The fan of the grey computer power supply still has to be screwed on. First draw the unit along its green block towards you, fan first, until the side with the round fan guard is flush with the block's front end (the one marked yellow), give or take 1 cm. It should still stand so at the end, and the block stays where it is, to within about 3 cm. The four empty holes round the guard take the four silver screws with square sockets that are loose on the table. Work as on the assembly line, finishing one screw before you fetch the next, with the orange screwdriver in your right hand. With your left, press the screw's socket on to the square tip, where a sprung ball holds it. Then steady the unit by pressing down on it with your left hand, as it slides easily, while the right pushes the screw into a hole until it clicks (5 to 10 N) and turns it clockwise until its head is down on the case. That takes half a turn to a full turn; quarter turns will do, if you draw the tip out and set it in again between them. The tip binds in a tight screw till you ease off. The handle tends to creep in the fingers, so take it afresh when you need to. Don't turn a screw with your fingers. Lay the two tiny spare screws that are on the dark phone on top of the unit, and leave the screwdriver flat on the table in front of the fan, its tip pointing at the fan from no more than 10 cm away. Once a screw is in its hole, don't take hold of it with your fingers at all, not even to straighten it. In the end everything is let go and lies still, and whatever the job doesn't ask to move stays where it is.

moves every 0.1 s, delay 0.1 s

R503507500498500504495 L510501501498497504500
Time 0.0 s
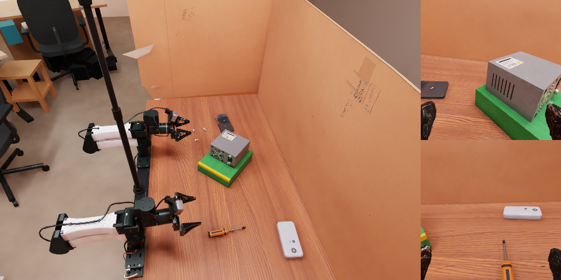C544 R488720378597506523522510403095 L474719497599505514515491402097

R507513500497500508495 L520502503496495507500
R511521500495500513486 L531503507494490512500
R513522500493500514489 L536492512493486512500
R510512500495500510495 L529482512494486506500
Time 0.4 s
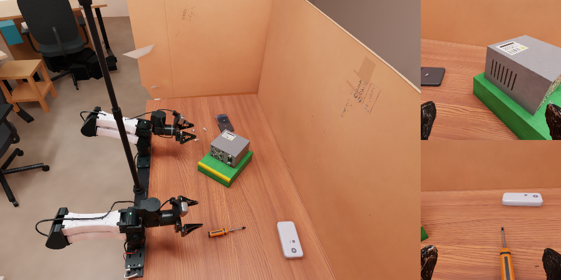C544 R491730378595522522521509403081 L483726497596524517520490403097

R511506500494499509489 L531480514494485505500
R514502500494499508489 L535480514493484505500
R514497500495499506494 L532479511494486503500
R515499501495499507488 L533484511493486505500
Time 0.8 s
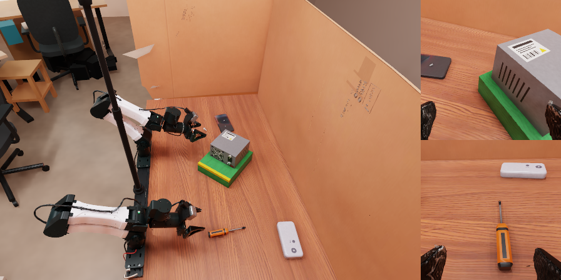C544 R493739378589540521520506402070 L493727500588539527534489407097

R518500502494499507489 L537484511492485507500
R518497502495499505495 L534481509494487504500
R518499501495499507489 L535481508493487503500
R519500501494499508489 L538483509493486506500
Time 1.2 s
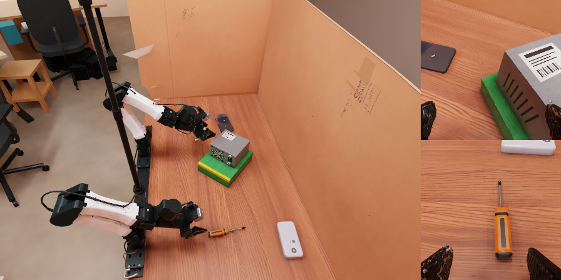C544 R495746378582554519521504402052 L504728502576555535548490413097

R518497501495499506495 L535483508494488503500
R520506501496500502500 L537482508494487502495
R523514502497500499500 L538484509494486506495
R520515502 L536485508494487504500
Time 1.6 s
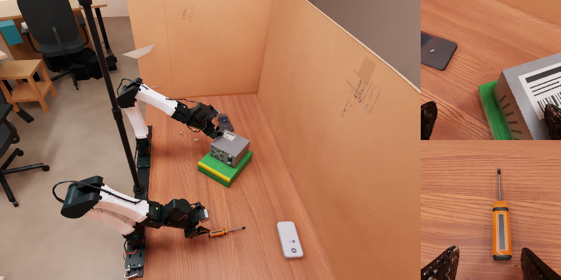C544 R500749378579558518520502402049 L513728503564566538557492418092

R510511502 L539484510494486503500
R506500502 L541486512494484506500
R505496502 L538486511495486503500
R504496503 L537487513495486502500
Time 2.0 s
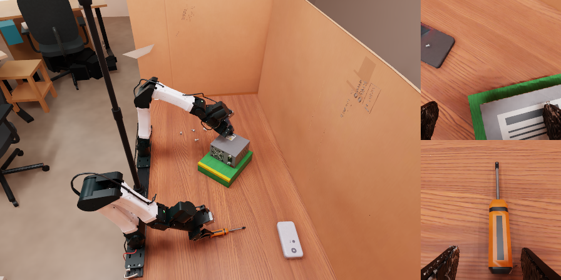C544 R501754378577561517520502402049 L525728504549578540568496426092

R504496503 L534487513495486504500
R504496502 L537489512495487503500
R504496501 L527490509497490499500
R503496501 L523490508497492499500
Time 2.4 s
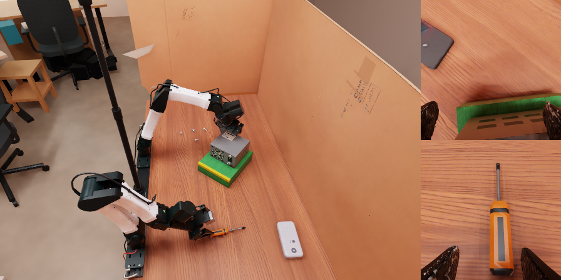C544 R502754378577561517520501402049 L533728506537583541575500434092

R503496501 L520490507497492500500
R503496501 L522492507497493500500
R503496501 L519495507498493500500
R503496501 L517494506498494499500
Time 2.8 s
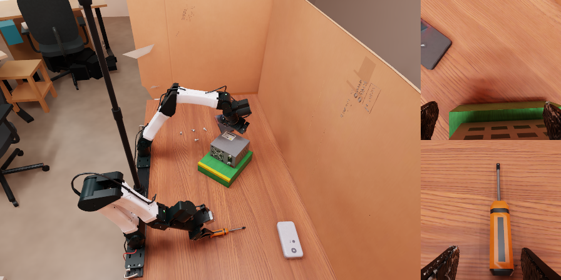C544 R502754378578561517521500402049 L537728507531586541578502437092

R503496500 L516494506498495499500
R503496500 L514494506498495499500
R503497500 L514495507498495499500
R502498500 L513496506499495499500
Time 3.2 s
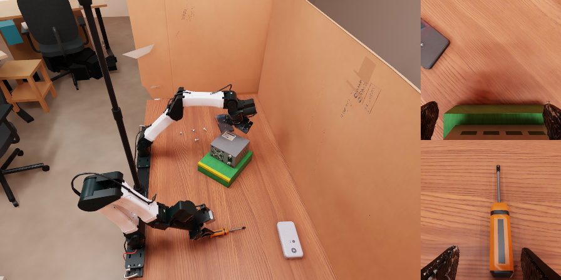C544 R502753379578560517521500402049 L541727507526588540580504440092

L510496506499496498500
L508496505500497497500
L504495505500498497500
L504495505500498497500
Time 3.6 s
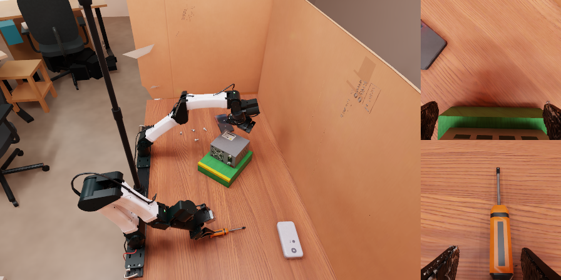C544 R502753379578560517521500402049 L543727507526588540581503441092

L502496505
L502496505
L502496505
L501498503
hold
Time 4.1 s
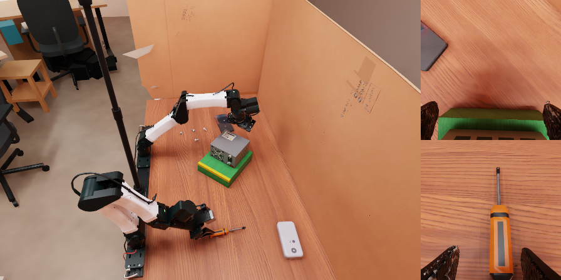C544 R502753379578560517521500402049 L543726508527588540582501442092

hold
hold
R507503499 L502509499
R513507497500501501500 L503518497
R521513497 L500532497
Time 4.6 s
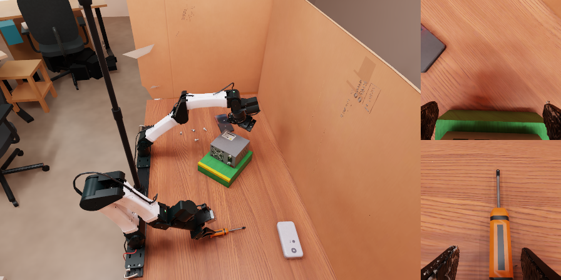C544 R505754379579560516521500402049 L545728508528587540582500443092

R526517496 L496536497
R522519497 L488523488500502502500
R515520499 L483506479
R509520501500499502495 L479491471499502499500
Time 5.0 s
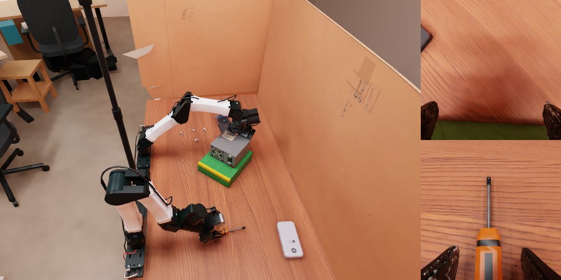C544 R514759377579560515519499402049 L544742509526587541583502444092

R507520502500499502495 L476493460498504501500
R502515501 L475497451497506503500
R498509501 L476501445495507503500
R498503501 L481503453495507503500
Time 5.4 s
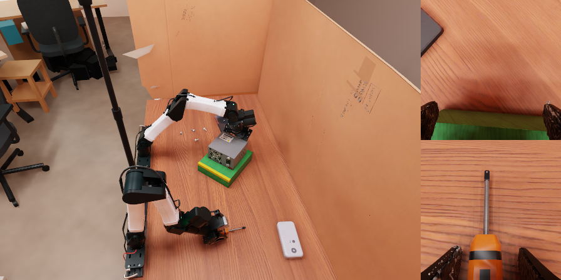C544 R516763378578561515519499402045 L539739504526586544584503445092

R498502501 L480507455494507504500
R497503501 L479509457493506504500
R497503501 L478511456493506505500
R497503501 L481513459493506506500
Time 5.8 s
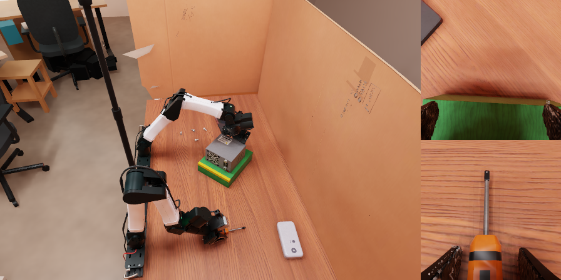C544 R516763378578560515519499402045 L537737499528585545583502444092

R497503501 L481515459492506506500
R497502501 L480517458491506507500
R497502500 L479518457491507507500
R498502500 L480519457491507508500
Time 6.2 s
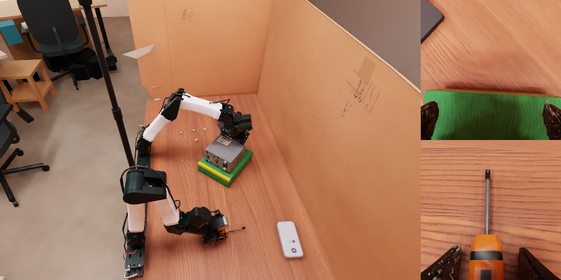C544 R516764378578561516520500402045 L536737497528584546583502445092

R498502500 L479521456490507508500
R498502500 L479522456490507508500
R498502499 L478523455490508509500
R498502499 L480523457490508509500
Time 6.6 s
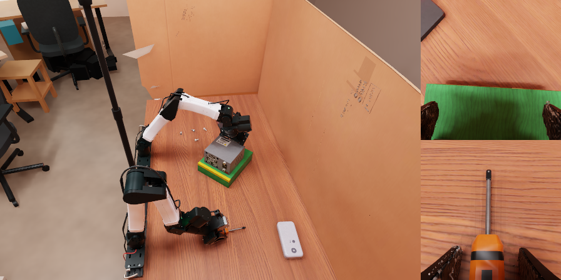C544 R516764378578561516520500402045 L534736495529584546583502445092

R498502499 L481524459490508509500
R498502499 L481524461489508509500
R498502499 L481524461489508509500
R498501499 L482525461489508509500
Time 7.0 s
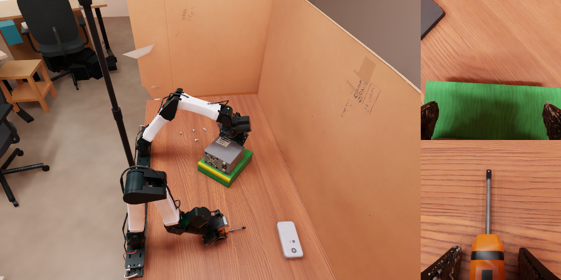C544 R516764378578561516520500402045 L534736494529584546583501445092

R498501499 L482525462490508510500
R498501500 L482525462490508510500
L483525462489508509500
L483525462489508509500
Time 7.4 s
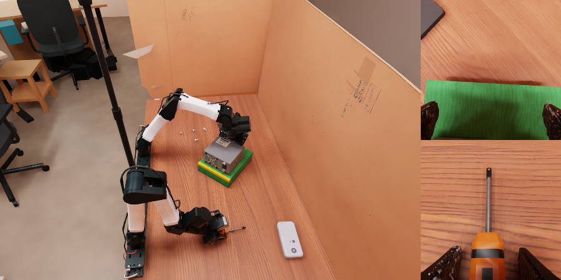C544 R515764378578561516520500402045 L534736494529584546583501445092

L482525462489508510500
L482525462490508510500
L479525458489508509500
L477525454489508509500
L476525454489507510500
L476526453489507510500
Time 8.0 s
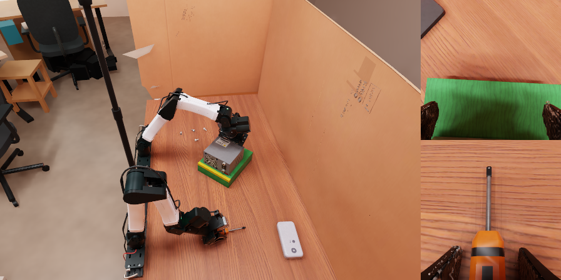C544 R515764378578561516520500402045 L533735493530583546583501445092

L476527454489507510500
L475527453489508510500
L476528455489508511500
L476529454488508511500
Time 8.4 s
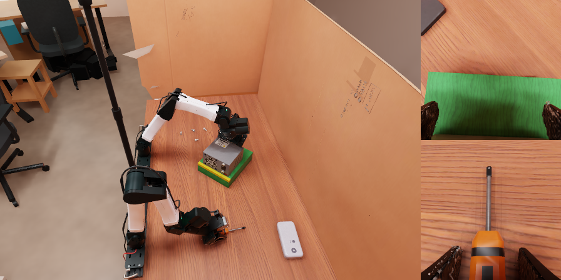C544 R515764378578561516520500402045 L532735491530583547584501445092

L475529453488508511500
L475529453488508511500
L476530455488508511500
L477530458488508512500
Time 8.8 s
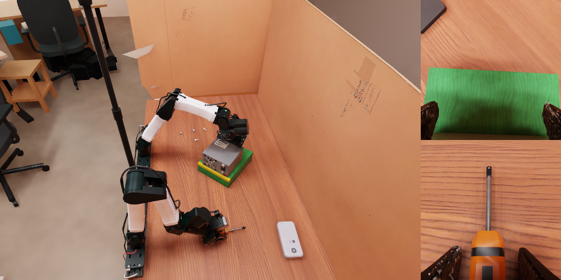C544 R515764378578561516520500402045 L531734489531582548583501445092

L477531459488508512500
L478531459488508512500
L478531459488508512500
L478531459488508512500
L478531459488508512500
L478531459488508512500
L476531457488508512500
L474531454488508512500
L474531454488508512500
L474531453487508512500
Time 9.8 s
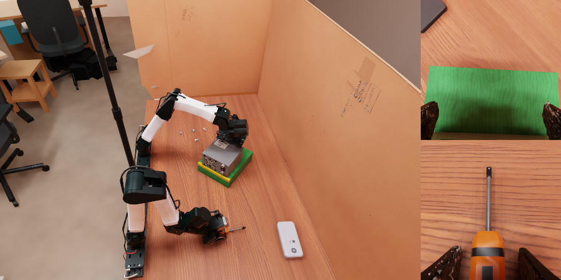C544 R515764378578561516520500402045 L531734489531582548584501445092

L474532453487508512500
L474532454487508512500
L475532455487508513500
L476533457487508513500
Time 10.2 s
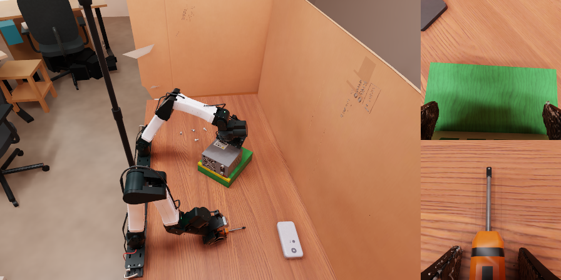C544 R515764378578561516520500402045 L530734487532581549584500445092

L476533458487508513500
L476533458487508513500
L476533458487508513500
L476533458487508513500
L476533458487508513500
R500500500500500500460 L482526468489506510500
R500500500500500500460 L488519479492505508500
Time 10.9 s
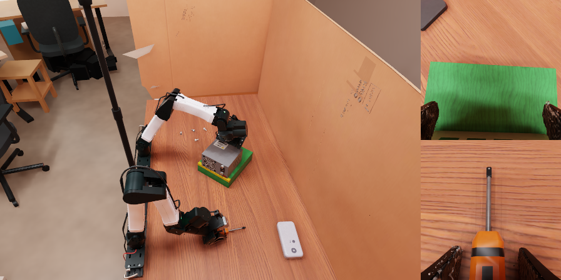C544 R515764378578561516520500402023 L530734487532581549584500445092

R500500500500500500478 L494510489495503505500
R500500500500500500478 L500502499498501502500
R500500500500500500478 L505495507500500500500
L502481506
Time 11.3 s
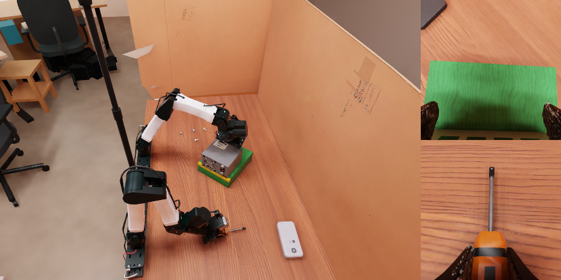C544 R515764378578561516520500402023 L531733487531582548584500445092

L498467504
L497459502
R499487502 L487469508497506502500
R499474503 L476481516493510506500
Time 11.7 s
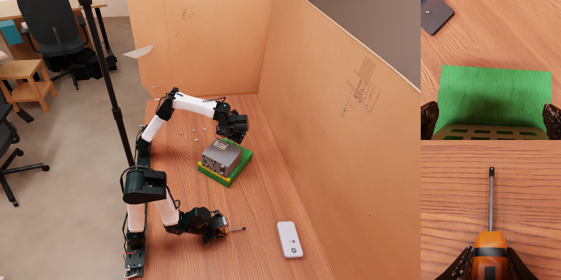C544 R513763378576564516520500402023 L529725490529584547583502445092

R503473503 L474487515494510507500
R506467510499496492490 L469489516493512507500
R502468516496493491490 L464496514492514508500
R500467519495491491490 L464500514491515509500
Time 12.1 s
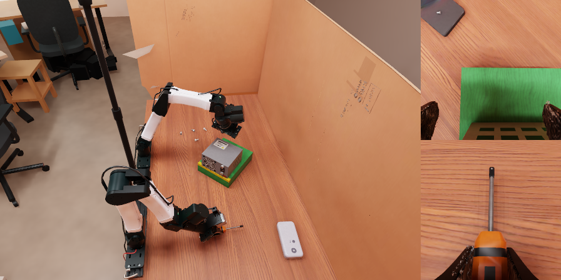C544 R512755381577561518524498403023 L519725497523589538579506439092

R496471521493489490490 L465501517491515508500
R491477523491488490490 L464503516490516507500
R488482523490488491490 L464504514491516507500
R486485522490489491490 L464506513491517507483
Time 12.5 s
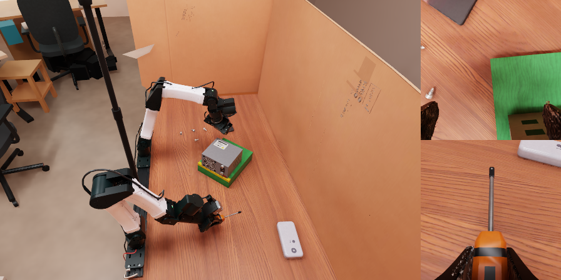C544 R509747387580555524535489407024 L510728504518594529573507432092

R486484522490489491490 L465508513490517507483
R486485522490489491490 L465510513490517507492
R487484522490489491490 L466512513490517507483
R486484522489489491490 L466513512491517506483
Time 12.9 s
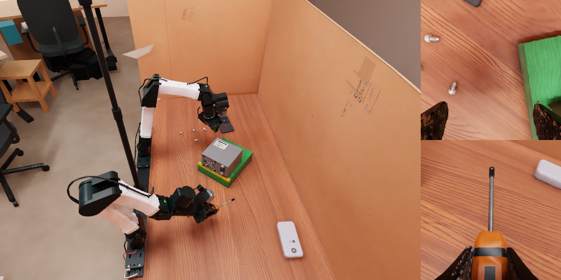C544 R504742395582549530545478414024 L499732512511598518565507424067

R486484521489490491490 L468513511491517506491
R487483521489489490490 L468514511491517505482
R487484521489489490490 L467516511490517505482
R487485521490490490490 L468516511491516505492
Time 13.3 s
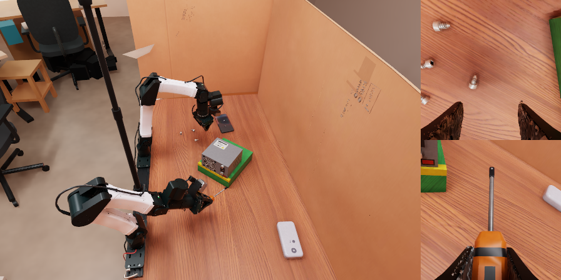C544 R498736404581544538555463425024 L487740520501600507555505416042

R486483523490489489490 L474521508492515503492
R485482524489489489490 L479528504493514502492
R488484520490490490490 L483528500494512502500
R488479523490489489490 L487518496496509502500
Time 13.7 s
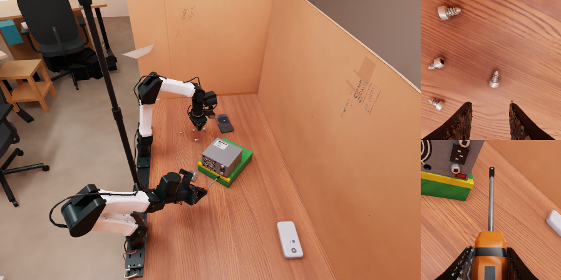C544 R493733411580541544560452436024 L482746524499600502548502412034

R486474528489488487490 L492510494496506501500
R490473525492490489490 L495507494497505500500
R494466525494491487490 L496506494497503500500
R494464525495491487490 L495506494497503501500
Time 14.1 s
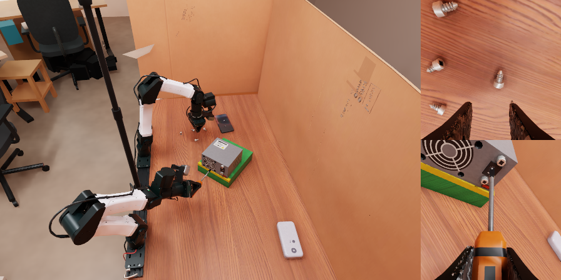C544 R487731418576541550564441451024 L481748524499600502545502410034

R493465526495490487490 L495506493497502501500
R497470519497494490490 L496504495
R498473517497495491490 L498502497
R498474516498495492490
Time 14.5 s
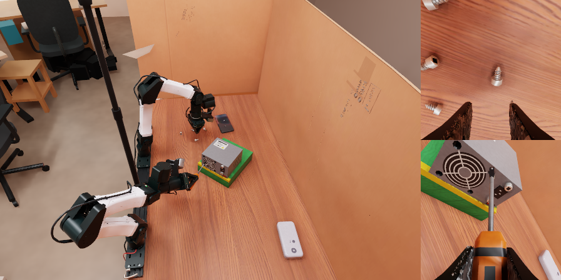C544 R483727424574538555563432463024 L480749522498600499543500410034

R498473517499495492490
R499474516499496493490
R499476515500496494490
R500477514500497494490
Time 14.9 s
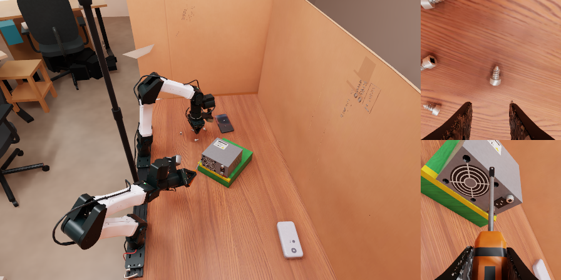C544 R482724426573537558562428468024 L480749522498600499543500410034

R499478514500497495490
R499478514500497495490
R500478513501498495490
R502480510502499496490
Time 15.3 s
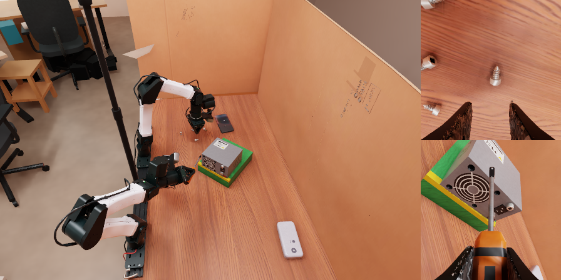C544 R480723428572537559561426472024 L480749522498600499543500410034

R503482508502499497490
R503482508503500497490
R503482508503500497490
R503482508503500498490
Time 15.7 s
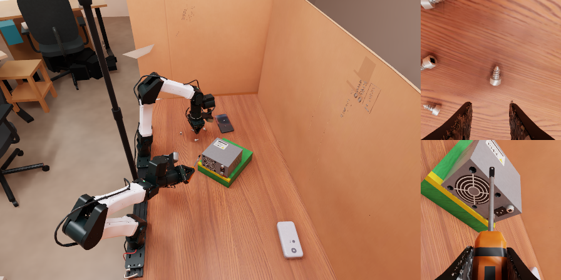C544 R481721429572536560560425472024 L480749522498600499543500410034

R503485506503500498490
R502492504
R500498502
hold
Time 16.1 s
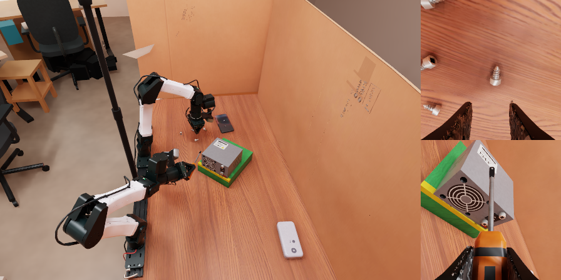C544 R481719430572534560560425471024 L480749522498600499543500410034

R500497501
R501498500
hold
hold
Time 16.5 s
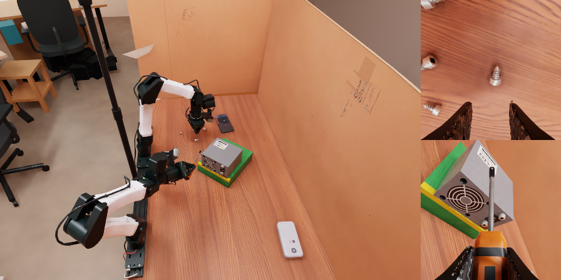C544 R481718431572534560559425471024 L480749522498600499543500410034

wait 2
L500506499500502500500
L500513497500504500500
L499521496500506500500
L499524495500508501500
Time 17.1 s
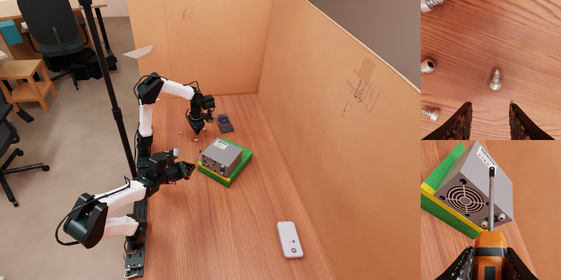C544 R481718431572534560559425471024 L480752522500600500542500409034

L498523495499508502500
L497522495499507503500
L497522496498505503500
L497521495498504504500
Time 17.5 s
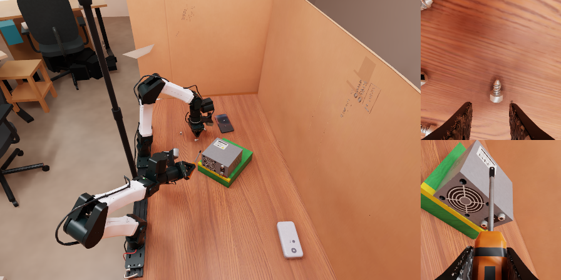C544 R481718431572534560559425471024 L480758522502600501537500407034

L497518495498504504500
L497517496498503504500
L497517496499503504500
L497518496499502504500
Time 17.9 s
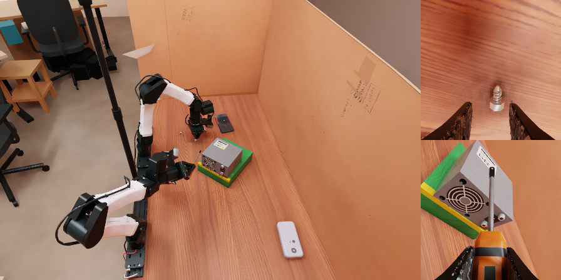C544 R481718431572534560559425471024 L480760522502600501536500407034

L497517496498502504500
L497514496498502504500
L498511496498502503500
L498510496499502503500
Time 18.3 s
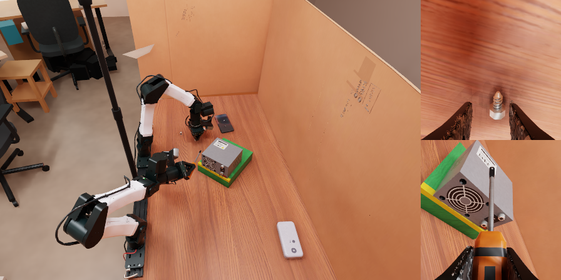C544 R481718431572534560559425471024 L480762522501600500536500407034

L498509496499502503500
L497509496498502503500
L498509496498502503500
L498507496499502503500
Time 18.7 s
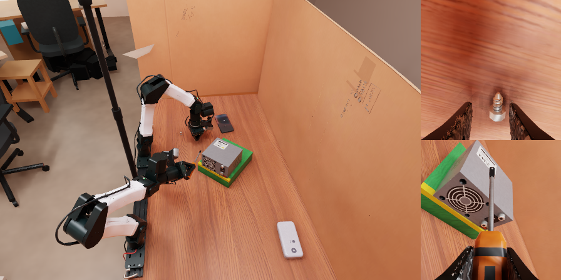C544 R481718431572534560559425471024 L479764522500600500535500406034

L499504497
L500501498
hold
hold
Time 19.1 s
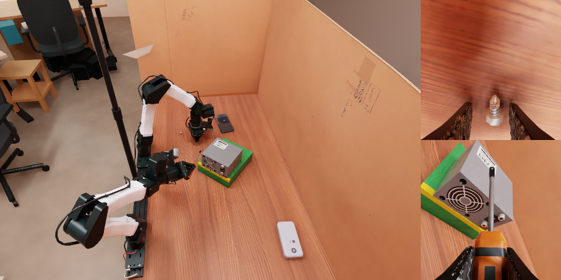C544 R481718431572534560559425471024 L479765521499600499534500406034

hold
L500501500500500500485
L500503499500500500485
L500502499500500500474
L500502500500500500480
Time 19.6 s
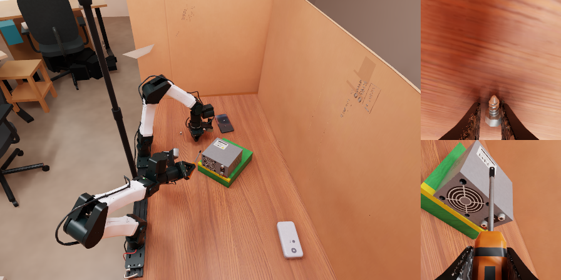C544 R481718431572534560559425471024 L479765521499600499534500406014

L500501500500499500487
L500501500500499500487
L500501500500499500487
L501488498
L502474496
L508464487499494496490
L521455483501489488490
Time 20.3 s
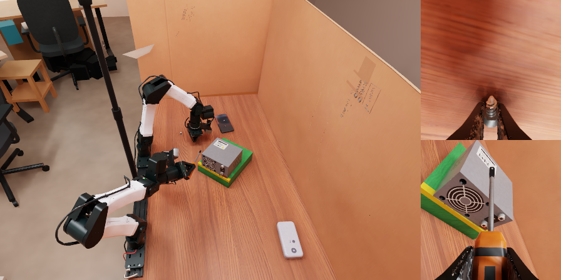C544 R481718431572534560559425471024 L477762517494600497534499406014

L525451479501485484490
L524452474500482484490
L523454472498480485490
L523455470497480485490
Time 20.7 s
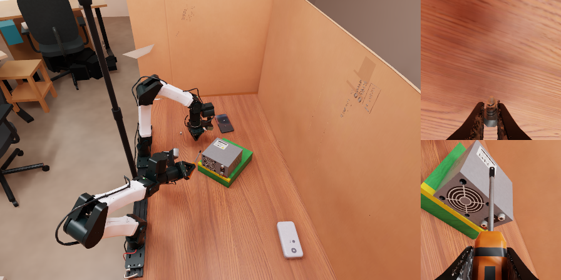C544 R481718431572534560559425471023 L481753509503600497544496410014

L519463480498484488490
R502504502504501501490 L518462480498483488490
R505508503508501501490 L518461477497482488490
R506518503509502503490 L520455471497481486490
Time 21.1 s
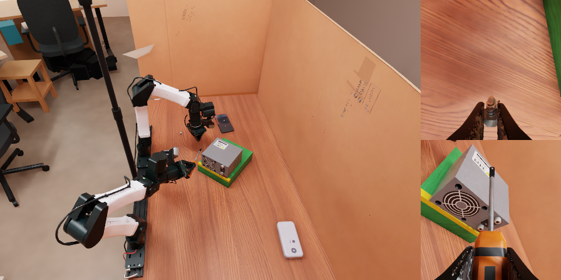C544 R483714433574525563556426463023 L485745499511599497556491418014

R503528499503502506490 L517460480498485487490
R502526502500501507490 L516461479497484487490
R504518506500501505490 L515460477497483488490
R506515509500501504490 L518454471497481486490
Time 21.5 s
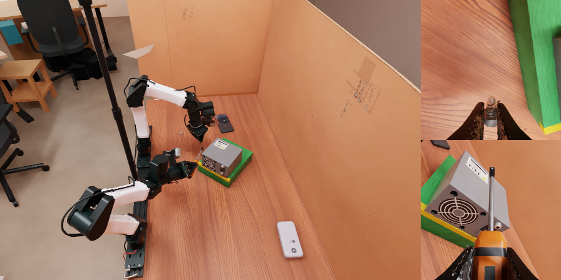C544 R484719434574525563557428461023 L488739492518598496563485424014

R504512507500500504490 L515460481498484487490
R502506504 L514460483498483488490
R501501502 L514459480498482488490
R502500501 L517453474498481486490
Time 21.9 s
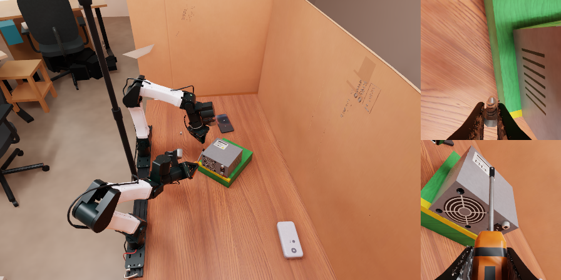C544 R484722435573527562559429462023 L492731481526597496572478434013

R502500501 L513460484498484488490
R502500501 L512460486498483488490
R501499501 L510461486498483488490
R501498501 L511460483498484487490
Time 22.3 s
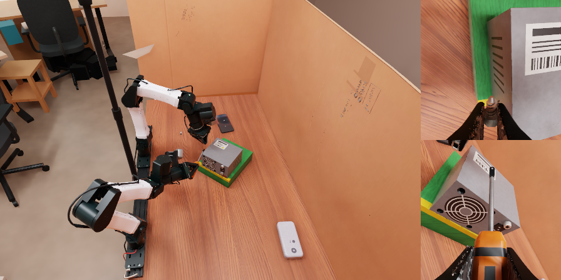C544 R485722435573528563560430462023 L494725474531595498577473442013

R501497501 L510463487498484488490
R501497501 L508468492499486490490
R501498501 L506473494499489491490
L505477494500491493490
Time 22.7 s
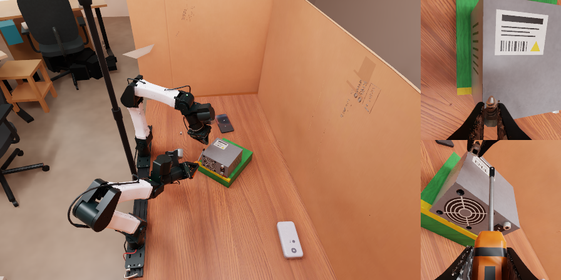C544 R485722435573528563560430461023 L495720469537593500580468450013

L503480495500493494490
L504480495500494494490
L504483496500495494490
L504483495500495494490
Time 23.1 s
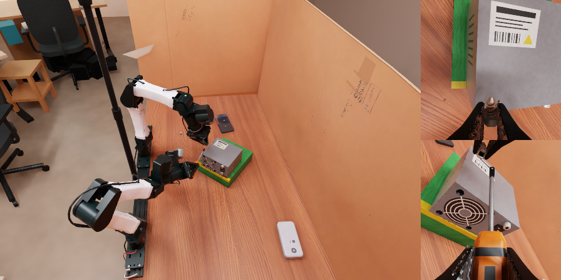C544 R485722436573528563560430461023 L495719466539592502581467452013

L504484495499495495490
L505484497499496495490
L505485500500496495490
L505486502500497496490
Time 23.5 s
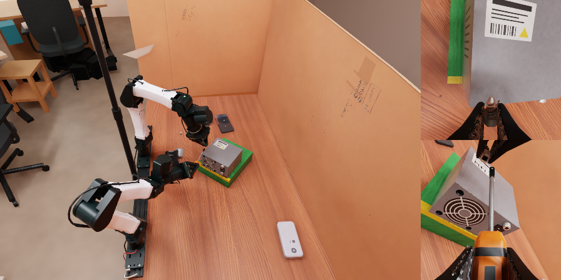C544 R485722436573528563560430461023 L495718464540592502582466454013

L505486502500497496490
L505486503500497496490
L504486503500497496490
L504489502500498497490
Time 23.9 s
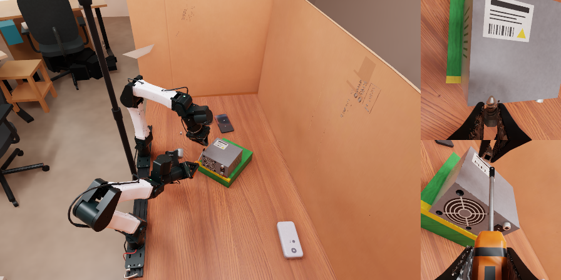C544 R485722436573528563560430461023 L495716464541591502582464455013

L502493502
L501495501
L500498501
hold
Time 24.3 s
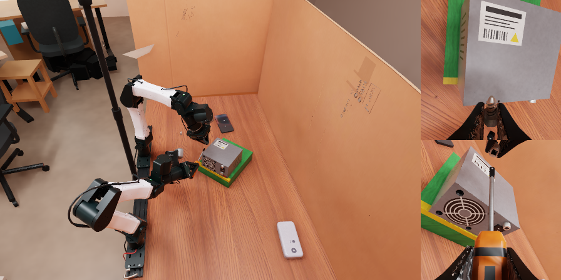C544 R485722436573528563560430461023 L496715464542591503582463456013

hold
R500500500501500503490
R500499500502499506490
R499499500505497512490
R498498500508496516490
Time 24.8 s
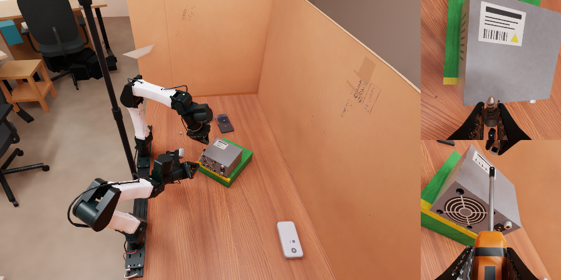C544 R486723435571532562564433462023 L496715464542591503582463456013

R496494502511495518490
R495494504512494518490
R494495504512493519490 L498500498
R493496504512493520490 L497501495
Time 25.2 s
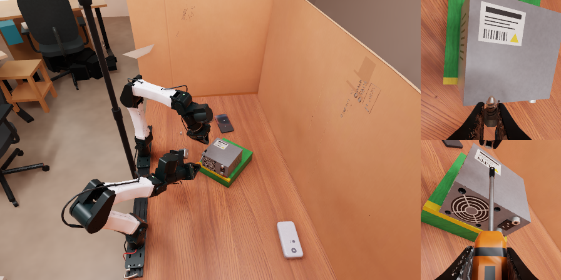C544 R487722434563539567575449458023 L496715464542591503582463456013

R492496505509494514490 L497501493
R491495506507495508490 L496502492
R492497504504497505490 L497502495
R495498501502498503490 L498502498
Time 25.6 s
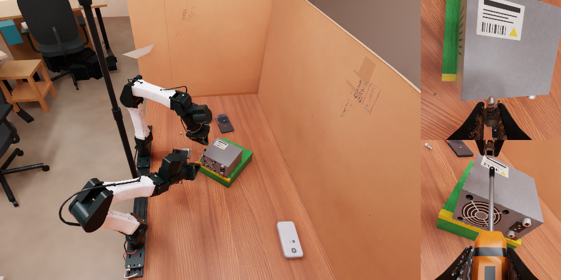C544 R485722435556541572582461458023 L495715462543590503581463455013

R496498500 L498502499
R497497500 L498502500
R498498500 L498502499
L498502500
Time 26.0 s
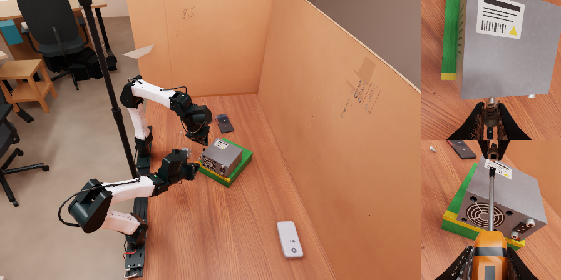C544 R485721436555541573583462459023 L495715462543590503582463456013

L498502500
L498502500
L498502500
L498502501
L499502501
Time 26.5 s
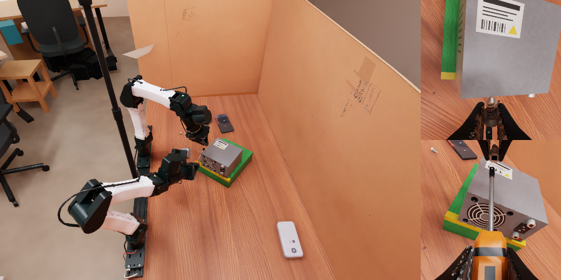C544 R485721436555541573583463459023 L495715462543590503582463456013

L499502501
L499502501
L499502501
L499502501
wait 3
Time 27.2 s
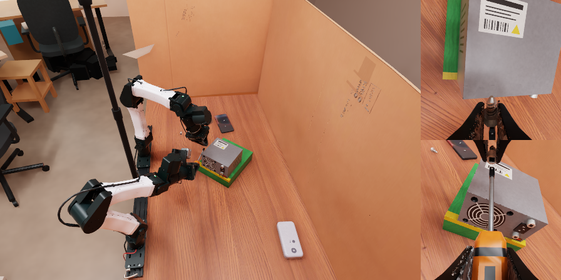C544 R485721436555541573583463459023 L495715462542591503582464456013

hold
L500500499
L500501498
L499501497
L499501496
L499501495
L500501495
L500502495
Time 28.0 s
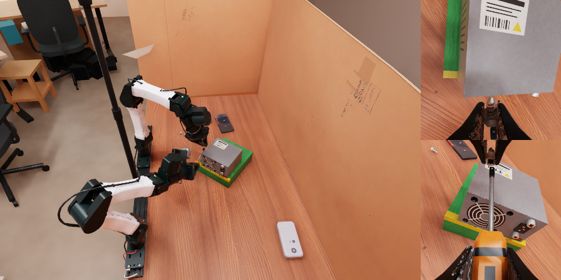C544 R485721436555541573583463459023 L494716461542591503582464455013

L500502496
L500502496
L500501495
L500501495
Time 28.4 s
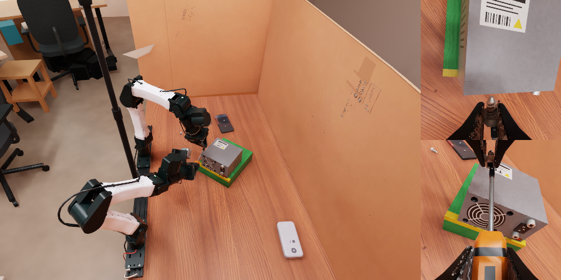C544 R485721436555541573583463459023 L494716460542591503582464455013

L500501495
L499502494
L499502493
L498503492
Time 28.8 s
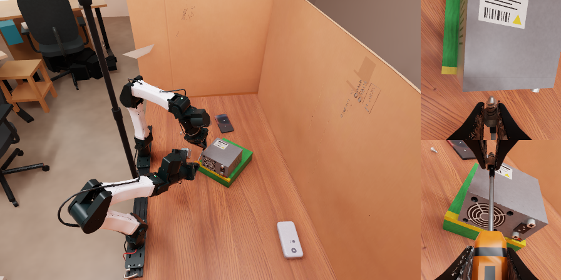C544 R484721436555541573583463459023 L493716459543590504582463456013

L497503490
L497503491
L498503492
L498503493
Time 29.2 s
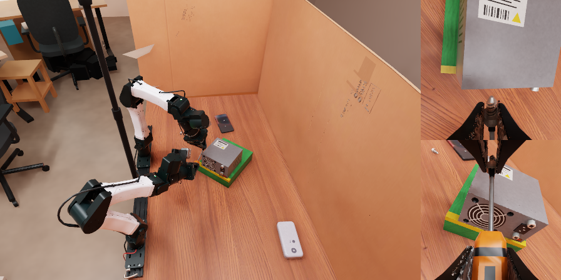C544 R484721436554541573583463459023 L493716458543590505582463456013

L499503494
L499503494
L499503494
L499503494
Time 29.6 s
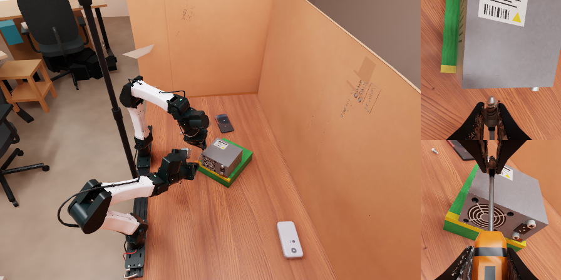C544 R484721436554541573583463459023 L493716458543590505582463456013

L499503495
L500503496
L500503497
L500502498
L500502498
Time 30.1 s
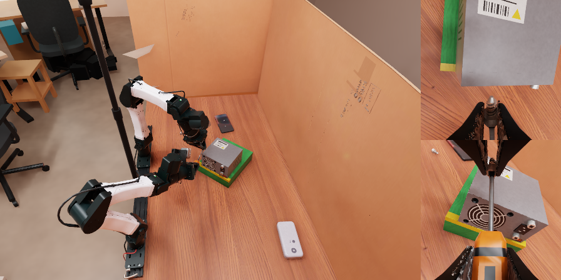C544 R484721436554541573583463459023 L493716457543590504582463456013

L500502499
L500502499
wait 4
L500500499500500500521
L500500499500500500521
L500500500500500500516
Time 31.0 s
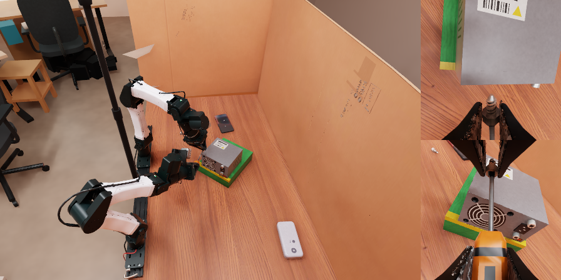C544 R484721436554541573583463459023 L492717455542591502581463455033

L502499505
L503499506502498498500
L502499505
L498490505
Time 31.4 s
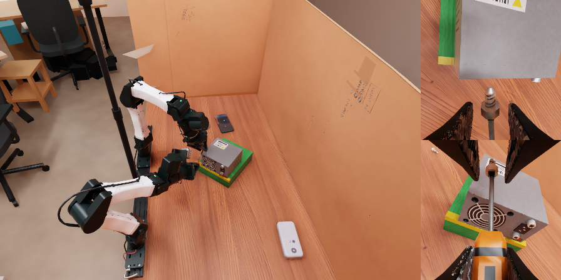C544 R484721436554541573583463459023 L492717455542591501581463455033

L494482505
L509484509499498503495
L528485511496498506495
L530491509495499506500
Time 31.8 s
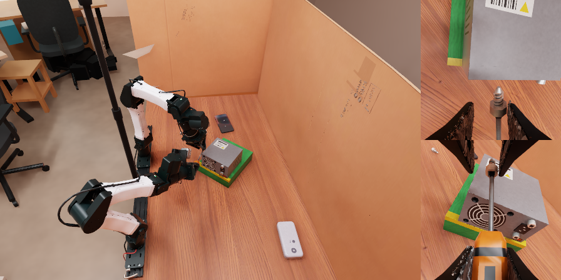C544 R485721436555541573583463459023 L496715459537593504585468459029

R500502497498501498490 L530502507495501508494
R500504495497502496490 L531504505494503509494
R500506493495502494490 L537505507493503508500
R499513488491503491490 L538511507493502507500
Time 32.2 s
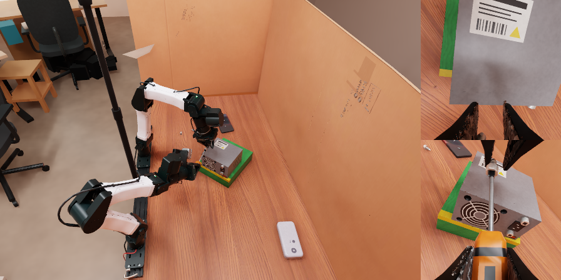C544 R487721434559540570580459456023 L504719462525597502589477461024

R498519484488504488490 L534515506493503507500
R499525479485507486490 L522518502495503505500
R501528477483508484490 L513519500496504502500
R503534473483509484490 L505513497497503501500
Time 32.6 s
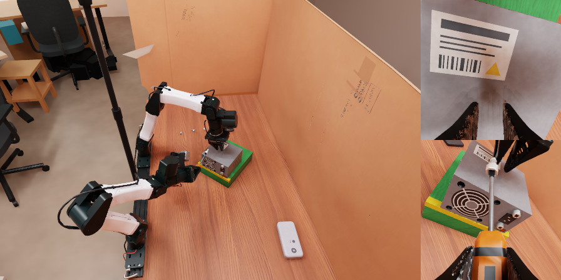C544 R487724431567538564571444458023 L513727464519598497591481462024

R505541469482510484490 L499513499498503502500
R502538475484508490490 L497511501499502503500
R500543476483507492490 L496516502500502505500
R501542477484507489490 L494524502501501508500
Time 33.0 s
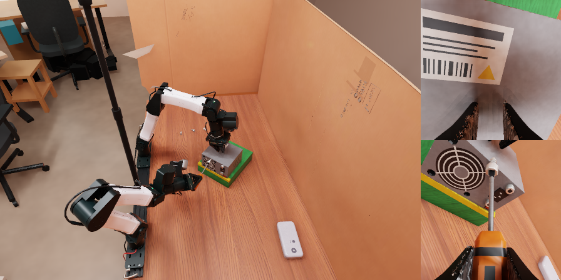C544 R489732424578532554557429459023 L513728464519598496590481462024

R499541479485506493490 L493525502501501508500
R495546482480505495490 L491534503501501511500
R494538488481503493490 L489544503502501514500
R495532493483502495490 L486552504503501517500
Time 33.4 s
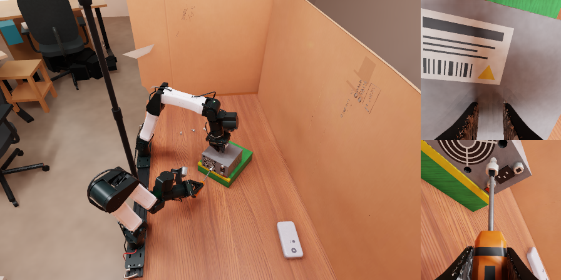C544 R490743422584529546546418467023 L513728464519598496590481462023

R496527493485502499490 L485558504503501519500
R497513495491502500490 L485558504503501519500
R498506498495501500490 L483556499502502519500
R498504500496500500490 L482555495500503519500
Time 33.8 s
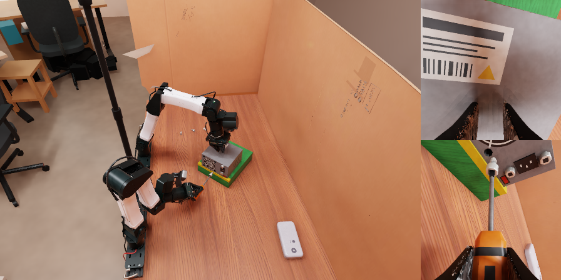C544 R490747421584533542546415474023 L513728464519598496590481462023

R499503502 L480556492500504520500
R499502503 L480556491500504520500
R500502504 L479557490499504521500
R500501504 L478557488498505521500
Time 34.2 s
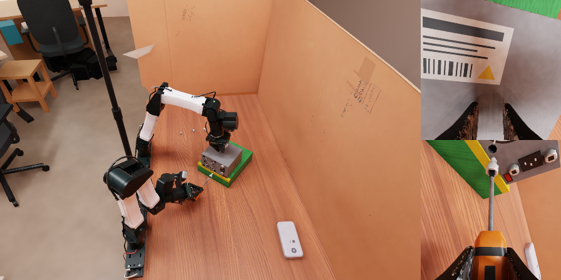C544 R490747421584533542546414476023 L513728464519598496590481462023

R499502503 L478557488498505521500
R500501505498500499490 L478557488498505521500
R501501507 L479557488498505521500
R501501506 L479557488498505520500
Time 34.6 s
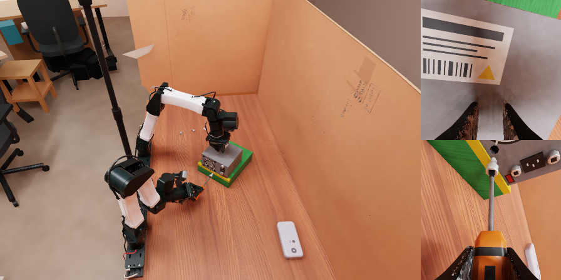C544 R490748422584534541546414477023 L513728464519598496590481461023

R500500503 L479557488498504520500
R499499502 L478557488498504521500
R499499502 L478557488498504521500
R499499502 L478557488498504521500
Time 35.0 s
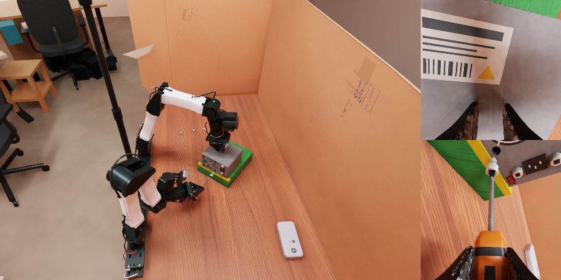C544 R491748422585534541546414478023 L513728464519598496590481461023

R499499502 L478557488498504521500
R499499502 L478557488498504521500
L478557488498504521500
L478557488498504521500
L478557488498504521500
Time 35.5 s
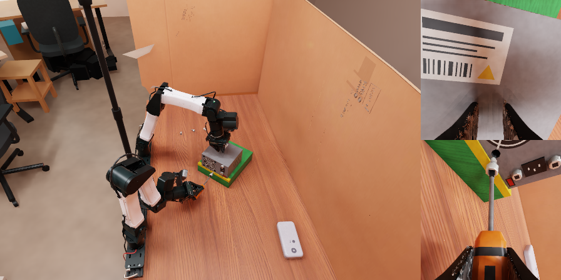C544 R490748423585533541545414478023 L513728464519598496590481461023

L479557488498504521500
R502499502 L479557488498504521500
R504499503499501500490 L479557488498504520500
R505499504 L479557488498504520500
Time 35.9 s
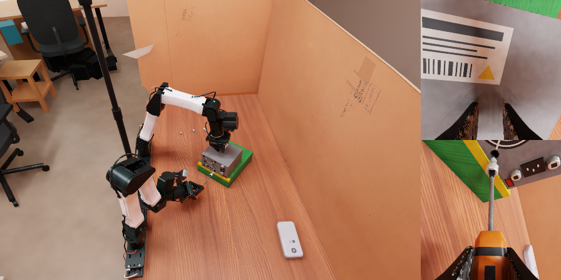C544 R491747424585533541545413477023 L513728464519598496590481461023

R505500504 L478557488498504521500
R503501502 L478557488498504521500
R501502500 L478557488498504521500
R500502499 L478557488498504521500
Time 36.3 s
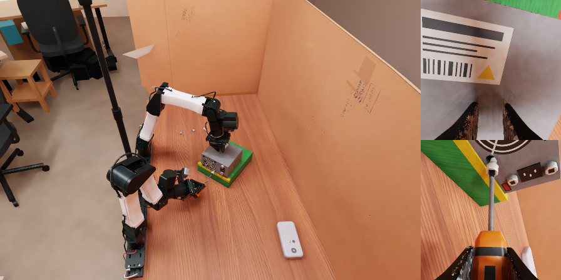C544 R492747425585533541544413477023 L513728464519598496590481461023

R500502499 L478557488498504521500
R500502499 L478557488498504521500
L478557488498504521500
L478557488498504521500
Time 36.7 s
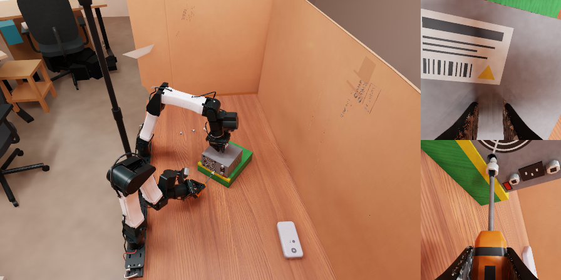C544 R492747425585533540545413478023 L513728464519598496590481461023

L479557488498504520500
L479557488498504521500
L478557488498504521500
L478557488498504521500
R498500496501501500490 L478557488498504521500
R496500492 L478557488498504521500
R494500490502501500490 L478557488498504521500
R492500488 L479557488498504520500
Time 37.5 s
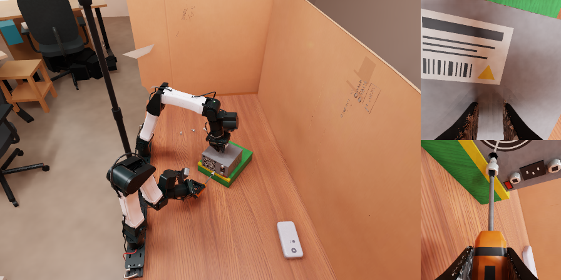C544 R492747425585533540544413477023 L513728464519598496590481461023

R491502485502501500490 L479557488498504520500
R490503485 L478557488498504521500
R492504487 L478557488498504521500
R493502489506503501490 L478557488498504521500
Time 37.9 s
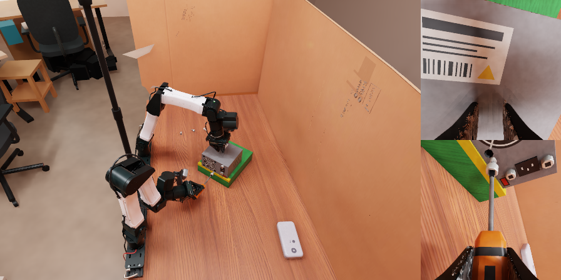C544 R491747422586532540544413477023 L513728464519598496590481461023

R494499490512505501490 L478557488498504521500
R494504490509504502490 L478557488498504521500
R494512488503503504490 L478557488498504521500
R494511490500502504490 L478557488498504521500
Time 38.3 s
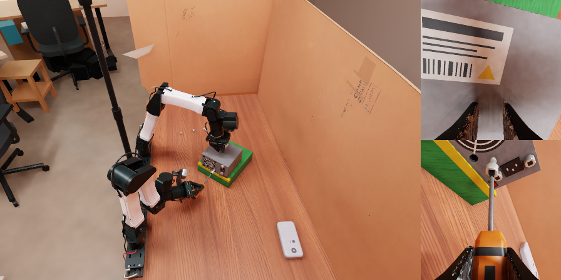C544 R491745422588526540541415466023 L513728464519598496590481461023

R494509491500501503490 L478557488498504521500
R494508492 L478557488498504520500
R494508492 L479557488498504520500
R496506494 L477557488498504521500
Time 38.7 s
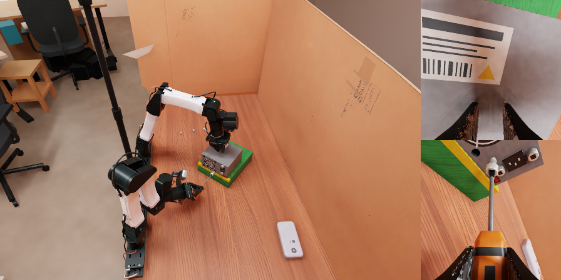C544 R490746420588528539542416466023 L513728464519598496590481461023

R497503497 L478557488498504521500
R498502499 L478557488498504521500
L478557488498504521500
L478557488498504521500
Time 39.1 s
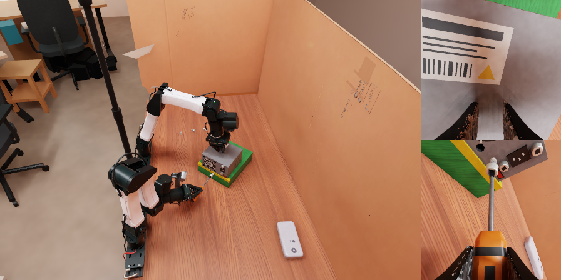C544 R489747420587528540543416466023 L513728464519598496590481461023

L478557488498504521500
L478557488498504521500
L478557488498504521500
R500502502498500500490 L478557488498504521500
R500503504496500499490 L479557488498504520500
R502503507495500499490 L479557488498504520500
R504501509495500499490 L478557488498504521500
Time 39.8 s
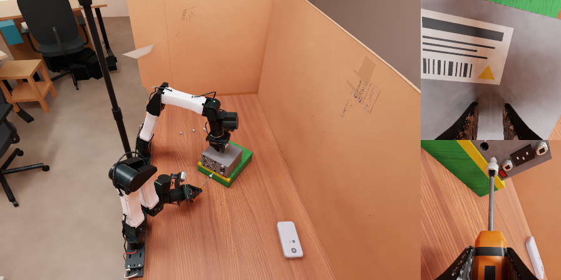C544 R488749420587531538544416469023 L513728464519598496590481461023

R506497510497500498490 L478557488498504521500
R508494513 L478557488498504521500
R508494514499500497490 L478557488498504521500
R508493513 L478557488498504521500
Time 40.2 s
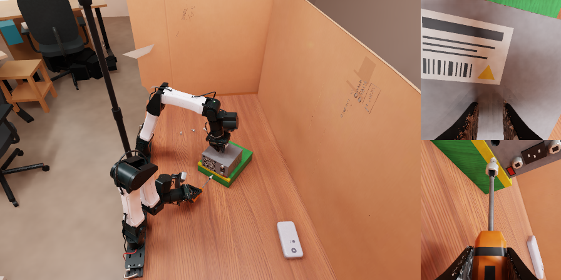C544 R489750421587532537544415471023 L513728464519598496590481461023

R508493513499500497490 L478557488498504521500
R508495512 L478557488498504521500
R507495511 L478557488498504521500
R506494509 L478557488498504520500
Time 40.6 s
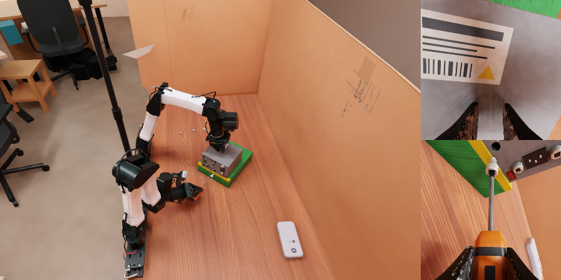C544 R490750423587532537543414472023 L513728464519598496590481461023

R505494508 L478557488498504520500
R505494508 L478557488498504521500
R505493508 L478557488498504521500
R505493508 L478557488498504521500
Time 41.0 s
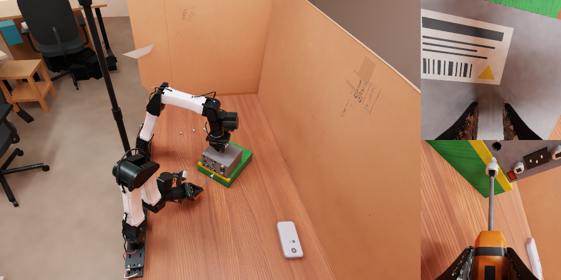C544 R490750423587532537543414472023 L513728464519598496590481461023

R503495506 L478557488498504521500
R502496504 L478557488498504521500
R501498502 L478557488498504521500
L478557488498504521500
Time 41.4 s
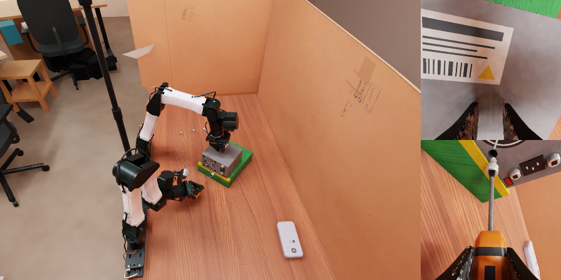C544 R491749425588531537542413473023 L513728464519598496590481461023

L478557488498504521500
L478557488498504521500
R501499502 L479557488498504520500
R502499504 L479557488498504520500
R502499504 L478557488498504521500
R502500504 L478557488498504521500
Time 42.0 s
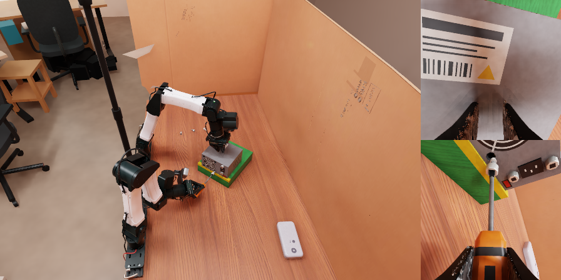C544 R492748426588530537541413472023 L513728464519598496590481461023

R502501504 L478557488498504521500
R502501505 L478557488498504521500
R502501506 L478557488498504521500
R503501506 L478557488498504521500
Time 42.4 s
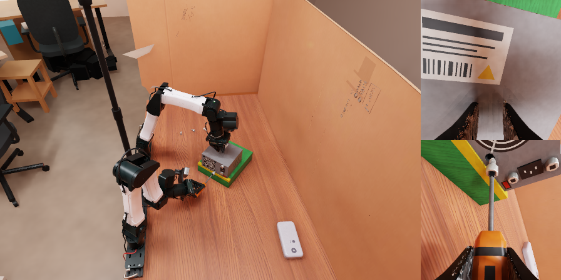C544 R492748426588530537541413472023 L513728464519598496590481461023

R501501504 L478557488498504521500
R501501503 L478557488498504521500
R501501503 L478557488498504520500
R501500503 L479557488498504520500
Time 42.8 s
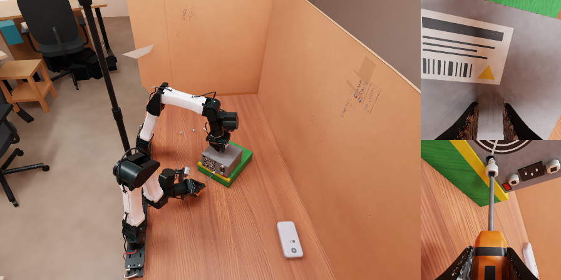C544 R492748427588530537541413473023 L513728464519598496590481461023

R501501503 L478557488498504521500
R501500503 L478557488498504521500
R501500503 L478557488498504521500
R501500503 L478557488498504521500
R501500503 L478557488498504521500
R497500496 L478557488498504521500
R493501491 L478557488498504521500
R491501487 L478557488498504521500
R488502484 L478557488498504521500
R488503483 L479557488498504520500
R490502486 L479557488498504520500
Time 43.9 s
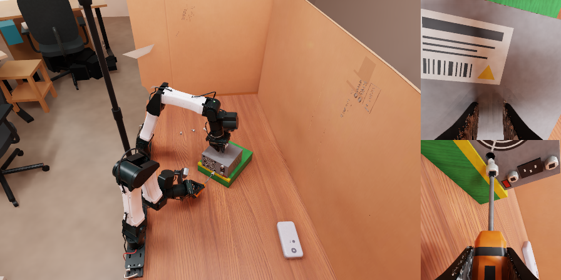C544 R491748425588530537541413472023 L513728464519598496590481461023

R493499483504500501490 L478557488498504521500
R496495481508500502490 L478557488498504521500
R496497483507500502490 L478557488498504521500
R497500487505500503490 L478557488498504521500
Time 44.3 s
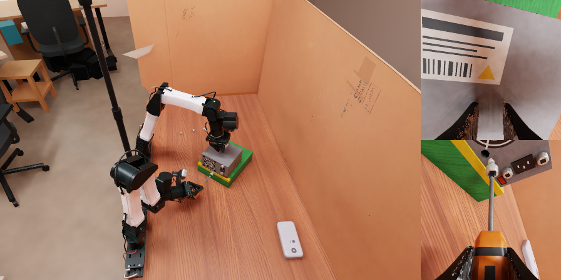C544 R490746422588527538540415467023 L513728464519598496590481461023

R496504491502499503490 L478557488498504521500
R496504491 L478557488498504521500
R495505490 L478557488498504521500
R495505490 L478557488498504521500
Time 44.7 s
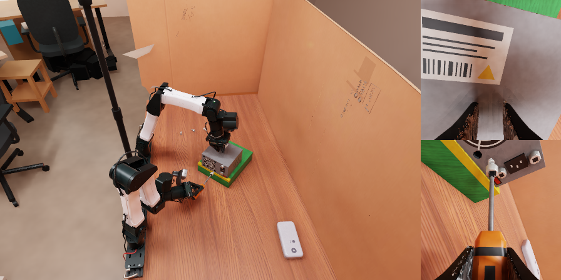C544 R490746421588528540542415467023 L513728464519598496590481461023

R497504492 L478557488498504520500
R499503495 L479557488498504520500
R499501498 L478557488498504521500
L478557488498504521500
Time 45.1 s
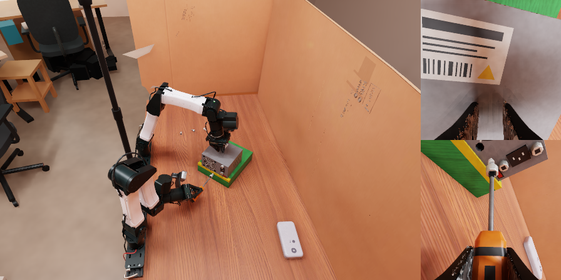C544 R489747420587529539543416466023 L513728464519598496590481461023

L478557488498504521500
L478557488498504521500
L478557488498504521500
R499502503498500499490 L478557488498504521500
R498504506496499499490 L478557488498504521500
R500505508495499499490 L478557488498504520500
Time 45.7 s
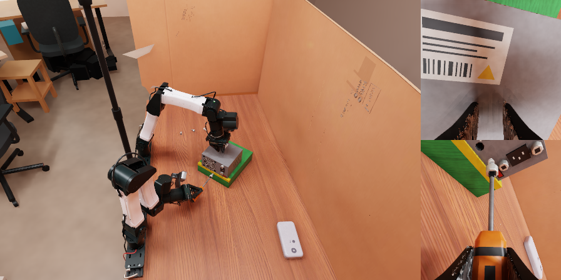C544 R489747420587529539543416467023 L513728464519598496590481461023

R502504510495500499490 L478557488498504521500
R504501509496500499490 L478557488498504521500
R506497512497500498490 L478557488498504521500
R507496514498501497490 L478557488498504521500
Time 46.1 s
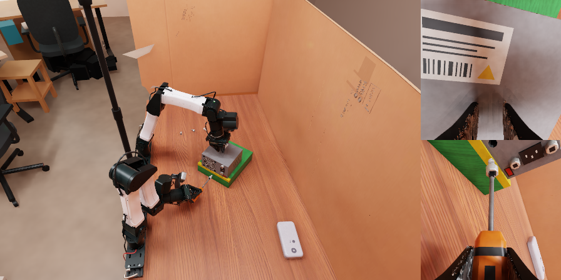C544 R489750420586533539545415471023 L513728464519598496590481461023

R507495513499501496490 L478557488498504521500
R507496513498501497490 L478557488498504521500
R507496512498501497490 L478557488498504521500
R506495512498500497490 L478557488498504521500
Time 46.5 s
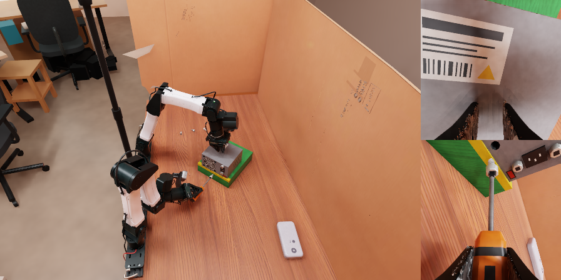C544 R490750422587532538544415472023 L513728464519598496590481461023

R505496510499500497490 L479557488498504520500
R504497508 L479557488498504520500
R503497508 L478557488498504521500
R504495508 L478557488498504521500
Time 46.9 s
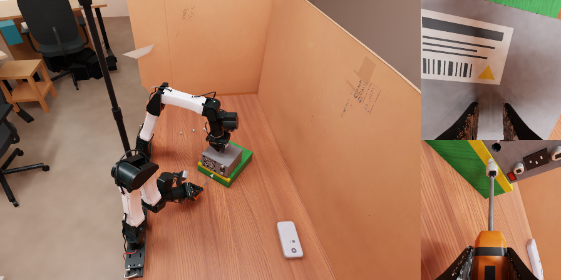C544 R490750423587532538544414473023 L513728464519598496590481461023

R504495508 L478557488498504521500
R503496506 L478557488498504521500
R502498503 L478557488498504521500
R501499501 L478557488498504521500
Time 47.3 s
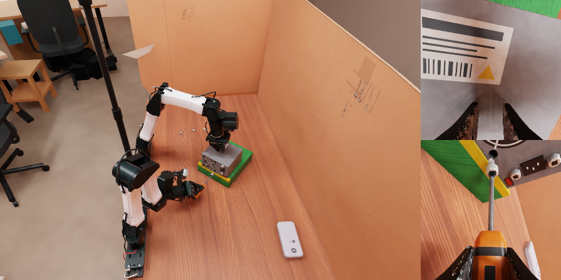C544 R491749424587531538542414473023 L513728464519598496590481461023

L478557488498504521500
L478557488498504521500
L479557488498504520500
L478557488498504520500
R501500503 L478557488498504521500
R502500506 L478557488498504521500
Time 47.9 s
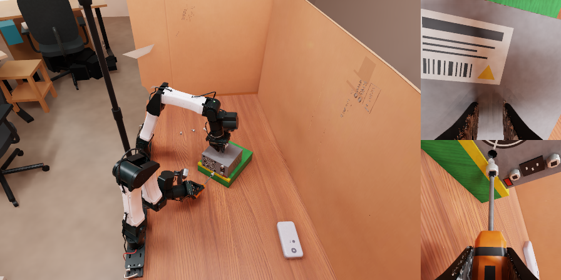C544 R491748425588530538541413472023 L513728464519598496590481461023

R502500506 L478557488498504521500
R502501504 L478557488498504521500
R502503502 L478557488498504521500
R502503502 L478557488498504521500
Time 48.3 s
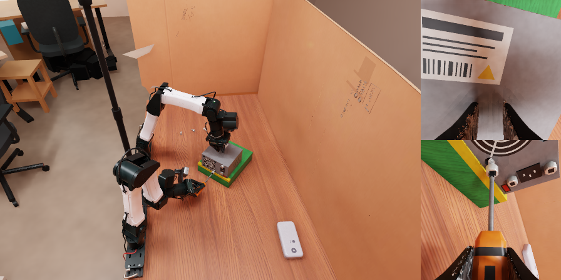C544 R492748427588529538541413472023 L513728464519598496590481461023

R502503503 L478557488498504521500
R502502503 L478557488498504521500
R502502503 L479557488498504520500
R501501502 L479557488498504520500
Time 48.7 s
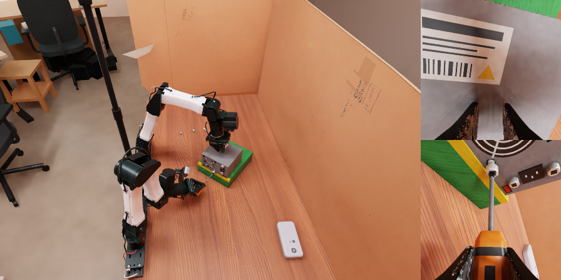C544 R492748427588530537541413472023 L513728464519598496590481461023

L478557488498504521500
L478557488498504521500
L478557488498504521500
L478557488498504521500
L478557488498504521500
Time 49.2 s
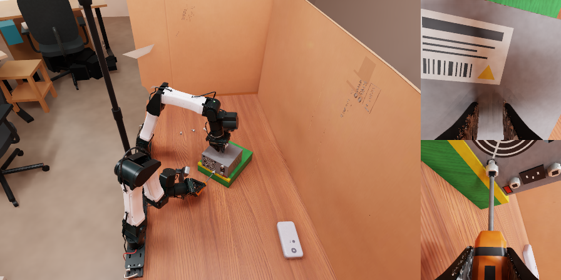C544 R493749428588530537541413473023 L513728464519598496590481461023

L478557488498504521500
L478557488498504521500
L478557488498504521500
L478557488498504521500
L479557488498504520500
L479557488498504520500
R500497506 L478557488498504521500
R500494510503500499490 L478557488498504521500
R501493510 L478557488498504521500
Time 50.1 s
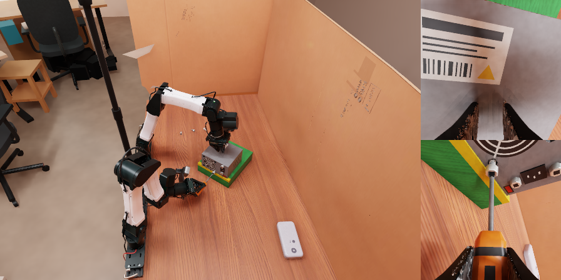C544 R493748428588530537541413473023 L513728464519598496590481461023

R502490516505498499490 L478557488498504521500
R501487521507495499490 L478557488498504521500
R501485523508495498490 L478557488498504521500
R501483526508494498490 L478557488498504521500
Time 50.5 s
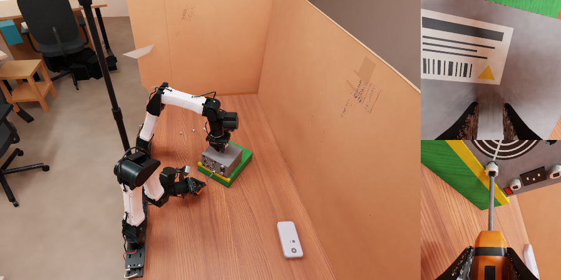C544 R493748428588531536541413472023 L513728464519598496590481461023

R501483525508494498490 L478557488498504520500
R502483525508494498490 L479557488498504520500
R502483525508493498490 L478557488498504521500
R502483525508493498490 L478557488498504521500
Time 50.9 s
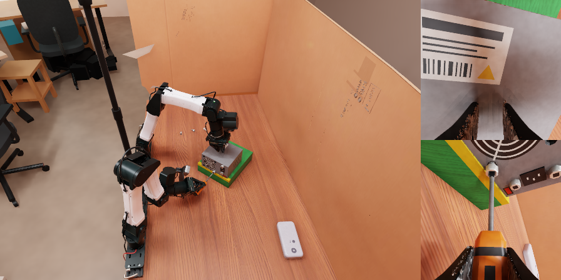C544 R493748428588530536541413472023 L513728464519598496590481461023

R502483525508493498490 L478557488498504521500
R502483525508493498490 L478557488498504521500
R502483525508493498490 L478557488498504521500
R502483525508493498490 L478557488498504521500
R503486515508496500490 L478557488498504521500
R505489507508499502490 L478557488498504521500
R505490501508501503490 L478557488498504520500
R505491499507501503490 L479557488498504520500
R505491499511500508490 L478557488498504521500
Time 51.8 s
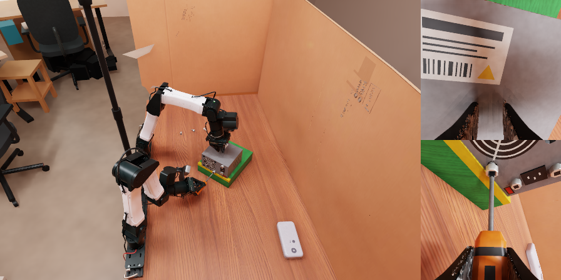C544 R493748428587534537546416470023 L513728464519598496590481461023

R504492500514500514490 L478557488498504521500
R503492501518500517490 L478557488498504521500
R503493501520501519490 L478557488498504521500
R502494501521501520490 L478557488498504521500
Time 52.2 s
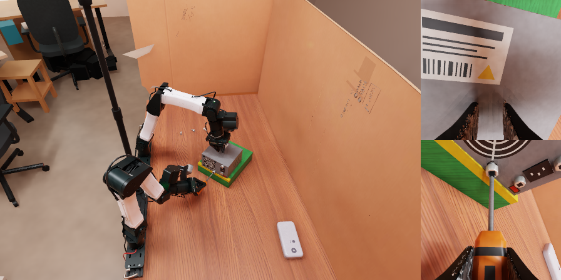C544 R493748428580544541559428463023 L513728464519598496590481461023

R502493501521501520490 L478557488498504521500
R501494501520501520490 L478557488498504521500
R502493502520501520490 L478557488498504521500
R502493502520501520490 L478557488498504521500
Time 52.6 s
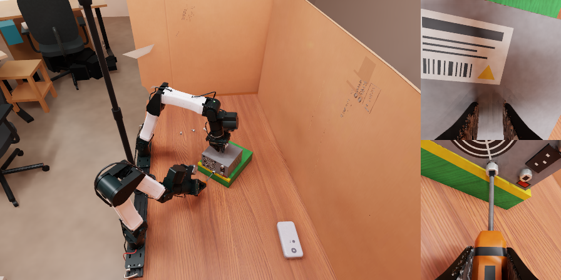C544 R493749428568554549573451453023 L513728464519598496590481461023

R502493502520500520490 L479557488498504520500
R501493502519500521490 L479557488498504520500
R501492502519500521490 L478557488498504521500
R501494502516501518490 L478557488498504521500
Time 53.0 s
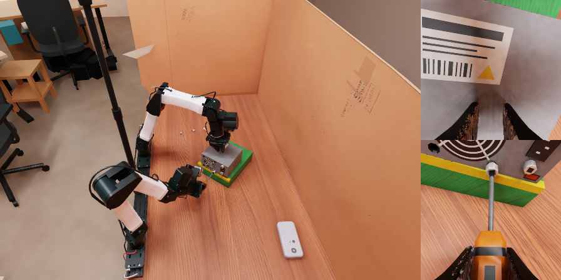C544 R492749428555560559582478447023 L513728464519598496590481461023

R500497501513501515490 L478557488498504521500
R500500501511501513490 L478557488498504521500
R501502500509501513490 L478557488498504521500
R501502500511500516490 L478557488498504521500
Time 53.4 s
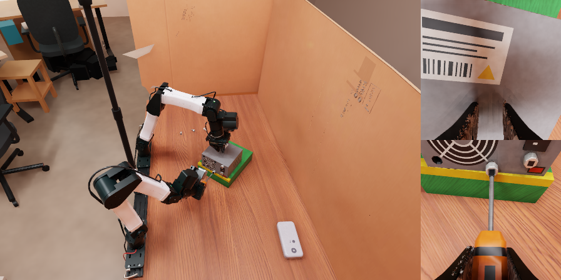C544 R492749428545561565583498444023 L513728464519598496590481461023

R501501501514500519490 L478557488498504521500
R500500501515500521490 L478557488498504521500
R500500501516500523490 L478557488498504520500
R500499501516500523490 L479557488498504520500
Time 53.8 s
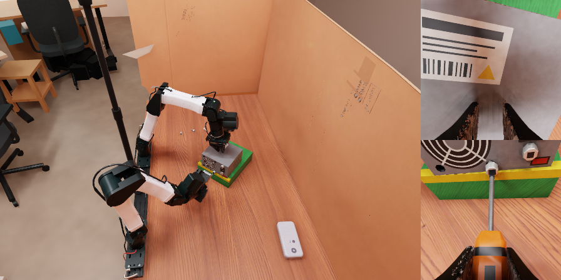C544 R492749428534559573582520446023 L513728464519598496590481461023

R499499501517499523490 L478557488498504521500
R500497501517499522490 L478557488498504521500
R501496501517499522490 L478557488498504521500
R500496501517499522490 L478557488498504521500
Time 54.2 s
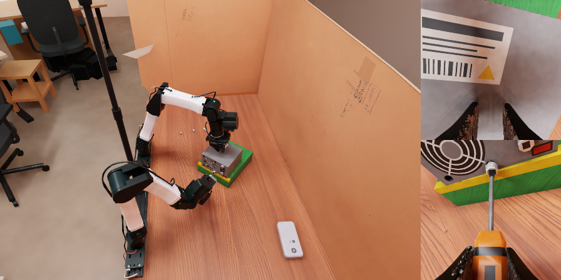C544 R492749429519552584573550453023 L513728464519598496590481461023

R500496501517499522490 L478557488498504521500
R500496501517499522490 L478557488498504521500
R500495500516499523490 L478557488498504521500
R500495500516499523490 L479557488498504520500
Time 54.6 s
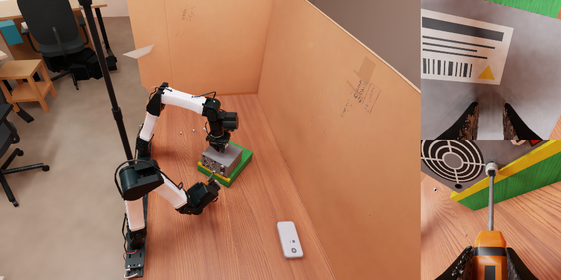C544 R492749429509542590561569462023 L513728464519598496590481461023

R500495499516499523490 L479557488498504520500
R498497501516498523490 L478557488498504521500
R496498502515498524490 L478557488498504521500
R496498501510498518490 L478557488498504521500
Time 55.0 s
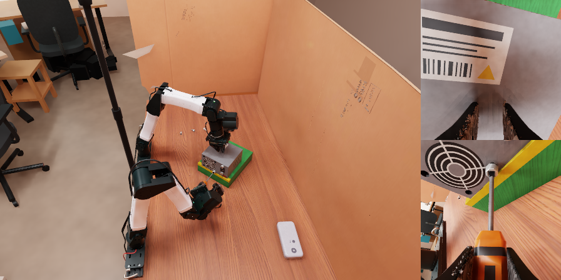C544 R492750430500528596544586475023 L513728464519598496590481461023

R496498501505499511490 L478557488498504521500
R498498500503499505490 L478557488498504521500
R498499500502499503490 L478557488498504521500
L478557488498504521500
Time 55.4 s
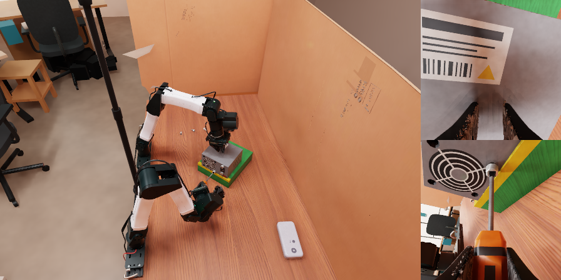C544 R492749430498524597535591478023 L513728464519598496590481461023

L478557488498504521500
L478557488498504520500
L479557488498504520500
L478557488498504521500
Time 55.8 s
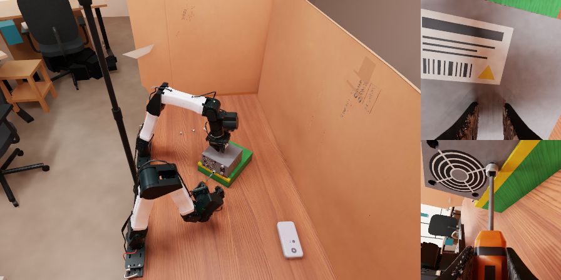C544 R492749430498524597535591478023 L513728464519598496590481461023

L478557488498504521500
L478557488498504521500
L478557488498504521500
R497498496499500497490 L478557488498504521500
R495497492498500494490 L478557488498504521500
R492496489498500494490 L478557488498504521500
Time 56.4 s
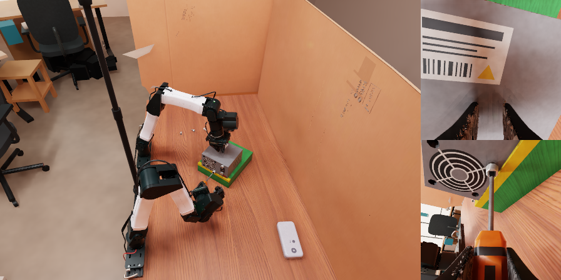C544 R491749429498525597536591478023 L513728464519598496590481461023

R489496488499499494490 L478557488498504521500
R489499487495500490490 L478557488498504520500
R489501486491501486490 L479557488498504520500
R489502490488501480490 L478557488498504521500
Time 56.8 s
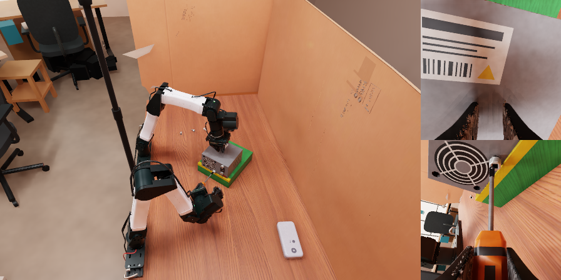C544 R489747427498527596541588476023 L513728464519598496590481461023

R491506492485501476490 L478557488498504521500
R493509492483502476490 L478557488498504521500
R494511492482502476490 L478557488498504521500
R495512492481503476490 L478557488498504521500
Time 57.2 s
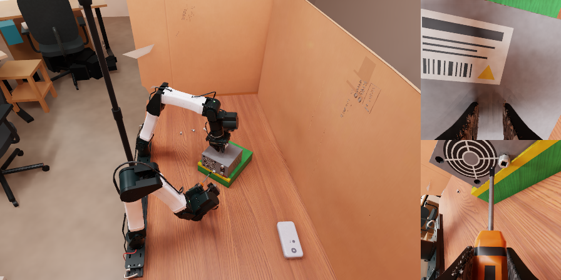C544 R488746425506538592560572466023 L513728464519598496590481461023

R496513491481503477490 L478557488498504521500
R497514491481504478490 L478557488498504521500
R498515490480504479490 L478557488498504521500
R498514490480505479490 L479557488498504520500
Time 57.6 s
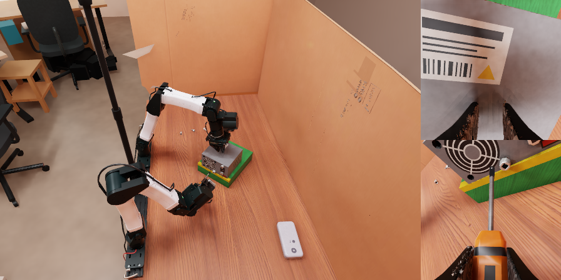C544 R487746425519549585577547456023 L513728464519598496590481461023

R499514490480505478490 L479557488498504520500
R499514490480506478490 L478557488498504521500
R501513489480506478490 L478557488498504521500
R502512488480507478490 L478557488498504521500
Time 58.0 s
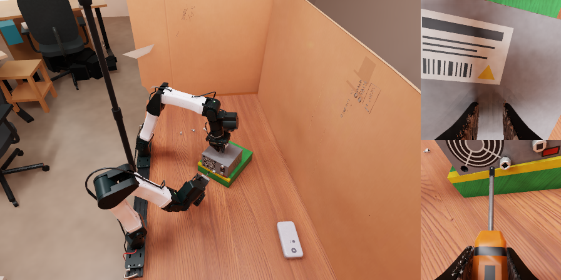C544 R487747425531555577584521451023 L513728464519598496590481461023

R503512487480507477490 L478557488498504521500
R503512486479507477490 L478557488498504521500
R503512485479508477490 L478557488498504521500
R504511485479508477490 L478557488498504521500
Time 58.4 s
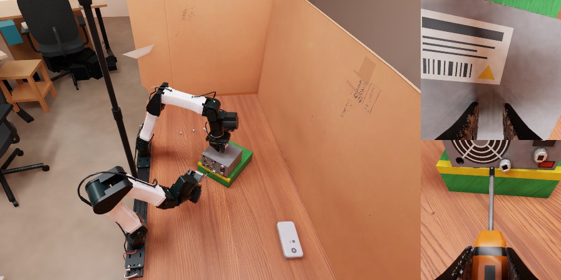C544 R486747426544557569586496449023 L513728464519598496590481461023

R504510484480508477490 L478557488498504521500
R507508483482509477490 L478557488498504520500
R509506484484510477490 L479557488498504520500
R510509486486509484490 L478557488498504521500
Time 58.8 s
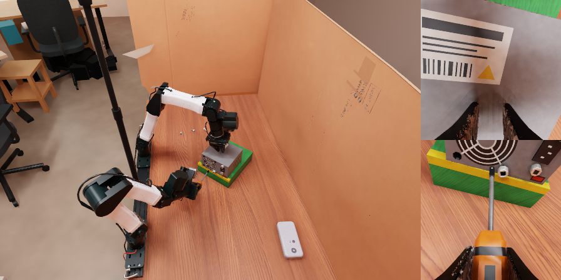C544 R488745427559551563581469450024 L513728464519598496590481461023

R508515486487508492490 L478557488498504521500
R505515486489507497490 L478557488498504521500
R504509491492505497490 L478557488498504521500
R505506495493504497490 L478557488498504521500
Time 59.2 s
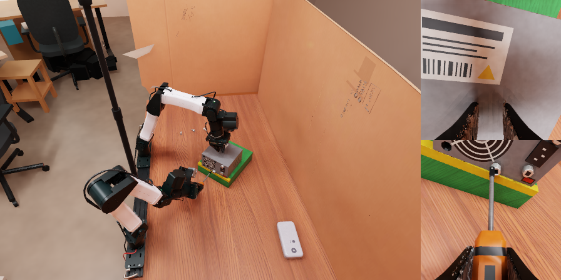C544 R489748426563552557577460451024 L513728464519598496590481461023

R505505496494504498490 L478557488498504521500
R506501498495504497490 L478557488498504521500
R508498501496503497490 L478557488498504521500
R507499499496504497490 L478557488498504520500
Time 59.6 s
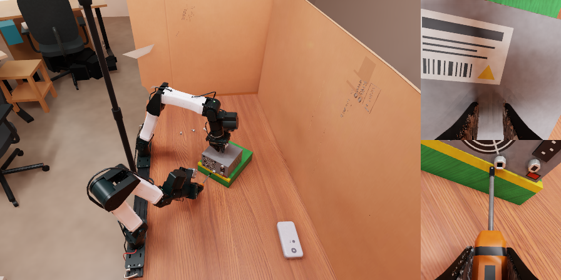C544 R490749427563554555578458453023 L513728464519598496590481461023

R506499497497504498490 L479557488498504520500
R505499496497504498490 L478557488498504521500
R505498496497504498490 L478557488498504521500
R505499496497504498490 L478557488498504521500
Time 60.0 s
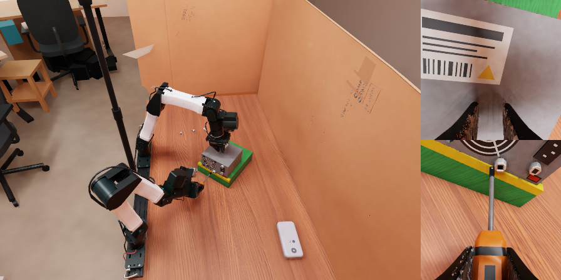C544 R490750427563555555578458453023 L513728464519598496590481461023

R505499496498504498490 L478557488498504521500
R504498496498504498490 L478557488498504521500
R502499497499503499490 L478557488498504521500
R502499498 L478557488498504521500
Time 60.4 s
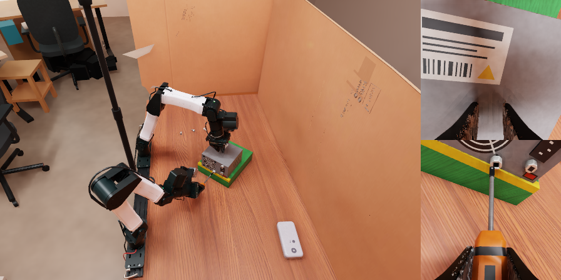C544 R491750426565555552576455452023 L513728464519598496590481461023

L478557488498504521500
L479557488498504520500
L479557488498504520500
L478557488498504521500
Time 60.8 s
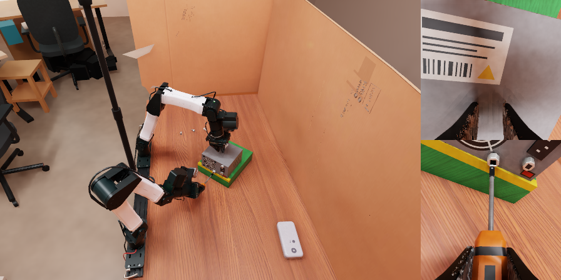C544 R491749426566555551575455452023 L513728464519598496590481461023

R500498501 L478557488498504521500
R501497501 L478557488498504521500
R501497502 L478557488498504521500
R502498503 L478557488498504521500
R502498503 L478557488498504521500
R501500503 L478557488498504521500
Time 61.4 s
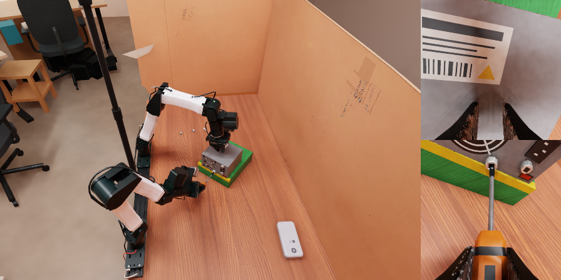C544 R492748427566554552575455451023 L513728464519598496590481461023

R501502502 L478557488498504521500
R502502503 L478557488498504521500
R501502503 L479557488498504520500
R501501502 L479557488498504520500
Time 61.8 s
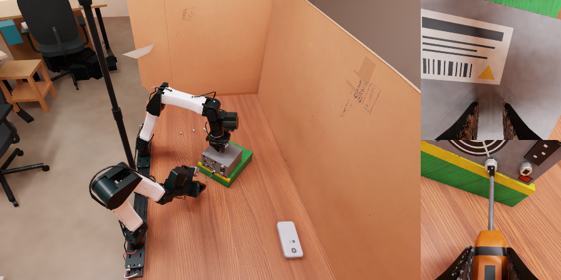C544 R492749427566555551575455451023 L513728464519598496590481461023

L478557488498504521500
L478557488498504521500
L478557488498504521500
L478557488498504521500
L478557488498504521500
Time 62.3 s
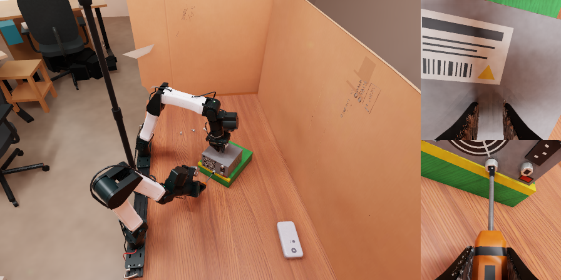C544 R492749427566555551575455451023 L513728464519598496590481461023

L478557488498504521500
L478557488498504521500
R498500500 L478557488498504520500
R496500499500502500490 L478557488498504521500
R500495500503502502490 L478557488498504521500
R506489501507503504490 L478557488498504521500
R506489501511502510490 L478557488498504521500
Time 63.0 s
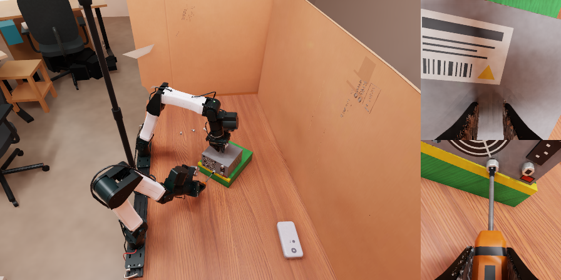C544 R492749428566556551575458450023 L513728464519598496590481461023

R504490501514500515490 L478557488498504521500
R503490501517500518490 L478557488498504521500
R502491501518500519490 L478557488498504520500
R501493501516500517490 L478557488498504520500
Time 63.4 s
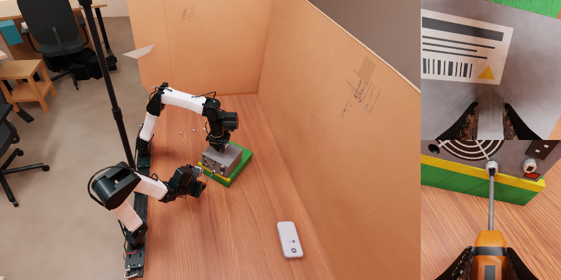C544 R492749428553560560582482445023 L513728464519598496590481461023

R501496500513500514490 L478557488498504521500
R501498500510500513490 L478557488498504521500
R502501500509500513490 L478557488498504521500
R501500500511500515490 L478557488498504521500
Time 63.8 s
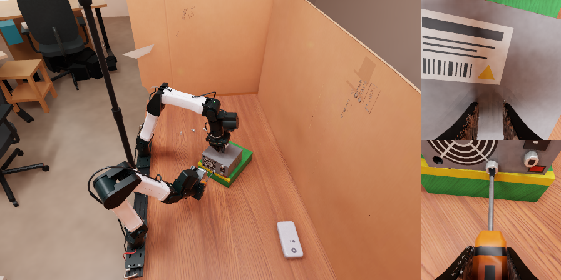C544 R492749428545561565583497444023 L513728464519598496590481461023

R501500499513500518490 L478557488498504521500
R500499498515500521490 L478557488498504521500
R499498499516500522490 L478557488498504521500
R499498499516500523490 L478557488498504521500
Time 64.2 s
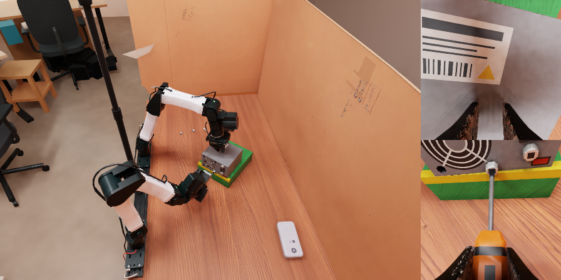C544 R492749429531559575581525446023 L513728464519598496590481461023

R499497499516500523490 L478557488498504521500
R500496499516500522490 L479557488498504520500
R500495500517499521490 L479557488498504520500
R501495499517499522490 L478557488498504521500
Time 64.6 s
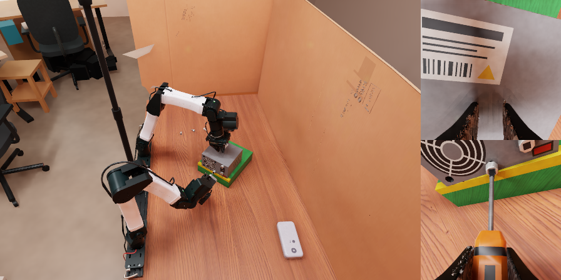C544 R492749429519552583572550453023 L513728464519598496590481461023

R500495499517499522490 L478557488498504521500
R499495498517500522490 L478557488498504521500
R499495498516500522490 L478557488498504521500
R499494498516499523490 L478557488498504521500
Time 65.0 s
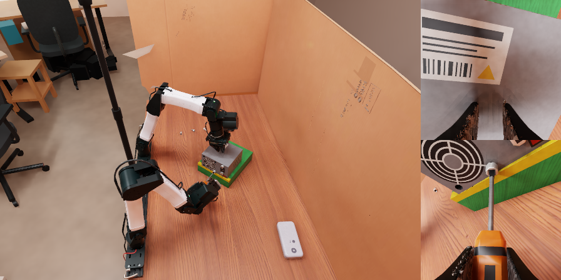C544 R492749429509542590561569461023 L513728464519598496590481461023

R499494497516499523490 L478557488498504521500
R498495499516498523490 L478557488498504521500
R496496500515498523490 L478557488498504521500
R496496499510498518490 L478557488498504520500
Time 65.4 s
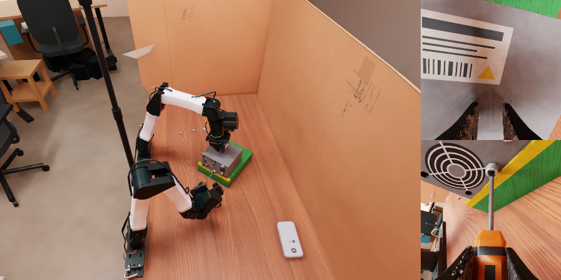C544 R492749430500527596542587475023 L513728464519598496590481461023

R496496498506499512490 L479557488498504520500
R497496498503499506490 L478557488498504521500
R497498498503499503490 L478557488498504521500
R497498498 L478557488498504521500
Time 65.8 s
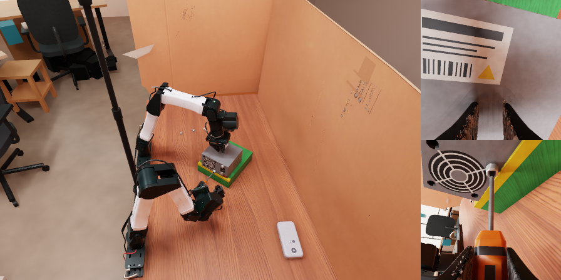C544 R492749430499525597535591477023 L513728464519598496590481461023

R497499498 L478557488498504521500
R497498498 L478557488498504521500
R497499498 L478557488498504521500
R497499498 L478557488498504521500
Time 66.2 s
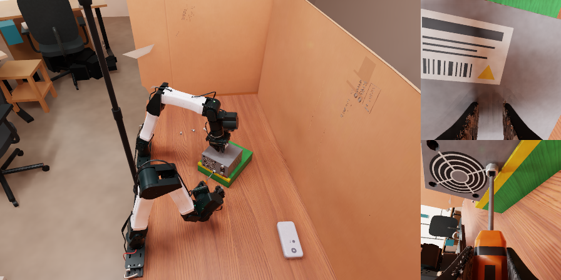C544 R492749430498524597534592478023 L513728464519598496590481461023

R497499498 L478557488498504521500
R497499498 L478557488498504520500
R497499498 L479557488498504520500
R497499498 L478557488498504521500
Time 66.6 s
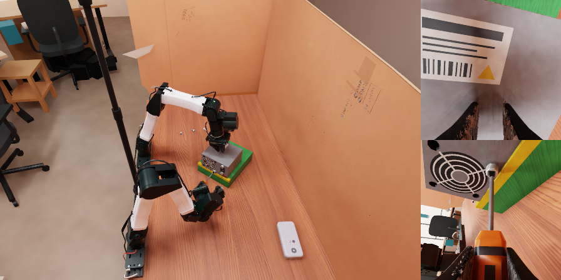C544 R492749430499524597534591478023 L513728464519598496590481461023

R497499499 L478557488498504521500
R498499500 L478557488498504521500
R498499500 L478557488498504521500
L478557488498504521500
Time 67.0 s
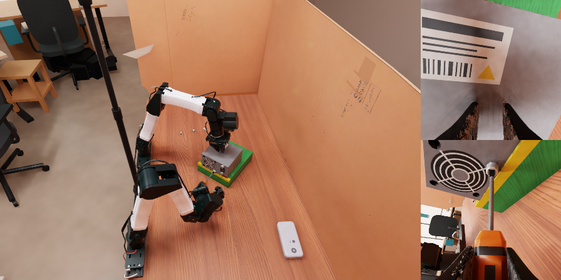C544 R491749429499523597534591478023 L513728464519598496590481461023

L478557488498504521500
L478557488498504521500
L478557488498504521500
L479557488498504520500
L479557488498504520500
L478557488498504521500
L478557488498504521500
L478557488498504521500
R499497498499500497490 L478557488498504521500
R498496495497500495490 L478557488498504521500
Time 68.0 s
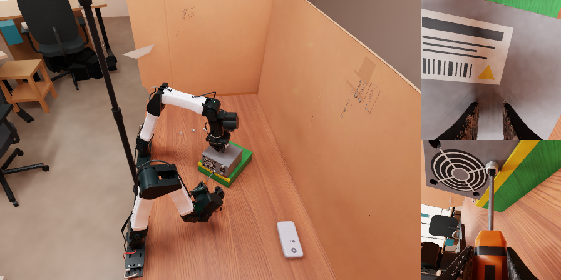C544 R491749429498524597535591478023 L513728464519598496590481461023

R495496493497500494490 L478557488498504521500
R493496492499499493490 L478557488498504521500
R495501491495500490490 L478557488498504521500
R497511488489504490490 L479557488498504520500
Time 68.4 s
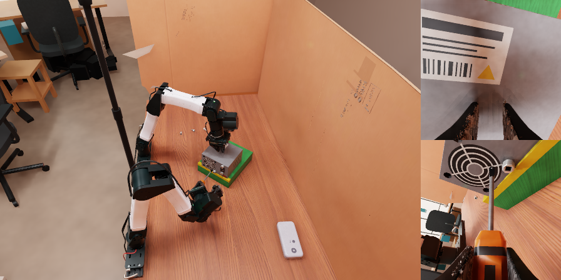C544 R488745427497524597542588480023 L513728464519598496590481461023

R498512492485504484490 L479557488498504520500
R499514494482504479490 L478557488498504521500
R502515494480504478490 L478557488498504521500
R503518494479505478490 L478557488498504521500
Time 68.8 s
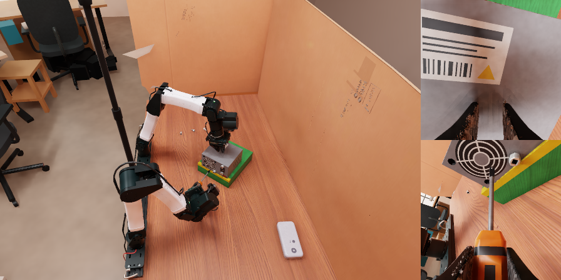C544 R486744425503534594559575471023 L513728464519598496590481461023

R505518494479506478490 L478557488498504521500
R505519493479507479490 L478557488498504521500
R506520492478507480490 L478557488498504521500
R507520492478508480490 L478557488498504521500
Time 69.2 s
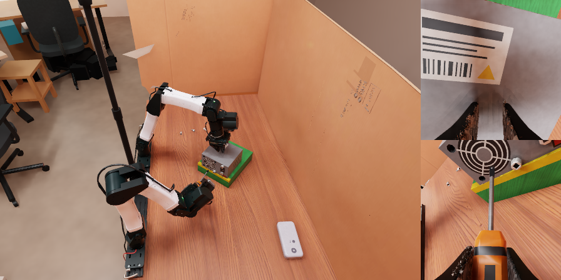C544 R485744425513543589574556462023 L513728464519598496590481461023

R508520492478508480490 L478557488498504521500
R509519491478509480490 L478557488498504520500
R510517491478510480490 L479557488498504520500
R511515490478510479490 L478557488498504521500
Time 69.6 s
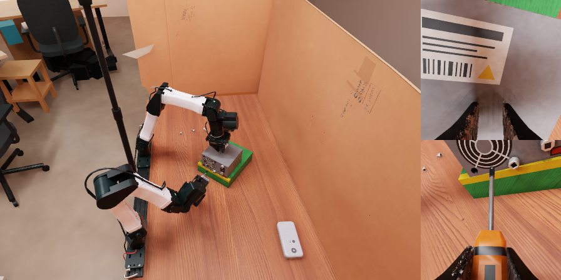C544 R485745425524552582584531455023 L513728464519598496590481461023

R512515489478510479490 L478557488498504521500
R512515488478511478490 L478557488498504521500
R512514488478511478490 L478557488498504521500
R512514487478512478490 L478557488498504521500
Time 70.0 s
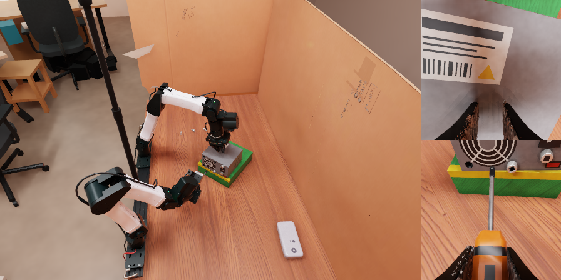C544 R485746426540556572588500452023 L513728464519598496590481461023

R513512486478512478490 L478557488498504521500
R513512484478512478490 L478557488498504521500
R516509484481513477490 L478557488498504521500
R518506486484514476490 L479557488498504520500
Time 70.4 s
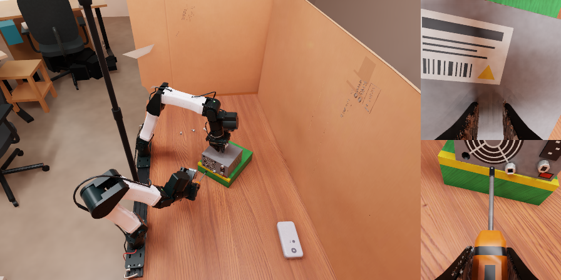C544 R486745427555552565583472452024 L513728464519598496590481461023

R517510487486513484490 L479557488498504520500
R515517487486512493490 L478557488498504521500
R512515487489511498490 L478557488498504521500
R512510493492509498490 L478557488498504521500
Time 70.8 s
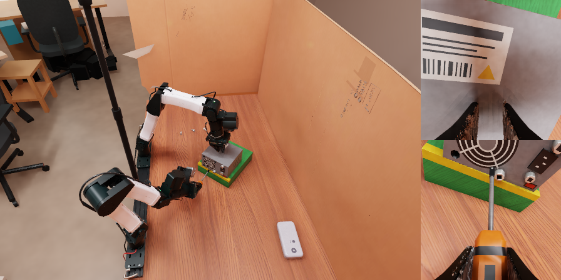C544 R488747426562552559579460453024 L513728464519598496590481461023

R512507497493508499490 L478557488498504521500
R512506498494508499490 L478557488498504521500
R514501500495508498490 L478557488498504521500
R515499502495508497490 L478557488498504521500
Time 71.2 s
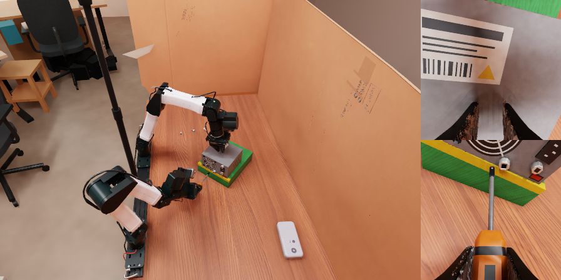C544 R488749426561554558579459455024 L513728464519598496590481461023

R514498501496508497490 L478557488498504521500
R513499499496508498490 L479557488498504520500
R513499497497508498490 L479557488498504520500
R512499497497508498490 L478557488498504521500
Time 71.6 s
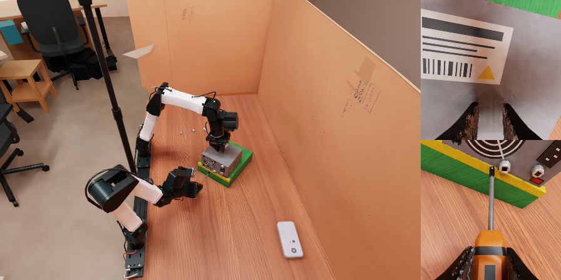C544 R488749427561554557579458456024 L513728464519598496590481461023

R512499497497508498490 L478557488498504521500
R512499497497508499490 L478557488498504521500
R511499497498508499490 L478557488498504521500
R508499496499507499490 L478557488498504521500
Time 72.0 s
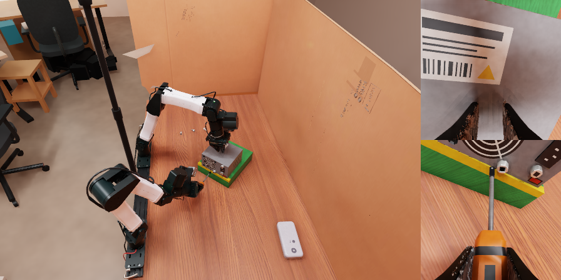C544 R490749427563555554577456454023 L513728464519598496590481461023

R506500496499505499490 L478557488498504521500
R504500497500503499490 L478557488498504521500
R502499499 L478557488498504521500
L478557488498504520500
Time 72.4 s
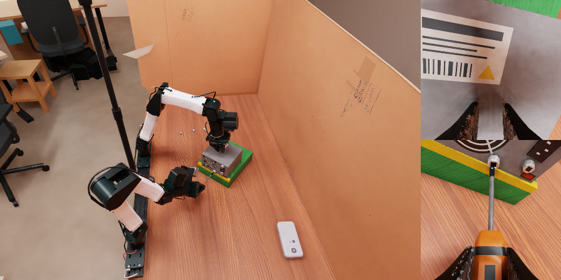C544 R491749426566555551575455452023 L513728464519598496590481461023

L479557488498504520500
L478557488498504521500
L478557488498504521500
L478557488498504521500
L478557488498504521500
R500499502 L478557488498504521500
R501499503 L478557488498504521500
R501499504 L478557488498504521500
R502500504 L478557488498504520500
R501501504 L479557488498504520500
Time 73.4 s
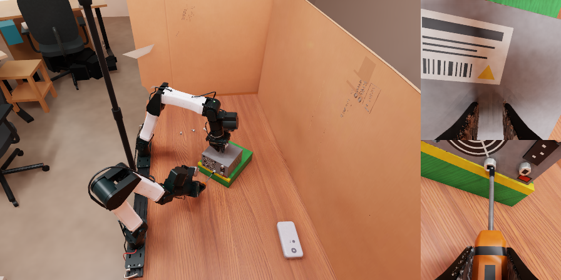C544 R492748427566554552575455451023 L513728464519598496590481461023

R501502504499499501490 L478557488498504521500
R501501503 L478557488498504521500
R501500502 L478557488498504521500
L478557488498504521500
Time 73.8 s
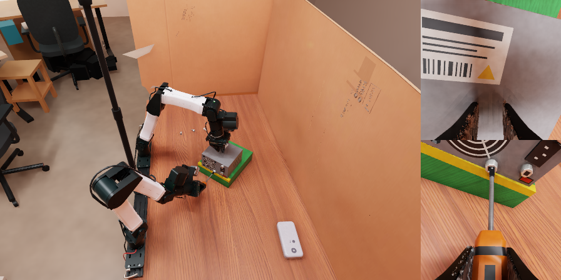C544 R492748427566555552575455451023 L513728464519598496590481461023

L478557488498504521500
L478557488498504521500
L478557488498504521500
L478557488498504521500
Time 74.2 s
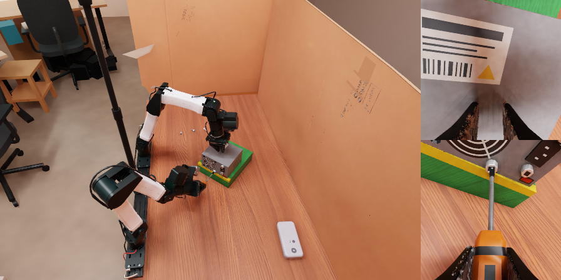C544 R492748428566555551575456452023 L513728464519598496590481461023

L479557488498504520500
R498501500500501500490 L479557488498504520500
R495501499500503500490 L478557488498504521500
R500496501504503502490 L478557488498504521500
R505491502508504504490 L478557488498504521500
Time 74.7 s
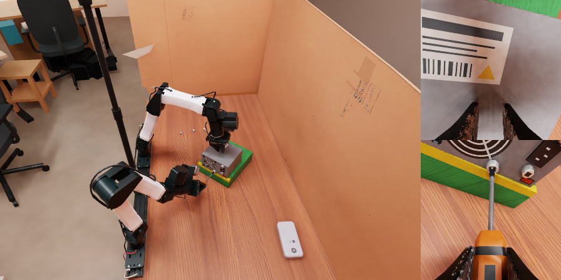C544 R492748428566555551575456451023 L513728464519598496590481461023

R505491502512502511490 L478557488498504521500
R504492502516501516490 L478557488498504521500
R502491502518500518490 L478557488498504521500
R501491502519500519490 L478557488498504521500
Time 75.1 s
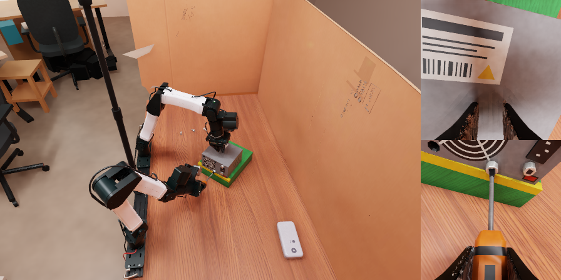C544 R492749428558559556580472447023 L513728464519598496590481461023

R500493501516501518490 L478557488498504521500
R500496501514501516490 L479557488498504520500
R500499501512501514490 L479557488498504520500
R500501500510501513490 L478557488498504521500
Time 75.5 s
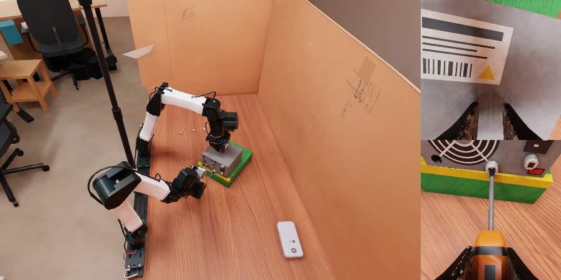C544 R492749429548561563583493445023 L513728464519598496590481461023

R500501500512501516490 L478557488498504521500
R500500500514501519490 L478557488498504521500
R499499500516500522490 L478557488498504521500
R499499500516500523490 L478557488498504521500
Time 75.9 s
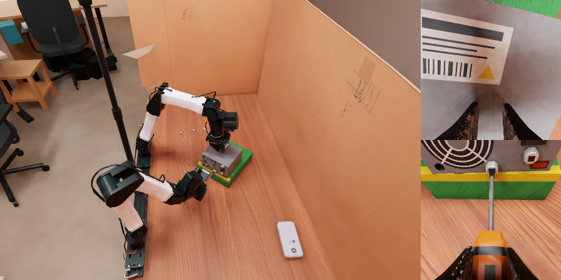C544 R492749429537560571583514445023 L513728464519598496590481461023

R498498500517500524490 L478557488498504521500
R498498500517500524490 L478557488498504521500
R499497501517500523490 L478557488498504520500
R500495501517500522490 L479557488498504520500
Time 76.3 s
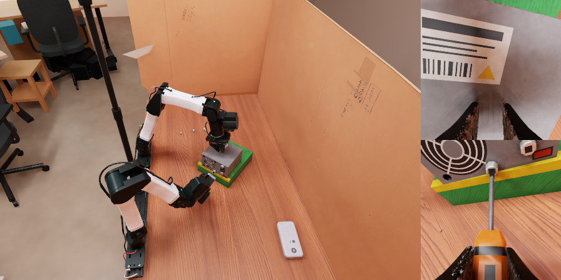C544 R492749429522554581575544451023 L513728464519598496590481461023

R499495500517500522490 L478557488498504521500
R499495500517500523490 L478557488498504521500
R499495500517500523490 L478557488498504521500
R499495499517499524490 L478557488498504521500
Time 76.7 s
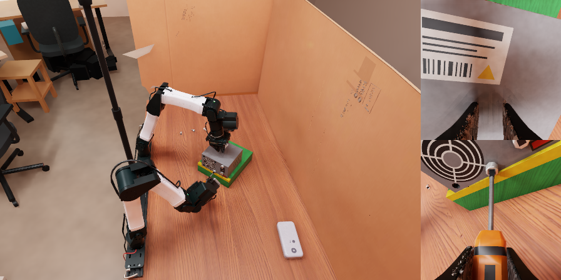C544 R492749429512545588565564458023 L513728464519598496590481461023

R498494499517499524490 L478557488498504521500
R498494499517499524490 L478557488498504521500
R496495500516499524490 L478557488498504521500
R495497501515498525490 L478557488498504521500
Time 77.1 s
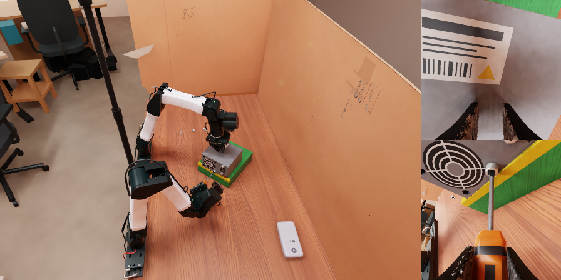C544 R492749430502530595547584472023 L513728464519598496590481461023

R494497499510498519490 L478557488498504520500
R495496499506499512490 L479557488498504520500
R496496499503499507490 L478557488498504521500
R496498499502499504490 L478557488498504521500
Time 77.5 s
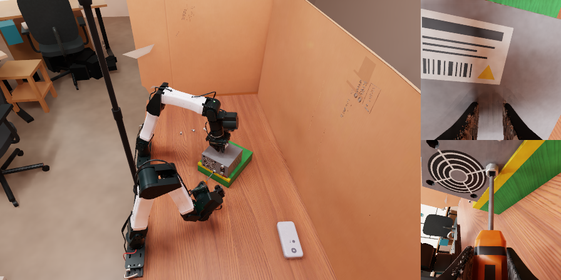C544 R492749430499525597536590477023 L513728464519598496590481461023

R496498498 L478557488498504521500
R496498498 L478557488498504521500
R496498498 L478557488498504521500
R496498499 L478557488498504521500
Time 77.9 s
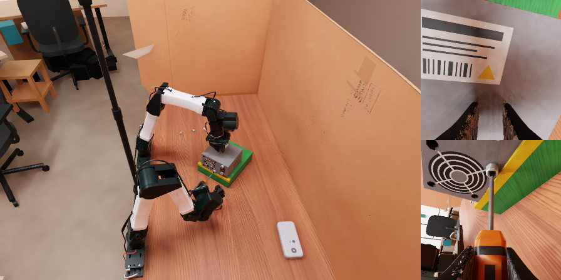C544 R492749430499525597535591477023 L513728464519598496590481461023

R496499499 L478557488498504521500
R496499499 L478557488498504521500
R497499499 L478557488498504521500
R497499499 L479557488498504520500
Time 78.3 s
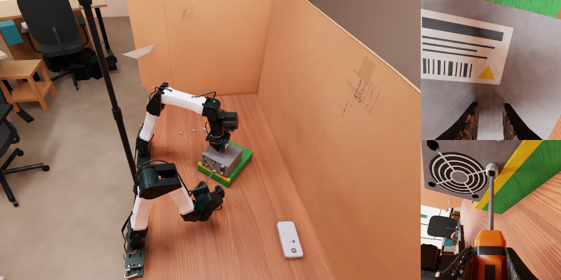C544 R492749430499524597534591478023 L513728464519598496590481461023

R497499499 L479557488498504520500
R497500499 L478557488498504521500
R497500499 L478557488498504521500
R497500500 L478557488498504521500
R497500500 L478557488498504521500
R498500500 L478557488498504521500
R498500501 L478557488498504521500
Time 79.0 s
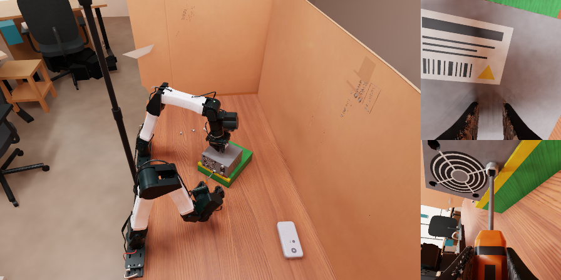C544 R492749430499524597534591478023 L513728464519598496590481461023

R498499501 L478557488498504521500
R498499501 L478557488498504520500
R498499501 L479557488498504520500
R498499501 L478557488498504521500
L478557488498504521500
R498498498499500497490 L478557488498504521500
R498497495498501494490 L478557488498504521500
R495496492498500494490 L478557488498504521500
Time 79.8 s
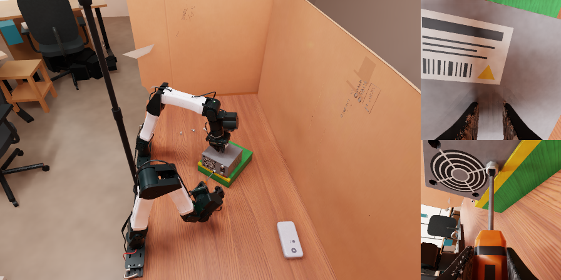C544 R491749429499525597536591477023 L513728464519598496590481461023

R493496491498499494490 L478557488498504521500
R496498491495501490490 L478557488498504521500
R500506488489505488490 L478557488498504521500
R501510490485505484490 L478557488498504520500
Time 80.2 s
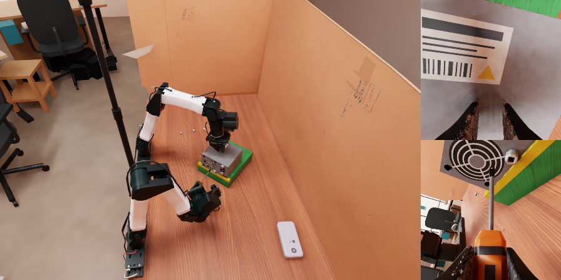C544 R485745427496526597545587479023 L513728464519598496590481461023

R503512493482505479490 L479557488498504520500
R506513493481506476490 L478557488498504521500
R508515493479507476490 L478557488498504521500
R509517492478508478490 L478557488498504521500
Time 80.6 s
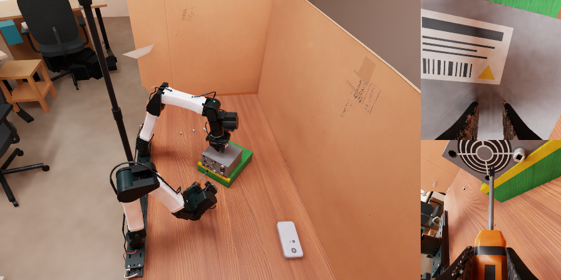C544 R485744426505537593564570469023 L513728464519598496590481461023

R510517491478508478490 L478557488498504521500
R510517491478509479490 L478557488498504521500
R510517491478509479490 L478557488498504521500
R511517490478510479490 L478557488498504521500
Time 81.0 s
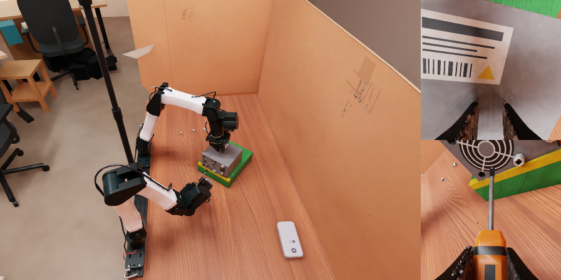C544 R484745426514546588577550461023 L513728464519598496590481461023

R513517489478511480490 L479557488498504520500
R513516489478511479490 L479557488498504520500
R514514489478512478490 L478557488498504521500
R515512488478512478490 L478557488498504521500
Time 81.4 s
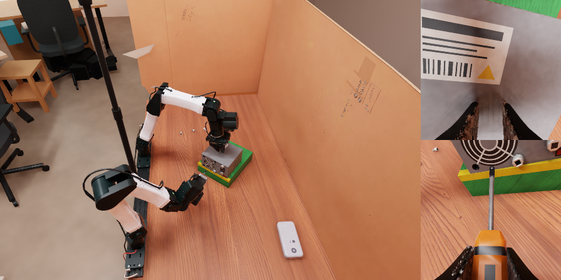C544 R484746426528554579586521454023 L513728464519598496590481461023

R516512487478512478490 L478557488498504521500
R516511486478513477490 L478557488498504521500
R515510485479513476490 L478557488498504521500
R516509484479514476490 L478557488498504521500
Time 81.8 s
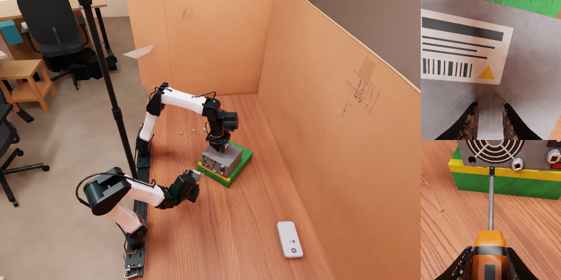C544 R484747427543557571588493453023 L513728464519598496590481461023

R517508483479514476490 L478557488498504521500
R519506483481515476490 L478557488498504521500
R522503484484516476490 L479557488498504520500
R521506486486515484490 L479557488498504520500
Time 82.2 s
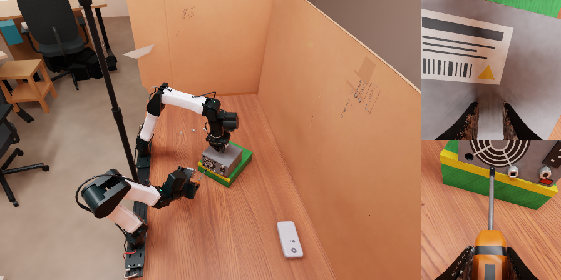C544 R485745428556551565583468453023 L513728464519598496590481461023

R519512486487514492490 L478557488498504521500
R516510486490512496490 L478557488498504521500
R516505491493511497490 L478557488498504521500
R516502496494509497490 L478557488498504521500
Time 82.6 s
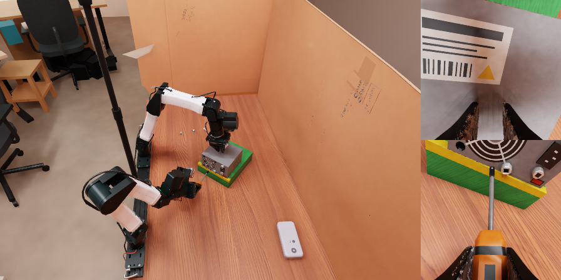C544 R487749427561554559580460455023 L513728464519598496590481461023

R515501497495509497490 L478557488498504521500
R517496500496509496490 L478557488498504521500
R519494501496509496490 L478557488498504520500
R519494500497510496490 L478557488498504521500
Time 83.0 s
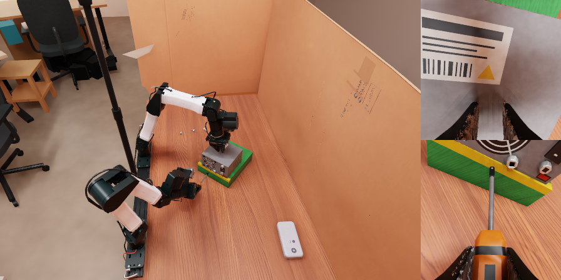C544 R487750427560555558580458457023 L513728464519598496590481461023

R517495498497510497490 L478557488498504521500
R515496496498510497490 L478557488498504521500
R515495496498510497490 L478557488498504521500
R515495496498510497490 L478557488498504521500
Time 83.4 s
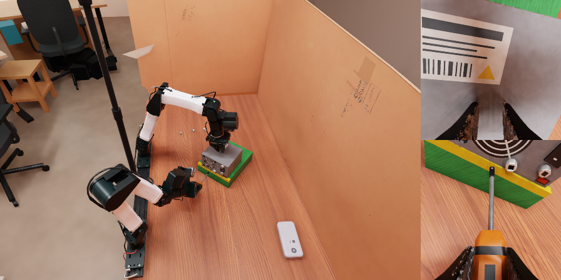C544 R487750428560555557580458457023 L513728464519598496590481461023

R515495496498510497490 L478557488498504521500
R513496495499509498490 L478557488498504520500
R510498494499508499490 L478557488498504520500
R507500494499506499490 L478557488498504521500
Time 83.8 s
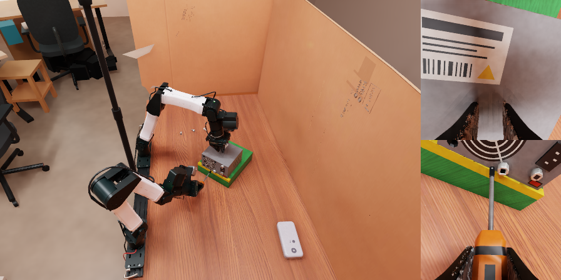C544 R490749428564555554577456454023 L513728464519598496590481461023

R505500496499504499490 L478557488498504521500
R503499498 L478557488498504521500
R502498499 L478557488498504521500
R500499500 L478557488498504521500
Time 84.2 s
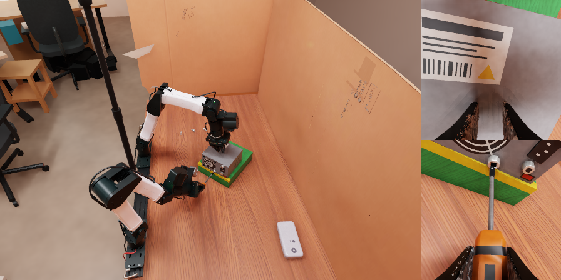C544 R491749427567555551575455451023 L513728464519598496590481461023

L478557488498504521500
L478557488498504521500
R500500500 L478557488498504521500
L478557488498504520500
R500500501 L479557488498504520500
R501500501 L478557488498504521500
R501500502 L478557488498504521500
R502500503 L478557488498504521500
R503500503 L478557488498504521500
R503501504 L478557488498504521500
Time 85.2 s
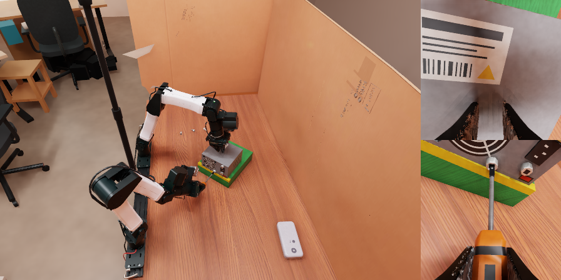C544 R492749427567555551575455451023 L513728464519598496590481461023

R502501503 L478557488498504521500
R502500502 L478557488498504521500
R501499502 L478557488498504521500
R501499502 L479557488498504520500
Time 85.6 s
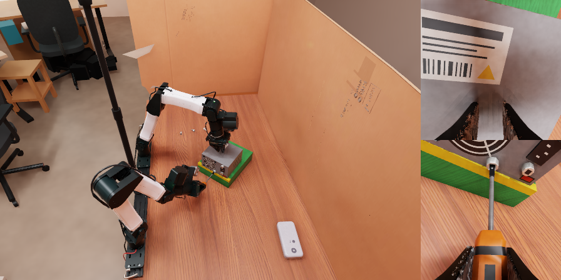C544 R492749428566555551575455451023 L513728464519598496590481461023

L479557488498504520500
L478557488498504521500
L478557488498504521500
L478557488498504521500
L478557488498504521500
L478557488498504521500
R498500499500501500490 L478557488498504521500
R496500499499502500490 L478557488498504521500
R501494500503503503490 L478557488498504521500
R506489502507503505490 L479557488498504520500
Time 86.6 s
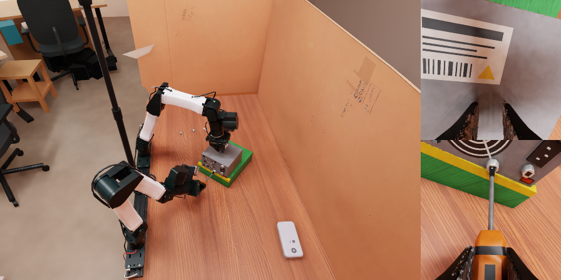C544 R492749428566556550575455451023 L513728464519598496590481461023

R507489501512502511490 L479557488498504520500
R504491501515501516490 L478557488498504521500
R502491501518500519490 L478557488498504521500
R501491501519500520490 L478557488498504521500
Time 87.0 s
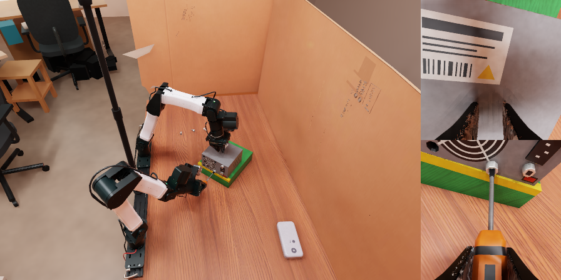C544 R493748429558560555580471447023 L513728464519598496590481461023

R501494501516501518490 L478557488498504521500
R500496501513501516490 L478557488498504521500
R500499500511501514490 L478557488498504521500
R501501499510501514490 L478557488498504521500
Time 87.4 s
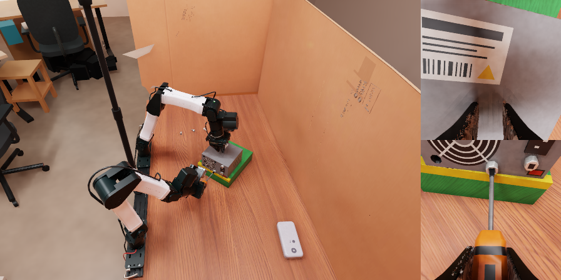C544 R492749429547561563583494445023 L513728464519598496590481461023

R501501499512501517490 L478557488498504520500
R501500499514501520490 L478557488498504520500
R500499499516501522490 L478557488498504521500
R499499499516500523490 L478557488498504521500
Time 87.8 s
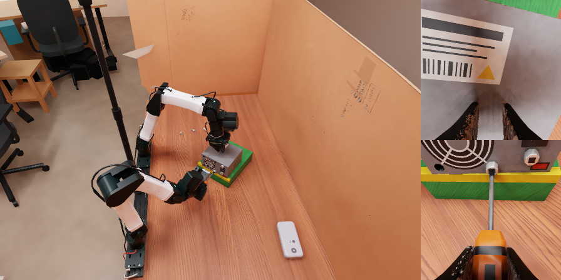C544 R492749429537560571583513446023 L513728464519598496590481461023

R498499500516500524490 L478557488498504521500
R499498499516500525490 L478557488498504521500
R500500500500500500490 L478557488498504521500
R500500500500500500490 L478557488498504521500
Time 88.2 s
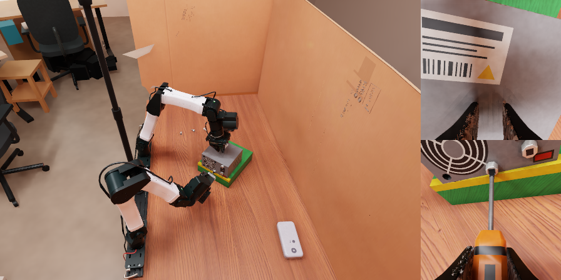C544 R493749429526557578580532449023 L513728464519598496590481461023

R501500497 L478557488498504521500
R500500498 L478557488498504521500
R501500498 L479557488498504520500
R499498499497502496490 L479557488498504520500
R498496500495502491490 L478557488498504521500
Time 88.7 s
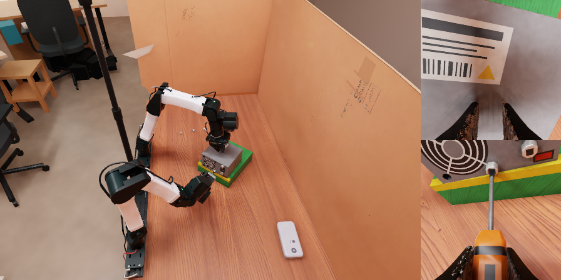C544 R493749429527558577580531449023 L513728464519598496590481461023

R497495501494502489490 L478557488498504521500
R495497497494502490490 L478557488498504521500
R494497493495501491490 L478557488498504521500
R493498490497500494490 L478557488498504521500
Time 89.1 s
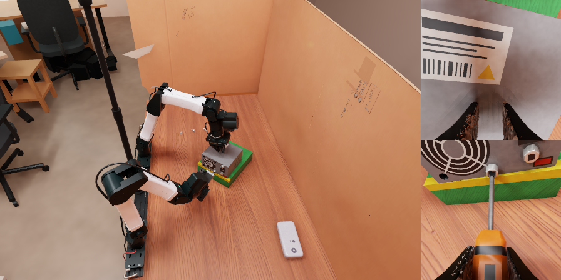C544 R492749430534561572581520445023 L513728464519598496590481461023

R493499488499500496490 L478557488498504521500
R493499487 L478557488498504521500
R492500487500500499490 L478557488498504521500
R493500488 L478557488498504520500
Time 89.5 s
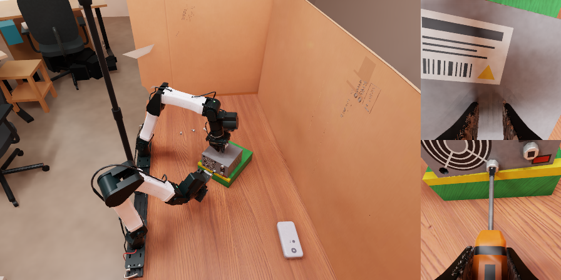C544 R492748428535560571582518445023 L513728464519598496590481461023

R492502488 L479557488498504520500
R490505488501500502490 L478557488498504521500
R487509487500500503490 L478557488498504521500
R488510489500500503490 L478557488498504521500
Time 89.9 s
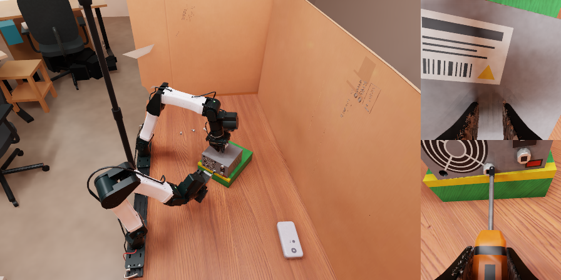C544 R492747426537559572581517444023 L513728464519598496590481461023

R489508491 L478557488498504521500
R490508492 L478557488498504521500
R491507493 L478557488498504521500
R491507493 L478557488498504521500
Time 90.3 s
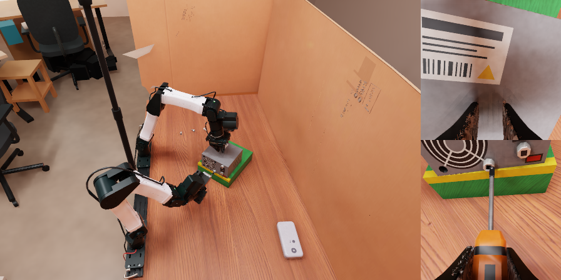C544 R491748426536560572581517444023 L513728464519598496590481461023

R491507493 L478557488498504520500
R493505494 L478557488498504520500
R496503497 L478557488498504521500
R498501499 L478557488498504521500
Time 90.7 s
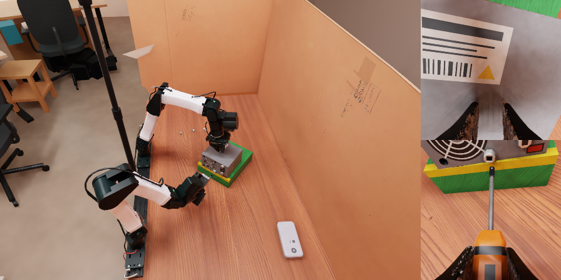C544 R489749424536560572581519444023 L513728464519598496590481461023

R498502499 L478557488498504521500
L478557488498504521500
L478557488498504521500
L478557488498504521500
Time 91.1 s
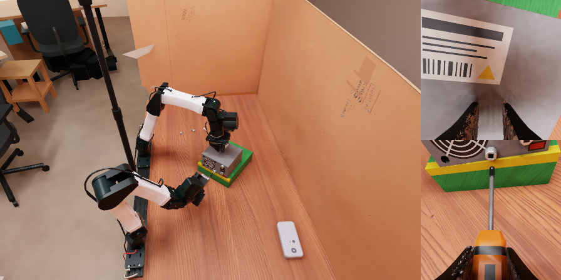C544 R489749424535560572581519445023 L513728464519598496590481461023

L478557488498504521500
R498494495 L482544491498503517500
R495489490500499499490 L486531494498502513500
R496475491500497496490 L493511498499501507500
R498466494500496493490 L498496502499500503500
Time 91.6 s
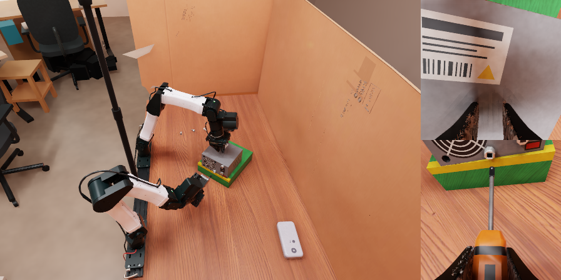C544 R487747421535561571581519444023 L513728464519598496590481461023

R502457499501495491490 L497486517499495502500
R509447503502495489490 L497477530498490500500
R512446504503495488490 L499476541498485497500
R511451504503495489490 L497476543498483497500
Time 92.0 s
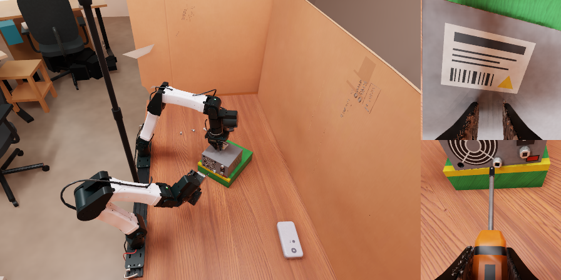C544 R486736419535560572584514447023 L511728471513599498594487468023

R508457503502495491490 L492476540498484497500
R507458503502496491490 L489478540498484498500
R508456503502496491490 L487481541498484499500
R508456503502496491490 L486484541498484500500
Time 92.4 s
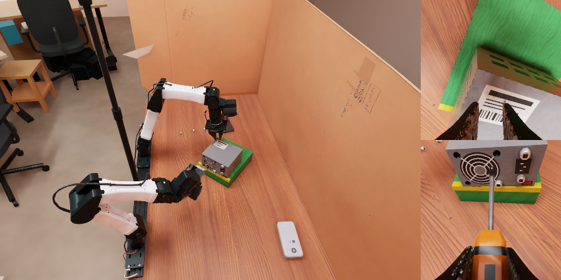C544 R486727418536558574586510450023 L509724486512599499598488486023

R507466504502497492490 L485489540497484500500
R506476504502498494490 L485491540497483500500
R505484503502499496490 L484492537498484500500
R505486503501499497490 L485495536498484500500
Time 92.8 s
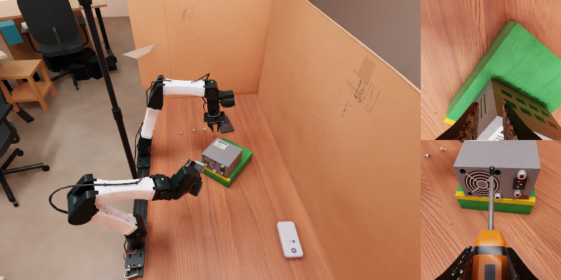C544 R487722418536556575588507452023 L506725502509600501599491506023

R505486503501499497490 L484498536498485500500
R505486503 L484500538498485501500
R505488503 L486502538498485500500
R503494502 L488506536498485500500
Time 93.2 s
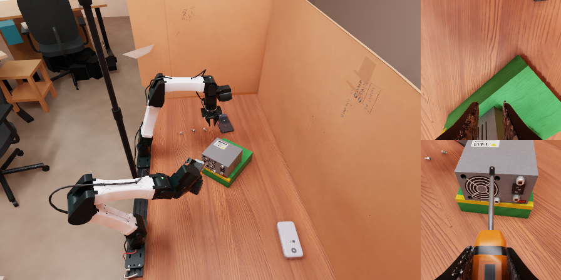C544 R488718419537554576588505453023 L501727515506600501597494523023

R502499501 L487511535498485501500
L489515535498485502506
L489519535498485502506
L489524535497486503500
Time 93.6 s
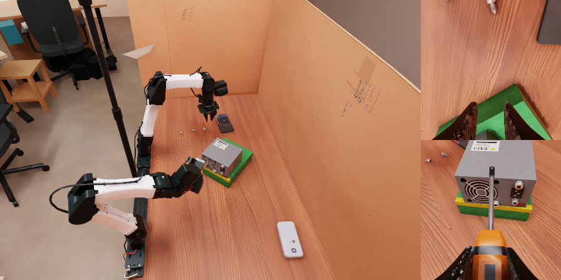C544 R488718419537554576588505453023 L497731528505600501592495539028

L488526535497486504500
L489525535497486504500
L490523531498487503500
L493516523498490502500
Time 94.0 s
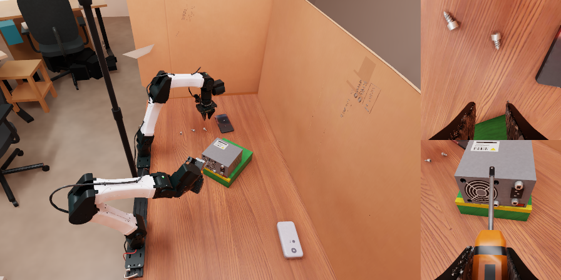C544 R488718419537554576588505453023 L494739538501600500586499551028

L495515516499492501505
L497516512499494501505
L497517510499495501500
L495517508498496502500
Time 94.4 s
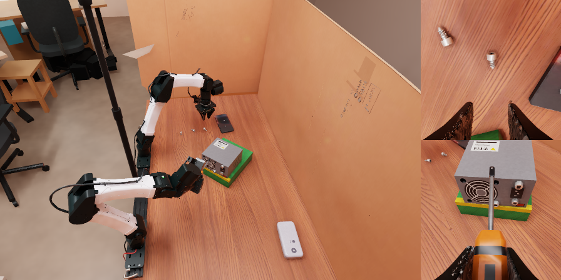C544 R488718419537554576588505453023 L494743543501600500582499557033

L495515507499497502500
L496513506499497502500
L496512505499497502500
L495512506499497502500
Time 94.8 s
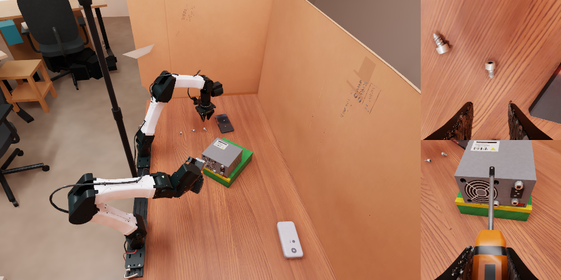C544 R488718419537554576588505453023 L493746544501600499581500558033

L495512506499497502500
L495510505499497502500
L496508504
L496505503
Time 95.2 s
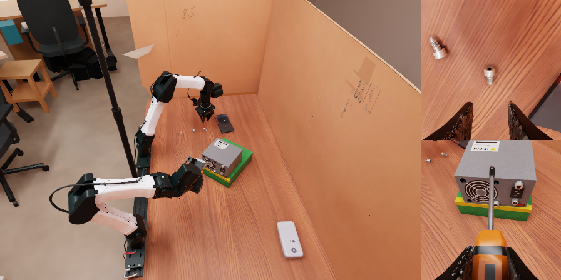C544 R488718419537554576588505453023 L493748545500600499580501559033

L497504503
L497504503
L497504503
L497503502
L498502501
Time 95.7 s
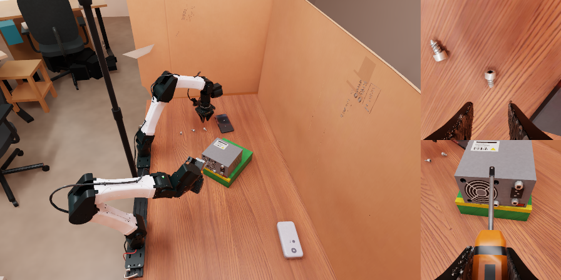C544 R488718419537554576588505453023 L492749546499600498580502560033

hold
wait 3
L500507499
L501514497
L500521495500499500500
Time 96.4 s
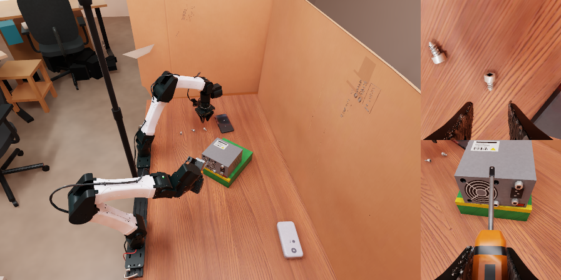C544 R488718419537554576588505453023 L492751546500600499579501561033

L500523494
L500520494499498501500
L501516495
L502513496
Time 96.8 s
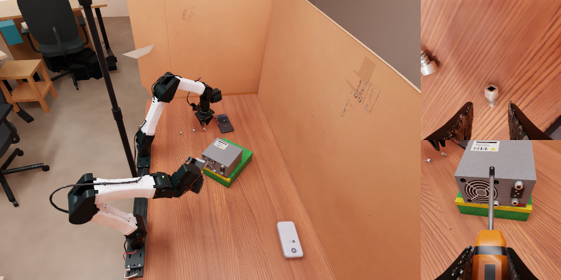C544 R488718419537554576588505453023 L492759546499600499578501563033

L502511496
L501508496
L501508496
L502507496
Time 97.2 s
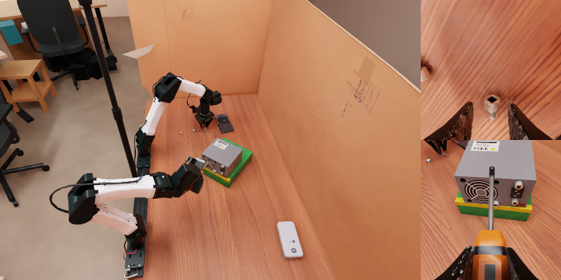C544 R488718419537554576588505453023 L492762546499600499577501564033

L502508496
L501508497
L501505497
L502502497
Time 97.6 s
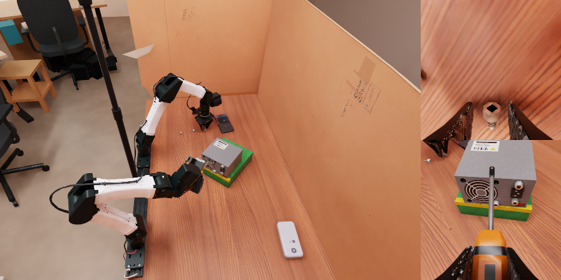C544 R488718419537554576588505453023 L491765546499600499577502564033

L502500497
L503500497
L503499497
L503499497
L502499497
L502500498
L502500498
hold
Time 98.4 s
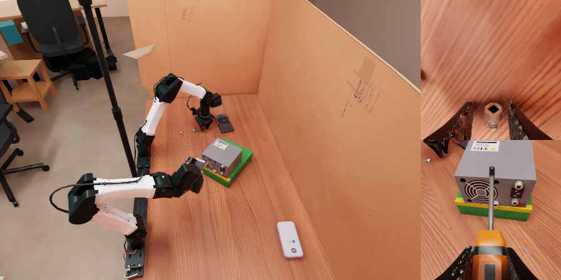C544 R488718419537554576588505453023 L492765545499600499577502563033

hold
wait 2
L501500500500500500486
L501501500500500500486
L501501500500500500474
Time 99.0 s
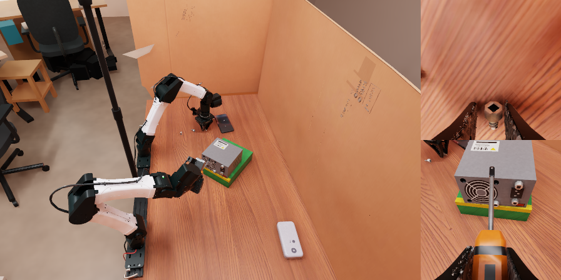C544 R488718419537554576588505453023 L492765545499600499578502563019

L500501501500500500480
L500500501500500500487
L500500501500500500487
L500500501500500500487
L501487499
L503474497
L507469495503508497490
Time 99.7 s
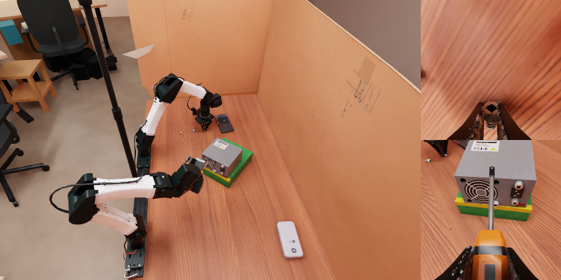C544 R488718419537554576588505453023 L490764543496600496578505563013

L515466496507515493490
L515465493509522491490
L514463491510525491490
L511467489510527492490
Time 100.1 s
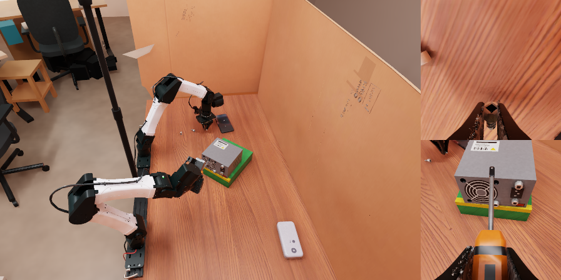C544 R488718419537554576588505453023 L495758540502600502588497547013

L509471487510527493490
L508472487510528494490
L508471487510528494490
L509470487510528494490
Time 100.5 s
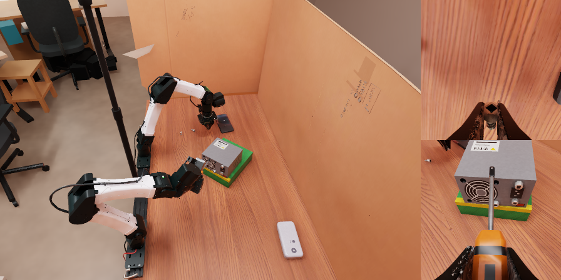C544 R488718419537554576588505453023 L498754535507599507597491524013

L508471487510528494490
L508471487510528494490
L508471487510528494490
L508471487510528493490
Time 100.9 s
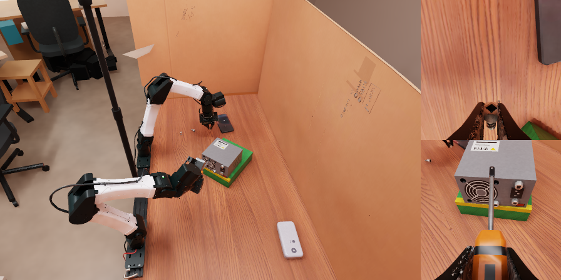C544 R488718419537554576588505453023 L502749529516598512599485494013

L509471486510528493490
L508471486510528493490
L508472485510528493490
L508472485510528494490
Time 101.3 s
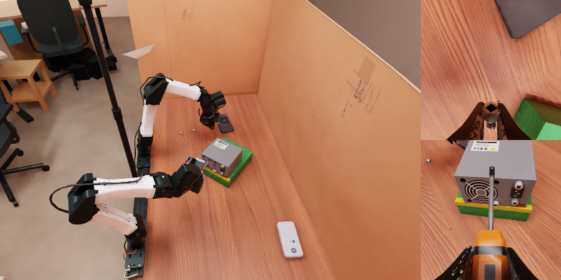C544 R488718419537554576588505453023 L505744525524596513593481470013

L508472484509528494490
L509471484509528493490
L509471483509528493490
L508471482509529492490
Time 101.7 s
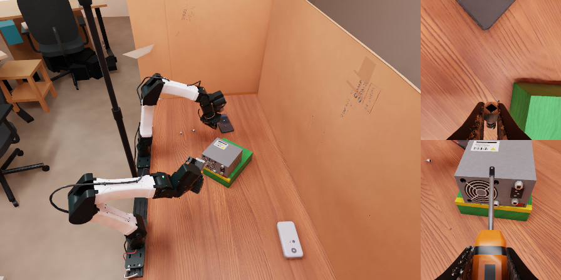C544 R488718419537554576588505453023 L508740520530594514582482445013

L508472481508529492490
L507473480508529493490
L507473479508530493490
L507473478508530492490
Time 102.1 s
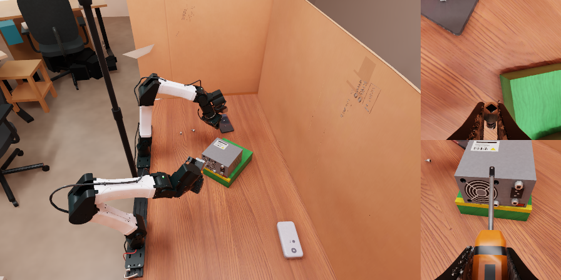C544 R488718419537554576588505453023 L511736515538592512563484424013

L506473478508530492490
L503477484505522493490
L503478484505520493490
L502479485505519493490
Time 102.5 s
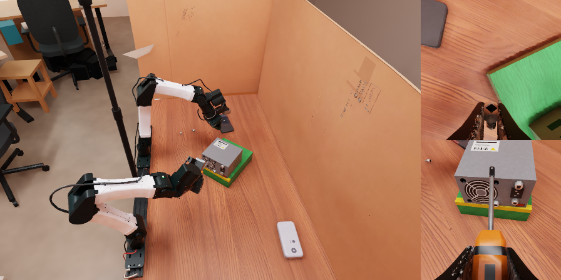C544 R488718419537554576588505453023 L512733511543590508544486411013

L502479484504519493490
L501480487503515494490
L501480489503513494490
L501480488503513494490
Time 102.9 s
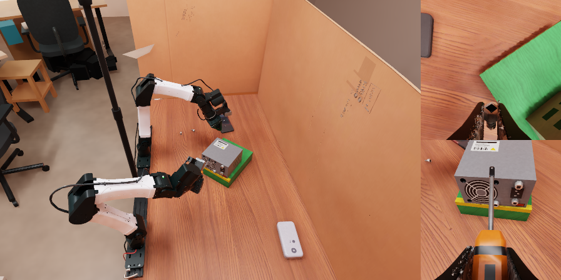C544 R488718419537554576588505453023 L513731507545589505532489406013

L501479487503514493490
L501478487503514493490
L501478488503514493490
L500481490502511494490
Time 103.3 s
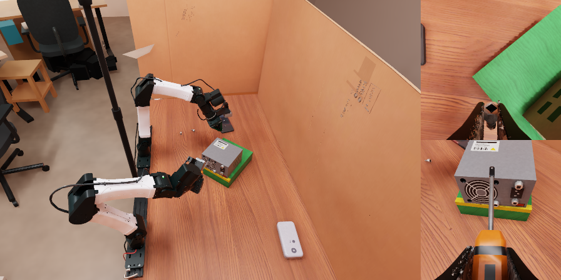C544 R488718419537554576588505453023 L514730505547588502521491403013

L500482493501508494490
L499482494500505494490
L499482495500504494490
L499482495500503495490
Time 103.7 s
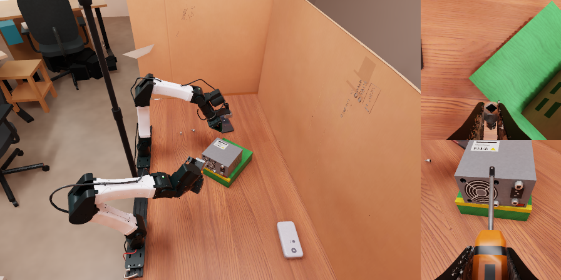C544 R488718419537554576588505453023 L514730504547588501517492402013

L499483495500503495490
L499486496500503496490
L499492497500502498490
L500498499
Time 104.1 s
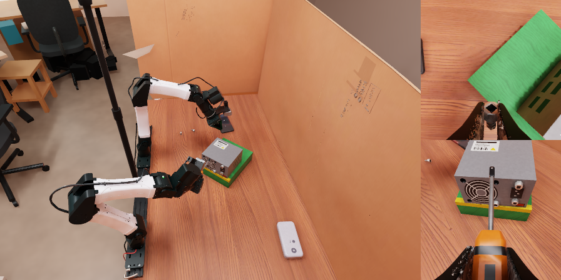C544 R488718419537554576588505453023 L514725503551586500514491401013

hold
hold
hold
L501498494503507498490
R499500500 L502495487506514497490
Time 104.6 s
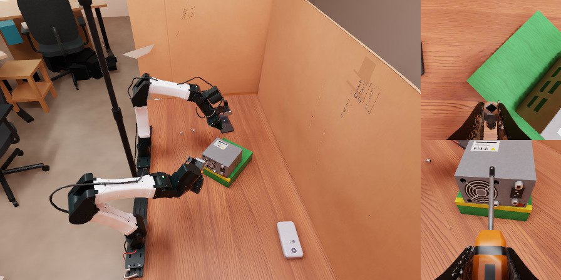C544 R488718419537554576588505453023 L514725502552586499511492401013

L502493483510518494490
L502492483513520491490
L500492484515520491490
L499494486516519492490
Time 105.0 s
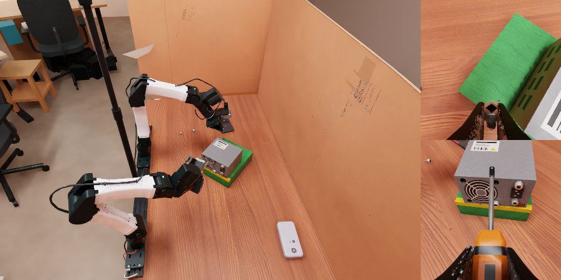C544 R488718419537554576588505453023 L515723496559581497492502400013

L499495487517518492490
L499496488517518491490
L498496488518518491490
L497496488518518491490
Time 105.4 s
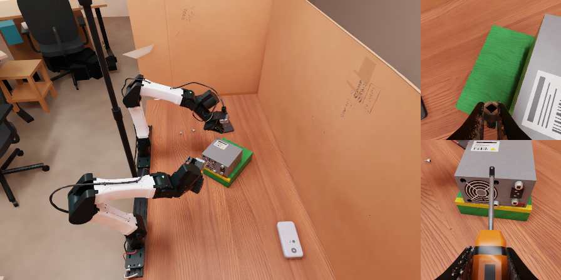C544 R488718419537554576588505453023 L515721490566575494472518406013

L497497487519517491490
L497497487519517491490
L497498487519517492490
L497498488519517491490
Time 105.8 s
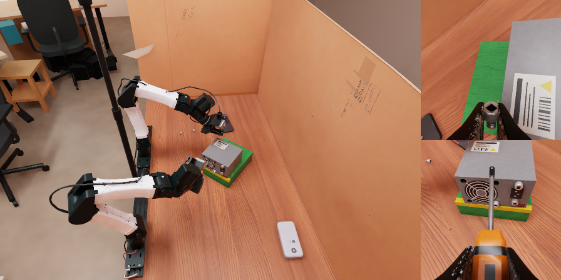C544 R488718419537554576588505453023 L514719484573568492457537417013

L497499487518517491490
L496499487518517491490
L495499486518517491490
L495499485518518491490
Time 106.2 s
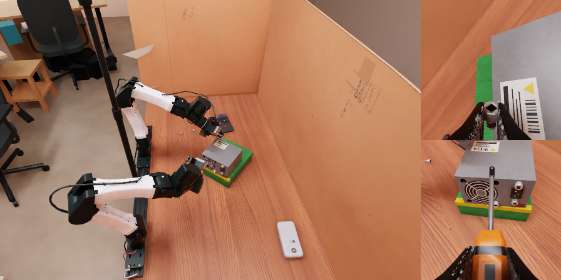C544 R488718419537554576588505453023 L514718478578561488448554435013

L496499484518518491490
L496500484518518491490
L496500482518518491490
L495500481517519491490
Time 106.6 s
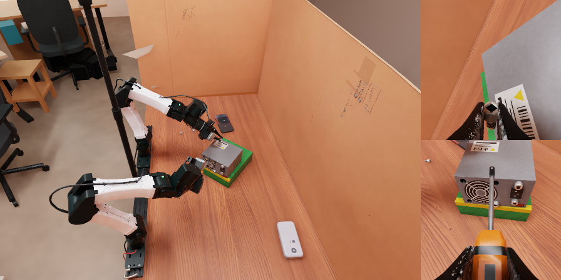C544 R488718419537554576588505453023 L512717473582555483444570456013

L495499481517519490490
L495499481517519490490
R497501500499504502490 L495499480517520491490
R493502500498508503490 L495500480517520491490
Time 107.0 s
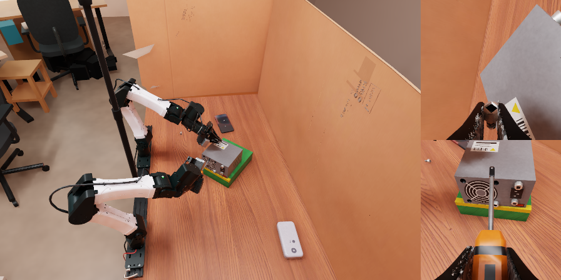C544 R488718419538554575588504452023 L511716466583550475445581480013

R497501506498507503490 L495499480517520490490
R502503510499506503490 L494500479516520490490
R505506507499504503490 L494499479516520490490
R505503505500503502490 L494499480516520490490
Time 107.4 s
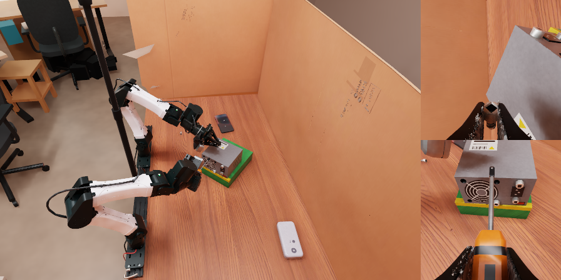C544 R487718421541556572585505448023 L510715459582546465454588508013

R504500503 L494500481516520490490
R502499503 L494501481517520490490
R502499504 L494502483512515493490
R502499504 L494503485507509496490
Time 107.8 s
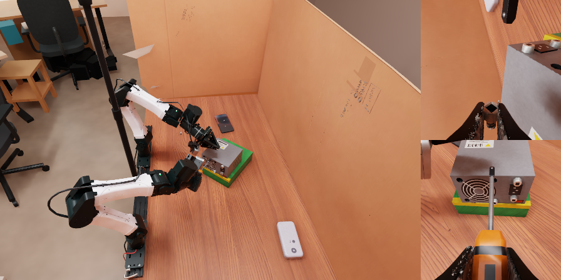C544 R488719421541557571585505447023 L508714454578544457465589528014

R502499503 L495503488503505498490
R501498502 L496503491
R501497501 L496503493
R501497501 L497503494
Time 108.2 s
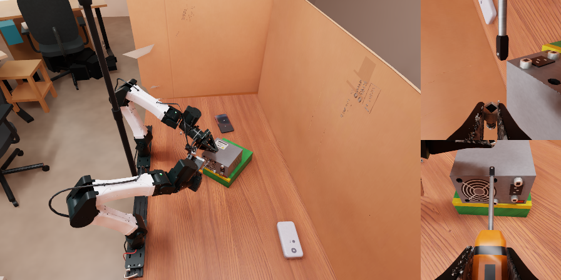C544 R488719421541557571584506447023 L507715450577544453468589532014

R501497501 L498502496501498500490
R501497501 L500502500
R501498500 L501502502
L501502504
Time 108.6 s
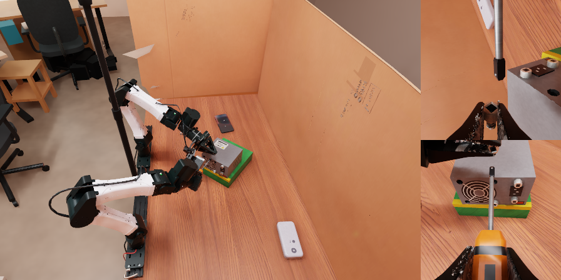C544 R488718421541556572584506447023 L506715448577544453469589533014

L501502504
L501502503
L501502503
L501502503
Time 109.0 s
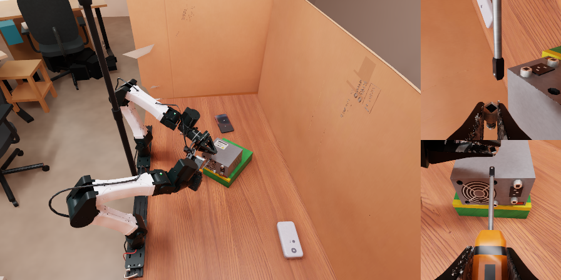C544 R488718421541556572584506447023 L506715449577544454468589533014

L500502502
hold
hold
hold
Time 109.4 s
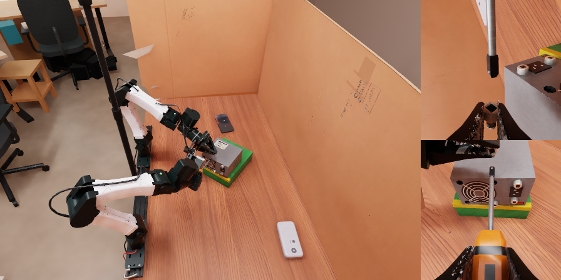C544 R488718421541556572584506447023 L506716449577545455467589532014

hold
R500500500498500496490
R500499500496501493490
R499500500492502489490
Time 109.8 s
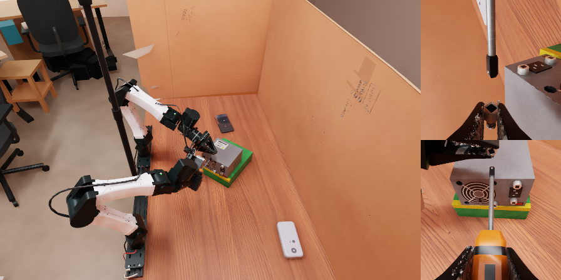C544 R488718422543556571585502447023 L506716449578545455467589532014

R499501498490502485490
R500503496488503483490
R500508493486504483490
R499515492485505485490 L499500497
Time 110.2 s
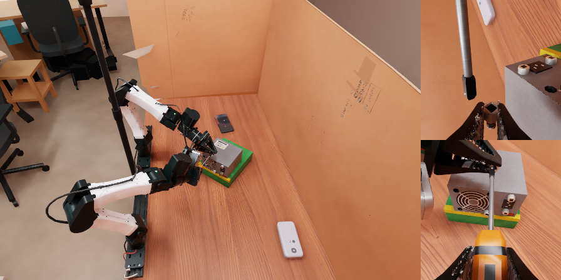C544 R488713424553552567583482447023 L506715449578545455467589532014

R500518490485505487490 L497500495
R500518489487505490490 L496501494
R500517489490504494490 L496501494
R499517491493503497490 L496501494
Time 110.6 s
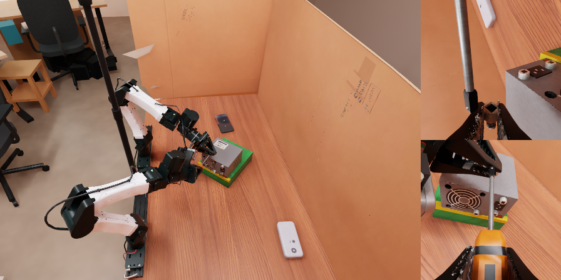C544 R489714423560551561580469448023 L505715447577544454468589532014

R498517492495502499490 L496501495
R496517494496501500490 L498501497
R495516495496501501490
R496513496497501502490
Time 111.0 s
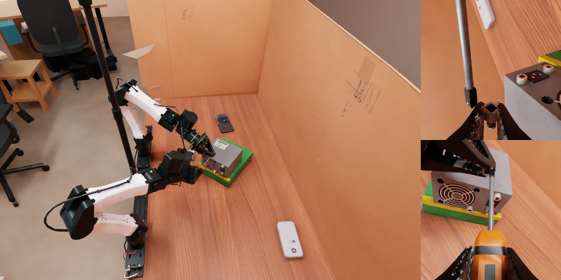C544 R488716422562552559578466448023 L504716446577545455467589532014

R498508497
R499505498
R499503499
hold
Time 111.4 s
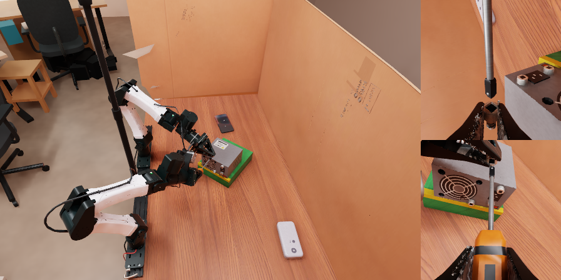C544 R488718422562553558578466448023 L504716446577545455467589532014

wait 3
L499500499
L499500498
L498501497
L498501498
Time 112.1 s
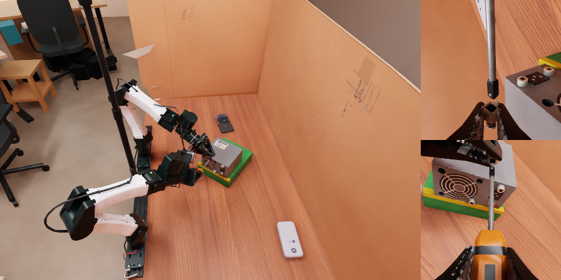C544 R488718421562553558578466448023 L504716445577544455468589532014

L498501498
L498502499
L498502499
L498502499
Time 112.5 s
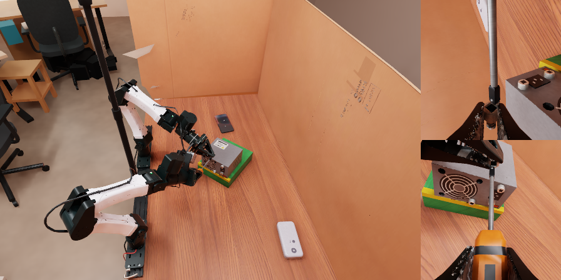C544 R488718421562553558578466448023 L503716444577544455468589532014

L497502498
L497502498
L497501498
L498500499
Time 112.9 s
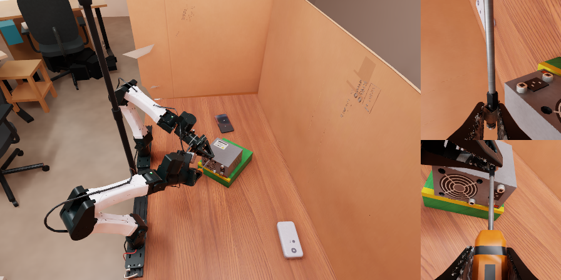C544 R488718421562553558578466448023 L502716443577545455468589532014

L497500498
L496501497
L495501495
L494501494
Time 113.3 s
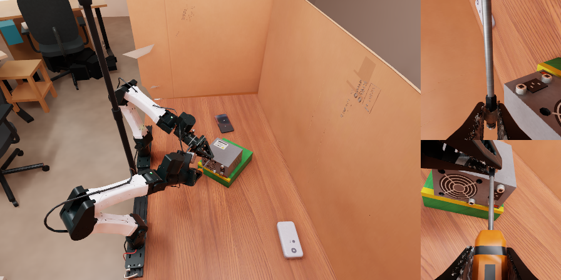C544 R488718421562554558578466448023 L502716443578545457467589532014

L495500495
L495500495
L497500497
L497499497
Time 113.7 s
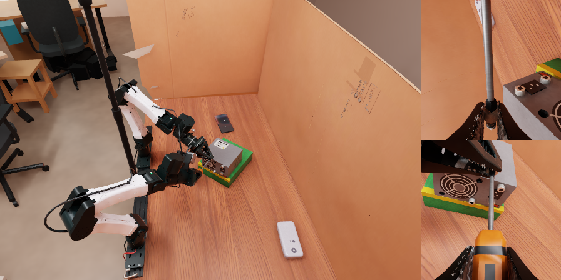C544 R488718421562554558578466448023 L501717442578545457467589532014

L497500497
L497499497
L498499498
L499499498
L499499498
L499499498
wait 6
L499500499499501500521
L499499499499501499521
L500500500500501500516
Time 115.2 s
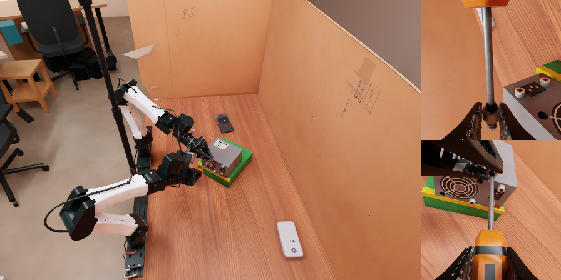C544 R488718422562553558578466448023 L500715440577543453469590532033

L502504504
L503505506502497501500
L503505506502497500500
L497501511502497500500
L490498516502497501500
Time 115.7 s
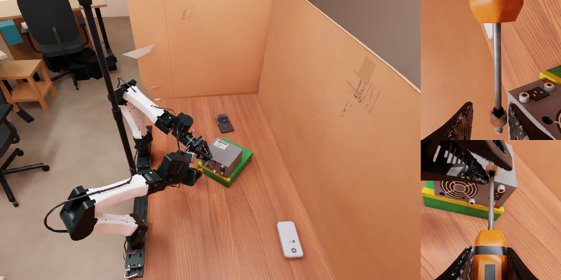C544 R488718422562553558578466448023 L499716440576544453469589532033

L488494520502495505500
L492491523502492507500
R499504500499500498490 L501492523502490511500
R498508501498500496490 L511484521501487511500
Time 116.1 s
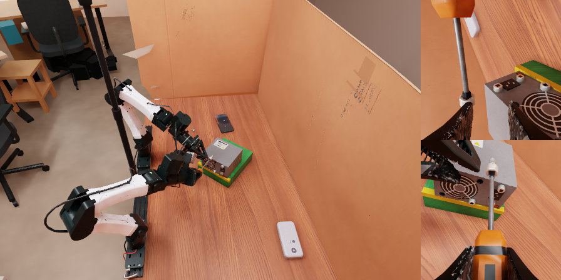C544 R488718422562553558578466447023 L493720446571558459454582535033

R495513502495500494490 L517480520500486511496
R493516503494500492490 L518488519500485513500
R493516502493501490490 L518494521501485515500
R494518500492502490490 L517494520501485515500
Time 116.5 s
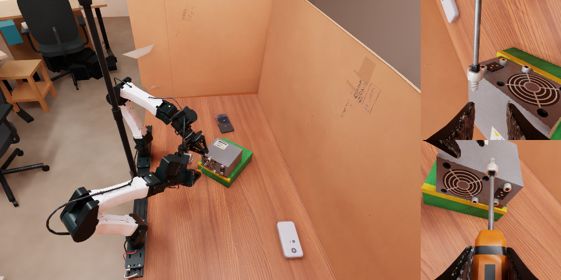C544 R486723424565551557576459450023 L495719453563572470435570531030

R495517500492503489490 L518492520502485514500
R496517499491504489490 L518493520502485514500
R496519498491504490490 L518494520502485514494
R496519497491504490490 L518495521502486514494
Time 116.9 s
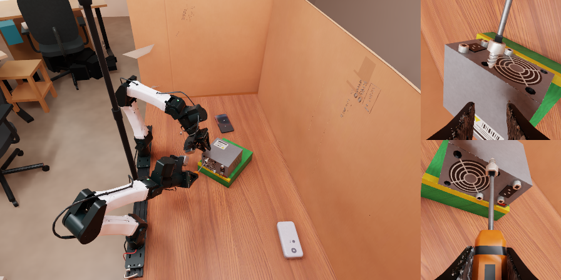C544 R483729426571546553570447453023 L497720460547587483416550522026

R496519498491504489490 L518496520502486515495
R496519498490504489490 L518497520503486515500
R496520497490504490490 L518499518503486515500
R497519497490504490490 L517500518503486514500
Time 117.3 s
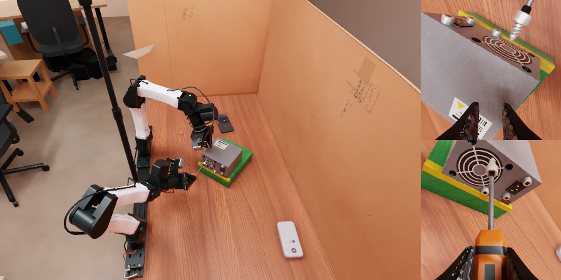C544 R481736427576542550564437456023 L499721466528596491405529511023

R496518497491504489490 L516504516503488511500
R496519497490504489490 L515507515503490509500
R495520496490504489490 L512514512502493505500
R496520496489504489490 L511519509501496501500
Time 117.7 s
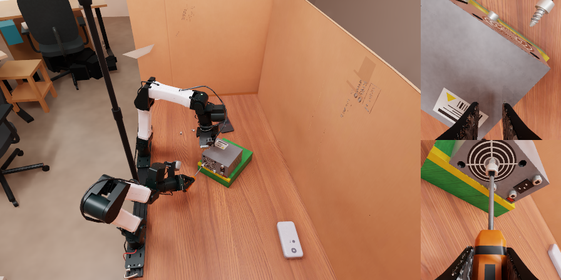C544 R479740429580536548557429458023 L502724469518598495402519504023

R495519496489504490490 L506519507501497501500
R495518496489504490490 L500521506502498504500
R495514498489503491490 L497523506502499507500
R496512500487501493490 L496528506503499509500
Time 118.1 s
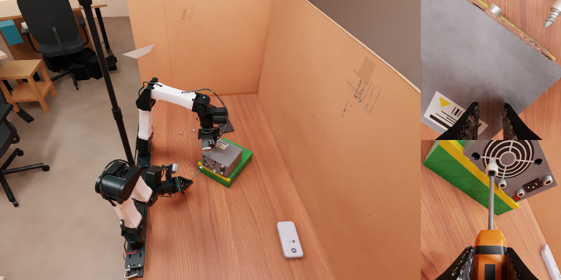C544 R477747430584533544549420466023 L502728470518598495402518502023

R499506502489502494490 L494534506503499511500
R502499506493503494490 L492542506504499514500
R504495511496503495490 L489549507504499517500
R505491514499503495490 L487554507505499519500
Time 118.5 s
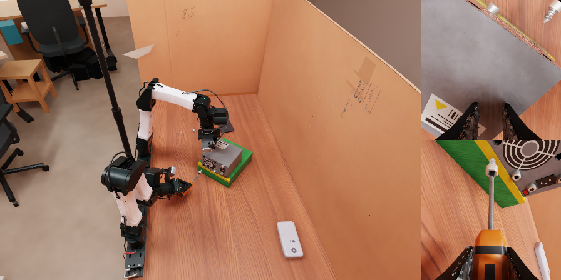C544 R476750429585534540546416473023 L502728470518598495402518502023

R504491512500502496490 L487555507505499519500
R503493510499502497490 L485553503503500519500
R503492510500502497490 L483554500503501520500
R503493510500502497490 L482555497502501520500
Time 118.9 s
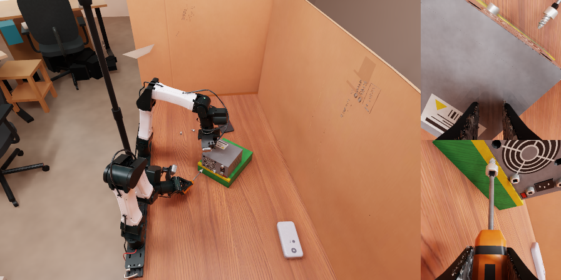C544 R477750431586533538544414474023 L502728470518598496402518502023

R502494509 L481555495501502520500
R502494508 L481555494500502520500
R502493509 L480555492499502521500
R502493509 L479556490499503521500
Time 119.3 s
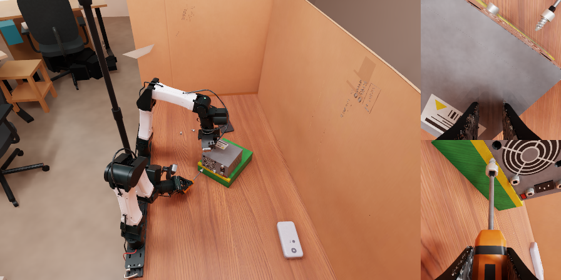C544 R477750431587533537544414474023 L502728470517598496402517502023

R502492509 L479556490499503521500
R502492508 L479556490499503521500
R501493508 L479556490499503521500
R501493508 L479556490499503521500
R501493507 L479556490499503521500
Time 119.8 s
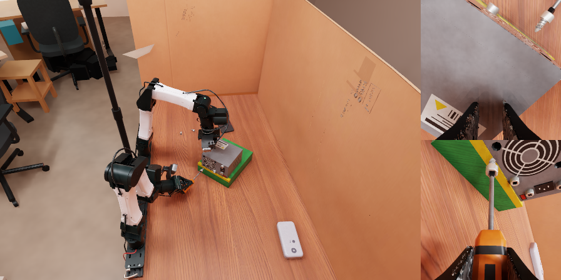C544 R477749432587532537543414474023 L502728470517598496402517502023

R501495505 L479556490499503521500
R501498502 L479556490499503521500
L479556490499503521500
L479556490499503521500
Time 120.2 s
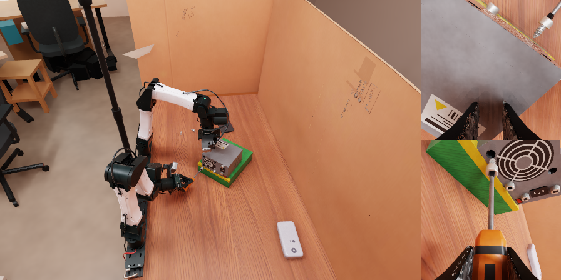C544 R478748433588531537542413473023 L502728470517598496402517502023

L479556490499503521500
L479556490499503521500
R499500502499499500490 L479556490499503521500
R499500503 L479556490499503521500
R499500504 L479556490499503521500
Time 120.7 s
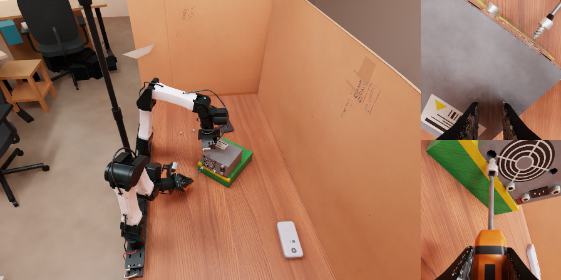C544 R478748434588531537542413474023 L502728470517598496402517502023

R500500504 L479556490499503521500
R501501503 L479556490499503521500
R501500503500500499490 L479556490499503521500
R502500503 L479556490499503521500
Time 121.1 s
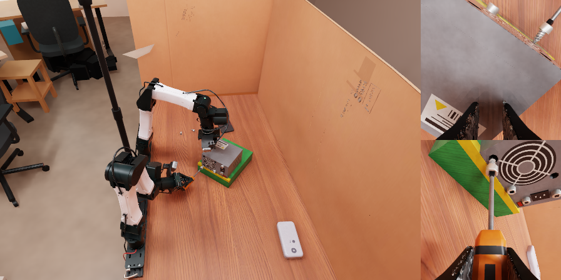C544 R478749435587531537542413475023 L502728470517598496402517502023

R502499504500501499490 L479556490499503521500
R502498504 L479556490499503521500
R502498504 L479556490499503521500
R501499503 L479556490499503521500
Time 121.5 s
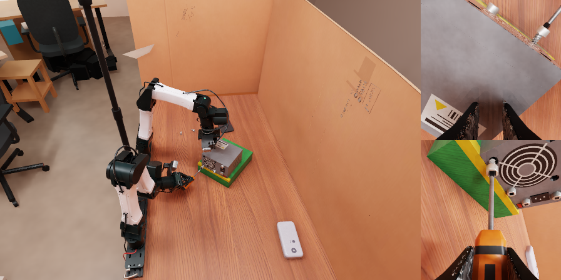C544 R478748436588530536541412474023 L502728470517598496402517502023

R501500502 L479556490499503521500
L479556490499503521500
L479556490499503521500
L479556490499503521500
L479556490499503521500
L479556490499503521500
L479556490499503521500
R500498505502500500490 L479556490499503521500
R500496510504499500490 L479556490499503521500
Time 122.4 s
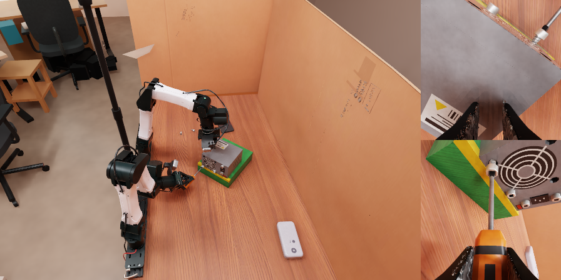C544 R479748437588530536541412474023 L502728470517598496402517502022

R500494513506498500490 L479556490499503521500
R499492515507497500490 L479556490499503521500
R498491518507496501490 L479556490499503521500
R498490518507496501490 L479556490499503521500
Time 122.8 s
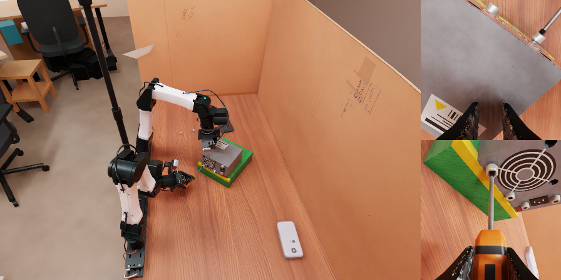C544 R479748438589529535540412473023 L502728470517598496402517502022

R498488519508496501490 L479556490499503521500
R498487522509495501490 L479556490499503521500
R498485524510494501490 L479556490499503521500
R498485524510494501490 L479556490499503521500
R498485524510494501490 L479556490499503521500
R498486524510494501490 L479556490499503521500
R498485524510494501490 L479556490499503521500
R498485524510494502490 L479556490499503521500
R498485524510494502490 L479556490499503521500
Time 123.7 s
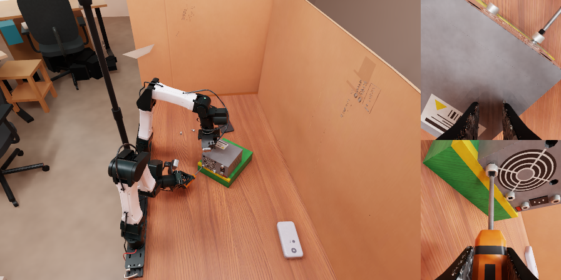C544 R479748438589529535539412473023 L502728470517598496402517502022

R498485524510494502490 L479556490499503521500
R498485524510494501490 L479556490499503521500
R498485524510494501490 L479556490499503521500
R502489511509498504490 L479556490499503521500
R505492501508501505490 L479556490499503521500
R505492499508501505490 L479556490499503521500
R504492500512500511490 L479556490499503521500
R503493500516499516490 L479556490499503521500
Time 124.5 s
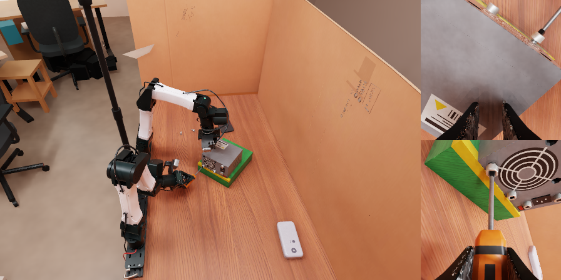C544 R479748438586535536546416471023 L502728470517598496402517502022

R502493501520499520490 L479556490499503521500
R502495502521500521490 L479556490499503521500
R501495502522501522490 L479556490499503521500
R501495502522501522490 L479556490499503521500
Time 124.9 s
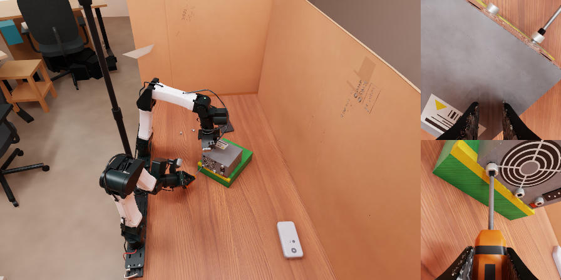C544 R479748437578546542561431462023 L502728470517598496402517502022

R501495502522501522490 L479556490499503521500
R500495502521501522490 L479556490499503521500
R500494502520501522490 L479556490499503521500
R500494502520500523490 L479556490499503521500
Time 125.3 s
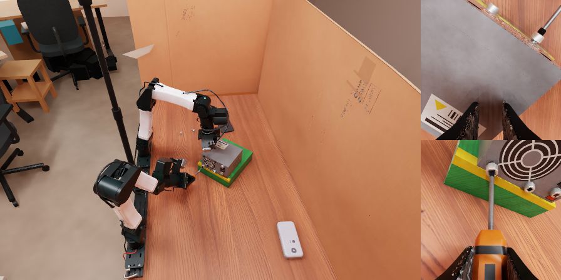C544 R479748437567555550574453452023 L502728470517598496402517502022

R500494502520500523490 L479556490499503521500
R500494502520500523490 L479556490499503521500
R499493503520500522490 L479556490499503521500
R499493503519500522490 L479556490499503521500
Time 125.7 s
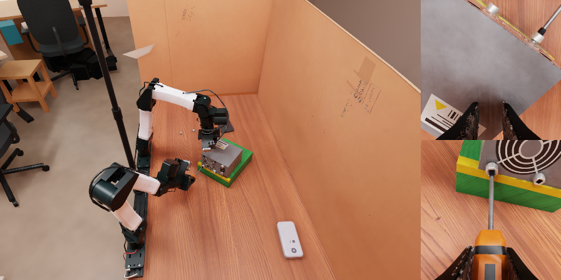C544 R479749437554560560582480447023 L502728470517598496402517502022

R499497502518501524490 L479556490499503521500
R498502501516500525490 L479556490499503521500
R498500501517500525490 L479556490499503521500
R499498502518500524490 L479556490499503521500
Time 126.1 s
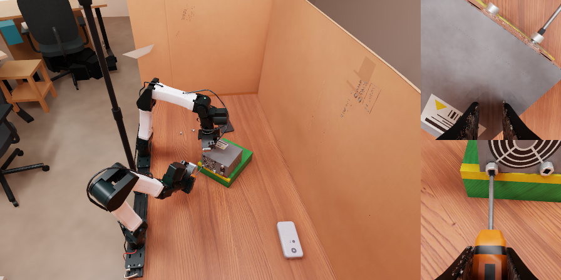C544 R479749438540560569584507446023 L502728470517598496402517502022

R498498502517500524490 L479556490499503521500
R498498502517500524490 L479556490499503521500
R498497501517500524490 L479556490499503521500
R498497501517499524490 L479556490499503521500
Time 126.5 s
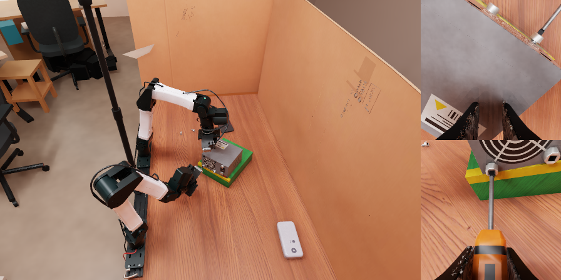C544 R479749438525555580578538450023 L502728470517598496402517502022

R497497501517499525490 L479556490499503521500
R497496500517499525490 L479556490499503521500
R495498498514499522490 L479556490499503521500
R493500497511499520490 L479556490499503521500
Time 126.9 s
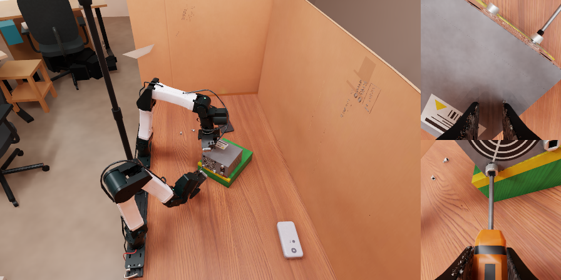C544 R479749438514547587569558457023 L502728470517598496402517502022

R491502496509500518490 L479556490499503521500
R490504494507500517490 L479556490499503521500
R490505494505500513490 L479556490499503521500
R490504494507499516490 L479556490499503521500
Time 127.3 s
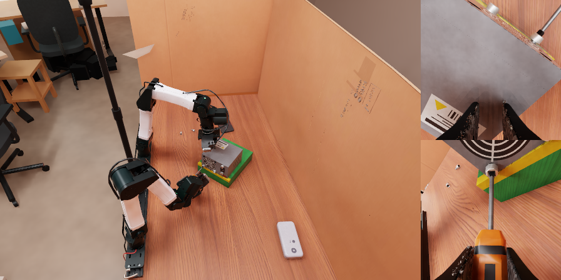C544 R479749438509542590560570462023 L502728470517598496402517502022

R491504494511499520490 L479556490499503521500
R490503494513499524490 L479556490499503521500
R490502494513498526490 L479556490499503521500
R490501494513498528490 L479556490499503521500
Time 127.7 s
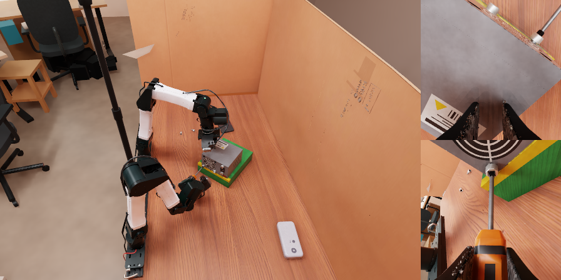C544 R479750439503531595549583472023 L502728470517598496402517502022

R490500494514498528490 L479556490499503521500
R491499497512498526490 L479556490499503521500
R493498499510498524490 L479556490499503521500
R496496500509497521490 L479556490499503521500
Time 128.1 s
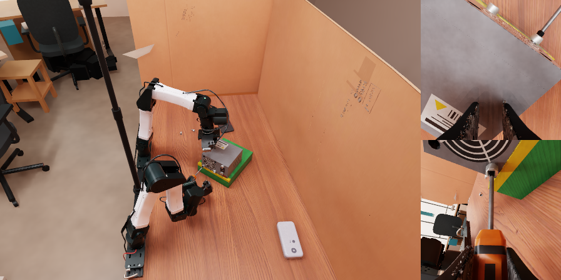C544 R478750439497515599529595487023 L502728470517598496402517502022

R496497500506497515490 L479556490499503521500
R496497500503497510490 L479556490499503521500
R497497500501498506490 L479556490499503521500
R498498499501498504490 L479556490499503521500
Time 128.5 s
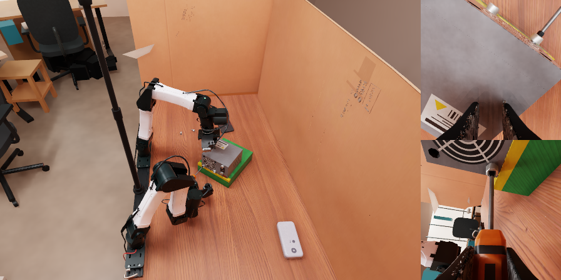C544 R478749439496511599521597490023 L502728470517598496402517502022

R498498499 L479556490499503521500
R498498499 L479556490499503521500
R498499499 L479556490499503521500
R498499499 L479556490499503521500
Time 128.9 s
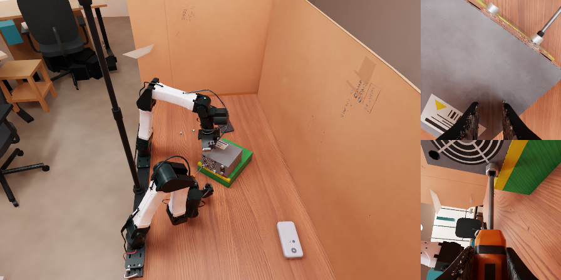C544 R478749439495510599518598491023 L502728470517598496402517502022

R498499500 L479556490499503521500
R497499500 L479556490499503521500
R498499500 L479556490499503521500
R498500499 L479556490499503521500
R498499499 L479556490499503521500
R497500500 L479556490499503521500
R497500500 L479556490499503521500
R498500500 L479556490499503521500
L479556490499503521500
L479556490499503521500
L479556490499503521500
L479556490499503521500
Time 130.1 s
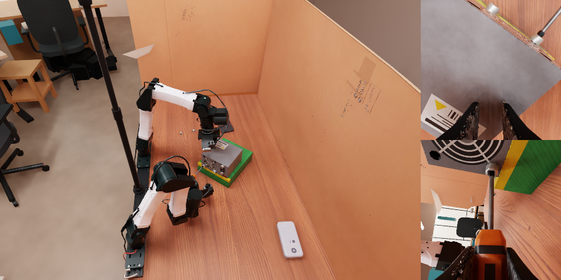C544 R478749439494510599518598491023 L502728470517598496402517502022

L479556490499503521500
R495499495499500498490 L479556490499503521500
R491499490497500497490 L479556490499503521500
R488499487497500496490 L479556490499503521500
R485498486498499496490 L479556490499503521500
R488501488495500492490 L479556490499503521500
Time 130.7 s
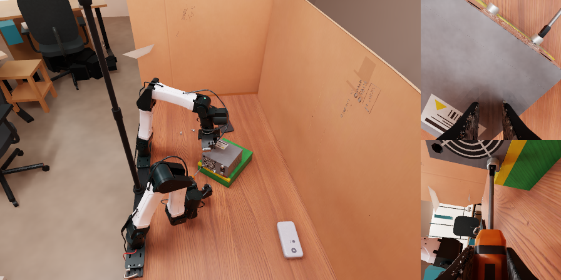C544 R474749436491513599520597489023 L502728470517598496402517502022

R495501488491504488490 L479556490499503521500
R498498491490504479490 L479556490499503521500
R499498493488504473490 L479556490499503521500
R502502494486504470490 L479556490499503521500
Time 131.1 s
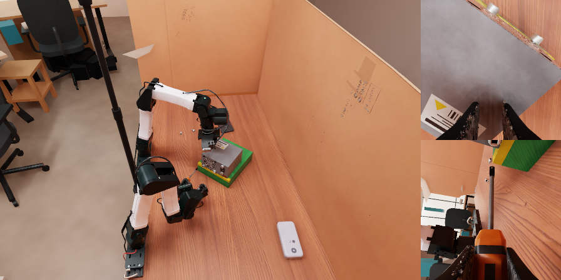C544 R471749434491522597528594481023 L502728470517598496402517502022

R504503494486505468490 L479556490499503521500
R506505495485505468490 L479556490499503521500
R507508494483505471490 L479556490499503521500
R508509493482506472490 L479556490499503521500
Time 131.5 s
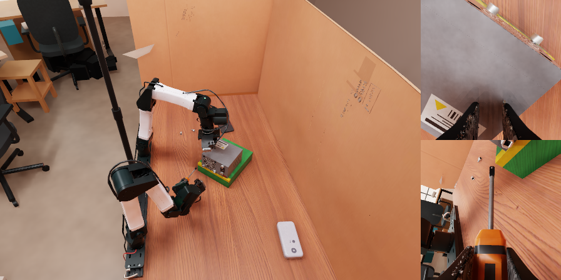C544 R470748433498536593552580470023 L502728470517598496402517502022

R510507494483506471490 L479556490499503521500
R512505495483506471490 L479556490499503521500
R512507494482507473490 L479556490499503521500
R513507494482508473490 L479556490499503521500
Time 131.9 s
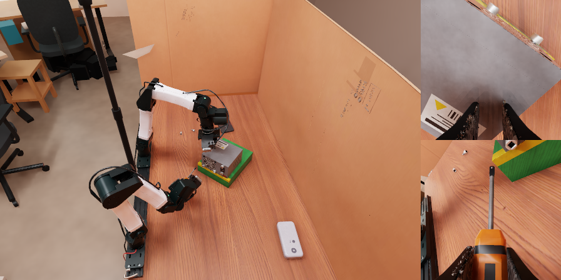C544 R470748433508547588570559461023 L502728470517598496402517502022

R514505493482508473490 L479556490499503521500
R513506491481509474490 L479556490499503521500
R513506491481509474490 L479556490499503521500
R514505490482509473490 L479556490499503521500
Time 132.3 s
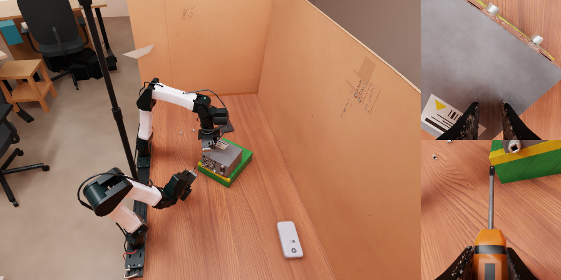C544 R470748434521556580582534455023 L502728470517598496402517502022

R515505489482510473490 L479556490499503521500
R514505487481510473490 L479556490499503521500
R513506485481510474490 L479556490499503521500
R517504485483511474490 L479556490499503521500
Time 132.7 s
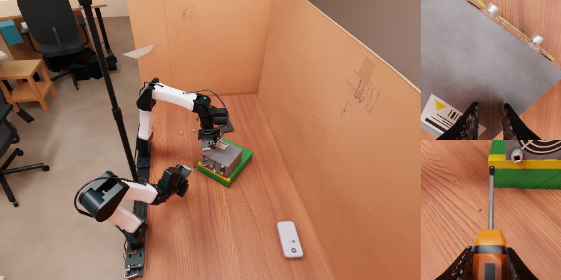C544 R470748435536559573588506452023 L502728470517598496402517502022

R520502486486511474490 L479556490499503521500
R520504488488510480490 L479556490499503521500
R516510488488510488490 L479556490499503521500
R512510488491509494490 L479556490499503521500
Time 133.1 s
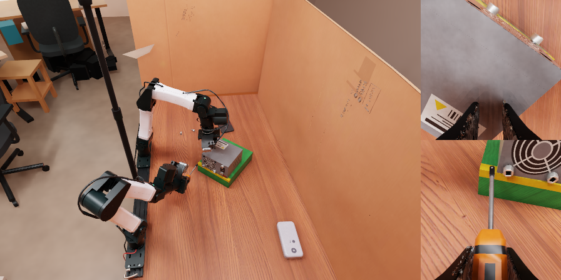C544 R473749435549558566586484451023 L502728470517598496402517502022

R512503493494507495490 L479556490499503521500
R512500497495507495490 L479556490499503521500
R512499500495506496490 L479556490499503521500
R513495502496506495490 L479556490499503521500
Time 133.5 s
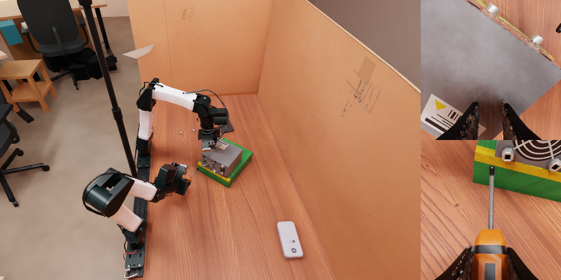C544 R474751435549560563585481452023 L502728470517598496402517502022

R512493501498506495490 L479556490499503521500
R511494498498506496490 L479556490499503521500
R510495497498506496490 L479556490499503521500
R510494497499507496490 L479556490499503521500
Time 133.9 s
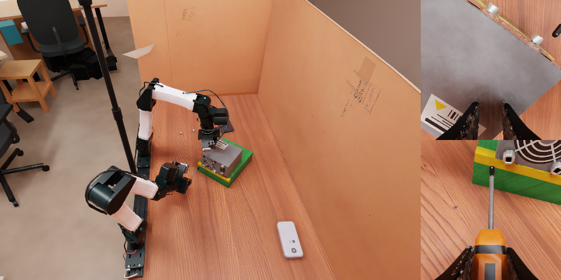C544 R475751436549560562585479452023 L502728470517598496402517502022

R510494497499507496490 L479556490499503521500
R510494497499507497490 L479556490499503521500
R509495497499506497490 L479556490499503521500
R506497497500505498490 L479556490499503521500
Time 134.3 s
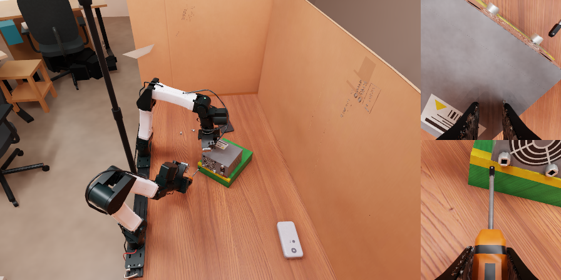C544 R476750436553560560583477450023 L502728470517598496402517502022

R503499498500503499490 L479556490499503521500
R502499499 L479556490499503521500
L479556490499503521500
L479556490499503521500
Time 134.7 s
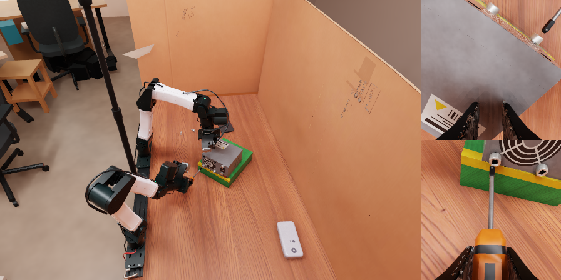C544 R477750435555559559582475448023 L502728470517598496402517502022

L479556490499503521500
R501499501 L479556490499503521500
R502498502500501500490 L479556490499503521500
R503498502 L479556490499503521500
R502499502 L479556490499503521500
R501502501 L479556490499503521500
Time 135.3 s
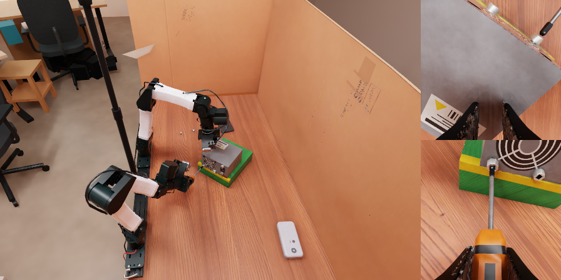C544 R478748436556559559581476447023 L502728470517598496402517502022

R501503501 L479556490499503521500
R502502502 L479556490499503521500
R502501503 L479556490499503521500
R501501502 L479556490499503521500
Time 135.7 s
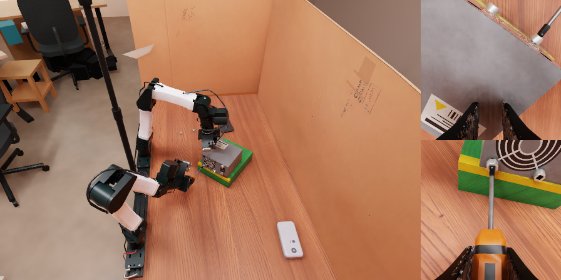C544 R478749437556559558581476447023 L502728470517598496402517502022

L479556490499503521500
L479556490499503521500
L479556490499503521500
L479556490499503521500
L479556490499503521500
L479556490499503521500
L479556490499503521500
L479556490499503521500
R499501499 L479556490499503521500
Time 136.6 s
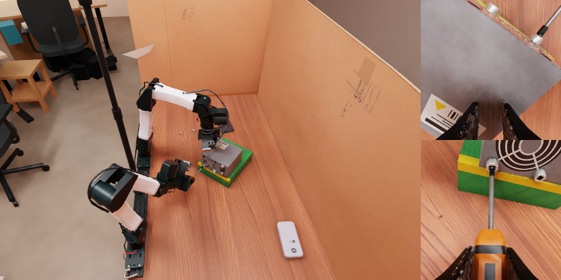C544 R478749437556560558581476447023 L502728470517598496402517502022

R497501498500502500490 L479556490499503521500
R499501496502502503490 L479556490499503521500
R501501495505503507490 L479556490499503521500
R503496499510501512490 L479556490499503521500
R504490504515500516490 L479556490499503521500
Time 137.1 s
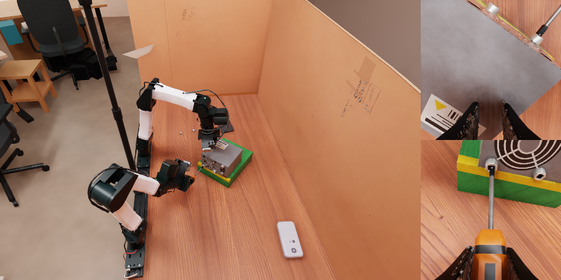C544 R478749437554560559581481445023 L502728470517598496402517502022

R503494504516499520490 L479556490499503521500
R502500503516500523490 L479556490499503521500
R501499502517500523490 L479556490499503521500
R501497503517500523490 L479556490499503521500
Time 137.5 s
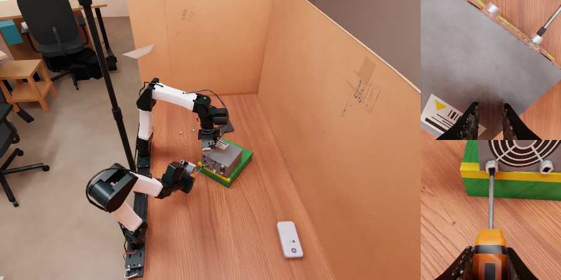C544 R479749438539561569583510445023 L502728470517598496402517502022

R500497502517499523490 L479556490499503521500
R500497501517499523490 L479556490499503521500
R500497501517499523490 L479556490499503521500
R499496501517499523490 L479556490499503521500
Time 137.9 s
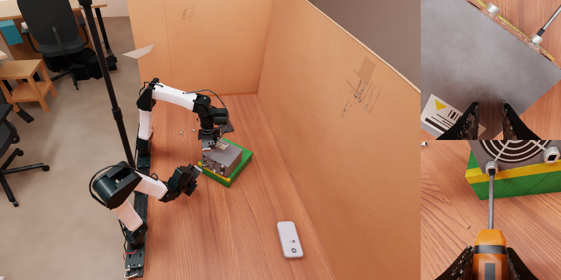C544 R479749438527557578578534448023 L502728470517598496402517502022

R497498499514500521490 L479556490499503521500
R495500497511500518490 L479556490499503521500
R494503495509500516490 L479556490499503521500
R493505493508500515490 L479556490499503521500
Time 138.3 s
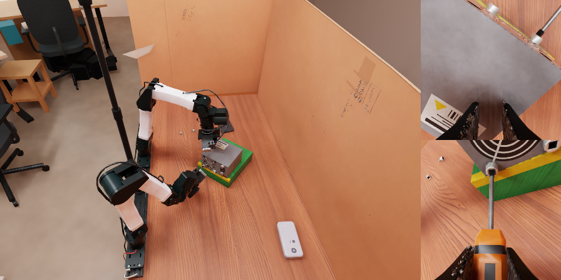C544 R479749438518551584570554453023 L502728470517598496402517502022

R493506493506499512490 L479556490499503521500
R492505493508499515490 L479556490499503521500
R492505493511499519490 L479556490499503521500
R491504493513499523490 L479556490499503521500
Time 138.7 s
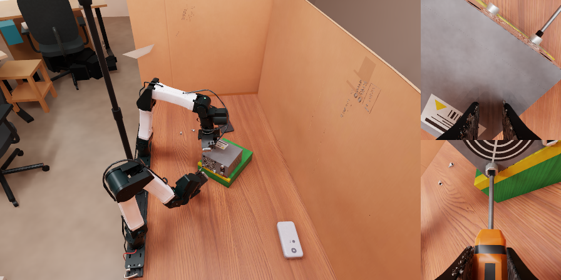C544 R479749439512545589563566459023 L502728470517598496402517502022

R491503493514499525490 L479556490499503521500
R490502493514499526490 L479556490499503521500
R490501493514498526490 L479556490499503521500
R490500492514498527490 L479556490499503521500
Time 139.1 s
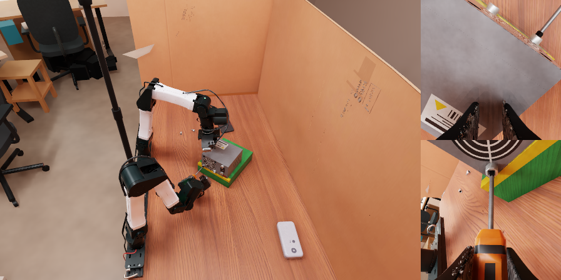C544 R479749439503531595547583471023 L502728470517598496402517502022

R491500492514498527490 L479556490499503521500
R492498495513498524490 L479556490499503521500
R494498497511497522490 L479556490499503521500
R496496499509497519490 L479556490499503521500
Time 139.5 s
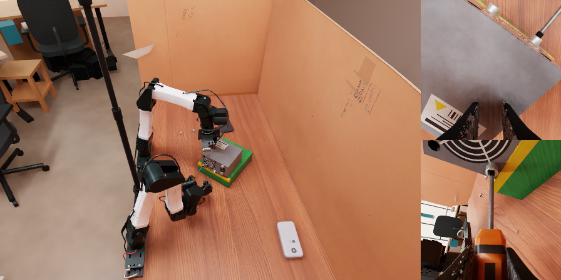C544 R478749439498515599527595486023 L502728470517598496402517502022

R497496499506497513490 L479556490499503521500
R497497498503497509490 L479556490499503521500
R498497498501498504490 L479556490499503521500
R498497498 L479556490499503521500
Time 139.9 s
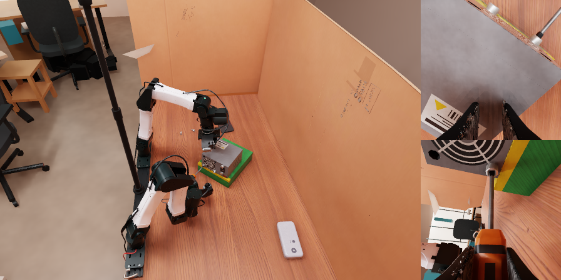C544 R478749439496511599519598490023 L502728470517598496402517502022

R498498498 L479556490499503521500
R498498498 L479556490499503521500
R498498498 L479556490499503521500
R497498498 L479556490499503521500
R497498499 L479556490499503521500
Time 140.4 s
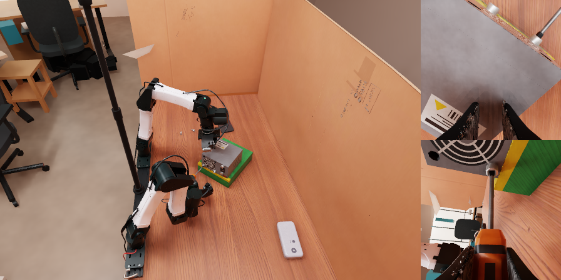C544 R478749439496511599518598490023 L502728470517598496402517502022

R497498499 L479556490499503521500
R497498499 L479556490499503521500
R498498499 L479556490499503521500
R498499499 L479556490499503521500
R498499499 L479556490499503521500
R498499499 L479556490499503521500
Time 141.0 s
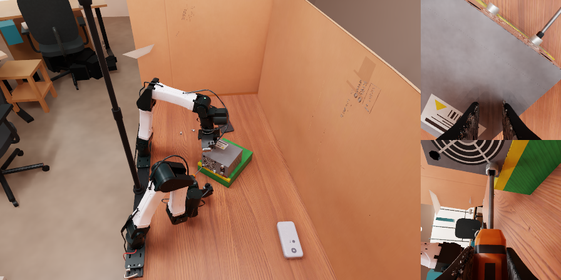C544 R478749439495511599518598490023 L502728470517598496402517502022

R498499500 L479556490499503521500
R498499500 L479556490499503521500
R498499500 L479556490499503521500
R498499500 L479556490499503521500
R498499500 L479556490499503521500
R498499500 L479556490499503521500
L479556490499503521500
L479556490499503521500
R496499496499499498490 L479556490499503521500
R493498493498500496490 L479556490499503521500
R490499491498499495490 L479556490499503521500
R490500490499499495490 L479556490499503521500
R495505490494501493490 L479556490499503521500
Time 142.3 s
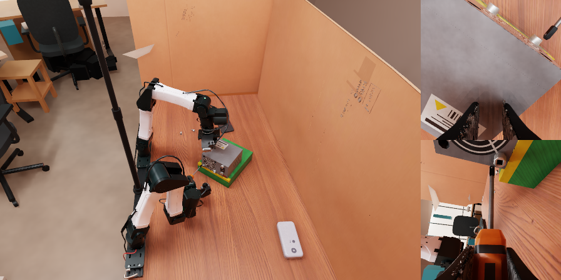C544 R474746437493511599525596491023 L502728470517598496402517502022

R500511488490505492490 L479556490499503521500
R501507492488504482490 L479556490499503521500
R502508495487504477490 L479556490499503521500
R505510496485505474490 L479556490499503521500
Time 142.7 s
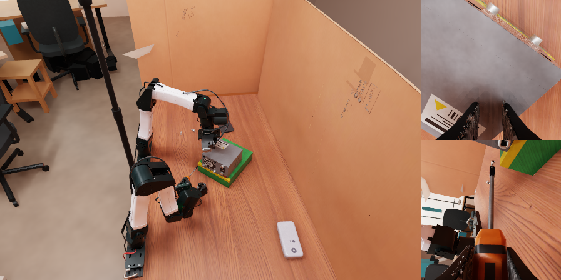C544 R471746433494524597535591480023 L502728470517598496402517502022

R507511496484505473490 L479556490499503521500
R509513496483506473490 L479556490499503521500
R511512496482506473490 L479556490499503521500
R512514496482506475490 L479556490499503521500
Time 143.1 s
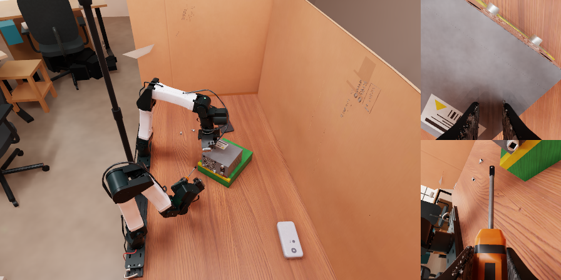C544 R470746433501535594555578470023 L502728470517598496402517502022

R513513496481507476490 L479556490499503521500
R515513497481507476490 L479556490499503521500
R516511498481508476490 L479556490499503521500
R517510497481508476490 L479556490499503521500
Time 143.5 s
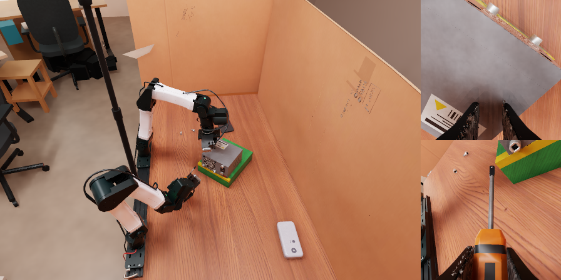C544 R470747433511547588572557461023 L502728470517598496402517502022

R518509496481509476490 L479556490499503521500
R518509496481509476490 L479556490499503521500
R518509495480510476490 L479556490499503521500
R517509494480510477490 L479556490499503521500
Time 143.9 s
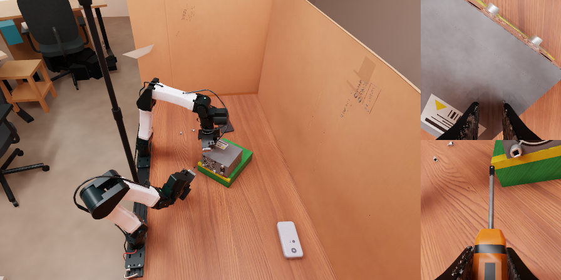C544 R470747433523555580583531454023 L502728470517598496402517502022

R518507493481511476490 L479556490499503521500
R519506492481511476490 L479556490499503521500
R519506491481511476490 L479556490499503521500
R521505491483511476490 L479556490499503521500
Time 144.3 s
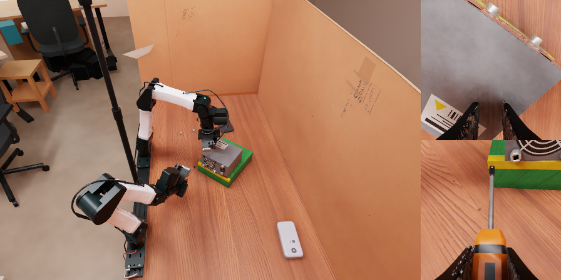C544 R470748434537558572588504452023 L502728470517598496402517502022

R524503492485511475490 L479556490499503521500
R523505494487510482490 L479556490499503521500
R518513493487510491490 L479556490499503521500
R515512494490509496490 L479556490499503521500
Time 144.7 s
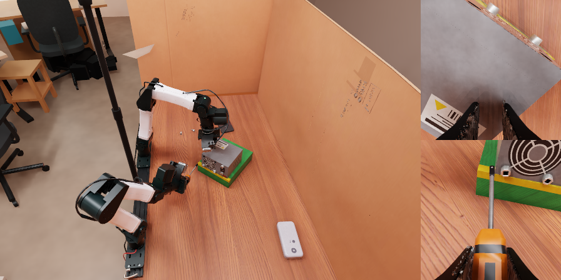C544 R473747434550556566585482451023 L502728470517598496402517502022

R514506499493508497490 L479556490499503521500
R514503503494507497490 L479556490499503521500
R514501506495507498490 L479556490499503521500
R514501506495507498490 L479556490499503521500
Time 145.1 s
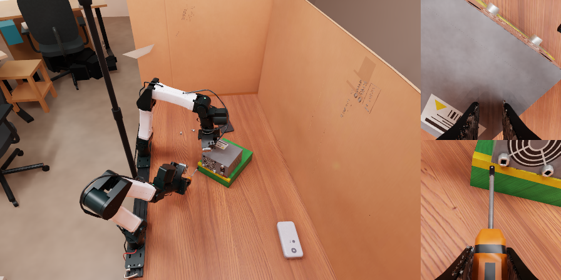C544 R474749435551558563585478451023 L502728470517598496402517502022

R513501504496507498490 L479556490499503521500
R512501502496507498490 L479556490499503521500
R511501501497507498490 L479556490499503521500
R511500501497507499490 L479556490499503521500
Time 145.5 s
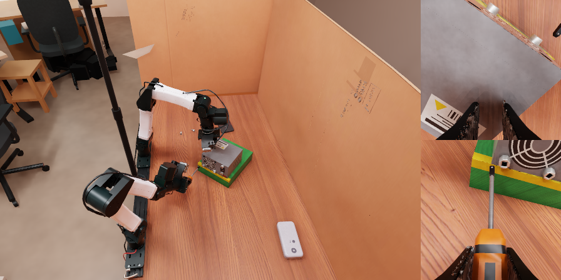C544 R475749435552559562584477451023 L502728470517598496402517502022

R511500501498507499490 L479556490499503521500
R511500501498507499490 L479556490499503521500
R509500500499506499490 L479556490499503521500
R507500498499505499490 L479556490499503521500
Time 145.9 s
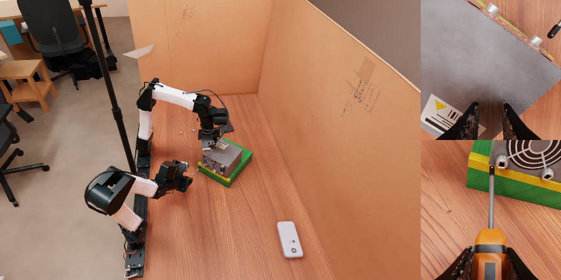C544 R477749436554559559582475449023 L502728470517598496402517502022

R504500498500503500490 L479556490499503521500
R502500499 L479556490499503521500
L479556490499503521500
L479556490499503521500
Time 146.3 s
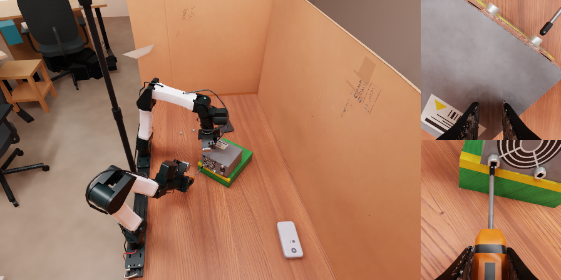C544 R478749435556559558581475447023 L502728470517598496402517502022

L479556490499503521500
L479556490499503521500
R501499501 L479556490499503521500
R501498501 L479556490499503521500
R502499502500500500490 L479556490499503521500
R502500501 L479556490499503521500
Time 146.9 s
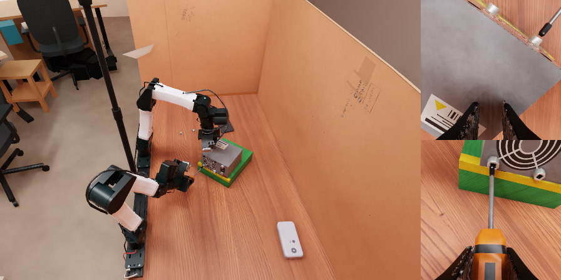C544 R478748436556559558581475447023 L502728470517598496402517502022

R502500502 L479556490499503521500
R502500502 L479556490499503521500
R502500502 L479556490499503521500
R502500502 L479556490499503521500
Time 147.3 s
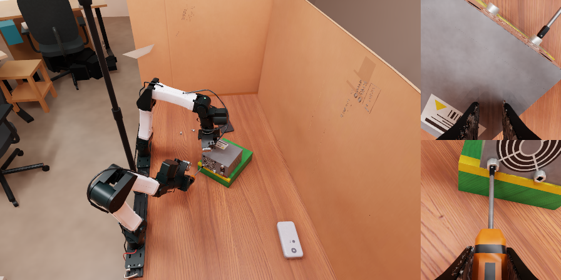C544 R478749437556560558581475447023 L502728470517598496402517502022

R502500502 L479556490499503521500
L479556490499503521500
L479556490499503521500
L479556490499503521500
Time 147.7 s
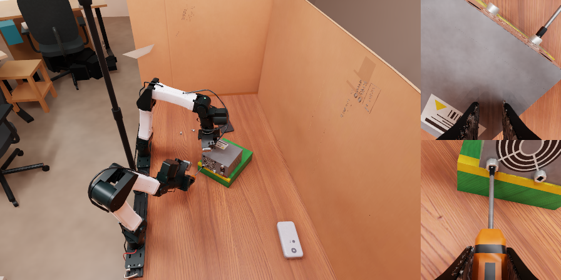C544 R479749437556560557581475447023 L502728470517598496402517502022

L479556490499503521500
L479556490499503521500
L479556490499503521500
L479556490499503521500
R498500499500501500490 L479556490499503521500
R497501497 L479556490499503521500
R500501495503503503490 L480556490499503521500
R501501495505503507490 L479556490499503521500
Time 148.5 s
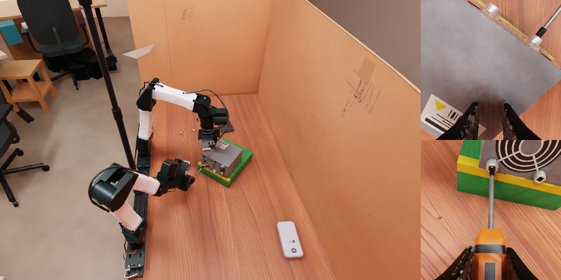C544 R479749437556560558581476446023 L502728470517598496402517502022

R502496499510502512490 L479556490499503521500
R504490503515501516490 L479556490499503521500
R502495503516500520490 L479556490499503521500
R501500502515501522490 L479556490499503521500
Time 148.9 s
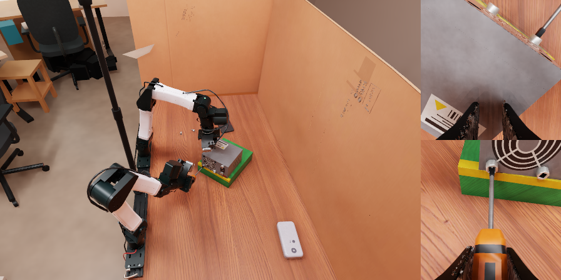C544 R479749437547561564583493445023 L502728470517598496402517502022

R501499502516501523490 L479556490499503521500
R501497503517501522490 L479556490499503521500
R500497502517500523490 L479556490499503521500
R500497501516500523490 L479556490499503521500
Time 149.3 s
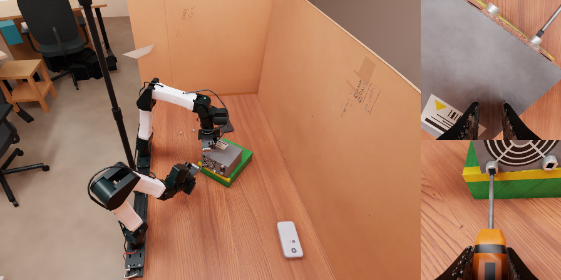C544 R479749438533559574582521446023 L502728470517598496402517502022

R500496501516500523490 L479556490499503521500
R500500500500500500490 L479556490499503521500
R500500500500500500490 L479556490499503521500
R501499498 L479556490499503521500
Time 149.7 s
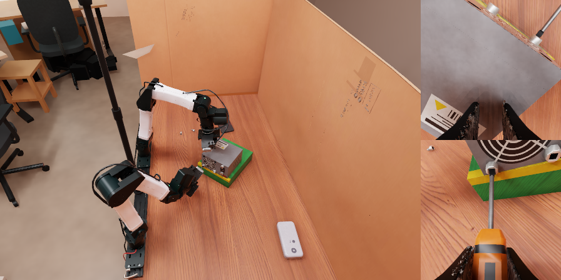C544 R479749438527557578580532449023 L502728470517598496402517502022

L479556490499503521500
L479556490499503521500
R499497500498501496490 L479556490499503521500
R497495501495501493490 L479556490499503521500
R497493501493502490490 L479556490499503521500
R497495499494502491490 L479556490499503521500
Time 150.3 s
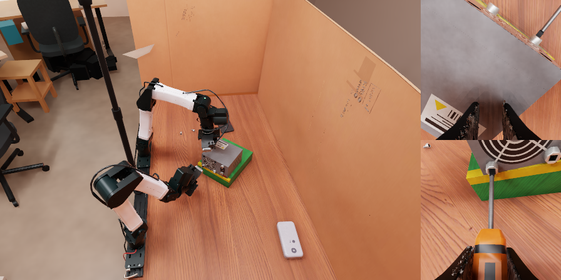C544 R479749438530559575580528447023 L502728470517598496402517502022

R496498497496501492490 L479556490499503521500
R495500495497500494490 L479556490499503521500
R494503492497499495490 L479556490499503521500
R493504491497499496490 L479556490499503521500
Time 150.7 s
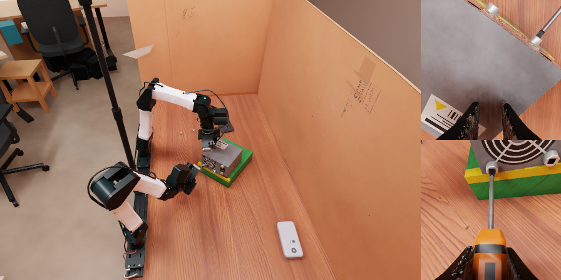C544 R478749438534560573581522445023 L502728470517598496402517502022

R492504489497499497490 L479556490499503521500
R491504487 L479556490499503521500
R491504486499499499490 L479556490499503521500
R492504487 L479556490499503521500
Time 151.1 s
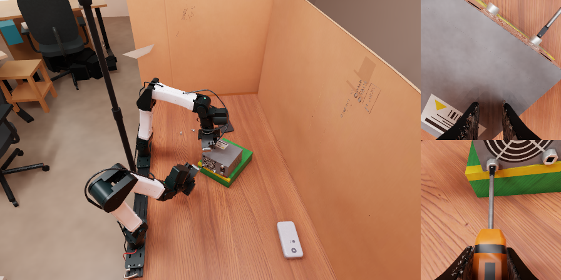C544 R477748437535559573581520445023 L502728470517598496402517502022

R492505488499500500490 L479556490499503521500
R492507486 L479556490499503521500
R492510487 L479556490499503521500
R492511488498500502490 L479556490499503521500
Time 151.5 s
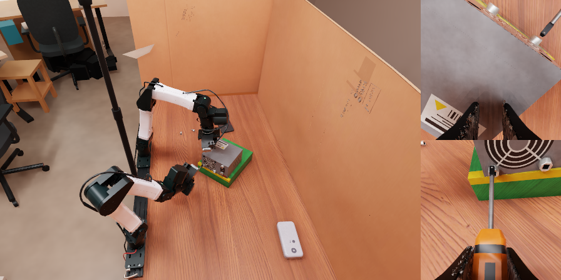C544 R478746436536557574581519445023 L502728470517598496402517502022

R492513489497500502490 L479556490499503521500
R492512490497500502490 L479556490499503521500
R492511490498500502490 L479556490499503521500
R492511491 L479556490499503521500
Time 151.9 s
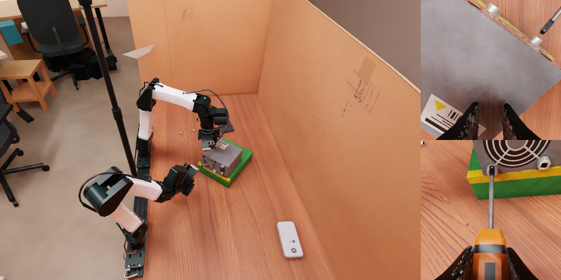C544 R477747435536558573581519445023 L502728470517598496402517502022

R494509493 L479556490499503521500
R497505496 L479556490499503521500
R499502498 L479556490499503521500
R499501499 L479556490499503521500
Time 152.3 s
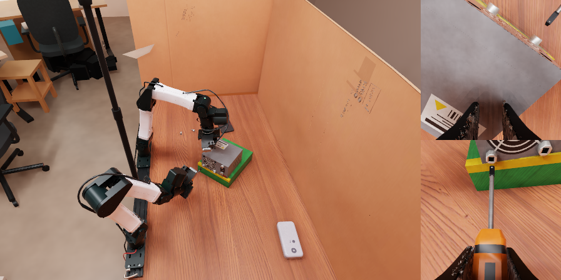C544 R476749433535559572581520444023 L502728470517598496402517502022

L479556490499503521500
L479556490499503521500
L479556490499503521500
L479556490499503521500
R499497494499499500490 L484543493499502517500
R498494488499498499490 L488531496499501514500
R502487489500495497490 L493517499500500509500
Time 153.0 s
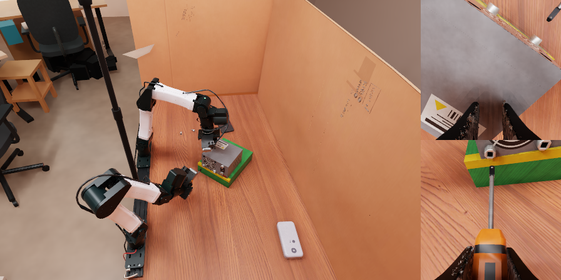C544 R475748430535561571581520444023 L502728470517598496402517502022

R504484493499491495490 L498507501500500506500
R505483497499489494490 L502495503500499502500
R512471501500485491490 L500487516500494500500
R518459504502483489490 L502478527500488497500
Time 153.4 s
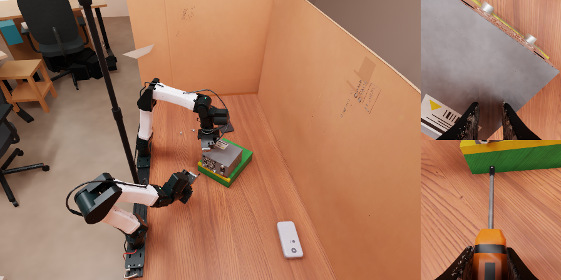C544 R475748425529565570584518448023 L500728471513599496401514502022

R519455507502483488490 L499479538499483496500
R515456510503482487490 L495480542499482496500
R512461511503484488490 L491484538499484497500
R511464511502485489490 L485495537499485500500
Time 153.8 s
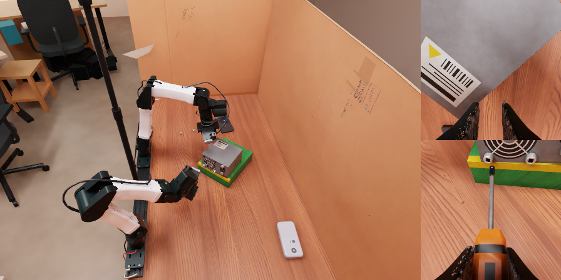C544 R480739425524563574591512461023 L499724484516599498403516483022

R510467512501486490490 L482504537499485503500
R510469513501487491490 L483505537499486503500
R510469514500486491490 L483506537499484503500
R509468515500485491490 L483507537498482502500
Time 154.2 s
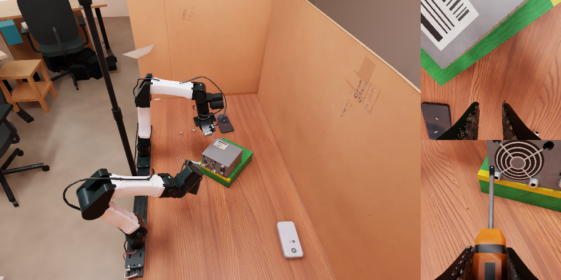C544 R481732426518564575596506472023 L494726496512599500406511467022

R509471514501488491490 L486505528498485501500
R508471516502488491490 L486506528498485502500
R506472518501487492490 L487507530498484501500
R505473519500488492490 L487508531499485501500
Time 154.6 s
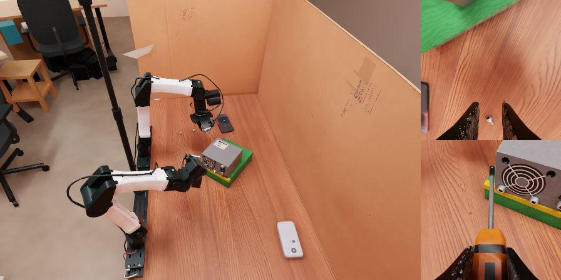C544 R482726429513564575599501483023 L489730507507600501413507451022

R505471520501488492490 L487509532499485501506
R502471522500487492490 L487510533499485501505
R502472522500487493490 L487511534499484501500
R502478517501490494490 L487514534499484502500
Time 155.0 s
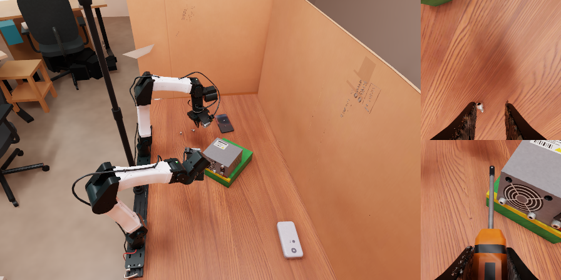C544 R483720433508566575600495494023 L484733519506600501425505434027

R502484513502493495490 L486516535498484503500
R501489510502496497490 L486518534498485504500
R501490510502497498490 L486522535497484505506
R501490510502497499490 L486522533497485505506
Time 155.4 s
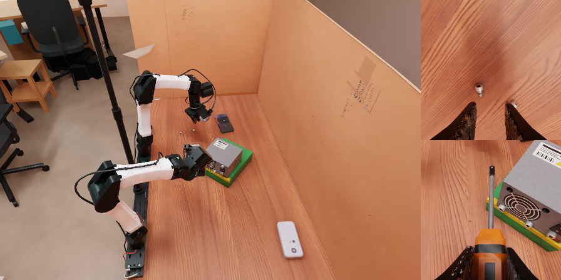C544 R483718434508565575600492497023 L479737531503600500437502422031

R501490509502497499490 L487520531498486504500
R501492507502498499490 L492514522499490503500
R500495504 L495515516499493502500
R499498503 L497517513499495502500
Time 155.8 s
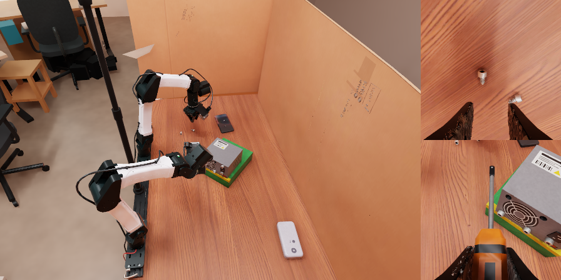C544 R484717435507564576600491498023 L476741537501600499446500416032

L496519512499496503500
L494519508499496503500
L495518507499497503500
L495516507499497503500
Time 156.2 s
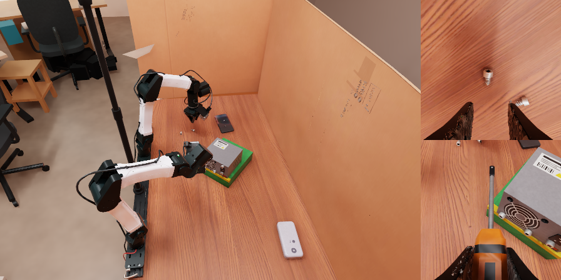C544 R483717436506564576600491499023 L476744539501600500449500414032

L495515507499497503500
L494515507499497503500
L494515507499497503500
L495513506499498503500
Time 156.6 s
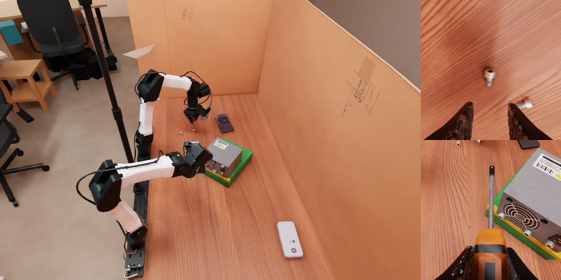C544 R484716436506564577600491499023 L475747541501600499451500413032

L496511504499499503500
L497508503
L497508503
L497508503
L497508503
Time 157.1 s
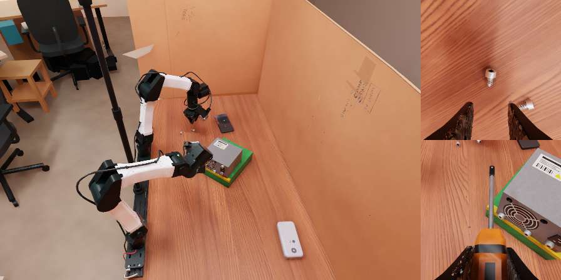C544 R484716436507564577600491499023 L475748541500600499451499413032

L497506503
L497504502
L499501501
L499501500
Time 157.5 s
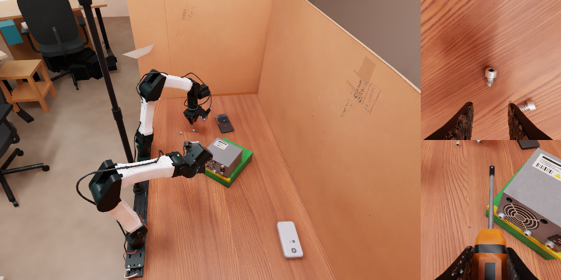C544 R484716436507564577600491499023 L474749542499600499452498413032

L500500500
hold
L501507500500502500500
L501514501500503500500
L501522500499506501500
L501523498499508501500
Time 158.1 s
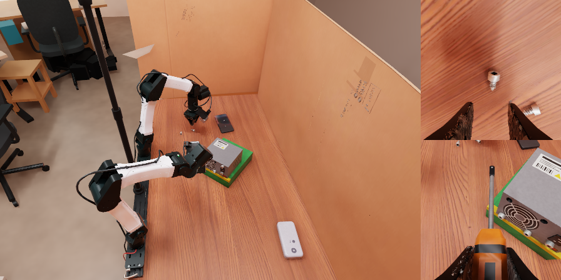C544 R484716436507564577600491499023 L475754542499600499450499414032

L501520498499508501500
L501517498500507500500
L501514498500505500500
L500512497500504501500
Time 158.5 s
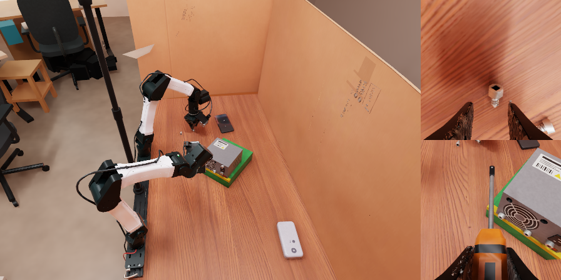C544 R484716436507564577600491499023 L475760543499600499446499416032

L501509498499503501500
L501508498500503500500
L502508498
L501508497
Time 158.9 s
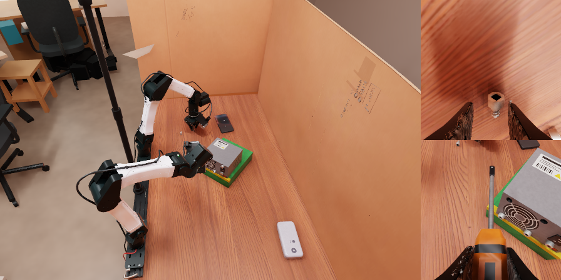C544 R484716436507564577600491499023 L475763543499600499445499417032

L501508497
L501505497
L501502498
L502500498
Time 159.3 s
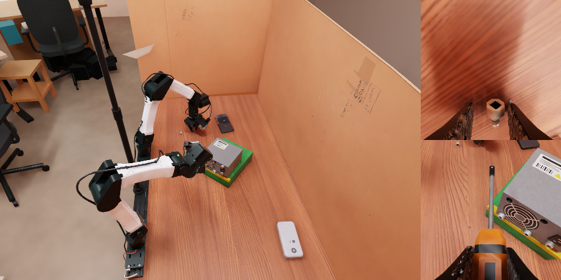C544 R484716436507564577600491499023 L475765542499600499445498417032

L502500498
L502500498
L502500498
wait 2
L501501498499501500486
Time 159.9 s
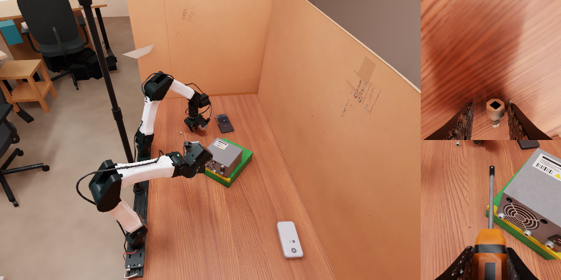C544 R484716436507564577600491499023 L475765542498600499444498417029

L501502497499500500486
L501501498500500500474
L501500498500500500481
L501500498500500500487
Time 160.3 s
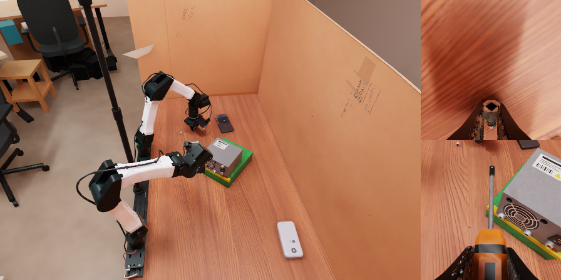C544 R484716436507564577600491499023 L475765542498600499444498417013

L501500498500500500487
L501500498500500500487
L501487495
L501474493
L505466485503504492490
L513458483509508482490
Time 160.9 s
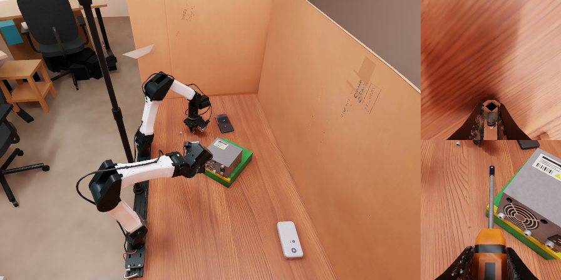C544 R484716436507564577600491499023 L474762538498600499441498419013

L512456473511511477490
L509462465509513478490
L506475474505509486490
L506477474505509486490
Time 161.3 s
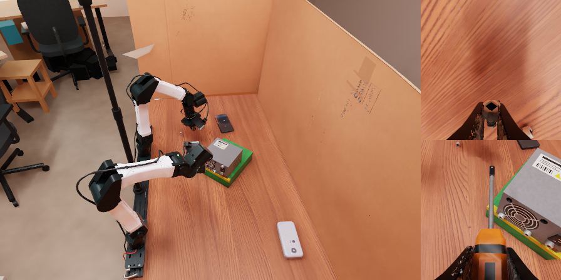C544 R484716436507564577600491499023 L476753530516598508434517427013

L507476472506511483490
L505478476505509486490
L507474475506510484490
L508475471506511483490
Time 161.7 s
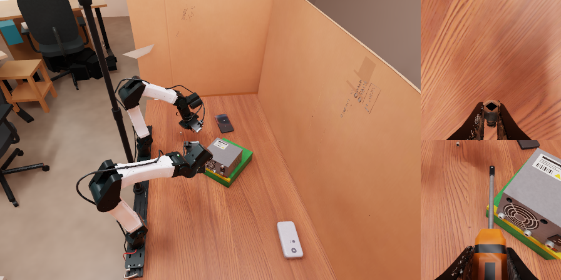C544 R484716436507564577600491499023 L478748521533594513430533437013

L504479476505508487490
L506476475505509485490
L506476471506510484490
L503479477505507487490
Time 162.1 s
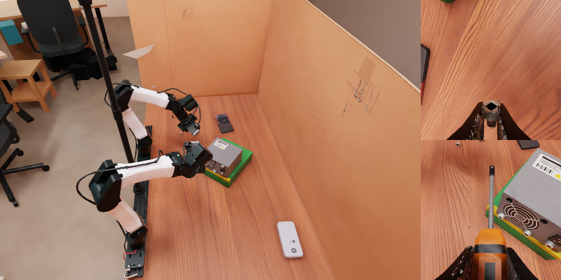C544 R484716436507564577600491499023 L479743512546588514428545447013

L504477477506507486490
L504477474507508484490
L502480480505505487490
L502478480506505486490
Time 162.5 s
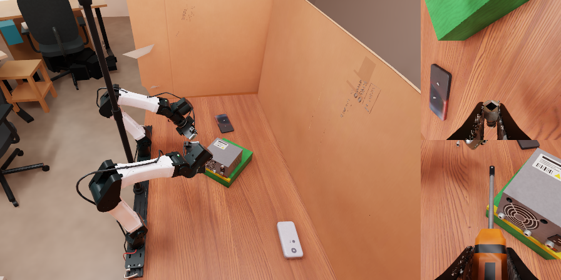C544 R484716436507564577600491499023 L481737503560579512430559459013

L503477476507506484490
L502480482505504487490
L502478482505504486490
L503477478507505484490
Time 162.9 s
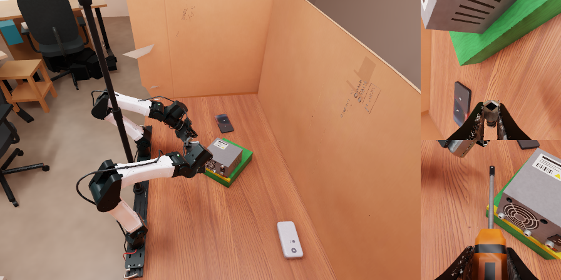C544 R484716436507564577600491499023 L482732495571569511436571470013

L501480482505504487490
R501499492 L501479483506503486490
R502498485 L503477479507505484490
R501497486 L501481485505503487490
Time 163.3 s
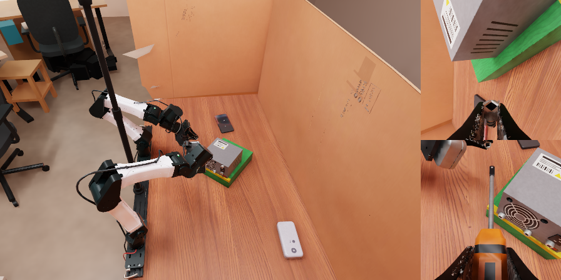C544 R483717435506565576600493499023 L483727484582557505445582483013

R501495491 L501479485506503487490
R499494496502499499490 L502477481507505485490
R498495497 L501480485506504487490
R499495497 L500482489507503488490
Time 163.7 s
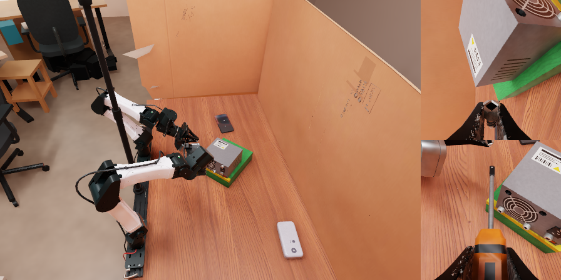C544 R484717433507565576600492498023 L484721476590543500457590492013

R499495497 L500483489507503488490
R499496498 L500483487507504488490
R499497499 L500486493506502491490
L499489495504500494490
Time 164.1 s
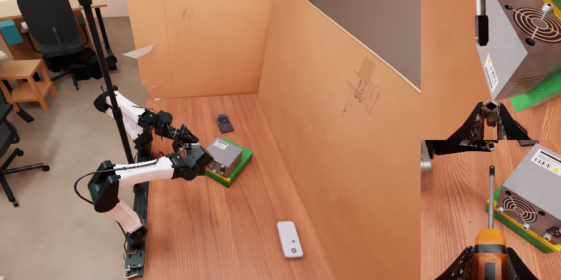C544 R484716433506564576600492499023 L485718470594535496465594500013

L500491495502499496490
L500493495501498497490
L500493496501498497490
L501491496500497497490
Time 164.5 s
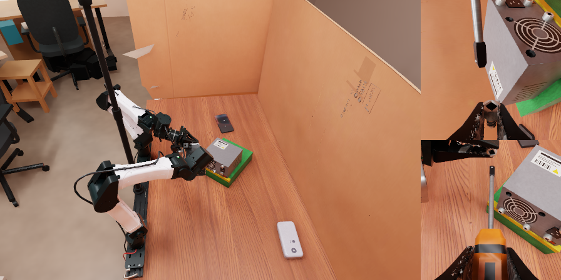C544 R484716433506564577600492499023 L484718467594533495467594504013

L501490496499497497490
L501489496499497497490
L502485499497497496490
L503484502496497496490
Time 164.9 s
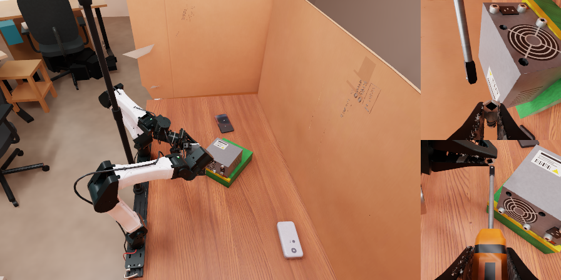C544 R484716433506564577600492499023 L484719465594534496466594507013

L503484503496497495490
L503483502496497495490
L502485503496497496490
L502487502497498497490
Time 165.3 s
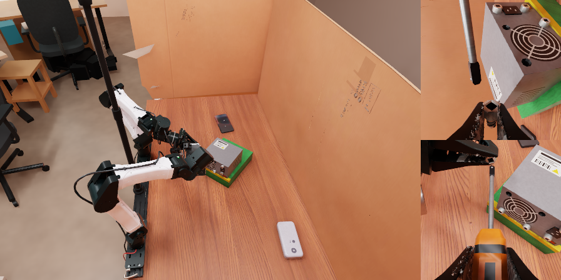C544 R484716433506564577600492499023 L484719465594533497467594506013

L502487501497498497490
L502487501497499497490
L501488501497499497490
L500492500
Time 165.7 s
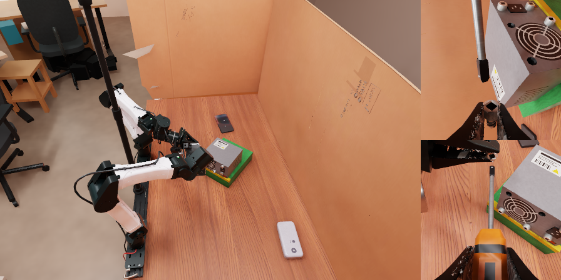C544 R484716433506564577600492499023 L485717465595531497469595503013

L500496500
hold
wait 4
R500500501500500495490
R499500501500499492490
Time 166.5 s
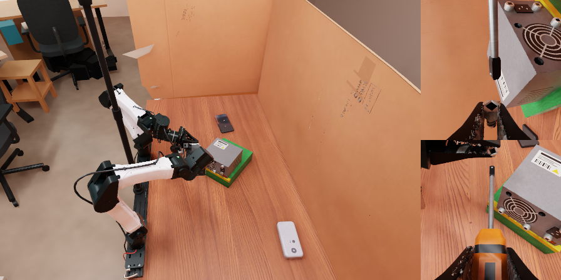C544 R484715433507564577600491499023 L485716465595530497470595502013

R499501500500499486490
R497509499498500484490
R494516498496500484490
R494518498495500484490
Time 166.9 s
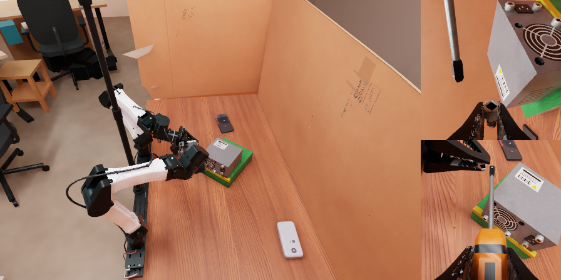C544 R485710433519558579596471498023 L485716465595530497470595502013

R496519497494501483490 L500500496
R497519497494501483490 L500500493
R497519497494501489490 L500500495
R498519497494501495490 L501502495
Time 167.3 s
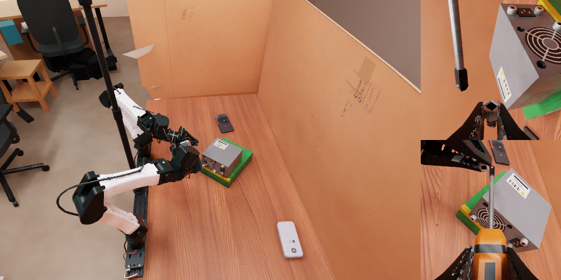C544 R485710433531554579588452499023 L485715464596529496471596502013

R498519498495501499490 L501503494
R497518499496500501490 L500504495
R496518499497500502490 L500504498
R496517499497500502490 L501503501
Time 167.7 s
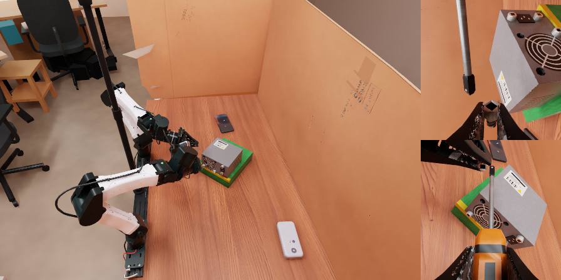C544 R485712433532555578587451499023 L485715462596529496471596502013

R497514500 L501503501
R499508500 L501503500
R500504500 L501504500
R500503500 L500503500
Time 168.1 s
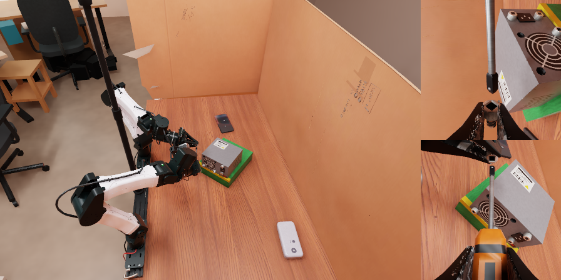C544 R484714432531556576587451500023 L485715462595530497470596502013

R500503500
R500502500
R500502500
hold
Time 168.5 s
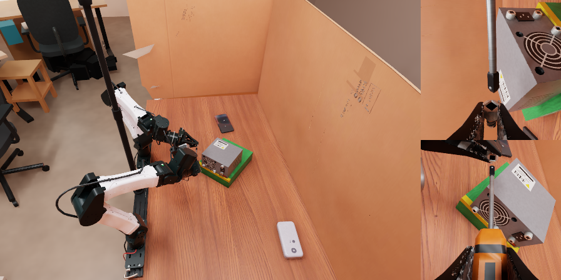C544 R484715432531557576588452500023 L485715462595530497470596502013

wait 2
L500501499
L500501498
L500501497
L500500497
L501499497
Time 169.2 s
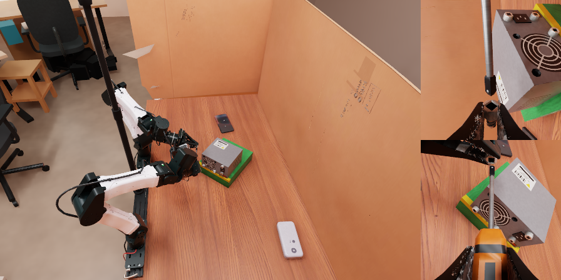C544 R484715432531557576588452500023 L485716461595531497470595503013

L501498498
L501498497
L501498497
L501498497
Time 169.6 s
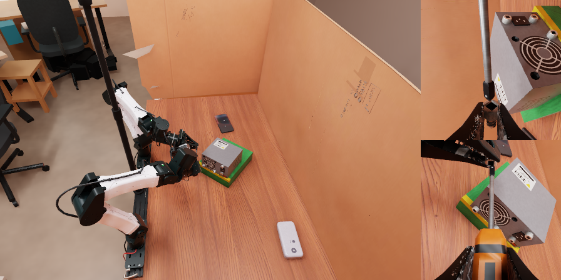C544 R484715432531557576588452500023 L485716460595531497469595503013

L501498498
L500498497
L500498497
L500498497
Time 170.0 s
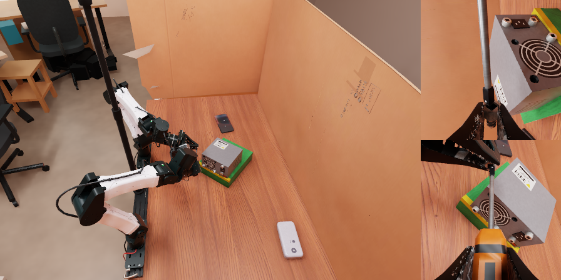C544 R484715432531557576588452500023 L485716459595531497470595503013

L501498497
L501498495
L500499493
L500499492
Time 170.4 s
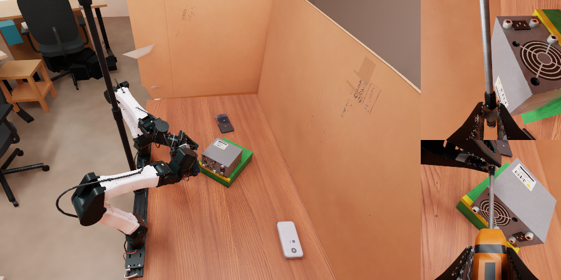C544 R484715432531557576588452500023 L485716458595530498470595503013

L500500491
L500499493
L500499496
L500499497
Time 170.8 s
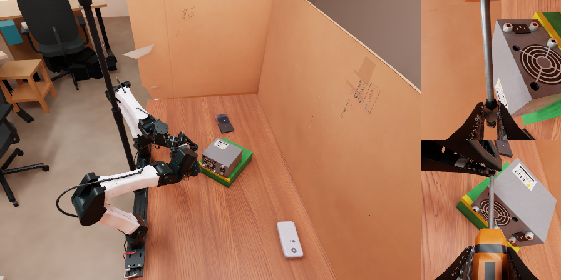C544 R484715432531557576588452500023 L485716457595530499470595503013

L500499497
L500499496
L500499497
L500499497
L500499497
L500499497
L500499498
L500499498
L500499498
L500499498
L500499498
L500499498
L500499498
L500499498
L499499498
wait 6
L500500498500501500521
L500500498500501500521
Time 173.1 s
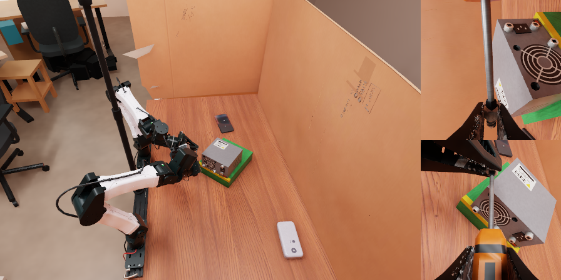C544 R484715432531557576588452500023 L485716457596530499470596502017

L500501499500501500516
L501505509502496501500
L501506512503495501500
L501505511503495501500
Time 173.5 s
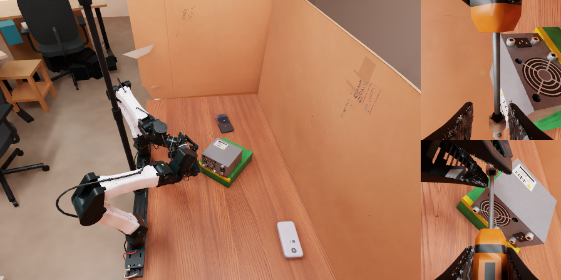C544 R484715432531557576588452500023 L484714453595529493471596501033

L491502511503496501500
L482499511502496501500
L487495512500497506500
L497496512498497513500
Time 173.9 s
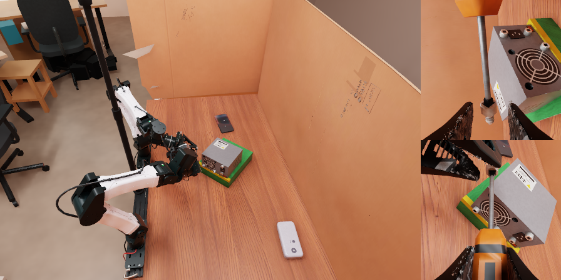C544 R484715432531557576588452500023 L480716457593537497463593507033

R499502500500502498490 L510496510496497518500
R499505499500505496490 L518496506494499520500
R497509497499508494490 L520503503494502523495
R496510495499511492490 L520506500494504524495
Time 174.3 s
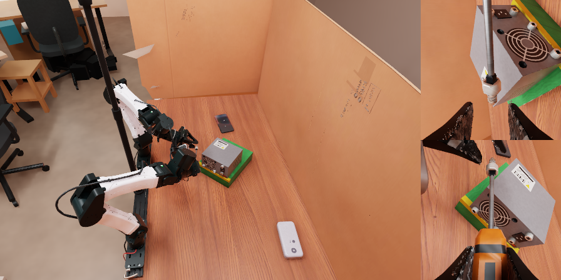C544 R483716433534555576586449498023 L485715463583555503445583504031

R497511494498513491490 L519506499494505524500
R499512492498515491490 L519506498494505524500
R501513491498516491490 L519507499495506524500
R503513490498517491490 L520506499495506524500
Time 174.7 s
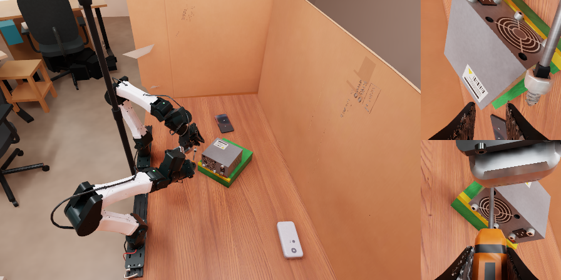C544 R480720433548551572579440489023 L492717467562579503421562499029

R503512490498517491490 L520506500496506524494
R503511489498518491490 L521506500496506523494
R503510488498518490490 L520507500496505523495
R504510487499519489490 L519508501496505523500
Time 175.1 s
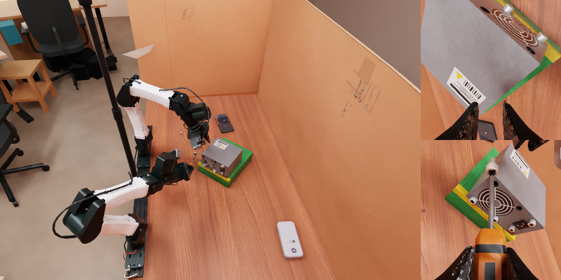C544 R478724432558547566573434483023 L497719470540592502408540499022

R504510487499519489490 L517511501496505520500
R504510486498519490490 L516514501496505518500
R505511485498519490490 L511521499496504511500
R505511485498519489490 L508526498496504506500
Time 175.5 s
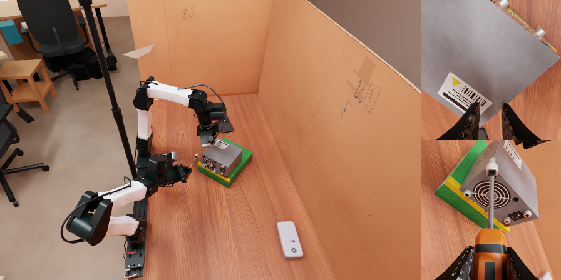C544 R476727432570540559563427474023 L503723471521598500402521499021

R504512485497519489490 L500525497497503504500
R503512484497519490490 L493528499499503507500
R502510487495516490490 L488533500500503511500
R500508490493512491490 L488536500501502513500
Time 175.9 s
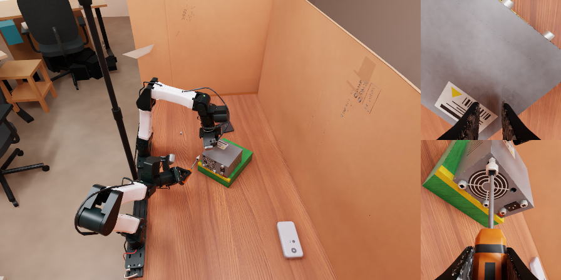C544 R475731431580534549553421468023 L504726471521598498402521500021

R502504494492510492490 L486540500501502514500
R505500497493508494490 L484542501501502515500
R507496500494507494490 L481549501501502518500
R507490505496506494490 L480555502502502520500
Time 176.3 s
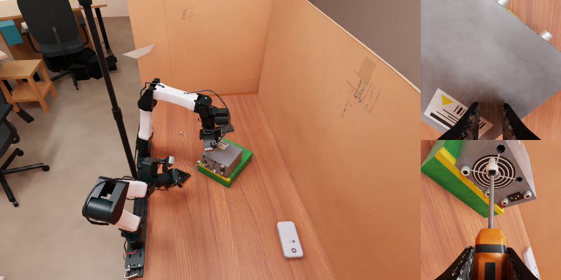C544 R475736430584535541548417473023 L504728471519598499402519500021

R506486507498505495490 L479557502502502521500
R505484507500504495490 L477557498501503521500
R504485506500504495490 L475555494499504521500
R504487505500503496490 L474555492499504521500
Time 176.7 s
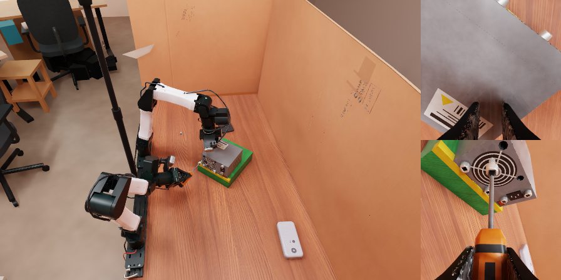C544 R476735431585535539546415475023 L504728471519598499402519500021

R504486505500503496490 L473555490498505522500
R504486505500503496490 L473555489497505522500
R504487505500503496490 L472556486496505523500
R504488505500503496490 L471557484496506523500
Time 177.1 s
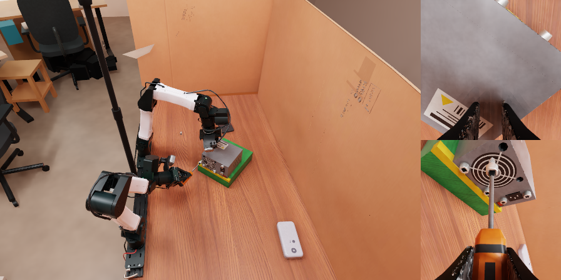C544 R476735432586535538546415475023 L504728471519598499402519500021

R504487505500503496490 L471557484496506523500
R503487505500503496490 L472556485496505523500
R503486504501503496490 L472556485496505523500
R503487504501502496490 L472556484496505523500
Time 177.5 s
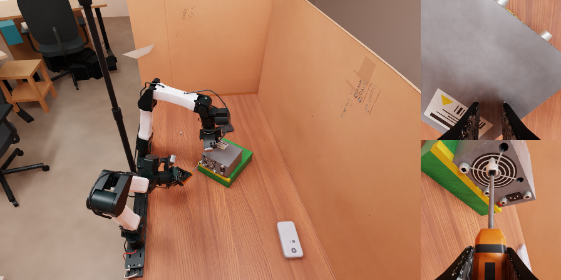C544 R476735432586534538545414475023 L504728471519598499402519500021

R503488503501502496490 L472557485496505523500
R502490503501502497490 L472557485496505523500
R502493502 L472557485496505523500
R501496501 L472557484496505523500
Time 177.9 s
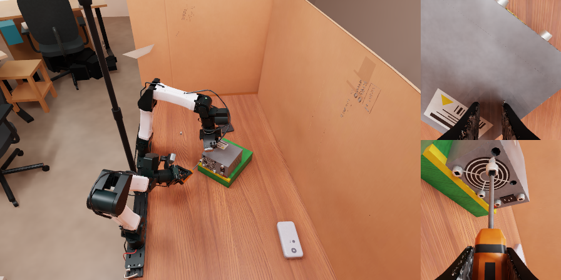C544 R477732433588532536542413474023 L504728471519598499402519500021

L472557484496505523500
L472557485496505523500
L472557485496505523500
L472557484496505523500
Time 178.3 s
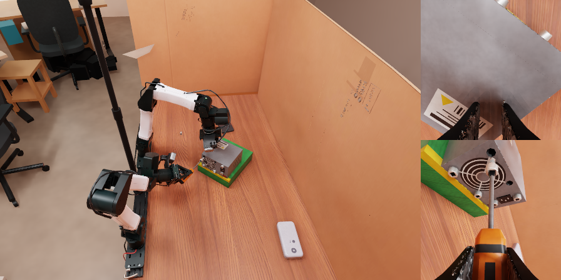C544 R477732433588531536541413474023 L504728471519598499402519500021

R500500503 L472557484496505523500
R500499505499499500490 L472557485496505523500
R500499505 L472557485496505523500
R500499504 L472557485496505523500
R501500503 L472557485496505523500
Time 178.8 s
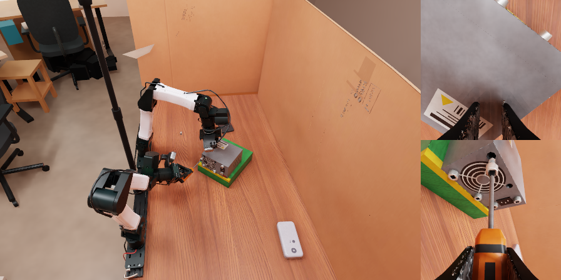C544 R477732434588531536541413474023 L504728471519598499402519500021

R501500504499500500490 L472557484496505523500
R501499505 L472557484496505523500
R502500504500501500490 L472557485496505523500
R502500504 L472557484496505523500
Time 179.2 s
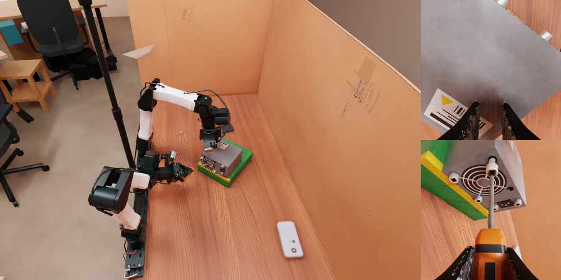C544 R478732436588531536541412475023 L504728471519598499402519500021

R502500504499502500490 L472557485496505523500
R501499503 L472557485496505523500
L472557485496505523500
L472557485496505523500
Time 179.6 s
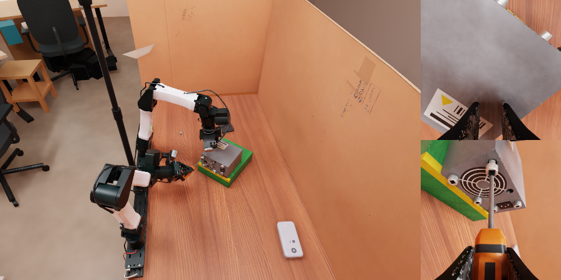C544 R478732437589531534540412476023 L504728471519598499402519500021

L472557484496505523500
L472557485496505523500
L472557485496505523500
L472557484496505523500
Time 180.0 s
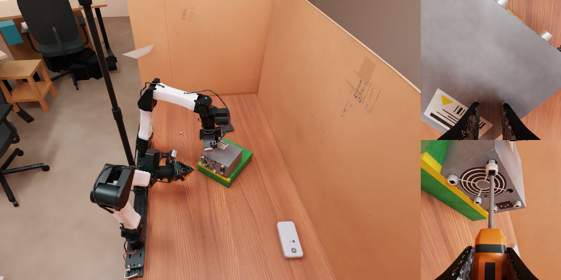C544 R478732437589531534540412475023 L504728471519598499402519500021

L472557484496505523500
R500499503503499499490 L472557485496505523500
R500498507505498499490 L472557485496505523500
R500497511505496500490 L472557484496505523500
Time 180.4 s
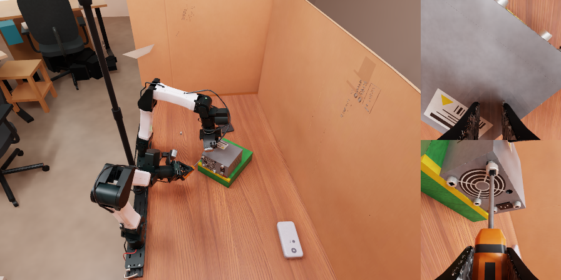C544 R478732437589530534540412474023 L504728471519598499402519500021

R500492515507494500490 L472557485496505523500
R499491516507494501490 L472557485496505523500
R499489517508494501490 L472557484496505523500
R499489517508493501490 L472557484496505523500
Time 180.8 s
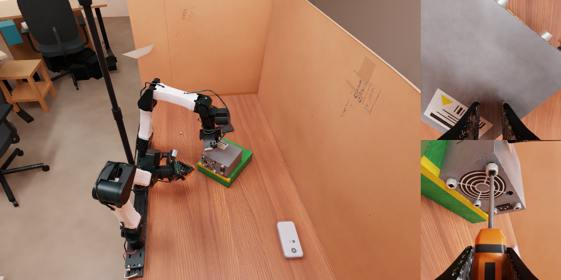C544 R479732438589529534539412473023 L504728471519598499402519500021

R499489516508493501490 L472557485496505523500
R498489516508493502490 L472557484496505523500
R498489516508493502490 L472556484496505523500
R498488516508493502490 L472556484496505523500
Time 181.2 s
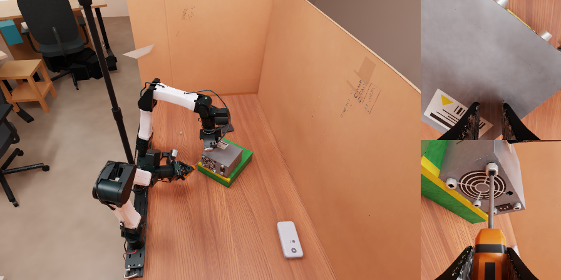C544 R479732438590529534539412474023 L504728471519598499402519501021

R498489516508493502490 L472557484496505523500
R498489516508493502490 L472557484496505523500
R498488516508493502490 L472557484496505523500
R502491505508497504490 L472557484496505523500
R505493495508500505490 L472557484496505523500
R504492497508500505490 L471557484496505523500
R503493498511499510490 L471557484496505523500
R503493499515499515490 L472557484496505523500
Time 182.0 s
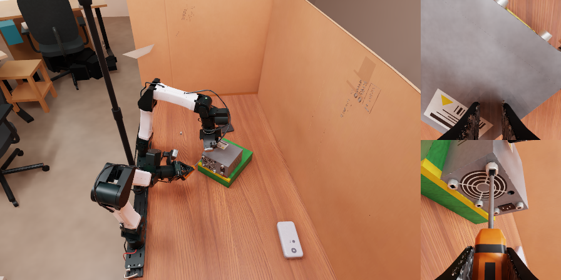C544 R479732437587534536544415471023 L504728471519598499402519501021

R503493500519499519490 L472556484496505522500
R502494501520500520490 L472556484496505522500
R502494502521500521490 L472556484496505523500
R502494502521500521490 L471556484496505523500
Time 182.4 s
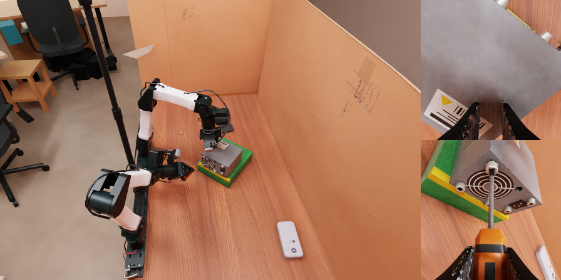C544 R479732437579546542561431461023 L504728471519598499402519501021

R502494502521500522490 L472556484496505523500
R501494501520500522490 L472556484496505523500
R501493501520500522490 L472556484496505523500
R501493502520500521490 L472557484496505523500
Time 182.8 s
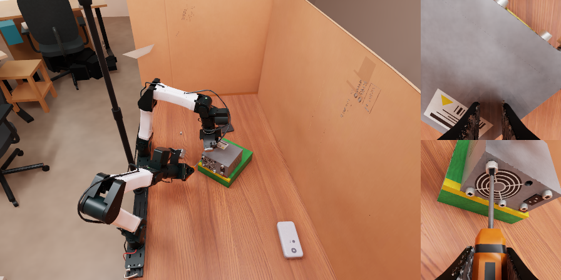C544 R479732437565556551575457450023 L504728471519598499402519501021

R501493502519499521490 L472557484496505523500
R501492502519499521490 L472557484496505523500
R500492502519499522490 L472557484496505523500
R500492502519499522490 L472557484496505523500
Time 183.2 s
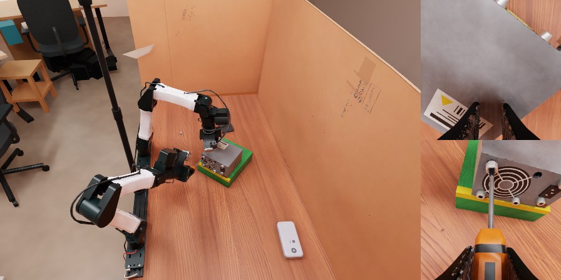C544 R479733437552561560582484446023 L504728471519598499402519501021

R500497502517499523490 L472557484496505523500
R499502501516499523490 L472557484496505523500
R500500502516499523490 L472557484496505523500
R500498503517499522490 L472557484496505523500
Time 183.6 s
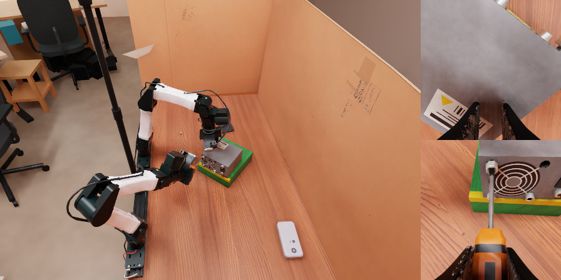C544 R479733437538561570583512445023 L504728471519598499402519501021

R498502501515499522490 L472557484496505523500
R496505499513499520490 L472557484496505523500
R495507497510499517490 L471557484496505523500
R495509496507499514490 L472557484496505523500
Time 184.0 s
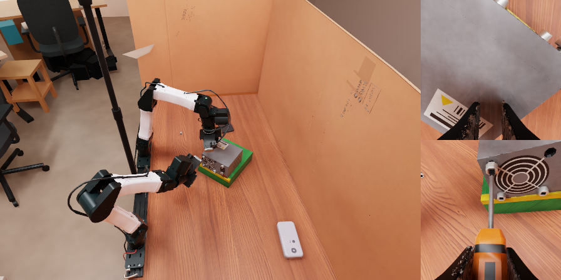C544 R479733438528558577579531447023 L504728471519598499402519501021

R495509495509499516490 L472557484496505523500
R495508495511499519490 L472557484496505523500
R494508494513499522490 L472557484496505523500
R493508494514498524490 L472557484496505523500
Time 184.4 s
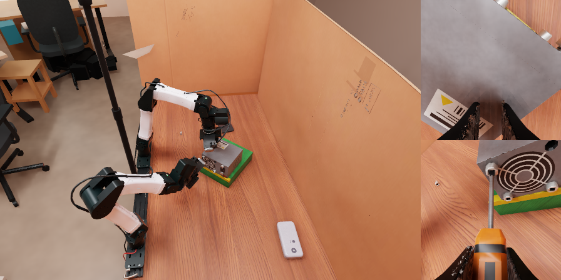C544 R479733438519553583573548452023 L504728471519598499402519501021

R492508494515498525490 L472557484496505523500
R492507494515498525490 L471557484496505523500
R491506494515498525490 L472557484496505523500
R491505494515499526490 L472557484496505523500
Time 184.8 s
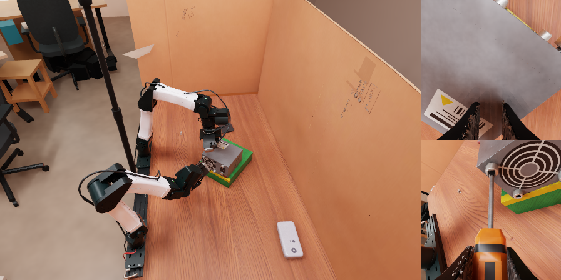C544 R479733438507540591559572464023 L504728471519598499402519501021

R491505494514499526490 L472557484496505523500
R491504494514498527490 L472557484496505523500
R491503493514498527490 L472557484496505523500
R491503493514498527490 L472557484496505523500
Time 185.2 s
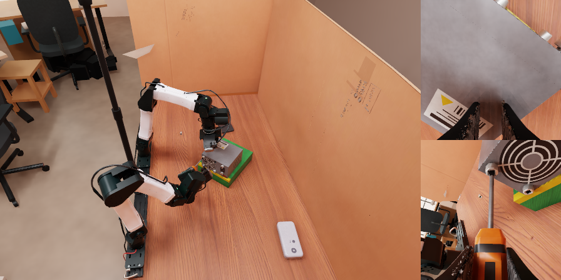C544 R479733438499525597540589477023 L504728471519598499402519501021

R493500496514497525490 L471557484496505523500
R495497499513497524490 L472557484496505523500
R496496499508497518490 L472557484496505523500
R496496498504498512490 L472557484496505523500
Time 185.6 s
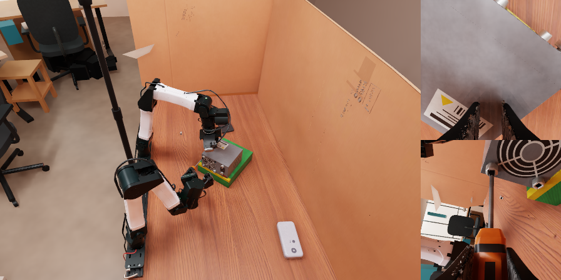C544 R479733438494512599523597490023 L504728471519598499402519501021

R496497498502499505490 L472557484496505523500
R497498498 L472557484496505523500
R497499498 L472557484496505523500
R497499498 L471557484496505523500
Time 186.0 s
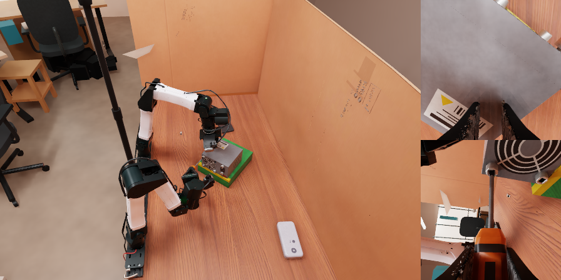C544 R479733438493511599517598490023 L504728471519598499402519501021

R497500498 L471557484496505523500
R497499498 L472557484496505523500
R497500498 L472556484496505522500
R494498494500499496490 L472556484496505522500
R492497491500499494490 L471556484496505523500
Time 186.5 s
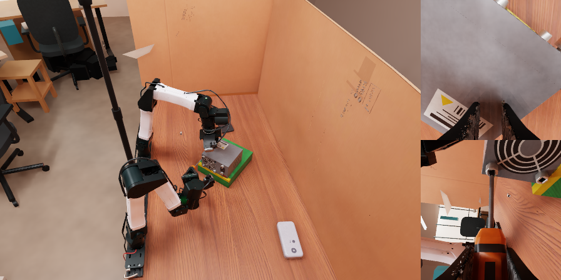C544 R479733438493511599516598490023 L504728471519598499402519501021

R492496491500499493490 L471556484496505523500
R491499490500499494490 L472556484496505523500
R489501488500499494490 L472556484496505522500
R488502487500498495490 L472556484496505523500
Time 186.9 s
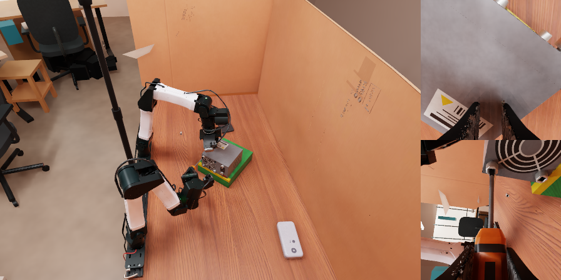C544 R478732438494512599518598489023 L504728471519598499402519501021

R487502486502498498490 L471556484496505523500
R487502485505498502490 L472556484496505523500
R486502485505498505490 L472557484496505523500
R487506488502497508490 L472556484496505523500
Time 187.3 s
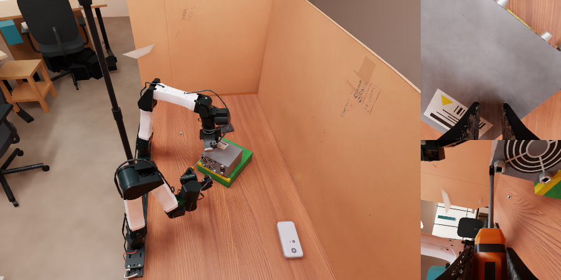C544 R478730436496507600523597494023 L504728471519598499402519501021

R486511490499497510490 L472557484496505523500
R488510492499497506490 L472557484496505523500
R489508492499498504490 L472557484496505523500
R489508492499498503490 L471557484496505523500
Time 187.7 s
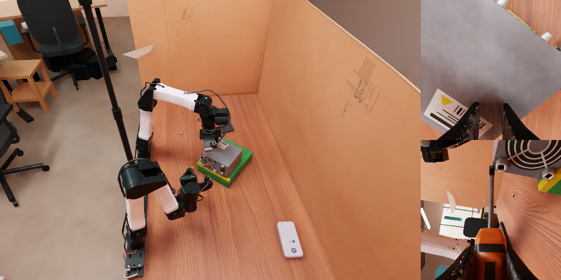C544 R477731435494507600517598494023 L504728471519598499402519501021

R489508492499498503490 L472557484496505523500
R491505494 L472557484496505523500
R494502496 L472557484496505523500
R497501498 L472557484496505523500
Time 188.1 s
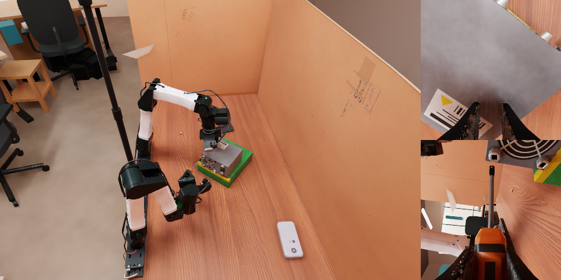C544 R474733433493507599514599494023 L504728471519598499402519501021

L472557484496505523500
L472557484496505523500
L471557484496505523500
L471557485496505523500
R502497501498501493490 L472557484496505523500
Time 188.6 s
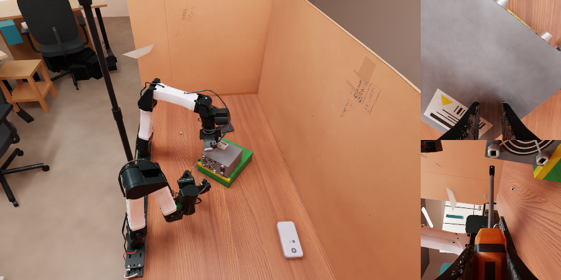C544 R474733433492507599514599494023 L504728471519598499402519501021

R504495502495501488490 L472556484496505522500
R507488503494502480490 L472556484496505522500
R513481506495502471490 L471556484496505523500
R512481506493500467490 L471556484496505523500
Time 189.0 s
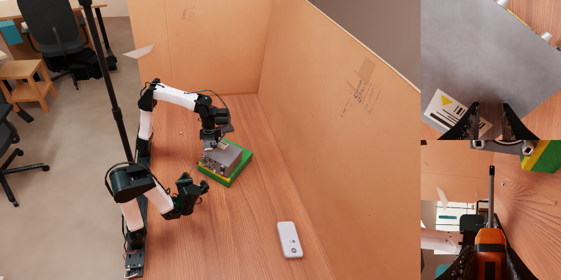C544 R473734432493517598517597484023 L504728471519598499402519501021

R506486505491499467490 L472556484496505523500
R504488504490498465490 L472556484496505523500
R506488503489499464490 L472556484496505523500
R509489503488500465490 L472557484496505523500
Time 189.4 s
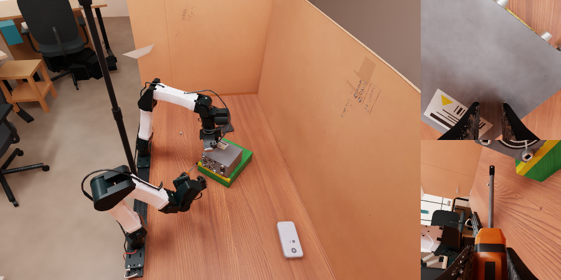C544 R471734431497532595538588472023 L504728471519598499402519501021

R510489503488500467490 L472557484496505523500
R511490503487500468490 L472557484496505523500
R511491503486501470490 L472557485496505523500
R512490504486501470490 L472557484496505523500
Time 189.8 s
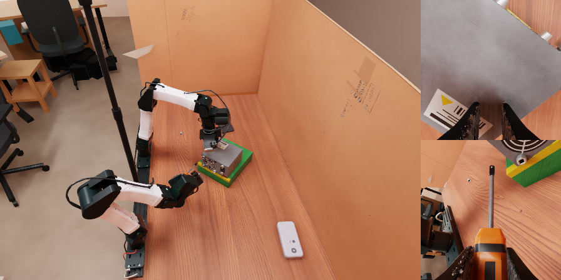C544 R470736430505545589559570460023 L504728471519598499402519501021

R513490504486502471490 L472557484496505523500
R513489504486502471490 L472557484496505523500
R513487503486502471490 L471557484496505523500
R514486503486503471490 L472557484496505523500
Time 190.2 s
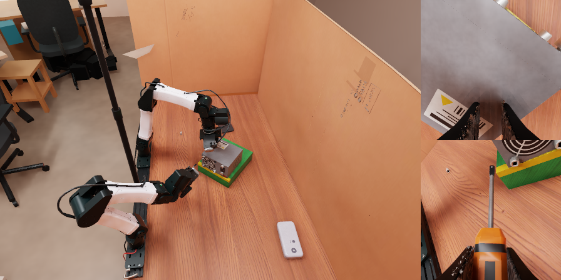C544 R470737430517556581574547452023 L504728471519598499402519501021

R515485503486503471490 L472557484496505523500
R514485503486504472490 L472557484496505523500
R514484502486504472490 L472557484496505523500
R514483502487504472490 L472557484496505523500
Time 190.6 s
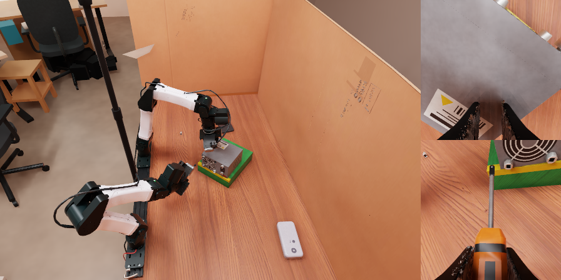C544 R470738430530563572584519448023 L504728471519598499402519501021

R515482501487505472490 L472557484496505523500
R517481502489505472490 L472557484496505523500
R520480504492505471490 L471557484496505523500
R519482505495504478490 L471557484496505523500
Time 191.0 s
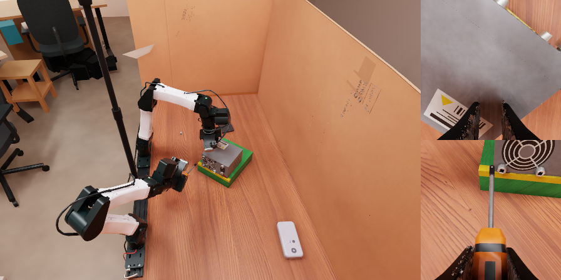C544 R472735432546560566585491448023 L504728471519598499402519501021

R514491504494504488490 L472557484496505523500
R509497502494503494490 L472556484496505522500
R508492507497502496490 L472556484496505523500
R508487510498501496490 L471556485496505523500
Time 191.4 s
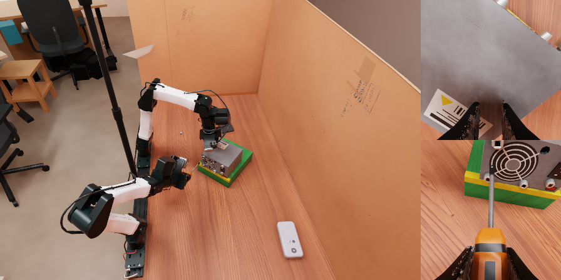C544 R475737431552560560583480448023 L504728471519598499402519501021

R507485513499501496490 L472556484496505523500
R507483514500501496490 L472556484496505522500
R506483512501501497490 L472556484496505522500
R506483509501501497490 L472556484496505523500
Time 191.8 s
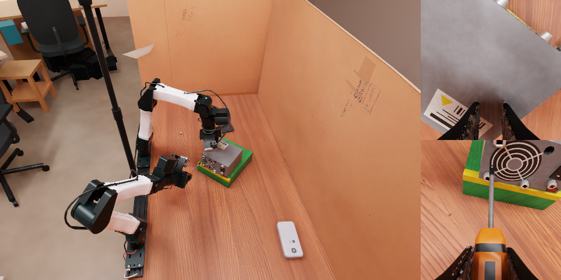C544 R476737433552562559583478449023 L504728471519598499402519501021

R505484508502501497490 L471556485496505523500
R504484508502501497490 L472556484496505523500
R504485508502502497490 L472556484496505523500
R504485508502502497490 L472556484496505522500
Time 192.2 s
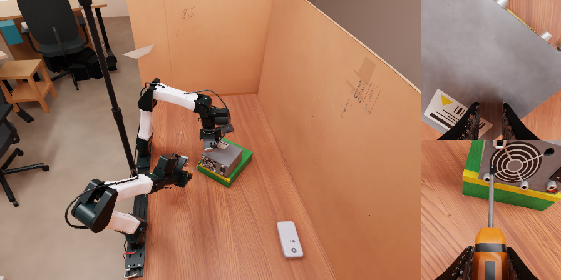C544 R476736433552562559583477449023 L504728471519598499402519501021

R504487506502501498490 L472557484496505523500
R503493503 L472556485496505523500
R501497501 L472556484496505523500
L472557484496505523500
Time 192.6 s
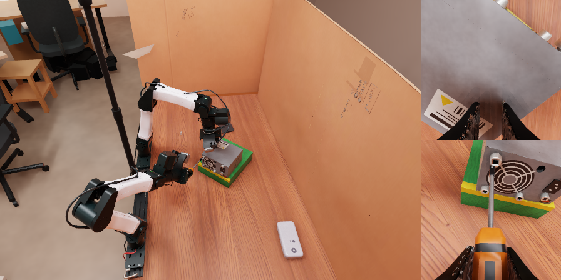C544 R477733435554560559582476449023 L504728471519598499402519501021

L472557484496505523500
L472557484496505523500
L472557484496505523500
L471557484496505523500
L472557484496505523500
R501499501500501500490 L472557484496505523500
R502499502 L472557484496505523500
R503499502 L472557484496505523500
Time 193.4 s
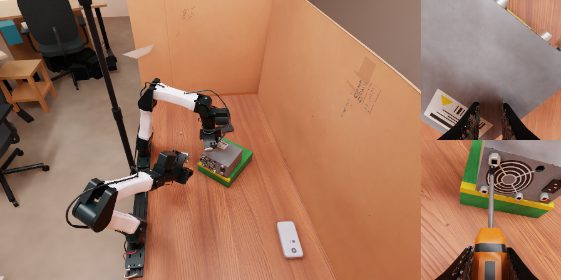C544 R477733435554560559582477448023 L504728471519598499402519501021

R502500502 L472557484496505523500
R502500502 L472557485496505523500
R502500502 L471557484496505523500
R503499503 L472557484496505523500
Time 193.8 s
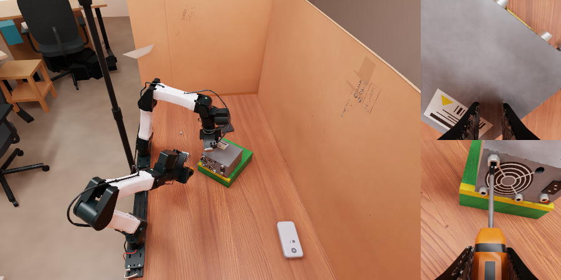C544 R478733436554560558582477448023 L504728471519598499402519501021

R503498504500501499490 L472556484496505523500
R503498503 L472557484496505523500
R502499501 L472557484496505523500
L472557484496505523500
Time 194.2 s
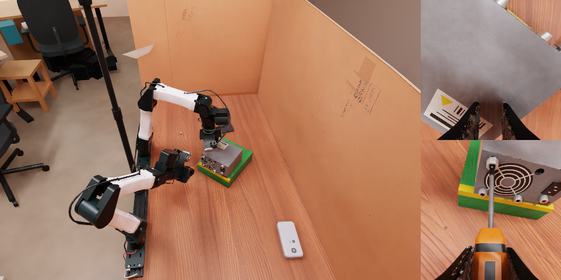C544 R478733436555561558582476447023 L504728471519598499402519501021

L472557484496505523500
L472557484496505523500
L472557484496505523500
L472557484496505523500
L471557484496505523500
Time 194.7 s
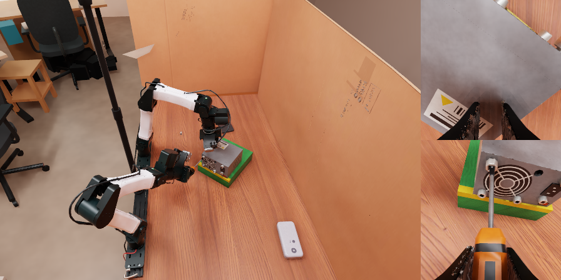C544 R479732436555560558581476447023 L504728471519598499402519501021

L471557484496505523500
L472557484496505523500
L472556484495505522500
L472556484496505522500
L471556484496505523500
R500496501501501500490 L471556485496505523500
R500491503502502499490 L472556484496505523500
R502491502505503502490 L472556484496505522500
R505492500507503506490 L472556484496505523500
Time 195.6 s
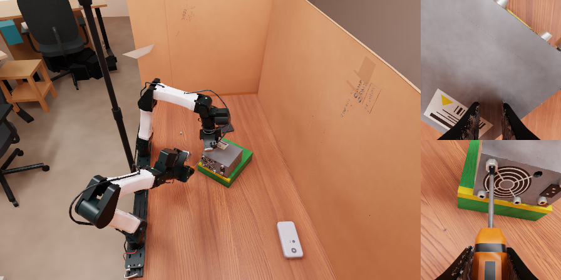C544 R478732437556560558581477446023 L504728471519598499402519501021

R504492500511502512490 L471556485496505523500
R503491501514500517490 L472556484496505523500
R502496501515500521490 L472556484496505523500
R502500501515500523490 L472556484496505523500
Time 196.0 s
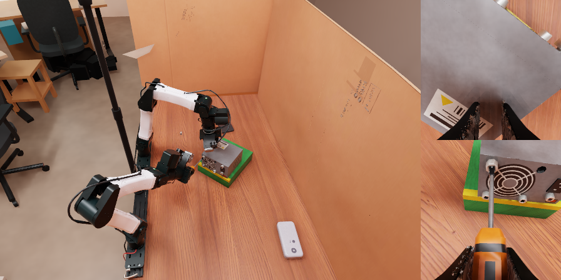C544 R478733437547561564583494445023 L504728471519598499402519501021

R502499502516500523490 L472557484496505523500
R502497503517500523490 L472557484496505523500
R500501501515500522490 L472557484496505523500
R498504499512501520490 L472557484496505523500
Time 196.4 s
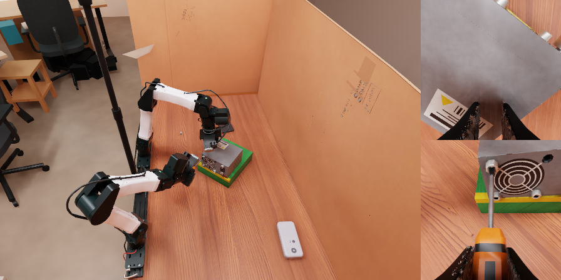C544 R479733437533560573582520446023 L504728471519598499402519501021

R496506497510501518490 L472557485496505523500
R496507496507501515490 L472557484496505523500
R496508495509500517490 L472557484496505523500
R495508495511500520490 L472557484496505523500
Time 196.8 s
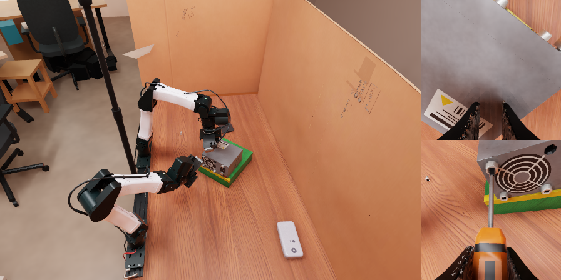C544 R479733438525557578577537448023 L504728471519598499402519501021

R495507495513499523490 L472557484496505523500
R494506495514499525490 L472557484496505523500
R494506495515499526490 L472557484496505523500
R493506495515499526490 L471557484496505523500
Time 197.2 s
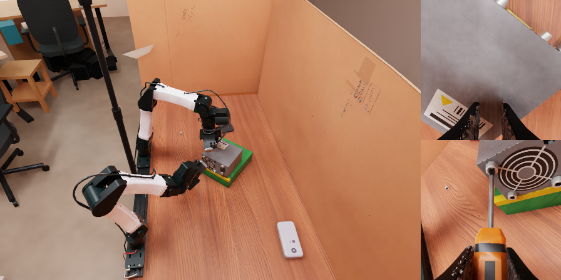C544 R479733438513547588566562457023 L504728471519598499402519501021

R492505495515499527490 L472557484496505523500
R492504495514499527490 L472557484496505523500
R492503494514499527490 L472557484496505523500
R493503494514499527490 L472557484496505523500
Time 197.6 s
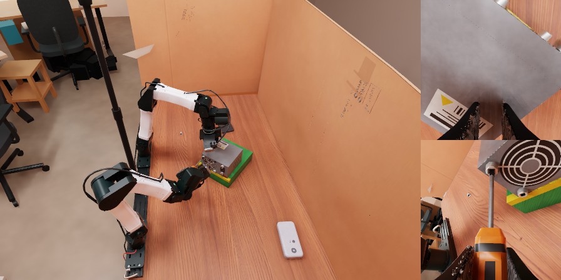C544 R479733438505536593553578467023 L504728471519598499402519501021

R493502493514499528490 L472557484496505523500
R493502493514498528490 L472557484496505523500
R495498496514498527490 L472557484496505523500
R497495499514497526490 L472557484496505523500
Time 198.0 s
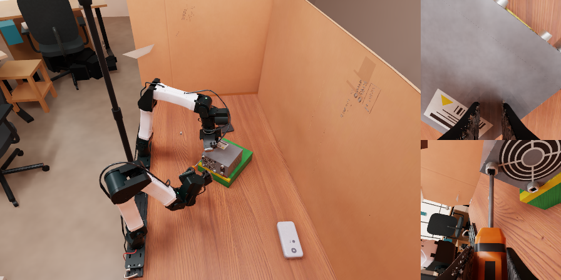C544 R478733439498519598534592482023 L504728471519598499402519501021

R497495498509497520490 L472557484496505523500
R497495498504498513490 L472557484496505523500
R497495498501498507490 L471557484496505523500
R498497498501498502490 L471557484496505523500
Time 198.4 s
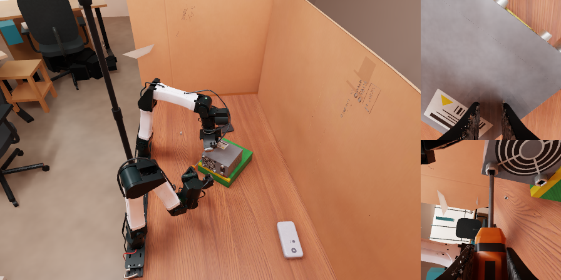C544 R478733439495512599519598489023 L504728471519598499402519501021

R498497498 L472557484496505523500
R498497498 L472556484495505522500
R498497498 L472556484496505523500
R498498498 L471556484496505523500
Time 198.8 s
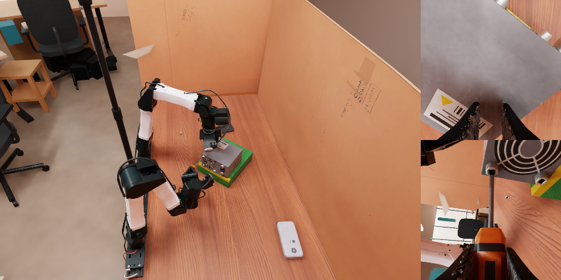C544 R478733439495511599518598490023 L504728471519598499402519501021

R498498498 L472556484496505523500
R498498499 L472557484496505523500
R498498500 L472556484496505523500
R499498500 L472557484496505523500
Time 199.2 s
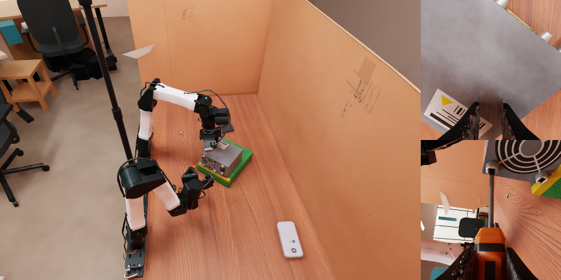C544 R478732438494511599517598490023 L504728471519598499402519501021

R499498500 L472557484496505523500
R499498500 L472557484496505523500
R499498500 L472557484496505523500
L472557484496505523500
L471557484496505523500
L471557485496505523500
L472557484496505523500
L472556484496505522500
L472556484495505522500
L472556484496505523500
L471556484496505523500
L472556484496505523500
R497497498499500497490 L472556484496505523500
R496496495498500495490 L472556484496505523500
R494497492499500494490 L472557484496505523500
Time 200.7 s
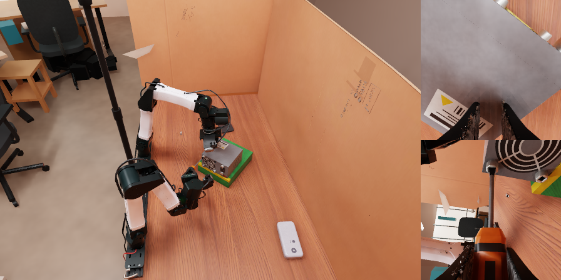C544 R478732438494513599517598488023 L504728471519598499402519501021

R492498491499500493490 L472557484496505523500
R495496491497500487490 L472557484496505523500
R500496492493502483490 L472557484496505523500
R502506494489504482490 L472557484496505523500
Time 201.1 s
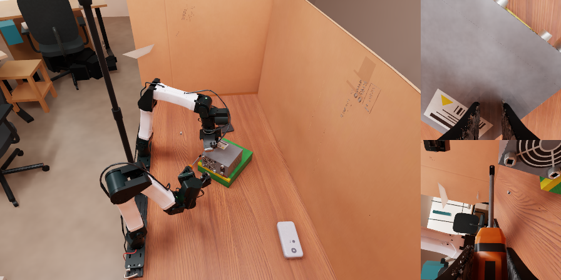C544 R474728435492517598529595486023 L504728471519598499402519501021

R502507497487504477490 L472557485496505523500
R505509497485505475490 L472557484496505523500
R507512497483506474490 L472557484496505523500
R510513497483506474490 L472557484496505523500
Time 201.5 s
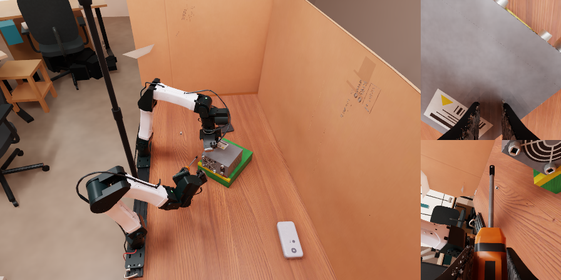C544 R471728433496528596546586477023 L504728471519598499402519501021

R511514497482507475490 L472557484496505523500
R512516497481507476490 L472557484496505523500
R512516496480507477490 L472557484496505523500
R514517496480508477490 L472557484496505523500
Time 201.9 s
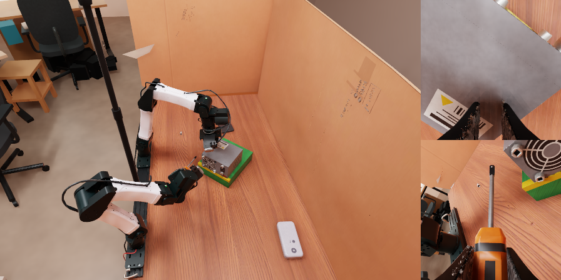C544 R471729433505541591565568466023 L504728471519598499402519501021

R514516496480508478490 L472557485496505523500
R514516495480509478490 L472557484496505523500
R515514495480509478490 L472557484496505523500
R515513494479510477490 L472557485496505523500
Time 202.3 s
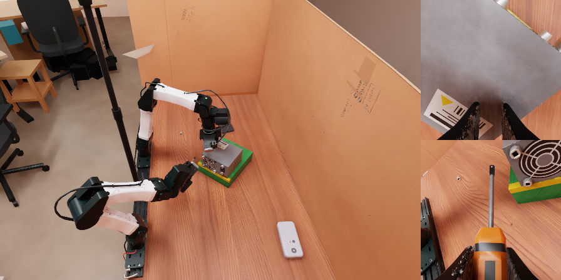C544 R470730433517551585579544458023 L504728471519598499402519501021

R516512493479510477490 L472557484496505523500
R517511492479510477490 L472557484496505523500
R517511492480511477490 L472557484496505523500
R517511491480511477490 L472557484496505523500
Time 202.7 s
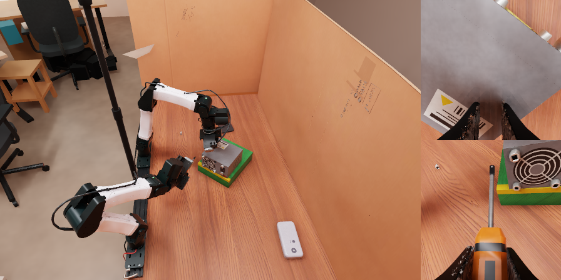C544 R470730434532558575587514452023 L504728471519598499402519501021

R517510490480512477490 L472557485496505523500
R520509490483512476490 L472557484496505523500
R523508491486512475490 L472557484496505523500
R522510492487511483490 L472557484496505523500
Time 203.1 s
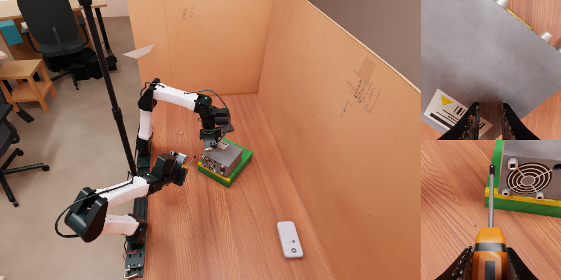C544 R473726436548552570586488450023 L504728471519598499402519501021

R517522490485510492490 L472557484496505523500
R513525490487509498490 L472557485496505523500
R511519494489508499490 L472557484496505523500
R510514497491507499490 L472557484496505523500
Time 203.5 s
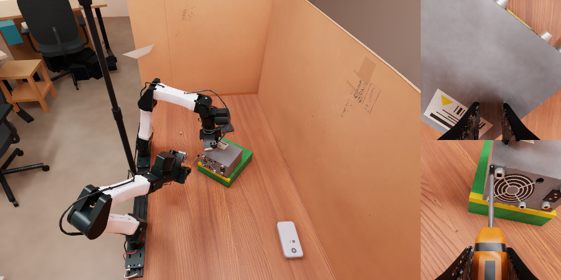C544 R475729435552555565584480450023 L504728471519598499402519501021

R510512500491507500490 L472557484496505523500
R511510500492507499490 L472557484496505523500
R510510498494507500490 L472557484496505523500
R508511496494507500490 L472557484496505523500
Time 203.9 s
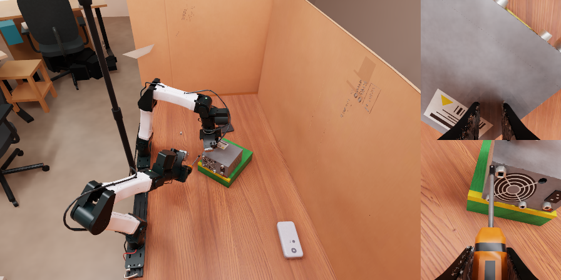C544 R476730436552557563584478451023 L504728471519598499402519501021

R507510495495507500490 L472557484496505523500
R508510495495507500490 L471557484496505523500
R507510495495507500490 L472557484496505523500
R507510495495508500490 L472557484496505523500
R506508495496507500490 L472557484496505523500
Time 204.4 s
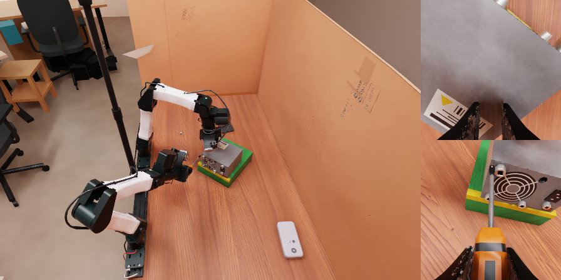C544 R476732436553559561584476451023 L504728471519598499402519501021

R506504496498506500490 L472557484496505523500
R505501497500504500490 L472557484496505523500
R502500498 L472557484496505523500
R501501499 L472557484496505523500
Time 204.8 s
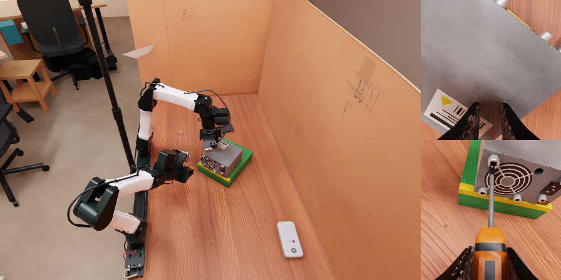C544 R478732435556560557581475447023 L504728471519598499402519501021

L472557484496505523500
L471557484496505523500
L471557484496505523500
L472557484496505523500
R500501501 L472556484495505522500
L472556484496505522500
R501501502 L471556484496505523500
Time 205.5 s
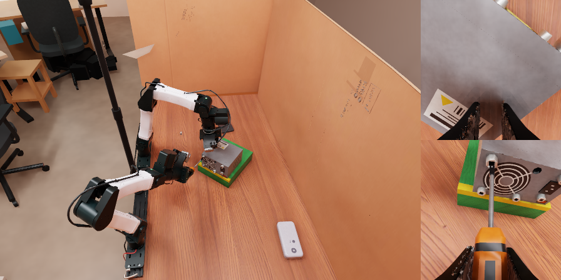C544 R478733435556560557581475447023 L504728471519598499402519501021

R501500503 L471556485496505523500
R501500503 L472556484496505523500
R501498504499500500490 L472556484496505522500
R502497505 L472556484496505523500
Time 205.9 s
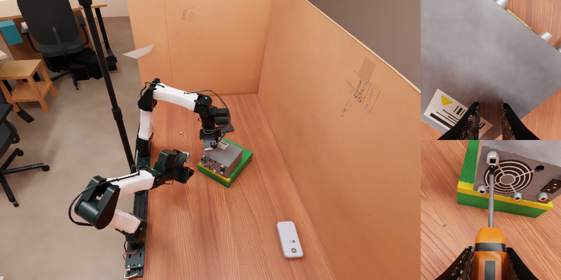C544 R478733436556561557581475447023 L504728471519598499402519501021

R502496504 L471556485496505523500
R502496503 L472556484496505523500
R502496503 L472556484495505522500
R501496503 L472556484495505522500
R501496503 L471556485496505523500
R502496503 L471556484496505523500
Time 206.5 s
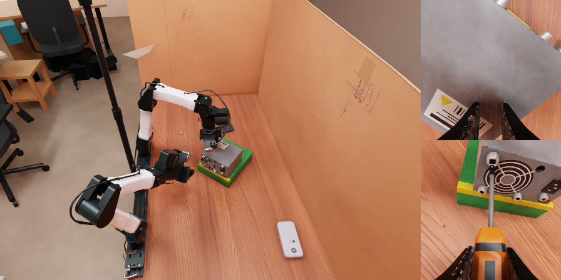C544 R478733436555561556581475447023 L504728471519598499402519501021

R502496503 L471556484496505523500
R501496503 L472556484496505522500
R499496498502500500490 L472556484495505522500
R497496494 L471556484496505523500
R495496491503500501490 L471556484496505523500
R493498489503500501490 L471556485496505523500
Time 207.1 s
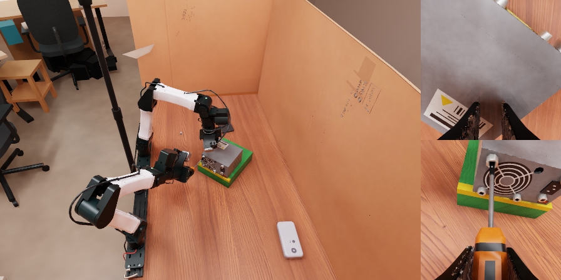C544 R478730436557559558581475446023 L504728471519598499402519501021

R492505487 L472556484496505523500
R491512485500500503490 L472556484496505522500
R492516485498500504490 L472556484495505522500
R494515486504501507490 L471556485496505523500
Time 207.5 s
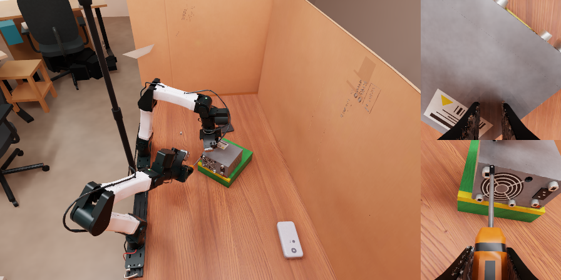C544 R477729434557557559580476446023 L504728471519598499402519501021

R496513487509502510490 L471556484496505523500
R495513490508501509490 L471556484496505523500
R493512494504499507490 L472556484496505523500
R492513496501498505490 L472556484495505522500
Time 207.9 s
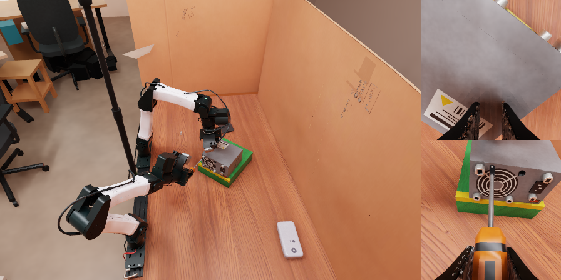C544 R478729432555555563580486442023 L504728471519598499402519501021

R494513494500499504490 L472556484496505522500
R494513494499499503490 L471556485496505523500
R495513493499499503490 L471556485496505523500
R496510495 L471556484496505523500
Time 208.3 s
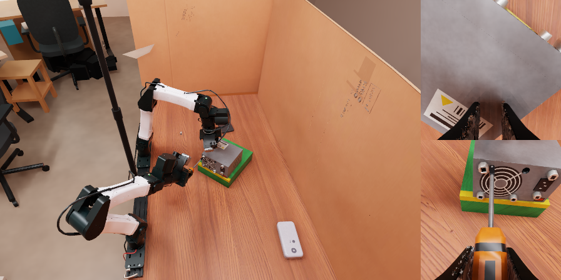C544 R477730432553556563581488443023 L504728471519598499402519501021

R498506497 L472556484496505523500
R498503499 L472556484495505522500
L472556484495505522500
L471556484496505523500
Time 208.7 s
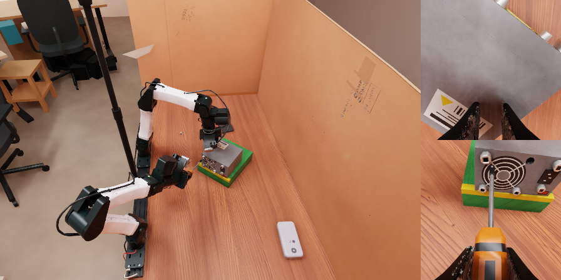C544 R476732431552557564581489443023 L504728471519598499402519501021

L471556484496505523500
R499501502498500499490 L471556484496505523500
R498502504496499499490 L472556484495505523500
R500501505495499499490 L472556484495505522500
R502500508494498499490 L472556484496505522500
R504494509497499497490 L471556485496505523500
R506488512498499496490 L471556485496505523500
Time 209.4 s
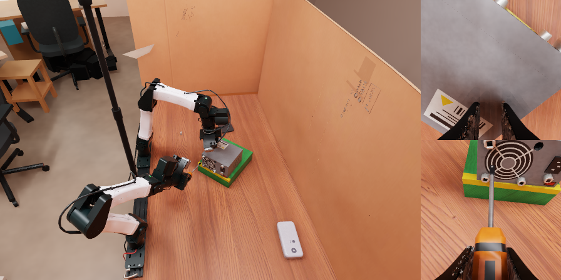C544 R475736431550562561582488444023 L504728471519598499402519501021

R507485514498499495490 L471556484496505523500
R508485515498499495490 L472556484496505523500
R508486514498498495490 L472556484495505522500
R506487511499499496490 L472556484496505522500
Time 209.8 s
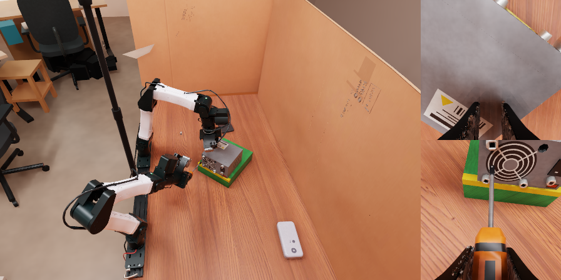C544 R476736433550563559582486445023 L504728471519598499402519501021

R505486510499499496490 L471556485496505523500
R504486509500499496490 L471556485496505523500
R504486508500499496490 L472556484496505523500
R504487508500499496490 L472556484496505523500
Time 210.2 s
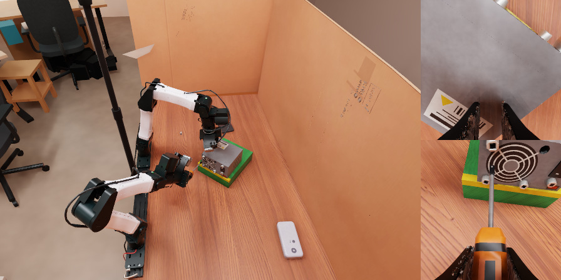C544 R476736433550563559583486445023 L504728471519598499402519501021

R504486508500499496490 L472556484496505523500
R504489506500499497490 L472557484496505523500
R502494503 L472557485496505523500
L472557484496505523500
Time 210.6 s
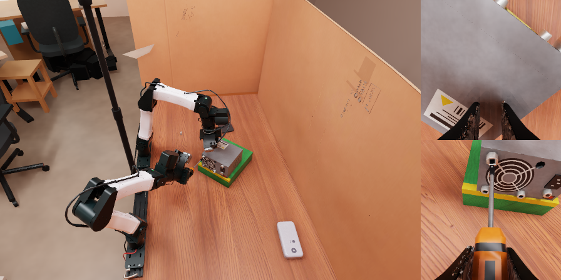C544 R478732435551562560583483446023 L504728471519598499402519501021

L472557484496505523500
L472557484496505523500
L472557484496505523500
L472557484496505523500
L472557484496505523500
L471557485496505523500
R500501501 L471557485496505523500
L472557484495505523500
R501500502 L472556484495505522500
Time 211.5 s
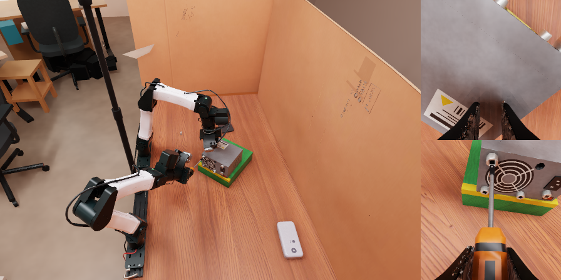C544 R478733435551562559583483446023 L504728471519598499402519501021

R501499503 L472556484496505522500
R502499503 L471556484496505523500
R502499503 L471556484496505523500
R503498504 L471556484496505523500
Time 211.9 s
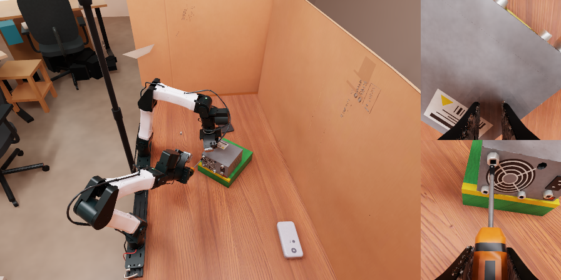C544 R478733436551563559583483447023 L504728471519598499402519501021

R503498504 L472556484496505522500
R502498503 L472556484495505522500
R502498502 L471556484496505523500
R502498502 L471556485496505523500
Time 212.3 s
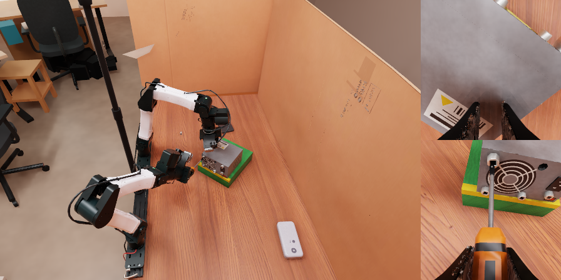C544 R478733436551563559583483447023 L504728471519598499402519501021

R502498502 L471556485496505523500
R502498502 L472556484496505523500
R502498502 L472556484495505522500
R501498502 L472556484495505522500
R502498502 L471556484496505523500
R498498497 L471556485496505523500
R496498493 L471556484496505523500
R494498490 L472556484495505522500
R492500488 L472556484495505522500
R491507486 L471556485496505523500
R490514484497501502490 L471556484496505523500
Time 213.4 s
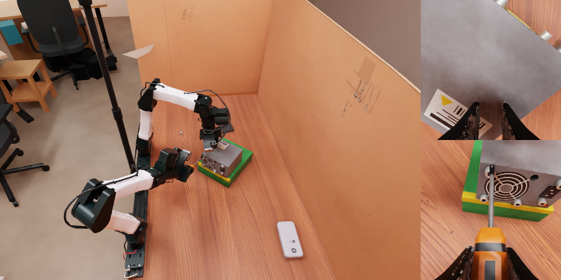C544 R477728435553559562582483446023 L504728471519598499402519501021

R493516483500502502490 L471556484496505523500
R496515483504503502490 L472556484496505522500
R498514486504503502490 L472556484495505522500
R497515488502503503490 L471556485496505523500
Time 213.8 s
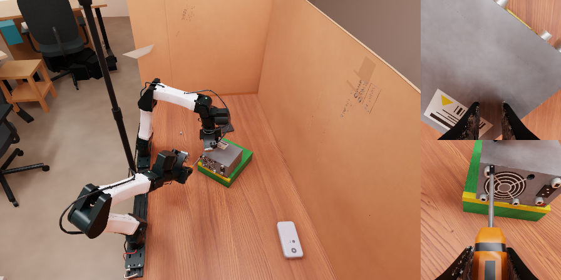C544 R477728433555554564581483444023 L504728471519598499402519501021

R497516489500502504490 L471556485496505523500
R497516490499502504490 L471556484496505523500
R497515490499502503490 L472556484496505523500
R497515490499501503490 L472556484495505522500
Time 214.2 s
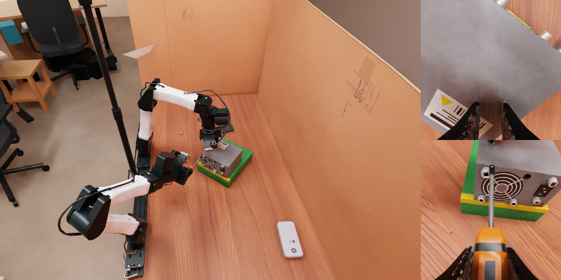C544 R477730432555555563581484443023 L504728471519598499402519501021

R497512492499501503490 L472556484495505522500
R498506497 L471556484496505523500
R498503499 L471556485496505523500
R499503499 L471556485496505523500
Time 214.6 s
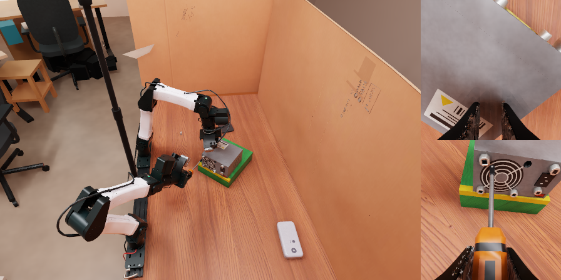C544 R476731431554556562581486443023 L504728471519598499402519501021

L472556484496505523500
L472556484495505522500
L472556484495505522500
L471556484496505523500
R499501501498499499490 L471556484496505523500
R497501503496498499490 L471556484496505523500
R499501506495498499490 L472556484496505523500
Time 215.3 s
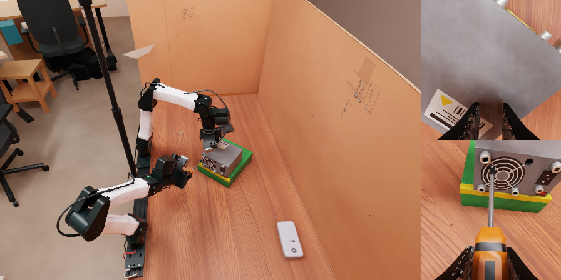C544 R476732431554557562581486443023 L504728471519598499402519501021

R502499509495498498490 L472556484495505522500
R503494510497498497490 L472556484495505522500
R505488512498498496490 L471556485496505523500
R506484515498498496490 L471556485496505523500
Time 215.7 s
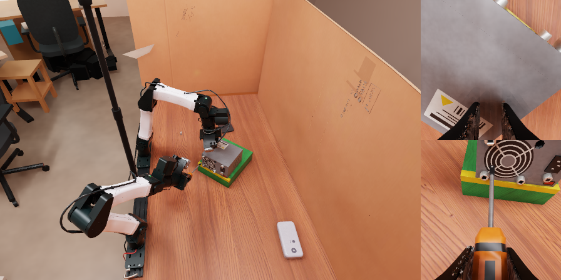C544 R476736431551562559582485445023 L504728471519598499402519501021

R507485516498498496490 L471556484496505523500
R507485515498499495490 L472556484496505523500
R506486512499499495490 L472556484496505522500
R505485510500499496490 L472556484495505522500
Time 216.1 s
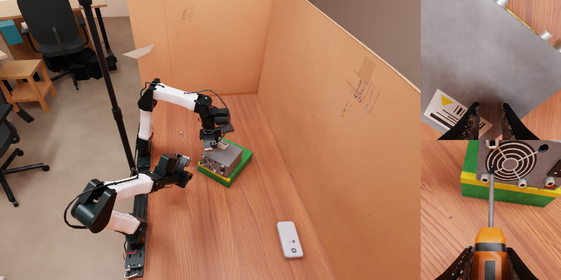C544 R476736433551563558582483446023 L504728471519598499402519501021

R504485509501499496490 L471556485496505523500
R504485509501499496490 L471556484496505523500
R504485509501499496490 L471556484496505523500
R504485509501499496490 L472556484495505522500
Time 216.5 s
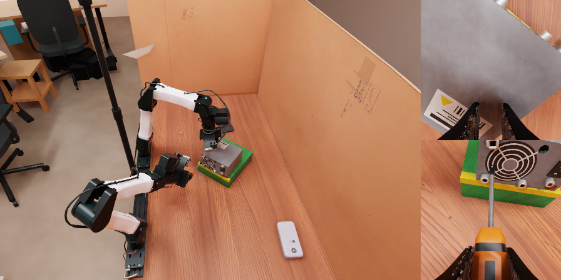C544 R477735433552563558582483446023 L504728471519598499402519501021

R503488508501499497490 L472556484495505522500
R501494504 L471556485496505523500
R500499502 L471556484496505523500
L471556484496505523500
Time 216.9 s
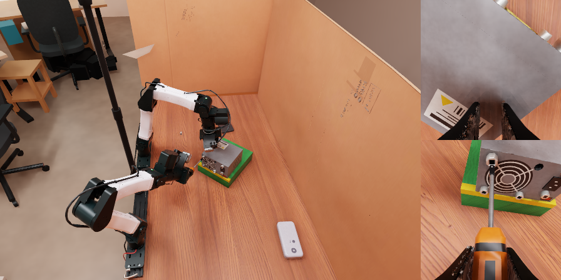C544 R477732435553561559582481446023 L504728471519598499402519501021

L472556484496505523500
L472556484495505522500
L472556484495505522500
L471556484496505523500
L471556484496505523500
R501499501 L471556485496505523500
R502499501 L472556484495505522500
R502499502 L472556484495505522500
R502499502 L471556484496505523500
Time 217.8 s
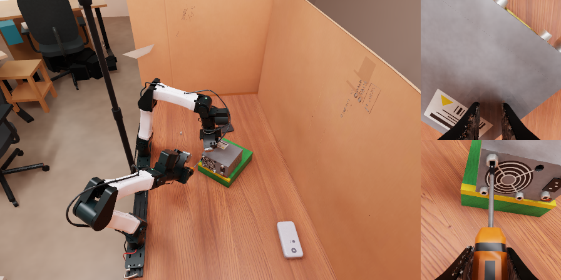C544 R478732435553561559582481446023 L504728471519598499402519501021

R502499502 L471556485496505523500
R502499503 L471556485496505523500
R502500503499500500490 L472556484496505523500
R503500503 L472556484496505523500
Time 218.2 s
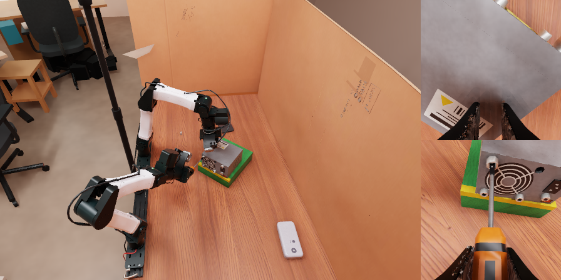C544 R478732436553562559582481447023 L504728471519598499402519501021

R502499502 L472556484495505522500
L472557485496505523500
L471556485496505523500
L472556484496505523500
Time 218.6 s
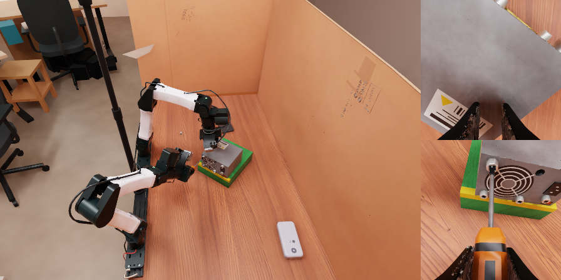C544 R479732437553562558582480447023 L504728471519598499402519501021

L472556484495505523500
L472556484496505523500
L472557484496505523500
L472557484495505523500
R500496501502501499490 L472557484496505523500
R501492503504502497490 L472557484496505523500
R502492501506502501490 L472557484496505523500
R504493500508503505490 L471557485496505523500
R504493500513502511490 L472557485496505523500
R503493501516501516490 L472556484495505523500
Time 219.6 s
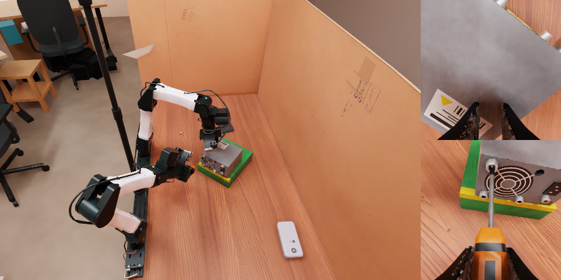C544 R479732437550562561583487446023 L504728471519598499402519501021

R502496502518501520490 L472556484495505522500
R502499503518501522490 L472557484496505523500
R500503501516501522490 L471556485496505523500
R498506499513501520490 L472556485496505523500
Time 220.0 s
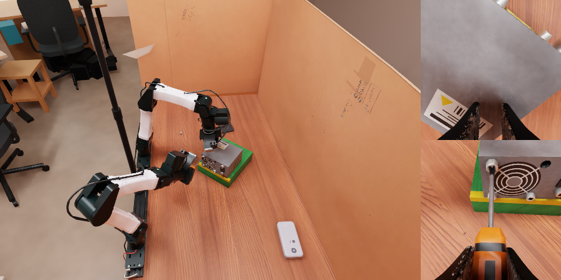C544 R479733437538562569583509445023 L504728471519598499402519501021

R497508497510502518490 L472556484495505523500
R496509496508502515490 L472556484495505522500
R496509497510501517490 L472557484496505523500
R496509496512501520490 L471556485496505523500
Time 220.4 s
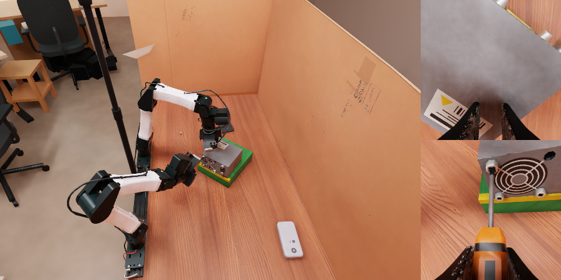C544 R479733438530560574581525447023 L504728471519598499402519501021

R496509496514501523490 L471556485496505523500
R500500500500500500490 L472556484496505523500
R500500500500500500490 L472556484495505522500
R502499499 L472556484495505522500
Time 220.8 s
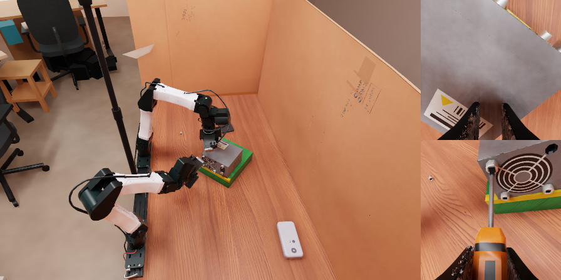C544 R479733437526558577579533449023 L504728471519598499402519501021

R502500499 L471556485496505523500
L471556484496505523500
R500498500499501497490 L471556485496505523500
R498496501496501492490 L472556484495505522500
R497494501495502490490 L472556484495505522500
R497496498495501491490 L471556485496505523500
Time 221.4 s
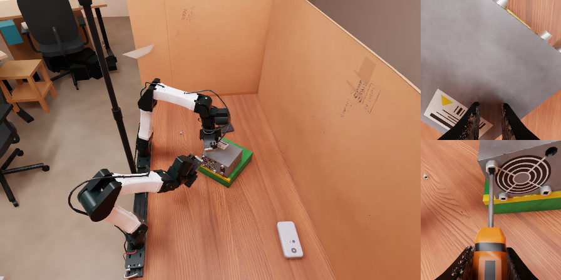C544 R479733438530559575580527447023 L504728471518598499402519501021

R496497495496500493490 L471556485496505523500
R496498495498500495490 L471556484496505523500
R496498493500500496490 L472556484495505523500
R496499491 L472556484495505522500
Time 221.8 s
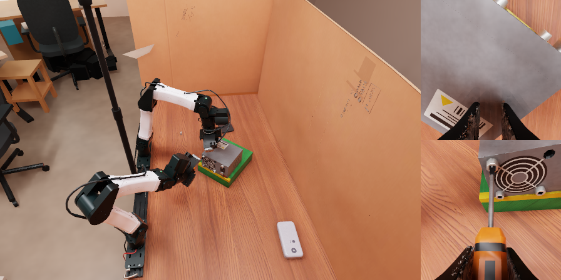C544 R478732437533561572581521445023 L504728471518598499402519501021

R495500489 L472556484496505522500
R495501490 L471556485496505523500
R494505489500500501490 L471556485496505523500
R493513487499501503490 L471556484496505523500
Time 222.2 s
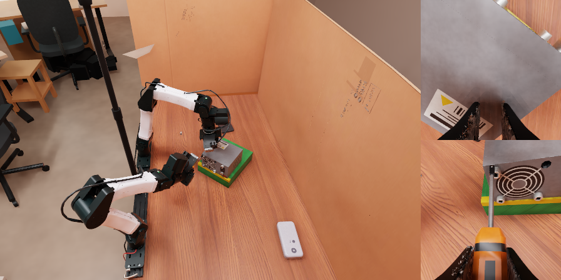C544 R477729436535558574582519446023 L504728471518598499402519501021

R493516486498501504490 L472556484496505523500
R493516488498501504490 L472556484495505522500
R494516490498501504490 L472556484495505522500
R494516491498500504490 L471556485496505523500
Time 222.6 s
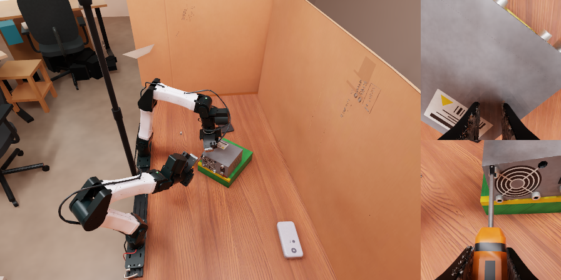C544 R477729435535558574582519446023 L504728471518598499402519501021

R494516491498500504490 L471556484496505523500
R494516491498500504490 L471556485496505523500
R495512494499500503490 L472556484495505523500
R496506497 L472556484495505522500
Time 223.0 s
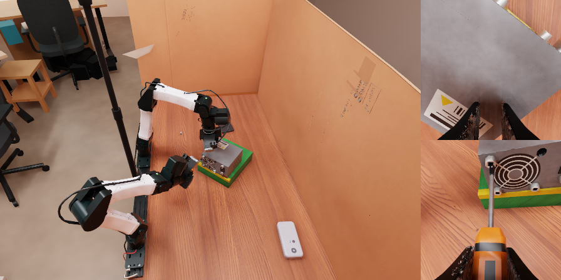C544 R476732433534560572581520445023 L504728471518598499402519501021

R498502499 L472556484495505522500
L471556485496505523500
L471556485496505523500
L471556484496505523500
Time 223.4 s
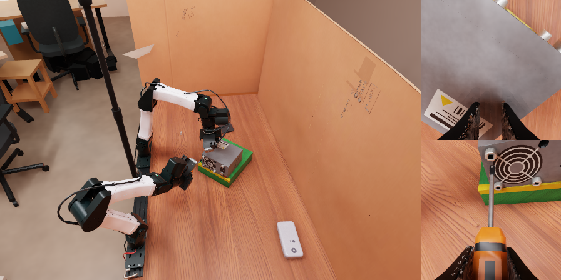C544 R476733433533560572581521445023 L504728471518598499402519501021

L472556484495505523500
L472556484495505522500
L472556484496505522500
L471556485496505523500
L471556485496505523500
R498497497500500499490 L476543488496504519500
R495493494499499498490 L481529491496503515500
R495491495498499495490 L485518493496502511500
R498490499496499492490 L490507496497502507500
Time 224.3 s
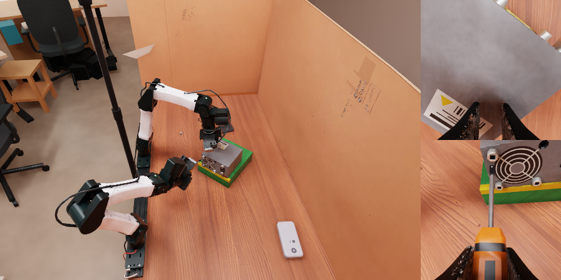C544 R474731432534559573581521446023 L504728471518598499402518501021

R501491501494499490490 L495494499497501503500
R502493501495499492490 L497493498498501501500
R505484505495499488490 L501486504497495498500
R506476508495499485490 L500482512497489497500
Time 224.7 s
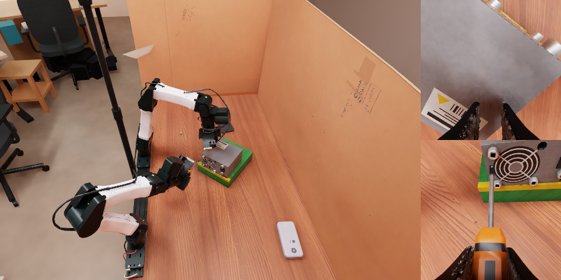C544 R474731431537561570583513445023 L503727471516599498401516501021

R508472512494498482490 L497482518496481498500
R512468514494499480490 L494482521496477498500
R512473512493499479490 L492484521496474498500
R511479510492500480490 L491486522496473499500
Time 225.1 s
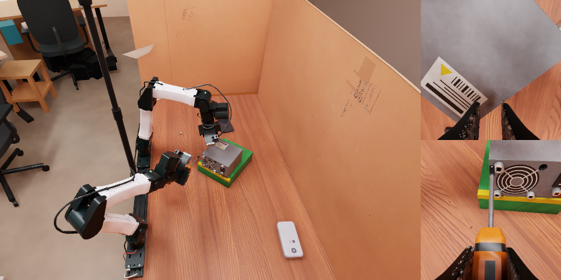C544 R474726434543559568585497448023 L502724477517599499403516480021

R511482508492500480490 L490489523496472500500
R511480509493500479490 L489491524496472500500
R511479509493500479490 L489491524496472500500
R510481509493500480490 L487492524496472501500
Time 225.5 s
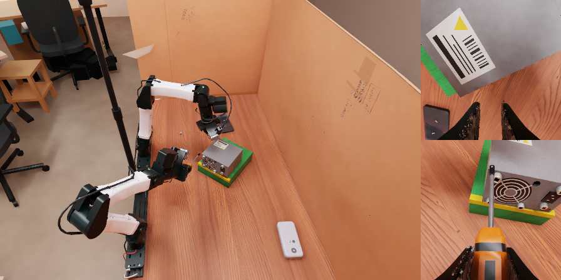C544 R476725436551556565585479451023 L500721485517599500413515453021

R510483509492500480490 L486493524497473501500
R510484509492500480490 L487494523497473501500
R509485508492500480490 L486494523497473501500
R508486508492500480490 L486494523496472501500
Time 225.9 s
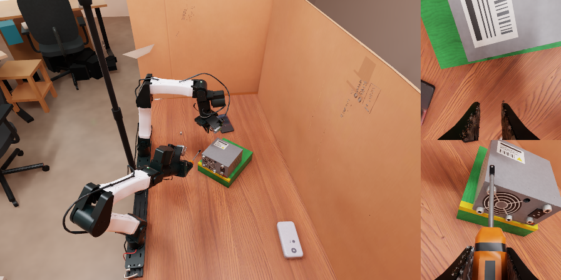C544 R478722438560550563580461455023 L497720493515599502429512430021

R508489507491500481490 L486495522496472501500
R507494506489501482490 L486495522497472501500
R506497505489501482490 L485496521497472501500
R505497505489501482490 L485497520497473501500
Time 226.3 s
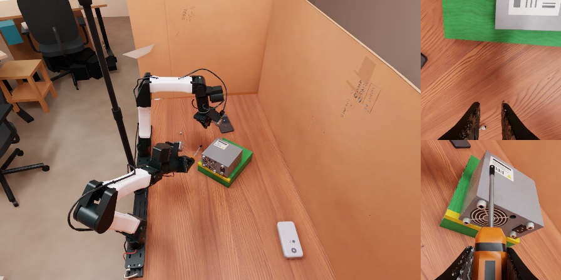C544 R480718442568541561571443459023 L494719501513599503455508411021

R504500502490501487490 L488497513497481501500
R503504499491501492490 L487499511497482501500
R501504498494501496490 L487499510498483501500
R500503499496501497490 L487500511498483501500
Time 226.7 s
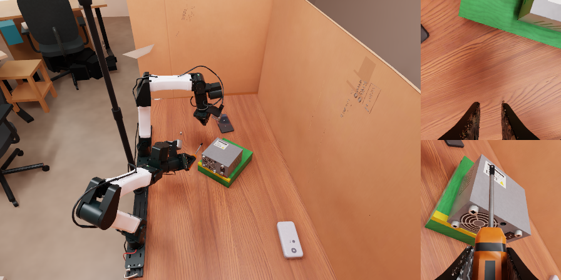C544 R481718442571539559567436462023 L493718506512599504473507404021

R500503499497501498490 L488501506498488502500
R500503500497501498490 L487502505498489502500
R500502500 L487503505498490502500
L486503507498489502500
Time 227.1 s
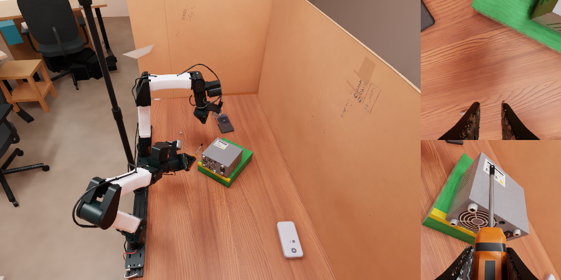C544 R481719442571539558566434463023 L492718508512599504483506402021

L486504506498489502500
L486504505497489503500
L488504503498492503500
L490503501498495502500
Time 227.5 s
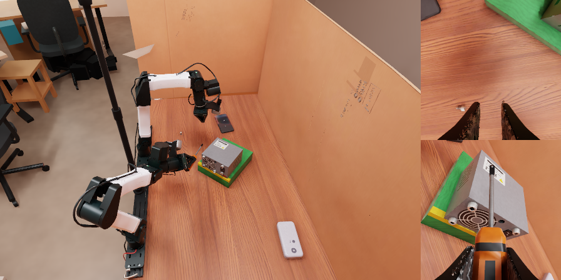C544 R481719442572539557565434463023 L490718510511599504494505400021

L491503499498498502500
L491503498
L491503498
L491503498
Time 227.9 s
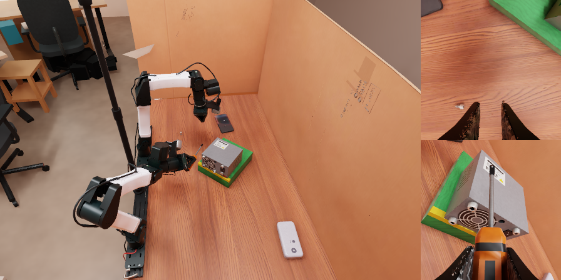C544 R481719442572539557565434464023 L489719510510599504495504400021

L493502498
L496501498
L498501498
hold
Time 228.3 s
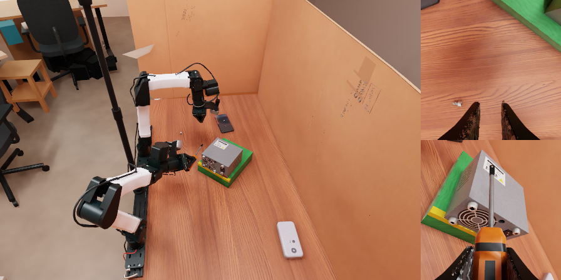C544 R481719442572539557565434464023 L488719510509600503495503400021

hold
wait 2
R499500501 L496502506500492500500
L491503512499483501500
L488505517499477501500
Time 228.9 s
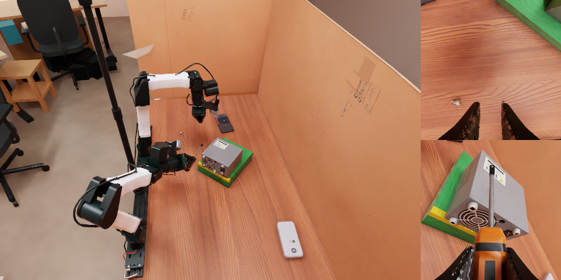C544 R480719442572539558565434464023 L486720512508600502504502400021

L488506518499474500500
L487508517499473500500
L488508517499473500500
L490509517499473500500
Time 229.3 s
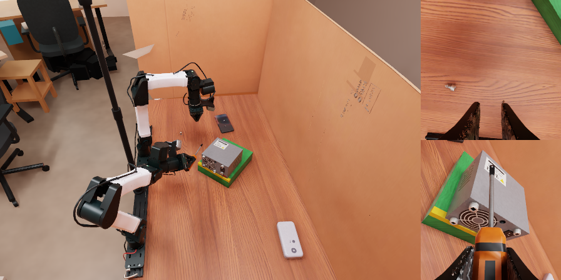C544 R480719442572539558565434464023 L480722516505600502528500404021

L489510516500472500500
L488512515500472500505
L487512516500472500505
L487512516500472500500
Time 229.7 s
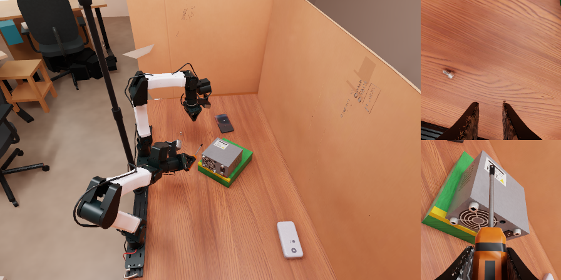C544 R480719442572539558565434464023 L475727522503600501557499418025

L487513515500472500500
L487514515500472500500
L486514515500472500500
L486514515500472500500
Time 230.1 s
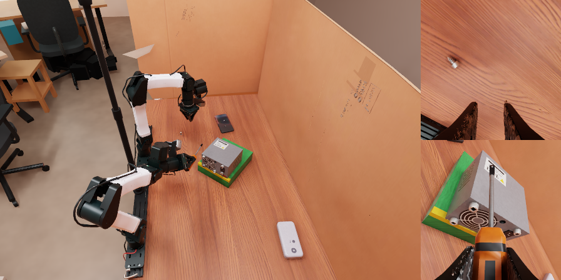C544 R480719442572539558566434464023 L470731525502600501576499435025

L486514514500473500500
L486514514500473501506
L485514514499473501506
L486515515500472501500
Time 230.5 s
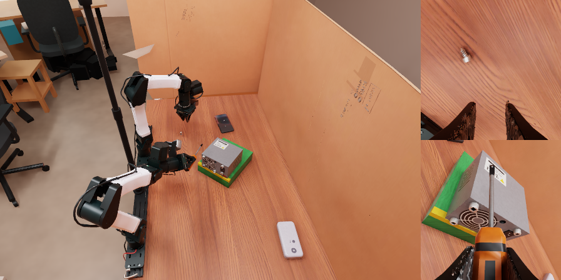C544 R480719442572539558566434464023 L464736530500600500591500458030

L486515515500472500500
L487515513500473500500
L488515512499473501500
L492515509500479501500
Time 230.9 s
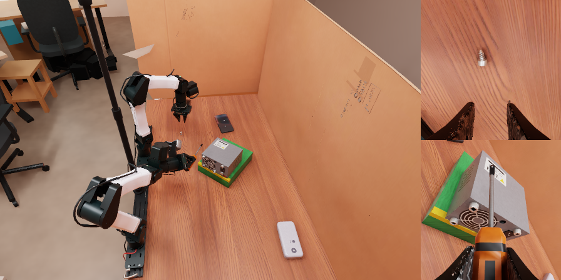C544 R480719442572539558566434464023 L459741534500600499599500488030

L496516507500486500500
L497516505500492501500
L497514504500494501500
L498513504500496501500
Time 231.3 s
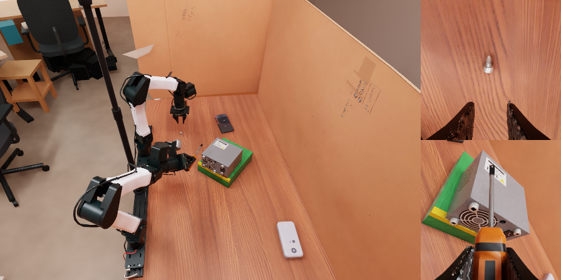C544 R480719442572539558566434464023 L458744535501600499600499498030

L498513504499497502500
L498513504499497502500
L498515505499497502500
L498514503499498502500
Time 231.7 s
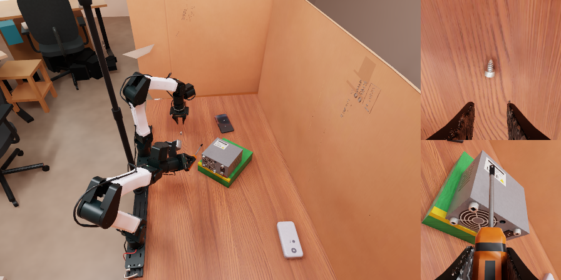C544 R480719442572539558565434464023 L457746536501600499600499501030

L499512502
L500509502
L500508502
L500508502
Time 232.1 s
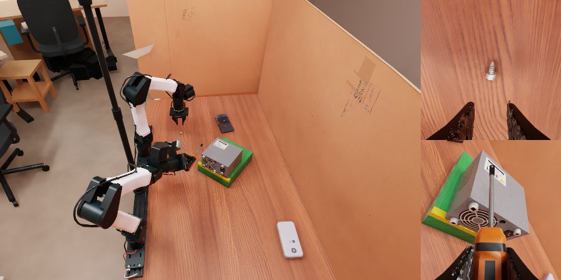C544 R480719442572539558565434464023 L457747535501600499600499501030

L501508503
L500507502
L500504502
hold
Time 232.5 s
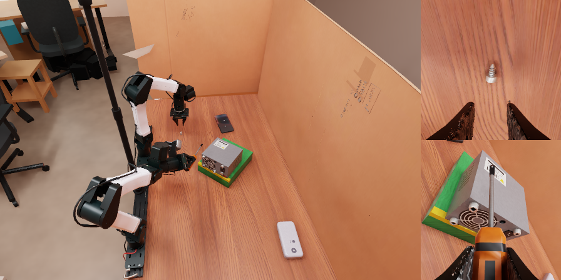C544 R480719442572539558565434464023 L457749536500600498600500501030

hold
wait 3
L499506501501502500500
L499513500501504500500
L497522497500508501500
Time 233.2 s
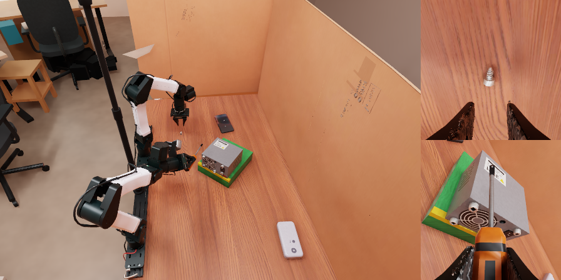C544 R480719442572539558565434464023 L458750537501600500600499501030

L496525495499510502500
L496523495498511502500
L497519495498509502500
L498515496499508502500
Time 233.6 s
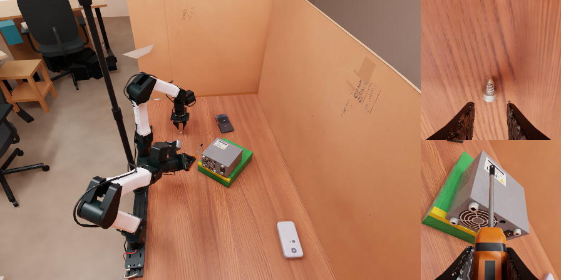C544 R480719442572539558565434464023 L457758536500600499600500494030

L498513496499506501500
L498510496499505501500
L498510496499505501500
L498510496500504501500
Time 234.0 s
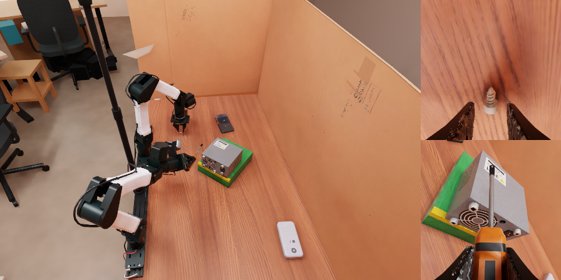C544 R480719442572539558565434464023 L457762536500600499600500492030

L498510496499503501500
L498509496499503501500
L499506497499503501500
L498504496499503501500
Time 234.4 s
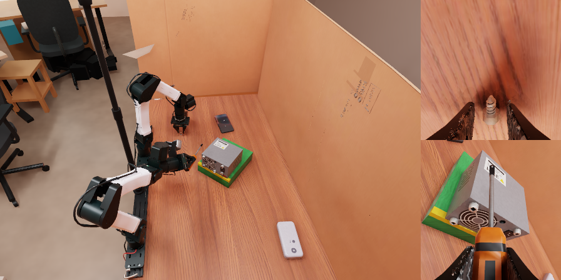C544 R480719442572539558565434464023 L457764536500600499600500491030

L499502496499503501500
L499502497
L499502497
L499501497
L499501497
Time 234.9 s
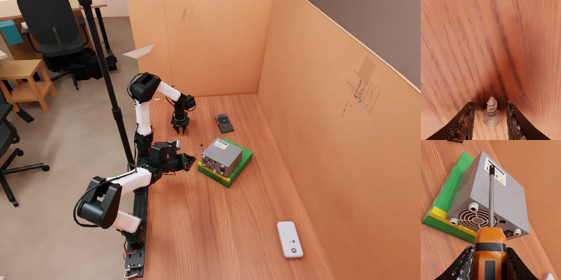C544 R480719442572539558565434464023 L457764536500600498600500490030

L499501498
hold
hold
hold
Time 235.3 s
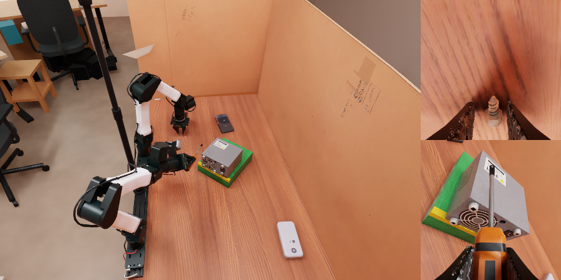C544 R480719442572539558565434464023 L456765536499600498599500489030

L500500500500500500488
L501501500500500500488
L501501500500500500475
L500501500500500500481
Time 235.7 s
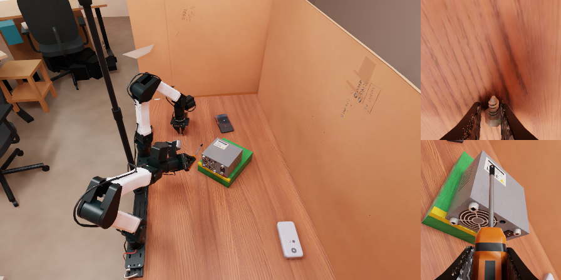C544 R480719442572539558565434464023 L456765535499600498599501489013

L500501500500499500487
L500501500500499500487
L500501500500500500487
L502488498
L503475495
L511466487501501497490
L524458487505503491490
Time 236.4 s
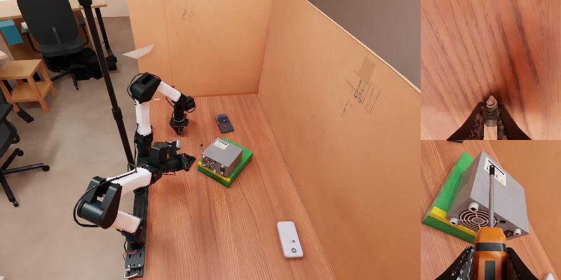C544 R480719442572539558565434464023 L454763531494600493599505487013

L531455484506503487490
L531458479504503487490
L531461475503502487490
L532461473502502487490
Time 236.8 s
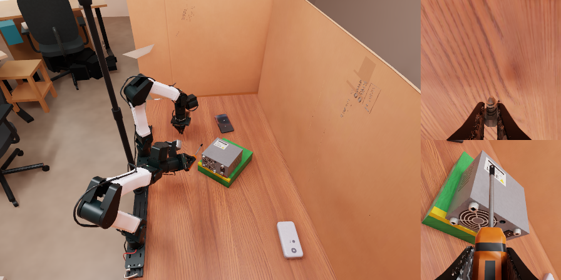C544 R480719442572539558565434464023 L461754523501600498598499479013

L525469483501500489490
L525468482501499489490
L525466477500500490490
L529461471501502488490
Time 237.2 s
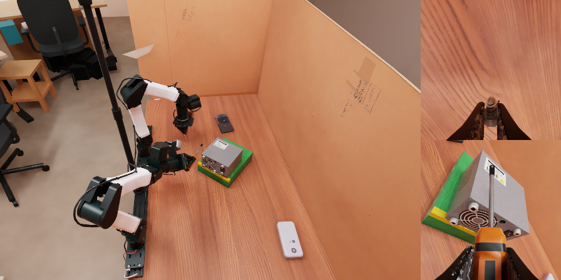C544 R480719442572539558565434464023 L466748515506600498597494475013

L524466482501500488490
L522467480500500489490
L523465476499501490490
L528461470500502488490
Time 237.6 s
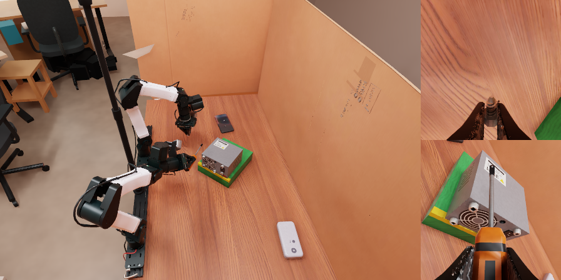C544 R480719442572539558565434464023 L472742508511599498595489471013

L522466479500500489490
R497499500 L520466478499500489490
R495498500498500498490 L521464475499501489490
R493497500498500497490 L526459469499502488490
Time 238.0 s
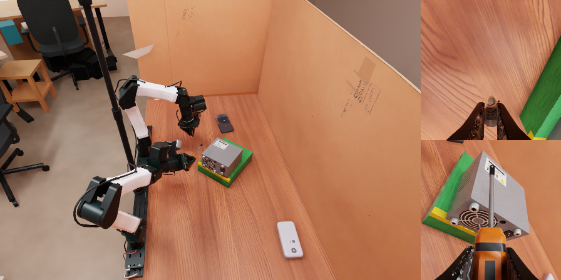C544 R480719442572539558565433464023 L477737500517599498593484466013

R496497498498501497490 L519465478499500489490
R499497497 L518466478499500490490
R501497496 L519465475499501490490
R500498497 L524459469499502488490
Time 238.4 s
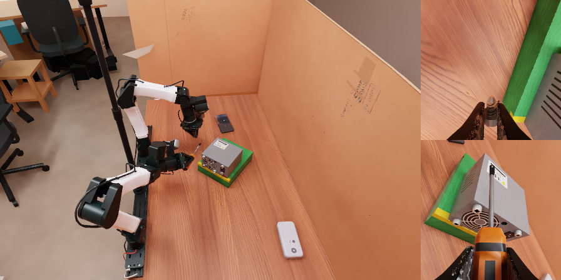C544 R479719443572538557564432464023 L483730491523597496590477462013

R500498498 L517468480499500491490
R500498498 L515471481499500493490
R500498498 L515473480500501494490
R500497499 L518471477500502493490
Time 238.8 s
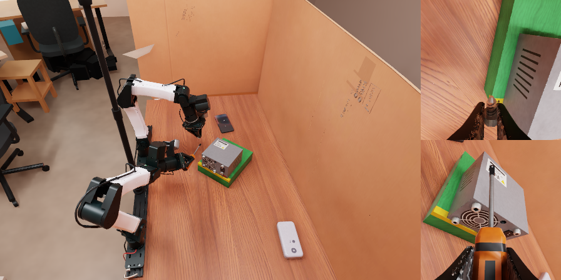C544 R479719442573538557564431465023 L488723483529596495587472459013

L516473480500501493490
L512477486500499494490
L507481488500499495490
L504483489499499496490
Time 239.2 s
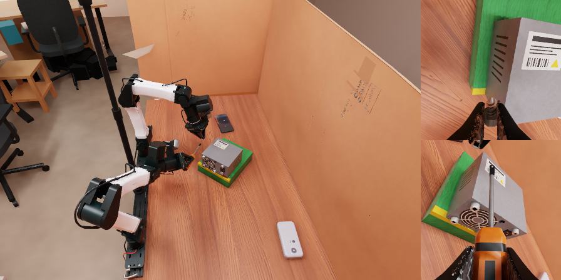C544 R479718442573538557563431465023 L491719477532594494584469456013

L503484489499499496490
L503484490499499496490
L503484490499499496490
L503484491499498496490
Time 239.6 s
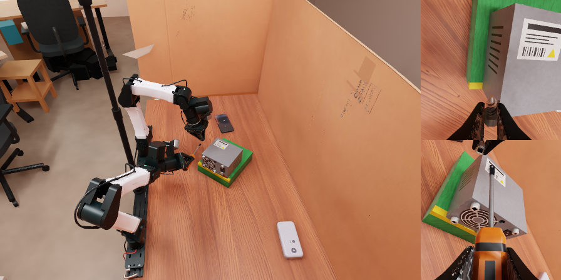C544 R479718442573538557563431465023 L491719474533594494584468456013

L503484490499498496490
L503484493500498496490
L504485495500499496490
L504486498499499497490
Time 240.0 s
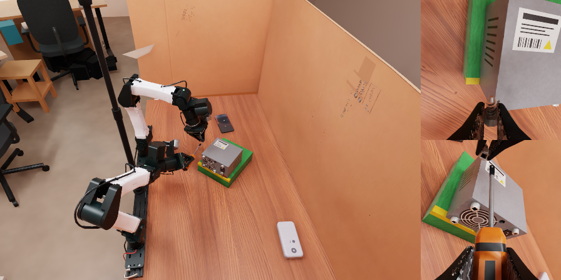C544 R479718442573538557563431465023 L491718472533594494584468456013

L504486499499499497490
L504486499499499497490
L503486499499499497490
L503489499499499497490
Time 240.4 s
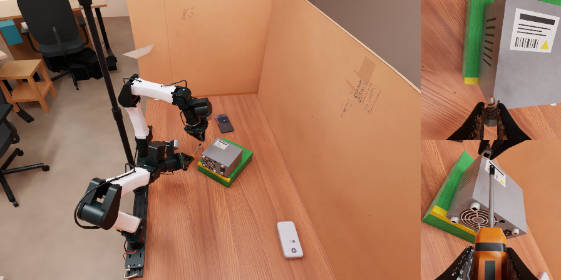C544 R479718442573538557563431465023 L491717472535594494583467456013

L501493499
L500496500
L499497500
L499498500
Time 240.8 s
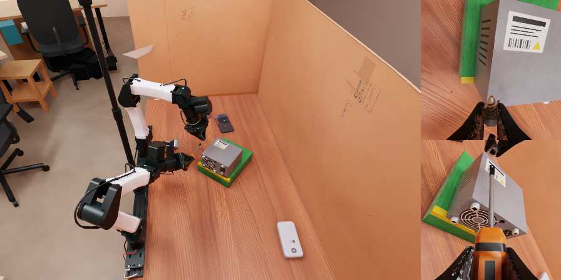C544 R479718442573538557563431465023 L492715471536593494583465457013

L499498500
L499498500
L499498500
L499498500
L499498500
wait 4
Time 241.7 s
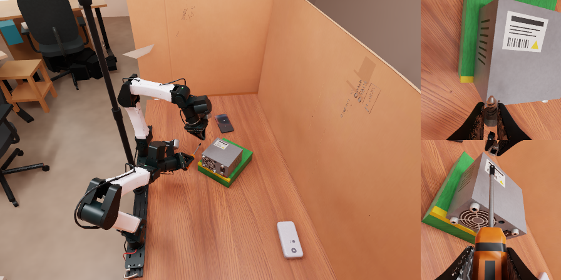C544 R479718442573539556564431465023 L492715471536593494583465457013

hold
R500500499501499504490
R501500499503499507490
R501499500507499512490
R502499501509498516490
R501499501511498519490
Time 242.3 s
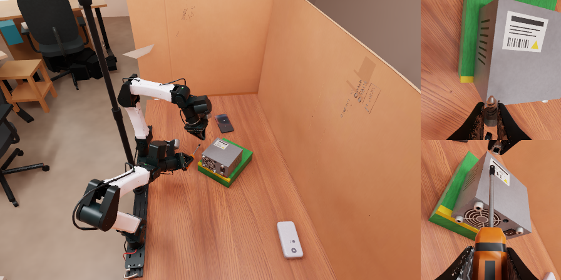C544 R478718441569544558570438464023 L492715471536593494583465457013

R500498503512497520490
R498499504513496520490 L499501498
R497500505512496521490 L498501495
R496501504509497515490 L497501494
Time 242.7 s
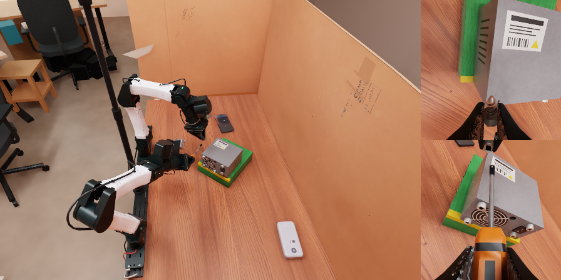C544 R479718441559550563581457459023 L491715470536593494583465456013

R497500505507497510490 L496502494
R498501503504498506490 L497502497
R500501501502499503490 L498503499
L499504501
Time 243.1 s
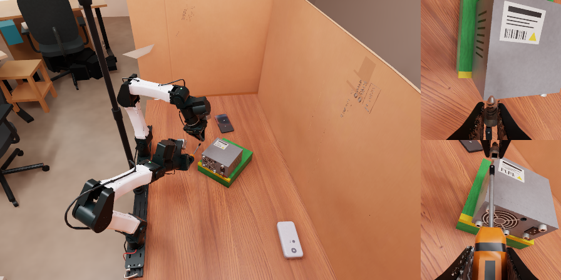C544 R478718442555551566584463459023 L491714469537593494583464456013

L499504500
L499504500
L498504500
L498504501
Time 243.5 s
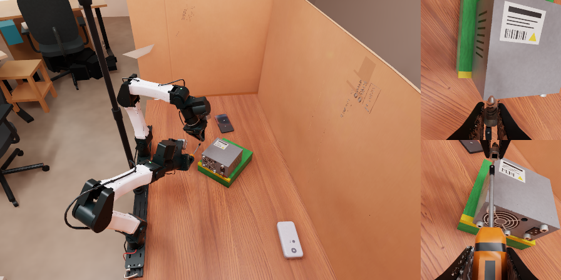C544 R478718442554551567584465459023 L491714469537593494583464457013

L499504501
L499504501
L499503501
L499503501
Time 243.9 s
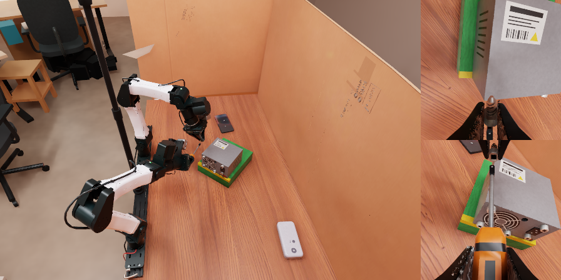C544 R478718442554551567584465459023 L491715469536593494583465457013

hold
hold
hold
hold
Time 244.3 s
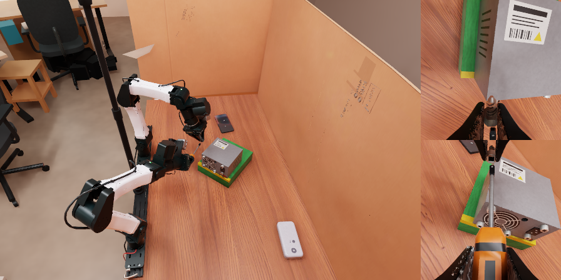C544 R478718442554551567584465459023 L490715469536593494583465457013

L500499499
L500500498
L500500497
L499500496
L499500496
L499500496
L499500496
L499500496
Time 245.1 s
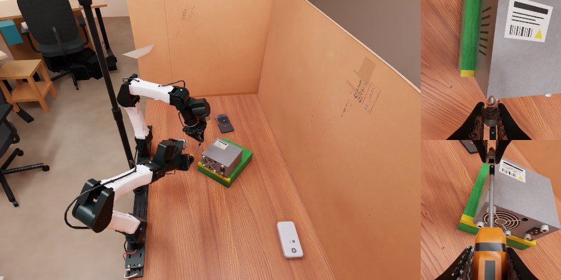C544 R478718442554551567584465459023 L490716468535593494583466456013

L499499496
L499499496
L499499496
L499499496
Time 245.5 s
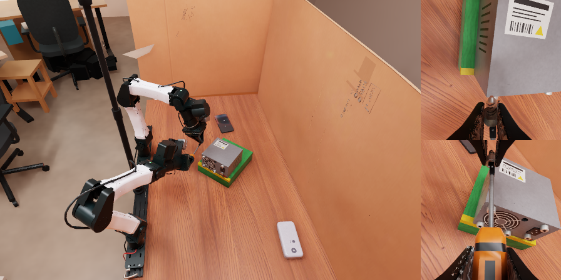C544 R478718442554551567584465459023 L489716467535593494583466456013

L499499496
L499499496
L498499495
L498500494
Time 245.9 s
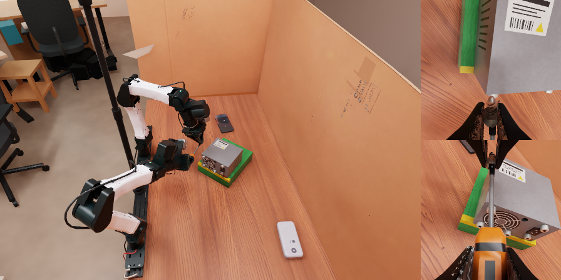C544 R478718442554551567584465459023 L489716466535593494583466456013

L497500493
L496500492
L497500493
L497500493
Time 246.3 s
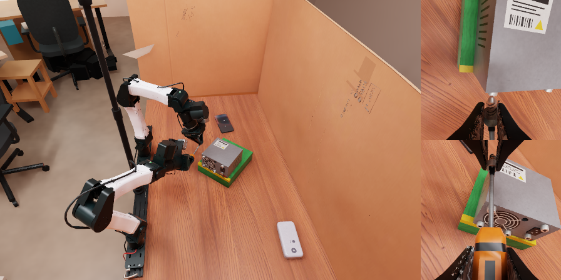C544 R478718442554551567584465459023 L489716465536593495583466456013

L498500496
L498500496
L498500496
L498500496
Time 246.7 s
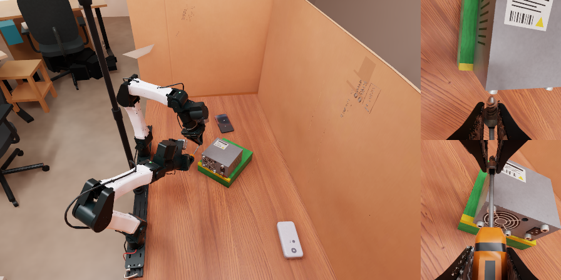C544 R478718442554551567584465459023 L488716464536593495583466457013

L499499497
L499499498
L499499498
L499500498
L499499498
L499500498
L499499498
L499499499500500500521
L500499499500500500521
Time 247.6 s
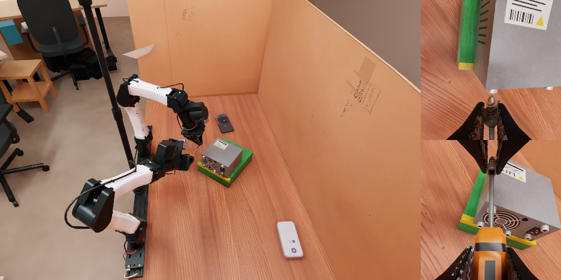C544 R478718442554551567584465459023 L488716463536593495583465456025

L500500499500500500516
L501501503
L501501503
L501501503
L498491503
L495482504
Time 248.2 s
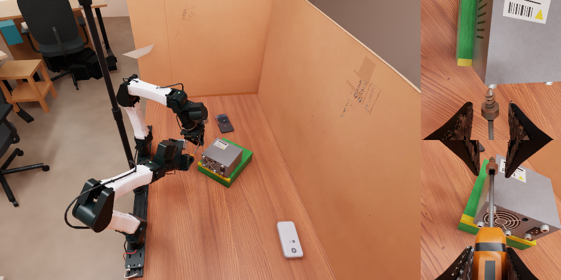C544 R478718442554551567584465459023 L487716463536593494583465456033

L513484503500498502495
L534488502499498502495
L541500501499498505500
R501502497499501498490 L541513501500499508495
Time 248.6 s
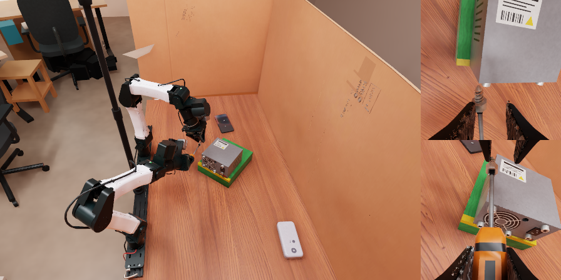C544 R479718442554551566584464459023 L494713464531595495586470459028

R502503494498502496490 L542514500500500508495
R502507490496502494490 L544514500499500507500
R505514482493504490490 L543519500499500507495
R509518477490507487490 L540524500499500507495
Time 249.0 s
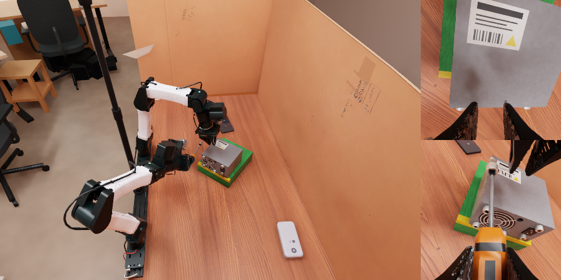C544 R479718440558548566581460458023 L506718464524597496589477461022

R508517479490506489490 L530520500499501505500
R510517476489508487490 L519521500500501503500
R512517473489508484490 L512522500
R514520468486510482490 L507522501
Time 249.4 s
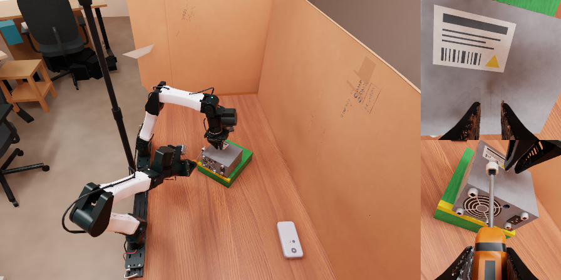C544 R483721434568543559572446456023 L513723464521598495590479462020

R514522465484511482490 L501527502501501505500
R514522464484511481490 L497529504502501508500
R514521464484511481490 L497532503502501510500
R510524471481509484490 L495540504502501512500
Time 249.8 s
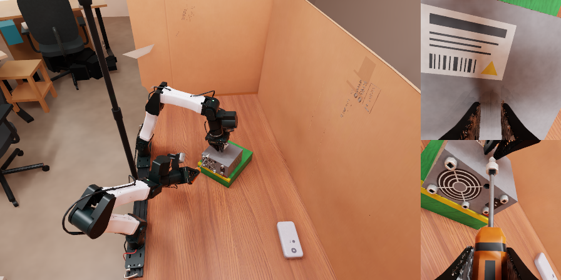C544 R486725426581531549554428456023 L512728464518598496591482462020

R506527479478507487490 L493544504503501514500
R504523489481505492490 L491552505503501516500
R503516495485503496490 L489558505504501518500
R501510499490502499490 L489559505504501519500
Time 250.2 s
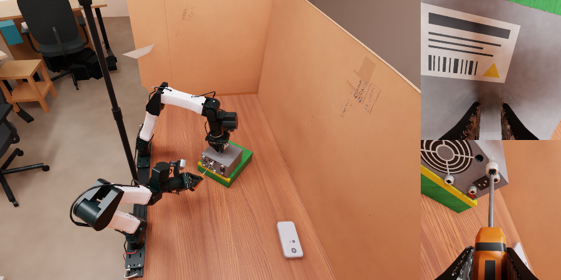C544 R489730422587529540543416466023 L512728464518598495591482462020

R500506501494501499490 L486560500503502519500
R501503503496501500490 L485560496502503520500
R501501504497501500490 L483561494501504520500
R501498505 L483561493501504520500
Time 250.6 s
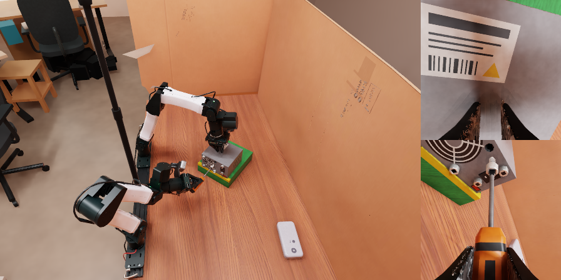C544 R489733421587531538543415471023 L512728464518598495591482462020

R501497506 L482560492500504521500
R502496507499501499490 L481561489500505521500
R502495507 L481560489499505521500
R503494508499500499490 L482559489499505520500
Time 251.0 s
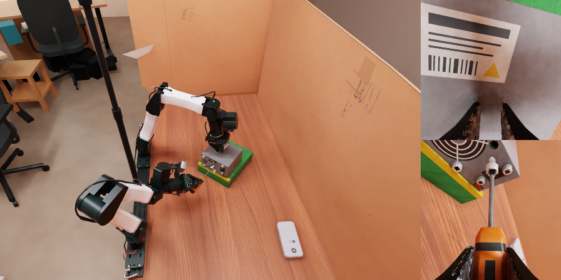C544 R489733422587532537544414472023 L512728464518598495591482462020

R503494510498500499490 L482559489499505520500
R503495509 L482559489499505520500
R502496507 L482559489499504520500
R501496505 L481559489499504520500
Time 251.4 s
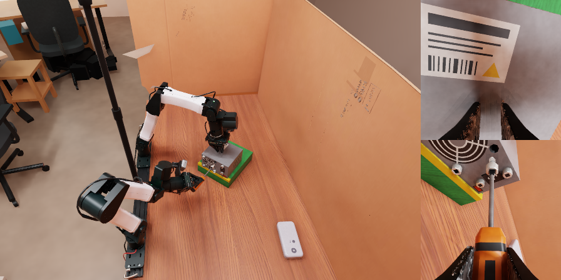C544 R490733423587533537543414473023 L512728464518598495590482462020

R501496505 L481559489499504520500
R501496505 L482559489499504520500
R501496505 L482559489500504521500
R501497504 L482559489500504520500
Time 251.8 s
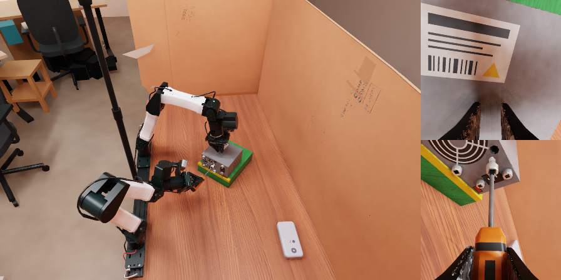C544 R490732424587532537543414473023 L512728464518598495590482462020

R500498502 L482559489499504520500
L482559489499504520500
L481559489499504520500
L481559489499504520500
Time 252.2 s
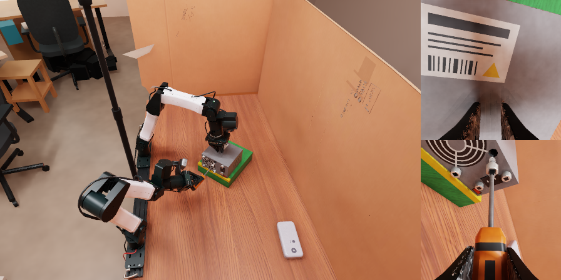C544 R490732424588532536543414474023 L512728464518598495590482462020

L482559489499504520500
L482559489500504520500
L482559489500504520500
R501500503 L482559489499504520500
R502500505 L481559489499504520500
R502500505 L481559489499504520500
R502500504 L482559489499504520500
R502499504 L482560489500504521500
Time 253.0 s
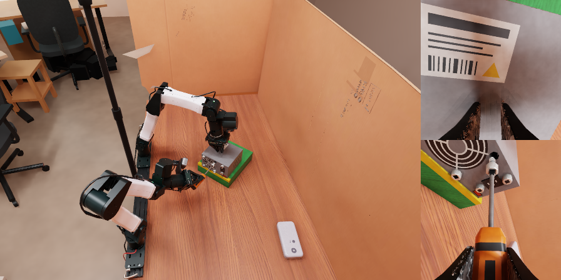C544 R491732425587533536543413474023 L512728464518598495590482462020

R503499504 L482559489500504521500
R503498504 L482559489499504520500
R503498504500501500490 L482559489499504520500
R502498503 L481559489499504520500
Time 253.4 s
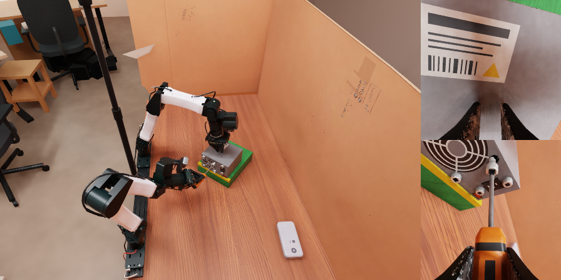C544 R491732427587533536543413474023 L512728464518598495591482462020

R501499501 L482559489499504520500
L482559489499504520500
L482559489499504520500
L482558489499504520500
L482559489499504520500
L482559489499504520500
L481559489499504520500
R500500505503499499490 L482558489499504520500
R499498509505499498490 L482559489499504520500
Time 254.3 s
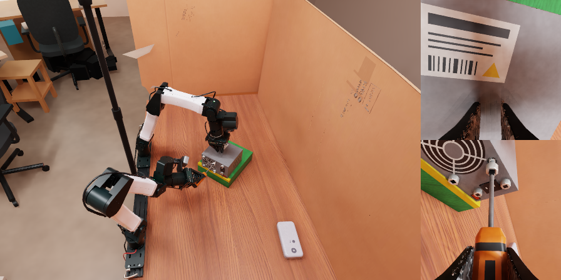C544 R492732428588532535542413473023 L512728464518598495591482462020

R498495514506497499490 L482559489499504520500
R498491517507495499490 L482559489499504520500
R498488518507494499490 L482559489499504520500
R498487520507493499490 L482559489499504520500
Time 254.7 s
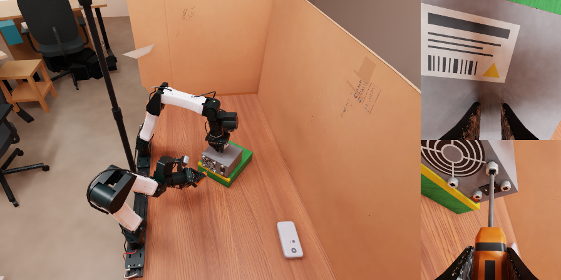C544 R492732428589531534541413472023 L512728464518598495591482462020

R498486520507492500490 L482559489499504520500
R498486520507492500490 L482559489499504520500
R498486520508492500490 L482559489499504520500
R498486520508492500490 L482559489499504520500
R498486520507492500490 L482559489499504520500
R498486520507492500490 L482559489499504520500
R498486520508492500490 L482559489499504520500
R499486520507492500490 L482559489499504520500
R502489507508496502490 L482559489499504520500
R504491497508500504490 L482559489499504520500
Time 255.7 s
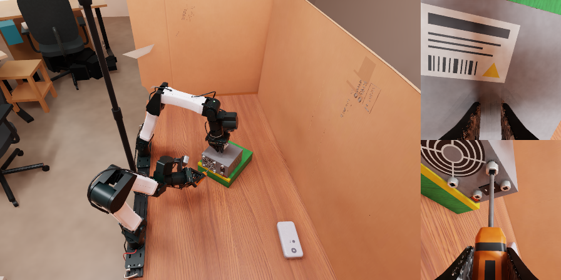C544 R492732428589531534541413472023 L512728464518598495591482461020

R504491496508500504490 L482559489499504520500
R503492498512500509490 L482559489499504520500
R503493499515499514490 L482559489500504520500
R503492500518499518490 L482559489499504520500
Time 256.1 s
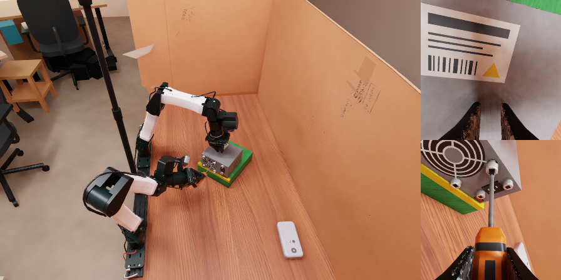C544 R492732428585538537550420467023 L512728464518598495591482461020

R502493500520499519490 L482559489499504520500
R502493500521500520490 L482559489499504520500
R501493501521500521490 L482559489499504520500
R501493501521500521490 L482559489499504520500
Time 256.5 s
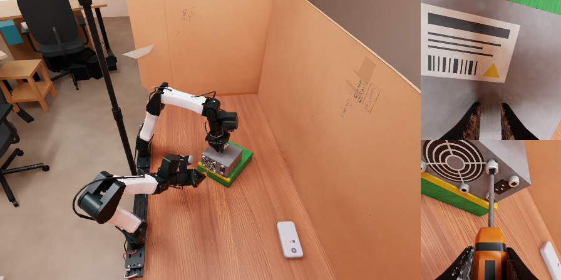C544 R492732428573551545568442455023 L512728464518598495591482461020

R501493501521499521490 L482559489499504520500
R501493501520499521490 L482559489499504520500
R500492501520499521490 L482559489499504520500
R500495501517500518490 L482559489499504520500
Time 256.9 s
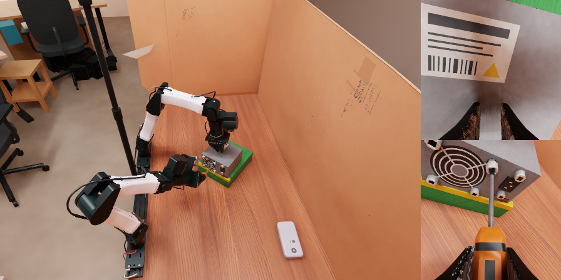C544 R492732428561558554579467448023 L512728464518598495591482461020

R500497502514500515490 L482559489499504520500
R501499502511500513490 L482559489499504520500
R501502501510499513490 L482559489499504520500
R501501501512499516490 L482559489499504520500
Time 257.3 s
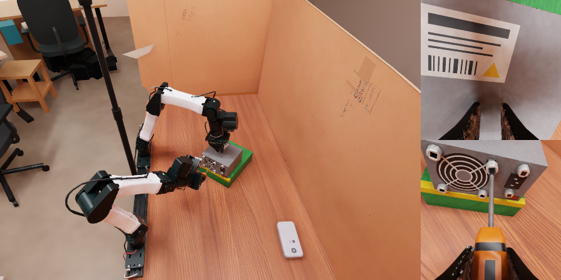C544 R492733428552561560582484445023 L512728464518598495591482461020

R500500501514499519490 L482559489499504520500
R499499501516499522490 L482559489499504520500
R499499501517499523490 L482559489499504520500
R499499501517499523490 L482559489500504520500
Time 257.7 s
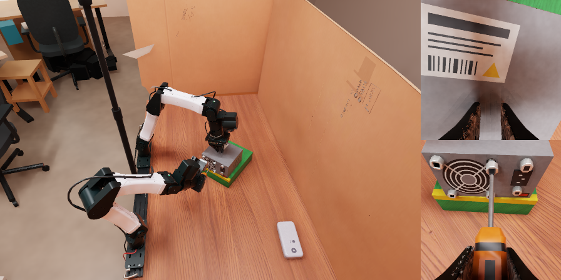C544 R492733428541561568583506444023 L512728464518598495591482461020

R499499501517499523490 L482559489499504520500
R499499501518499523490 L482559489499504520500
R498498500518499524490 L482559489499504520500
R499497500518498523490 L482559489499504520500
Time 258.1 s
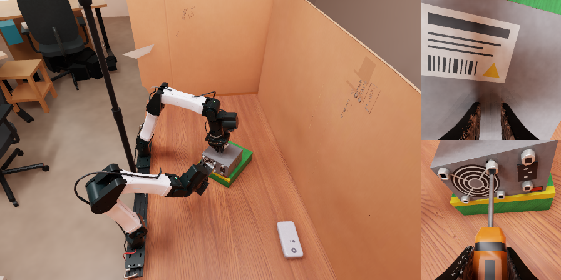C544 R492733428527557577578534448023 L512728464518598495591482461020

R500495501518498522490 L482559489499504520500
R499495501518498522490 L482559489499504520500
R499495500518499523490 L482559489499504520500
R499495499517499523490 L482559489499504520500
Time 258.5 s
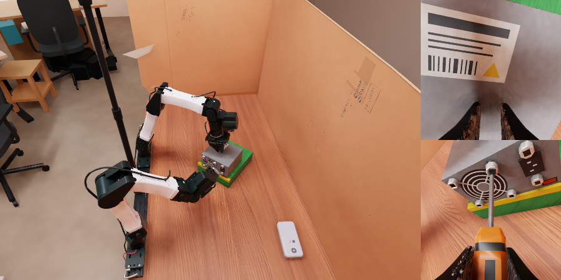C544 R492733428514548586568558456023 L512728464518598495591482461020

R499495499517499523490 L482559489499504520500
R498497498515499521490 L482559489500504520500
R496499497512499518490 L482559489499504520500
R494502496510499516490 L482559489499504520500
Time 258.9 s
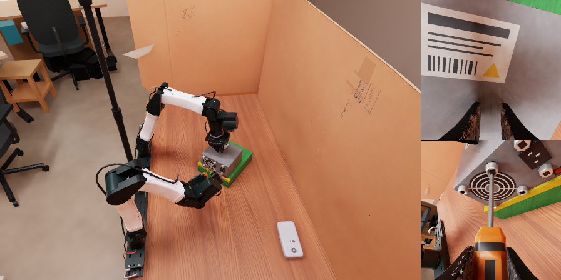C544 R492733429504537593552578467023 L512728464518598495591482461020

R492504495509499515490 L482559489499504520500
R494501498511498516490 L482559489499504520500
R496499501513498518490 L482559489499504520500
R496498500510498514490 L482559489499504520500
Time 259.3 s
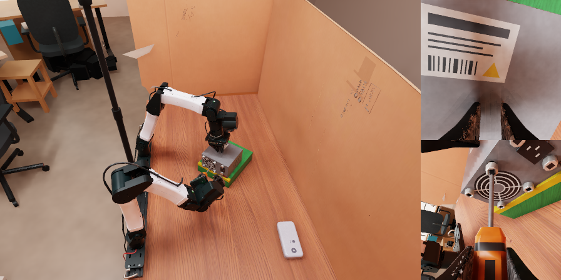C544 R492733429499528596542587475023 L512728464518598495591482461020

R497498499506499509490 L482559489499504520500
R497498499503499504490 L482559489499504520500
R498499499 L482559489499504520500
R498500498 L482559489499504520500
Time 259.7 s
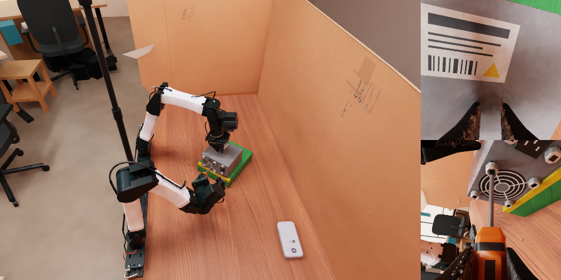C544 R491733429497524597534592478023 L512728464518598495591482461020

R498500498 L482559489499504520500
R498500498 L482559489499504520500
R498500498 L482559489499504520500
R497498495500500496490 L482559489499504520500
R496496491499500493490 L482559489499504520500
R493497489499500493490 L482559489499504520500
R491498490500498494490 L482559489500504520500
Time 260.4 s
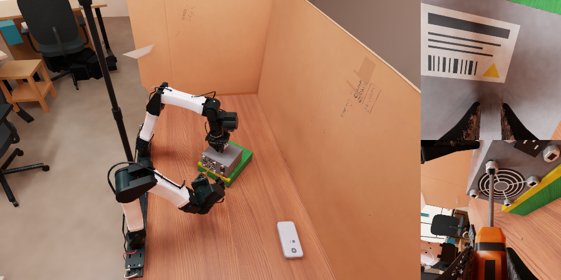C544 R491733428498527596535590475023 L512728464518598495591482461020

R491501490501498496490 L482559489499504520500
R491500491502498496490 L482559489499504520500
R491499490505498500490 L482559489499504520500
R489499489507498504490 L482559489499504520500
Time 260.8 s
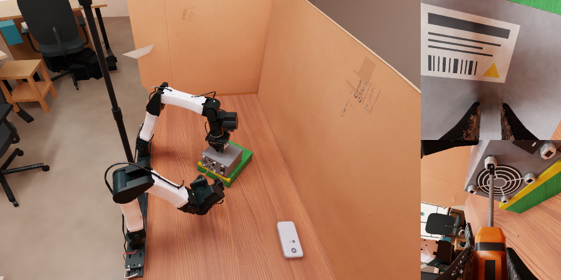C544 R491733426499527596537589475023 L512728464518598495591482461020

R486499489508497507490 L482559489499504520500
R485501491507497507490 L482559489499504520500
R485502493506497506490 L482559489499504520500
R486503494504497505490 L482559489499504520500
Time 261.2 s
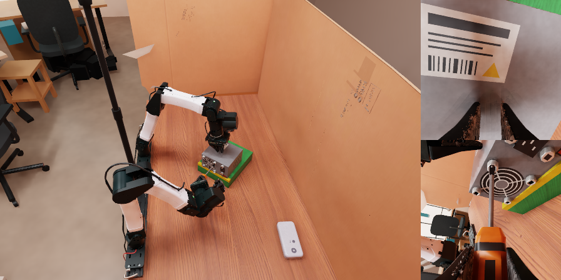C544 R491732425499524597535591478023 L512728464518598495591482461020

R486504495504497504490 L482559489499504520500
R487504495503497503490 L482559489499504520500
R488504495504497503490 L482559489499504520500
R489503496503498503490 L482559489499504520500
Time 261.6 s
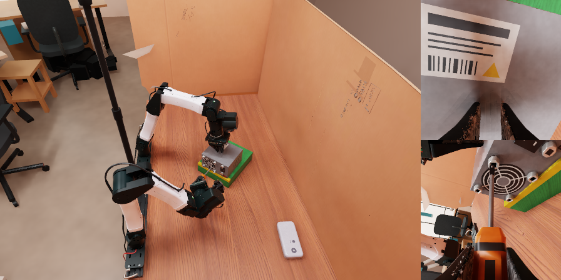C544 R489732424497522597533592480023 L512728464518598495591482461020

R493501498 L482559489499504520500
R496500499 L482559489499504520500
L482559489499504520500
L482559489499504520500
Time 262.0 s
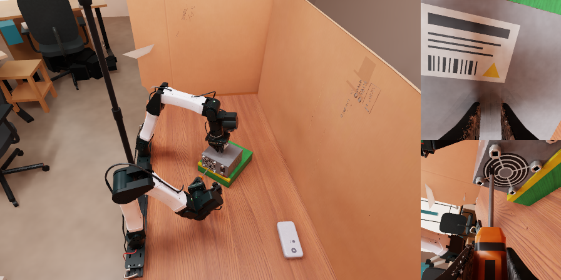C544 R487733424495520598531593482023 L512728464518598495590482461020

L482559489499504520500
L482559489499504520500
R503497501497501493490 L482559489499504520500
R504495501493501487490 L482560489500504520500
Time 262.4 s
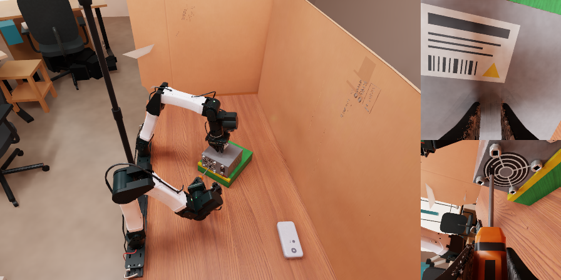C544 R486733424495521598532593481023 L512728464518598495590482461020

R506492502491501482490 L482560489500504520500
R512487503490501475490 L482559489499504520500
R511487504488500472490 L482559489499504520500
R506490504486499471490 L482559489499504520500
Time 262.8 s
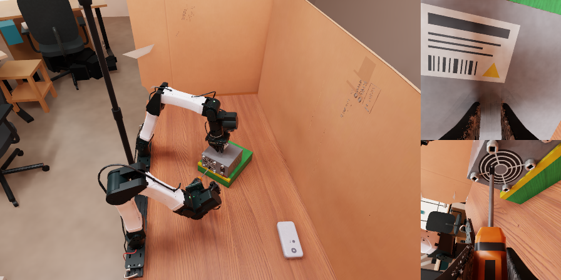C544 R486733423500530595542587473023 L512728464518598495590482461020

R503496501484500472490 L482559489499504520500
R503500499484501472490 L482559489499504520500
R504501498483501473490 L482559489499504520500
R503504497482502475490 L482559489499504520500
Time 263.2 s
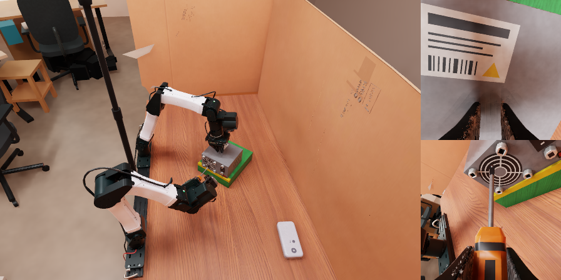C544 R485731423510543590565565461023 L512728464518598495590482461020

R503506496482502476490 L482559489499504520500
R504506496482503477490 L482559489499504520500
R504506496482503477490 L482559489499504520500
R505506496482504477490 L482559489499504520500
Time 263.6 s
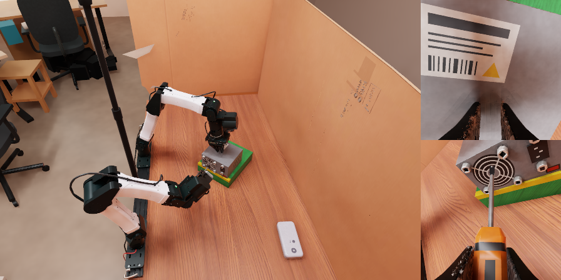C544 R485732422521553582578542453023 L512728464518598495590482461020

R505506496481504477490 L482559489499504520500
R506504496481504476490 L482559489499504520500
R507502496482504475490 L482559489499504520500
R508502495482505475490 L482559489499504520500
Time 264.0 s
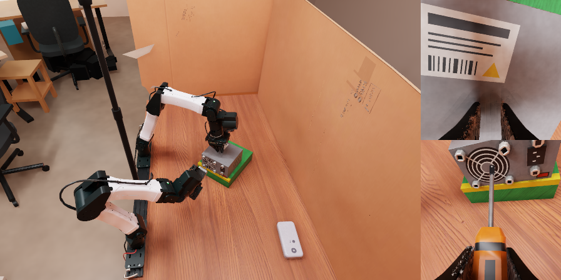C544 R485733423534559573584515449023 L512728464518598495590482461020

R508502494482505475490 L482559489499504520500
R509501493481506475490 L482559489499504520500
R509500493481506475490 L482559489499504520500
R509499493482507475490 L482559489499504520500
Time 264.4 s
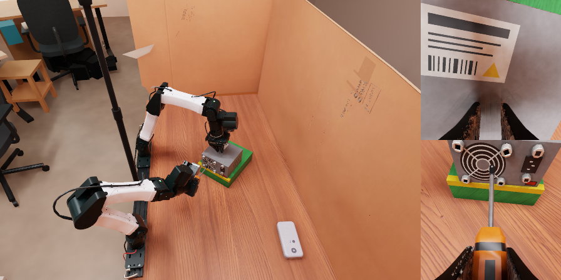C544 R484733423546560565585490448024 L512728464518598495590482461020

R512498493485508474490 L482559489499504520500
R515497493488509473490 L482559489499504520500
R514498495490508481490 L482559489499504520500
R512501496490506490490 L482559489499504520500
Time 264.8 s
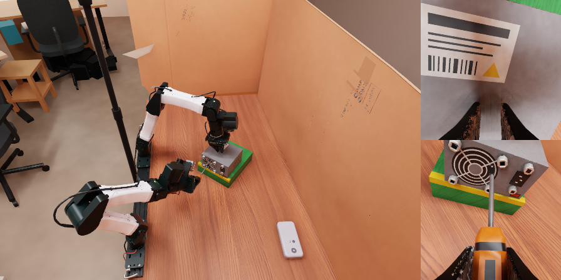C544 R486732424562552559579465449024 L512728464518598495590482461020

R510501497492505495490 L482559489499504520500
R509496501495503496490 L482559489499504520500
R509491505496502496490 L482559489499504520500
R509489508496502496490 L482559489499504520500
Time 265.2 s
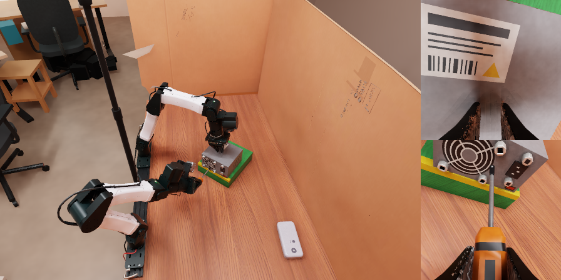C544 R487737423562557553578460452024 L512728464518598495590482461020

R510486510497502495490 L482559489499504520500
R511483509499502495490 L482559489500504520500
R510483507500502495490 L482559489499504520500
R509482506501502495490 L482559489499504520500
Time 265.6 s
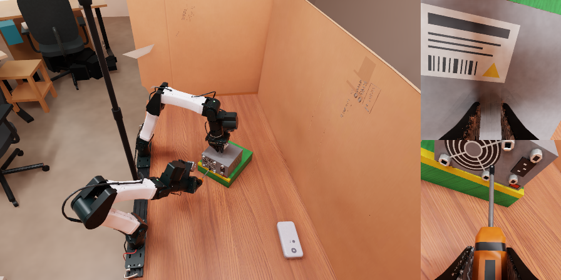C544 R488737424562558552578459453024 L512728464518598495590482461020

R509482505501503495490 L482559489499504520500
R509482505501503495490 L482559489499504520500
R509482505501503495490 L482559489500504520500
R506486504501502496490 L482559489500504520500
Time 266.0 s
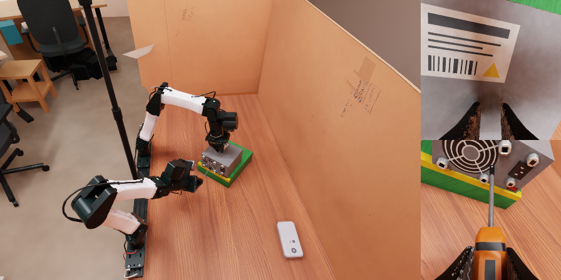C544 R489734425564556552577457452024 L512728464518598495590482461020

R503493501 L482559489499504520500
R502497500 L481559489499504520500
R501498501 L482559489499504520500
L482560489499504520500
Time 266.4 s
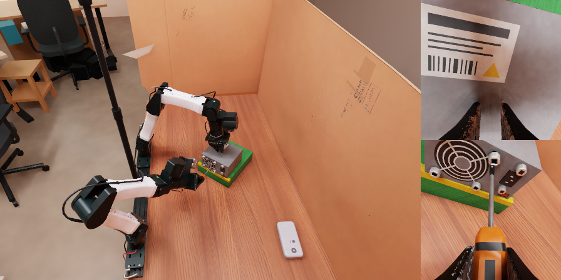C544 R490733425566555551575456451024 L512728464518598495590482461020

L482559489500504520500
L482559489499504520500
L482559489499504520500
R501500500 L482559489499504520500
R501499501 L482559489499504520500
R502499501 L482559489499504520500
R502499502 L482559489499504520500
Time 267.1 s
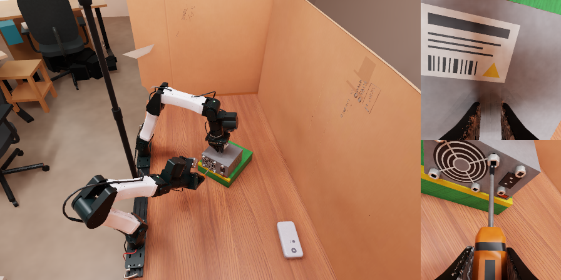C544 R491732426566555551575455451024 L512728464518598495590482461020

R502500502 L482559489499504520500
R502500502 L482559489500504520500
R502499502500500501490 L482559489500504520500
R503499503 L482559489499504520500
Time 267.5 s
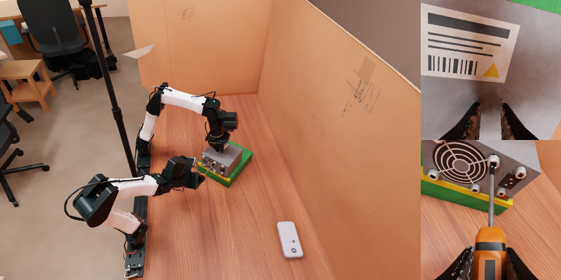C544 R491733426566555551575455452024 L512728464518598495590482461020

R502499502 L482559489499504520500
L482559489499504520500
L482559489499504520500
L482559489499504520500
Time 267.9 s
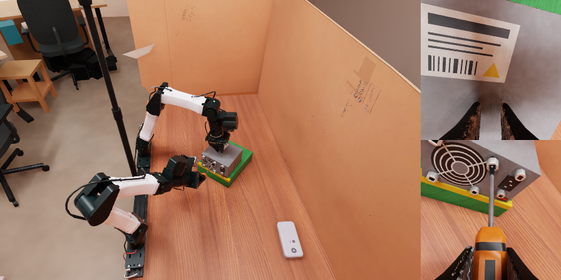C544 R491732427566556551575456451024 L512728464518598495590482461020

L482559489499504520500
L482559489499504520500
L482559489499504520500
L482559489500504520500
R500495502501502499490 L482559489499504520500
R500490504503503498490 L482559489499504520500
R501491503505503502490 L482559489499504520500
R503492500507503505490 L482559489499504520500
R503497501510502512490 L482559489499504520500
R503503501513501518490 L482559489499504520500
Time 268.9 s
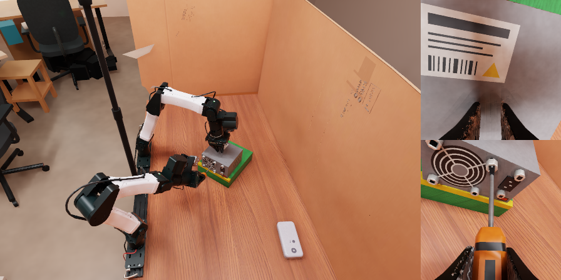C544 R491732427562558552578464448024 L512728464518598495590482461020

R502503502515501521490 L482559489499504520500
R501501502516501522490 L482559489499504520500
R500500502517501522490 L482559489499504520500
R499500502517501523490 L482559489499504520500
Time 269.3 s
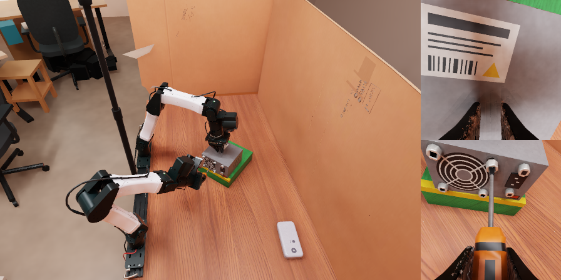C544 R492733428551562560582486445024 L512728464518598495590482461020

R499500501517500523490 L482559489499504520500
R499500501517500523490 L482558489499504520500
R499499501517500523490 L482559489499504520500
R499499501517500523490 L482559489499504520500
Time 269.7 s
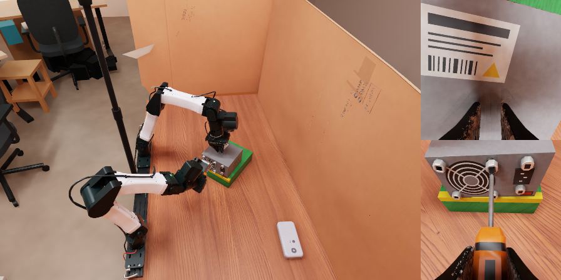C544 R492733428536561570583514445024 L512728464518598495590482461020

R498499501517500524490 L482559489499504520500
R498498501517500524490 L482559489499504520500
R499497501517500523490 L482559489499504520500
R501496501517500522490 L482559489499504520500
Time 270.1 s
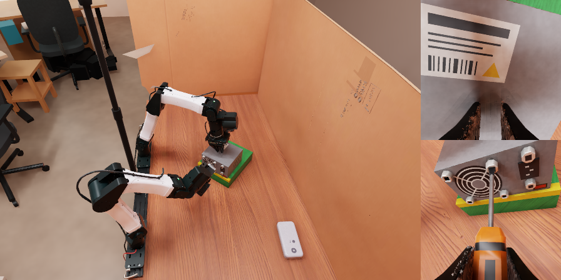C544 R492733428523556580576541450024 L512728464518598495590482461020

R500496501517500522490 L482558489499504520500
R500496500517500522490 L482558489499504520500
R500495500516500523490 L482559489499504520500
R500495499516499523490 L481559489499504520500
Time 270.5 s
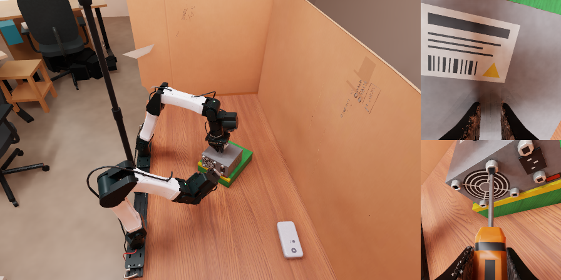C544 R492733428511546588564565459024 L512728464518598495590482461020

R498497499514500520490 L481559489499504520500
R496499498512500518490 L482559489499504520500
R494502497510500517490 L482560489500504520500
R492505495509500516490 L482559489499504520500
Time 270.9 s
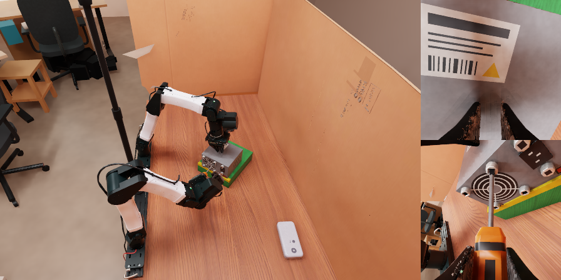C544 R492733429503535594550581468024 L512728464518598495590482461020

R494502497511499517490 L482559489499504520500
R495499499512498518490 L482559489499504520500
R495499499509498515490 L482559489499504520500
R495499499505499510490 L482559489499504520500
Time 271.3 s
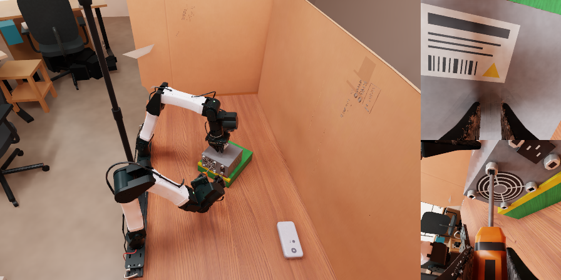C544 R492733429498526596538589476024 L512728464518598495590482461020

R495499499503499505490 L482559489499504520500
R496500499502499502490 L482559489499504520500
R496501499 L482559489499504520500
R496501499 L482559489499504520500
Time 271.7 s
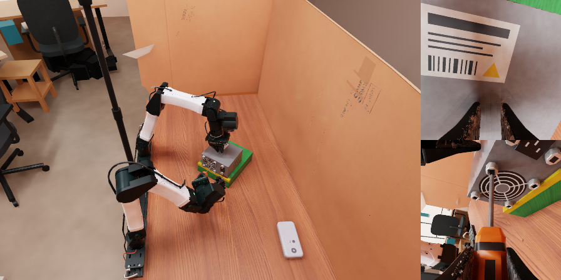C544 R492732429498525597534591477024 L512728464518598495590482461020

R496501498 L482559489499504520500
R496501498 L482559489499504520500
R495500496500499497490 L482559489499504520500
R494499493499500494490 L482559489499504520500
R492500491499499494490 L482559489499504520500
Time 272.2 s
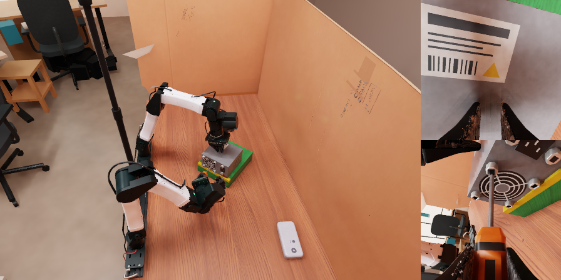C544 R491732429498526597535591477024 L512728464518598495590482461020

R491500490499499495490 L482559489499504520500
R490501490500499496490 L482559489499504520500
R490501490503499500490 L482559489499504520500
R488501489505499504490 L482559489500504520500
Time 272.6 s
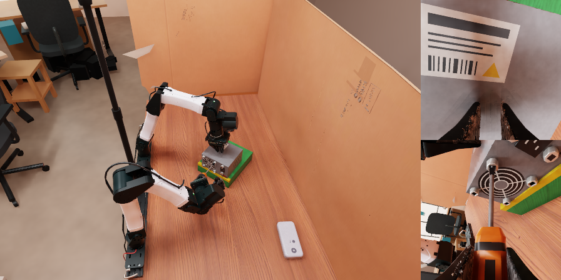C544 R491732427498527596538589476024 L512728464518598495590482461020

R488501489506499507490 L482559489500504520500
R487502493505498507490 L482559489499504520500
R486503496503498507490 L482559489499504520500
R487504497502498506490 L482559489499504520500
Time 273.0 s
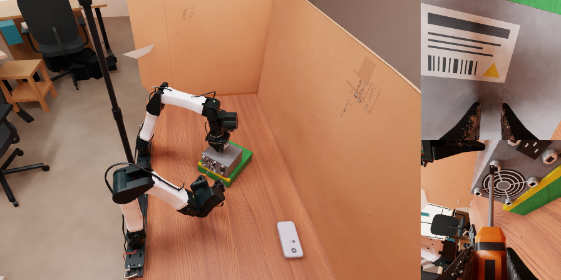C544 R491731425498523597537591479024 L512728464518598495590482461020

R488505496501499505490 L482559489499504520500
R488505496501499505490 L482559489499504520500
R488506496501499505490 L482559489499504520500
R491503498501499504490 L482559489499504520500
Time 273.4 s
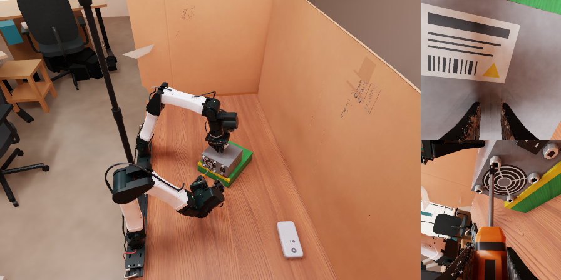C544 R489732425497522597534592480024 L512728464518598495590482461020

R495500499 L482559489499504520500
R497499499 L482559489499504520500
L482559489499504520500
L482559489499504520500
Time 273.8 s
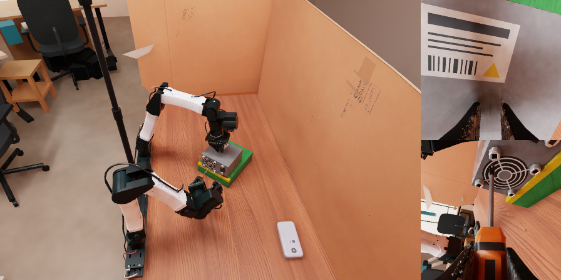C544 R488732424496521598532593481024 L512728464518598495590482461020

L482559489499504520500
L482559489499504520500
R502498501497500494490 L482559489499504520500
R503495501494501488490 L482559489499504520500
R508491502491501480490 L482559489499504520500
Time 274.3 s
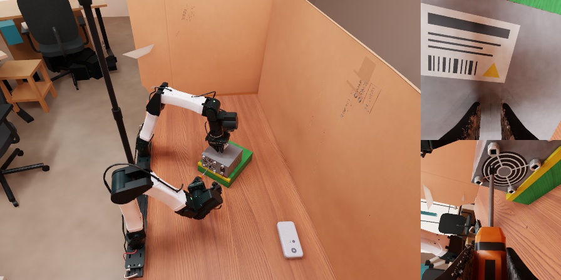C544 R486733424496523597531593479024 L512728464518598495590482461020

R513489504490501475490 L482559489499504520500
R512491504488500472490 L482559489499504520500
R507494504486499471490 L482559489499504520500
R504499501484499471490 L482559489500504520500
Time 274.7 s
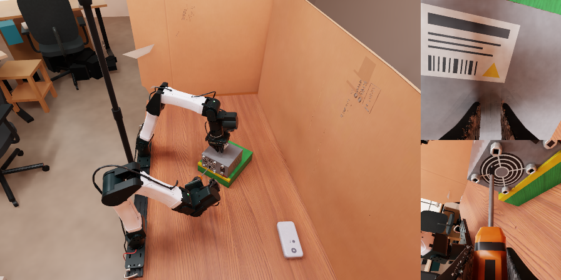C544 R485732423502536593549581468024 L512728464518598495590482461020

R504503499483500472490 L482559489499504520500
R506504498483500472490 L482559489499504520500
R506505498482501473490 L482559489499504520500
R506507497482501475490 L482559489499504520500
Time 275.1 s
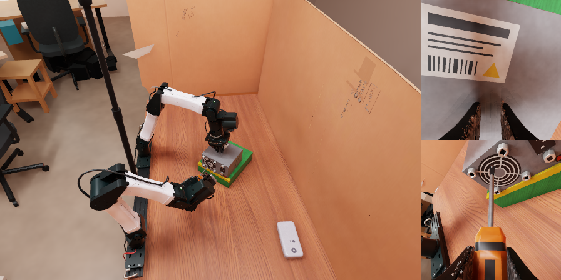C544 R485731423511546588566563459024 L512728464518598495590482461020

R506508497481502476490 L482559489499504520500
R507509497481503476490 L482559489499504520500
R507508497481503476490 L482559489499504520500
R508507497481503476490 L482559489499504520500
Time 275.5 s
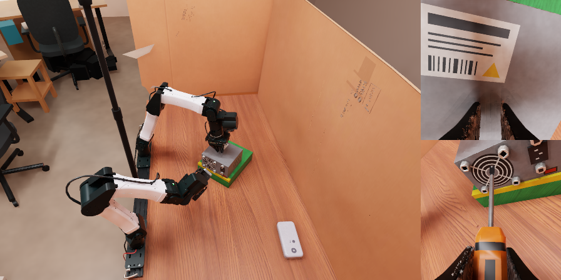C544 R485731423524556579579536450024 L512728464518598495590482461020

R509506497481503475490 L482559489499504520500
R509505496481504474490 L482559489499504520500
R509504495481504474490 L482559489499504520500
R510503495481505475490 L482558489499504520500
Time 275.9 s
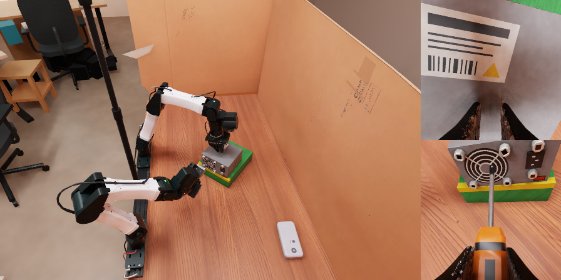C544 R484732423536560571584512447024 L512728464518598495590482461020

R511502495481505474490 L482558489499504520500
R511502494481505474490 L482559489499504520500
R511502493481505474490 L481559489499504520500
R514500494484507474490 L482559489499504520500
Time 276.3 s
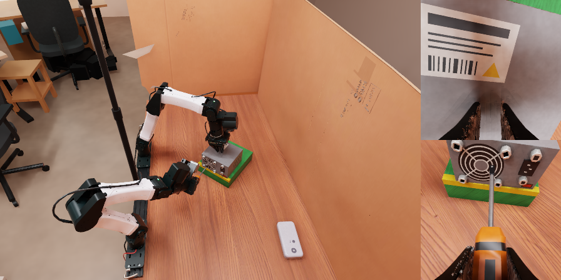C544 R485733424553559561583480448024 L512728464518598495590482461020

R516498495487508473490 L482559489499504520500
R515499497489507480490 L482559489500504520500
R513502497489506489490 L482559489499504520500
R511502498491504494490 L482559489499504520500
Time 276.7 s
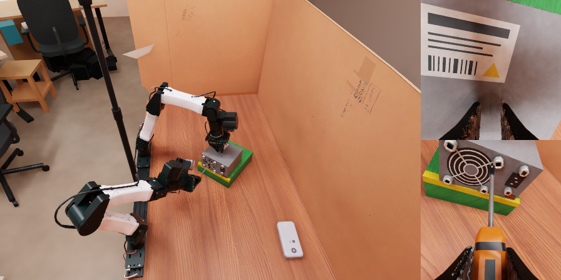C544 R487733424563554555577462449024 L512728464518598495590482461020

R510499502493503495490 L482559489499504520500
R510494506495502496490 L482559489499504520500
R511493509495501496490 L482559489499504520500
R512488511496501495490 L482559489499504520500
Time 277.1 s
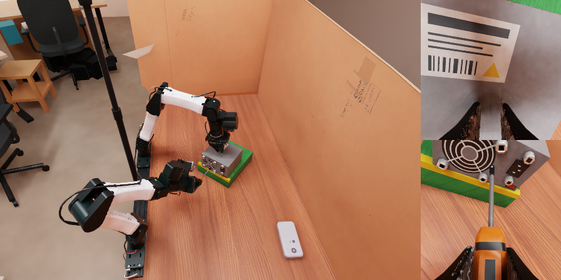C544 R488736423563558552577460451024 L512728464518598495590482461020

R512484510498501494490 L482559489499504520500
R510484508499502495490 L482558489499504520500
R509485507500502495490 L482559489499504520500
R509485507500502495490 L482559489499504520500
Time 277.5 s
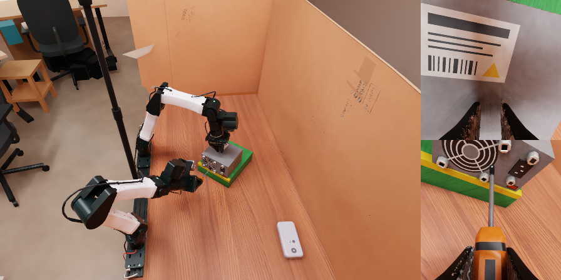C544 R488736424563559551577458452024 L512728464518598495590482461020

R509485507500502495490 L482559489499504520500
R509485507500502495490 L482558489499504520500
R508488505500502496490 L482559489499504520500
R505493502500501497490 L482559489499504520500
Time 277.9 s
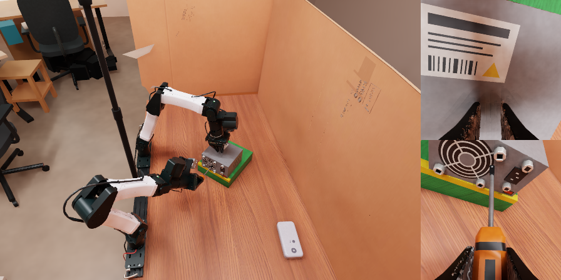C544 R490733426565557550576456452024 L512728464518598495590482461020

R503497501 L482559489499504520500
R501498501 L482558489499504520500
L482558489499504520500
L482559489499504520500
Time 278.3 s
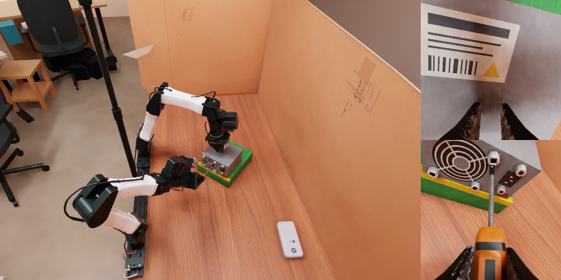C544 R490733426566556550575455451024 L512728464518598495590482461020

L481559489499504520500
L481559489499504520500
L482559489499504520500
L482560489500504520500
R500499500 L482559489500504520500
R501499501 L482559489499504520500
R501499501 L482559489499504520500
R501500502 L482559489499504520500
R502500502 L482559489499504520500
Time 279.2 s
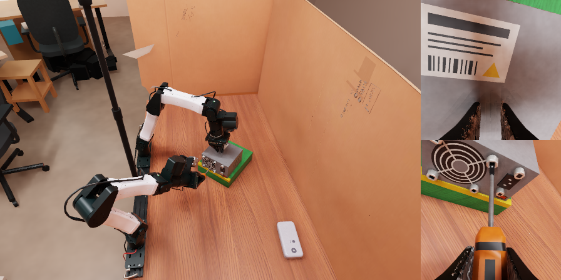C544 R491732426566556550575455451024 L512728464518598495590482461020

R502500502 L482559489499504520500
R502500502 L482559489499504520500
R502500503 L482559489499504520500
R501501502 L482559489499504520500
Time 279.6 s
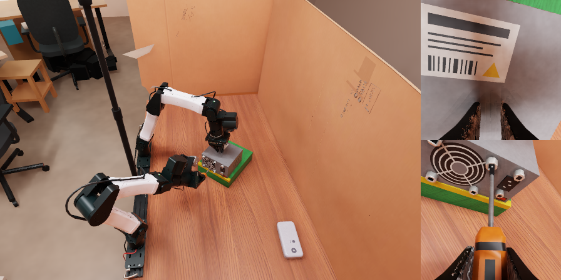C544 R492732427566556550575455451024 L512728464518598495590482461020

L482559489499504520500
L482559489499504520500
L482559489499504520500
L482559489499504520500
L482559489499504520500
L482559489499504520500
L482559489499504520500
R500495502501501499490 L482559489499504520500
R500491503503502498490 L482559489499504520500
R502491501506503501490 L482559489499504520500
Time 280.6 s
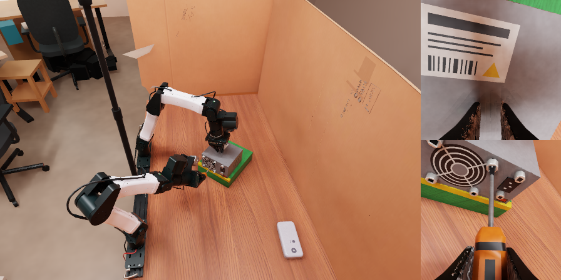C544 R492732428567555550574454451024 L512728464518598495590482461020

R504492499508503505490 L482559489499504520500
R504492499512502511490 L482559489499504520500
R503492500516501516490 L482559489499504520500
R502494501515501516490 L482559489499504520500
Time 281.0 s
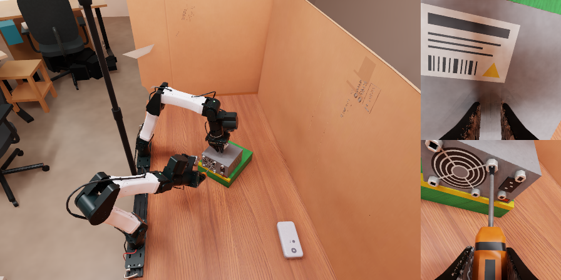C544 R492732428562558553578465448024 L512728464518598495590482461020

R502497501513501515490 L482559489499504520500
R502499502511501514490 L482559489499504520500
R502501501510501514490 L482559489499504520500
R502501500512501517490 L482559489499504520500
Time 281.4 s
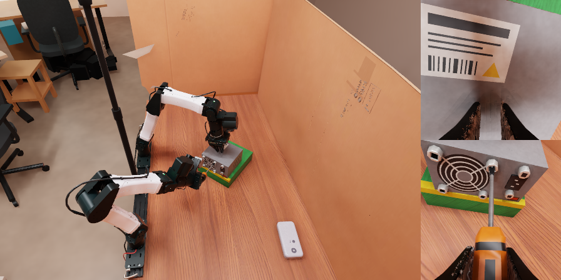C544 R492732428553560559582481445024 L512728464518598495590482461020

R501500499514501520490 L482559489499504520500
R500499499516501522490 L482559489499504520500
R499499500517501523490 L482559489500504520500
R499499500517500524490 L482559489499504520500
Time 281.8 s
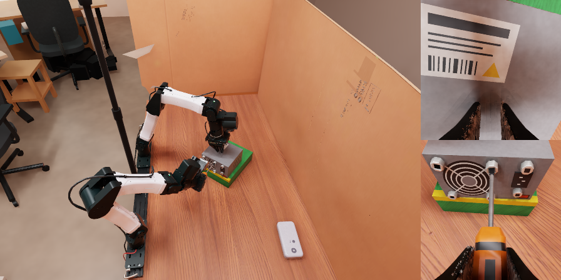C544 R492733428539561569583509445024 L512728464518598495590482461020

R499499499517500525490 L482559489499504520500
R499498499517500525490 L482559489499504520500
R498498499517500525490 L482559489499504520500
R499496500517501524490 L482559489499504520500
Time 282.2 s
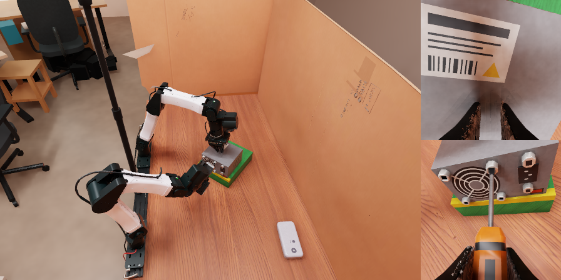C544 R492733428526557578579533449024 L512728464518598495590482461020

R500495499517501523490 L482559489499504520500
R500496499517500523490 L482559489499504520500
R500495499517500524490 L482558489499504520500
R500495499517500524490 L482558489499504520500
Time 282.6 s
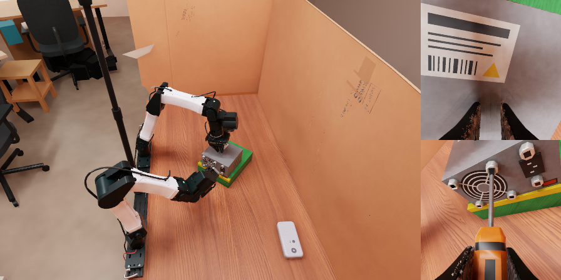C544 R492733429514548586569558456024 L512728464518598495590482461020

R499495498517500524490 L482558489499504520500
R497497497514500522490 L482559489499504520500
R495499496512500520490 L481559489499504520500
R494501495510500518490 L481559489499504520500
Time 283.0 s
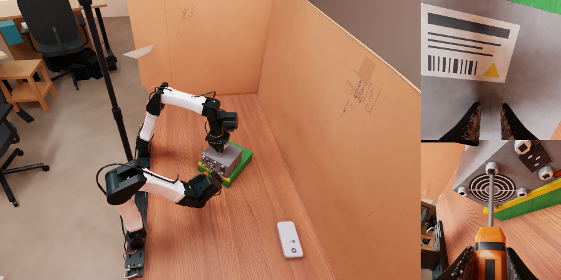C544 R492733429506538592555576465024 L512728464518598495590482461020

R492503494509500517490 L482559489499504520500
R494501497511499518490 L482560489500504520500
R496498499513498519490 L482559489500504520500
R496498499510498516490 L482559489499504520500
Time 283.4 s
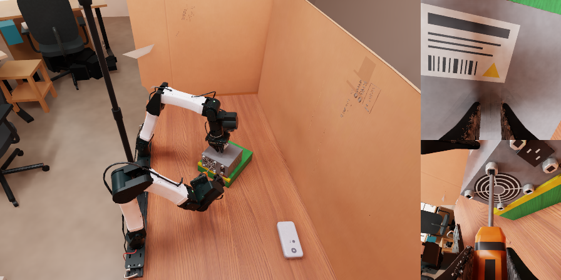C544 R492733429500528596543587475024 L512728464518598495590482461020

R495497499505499510490 L482559489499504520500
R496497498502500505490 L482559489499504520500
R497498498 L482559489499504520500
R497499498 L482559489499504520500
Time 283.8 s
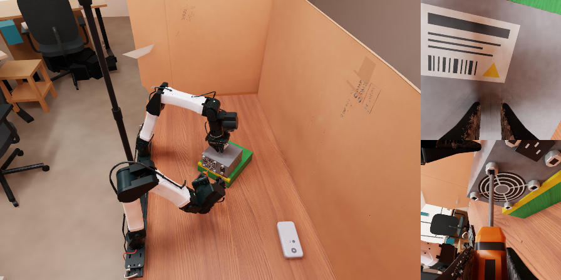C544 R492733429498525597535591478024 L512728464518598495590482461020

R497499497 L482559489499504520500
R498499497 L482559489499504520500
R498499497 L482559489499504520500
R496498495500500497490 L482559489499504520500
R495497492498501494490 L482559489499504520500
R493498490498500494490 L482559489499504520500
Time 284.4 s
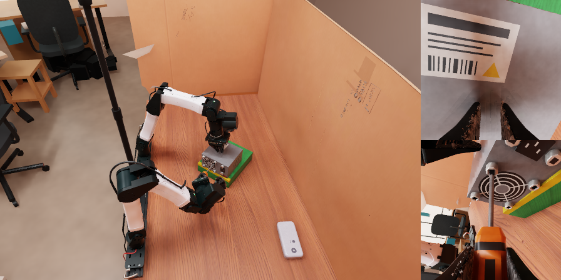C544 R492732429498526597536590476024 L512728464518598495590482461020

R491499490499500495490 L482559489499504520500
R491500490500499497490 L482559489499504520500
R490500489503499501490 L482559489500504520500
R489500488505499505490 L482559489499504520500
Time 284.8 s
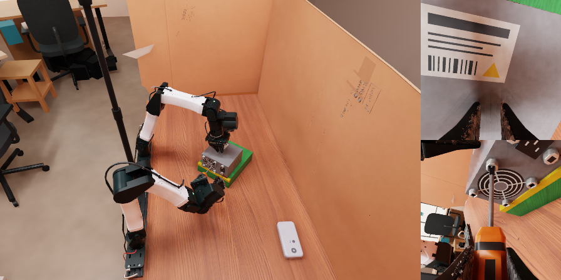C544 R491732428499527596539589475024 L512728464518598495590482461020

R487501488507499508490 L482559489499504520500
R488501490505499507490 L482559489499504520500
R487504492503498508490 L482559489499504520500
R486506494502498507490 L482559489499504520500
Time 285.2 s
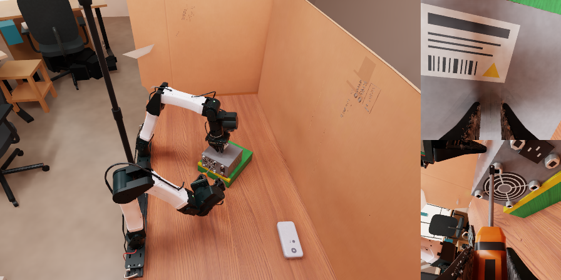C544 R491731426499523597537590479024 L512728464518598495590482461020

R488505494502499505490 L482559489499504520500
R489505494502499505490 L482559489499504520500
R489506494502499505490 L482559489499504520500
R491504496501499504490 L482559489499504520500
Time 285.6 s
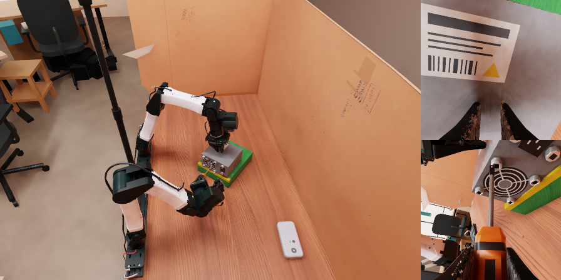C544 R489732425497522597535592480024 L512728464518598495590482461020

R493502498501499503490 L482559489499504520500
R496500499 L482559489499504520500
R498500499 L482558489499504520500
L482559489499504520500
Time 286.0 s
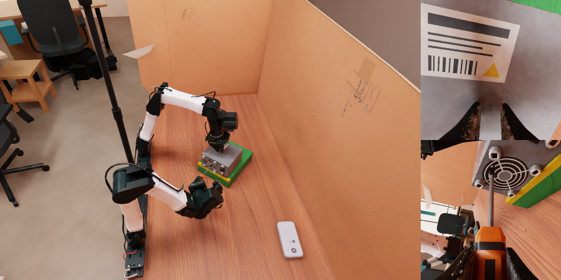C544 R488732425496521598533593481024 L512728464518598495590482461020

L482559489499504520500
L482559489499504520500
L482558489499504520500
R502497501497501494490 L482558489499504520500
R503495501493501488490 L482559489499504520500
R507492502491501482490 L482559489499504520500
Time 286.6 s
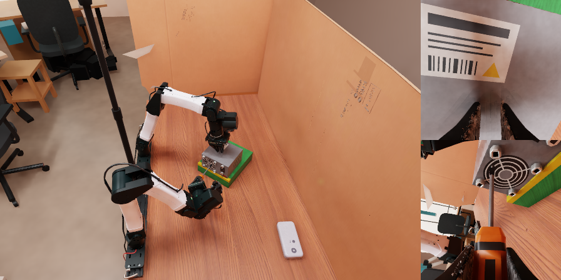C544 R487732424497523597532592479024 L512728464518598495590482461020

R513490503490501476490 L481559489499504520500
R512490504488500472490 L482558489499504520500
R506493504486499471490 L482559489499504520500
R504499502484499471490 L482559489499504520500
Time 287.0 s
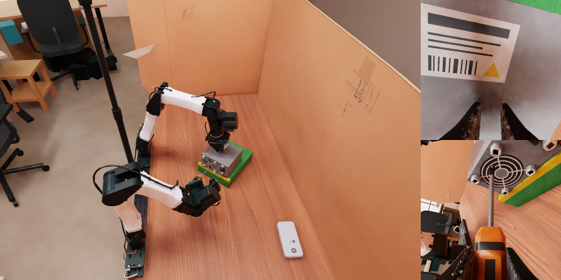C544 R486731423502534594547583469024 L512728464518598495590482461020

R504503499483500472490 L482559489499504520500
R505505498483501473490 L482559489499504520500
R506505498482501474490 L482559489499504520500
R505508497482502475490 L482559489499504520500
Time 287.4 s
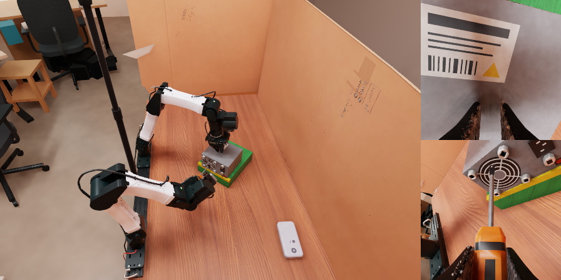C544 R486730423513547587568560458024 L512728464518598495590482461020

R505509497481502476490 L482559489499504520500
R506508497481503476490 L482559489499504520500
R508507497481503476490 L482559489499504520500
R508508497481503476490 L482559489499504520500
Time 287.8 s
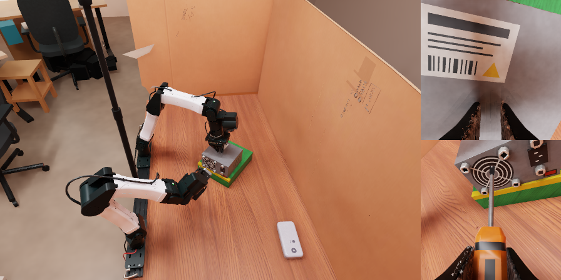C544 R485731423525556579579535450024 L512728464518598495590482461020

R508507496481504476490 L482559489499504520500
R509506496481504475490 L482559489500504520500
R510504495481504475490 L482559489499504520500
R510504495481504475490 L482559489499504520500
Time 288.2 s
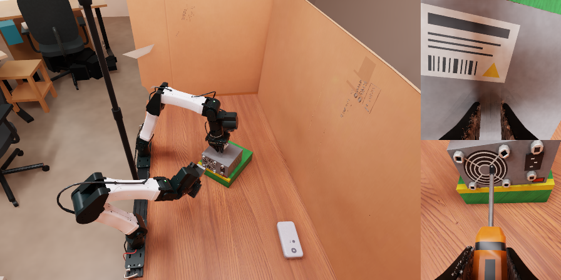C544 R485732423539560570584508447024 L512728464518598495590482461020

R510503495481505475490 L482559489499504520500
R510502494481505474490 L482559489499504520500
R510501493481506474490 L482559489499504520500
R513500494484507474490 L482559489499504520500
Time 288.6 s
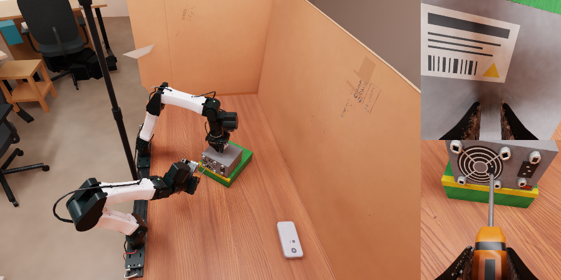C544 R485732424553558561583479448024 L512728464518598495590482461020

R516499495487508473490 L482559489499504520500
R516500496489507481490 L482559489499504520500
R513503497488506489490 L482559489499504520500
R510503498491504495490 L482559489499504520500
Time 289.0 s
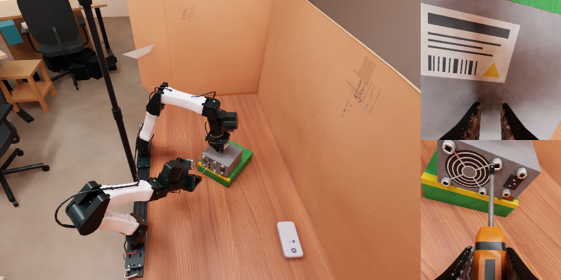C544 R488733424564554555577461449024 L512728464518598495590482461020

R510498503494503496490 L482559489499504520500
R510494506495502496490 L482559489499504520500
R511493509495501496490 L482559489499504520500
R512487511496501495490 L482559489499504520500
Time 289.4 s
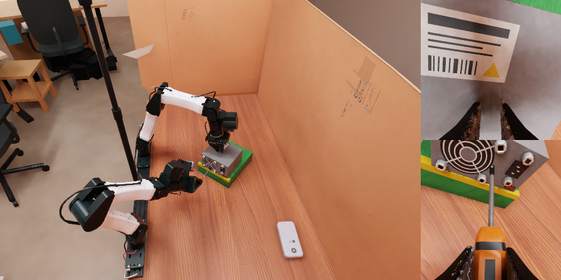C544 R488736424563557552577459451024 L512728464518598495590482461020

R511485510498501495490 L482559489499504520500
R510485508499502495490 L482559489499504520500
R509486507500502495490 L482559489499504520500
R509486507500502495490 L482559489499504520500
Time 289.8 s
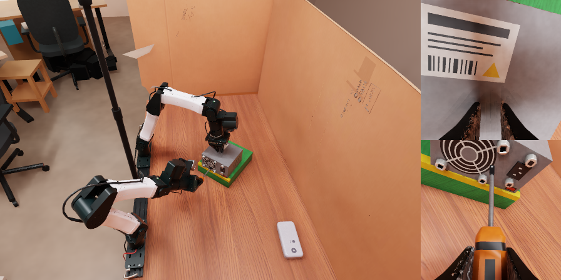C544 R489736425563558551577458452024 L512728464518598495590482461020

R509486507500502495490 L482559489499504520500
R509486507500502495490 L482559489499504520500
R507488505500502496490 L482559489499504520500
R505492502500501497490 L482559489499504520500
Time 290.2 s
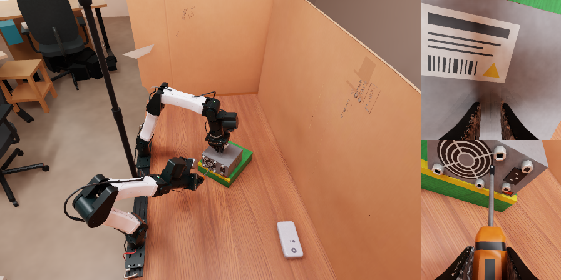C544 R490733426565556551575456452024 L512728464518598495590482461020

R503496501 L482559489499504520500
L482559489499504520500
L482559489499504520500
L482559489499504520500
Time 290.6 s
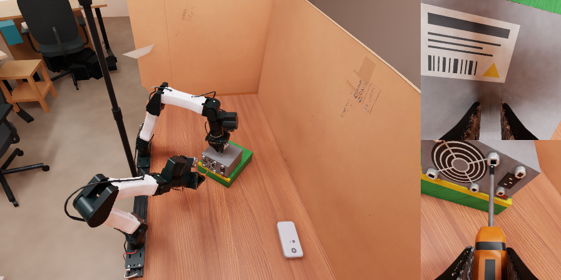C544 R491732426567555550574454451024 L512728464518598495590482461020

L482559489499504520500
L482558489499504520500
L482559489499504520500
L482559489499504520500
R500500500 L482559489499504520500
R501499501 L482558489499504520500
R501499502 L482558489499504520500
R502500502 L482559489499504520500
R501501502 L482559489499504520500
R501501502 L482559489499504520500
R502500503 L482559489499504520500
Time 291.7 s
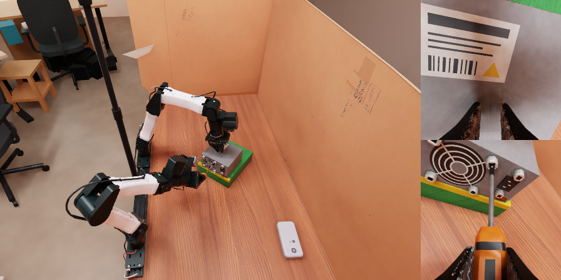C544 R492732427567555550574454451024 L512728464518598495590482461020

R501500502 L482559489499504520500
L482558489499504520500
L482558489499504520500
L482559489499504520500
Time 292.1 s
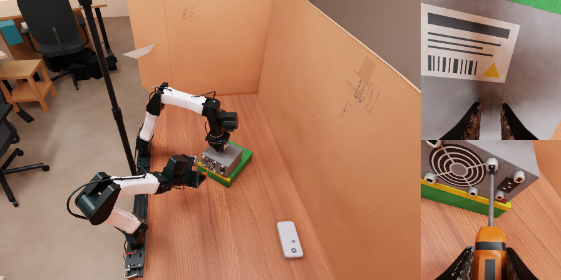C544 R492732427567555550575454452024 L512728464518598495590482461020

L481559489499504520500
L481559489499504520500
L482559489499504520500
L482560489500504520500
R500495502501501499490 L482559489500504520500
R500489504503502498490 L482559489499504520500
R502490502505503502490 L482559489499504520500
R504491500508503505490 L482559489499504520500
R504491500512502511490 L482559489499504520500
R503491500515501516490 L482559489499504520500
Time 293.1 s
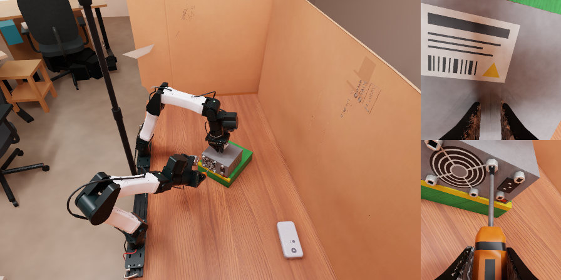C544 R492732428563557552577462449024 L512728464518598495590482461020

R502493501515501517490 L482559489499504520500
R502496502513502515490 L482559489499504520500
R502499502511502514490 L482559489499504520500
R503501502510501514490 L482559489499504520500
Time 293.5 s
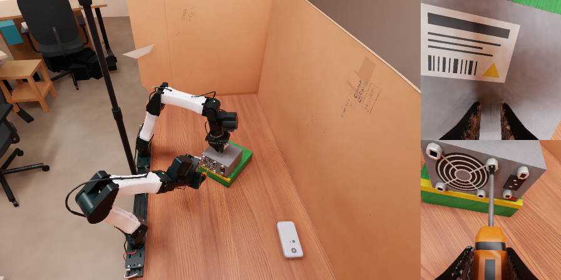C544 R492732428554561558581480446024 L512728464518598495590482461020

R503500501512501516490 L482559489499504520500
R502500501514501520490 L482559489499504520500
R501499502516501522490 L482559489499504520500
R501499502517501523490 L482559489499504520500
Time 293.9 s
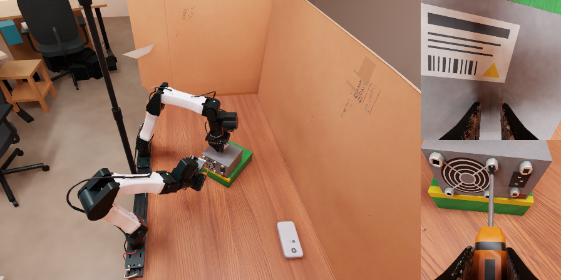C544 R492732428542562566583502445024 L512728464518598495590482461020

R501499502517501524490 L482559489499504520500
R501498502517501524490 L482559489499504520500
R501498502517501524490 L482559489499504520500
R501498502517501524490 L482558489499504520500
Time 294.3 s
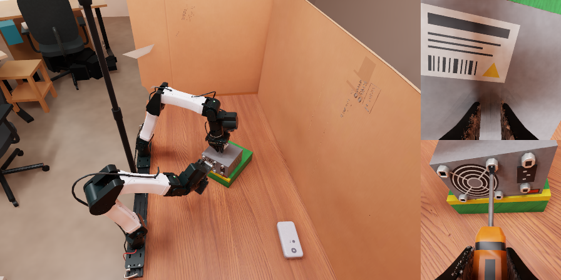C544 R492733428530559575581527447024 L512728464518598495590482461020

R501496502517501524490 L482558489499504520500
R502495503517500523490 L482559489499504520500
R502495503517500523490 L482559489499504520500
R502495503517500523490 L482559489499504520500
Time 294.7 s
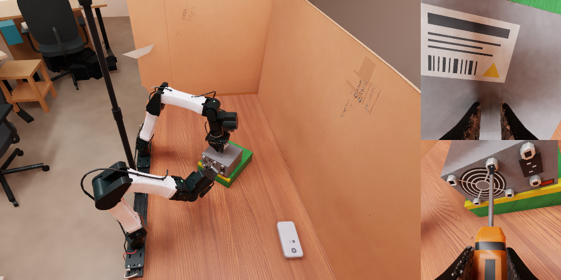C544 R491733428516551585571553454024 L512728464518598495590482461020

R502494503517500523490 L482558489499504520500
R503494502516500523490 L482559489499504520500
R502495501513501521490 L482559489499504520500
R500497501511501518490 L482559489499504520500
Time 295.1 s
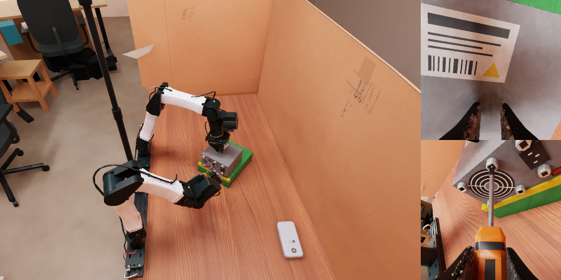C544 R491733428505538592555576466024 L512728464518598495590482461020

R499499500509501516490 L482558489499504520500
R498503499508501515490 L482558489499504520500
R500500502509500515490 L482559489499504520500
R502497504511499516490 L481559489499504520500
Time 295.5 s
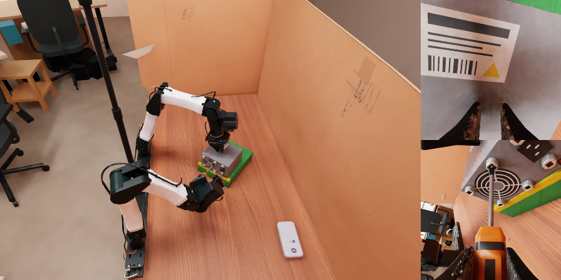C544 R491733428500528596542587475024 L512728464518598496590482461020

R502497504507500512490 L481559489499504520500
R500496503504500508490 L481560489499504521500
R499497502501500503490 L480561488499504521500
R499498502 L481560488499504521500
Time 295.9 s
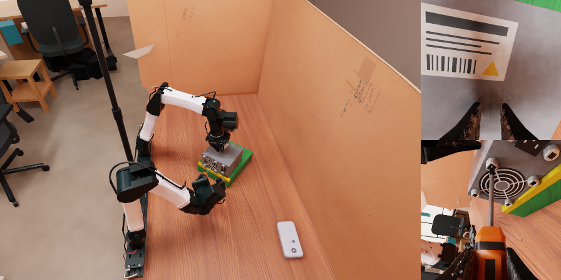C544 R492733428498524597534592478024 L513728464518598496590482461020

R500498502 L481559488499504521500
R500498502 L481559488499504521500
R500498502 L480559488499504520500
R500498502 L480559488499504520500
R500498502 L481559488499504520500
R499498502 L480560488499504521500
R499496500500500496490 L480560488499504521500
R499494497498501494490 L480560488499504521500
R496496495498500494490 L481560488499504521500
R495497494499500494490 L481560488499504521500
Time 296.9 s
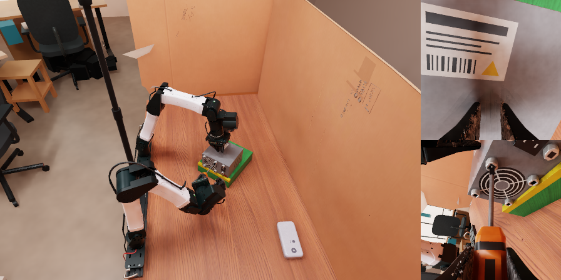C544 R492732428498526597535591477024 L513728464518598496590482461020

R494499493500499496490 L481559488499504520500
R492500494 L481559488499504520500
R491499492502499502490 L481559488499504520500
R491498490505499505490 L480560488499504521500
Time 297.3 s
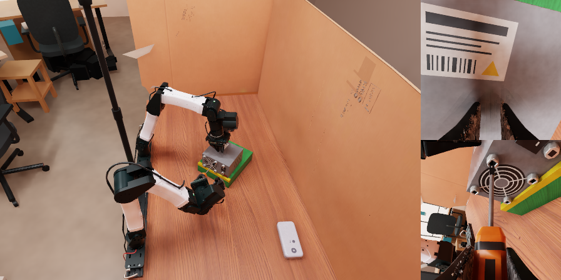C544 R491732427499526596538589476024 L513728464518598496590482461020

R489499489506499508490 L480560488499504521500
R487500492505498508490 L481559488499504521500
R485504494504498508490 L481559488499504521500
R485505495503498507490 L481559488499504520500
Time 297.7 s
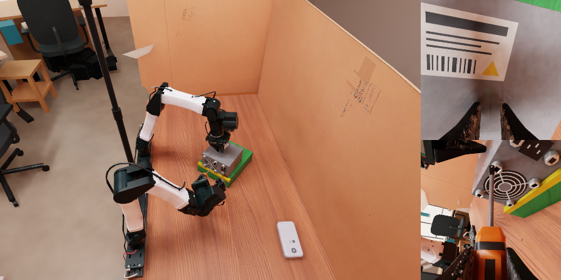C544 R492731426499522597537591480024 L513728464518598496590482461020

R486507495502499507490 L480559488499504520500
R487507495501499507490 L481559488499504520500
R487507495501499507490 L480560488499504521500
R490504496501499505490 L480560488499504521500
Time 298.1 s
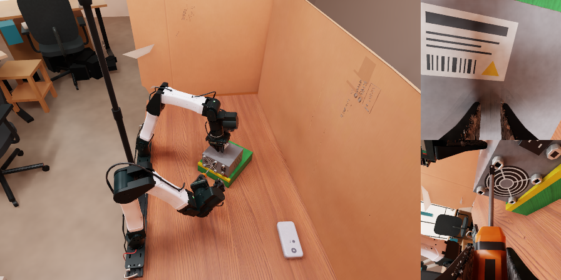C544 R490732425497522598534592481024 L513728464518598496590482461020

R494501497 L481560488499504521500
R497499499 L481560488499504521500
R498499499 L481559488499504520500
L481559488499504520500
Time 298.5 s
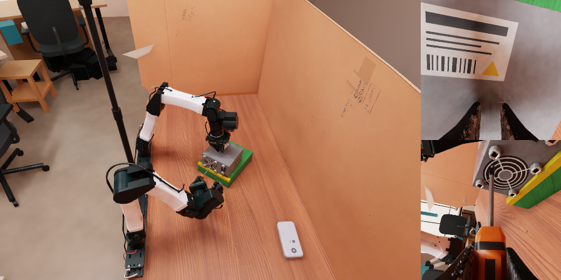C544 R488732425496521598531593482024 L513728464518598496590482461020

L481559488499504520500
L480559488499504521500
R502497501497500493490 L480560488499504521500
R504495501493501488490 L481560488499504521500
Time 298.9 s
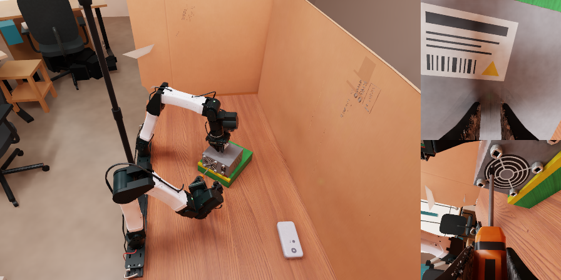C544 R487732425495521598530594481024 L513728464518598496590482461020

R508491503491501480490 L481559488499504520500
R514488504490501474490 L481559488499504520500
R513489505488500471490 L481559488499504520500
R507493504486499471490 L480560488499504521500
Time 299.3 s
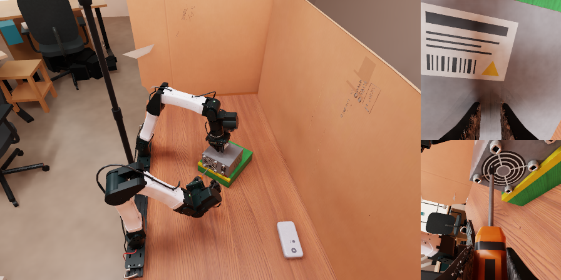C544 R486731424501532595544585471024 L513728464518598496590482461020

R504499502485499472490 L480560488499504521500
R504503499484500472490 L480560488499504521500
R506504498483501473490 L481560488499504521500
R505505498482501474490 L481559488499504521500
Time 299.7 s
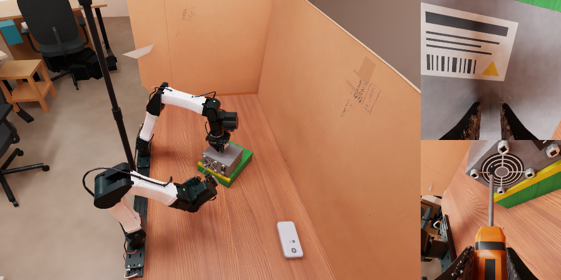C544 R486730423508542590562569462024 L513728464518598496590482461020

R505508497482502475490 L481559488499504520500
R506509497481502476490 L480559488499504520500
R506509497481503477490 L481559488499504520500
R507508497481503477490 L480560488499504521500
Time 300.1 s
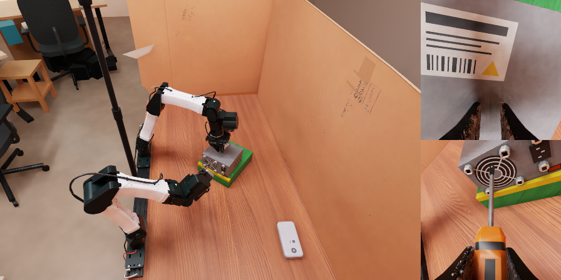C544 R486730423521553582577543452024 L513728464518598496590482461020

R507508497481504476490 L480560488499504521500
R508507496481504476490 L481560488499504521500
R509506496481504475490 L481560488499504521500
R510504495481505475490 L481559488499504520500
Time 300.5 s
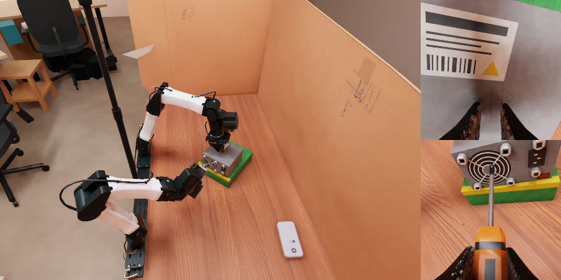C544 R485731423533559574583519448024 L513728464518598496590482461020

R510504495481505475490 L481559488499504520500
R510503495481505475490 L481558488499504520500
R511502494481505475490 L480560488499504521500
R510502493481506474490 L481560488499504521500
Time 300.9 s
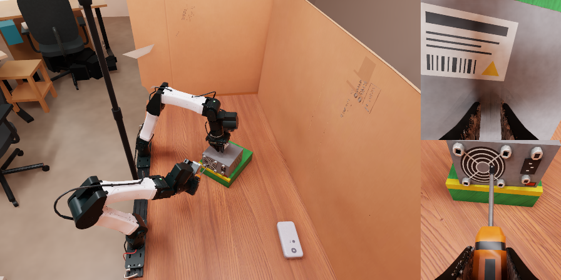C544 R485732424547561564585491447024 L513728464518598496590482461020

R513500494484507474490 L481559488499504521500
R516499495487508473490 L481559488499504520500
R516500496489507481490 L480559488499504520500
R513503497489506489490 L481559488499504520500
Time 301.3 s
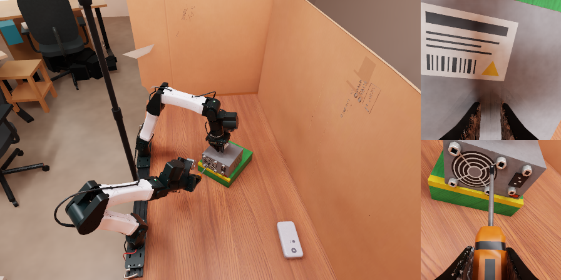C544 R487731425562553558578465448024 L513728464518598496590482461020

R510504498492505495490 L480560488499504521500
R510499503494503496490 L480560488499504521500
R510495506495502496490 L481560488499504521500
R511493509496501496490 L481559488499504521500
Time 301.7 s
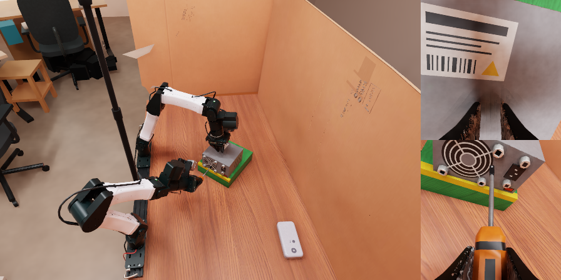C544 R488735424563557553577460451024 L513728464518598496590482461020

R512488511497501495490 L481559488499504520500
R511485510498502495490 L480559488499504520500
R510485508499502495490 L481559488499504521500
R509485507500502495490 L480560488499504521500
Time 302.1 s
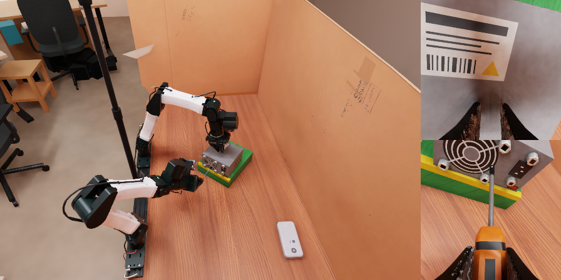C544 R489736425563558552578459452024 L513728464518598496590482461020

R509486506500502495490 L481559488499504520500
R509486506500502496490 L481559488499504520500
R509486506500502496490 L481560488499504521500
R507488505500502496490 L480560488499504521500
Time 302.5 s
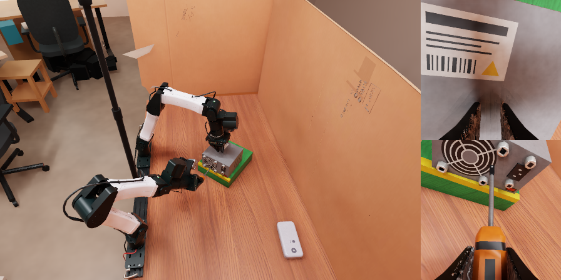C544 R490734426564557551577458452024 L513728464518598496590482461020

R504494502 L481559488499504520500
R503498501 L481559488499504520500
R502498501 L481560488499504521500
R501498501 L480560488499504521500
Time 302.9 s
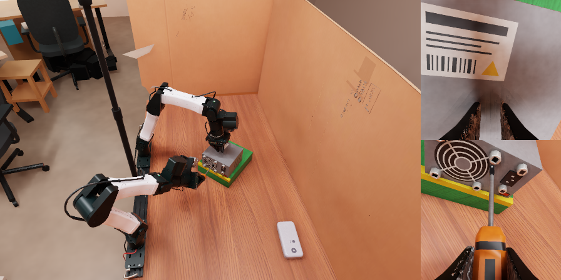C544 R491733426566557550575456451024 L513728464518598496590482461020

R500498501 L481559488499504521500
R500498501 L481559488499504520500
L481559488499504520500
L481559488499504520500
L480560488499504521500
L480560488499504521500
R501499502 L481559488499504521500
R503499503 L481559488499504521500
R503499503 L481559488499504520500
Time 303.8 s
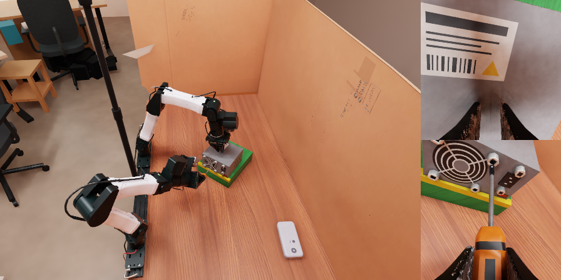C544 R492732427566555550575455451024 L513728464518598496590482461020

R502502502 L480559488499504520500
R502503502 L481559488499504520500
R502502502 L480560488499504521500
R502502503 L480560488499504521500
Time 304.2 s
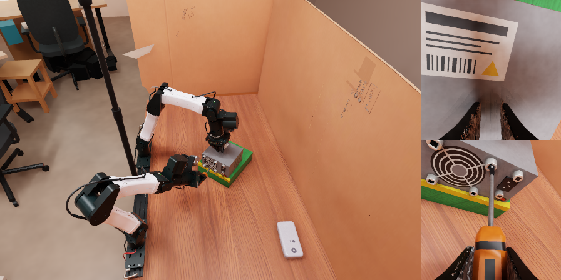C544 R492732427566556550575455451024 L513728464518598496590482461020

R502501503499500501490 L481560488499504521500
R502501503 L481560488499504521500
R501500502 L481559488499504520500
L481559488499504520500
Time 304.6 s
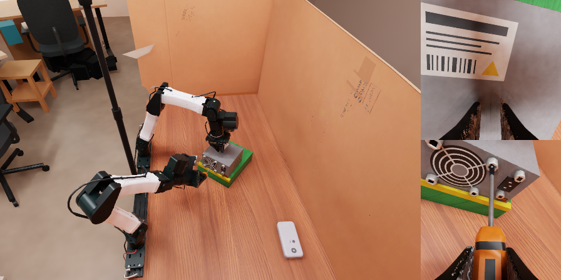C544 R492732428566556550575455451024 L513728464518598496590482461020

L481559488499504520500
L480560488499504521500
L480560488499504521500
L481560488499504521500
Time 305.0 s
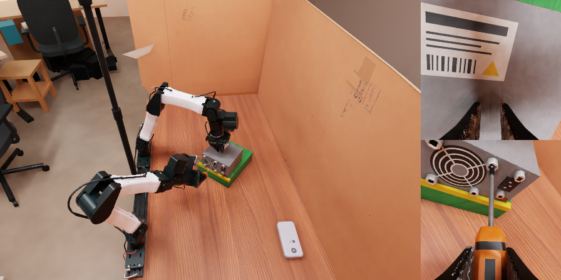C544 R493732428566556550575456451024 L513728464518598496590482461020

L481559488499504521500
R503496502502500499490 L481559488499504520500
R504491502504500497490 L480559488499504520500
R505492501506500500490 L481559488499504520500
R506492500509501503490 L480560488499504521500
R505498501512500511490 L480560488499504521500
R505502501514501518490 L480560488499504521500
R504501502517501522490 L481560488499504521500
R503501503518501523490 L481559488499504521500
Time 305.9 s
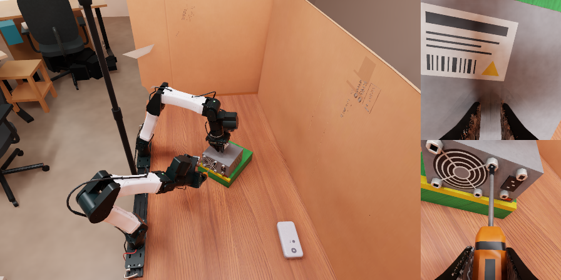C544 R493732428557559556581471449024 L513728464518598496590482461020

R502501503518501524490 L481559488499504520500
R502500503518501524490 L480559488499504520500
R502500503518501524490 L481559488499504520500
R502499503517501525490 L480560488499504521500
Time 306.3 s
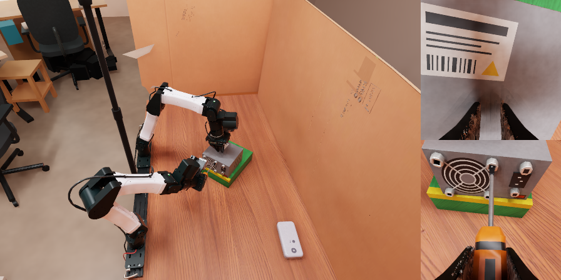C544 R493733428543561566584499446024 L513728464518598496590482461020

R501499503517500525490 L480560488499504521500
R501499502517500524490 L481560488499504521500
R499499499517501524490 L481560488499504521500
R499498498517501525490 L481559488499504520500
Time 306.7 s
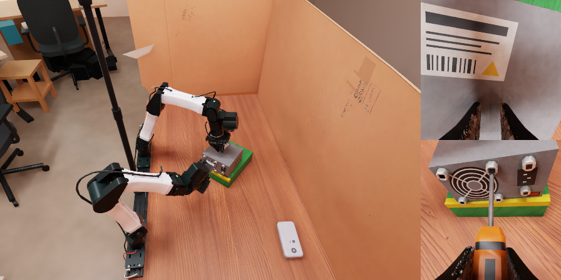C544 R494733429528558577581529449024 L513728464518598496590482461020

R499497499517501525490 L481559488499504520500
R500500500500500500490 L481559488499504520500
R500500500500500500490 L480560488499504521500
R502500498 L480560488499504521500
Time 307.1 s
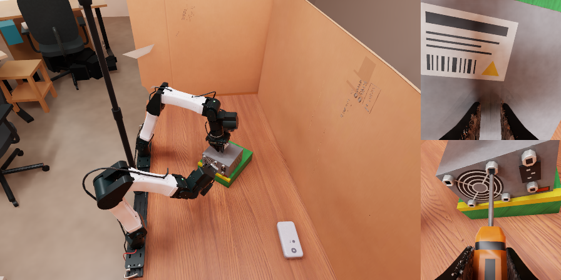C544 R494733429524556579580536451024 L513728464518598496590482461020

R502500498 L480560488499504521500
R502500498 L481559488499504521500
R500498499498501497490 L481559488499504520500
R497497501496501492490 L481559488499504520500
R497495500494502489490 L481559488499504521500
R495497497494501490490 L480560488499504521500
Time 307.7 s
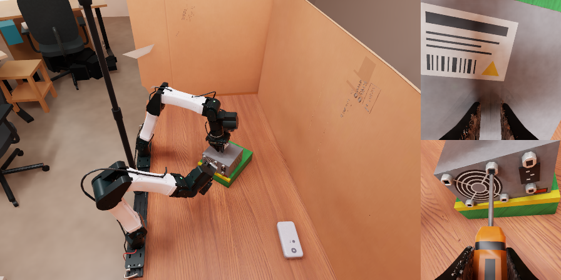C544 R494732429528558576581529448024 L513728464518598496590482461020

R493499494495501492490 L481559488499504520500
R493499493497500494490 L481559488499504520500
R493500491499500496490 L481559488499504521500
R493500489 L480559488499504521500
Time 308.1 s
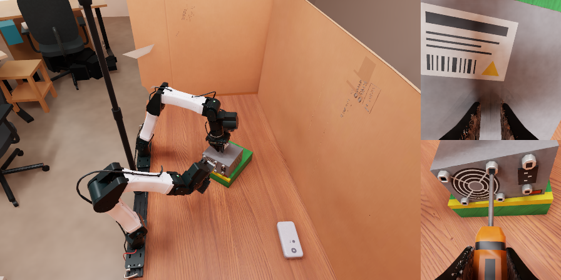C544 R493732429531560574582523447024 L513728464518598496590482461020

R493499488501500499490 L481559488499504520500
R492499488 L480559488499504520500
R492501487 L481559488499504520500
R491503487502500501490 L480560488499504521500
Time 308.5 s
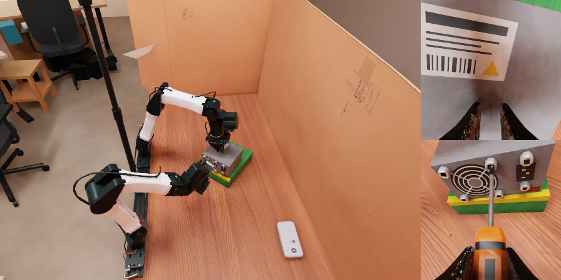C544 R493730426533559574582521446024 L513728464518598496590482461020

R490507489 L480561488499504521500
R488513491500499504490 L481560488499504521500
R487515493500499504490 L480560488499504521500
R488514494500499504490 L481559488499504521500
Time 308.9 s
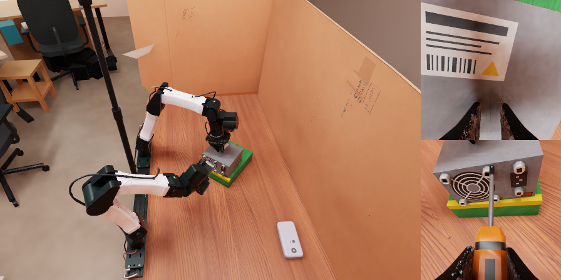C544 R493729425534558574582521446024 L513728464518598496590482461020

R488514494500499504490 L481559488499504520500
R489513494500499504490 L481559488499504520500
R492510495500499503490 L481559488499504521500
R495505497 L480560488499504521500
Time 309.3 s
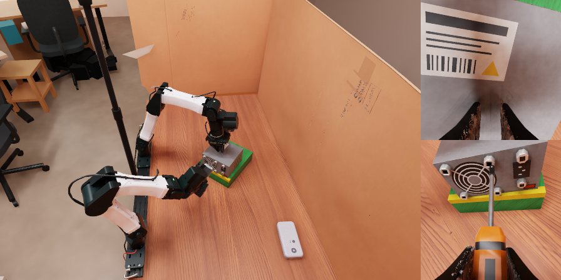C544 R491732424532558574581523446024 L513728464518598496590482461020

R497503499 L481559488499504520500
R498502500 L481559488499504520500
L481559488499504521500
L480560488499504521500
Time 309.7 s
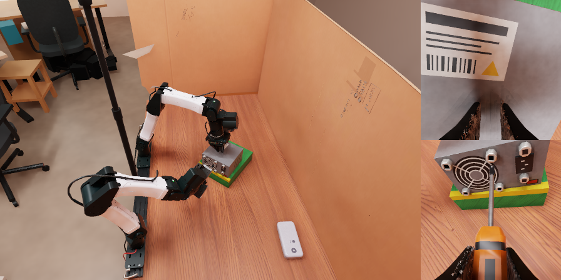C544 R490733424531558575581524447024 L513728464518598496590482461020

L481559488499504520500
L481559488499504520500
R495507495498500499490 L485546491499503517500
R490514491497500498490 L489533495499502514500
R488525494495499495490 L493523497499502510500
R491531500493499493490 L497509499499501506500
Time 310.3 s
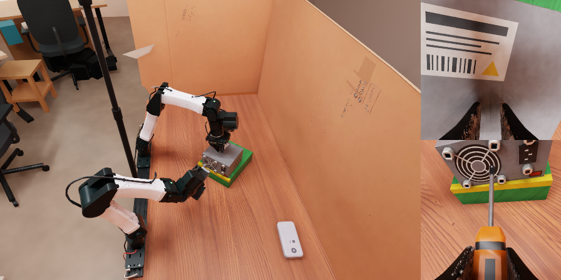C544 R487736422532558575582522448024 L513728464518598496590482461020

R491538502490500493490 L500495502499500502500
R493531502491500496490 L503494502
R494534501490501496490 L507482508502502498500
R496535503490501494490 L507472517504502496500
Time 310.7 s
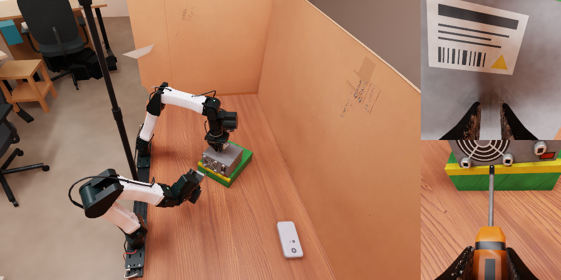C544 R485746424536560572585510449024 L510725464515599495591485461020

R493543503489501494490 L507466525506503495500
R495535499490502497490 L508474522506502495500
R498528497492503499490 L513479528508504496504
R502521500495503498490 L515482535511505497500
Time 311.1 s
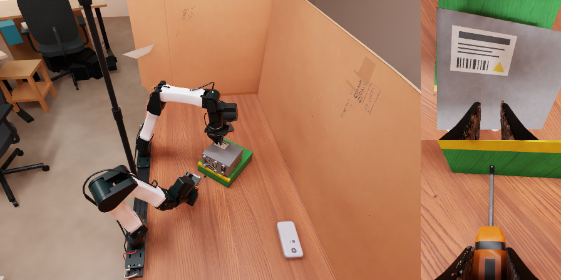C544 R483755425538563568586504449024 L511718469517599498590484459021

R501520501496502499490 L517486538511505498500
R500523500495502501490 L522502534514507500523
R501523502496502501490 L526513530517508501523
R501518501497502501490 L530520528518508502533
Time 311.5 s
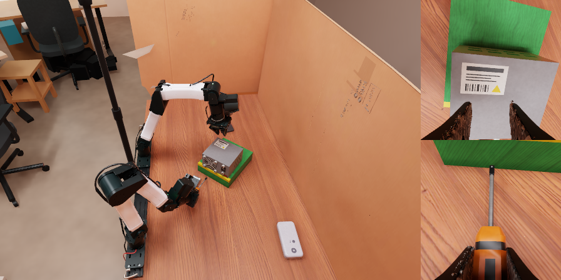C544 R484760426540563567586501448024 L516715479519598509587488453051

R499514499497501502490 L530521529518507502523
R499508499497501501490 L527518527515506501510
R500505500 L525514523513505500523
R500505500 L523511520511505499522
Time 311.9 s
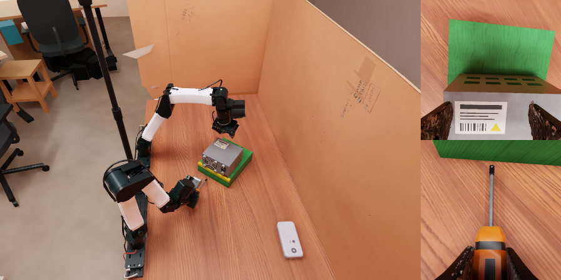C544 R483762426539563566586501448024 L522720484517597519585495448079

R500505500 L521510517510504499510
R500504500 L518510516509503500500
L517510515508502500500
L516509514507502500500
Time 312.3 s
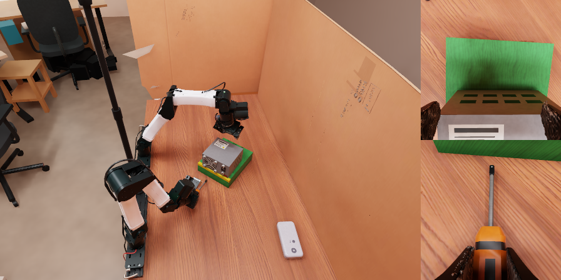C544 R483763426540565565585500448024 L526723487519595525583498445089

L515509513506502500500
L515508512506502500500
L515508512506502500500
L513507511505501500500
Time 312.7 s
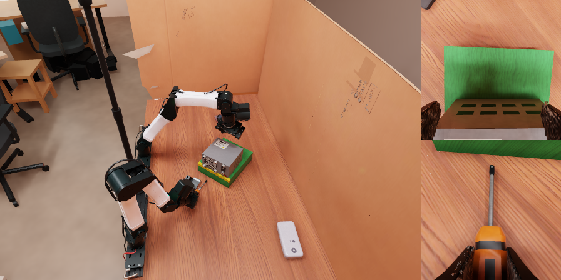C544 R483763426540565565585500448024 L527724488519594527582500443089

L511506510504501500500
L509505509504501499500
L509505508503500499500
L507505508503500500500
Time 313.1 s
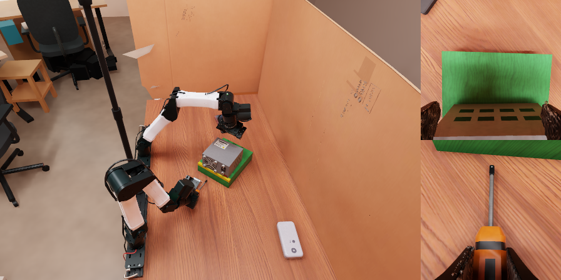C544 R483763426540565565585500448024 L529724489520594528582499443089

L505506508503500501500
L505505506
L504503504
L503500502
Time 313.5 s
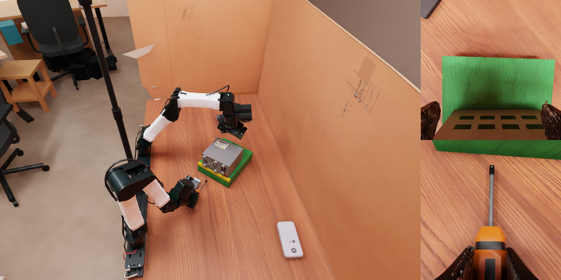C544 R483763426540565565585500448024 L530726491519593530582502443089

L502498501
hold
hold
hold
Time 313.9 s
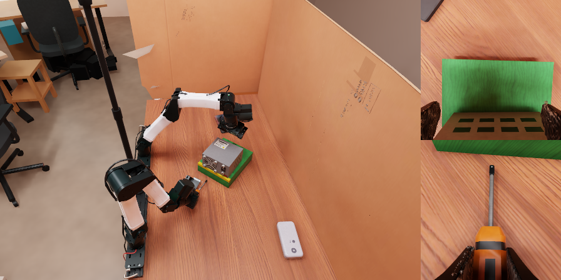C544 R483763426540565565585500448024 L530725491520593530582501443089

hold
R501501501 L501511501
R501502501 L502521502
R500502500501500500514 L497536502
R500502500500500501507 L491543501500500505500
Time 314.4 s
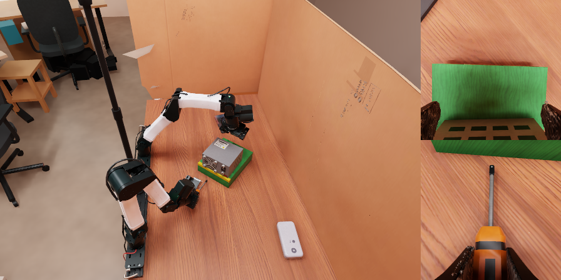C544 R484763426540564565585500448029 L533733491522593530582499443089

R499502499500500501523 L484531490499502505500
R499502499500500501516 L479517479498504505500
R499502499500500501509 L478505471497506503500
R499502499 L475502464496507504500
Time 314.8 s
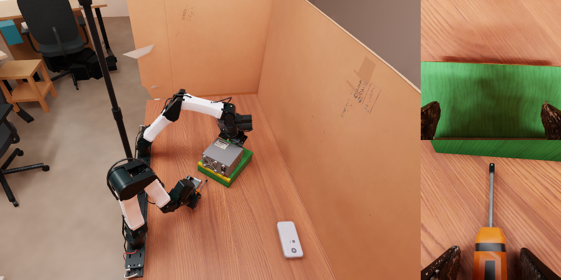C544 R484763426540565565585500447048 L532740492520593531583501444089

R497487494 L473503457495509505500
R495473490 L471507453494510507500
R498463492502501497500 L472510454493510508500
R500457490504501495500 L474512459492509508500
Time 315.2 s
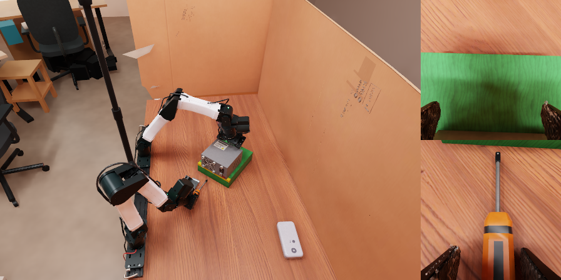C544 R480758423537567564585503447048 L529738487523591534581501442089

R498463486502500496500 L476514464491508509500
R498464486502500496500 L477515467491507509500
R501472494502499495500 L478515467491507509500
R501477495502499495500 L478515467491507509500
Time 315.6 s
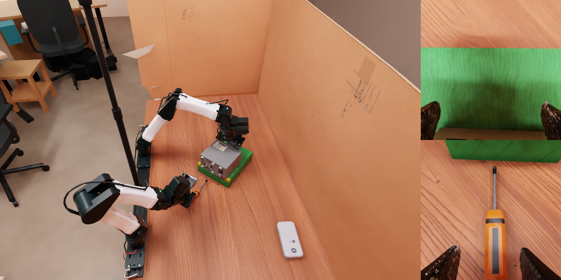C544 R478749419538566564584503447048 L529738487523591534581501441089

R500481493501499497500 L478515467491507509500
R500480492501499497500 L478515467491507509500
R502479495502499496500 L478515467491507509500
R501482496501499496500 L478515467491507509500
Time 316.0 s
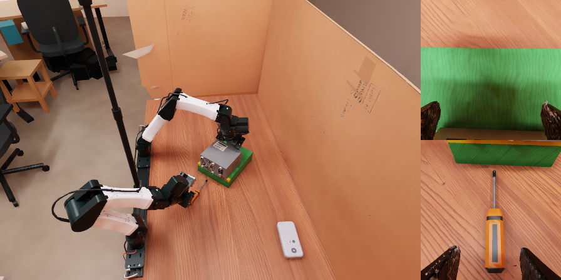C544 R477745417538566564584503447048 L529738487523591534581501441089

R501485496501499496500 L478515467491507509500
R501486495501499496500 L478515467491507509500
R502486495501499497500 L478515467491507509500
R501485496501499497500 L478515467491507509500
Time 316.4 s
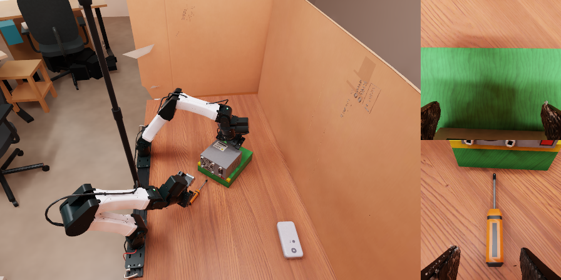C544 R476743415538566564585503447048 L529738487523591534581501441089

R502487498501499497500 L478515467491507509500
R503490499501499497500 L478515467491507509500
R503493499500500497500 L478515467491507509500
R503494499 L478515467491507509500
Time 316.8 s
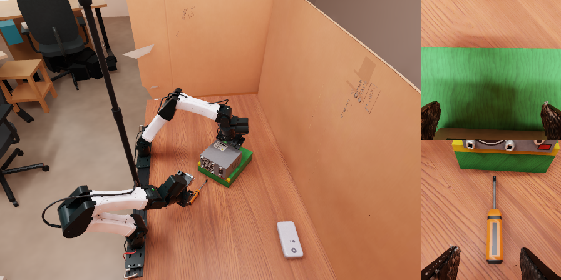C544 R476741415538566565585503447048 L529738487523591534581501441089

R503494499 L478515467491507509500
R503494499 L478515467491507509500
R503495499 L478515467491507509500
R503497499 L478515467491507509500
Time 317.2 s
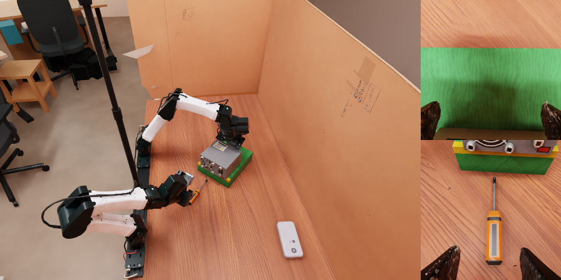C544 R476740415539565566585502447048 L529738487523591534581501441089

R502499498 L478515467491507509500
R502500498 L478515467491507509500
L478515467491507509500
L478515467491507509500
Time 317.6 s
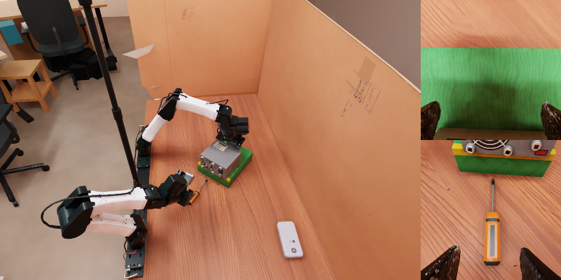C544 R476740415540565565585501447048 L529738487523591534581501441089

L478515467491507509500
L478515467491507509500
R504500505502500499496 L485510478493505507500
R508500511503500498500 L492506489495503505500
R512501516505501497489 L497494496497502503500
R513506517505502499491 L502482503499500501500
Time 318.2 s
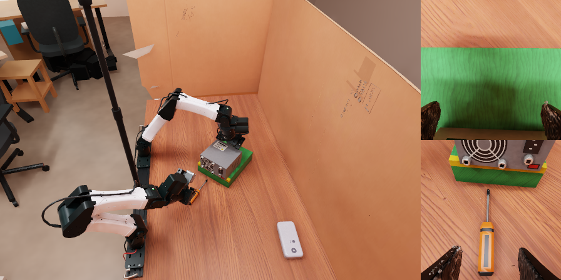C544 R481737417545559568585497447040 L528737486522592533581502441089

R507508514504502501500 L506480505500500499500
R506511515504503502492 L503475513499501499495
R508509518505503501492 L496473521498502502495
R504513513503502503500 L495479518498502502500
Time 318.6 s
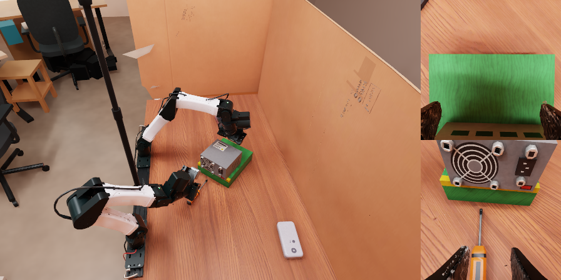C544 R487736424549552570583497445029 L529729490522592533581502441085

R504514511503502504491 L496492521496503502489
R506510513504502501491 L493505525495505504489
R506510515504502501500 L490509530494506505495
R506511515504502502491 L488512533494506506490
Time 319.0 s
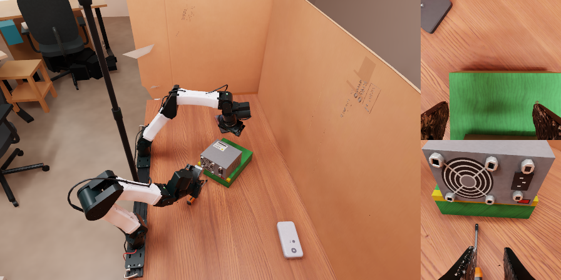C544 R491737428551548572582497443020 L530729501520593531581503441075

R508509515504502501491 L487511531493507505490
R508507516505502501500 L489509528493508504495
R509504517505502500495 L488509528492508504489
R510504518505502500495 L489509529492508504489
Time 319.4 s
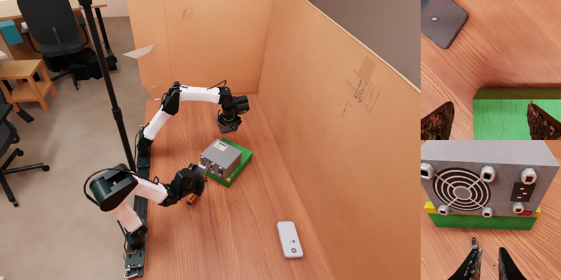C544 R496739433554541573581498441007 L527733517516595525578503438057

R510504518505502500500 L489511527492508504495
R508505516504502500495 L491514528493508505489
R506505515504502501496 L493518528492508505489
R505505514503502501500 L495519527492508505495
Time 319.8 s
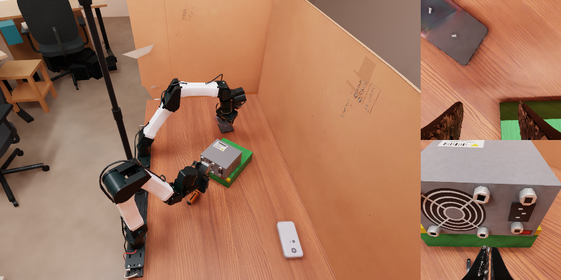C544 R500739438557536574580499440000 L524737530513597520576503435045

R504504513 L495516528492508504490
R503504511 L497511527492508503490
R502503510 L497510524493508502494
R499504508 L499508515494507501500
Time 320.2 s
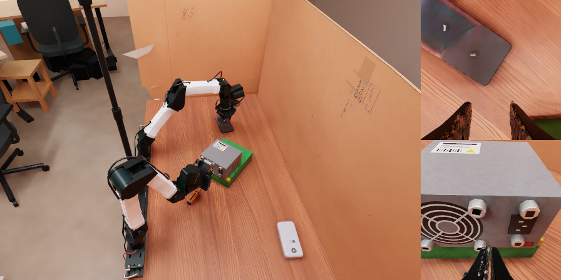C544 R502739440558536573579499438000 L523741541511598516573503432035

R498504508 L499510507494506501493
R498504508 L501511503495505500493
R498505508 L500513502495504501500
R498505507 L499512502495503501500
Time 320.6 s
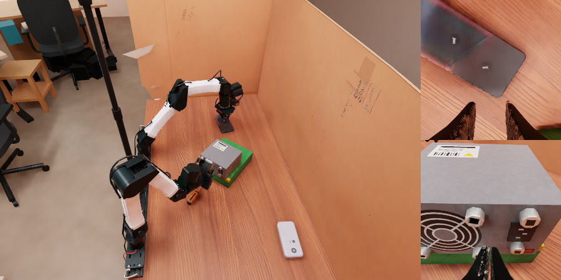C544 R503738441558536573579499438000 L522745546509599513571503429028

R497505507 L500510501495502500500
R497505507 L501507500496502500500
R496506506 L502506500496502499500
R496506506 L502507500496502499500
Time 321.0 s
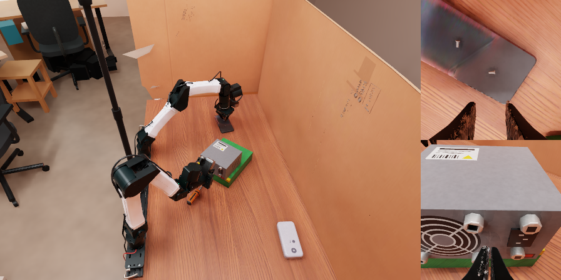C544 R504738442558535573579499438000 L521747548508599512570503428028

R496505506 L501508500496501499500
R496505506 L502506499496501499500
R495506505 L503503497497501499500
R495506505 L503501495497501499500
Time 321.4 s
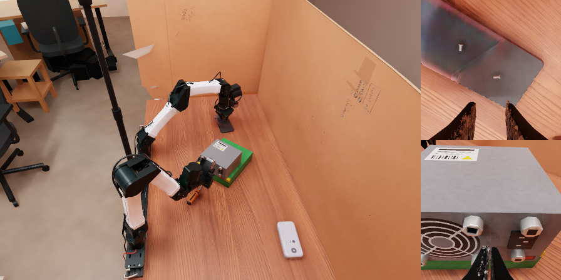C544 R504738443558535573579499438000 L521749549507599511570503428028

R495506505 L502500494497501499500
R495506505 L502500494497501498500
R496504503 L502500494496501499500
R498502501 L501500494497501499500
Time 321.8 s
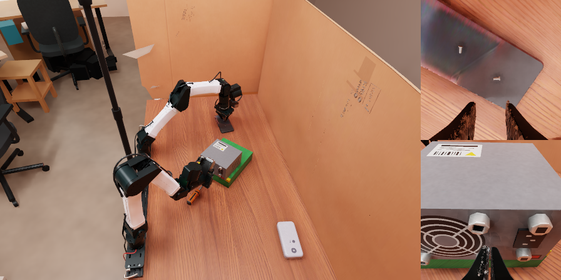C544 R503740444557536574579500439000 L522749549508599510569502428028

L501500496
L499501497
L498501498
L498501498
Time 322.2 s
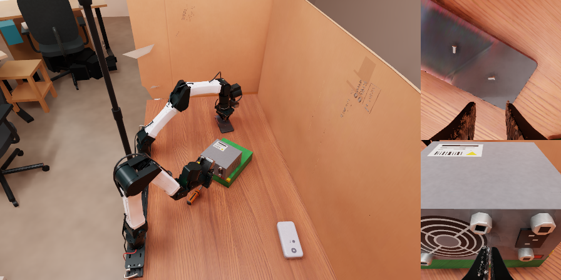C544 R503739444557536574579501439000 L522749548509599509569500427028

L498501499
L498501499
L498501499
L498500499
hold
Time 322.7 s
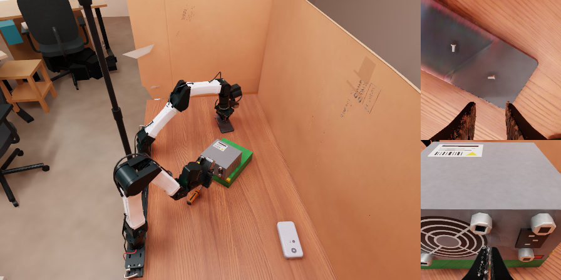C544 R503739444557536574579501439000 L522750548508599508569500427028

L500498500
L501497500
L501497500
L501497500
L501497500
L501497500
L501497500
L501497500
L501497500
L501497500
R501501502 L501497500
R503501505 L501497500
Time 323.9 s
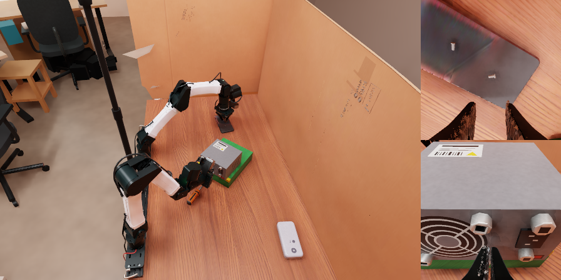C544 R503740444557537574579501439000 L521750548508599508569500427028

R505497507 L500497501
R507491508502499498500 L501497501
R509485509503500497500 L501498500
R509485510503500497500 L501498500
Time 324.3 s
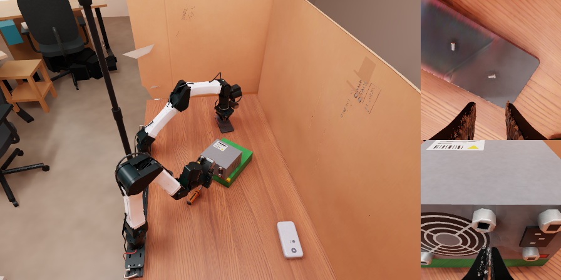C544 R503741445556537574579501439000 L521750548508599508569500427028

R509486510503500497500 L500497501
R508488509502500498500 L500498501
R508490507 L501498500
R508490508 L501498500
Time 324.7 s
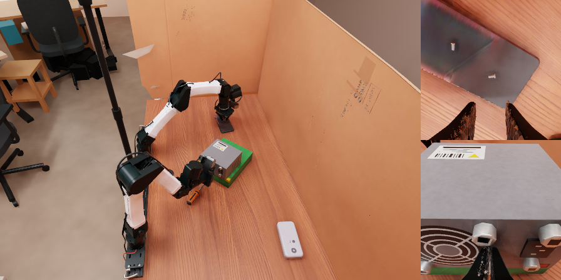C544 R504740446556536574580501439000 L521750548508599508569500427028

R508490508 L500498500
R508490507 L500498500
R507490507
R507490507502500498500
R507489507502500498500
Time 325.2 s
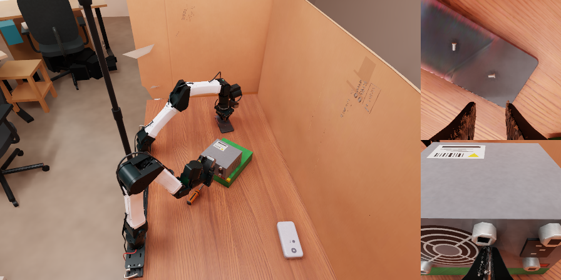C544 R504740446556536574580501439000 L522749548508599508569500427028

R507490507
R507490507
R507490507
R508489508
R509489509
R510489510
R510488511502500498500
R510487511502500498500
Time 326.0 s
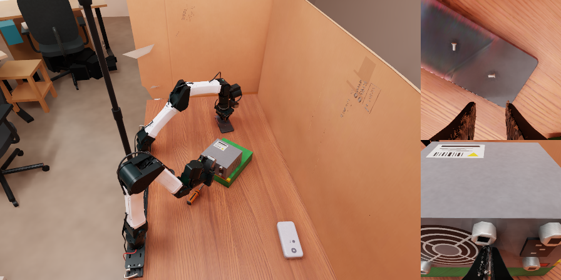C544 R505740447556536574580501439000 L521749548508599508569500427028

R509487510502500498500
R508487509502500498500
R508487509503500497500
R507487509503500497500
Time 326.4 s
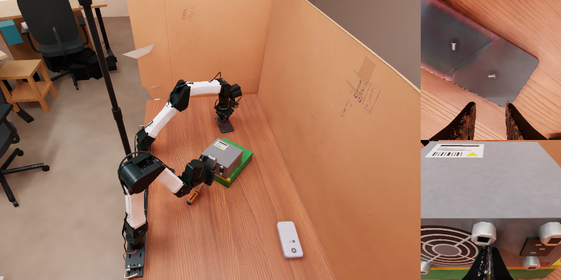C544 R505740447556537574579501439000 L521749548508599508569500427028

R507488508503500498500
R507487508502500498500
R507487508502500498500
R507487508502500498500
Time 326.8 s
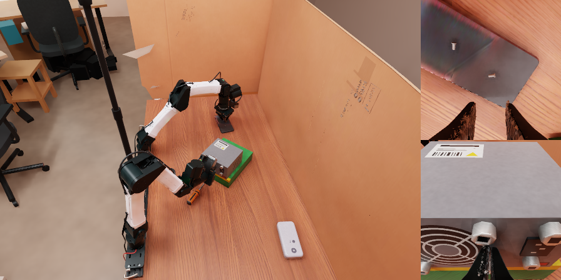C544 R506740448556537574579501439000 L521749548508599508569500427028

R506488507503500497500
R505488506503500497500
R504489505503500498500
R503489505502500498500
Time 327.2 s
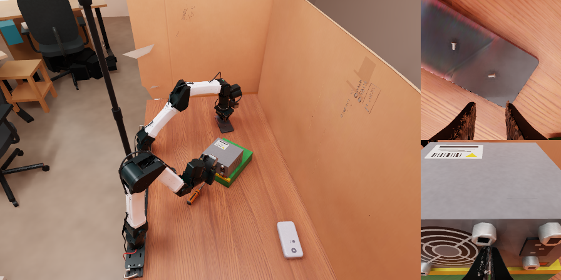C544 R507740448557537574579500439000 L521749548508599508569500427028

R503489504
R503490503
R502491502
R502492502
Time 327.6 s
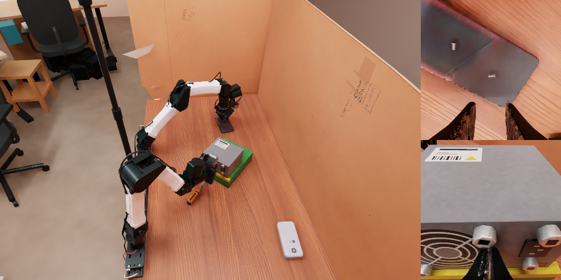C544 R507739449557536574579500439000 L521749548508599508569500427028

R502493501
R501495501
R500495500
R500496500
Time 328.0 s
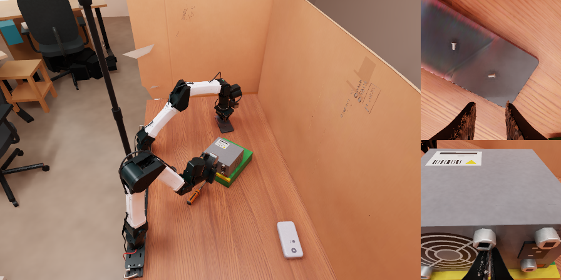C544 R507738449557535574579500439000 L521749548508599508569500427028

R500496500
R496498493500500500500 L500504508501501499500
R492500486499500501500 L500509516502503497500
R484500475499501502515 L498515526504506496500
R476502466498500502515 L494519534505508495500
R479507471498500503511 L493512525504507497500
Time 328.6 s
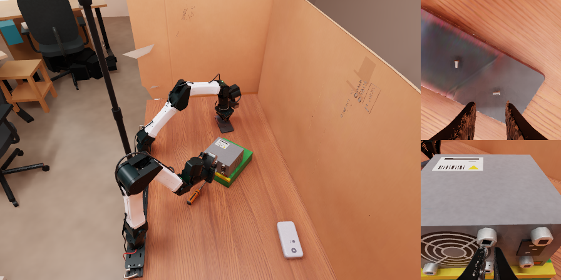C544 R505732447558531575579499439014 L523754555515598512567499425028

R478521468495500505521 L493511521503507498500
R476532467493500508521 L498509518503507497500
R475530465493500507510 L499509518503507497500
R481528473494500506500 L497506513502505499500
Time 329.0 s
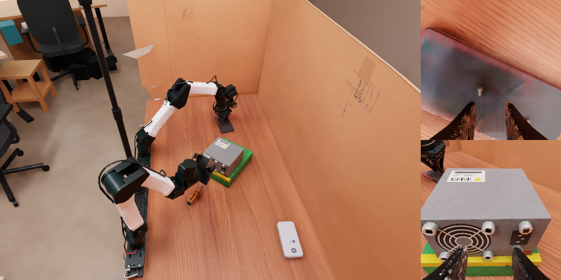C544 R500728440559528576579499439035 L522758562520597516562500422028

R482531476493500507521 L497506508501504500500
R482534476492500508521 L499507503
R482532476493500507510 L499508502
R484530477493500506500 L499508502
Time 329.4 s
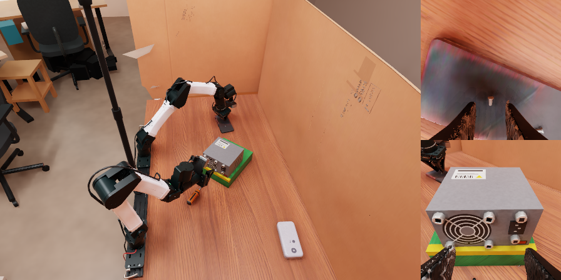C544 R497727437559528576579500439055 L522759563521596516560500420028

R485533478493500507500 L499509503
R485533479492500507500 L498511502
R485533479492500507500 L498512502
R485533480493499507500 L497514502
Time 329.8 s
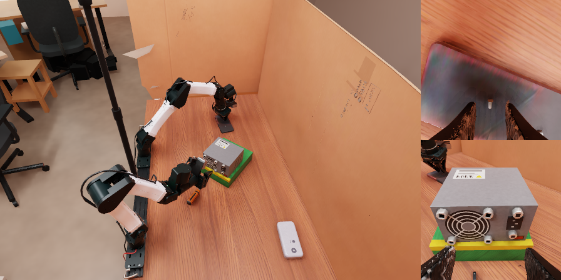C544 R496726434559528576579500438055 L522759564522596517560500420028

R487533482493499507500 L497513502
R488535485492499507500 L497513502
R488536486492500507500 L497513502498500502500
R489536486492500507500 L497513502498500502500
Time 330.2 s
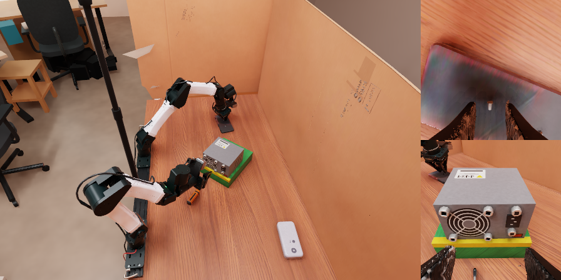C544 R495726433559528576579500439055 L523759564522596517560500420028

R489536486492500507500 L496513502498500502500
R490535487493500507500 L497513502
R492528489494500506500 L497513501498500502500
R495517494496500504500 L498512500
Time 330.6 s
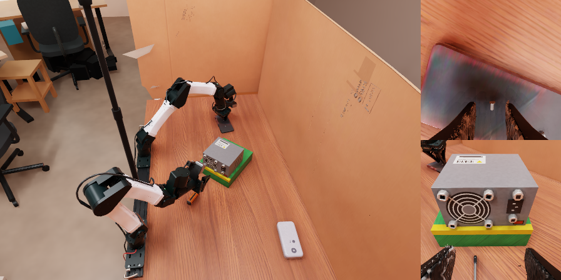C544 R493733430557535574579500439055 L522760564522596516560500420028

R497510497498500502500 L499511499
R499505499 L499507500
R499503499 L500502500
hold
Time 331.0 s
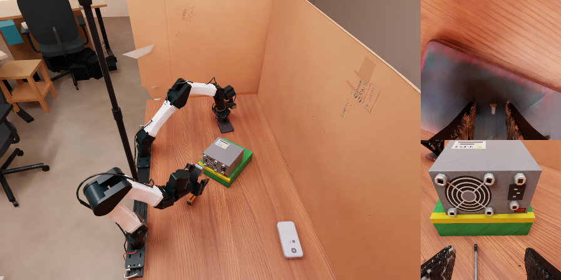C544 R492735430557537574579501439055 L522762564521597515560500420028

L500502500
L500502500
L500502500
L500502500
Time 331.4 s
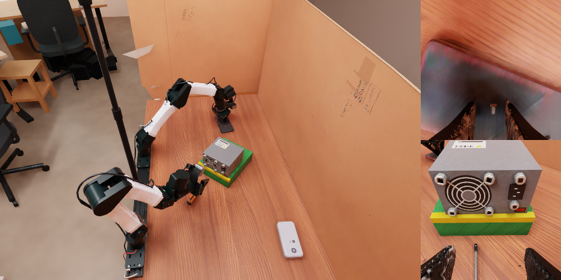C544 R492735430557536574579501439055 L522762564521597515560500420028

hold
L500501500500500501484
L500501500500500501484
L500501501500500501480
L500501500500500501487
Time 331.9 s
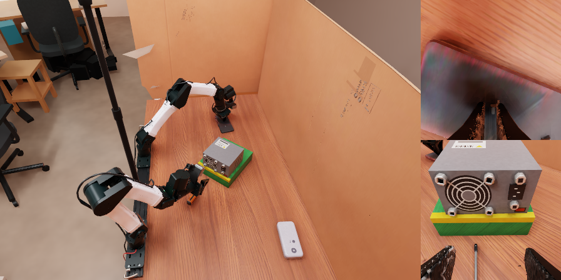C544 R492735430557536574579501439055 L522762564521597515560500420004

hold
hold
hold
L500487497
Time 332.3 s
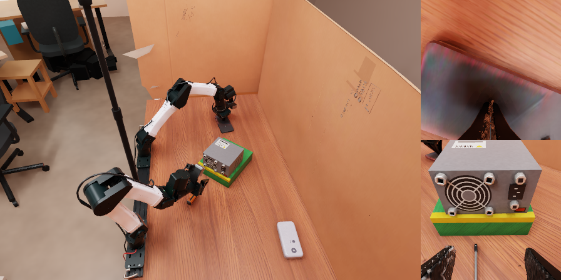C544 R492735430557536574579501439055 L522762564521597515560500420004

L501474493
L500460477
L502450464503500496497
L499441448503500495497
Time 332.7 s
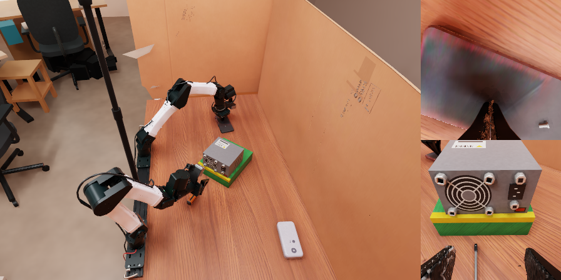C544 R492735430557536574579501439055 L520760559516598511559500419004

L497433441504499494497
L495438448504498494497
L492449457504496495497
L490459462503496496497
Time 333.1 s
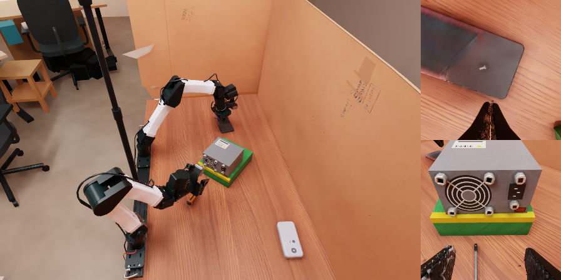C544 R492735430557536574579501439055 L520744539519597512557499418004

L490468475503496497497
L491467473503496497497
L490465469503496497497
L489461462503497496497
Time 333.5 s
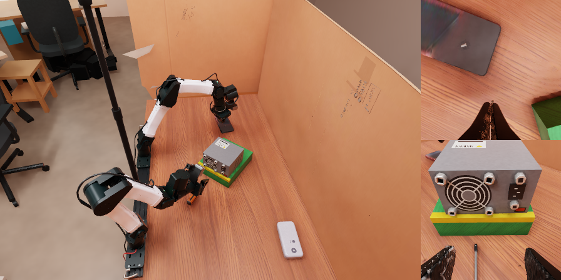C544 R492735430557536574579501439055 L518739530517598512557500418004

L492465472503497495497
L491467472503496495497
L489470469503496496497
L487469463503496496497
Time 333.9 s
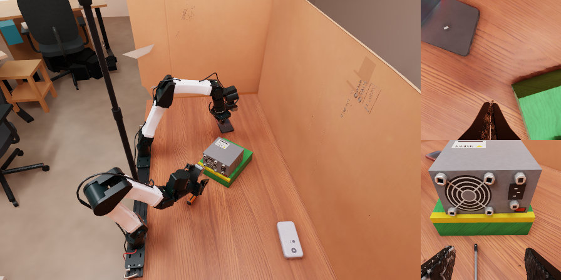C544 R492735430557536574579501439055 L516734519517598513557500418004

L490471471503497495497
L489472471503496495497
L487475468503496496497
L485475462503496497497
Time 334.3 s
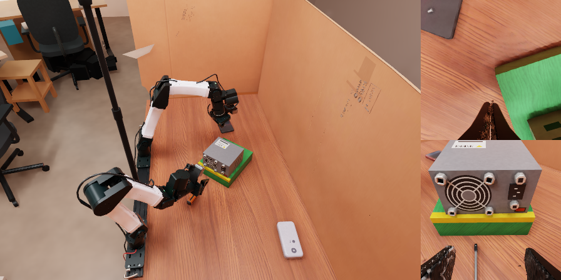C544 R492735430557536574579501439055 L515730508517598513557501418004

L489477471502497496497
L489478472502496495497
L487479469502496495497
L485479462502496495497
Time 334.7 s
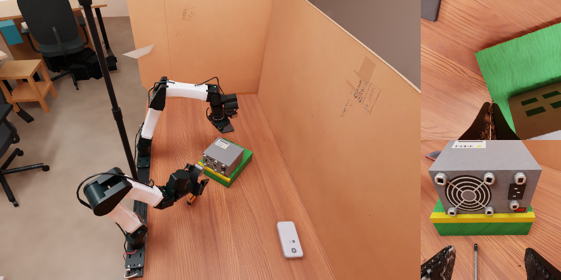C544 R492735430557536574579501439055 L513728496517598513556501418004

L487480471502496495497
L487482473502495495497
L486483470502495495497
L485483464502496495497
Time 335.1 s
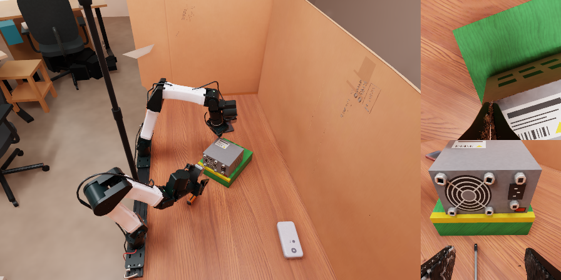C544 R492735430557536574579501439055 L511727485517598514557502418004

L487483472501496495497
L488482474501495495497
L488482472501495494497
L490481469502496494497
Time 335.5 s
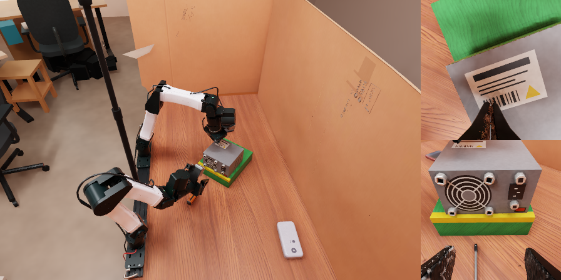C544 R492735430557536574579501439055 L509727475516598515557503418004

L493481472501496493497
L496484479501496493497
L499488485501495493497
L498491487501496494497
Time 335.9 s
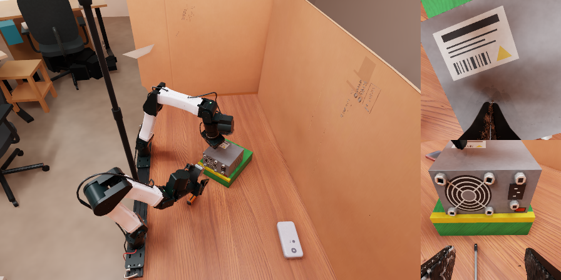C544 R492735430557536574579501439055 L506726466517597515557503418004

L499493488501497494497
L499494492501497495497
L499497496501497496497
L500500499501498496497
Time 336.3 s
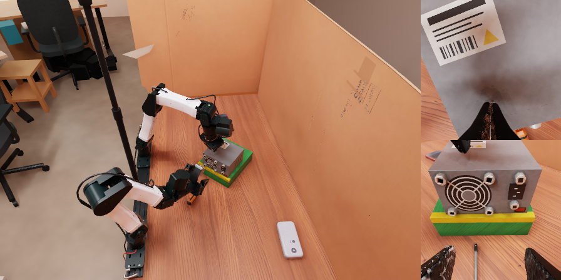C544 R492735430557536574579501439055 L505726463518597515558502419004

L500503501501498497497
L497506501502498498497
L496506501
L496503502
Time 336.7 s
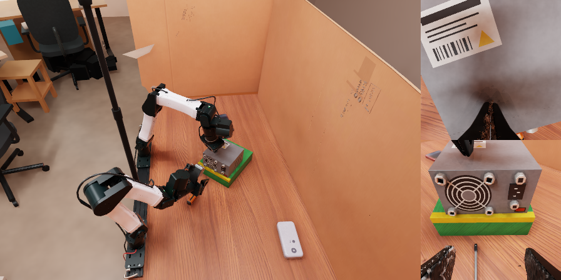C544 R492735430557536574579501439055 L506728463518597515559501419004

L496500502
L497499501
L497498501502499498497
L497499502
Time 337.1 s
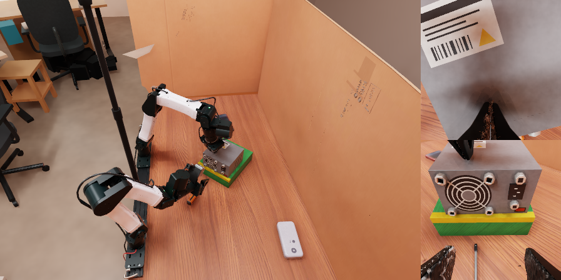C544 R492735430557536574579501439055 L506728463519597516559502419004

L497498501
L497498501
L497498501
L497498501
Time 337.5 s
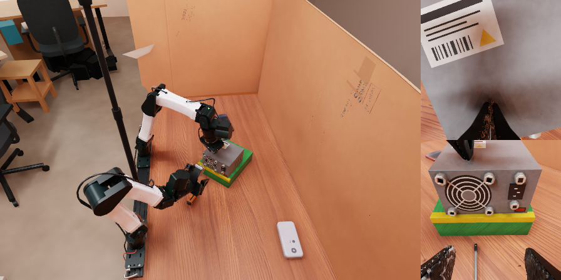C544 R492735430557536574579501439055 L506728463520596517560502420004

L497498501
L498498501
L499498500
hold
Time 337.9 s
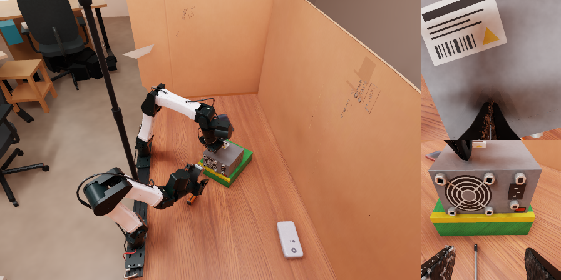C544 R492735430557536574579501439055 L505728463520596517560502420004

L500498500
L501498500
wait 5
L500498499
L500498499
hold
hold
hold
L501498499499500499514
L501499500499500499514
L500500500499500500510
hold
hold
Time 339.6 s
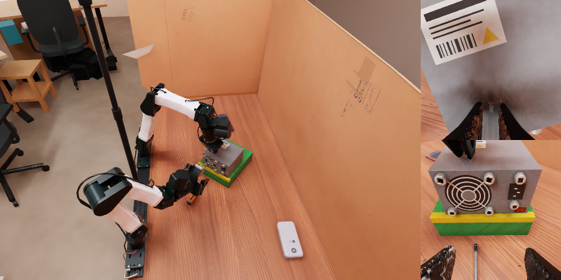C544 R492735430557536574579501439055 L505728463520597516560501420016

hold
L502488503
L505475507501499500500
L519471515501495497500
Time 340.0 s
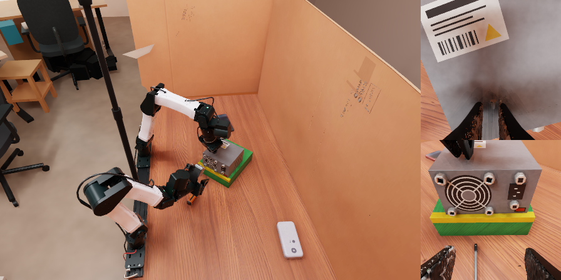C544 R492735430557536574579501439055 L504725463518597517559503420016

L534477523501492495500
L537490531503489497500
L528502523504492500500
L528507524505492500508
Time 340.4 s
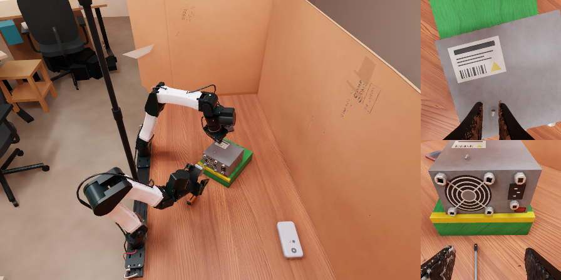C544 R492735430557536574579501439055 L512717470522596518567498426016

L531507527505491499508
L531508529505491499500
L528511529505491499523
L527513526505491499523
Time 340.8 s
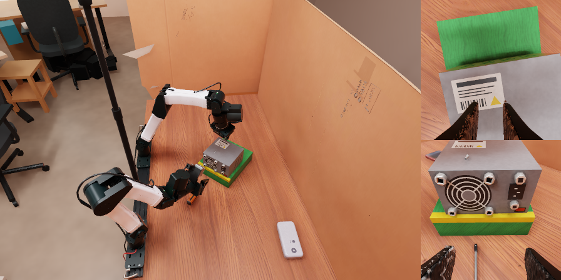C544 R492735430557536574579501439055 L520717477522595521572499431036

L527514525505491499532
L525516525505491499522
L521516522504492500510
L515512516503494500500
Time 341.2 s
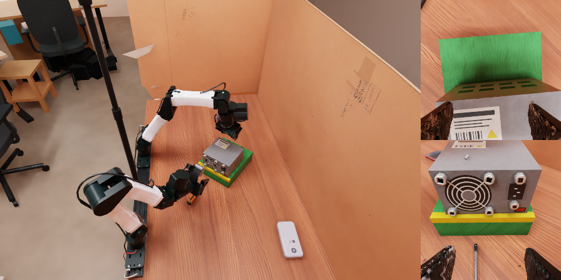C544 R492735430557536574579501439055 L526720483522594525577499436067

L514511514503494500523
L514511513503495500523
L514513514503494500510
L512514514503494501500
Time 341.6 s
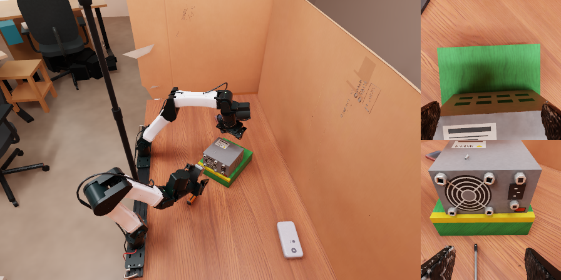C544 R492735430557536574579501439055 L529721486522594526578499438089

L512513513503495501500
L512512513503495500500
L512512513504495500500
L510512512503495501500
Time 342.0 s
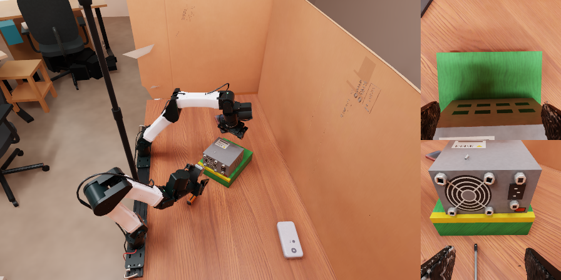C544 R492735430557536574579501439055 L531722488522594527580499440089

L508511510503496501500
L507511509503497501500
L506510508503497501500
L505510508503497501500
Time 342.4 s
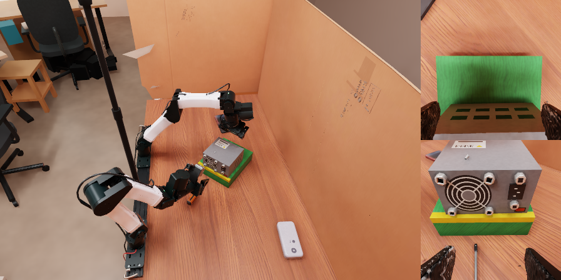C544 R492735430557536574579501439055 L531723489522594528581499441089

L505510507503497501500
L504510507503497502500
L504509506502497501500
L504506504
L502501503
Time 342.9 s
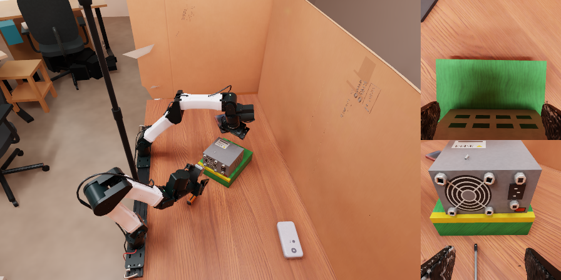C544 R492735430557536574579501439055 L532725490520593530582501443089

hold
hold
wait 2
L500508501
L500517503
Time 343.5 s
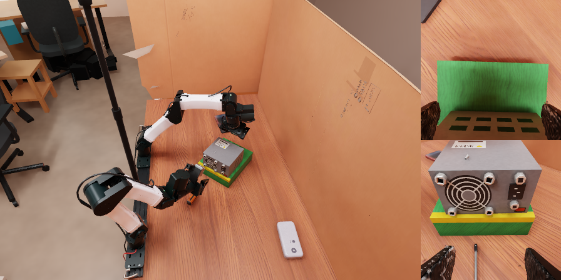C544 R492735430557536574579501439055 L533725490521593530582500443089

L496530504
L491531504
L488519496499503501500
L486505488498504500500
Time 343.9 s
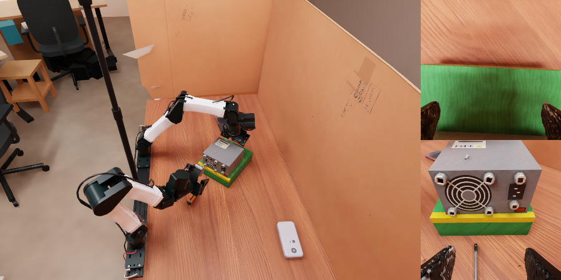C544 R492735430557536574579501439055 L533741492517594531583504444089

L485494481497505499500
L483495477497506501500
L485496477497506502500
L484498473496507503500
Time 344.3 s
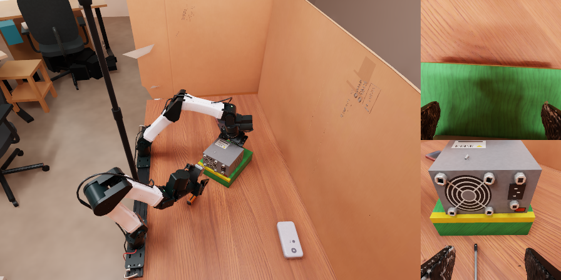C544 R492735430557536574579501439055 L532740492519593532583502445089

L484501469495508503500
L482502466494509504500
L483503466494509505500
L482505465493509505500
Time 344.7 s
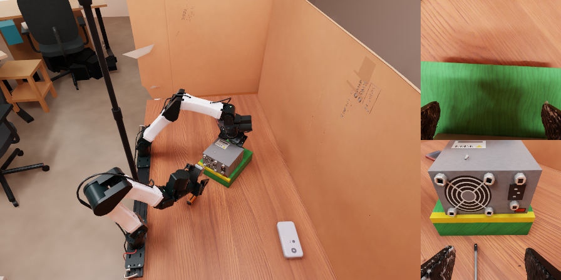C544 R492735430557536574579501439055 L532739491520592534583502444089

L481506464492509506500
L480508462492509506500
L480509460492509507500
L479510459491510507500
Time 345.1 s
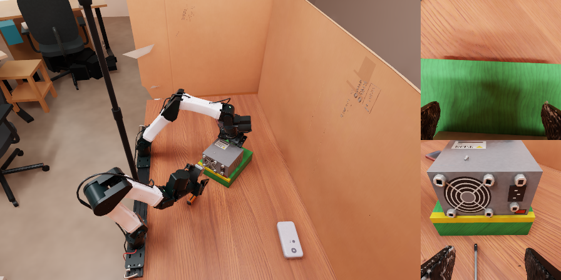C544 R492735430557536574579501439055 L531739490521592534583502444089

L480511461491509507500
L480512462490509507500
L481512464491509507500
L481512464491509508500
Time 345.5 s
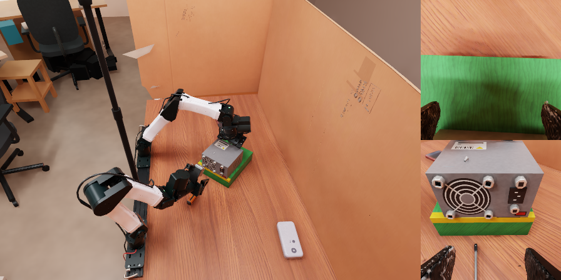C544 R492735430557536574579501439055 L530738489521592534582502443089

L482513465491508508500
L482513465491508508500
L482513465491508508500
L482513465491509508500
L482512465491509507500
L488508477493506505500
L494504490496504504500
L499489498498502502500
L504473506500500500500
L505466510500504499500
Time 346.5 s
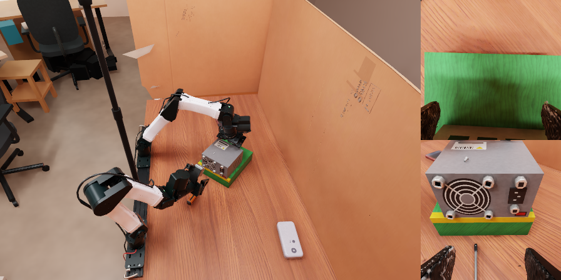C544 R492735430557536574579501439055 L530733489520592533582503443089

L502465514499509499500
L496480521499516501492
L494490523498523502492
L490495525498528503490
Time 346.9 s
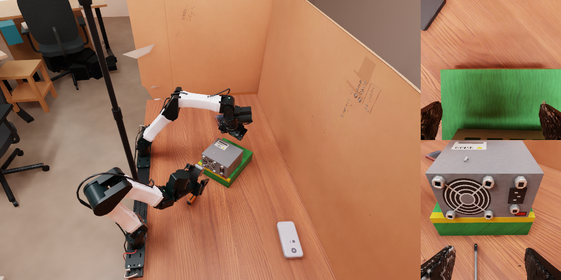C544 R492735430557536574579500439055 L531731498522592531576504435081

L487495525498531503494
L487497524498532503491
L487499523498533503494
L488500522497534503491
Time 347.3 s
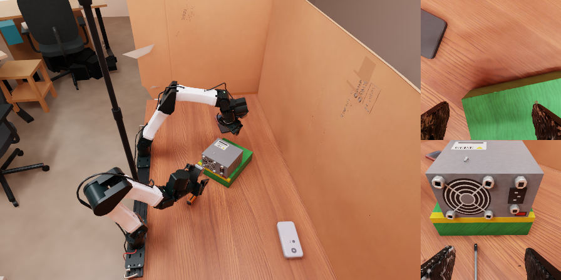C544 R492735430557536574579500439055 L529733509526593525560505420071

L488500522497534503494
L489499521497535501491
L490498520497535500493
L491498519497535500491
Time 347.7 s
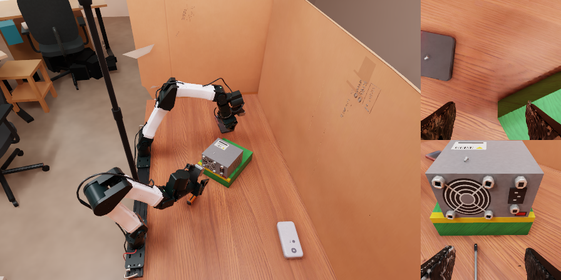C544 R492735430557536574579500439055 L526737523527595515534505406058

L493498518497535499494
L494500518497535499491
L496503519497535500494
L498506520497535500491
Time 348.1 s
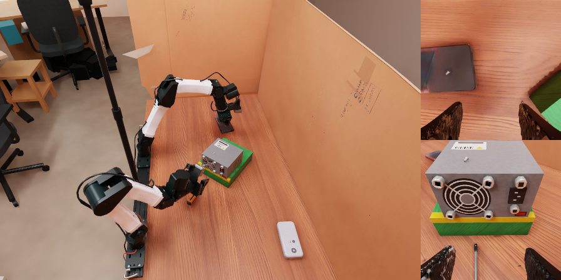C544 R492735430557536574579500439055 L523737532528596507510505401048

L500509521496535500494
L500509521496534500491
L501507522496534498494
L502506519497533497491
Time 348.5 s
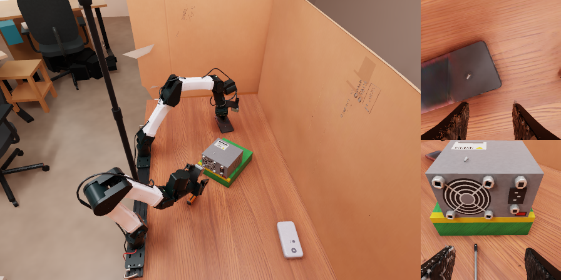C544 R492735430557536574579500439055 L521741544524597497483501401037

L502505515497531497494
L504503509497527496500
L505505504497521496500
L505506500497516495500
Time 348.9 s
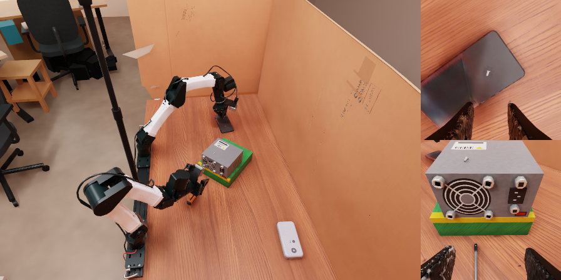C544 R492735430557536574579500439055 L519745551521597491460500408032

L505507497497512496500
L504506497496509497500
L504506497496508497500
L504506498496507497500
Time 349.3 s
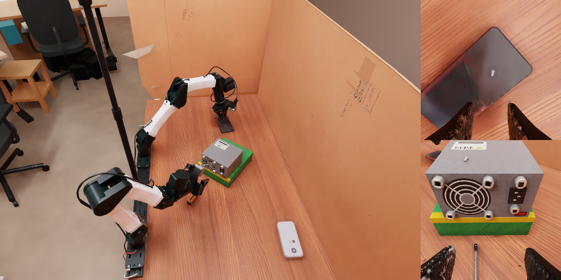C544 R492735430557536574579500439055 L519747552520597490454500411032

L503505497496507497500
L504504496496506497500
L504502494496505497500
L504499493496504496500
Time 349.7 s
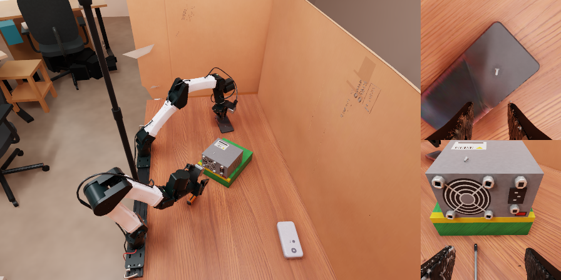C544 R492735430557536574579500439055 L519749554520597489451500413032

L504498493496504496500
L503498492496503497500
L503498492496503497500
L503498493497502498500
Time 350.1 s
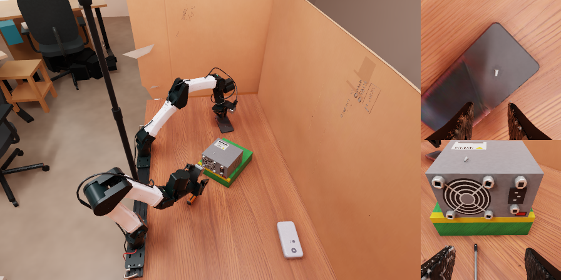C544 R492735430557536574579500439055 L520749553521597487450499414032

L502499494497502498500
L501499496
L500500498
hold
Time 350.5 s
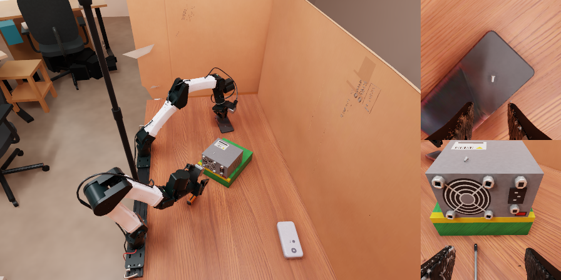C544 R492735430557536574579500439055 L520749552523596484448498414032

hold
hold
L498501500
hold
hold
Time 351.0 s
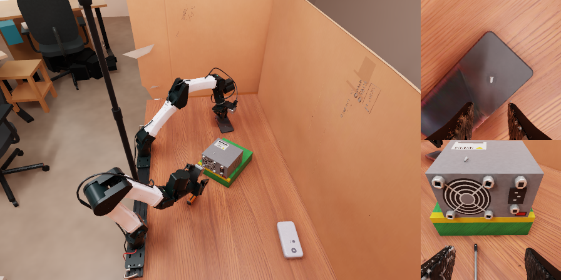C544 R492735430557536574579500439055 L520749552522596484448498414032

hold
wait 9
L503508499501504500495
L506517497501507500495
L507521496501509500500
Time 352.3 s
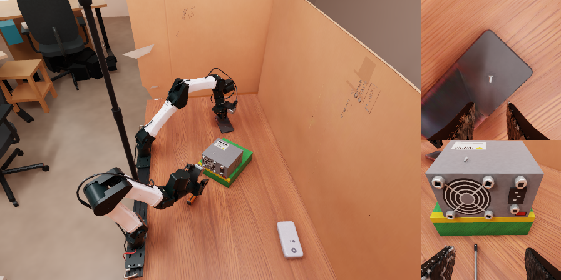C544 R492735430557536574579500439055 L520750552522596484447498415027

L507525495500509501500
L506529495499508502500
L506531495499507503500
L507527495499506502500
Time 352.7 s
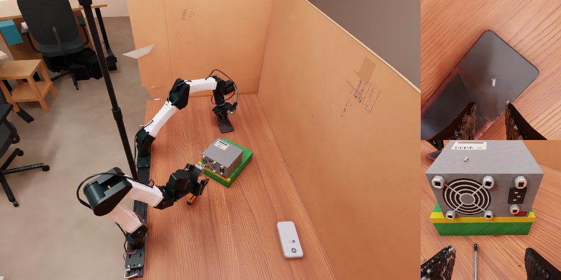C544 R492735430557536574579500439055 L521754552521596483442499419027

L507521496499505501500
L508518496500504500500
L509517495500503500500
L508519494
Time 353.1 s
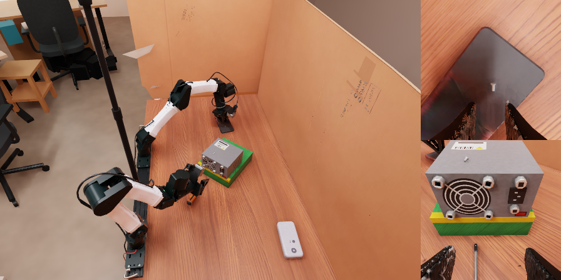C544 R492735430557536574579500439055 L521756553521596483440499420027

L506522492499502501500
L505522493499502502500
L502519492498502503500
L503515493498502502500
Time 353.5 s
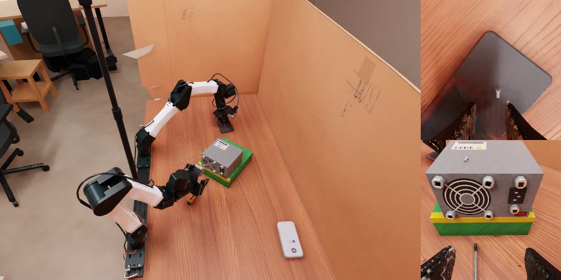C544 R492735430557536574579500439055 L522758552522596484440500420027

L503515493498502502500
L503515493498502502500
L503515493498502502500
L503512495
L503505497
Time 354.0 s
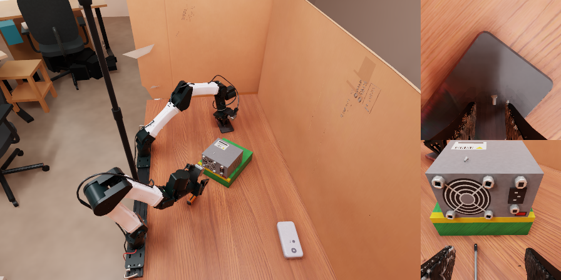C544 R492735430557536574579500439055 L522762551519596482439497421027

L503501500
L503501499
L503501499
L502501499
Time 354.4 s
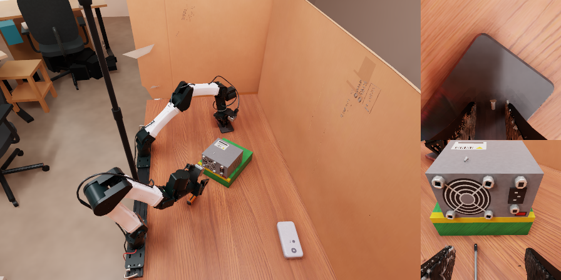C544 R492735430557536574579500439055 L523762551520596482438498421027

hold
hold
hold
L500502500500500500485
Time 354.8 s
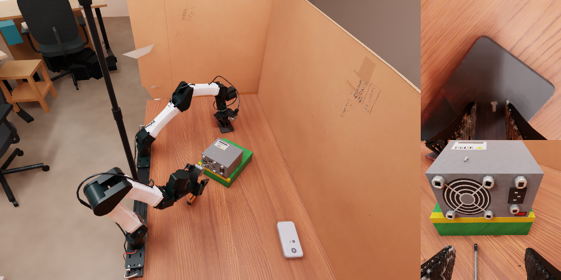C544 R492735430557536574579500439055 L523762551520596482438498421027

L500503500500500500485
L499503500500500500480
L498503500500500501487
L497503499
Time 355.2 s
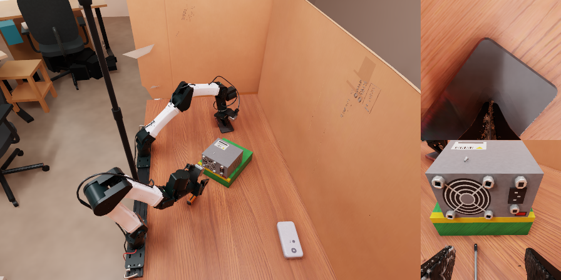C544 R492735430557536574579500439055 L524762551521596482438499421004

L498503499
L497503499
L497490497
L497477495
L496462482
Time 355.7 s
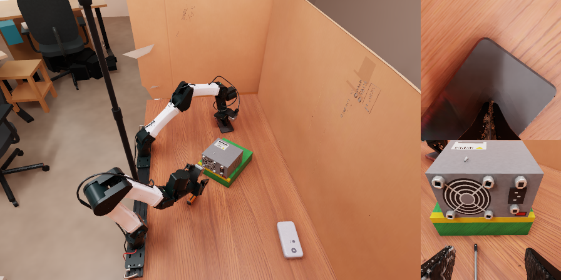C544 R492735430557536574579500439055 L522761549517596480438495422004

L500449472503499497497
L496439460503499496497
L494428455504498494497
L493428455505496494497
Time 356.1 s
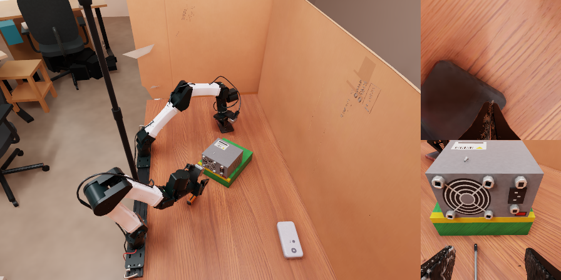C544 R492735430557536574579500439056 L521752536515596478435493424004

L490434455504495495497
L489445459503495497497
L489453465503495497497
L488458469503494498497
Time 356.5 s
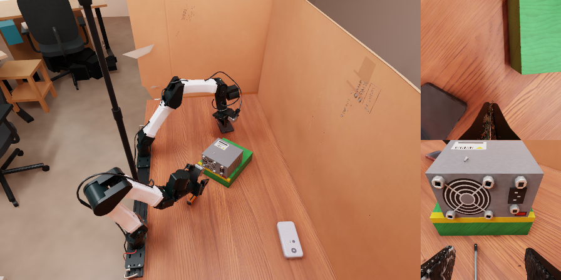C544 R492735430557536574579500439056 L520738518517596479435495424004

L487461468503494498497
L487462467503495497497
L486462466503495497497
L486465466503495496497
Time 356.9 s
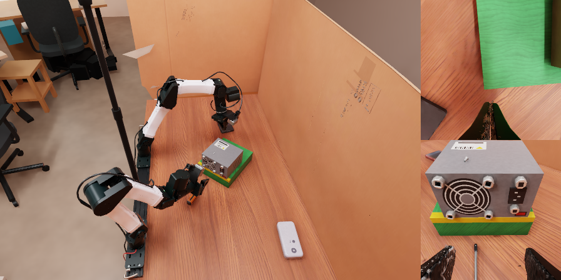C544 R492735430557536574579500439056 L518732507516596479435495424004

L486468465503495496497
L486470465503495497497
L487473465503494496497
L487476465503494496497
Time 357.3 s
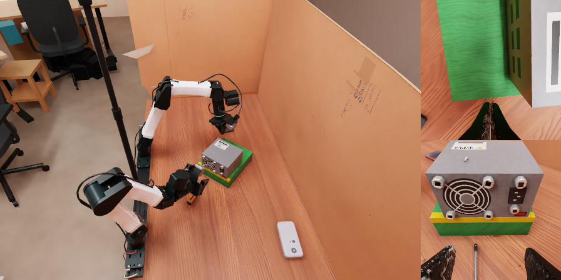C544 R492735430557536574579500439056 L515728492515597479434494425004

L487477466503494496497
L488477466503494495497
L489478469502493495497
L490478473502493495497
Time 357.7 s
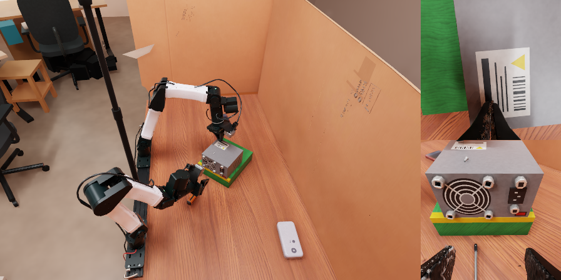C544 R492735430557536574579500439056 L511727476514597480434494425004

L492479481502493495497
L493484488502494494497
L494487492502494494497
L494489495502495495497
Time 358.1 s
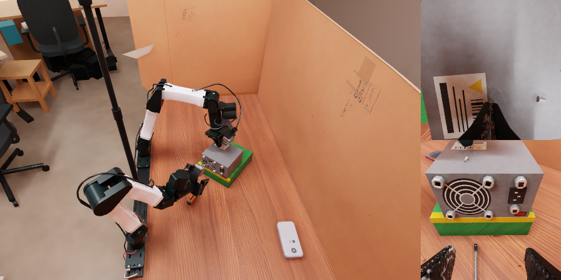C544 R492735430557536574579500439056 L510728469514597481435494424004

L495488497502495495497
L496486500502496494497
L496488503502496495497
L496491504501497495497
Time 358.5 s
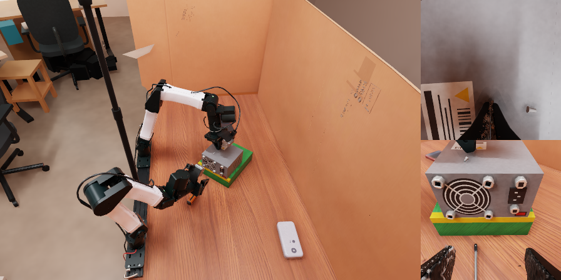C544 R492735430557536574579500439056 L510728468515597482436496423004

L496494504501497496497
L496497504501497496497
L496498504501497497497
L496498504501497498497
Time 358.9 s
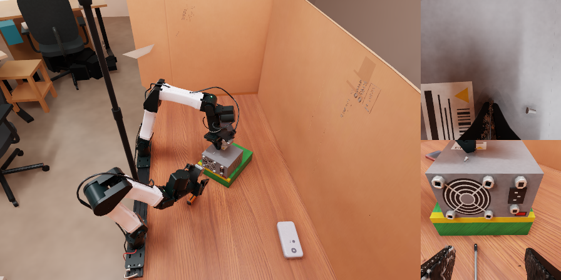C544 R492735430557536574579500439056 L510728468518597481436497423004

L496497504502497499497
L496497504502497499497
L496498504502497499497
L496497504502498499497
L496497504502498499497
L496497504502498499497
L496497504502498499497
L496497504502498499514
L496497504502498499514
L496497505502497499510
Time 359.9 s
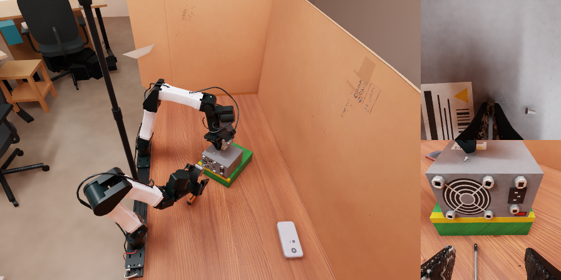C544 R492735430557536574579500439056 L509728467518597481436497423016

L497498506501497499500
L497498506501497499500
L497498506502498499500
L492478507
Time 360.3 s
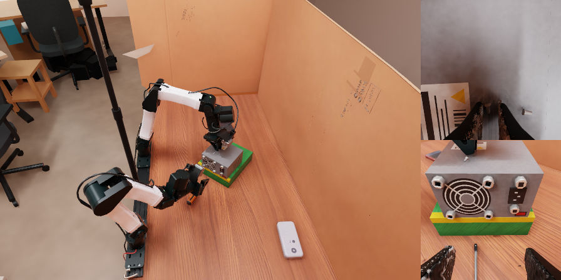C544 R492735430557536574579500439056 L509728467518597482437497422016

L489459508501498500500
L483443507500499497500
L485432505498499490500
L491446504498500490500
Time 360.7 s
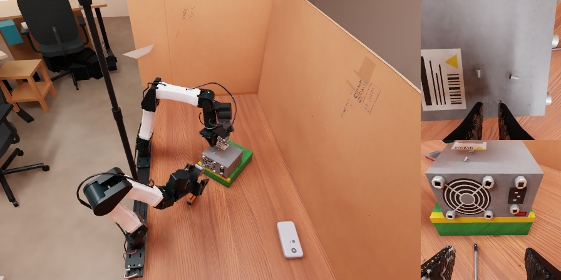C544 R492735430557536574579500439056 L500717470512598485438496422016

L501462502498500490500
L507479501498500493500
L506485501498500495500
L506485501498500495500
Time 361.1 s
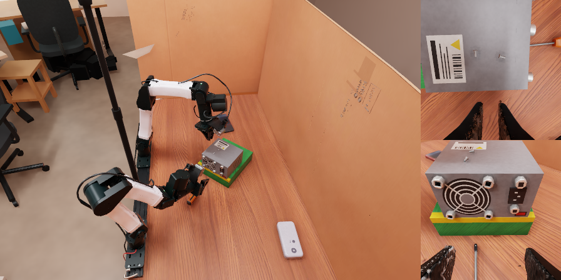C544 R492735430557536574579500439056 L499714470515598485438497422016

L506485500498500495500
L505487499498500495500
L503491498498500497500
L501494499
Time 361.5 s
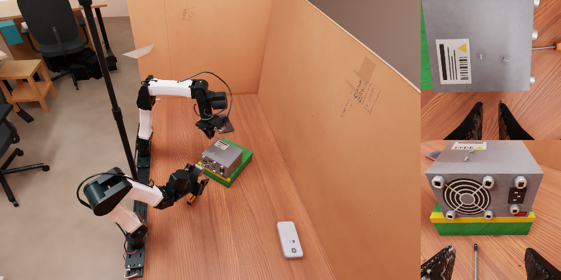C544 R492735430557536574579500439056 L500711471518597485439499421016

L500495498
L499497498
L499498498
L499498499
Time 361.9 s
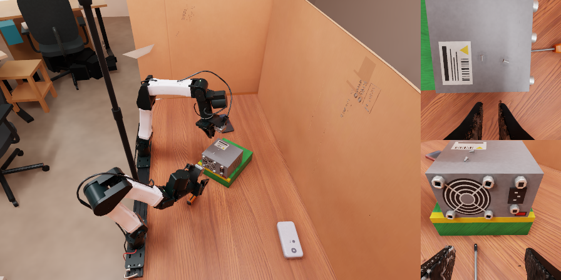C544 R492735430557536574579500439056 L501710470519597483439499421016

hold
hold
hold
hold
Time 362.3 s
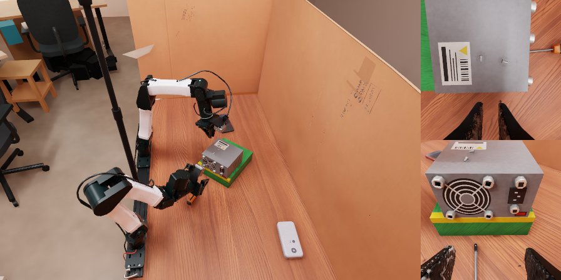C544 R492735430557536574579500439056 L501710470519597483439498421016

hold
hold
hold
hold
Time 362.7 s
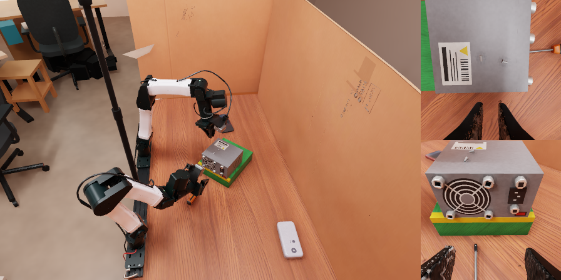C544 R492735430557536574579500439056 L501710470520597483439499421016

hold
hold
hold
hold
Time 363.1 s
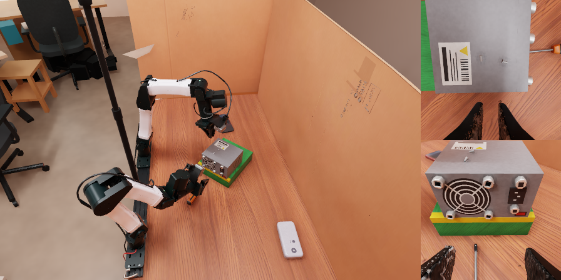C544 R492735430557536574579500439056 L501710470520597483439499421016

hold
hold
hold
hold
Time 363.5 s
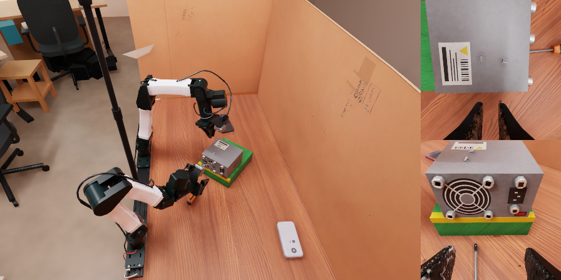C544 R492735430557536574579500439056 L501710470520597483439499421016

done
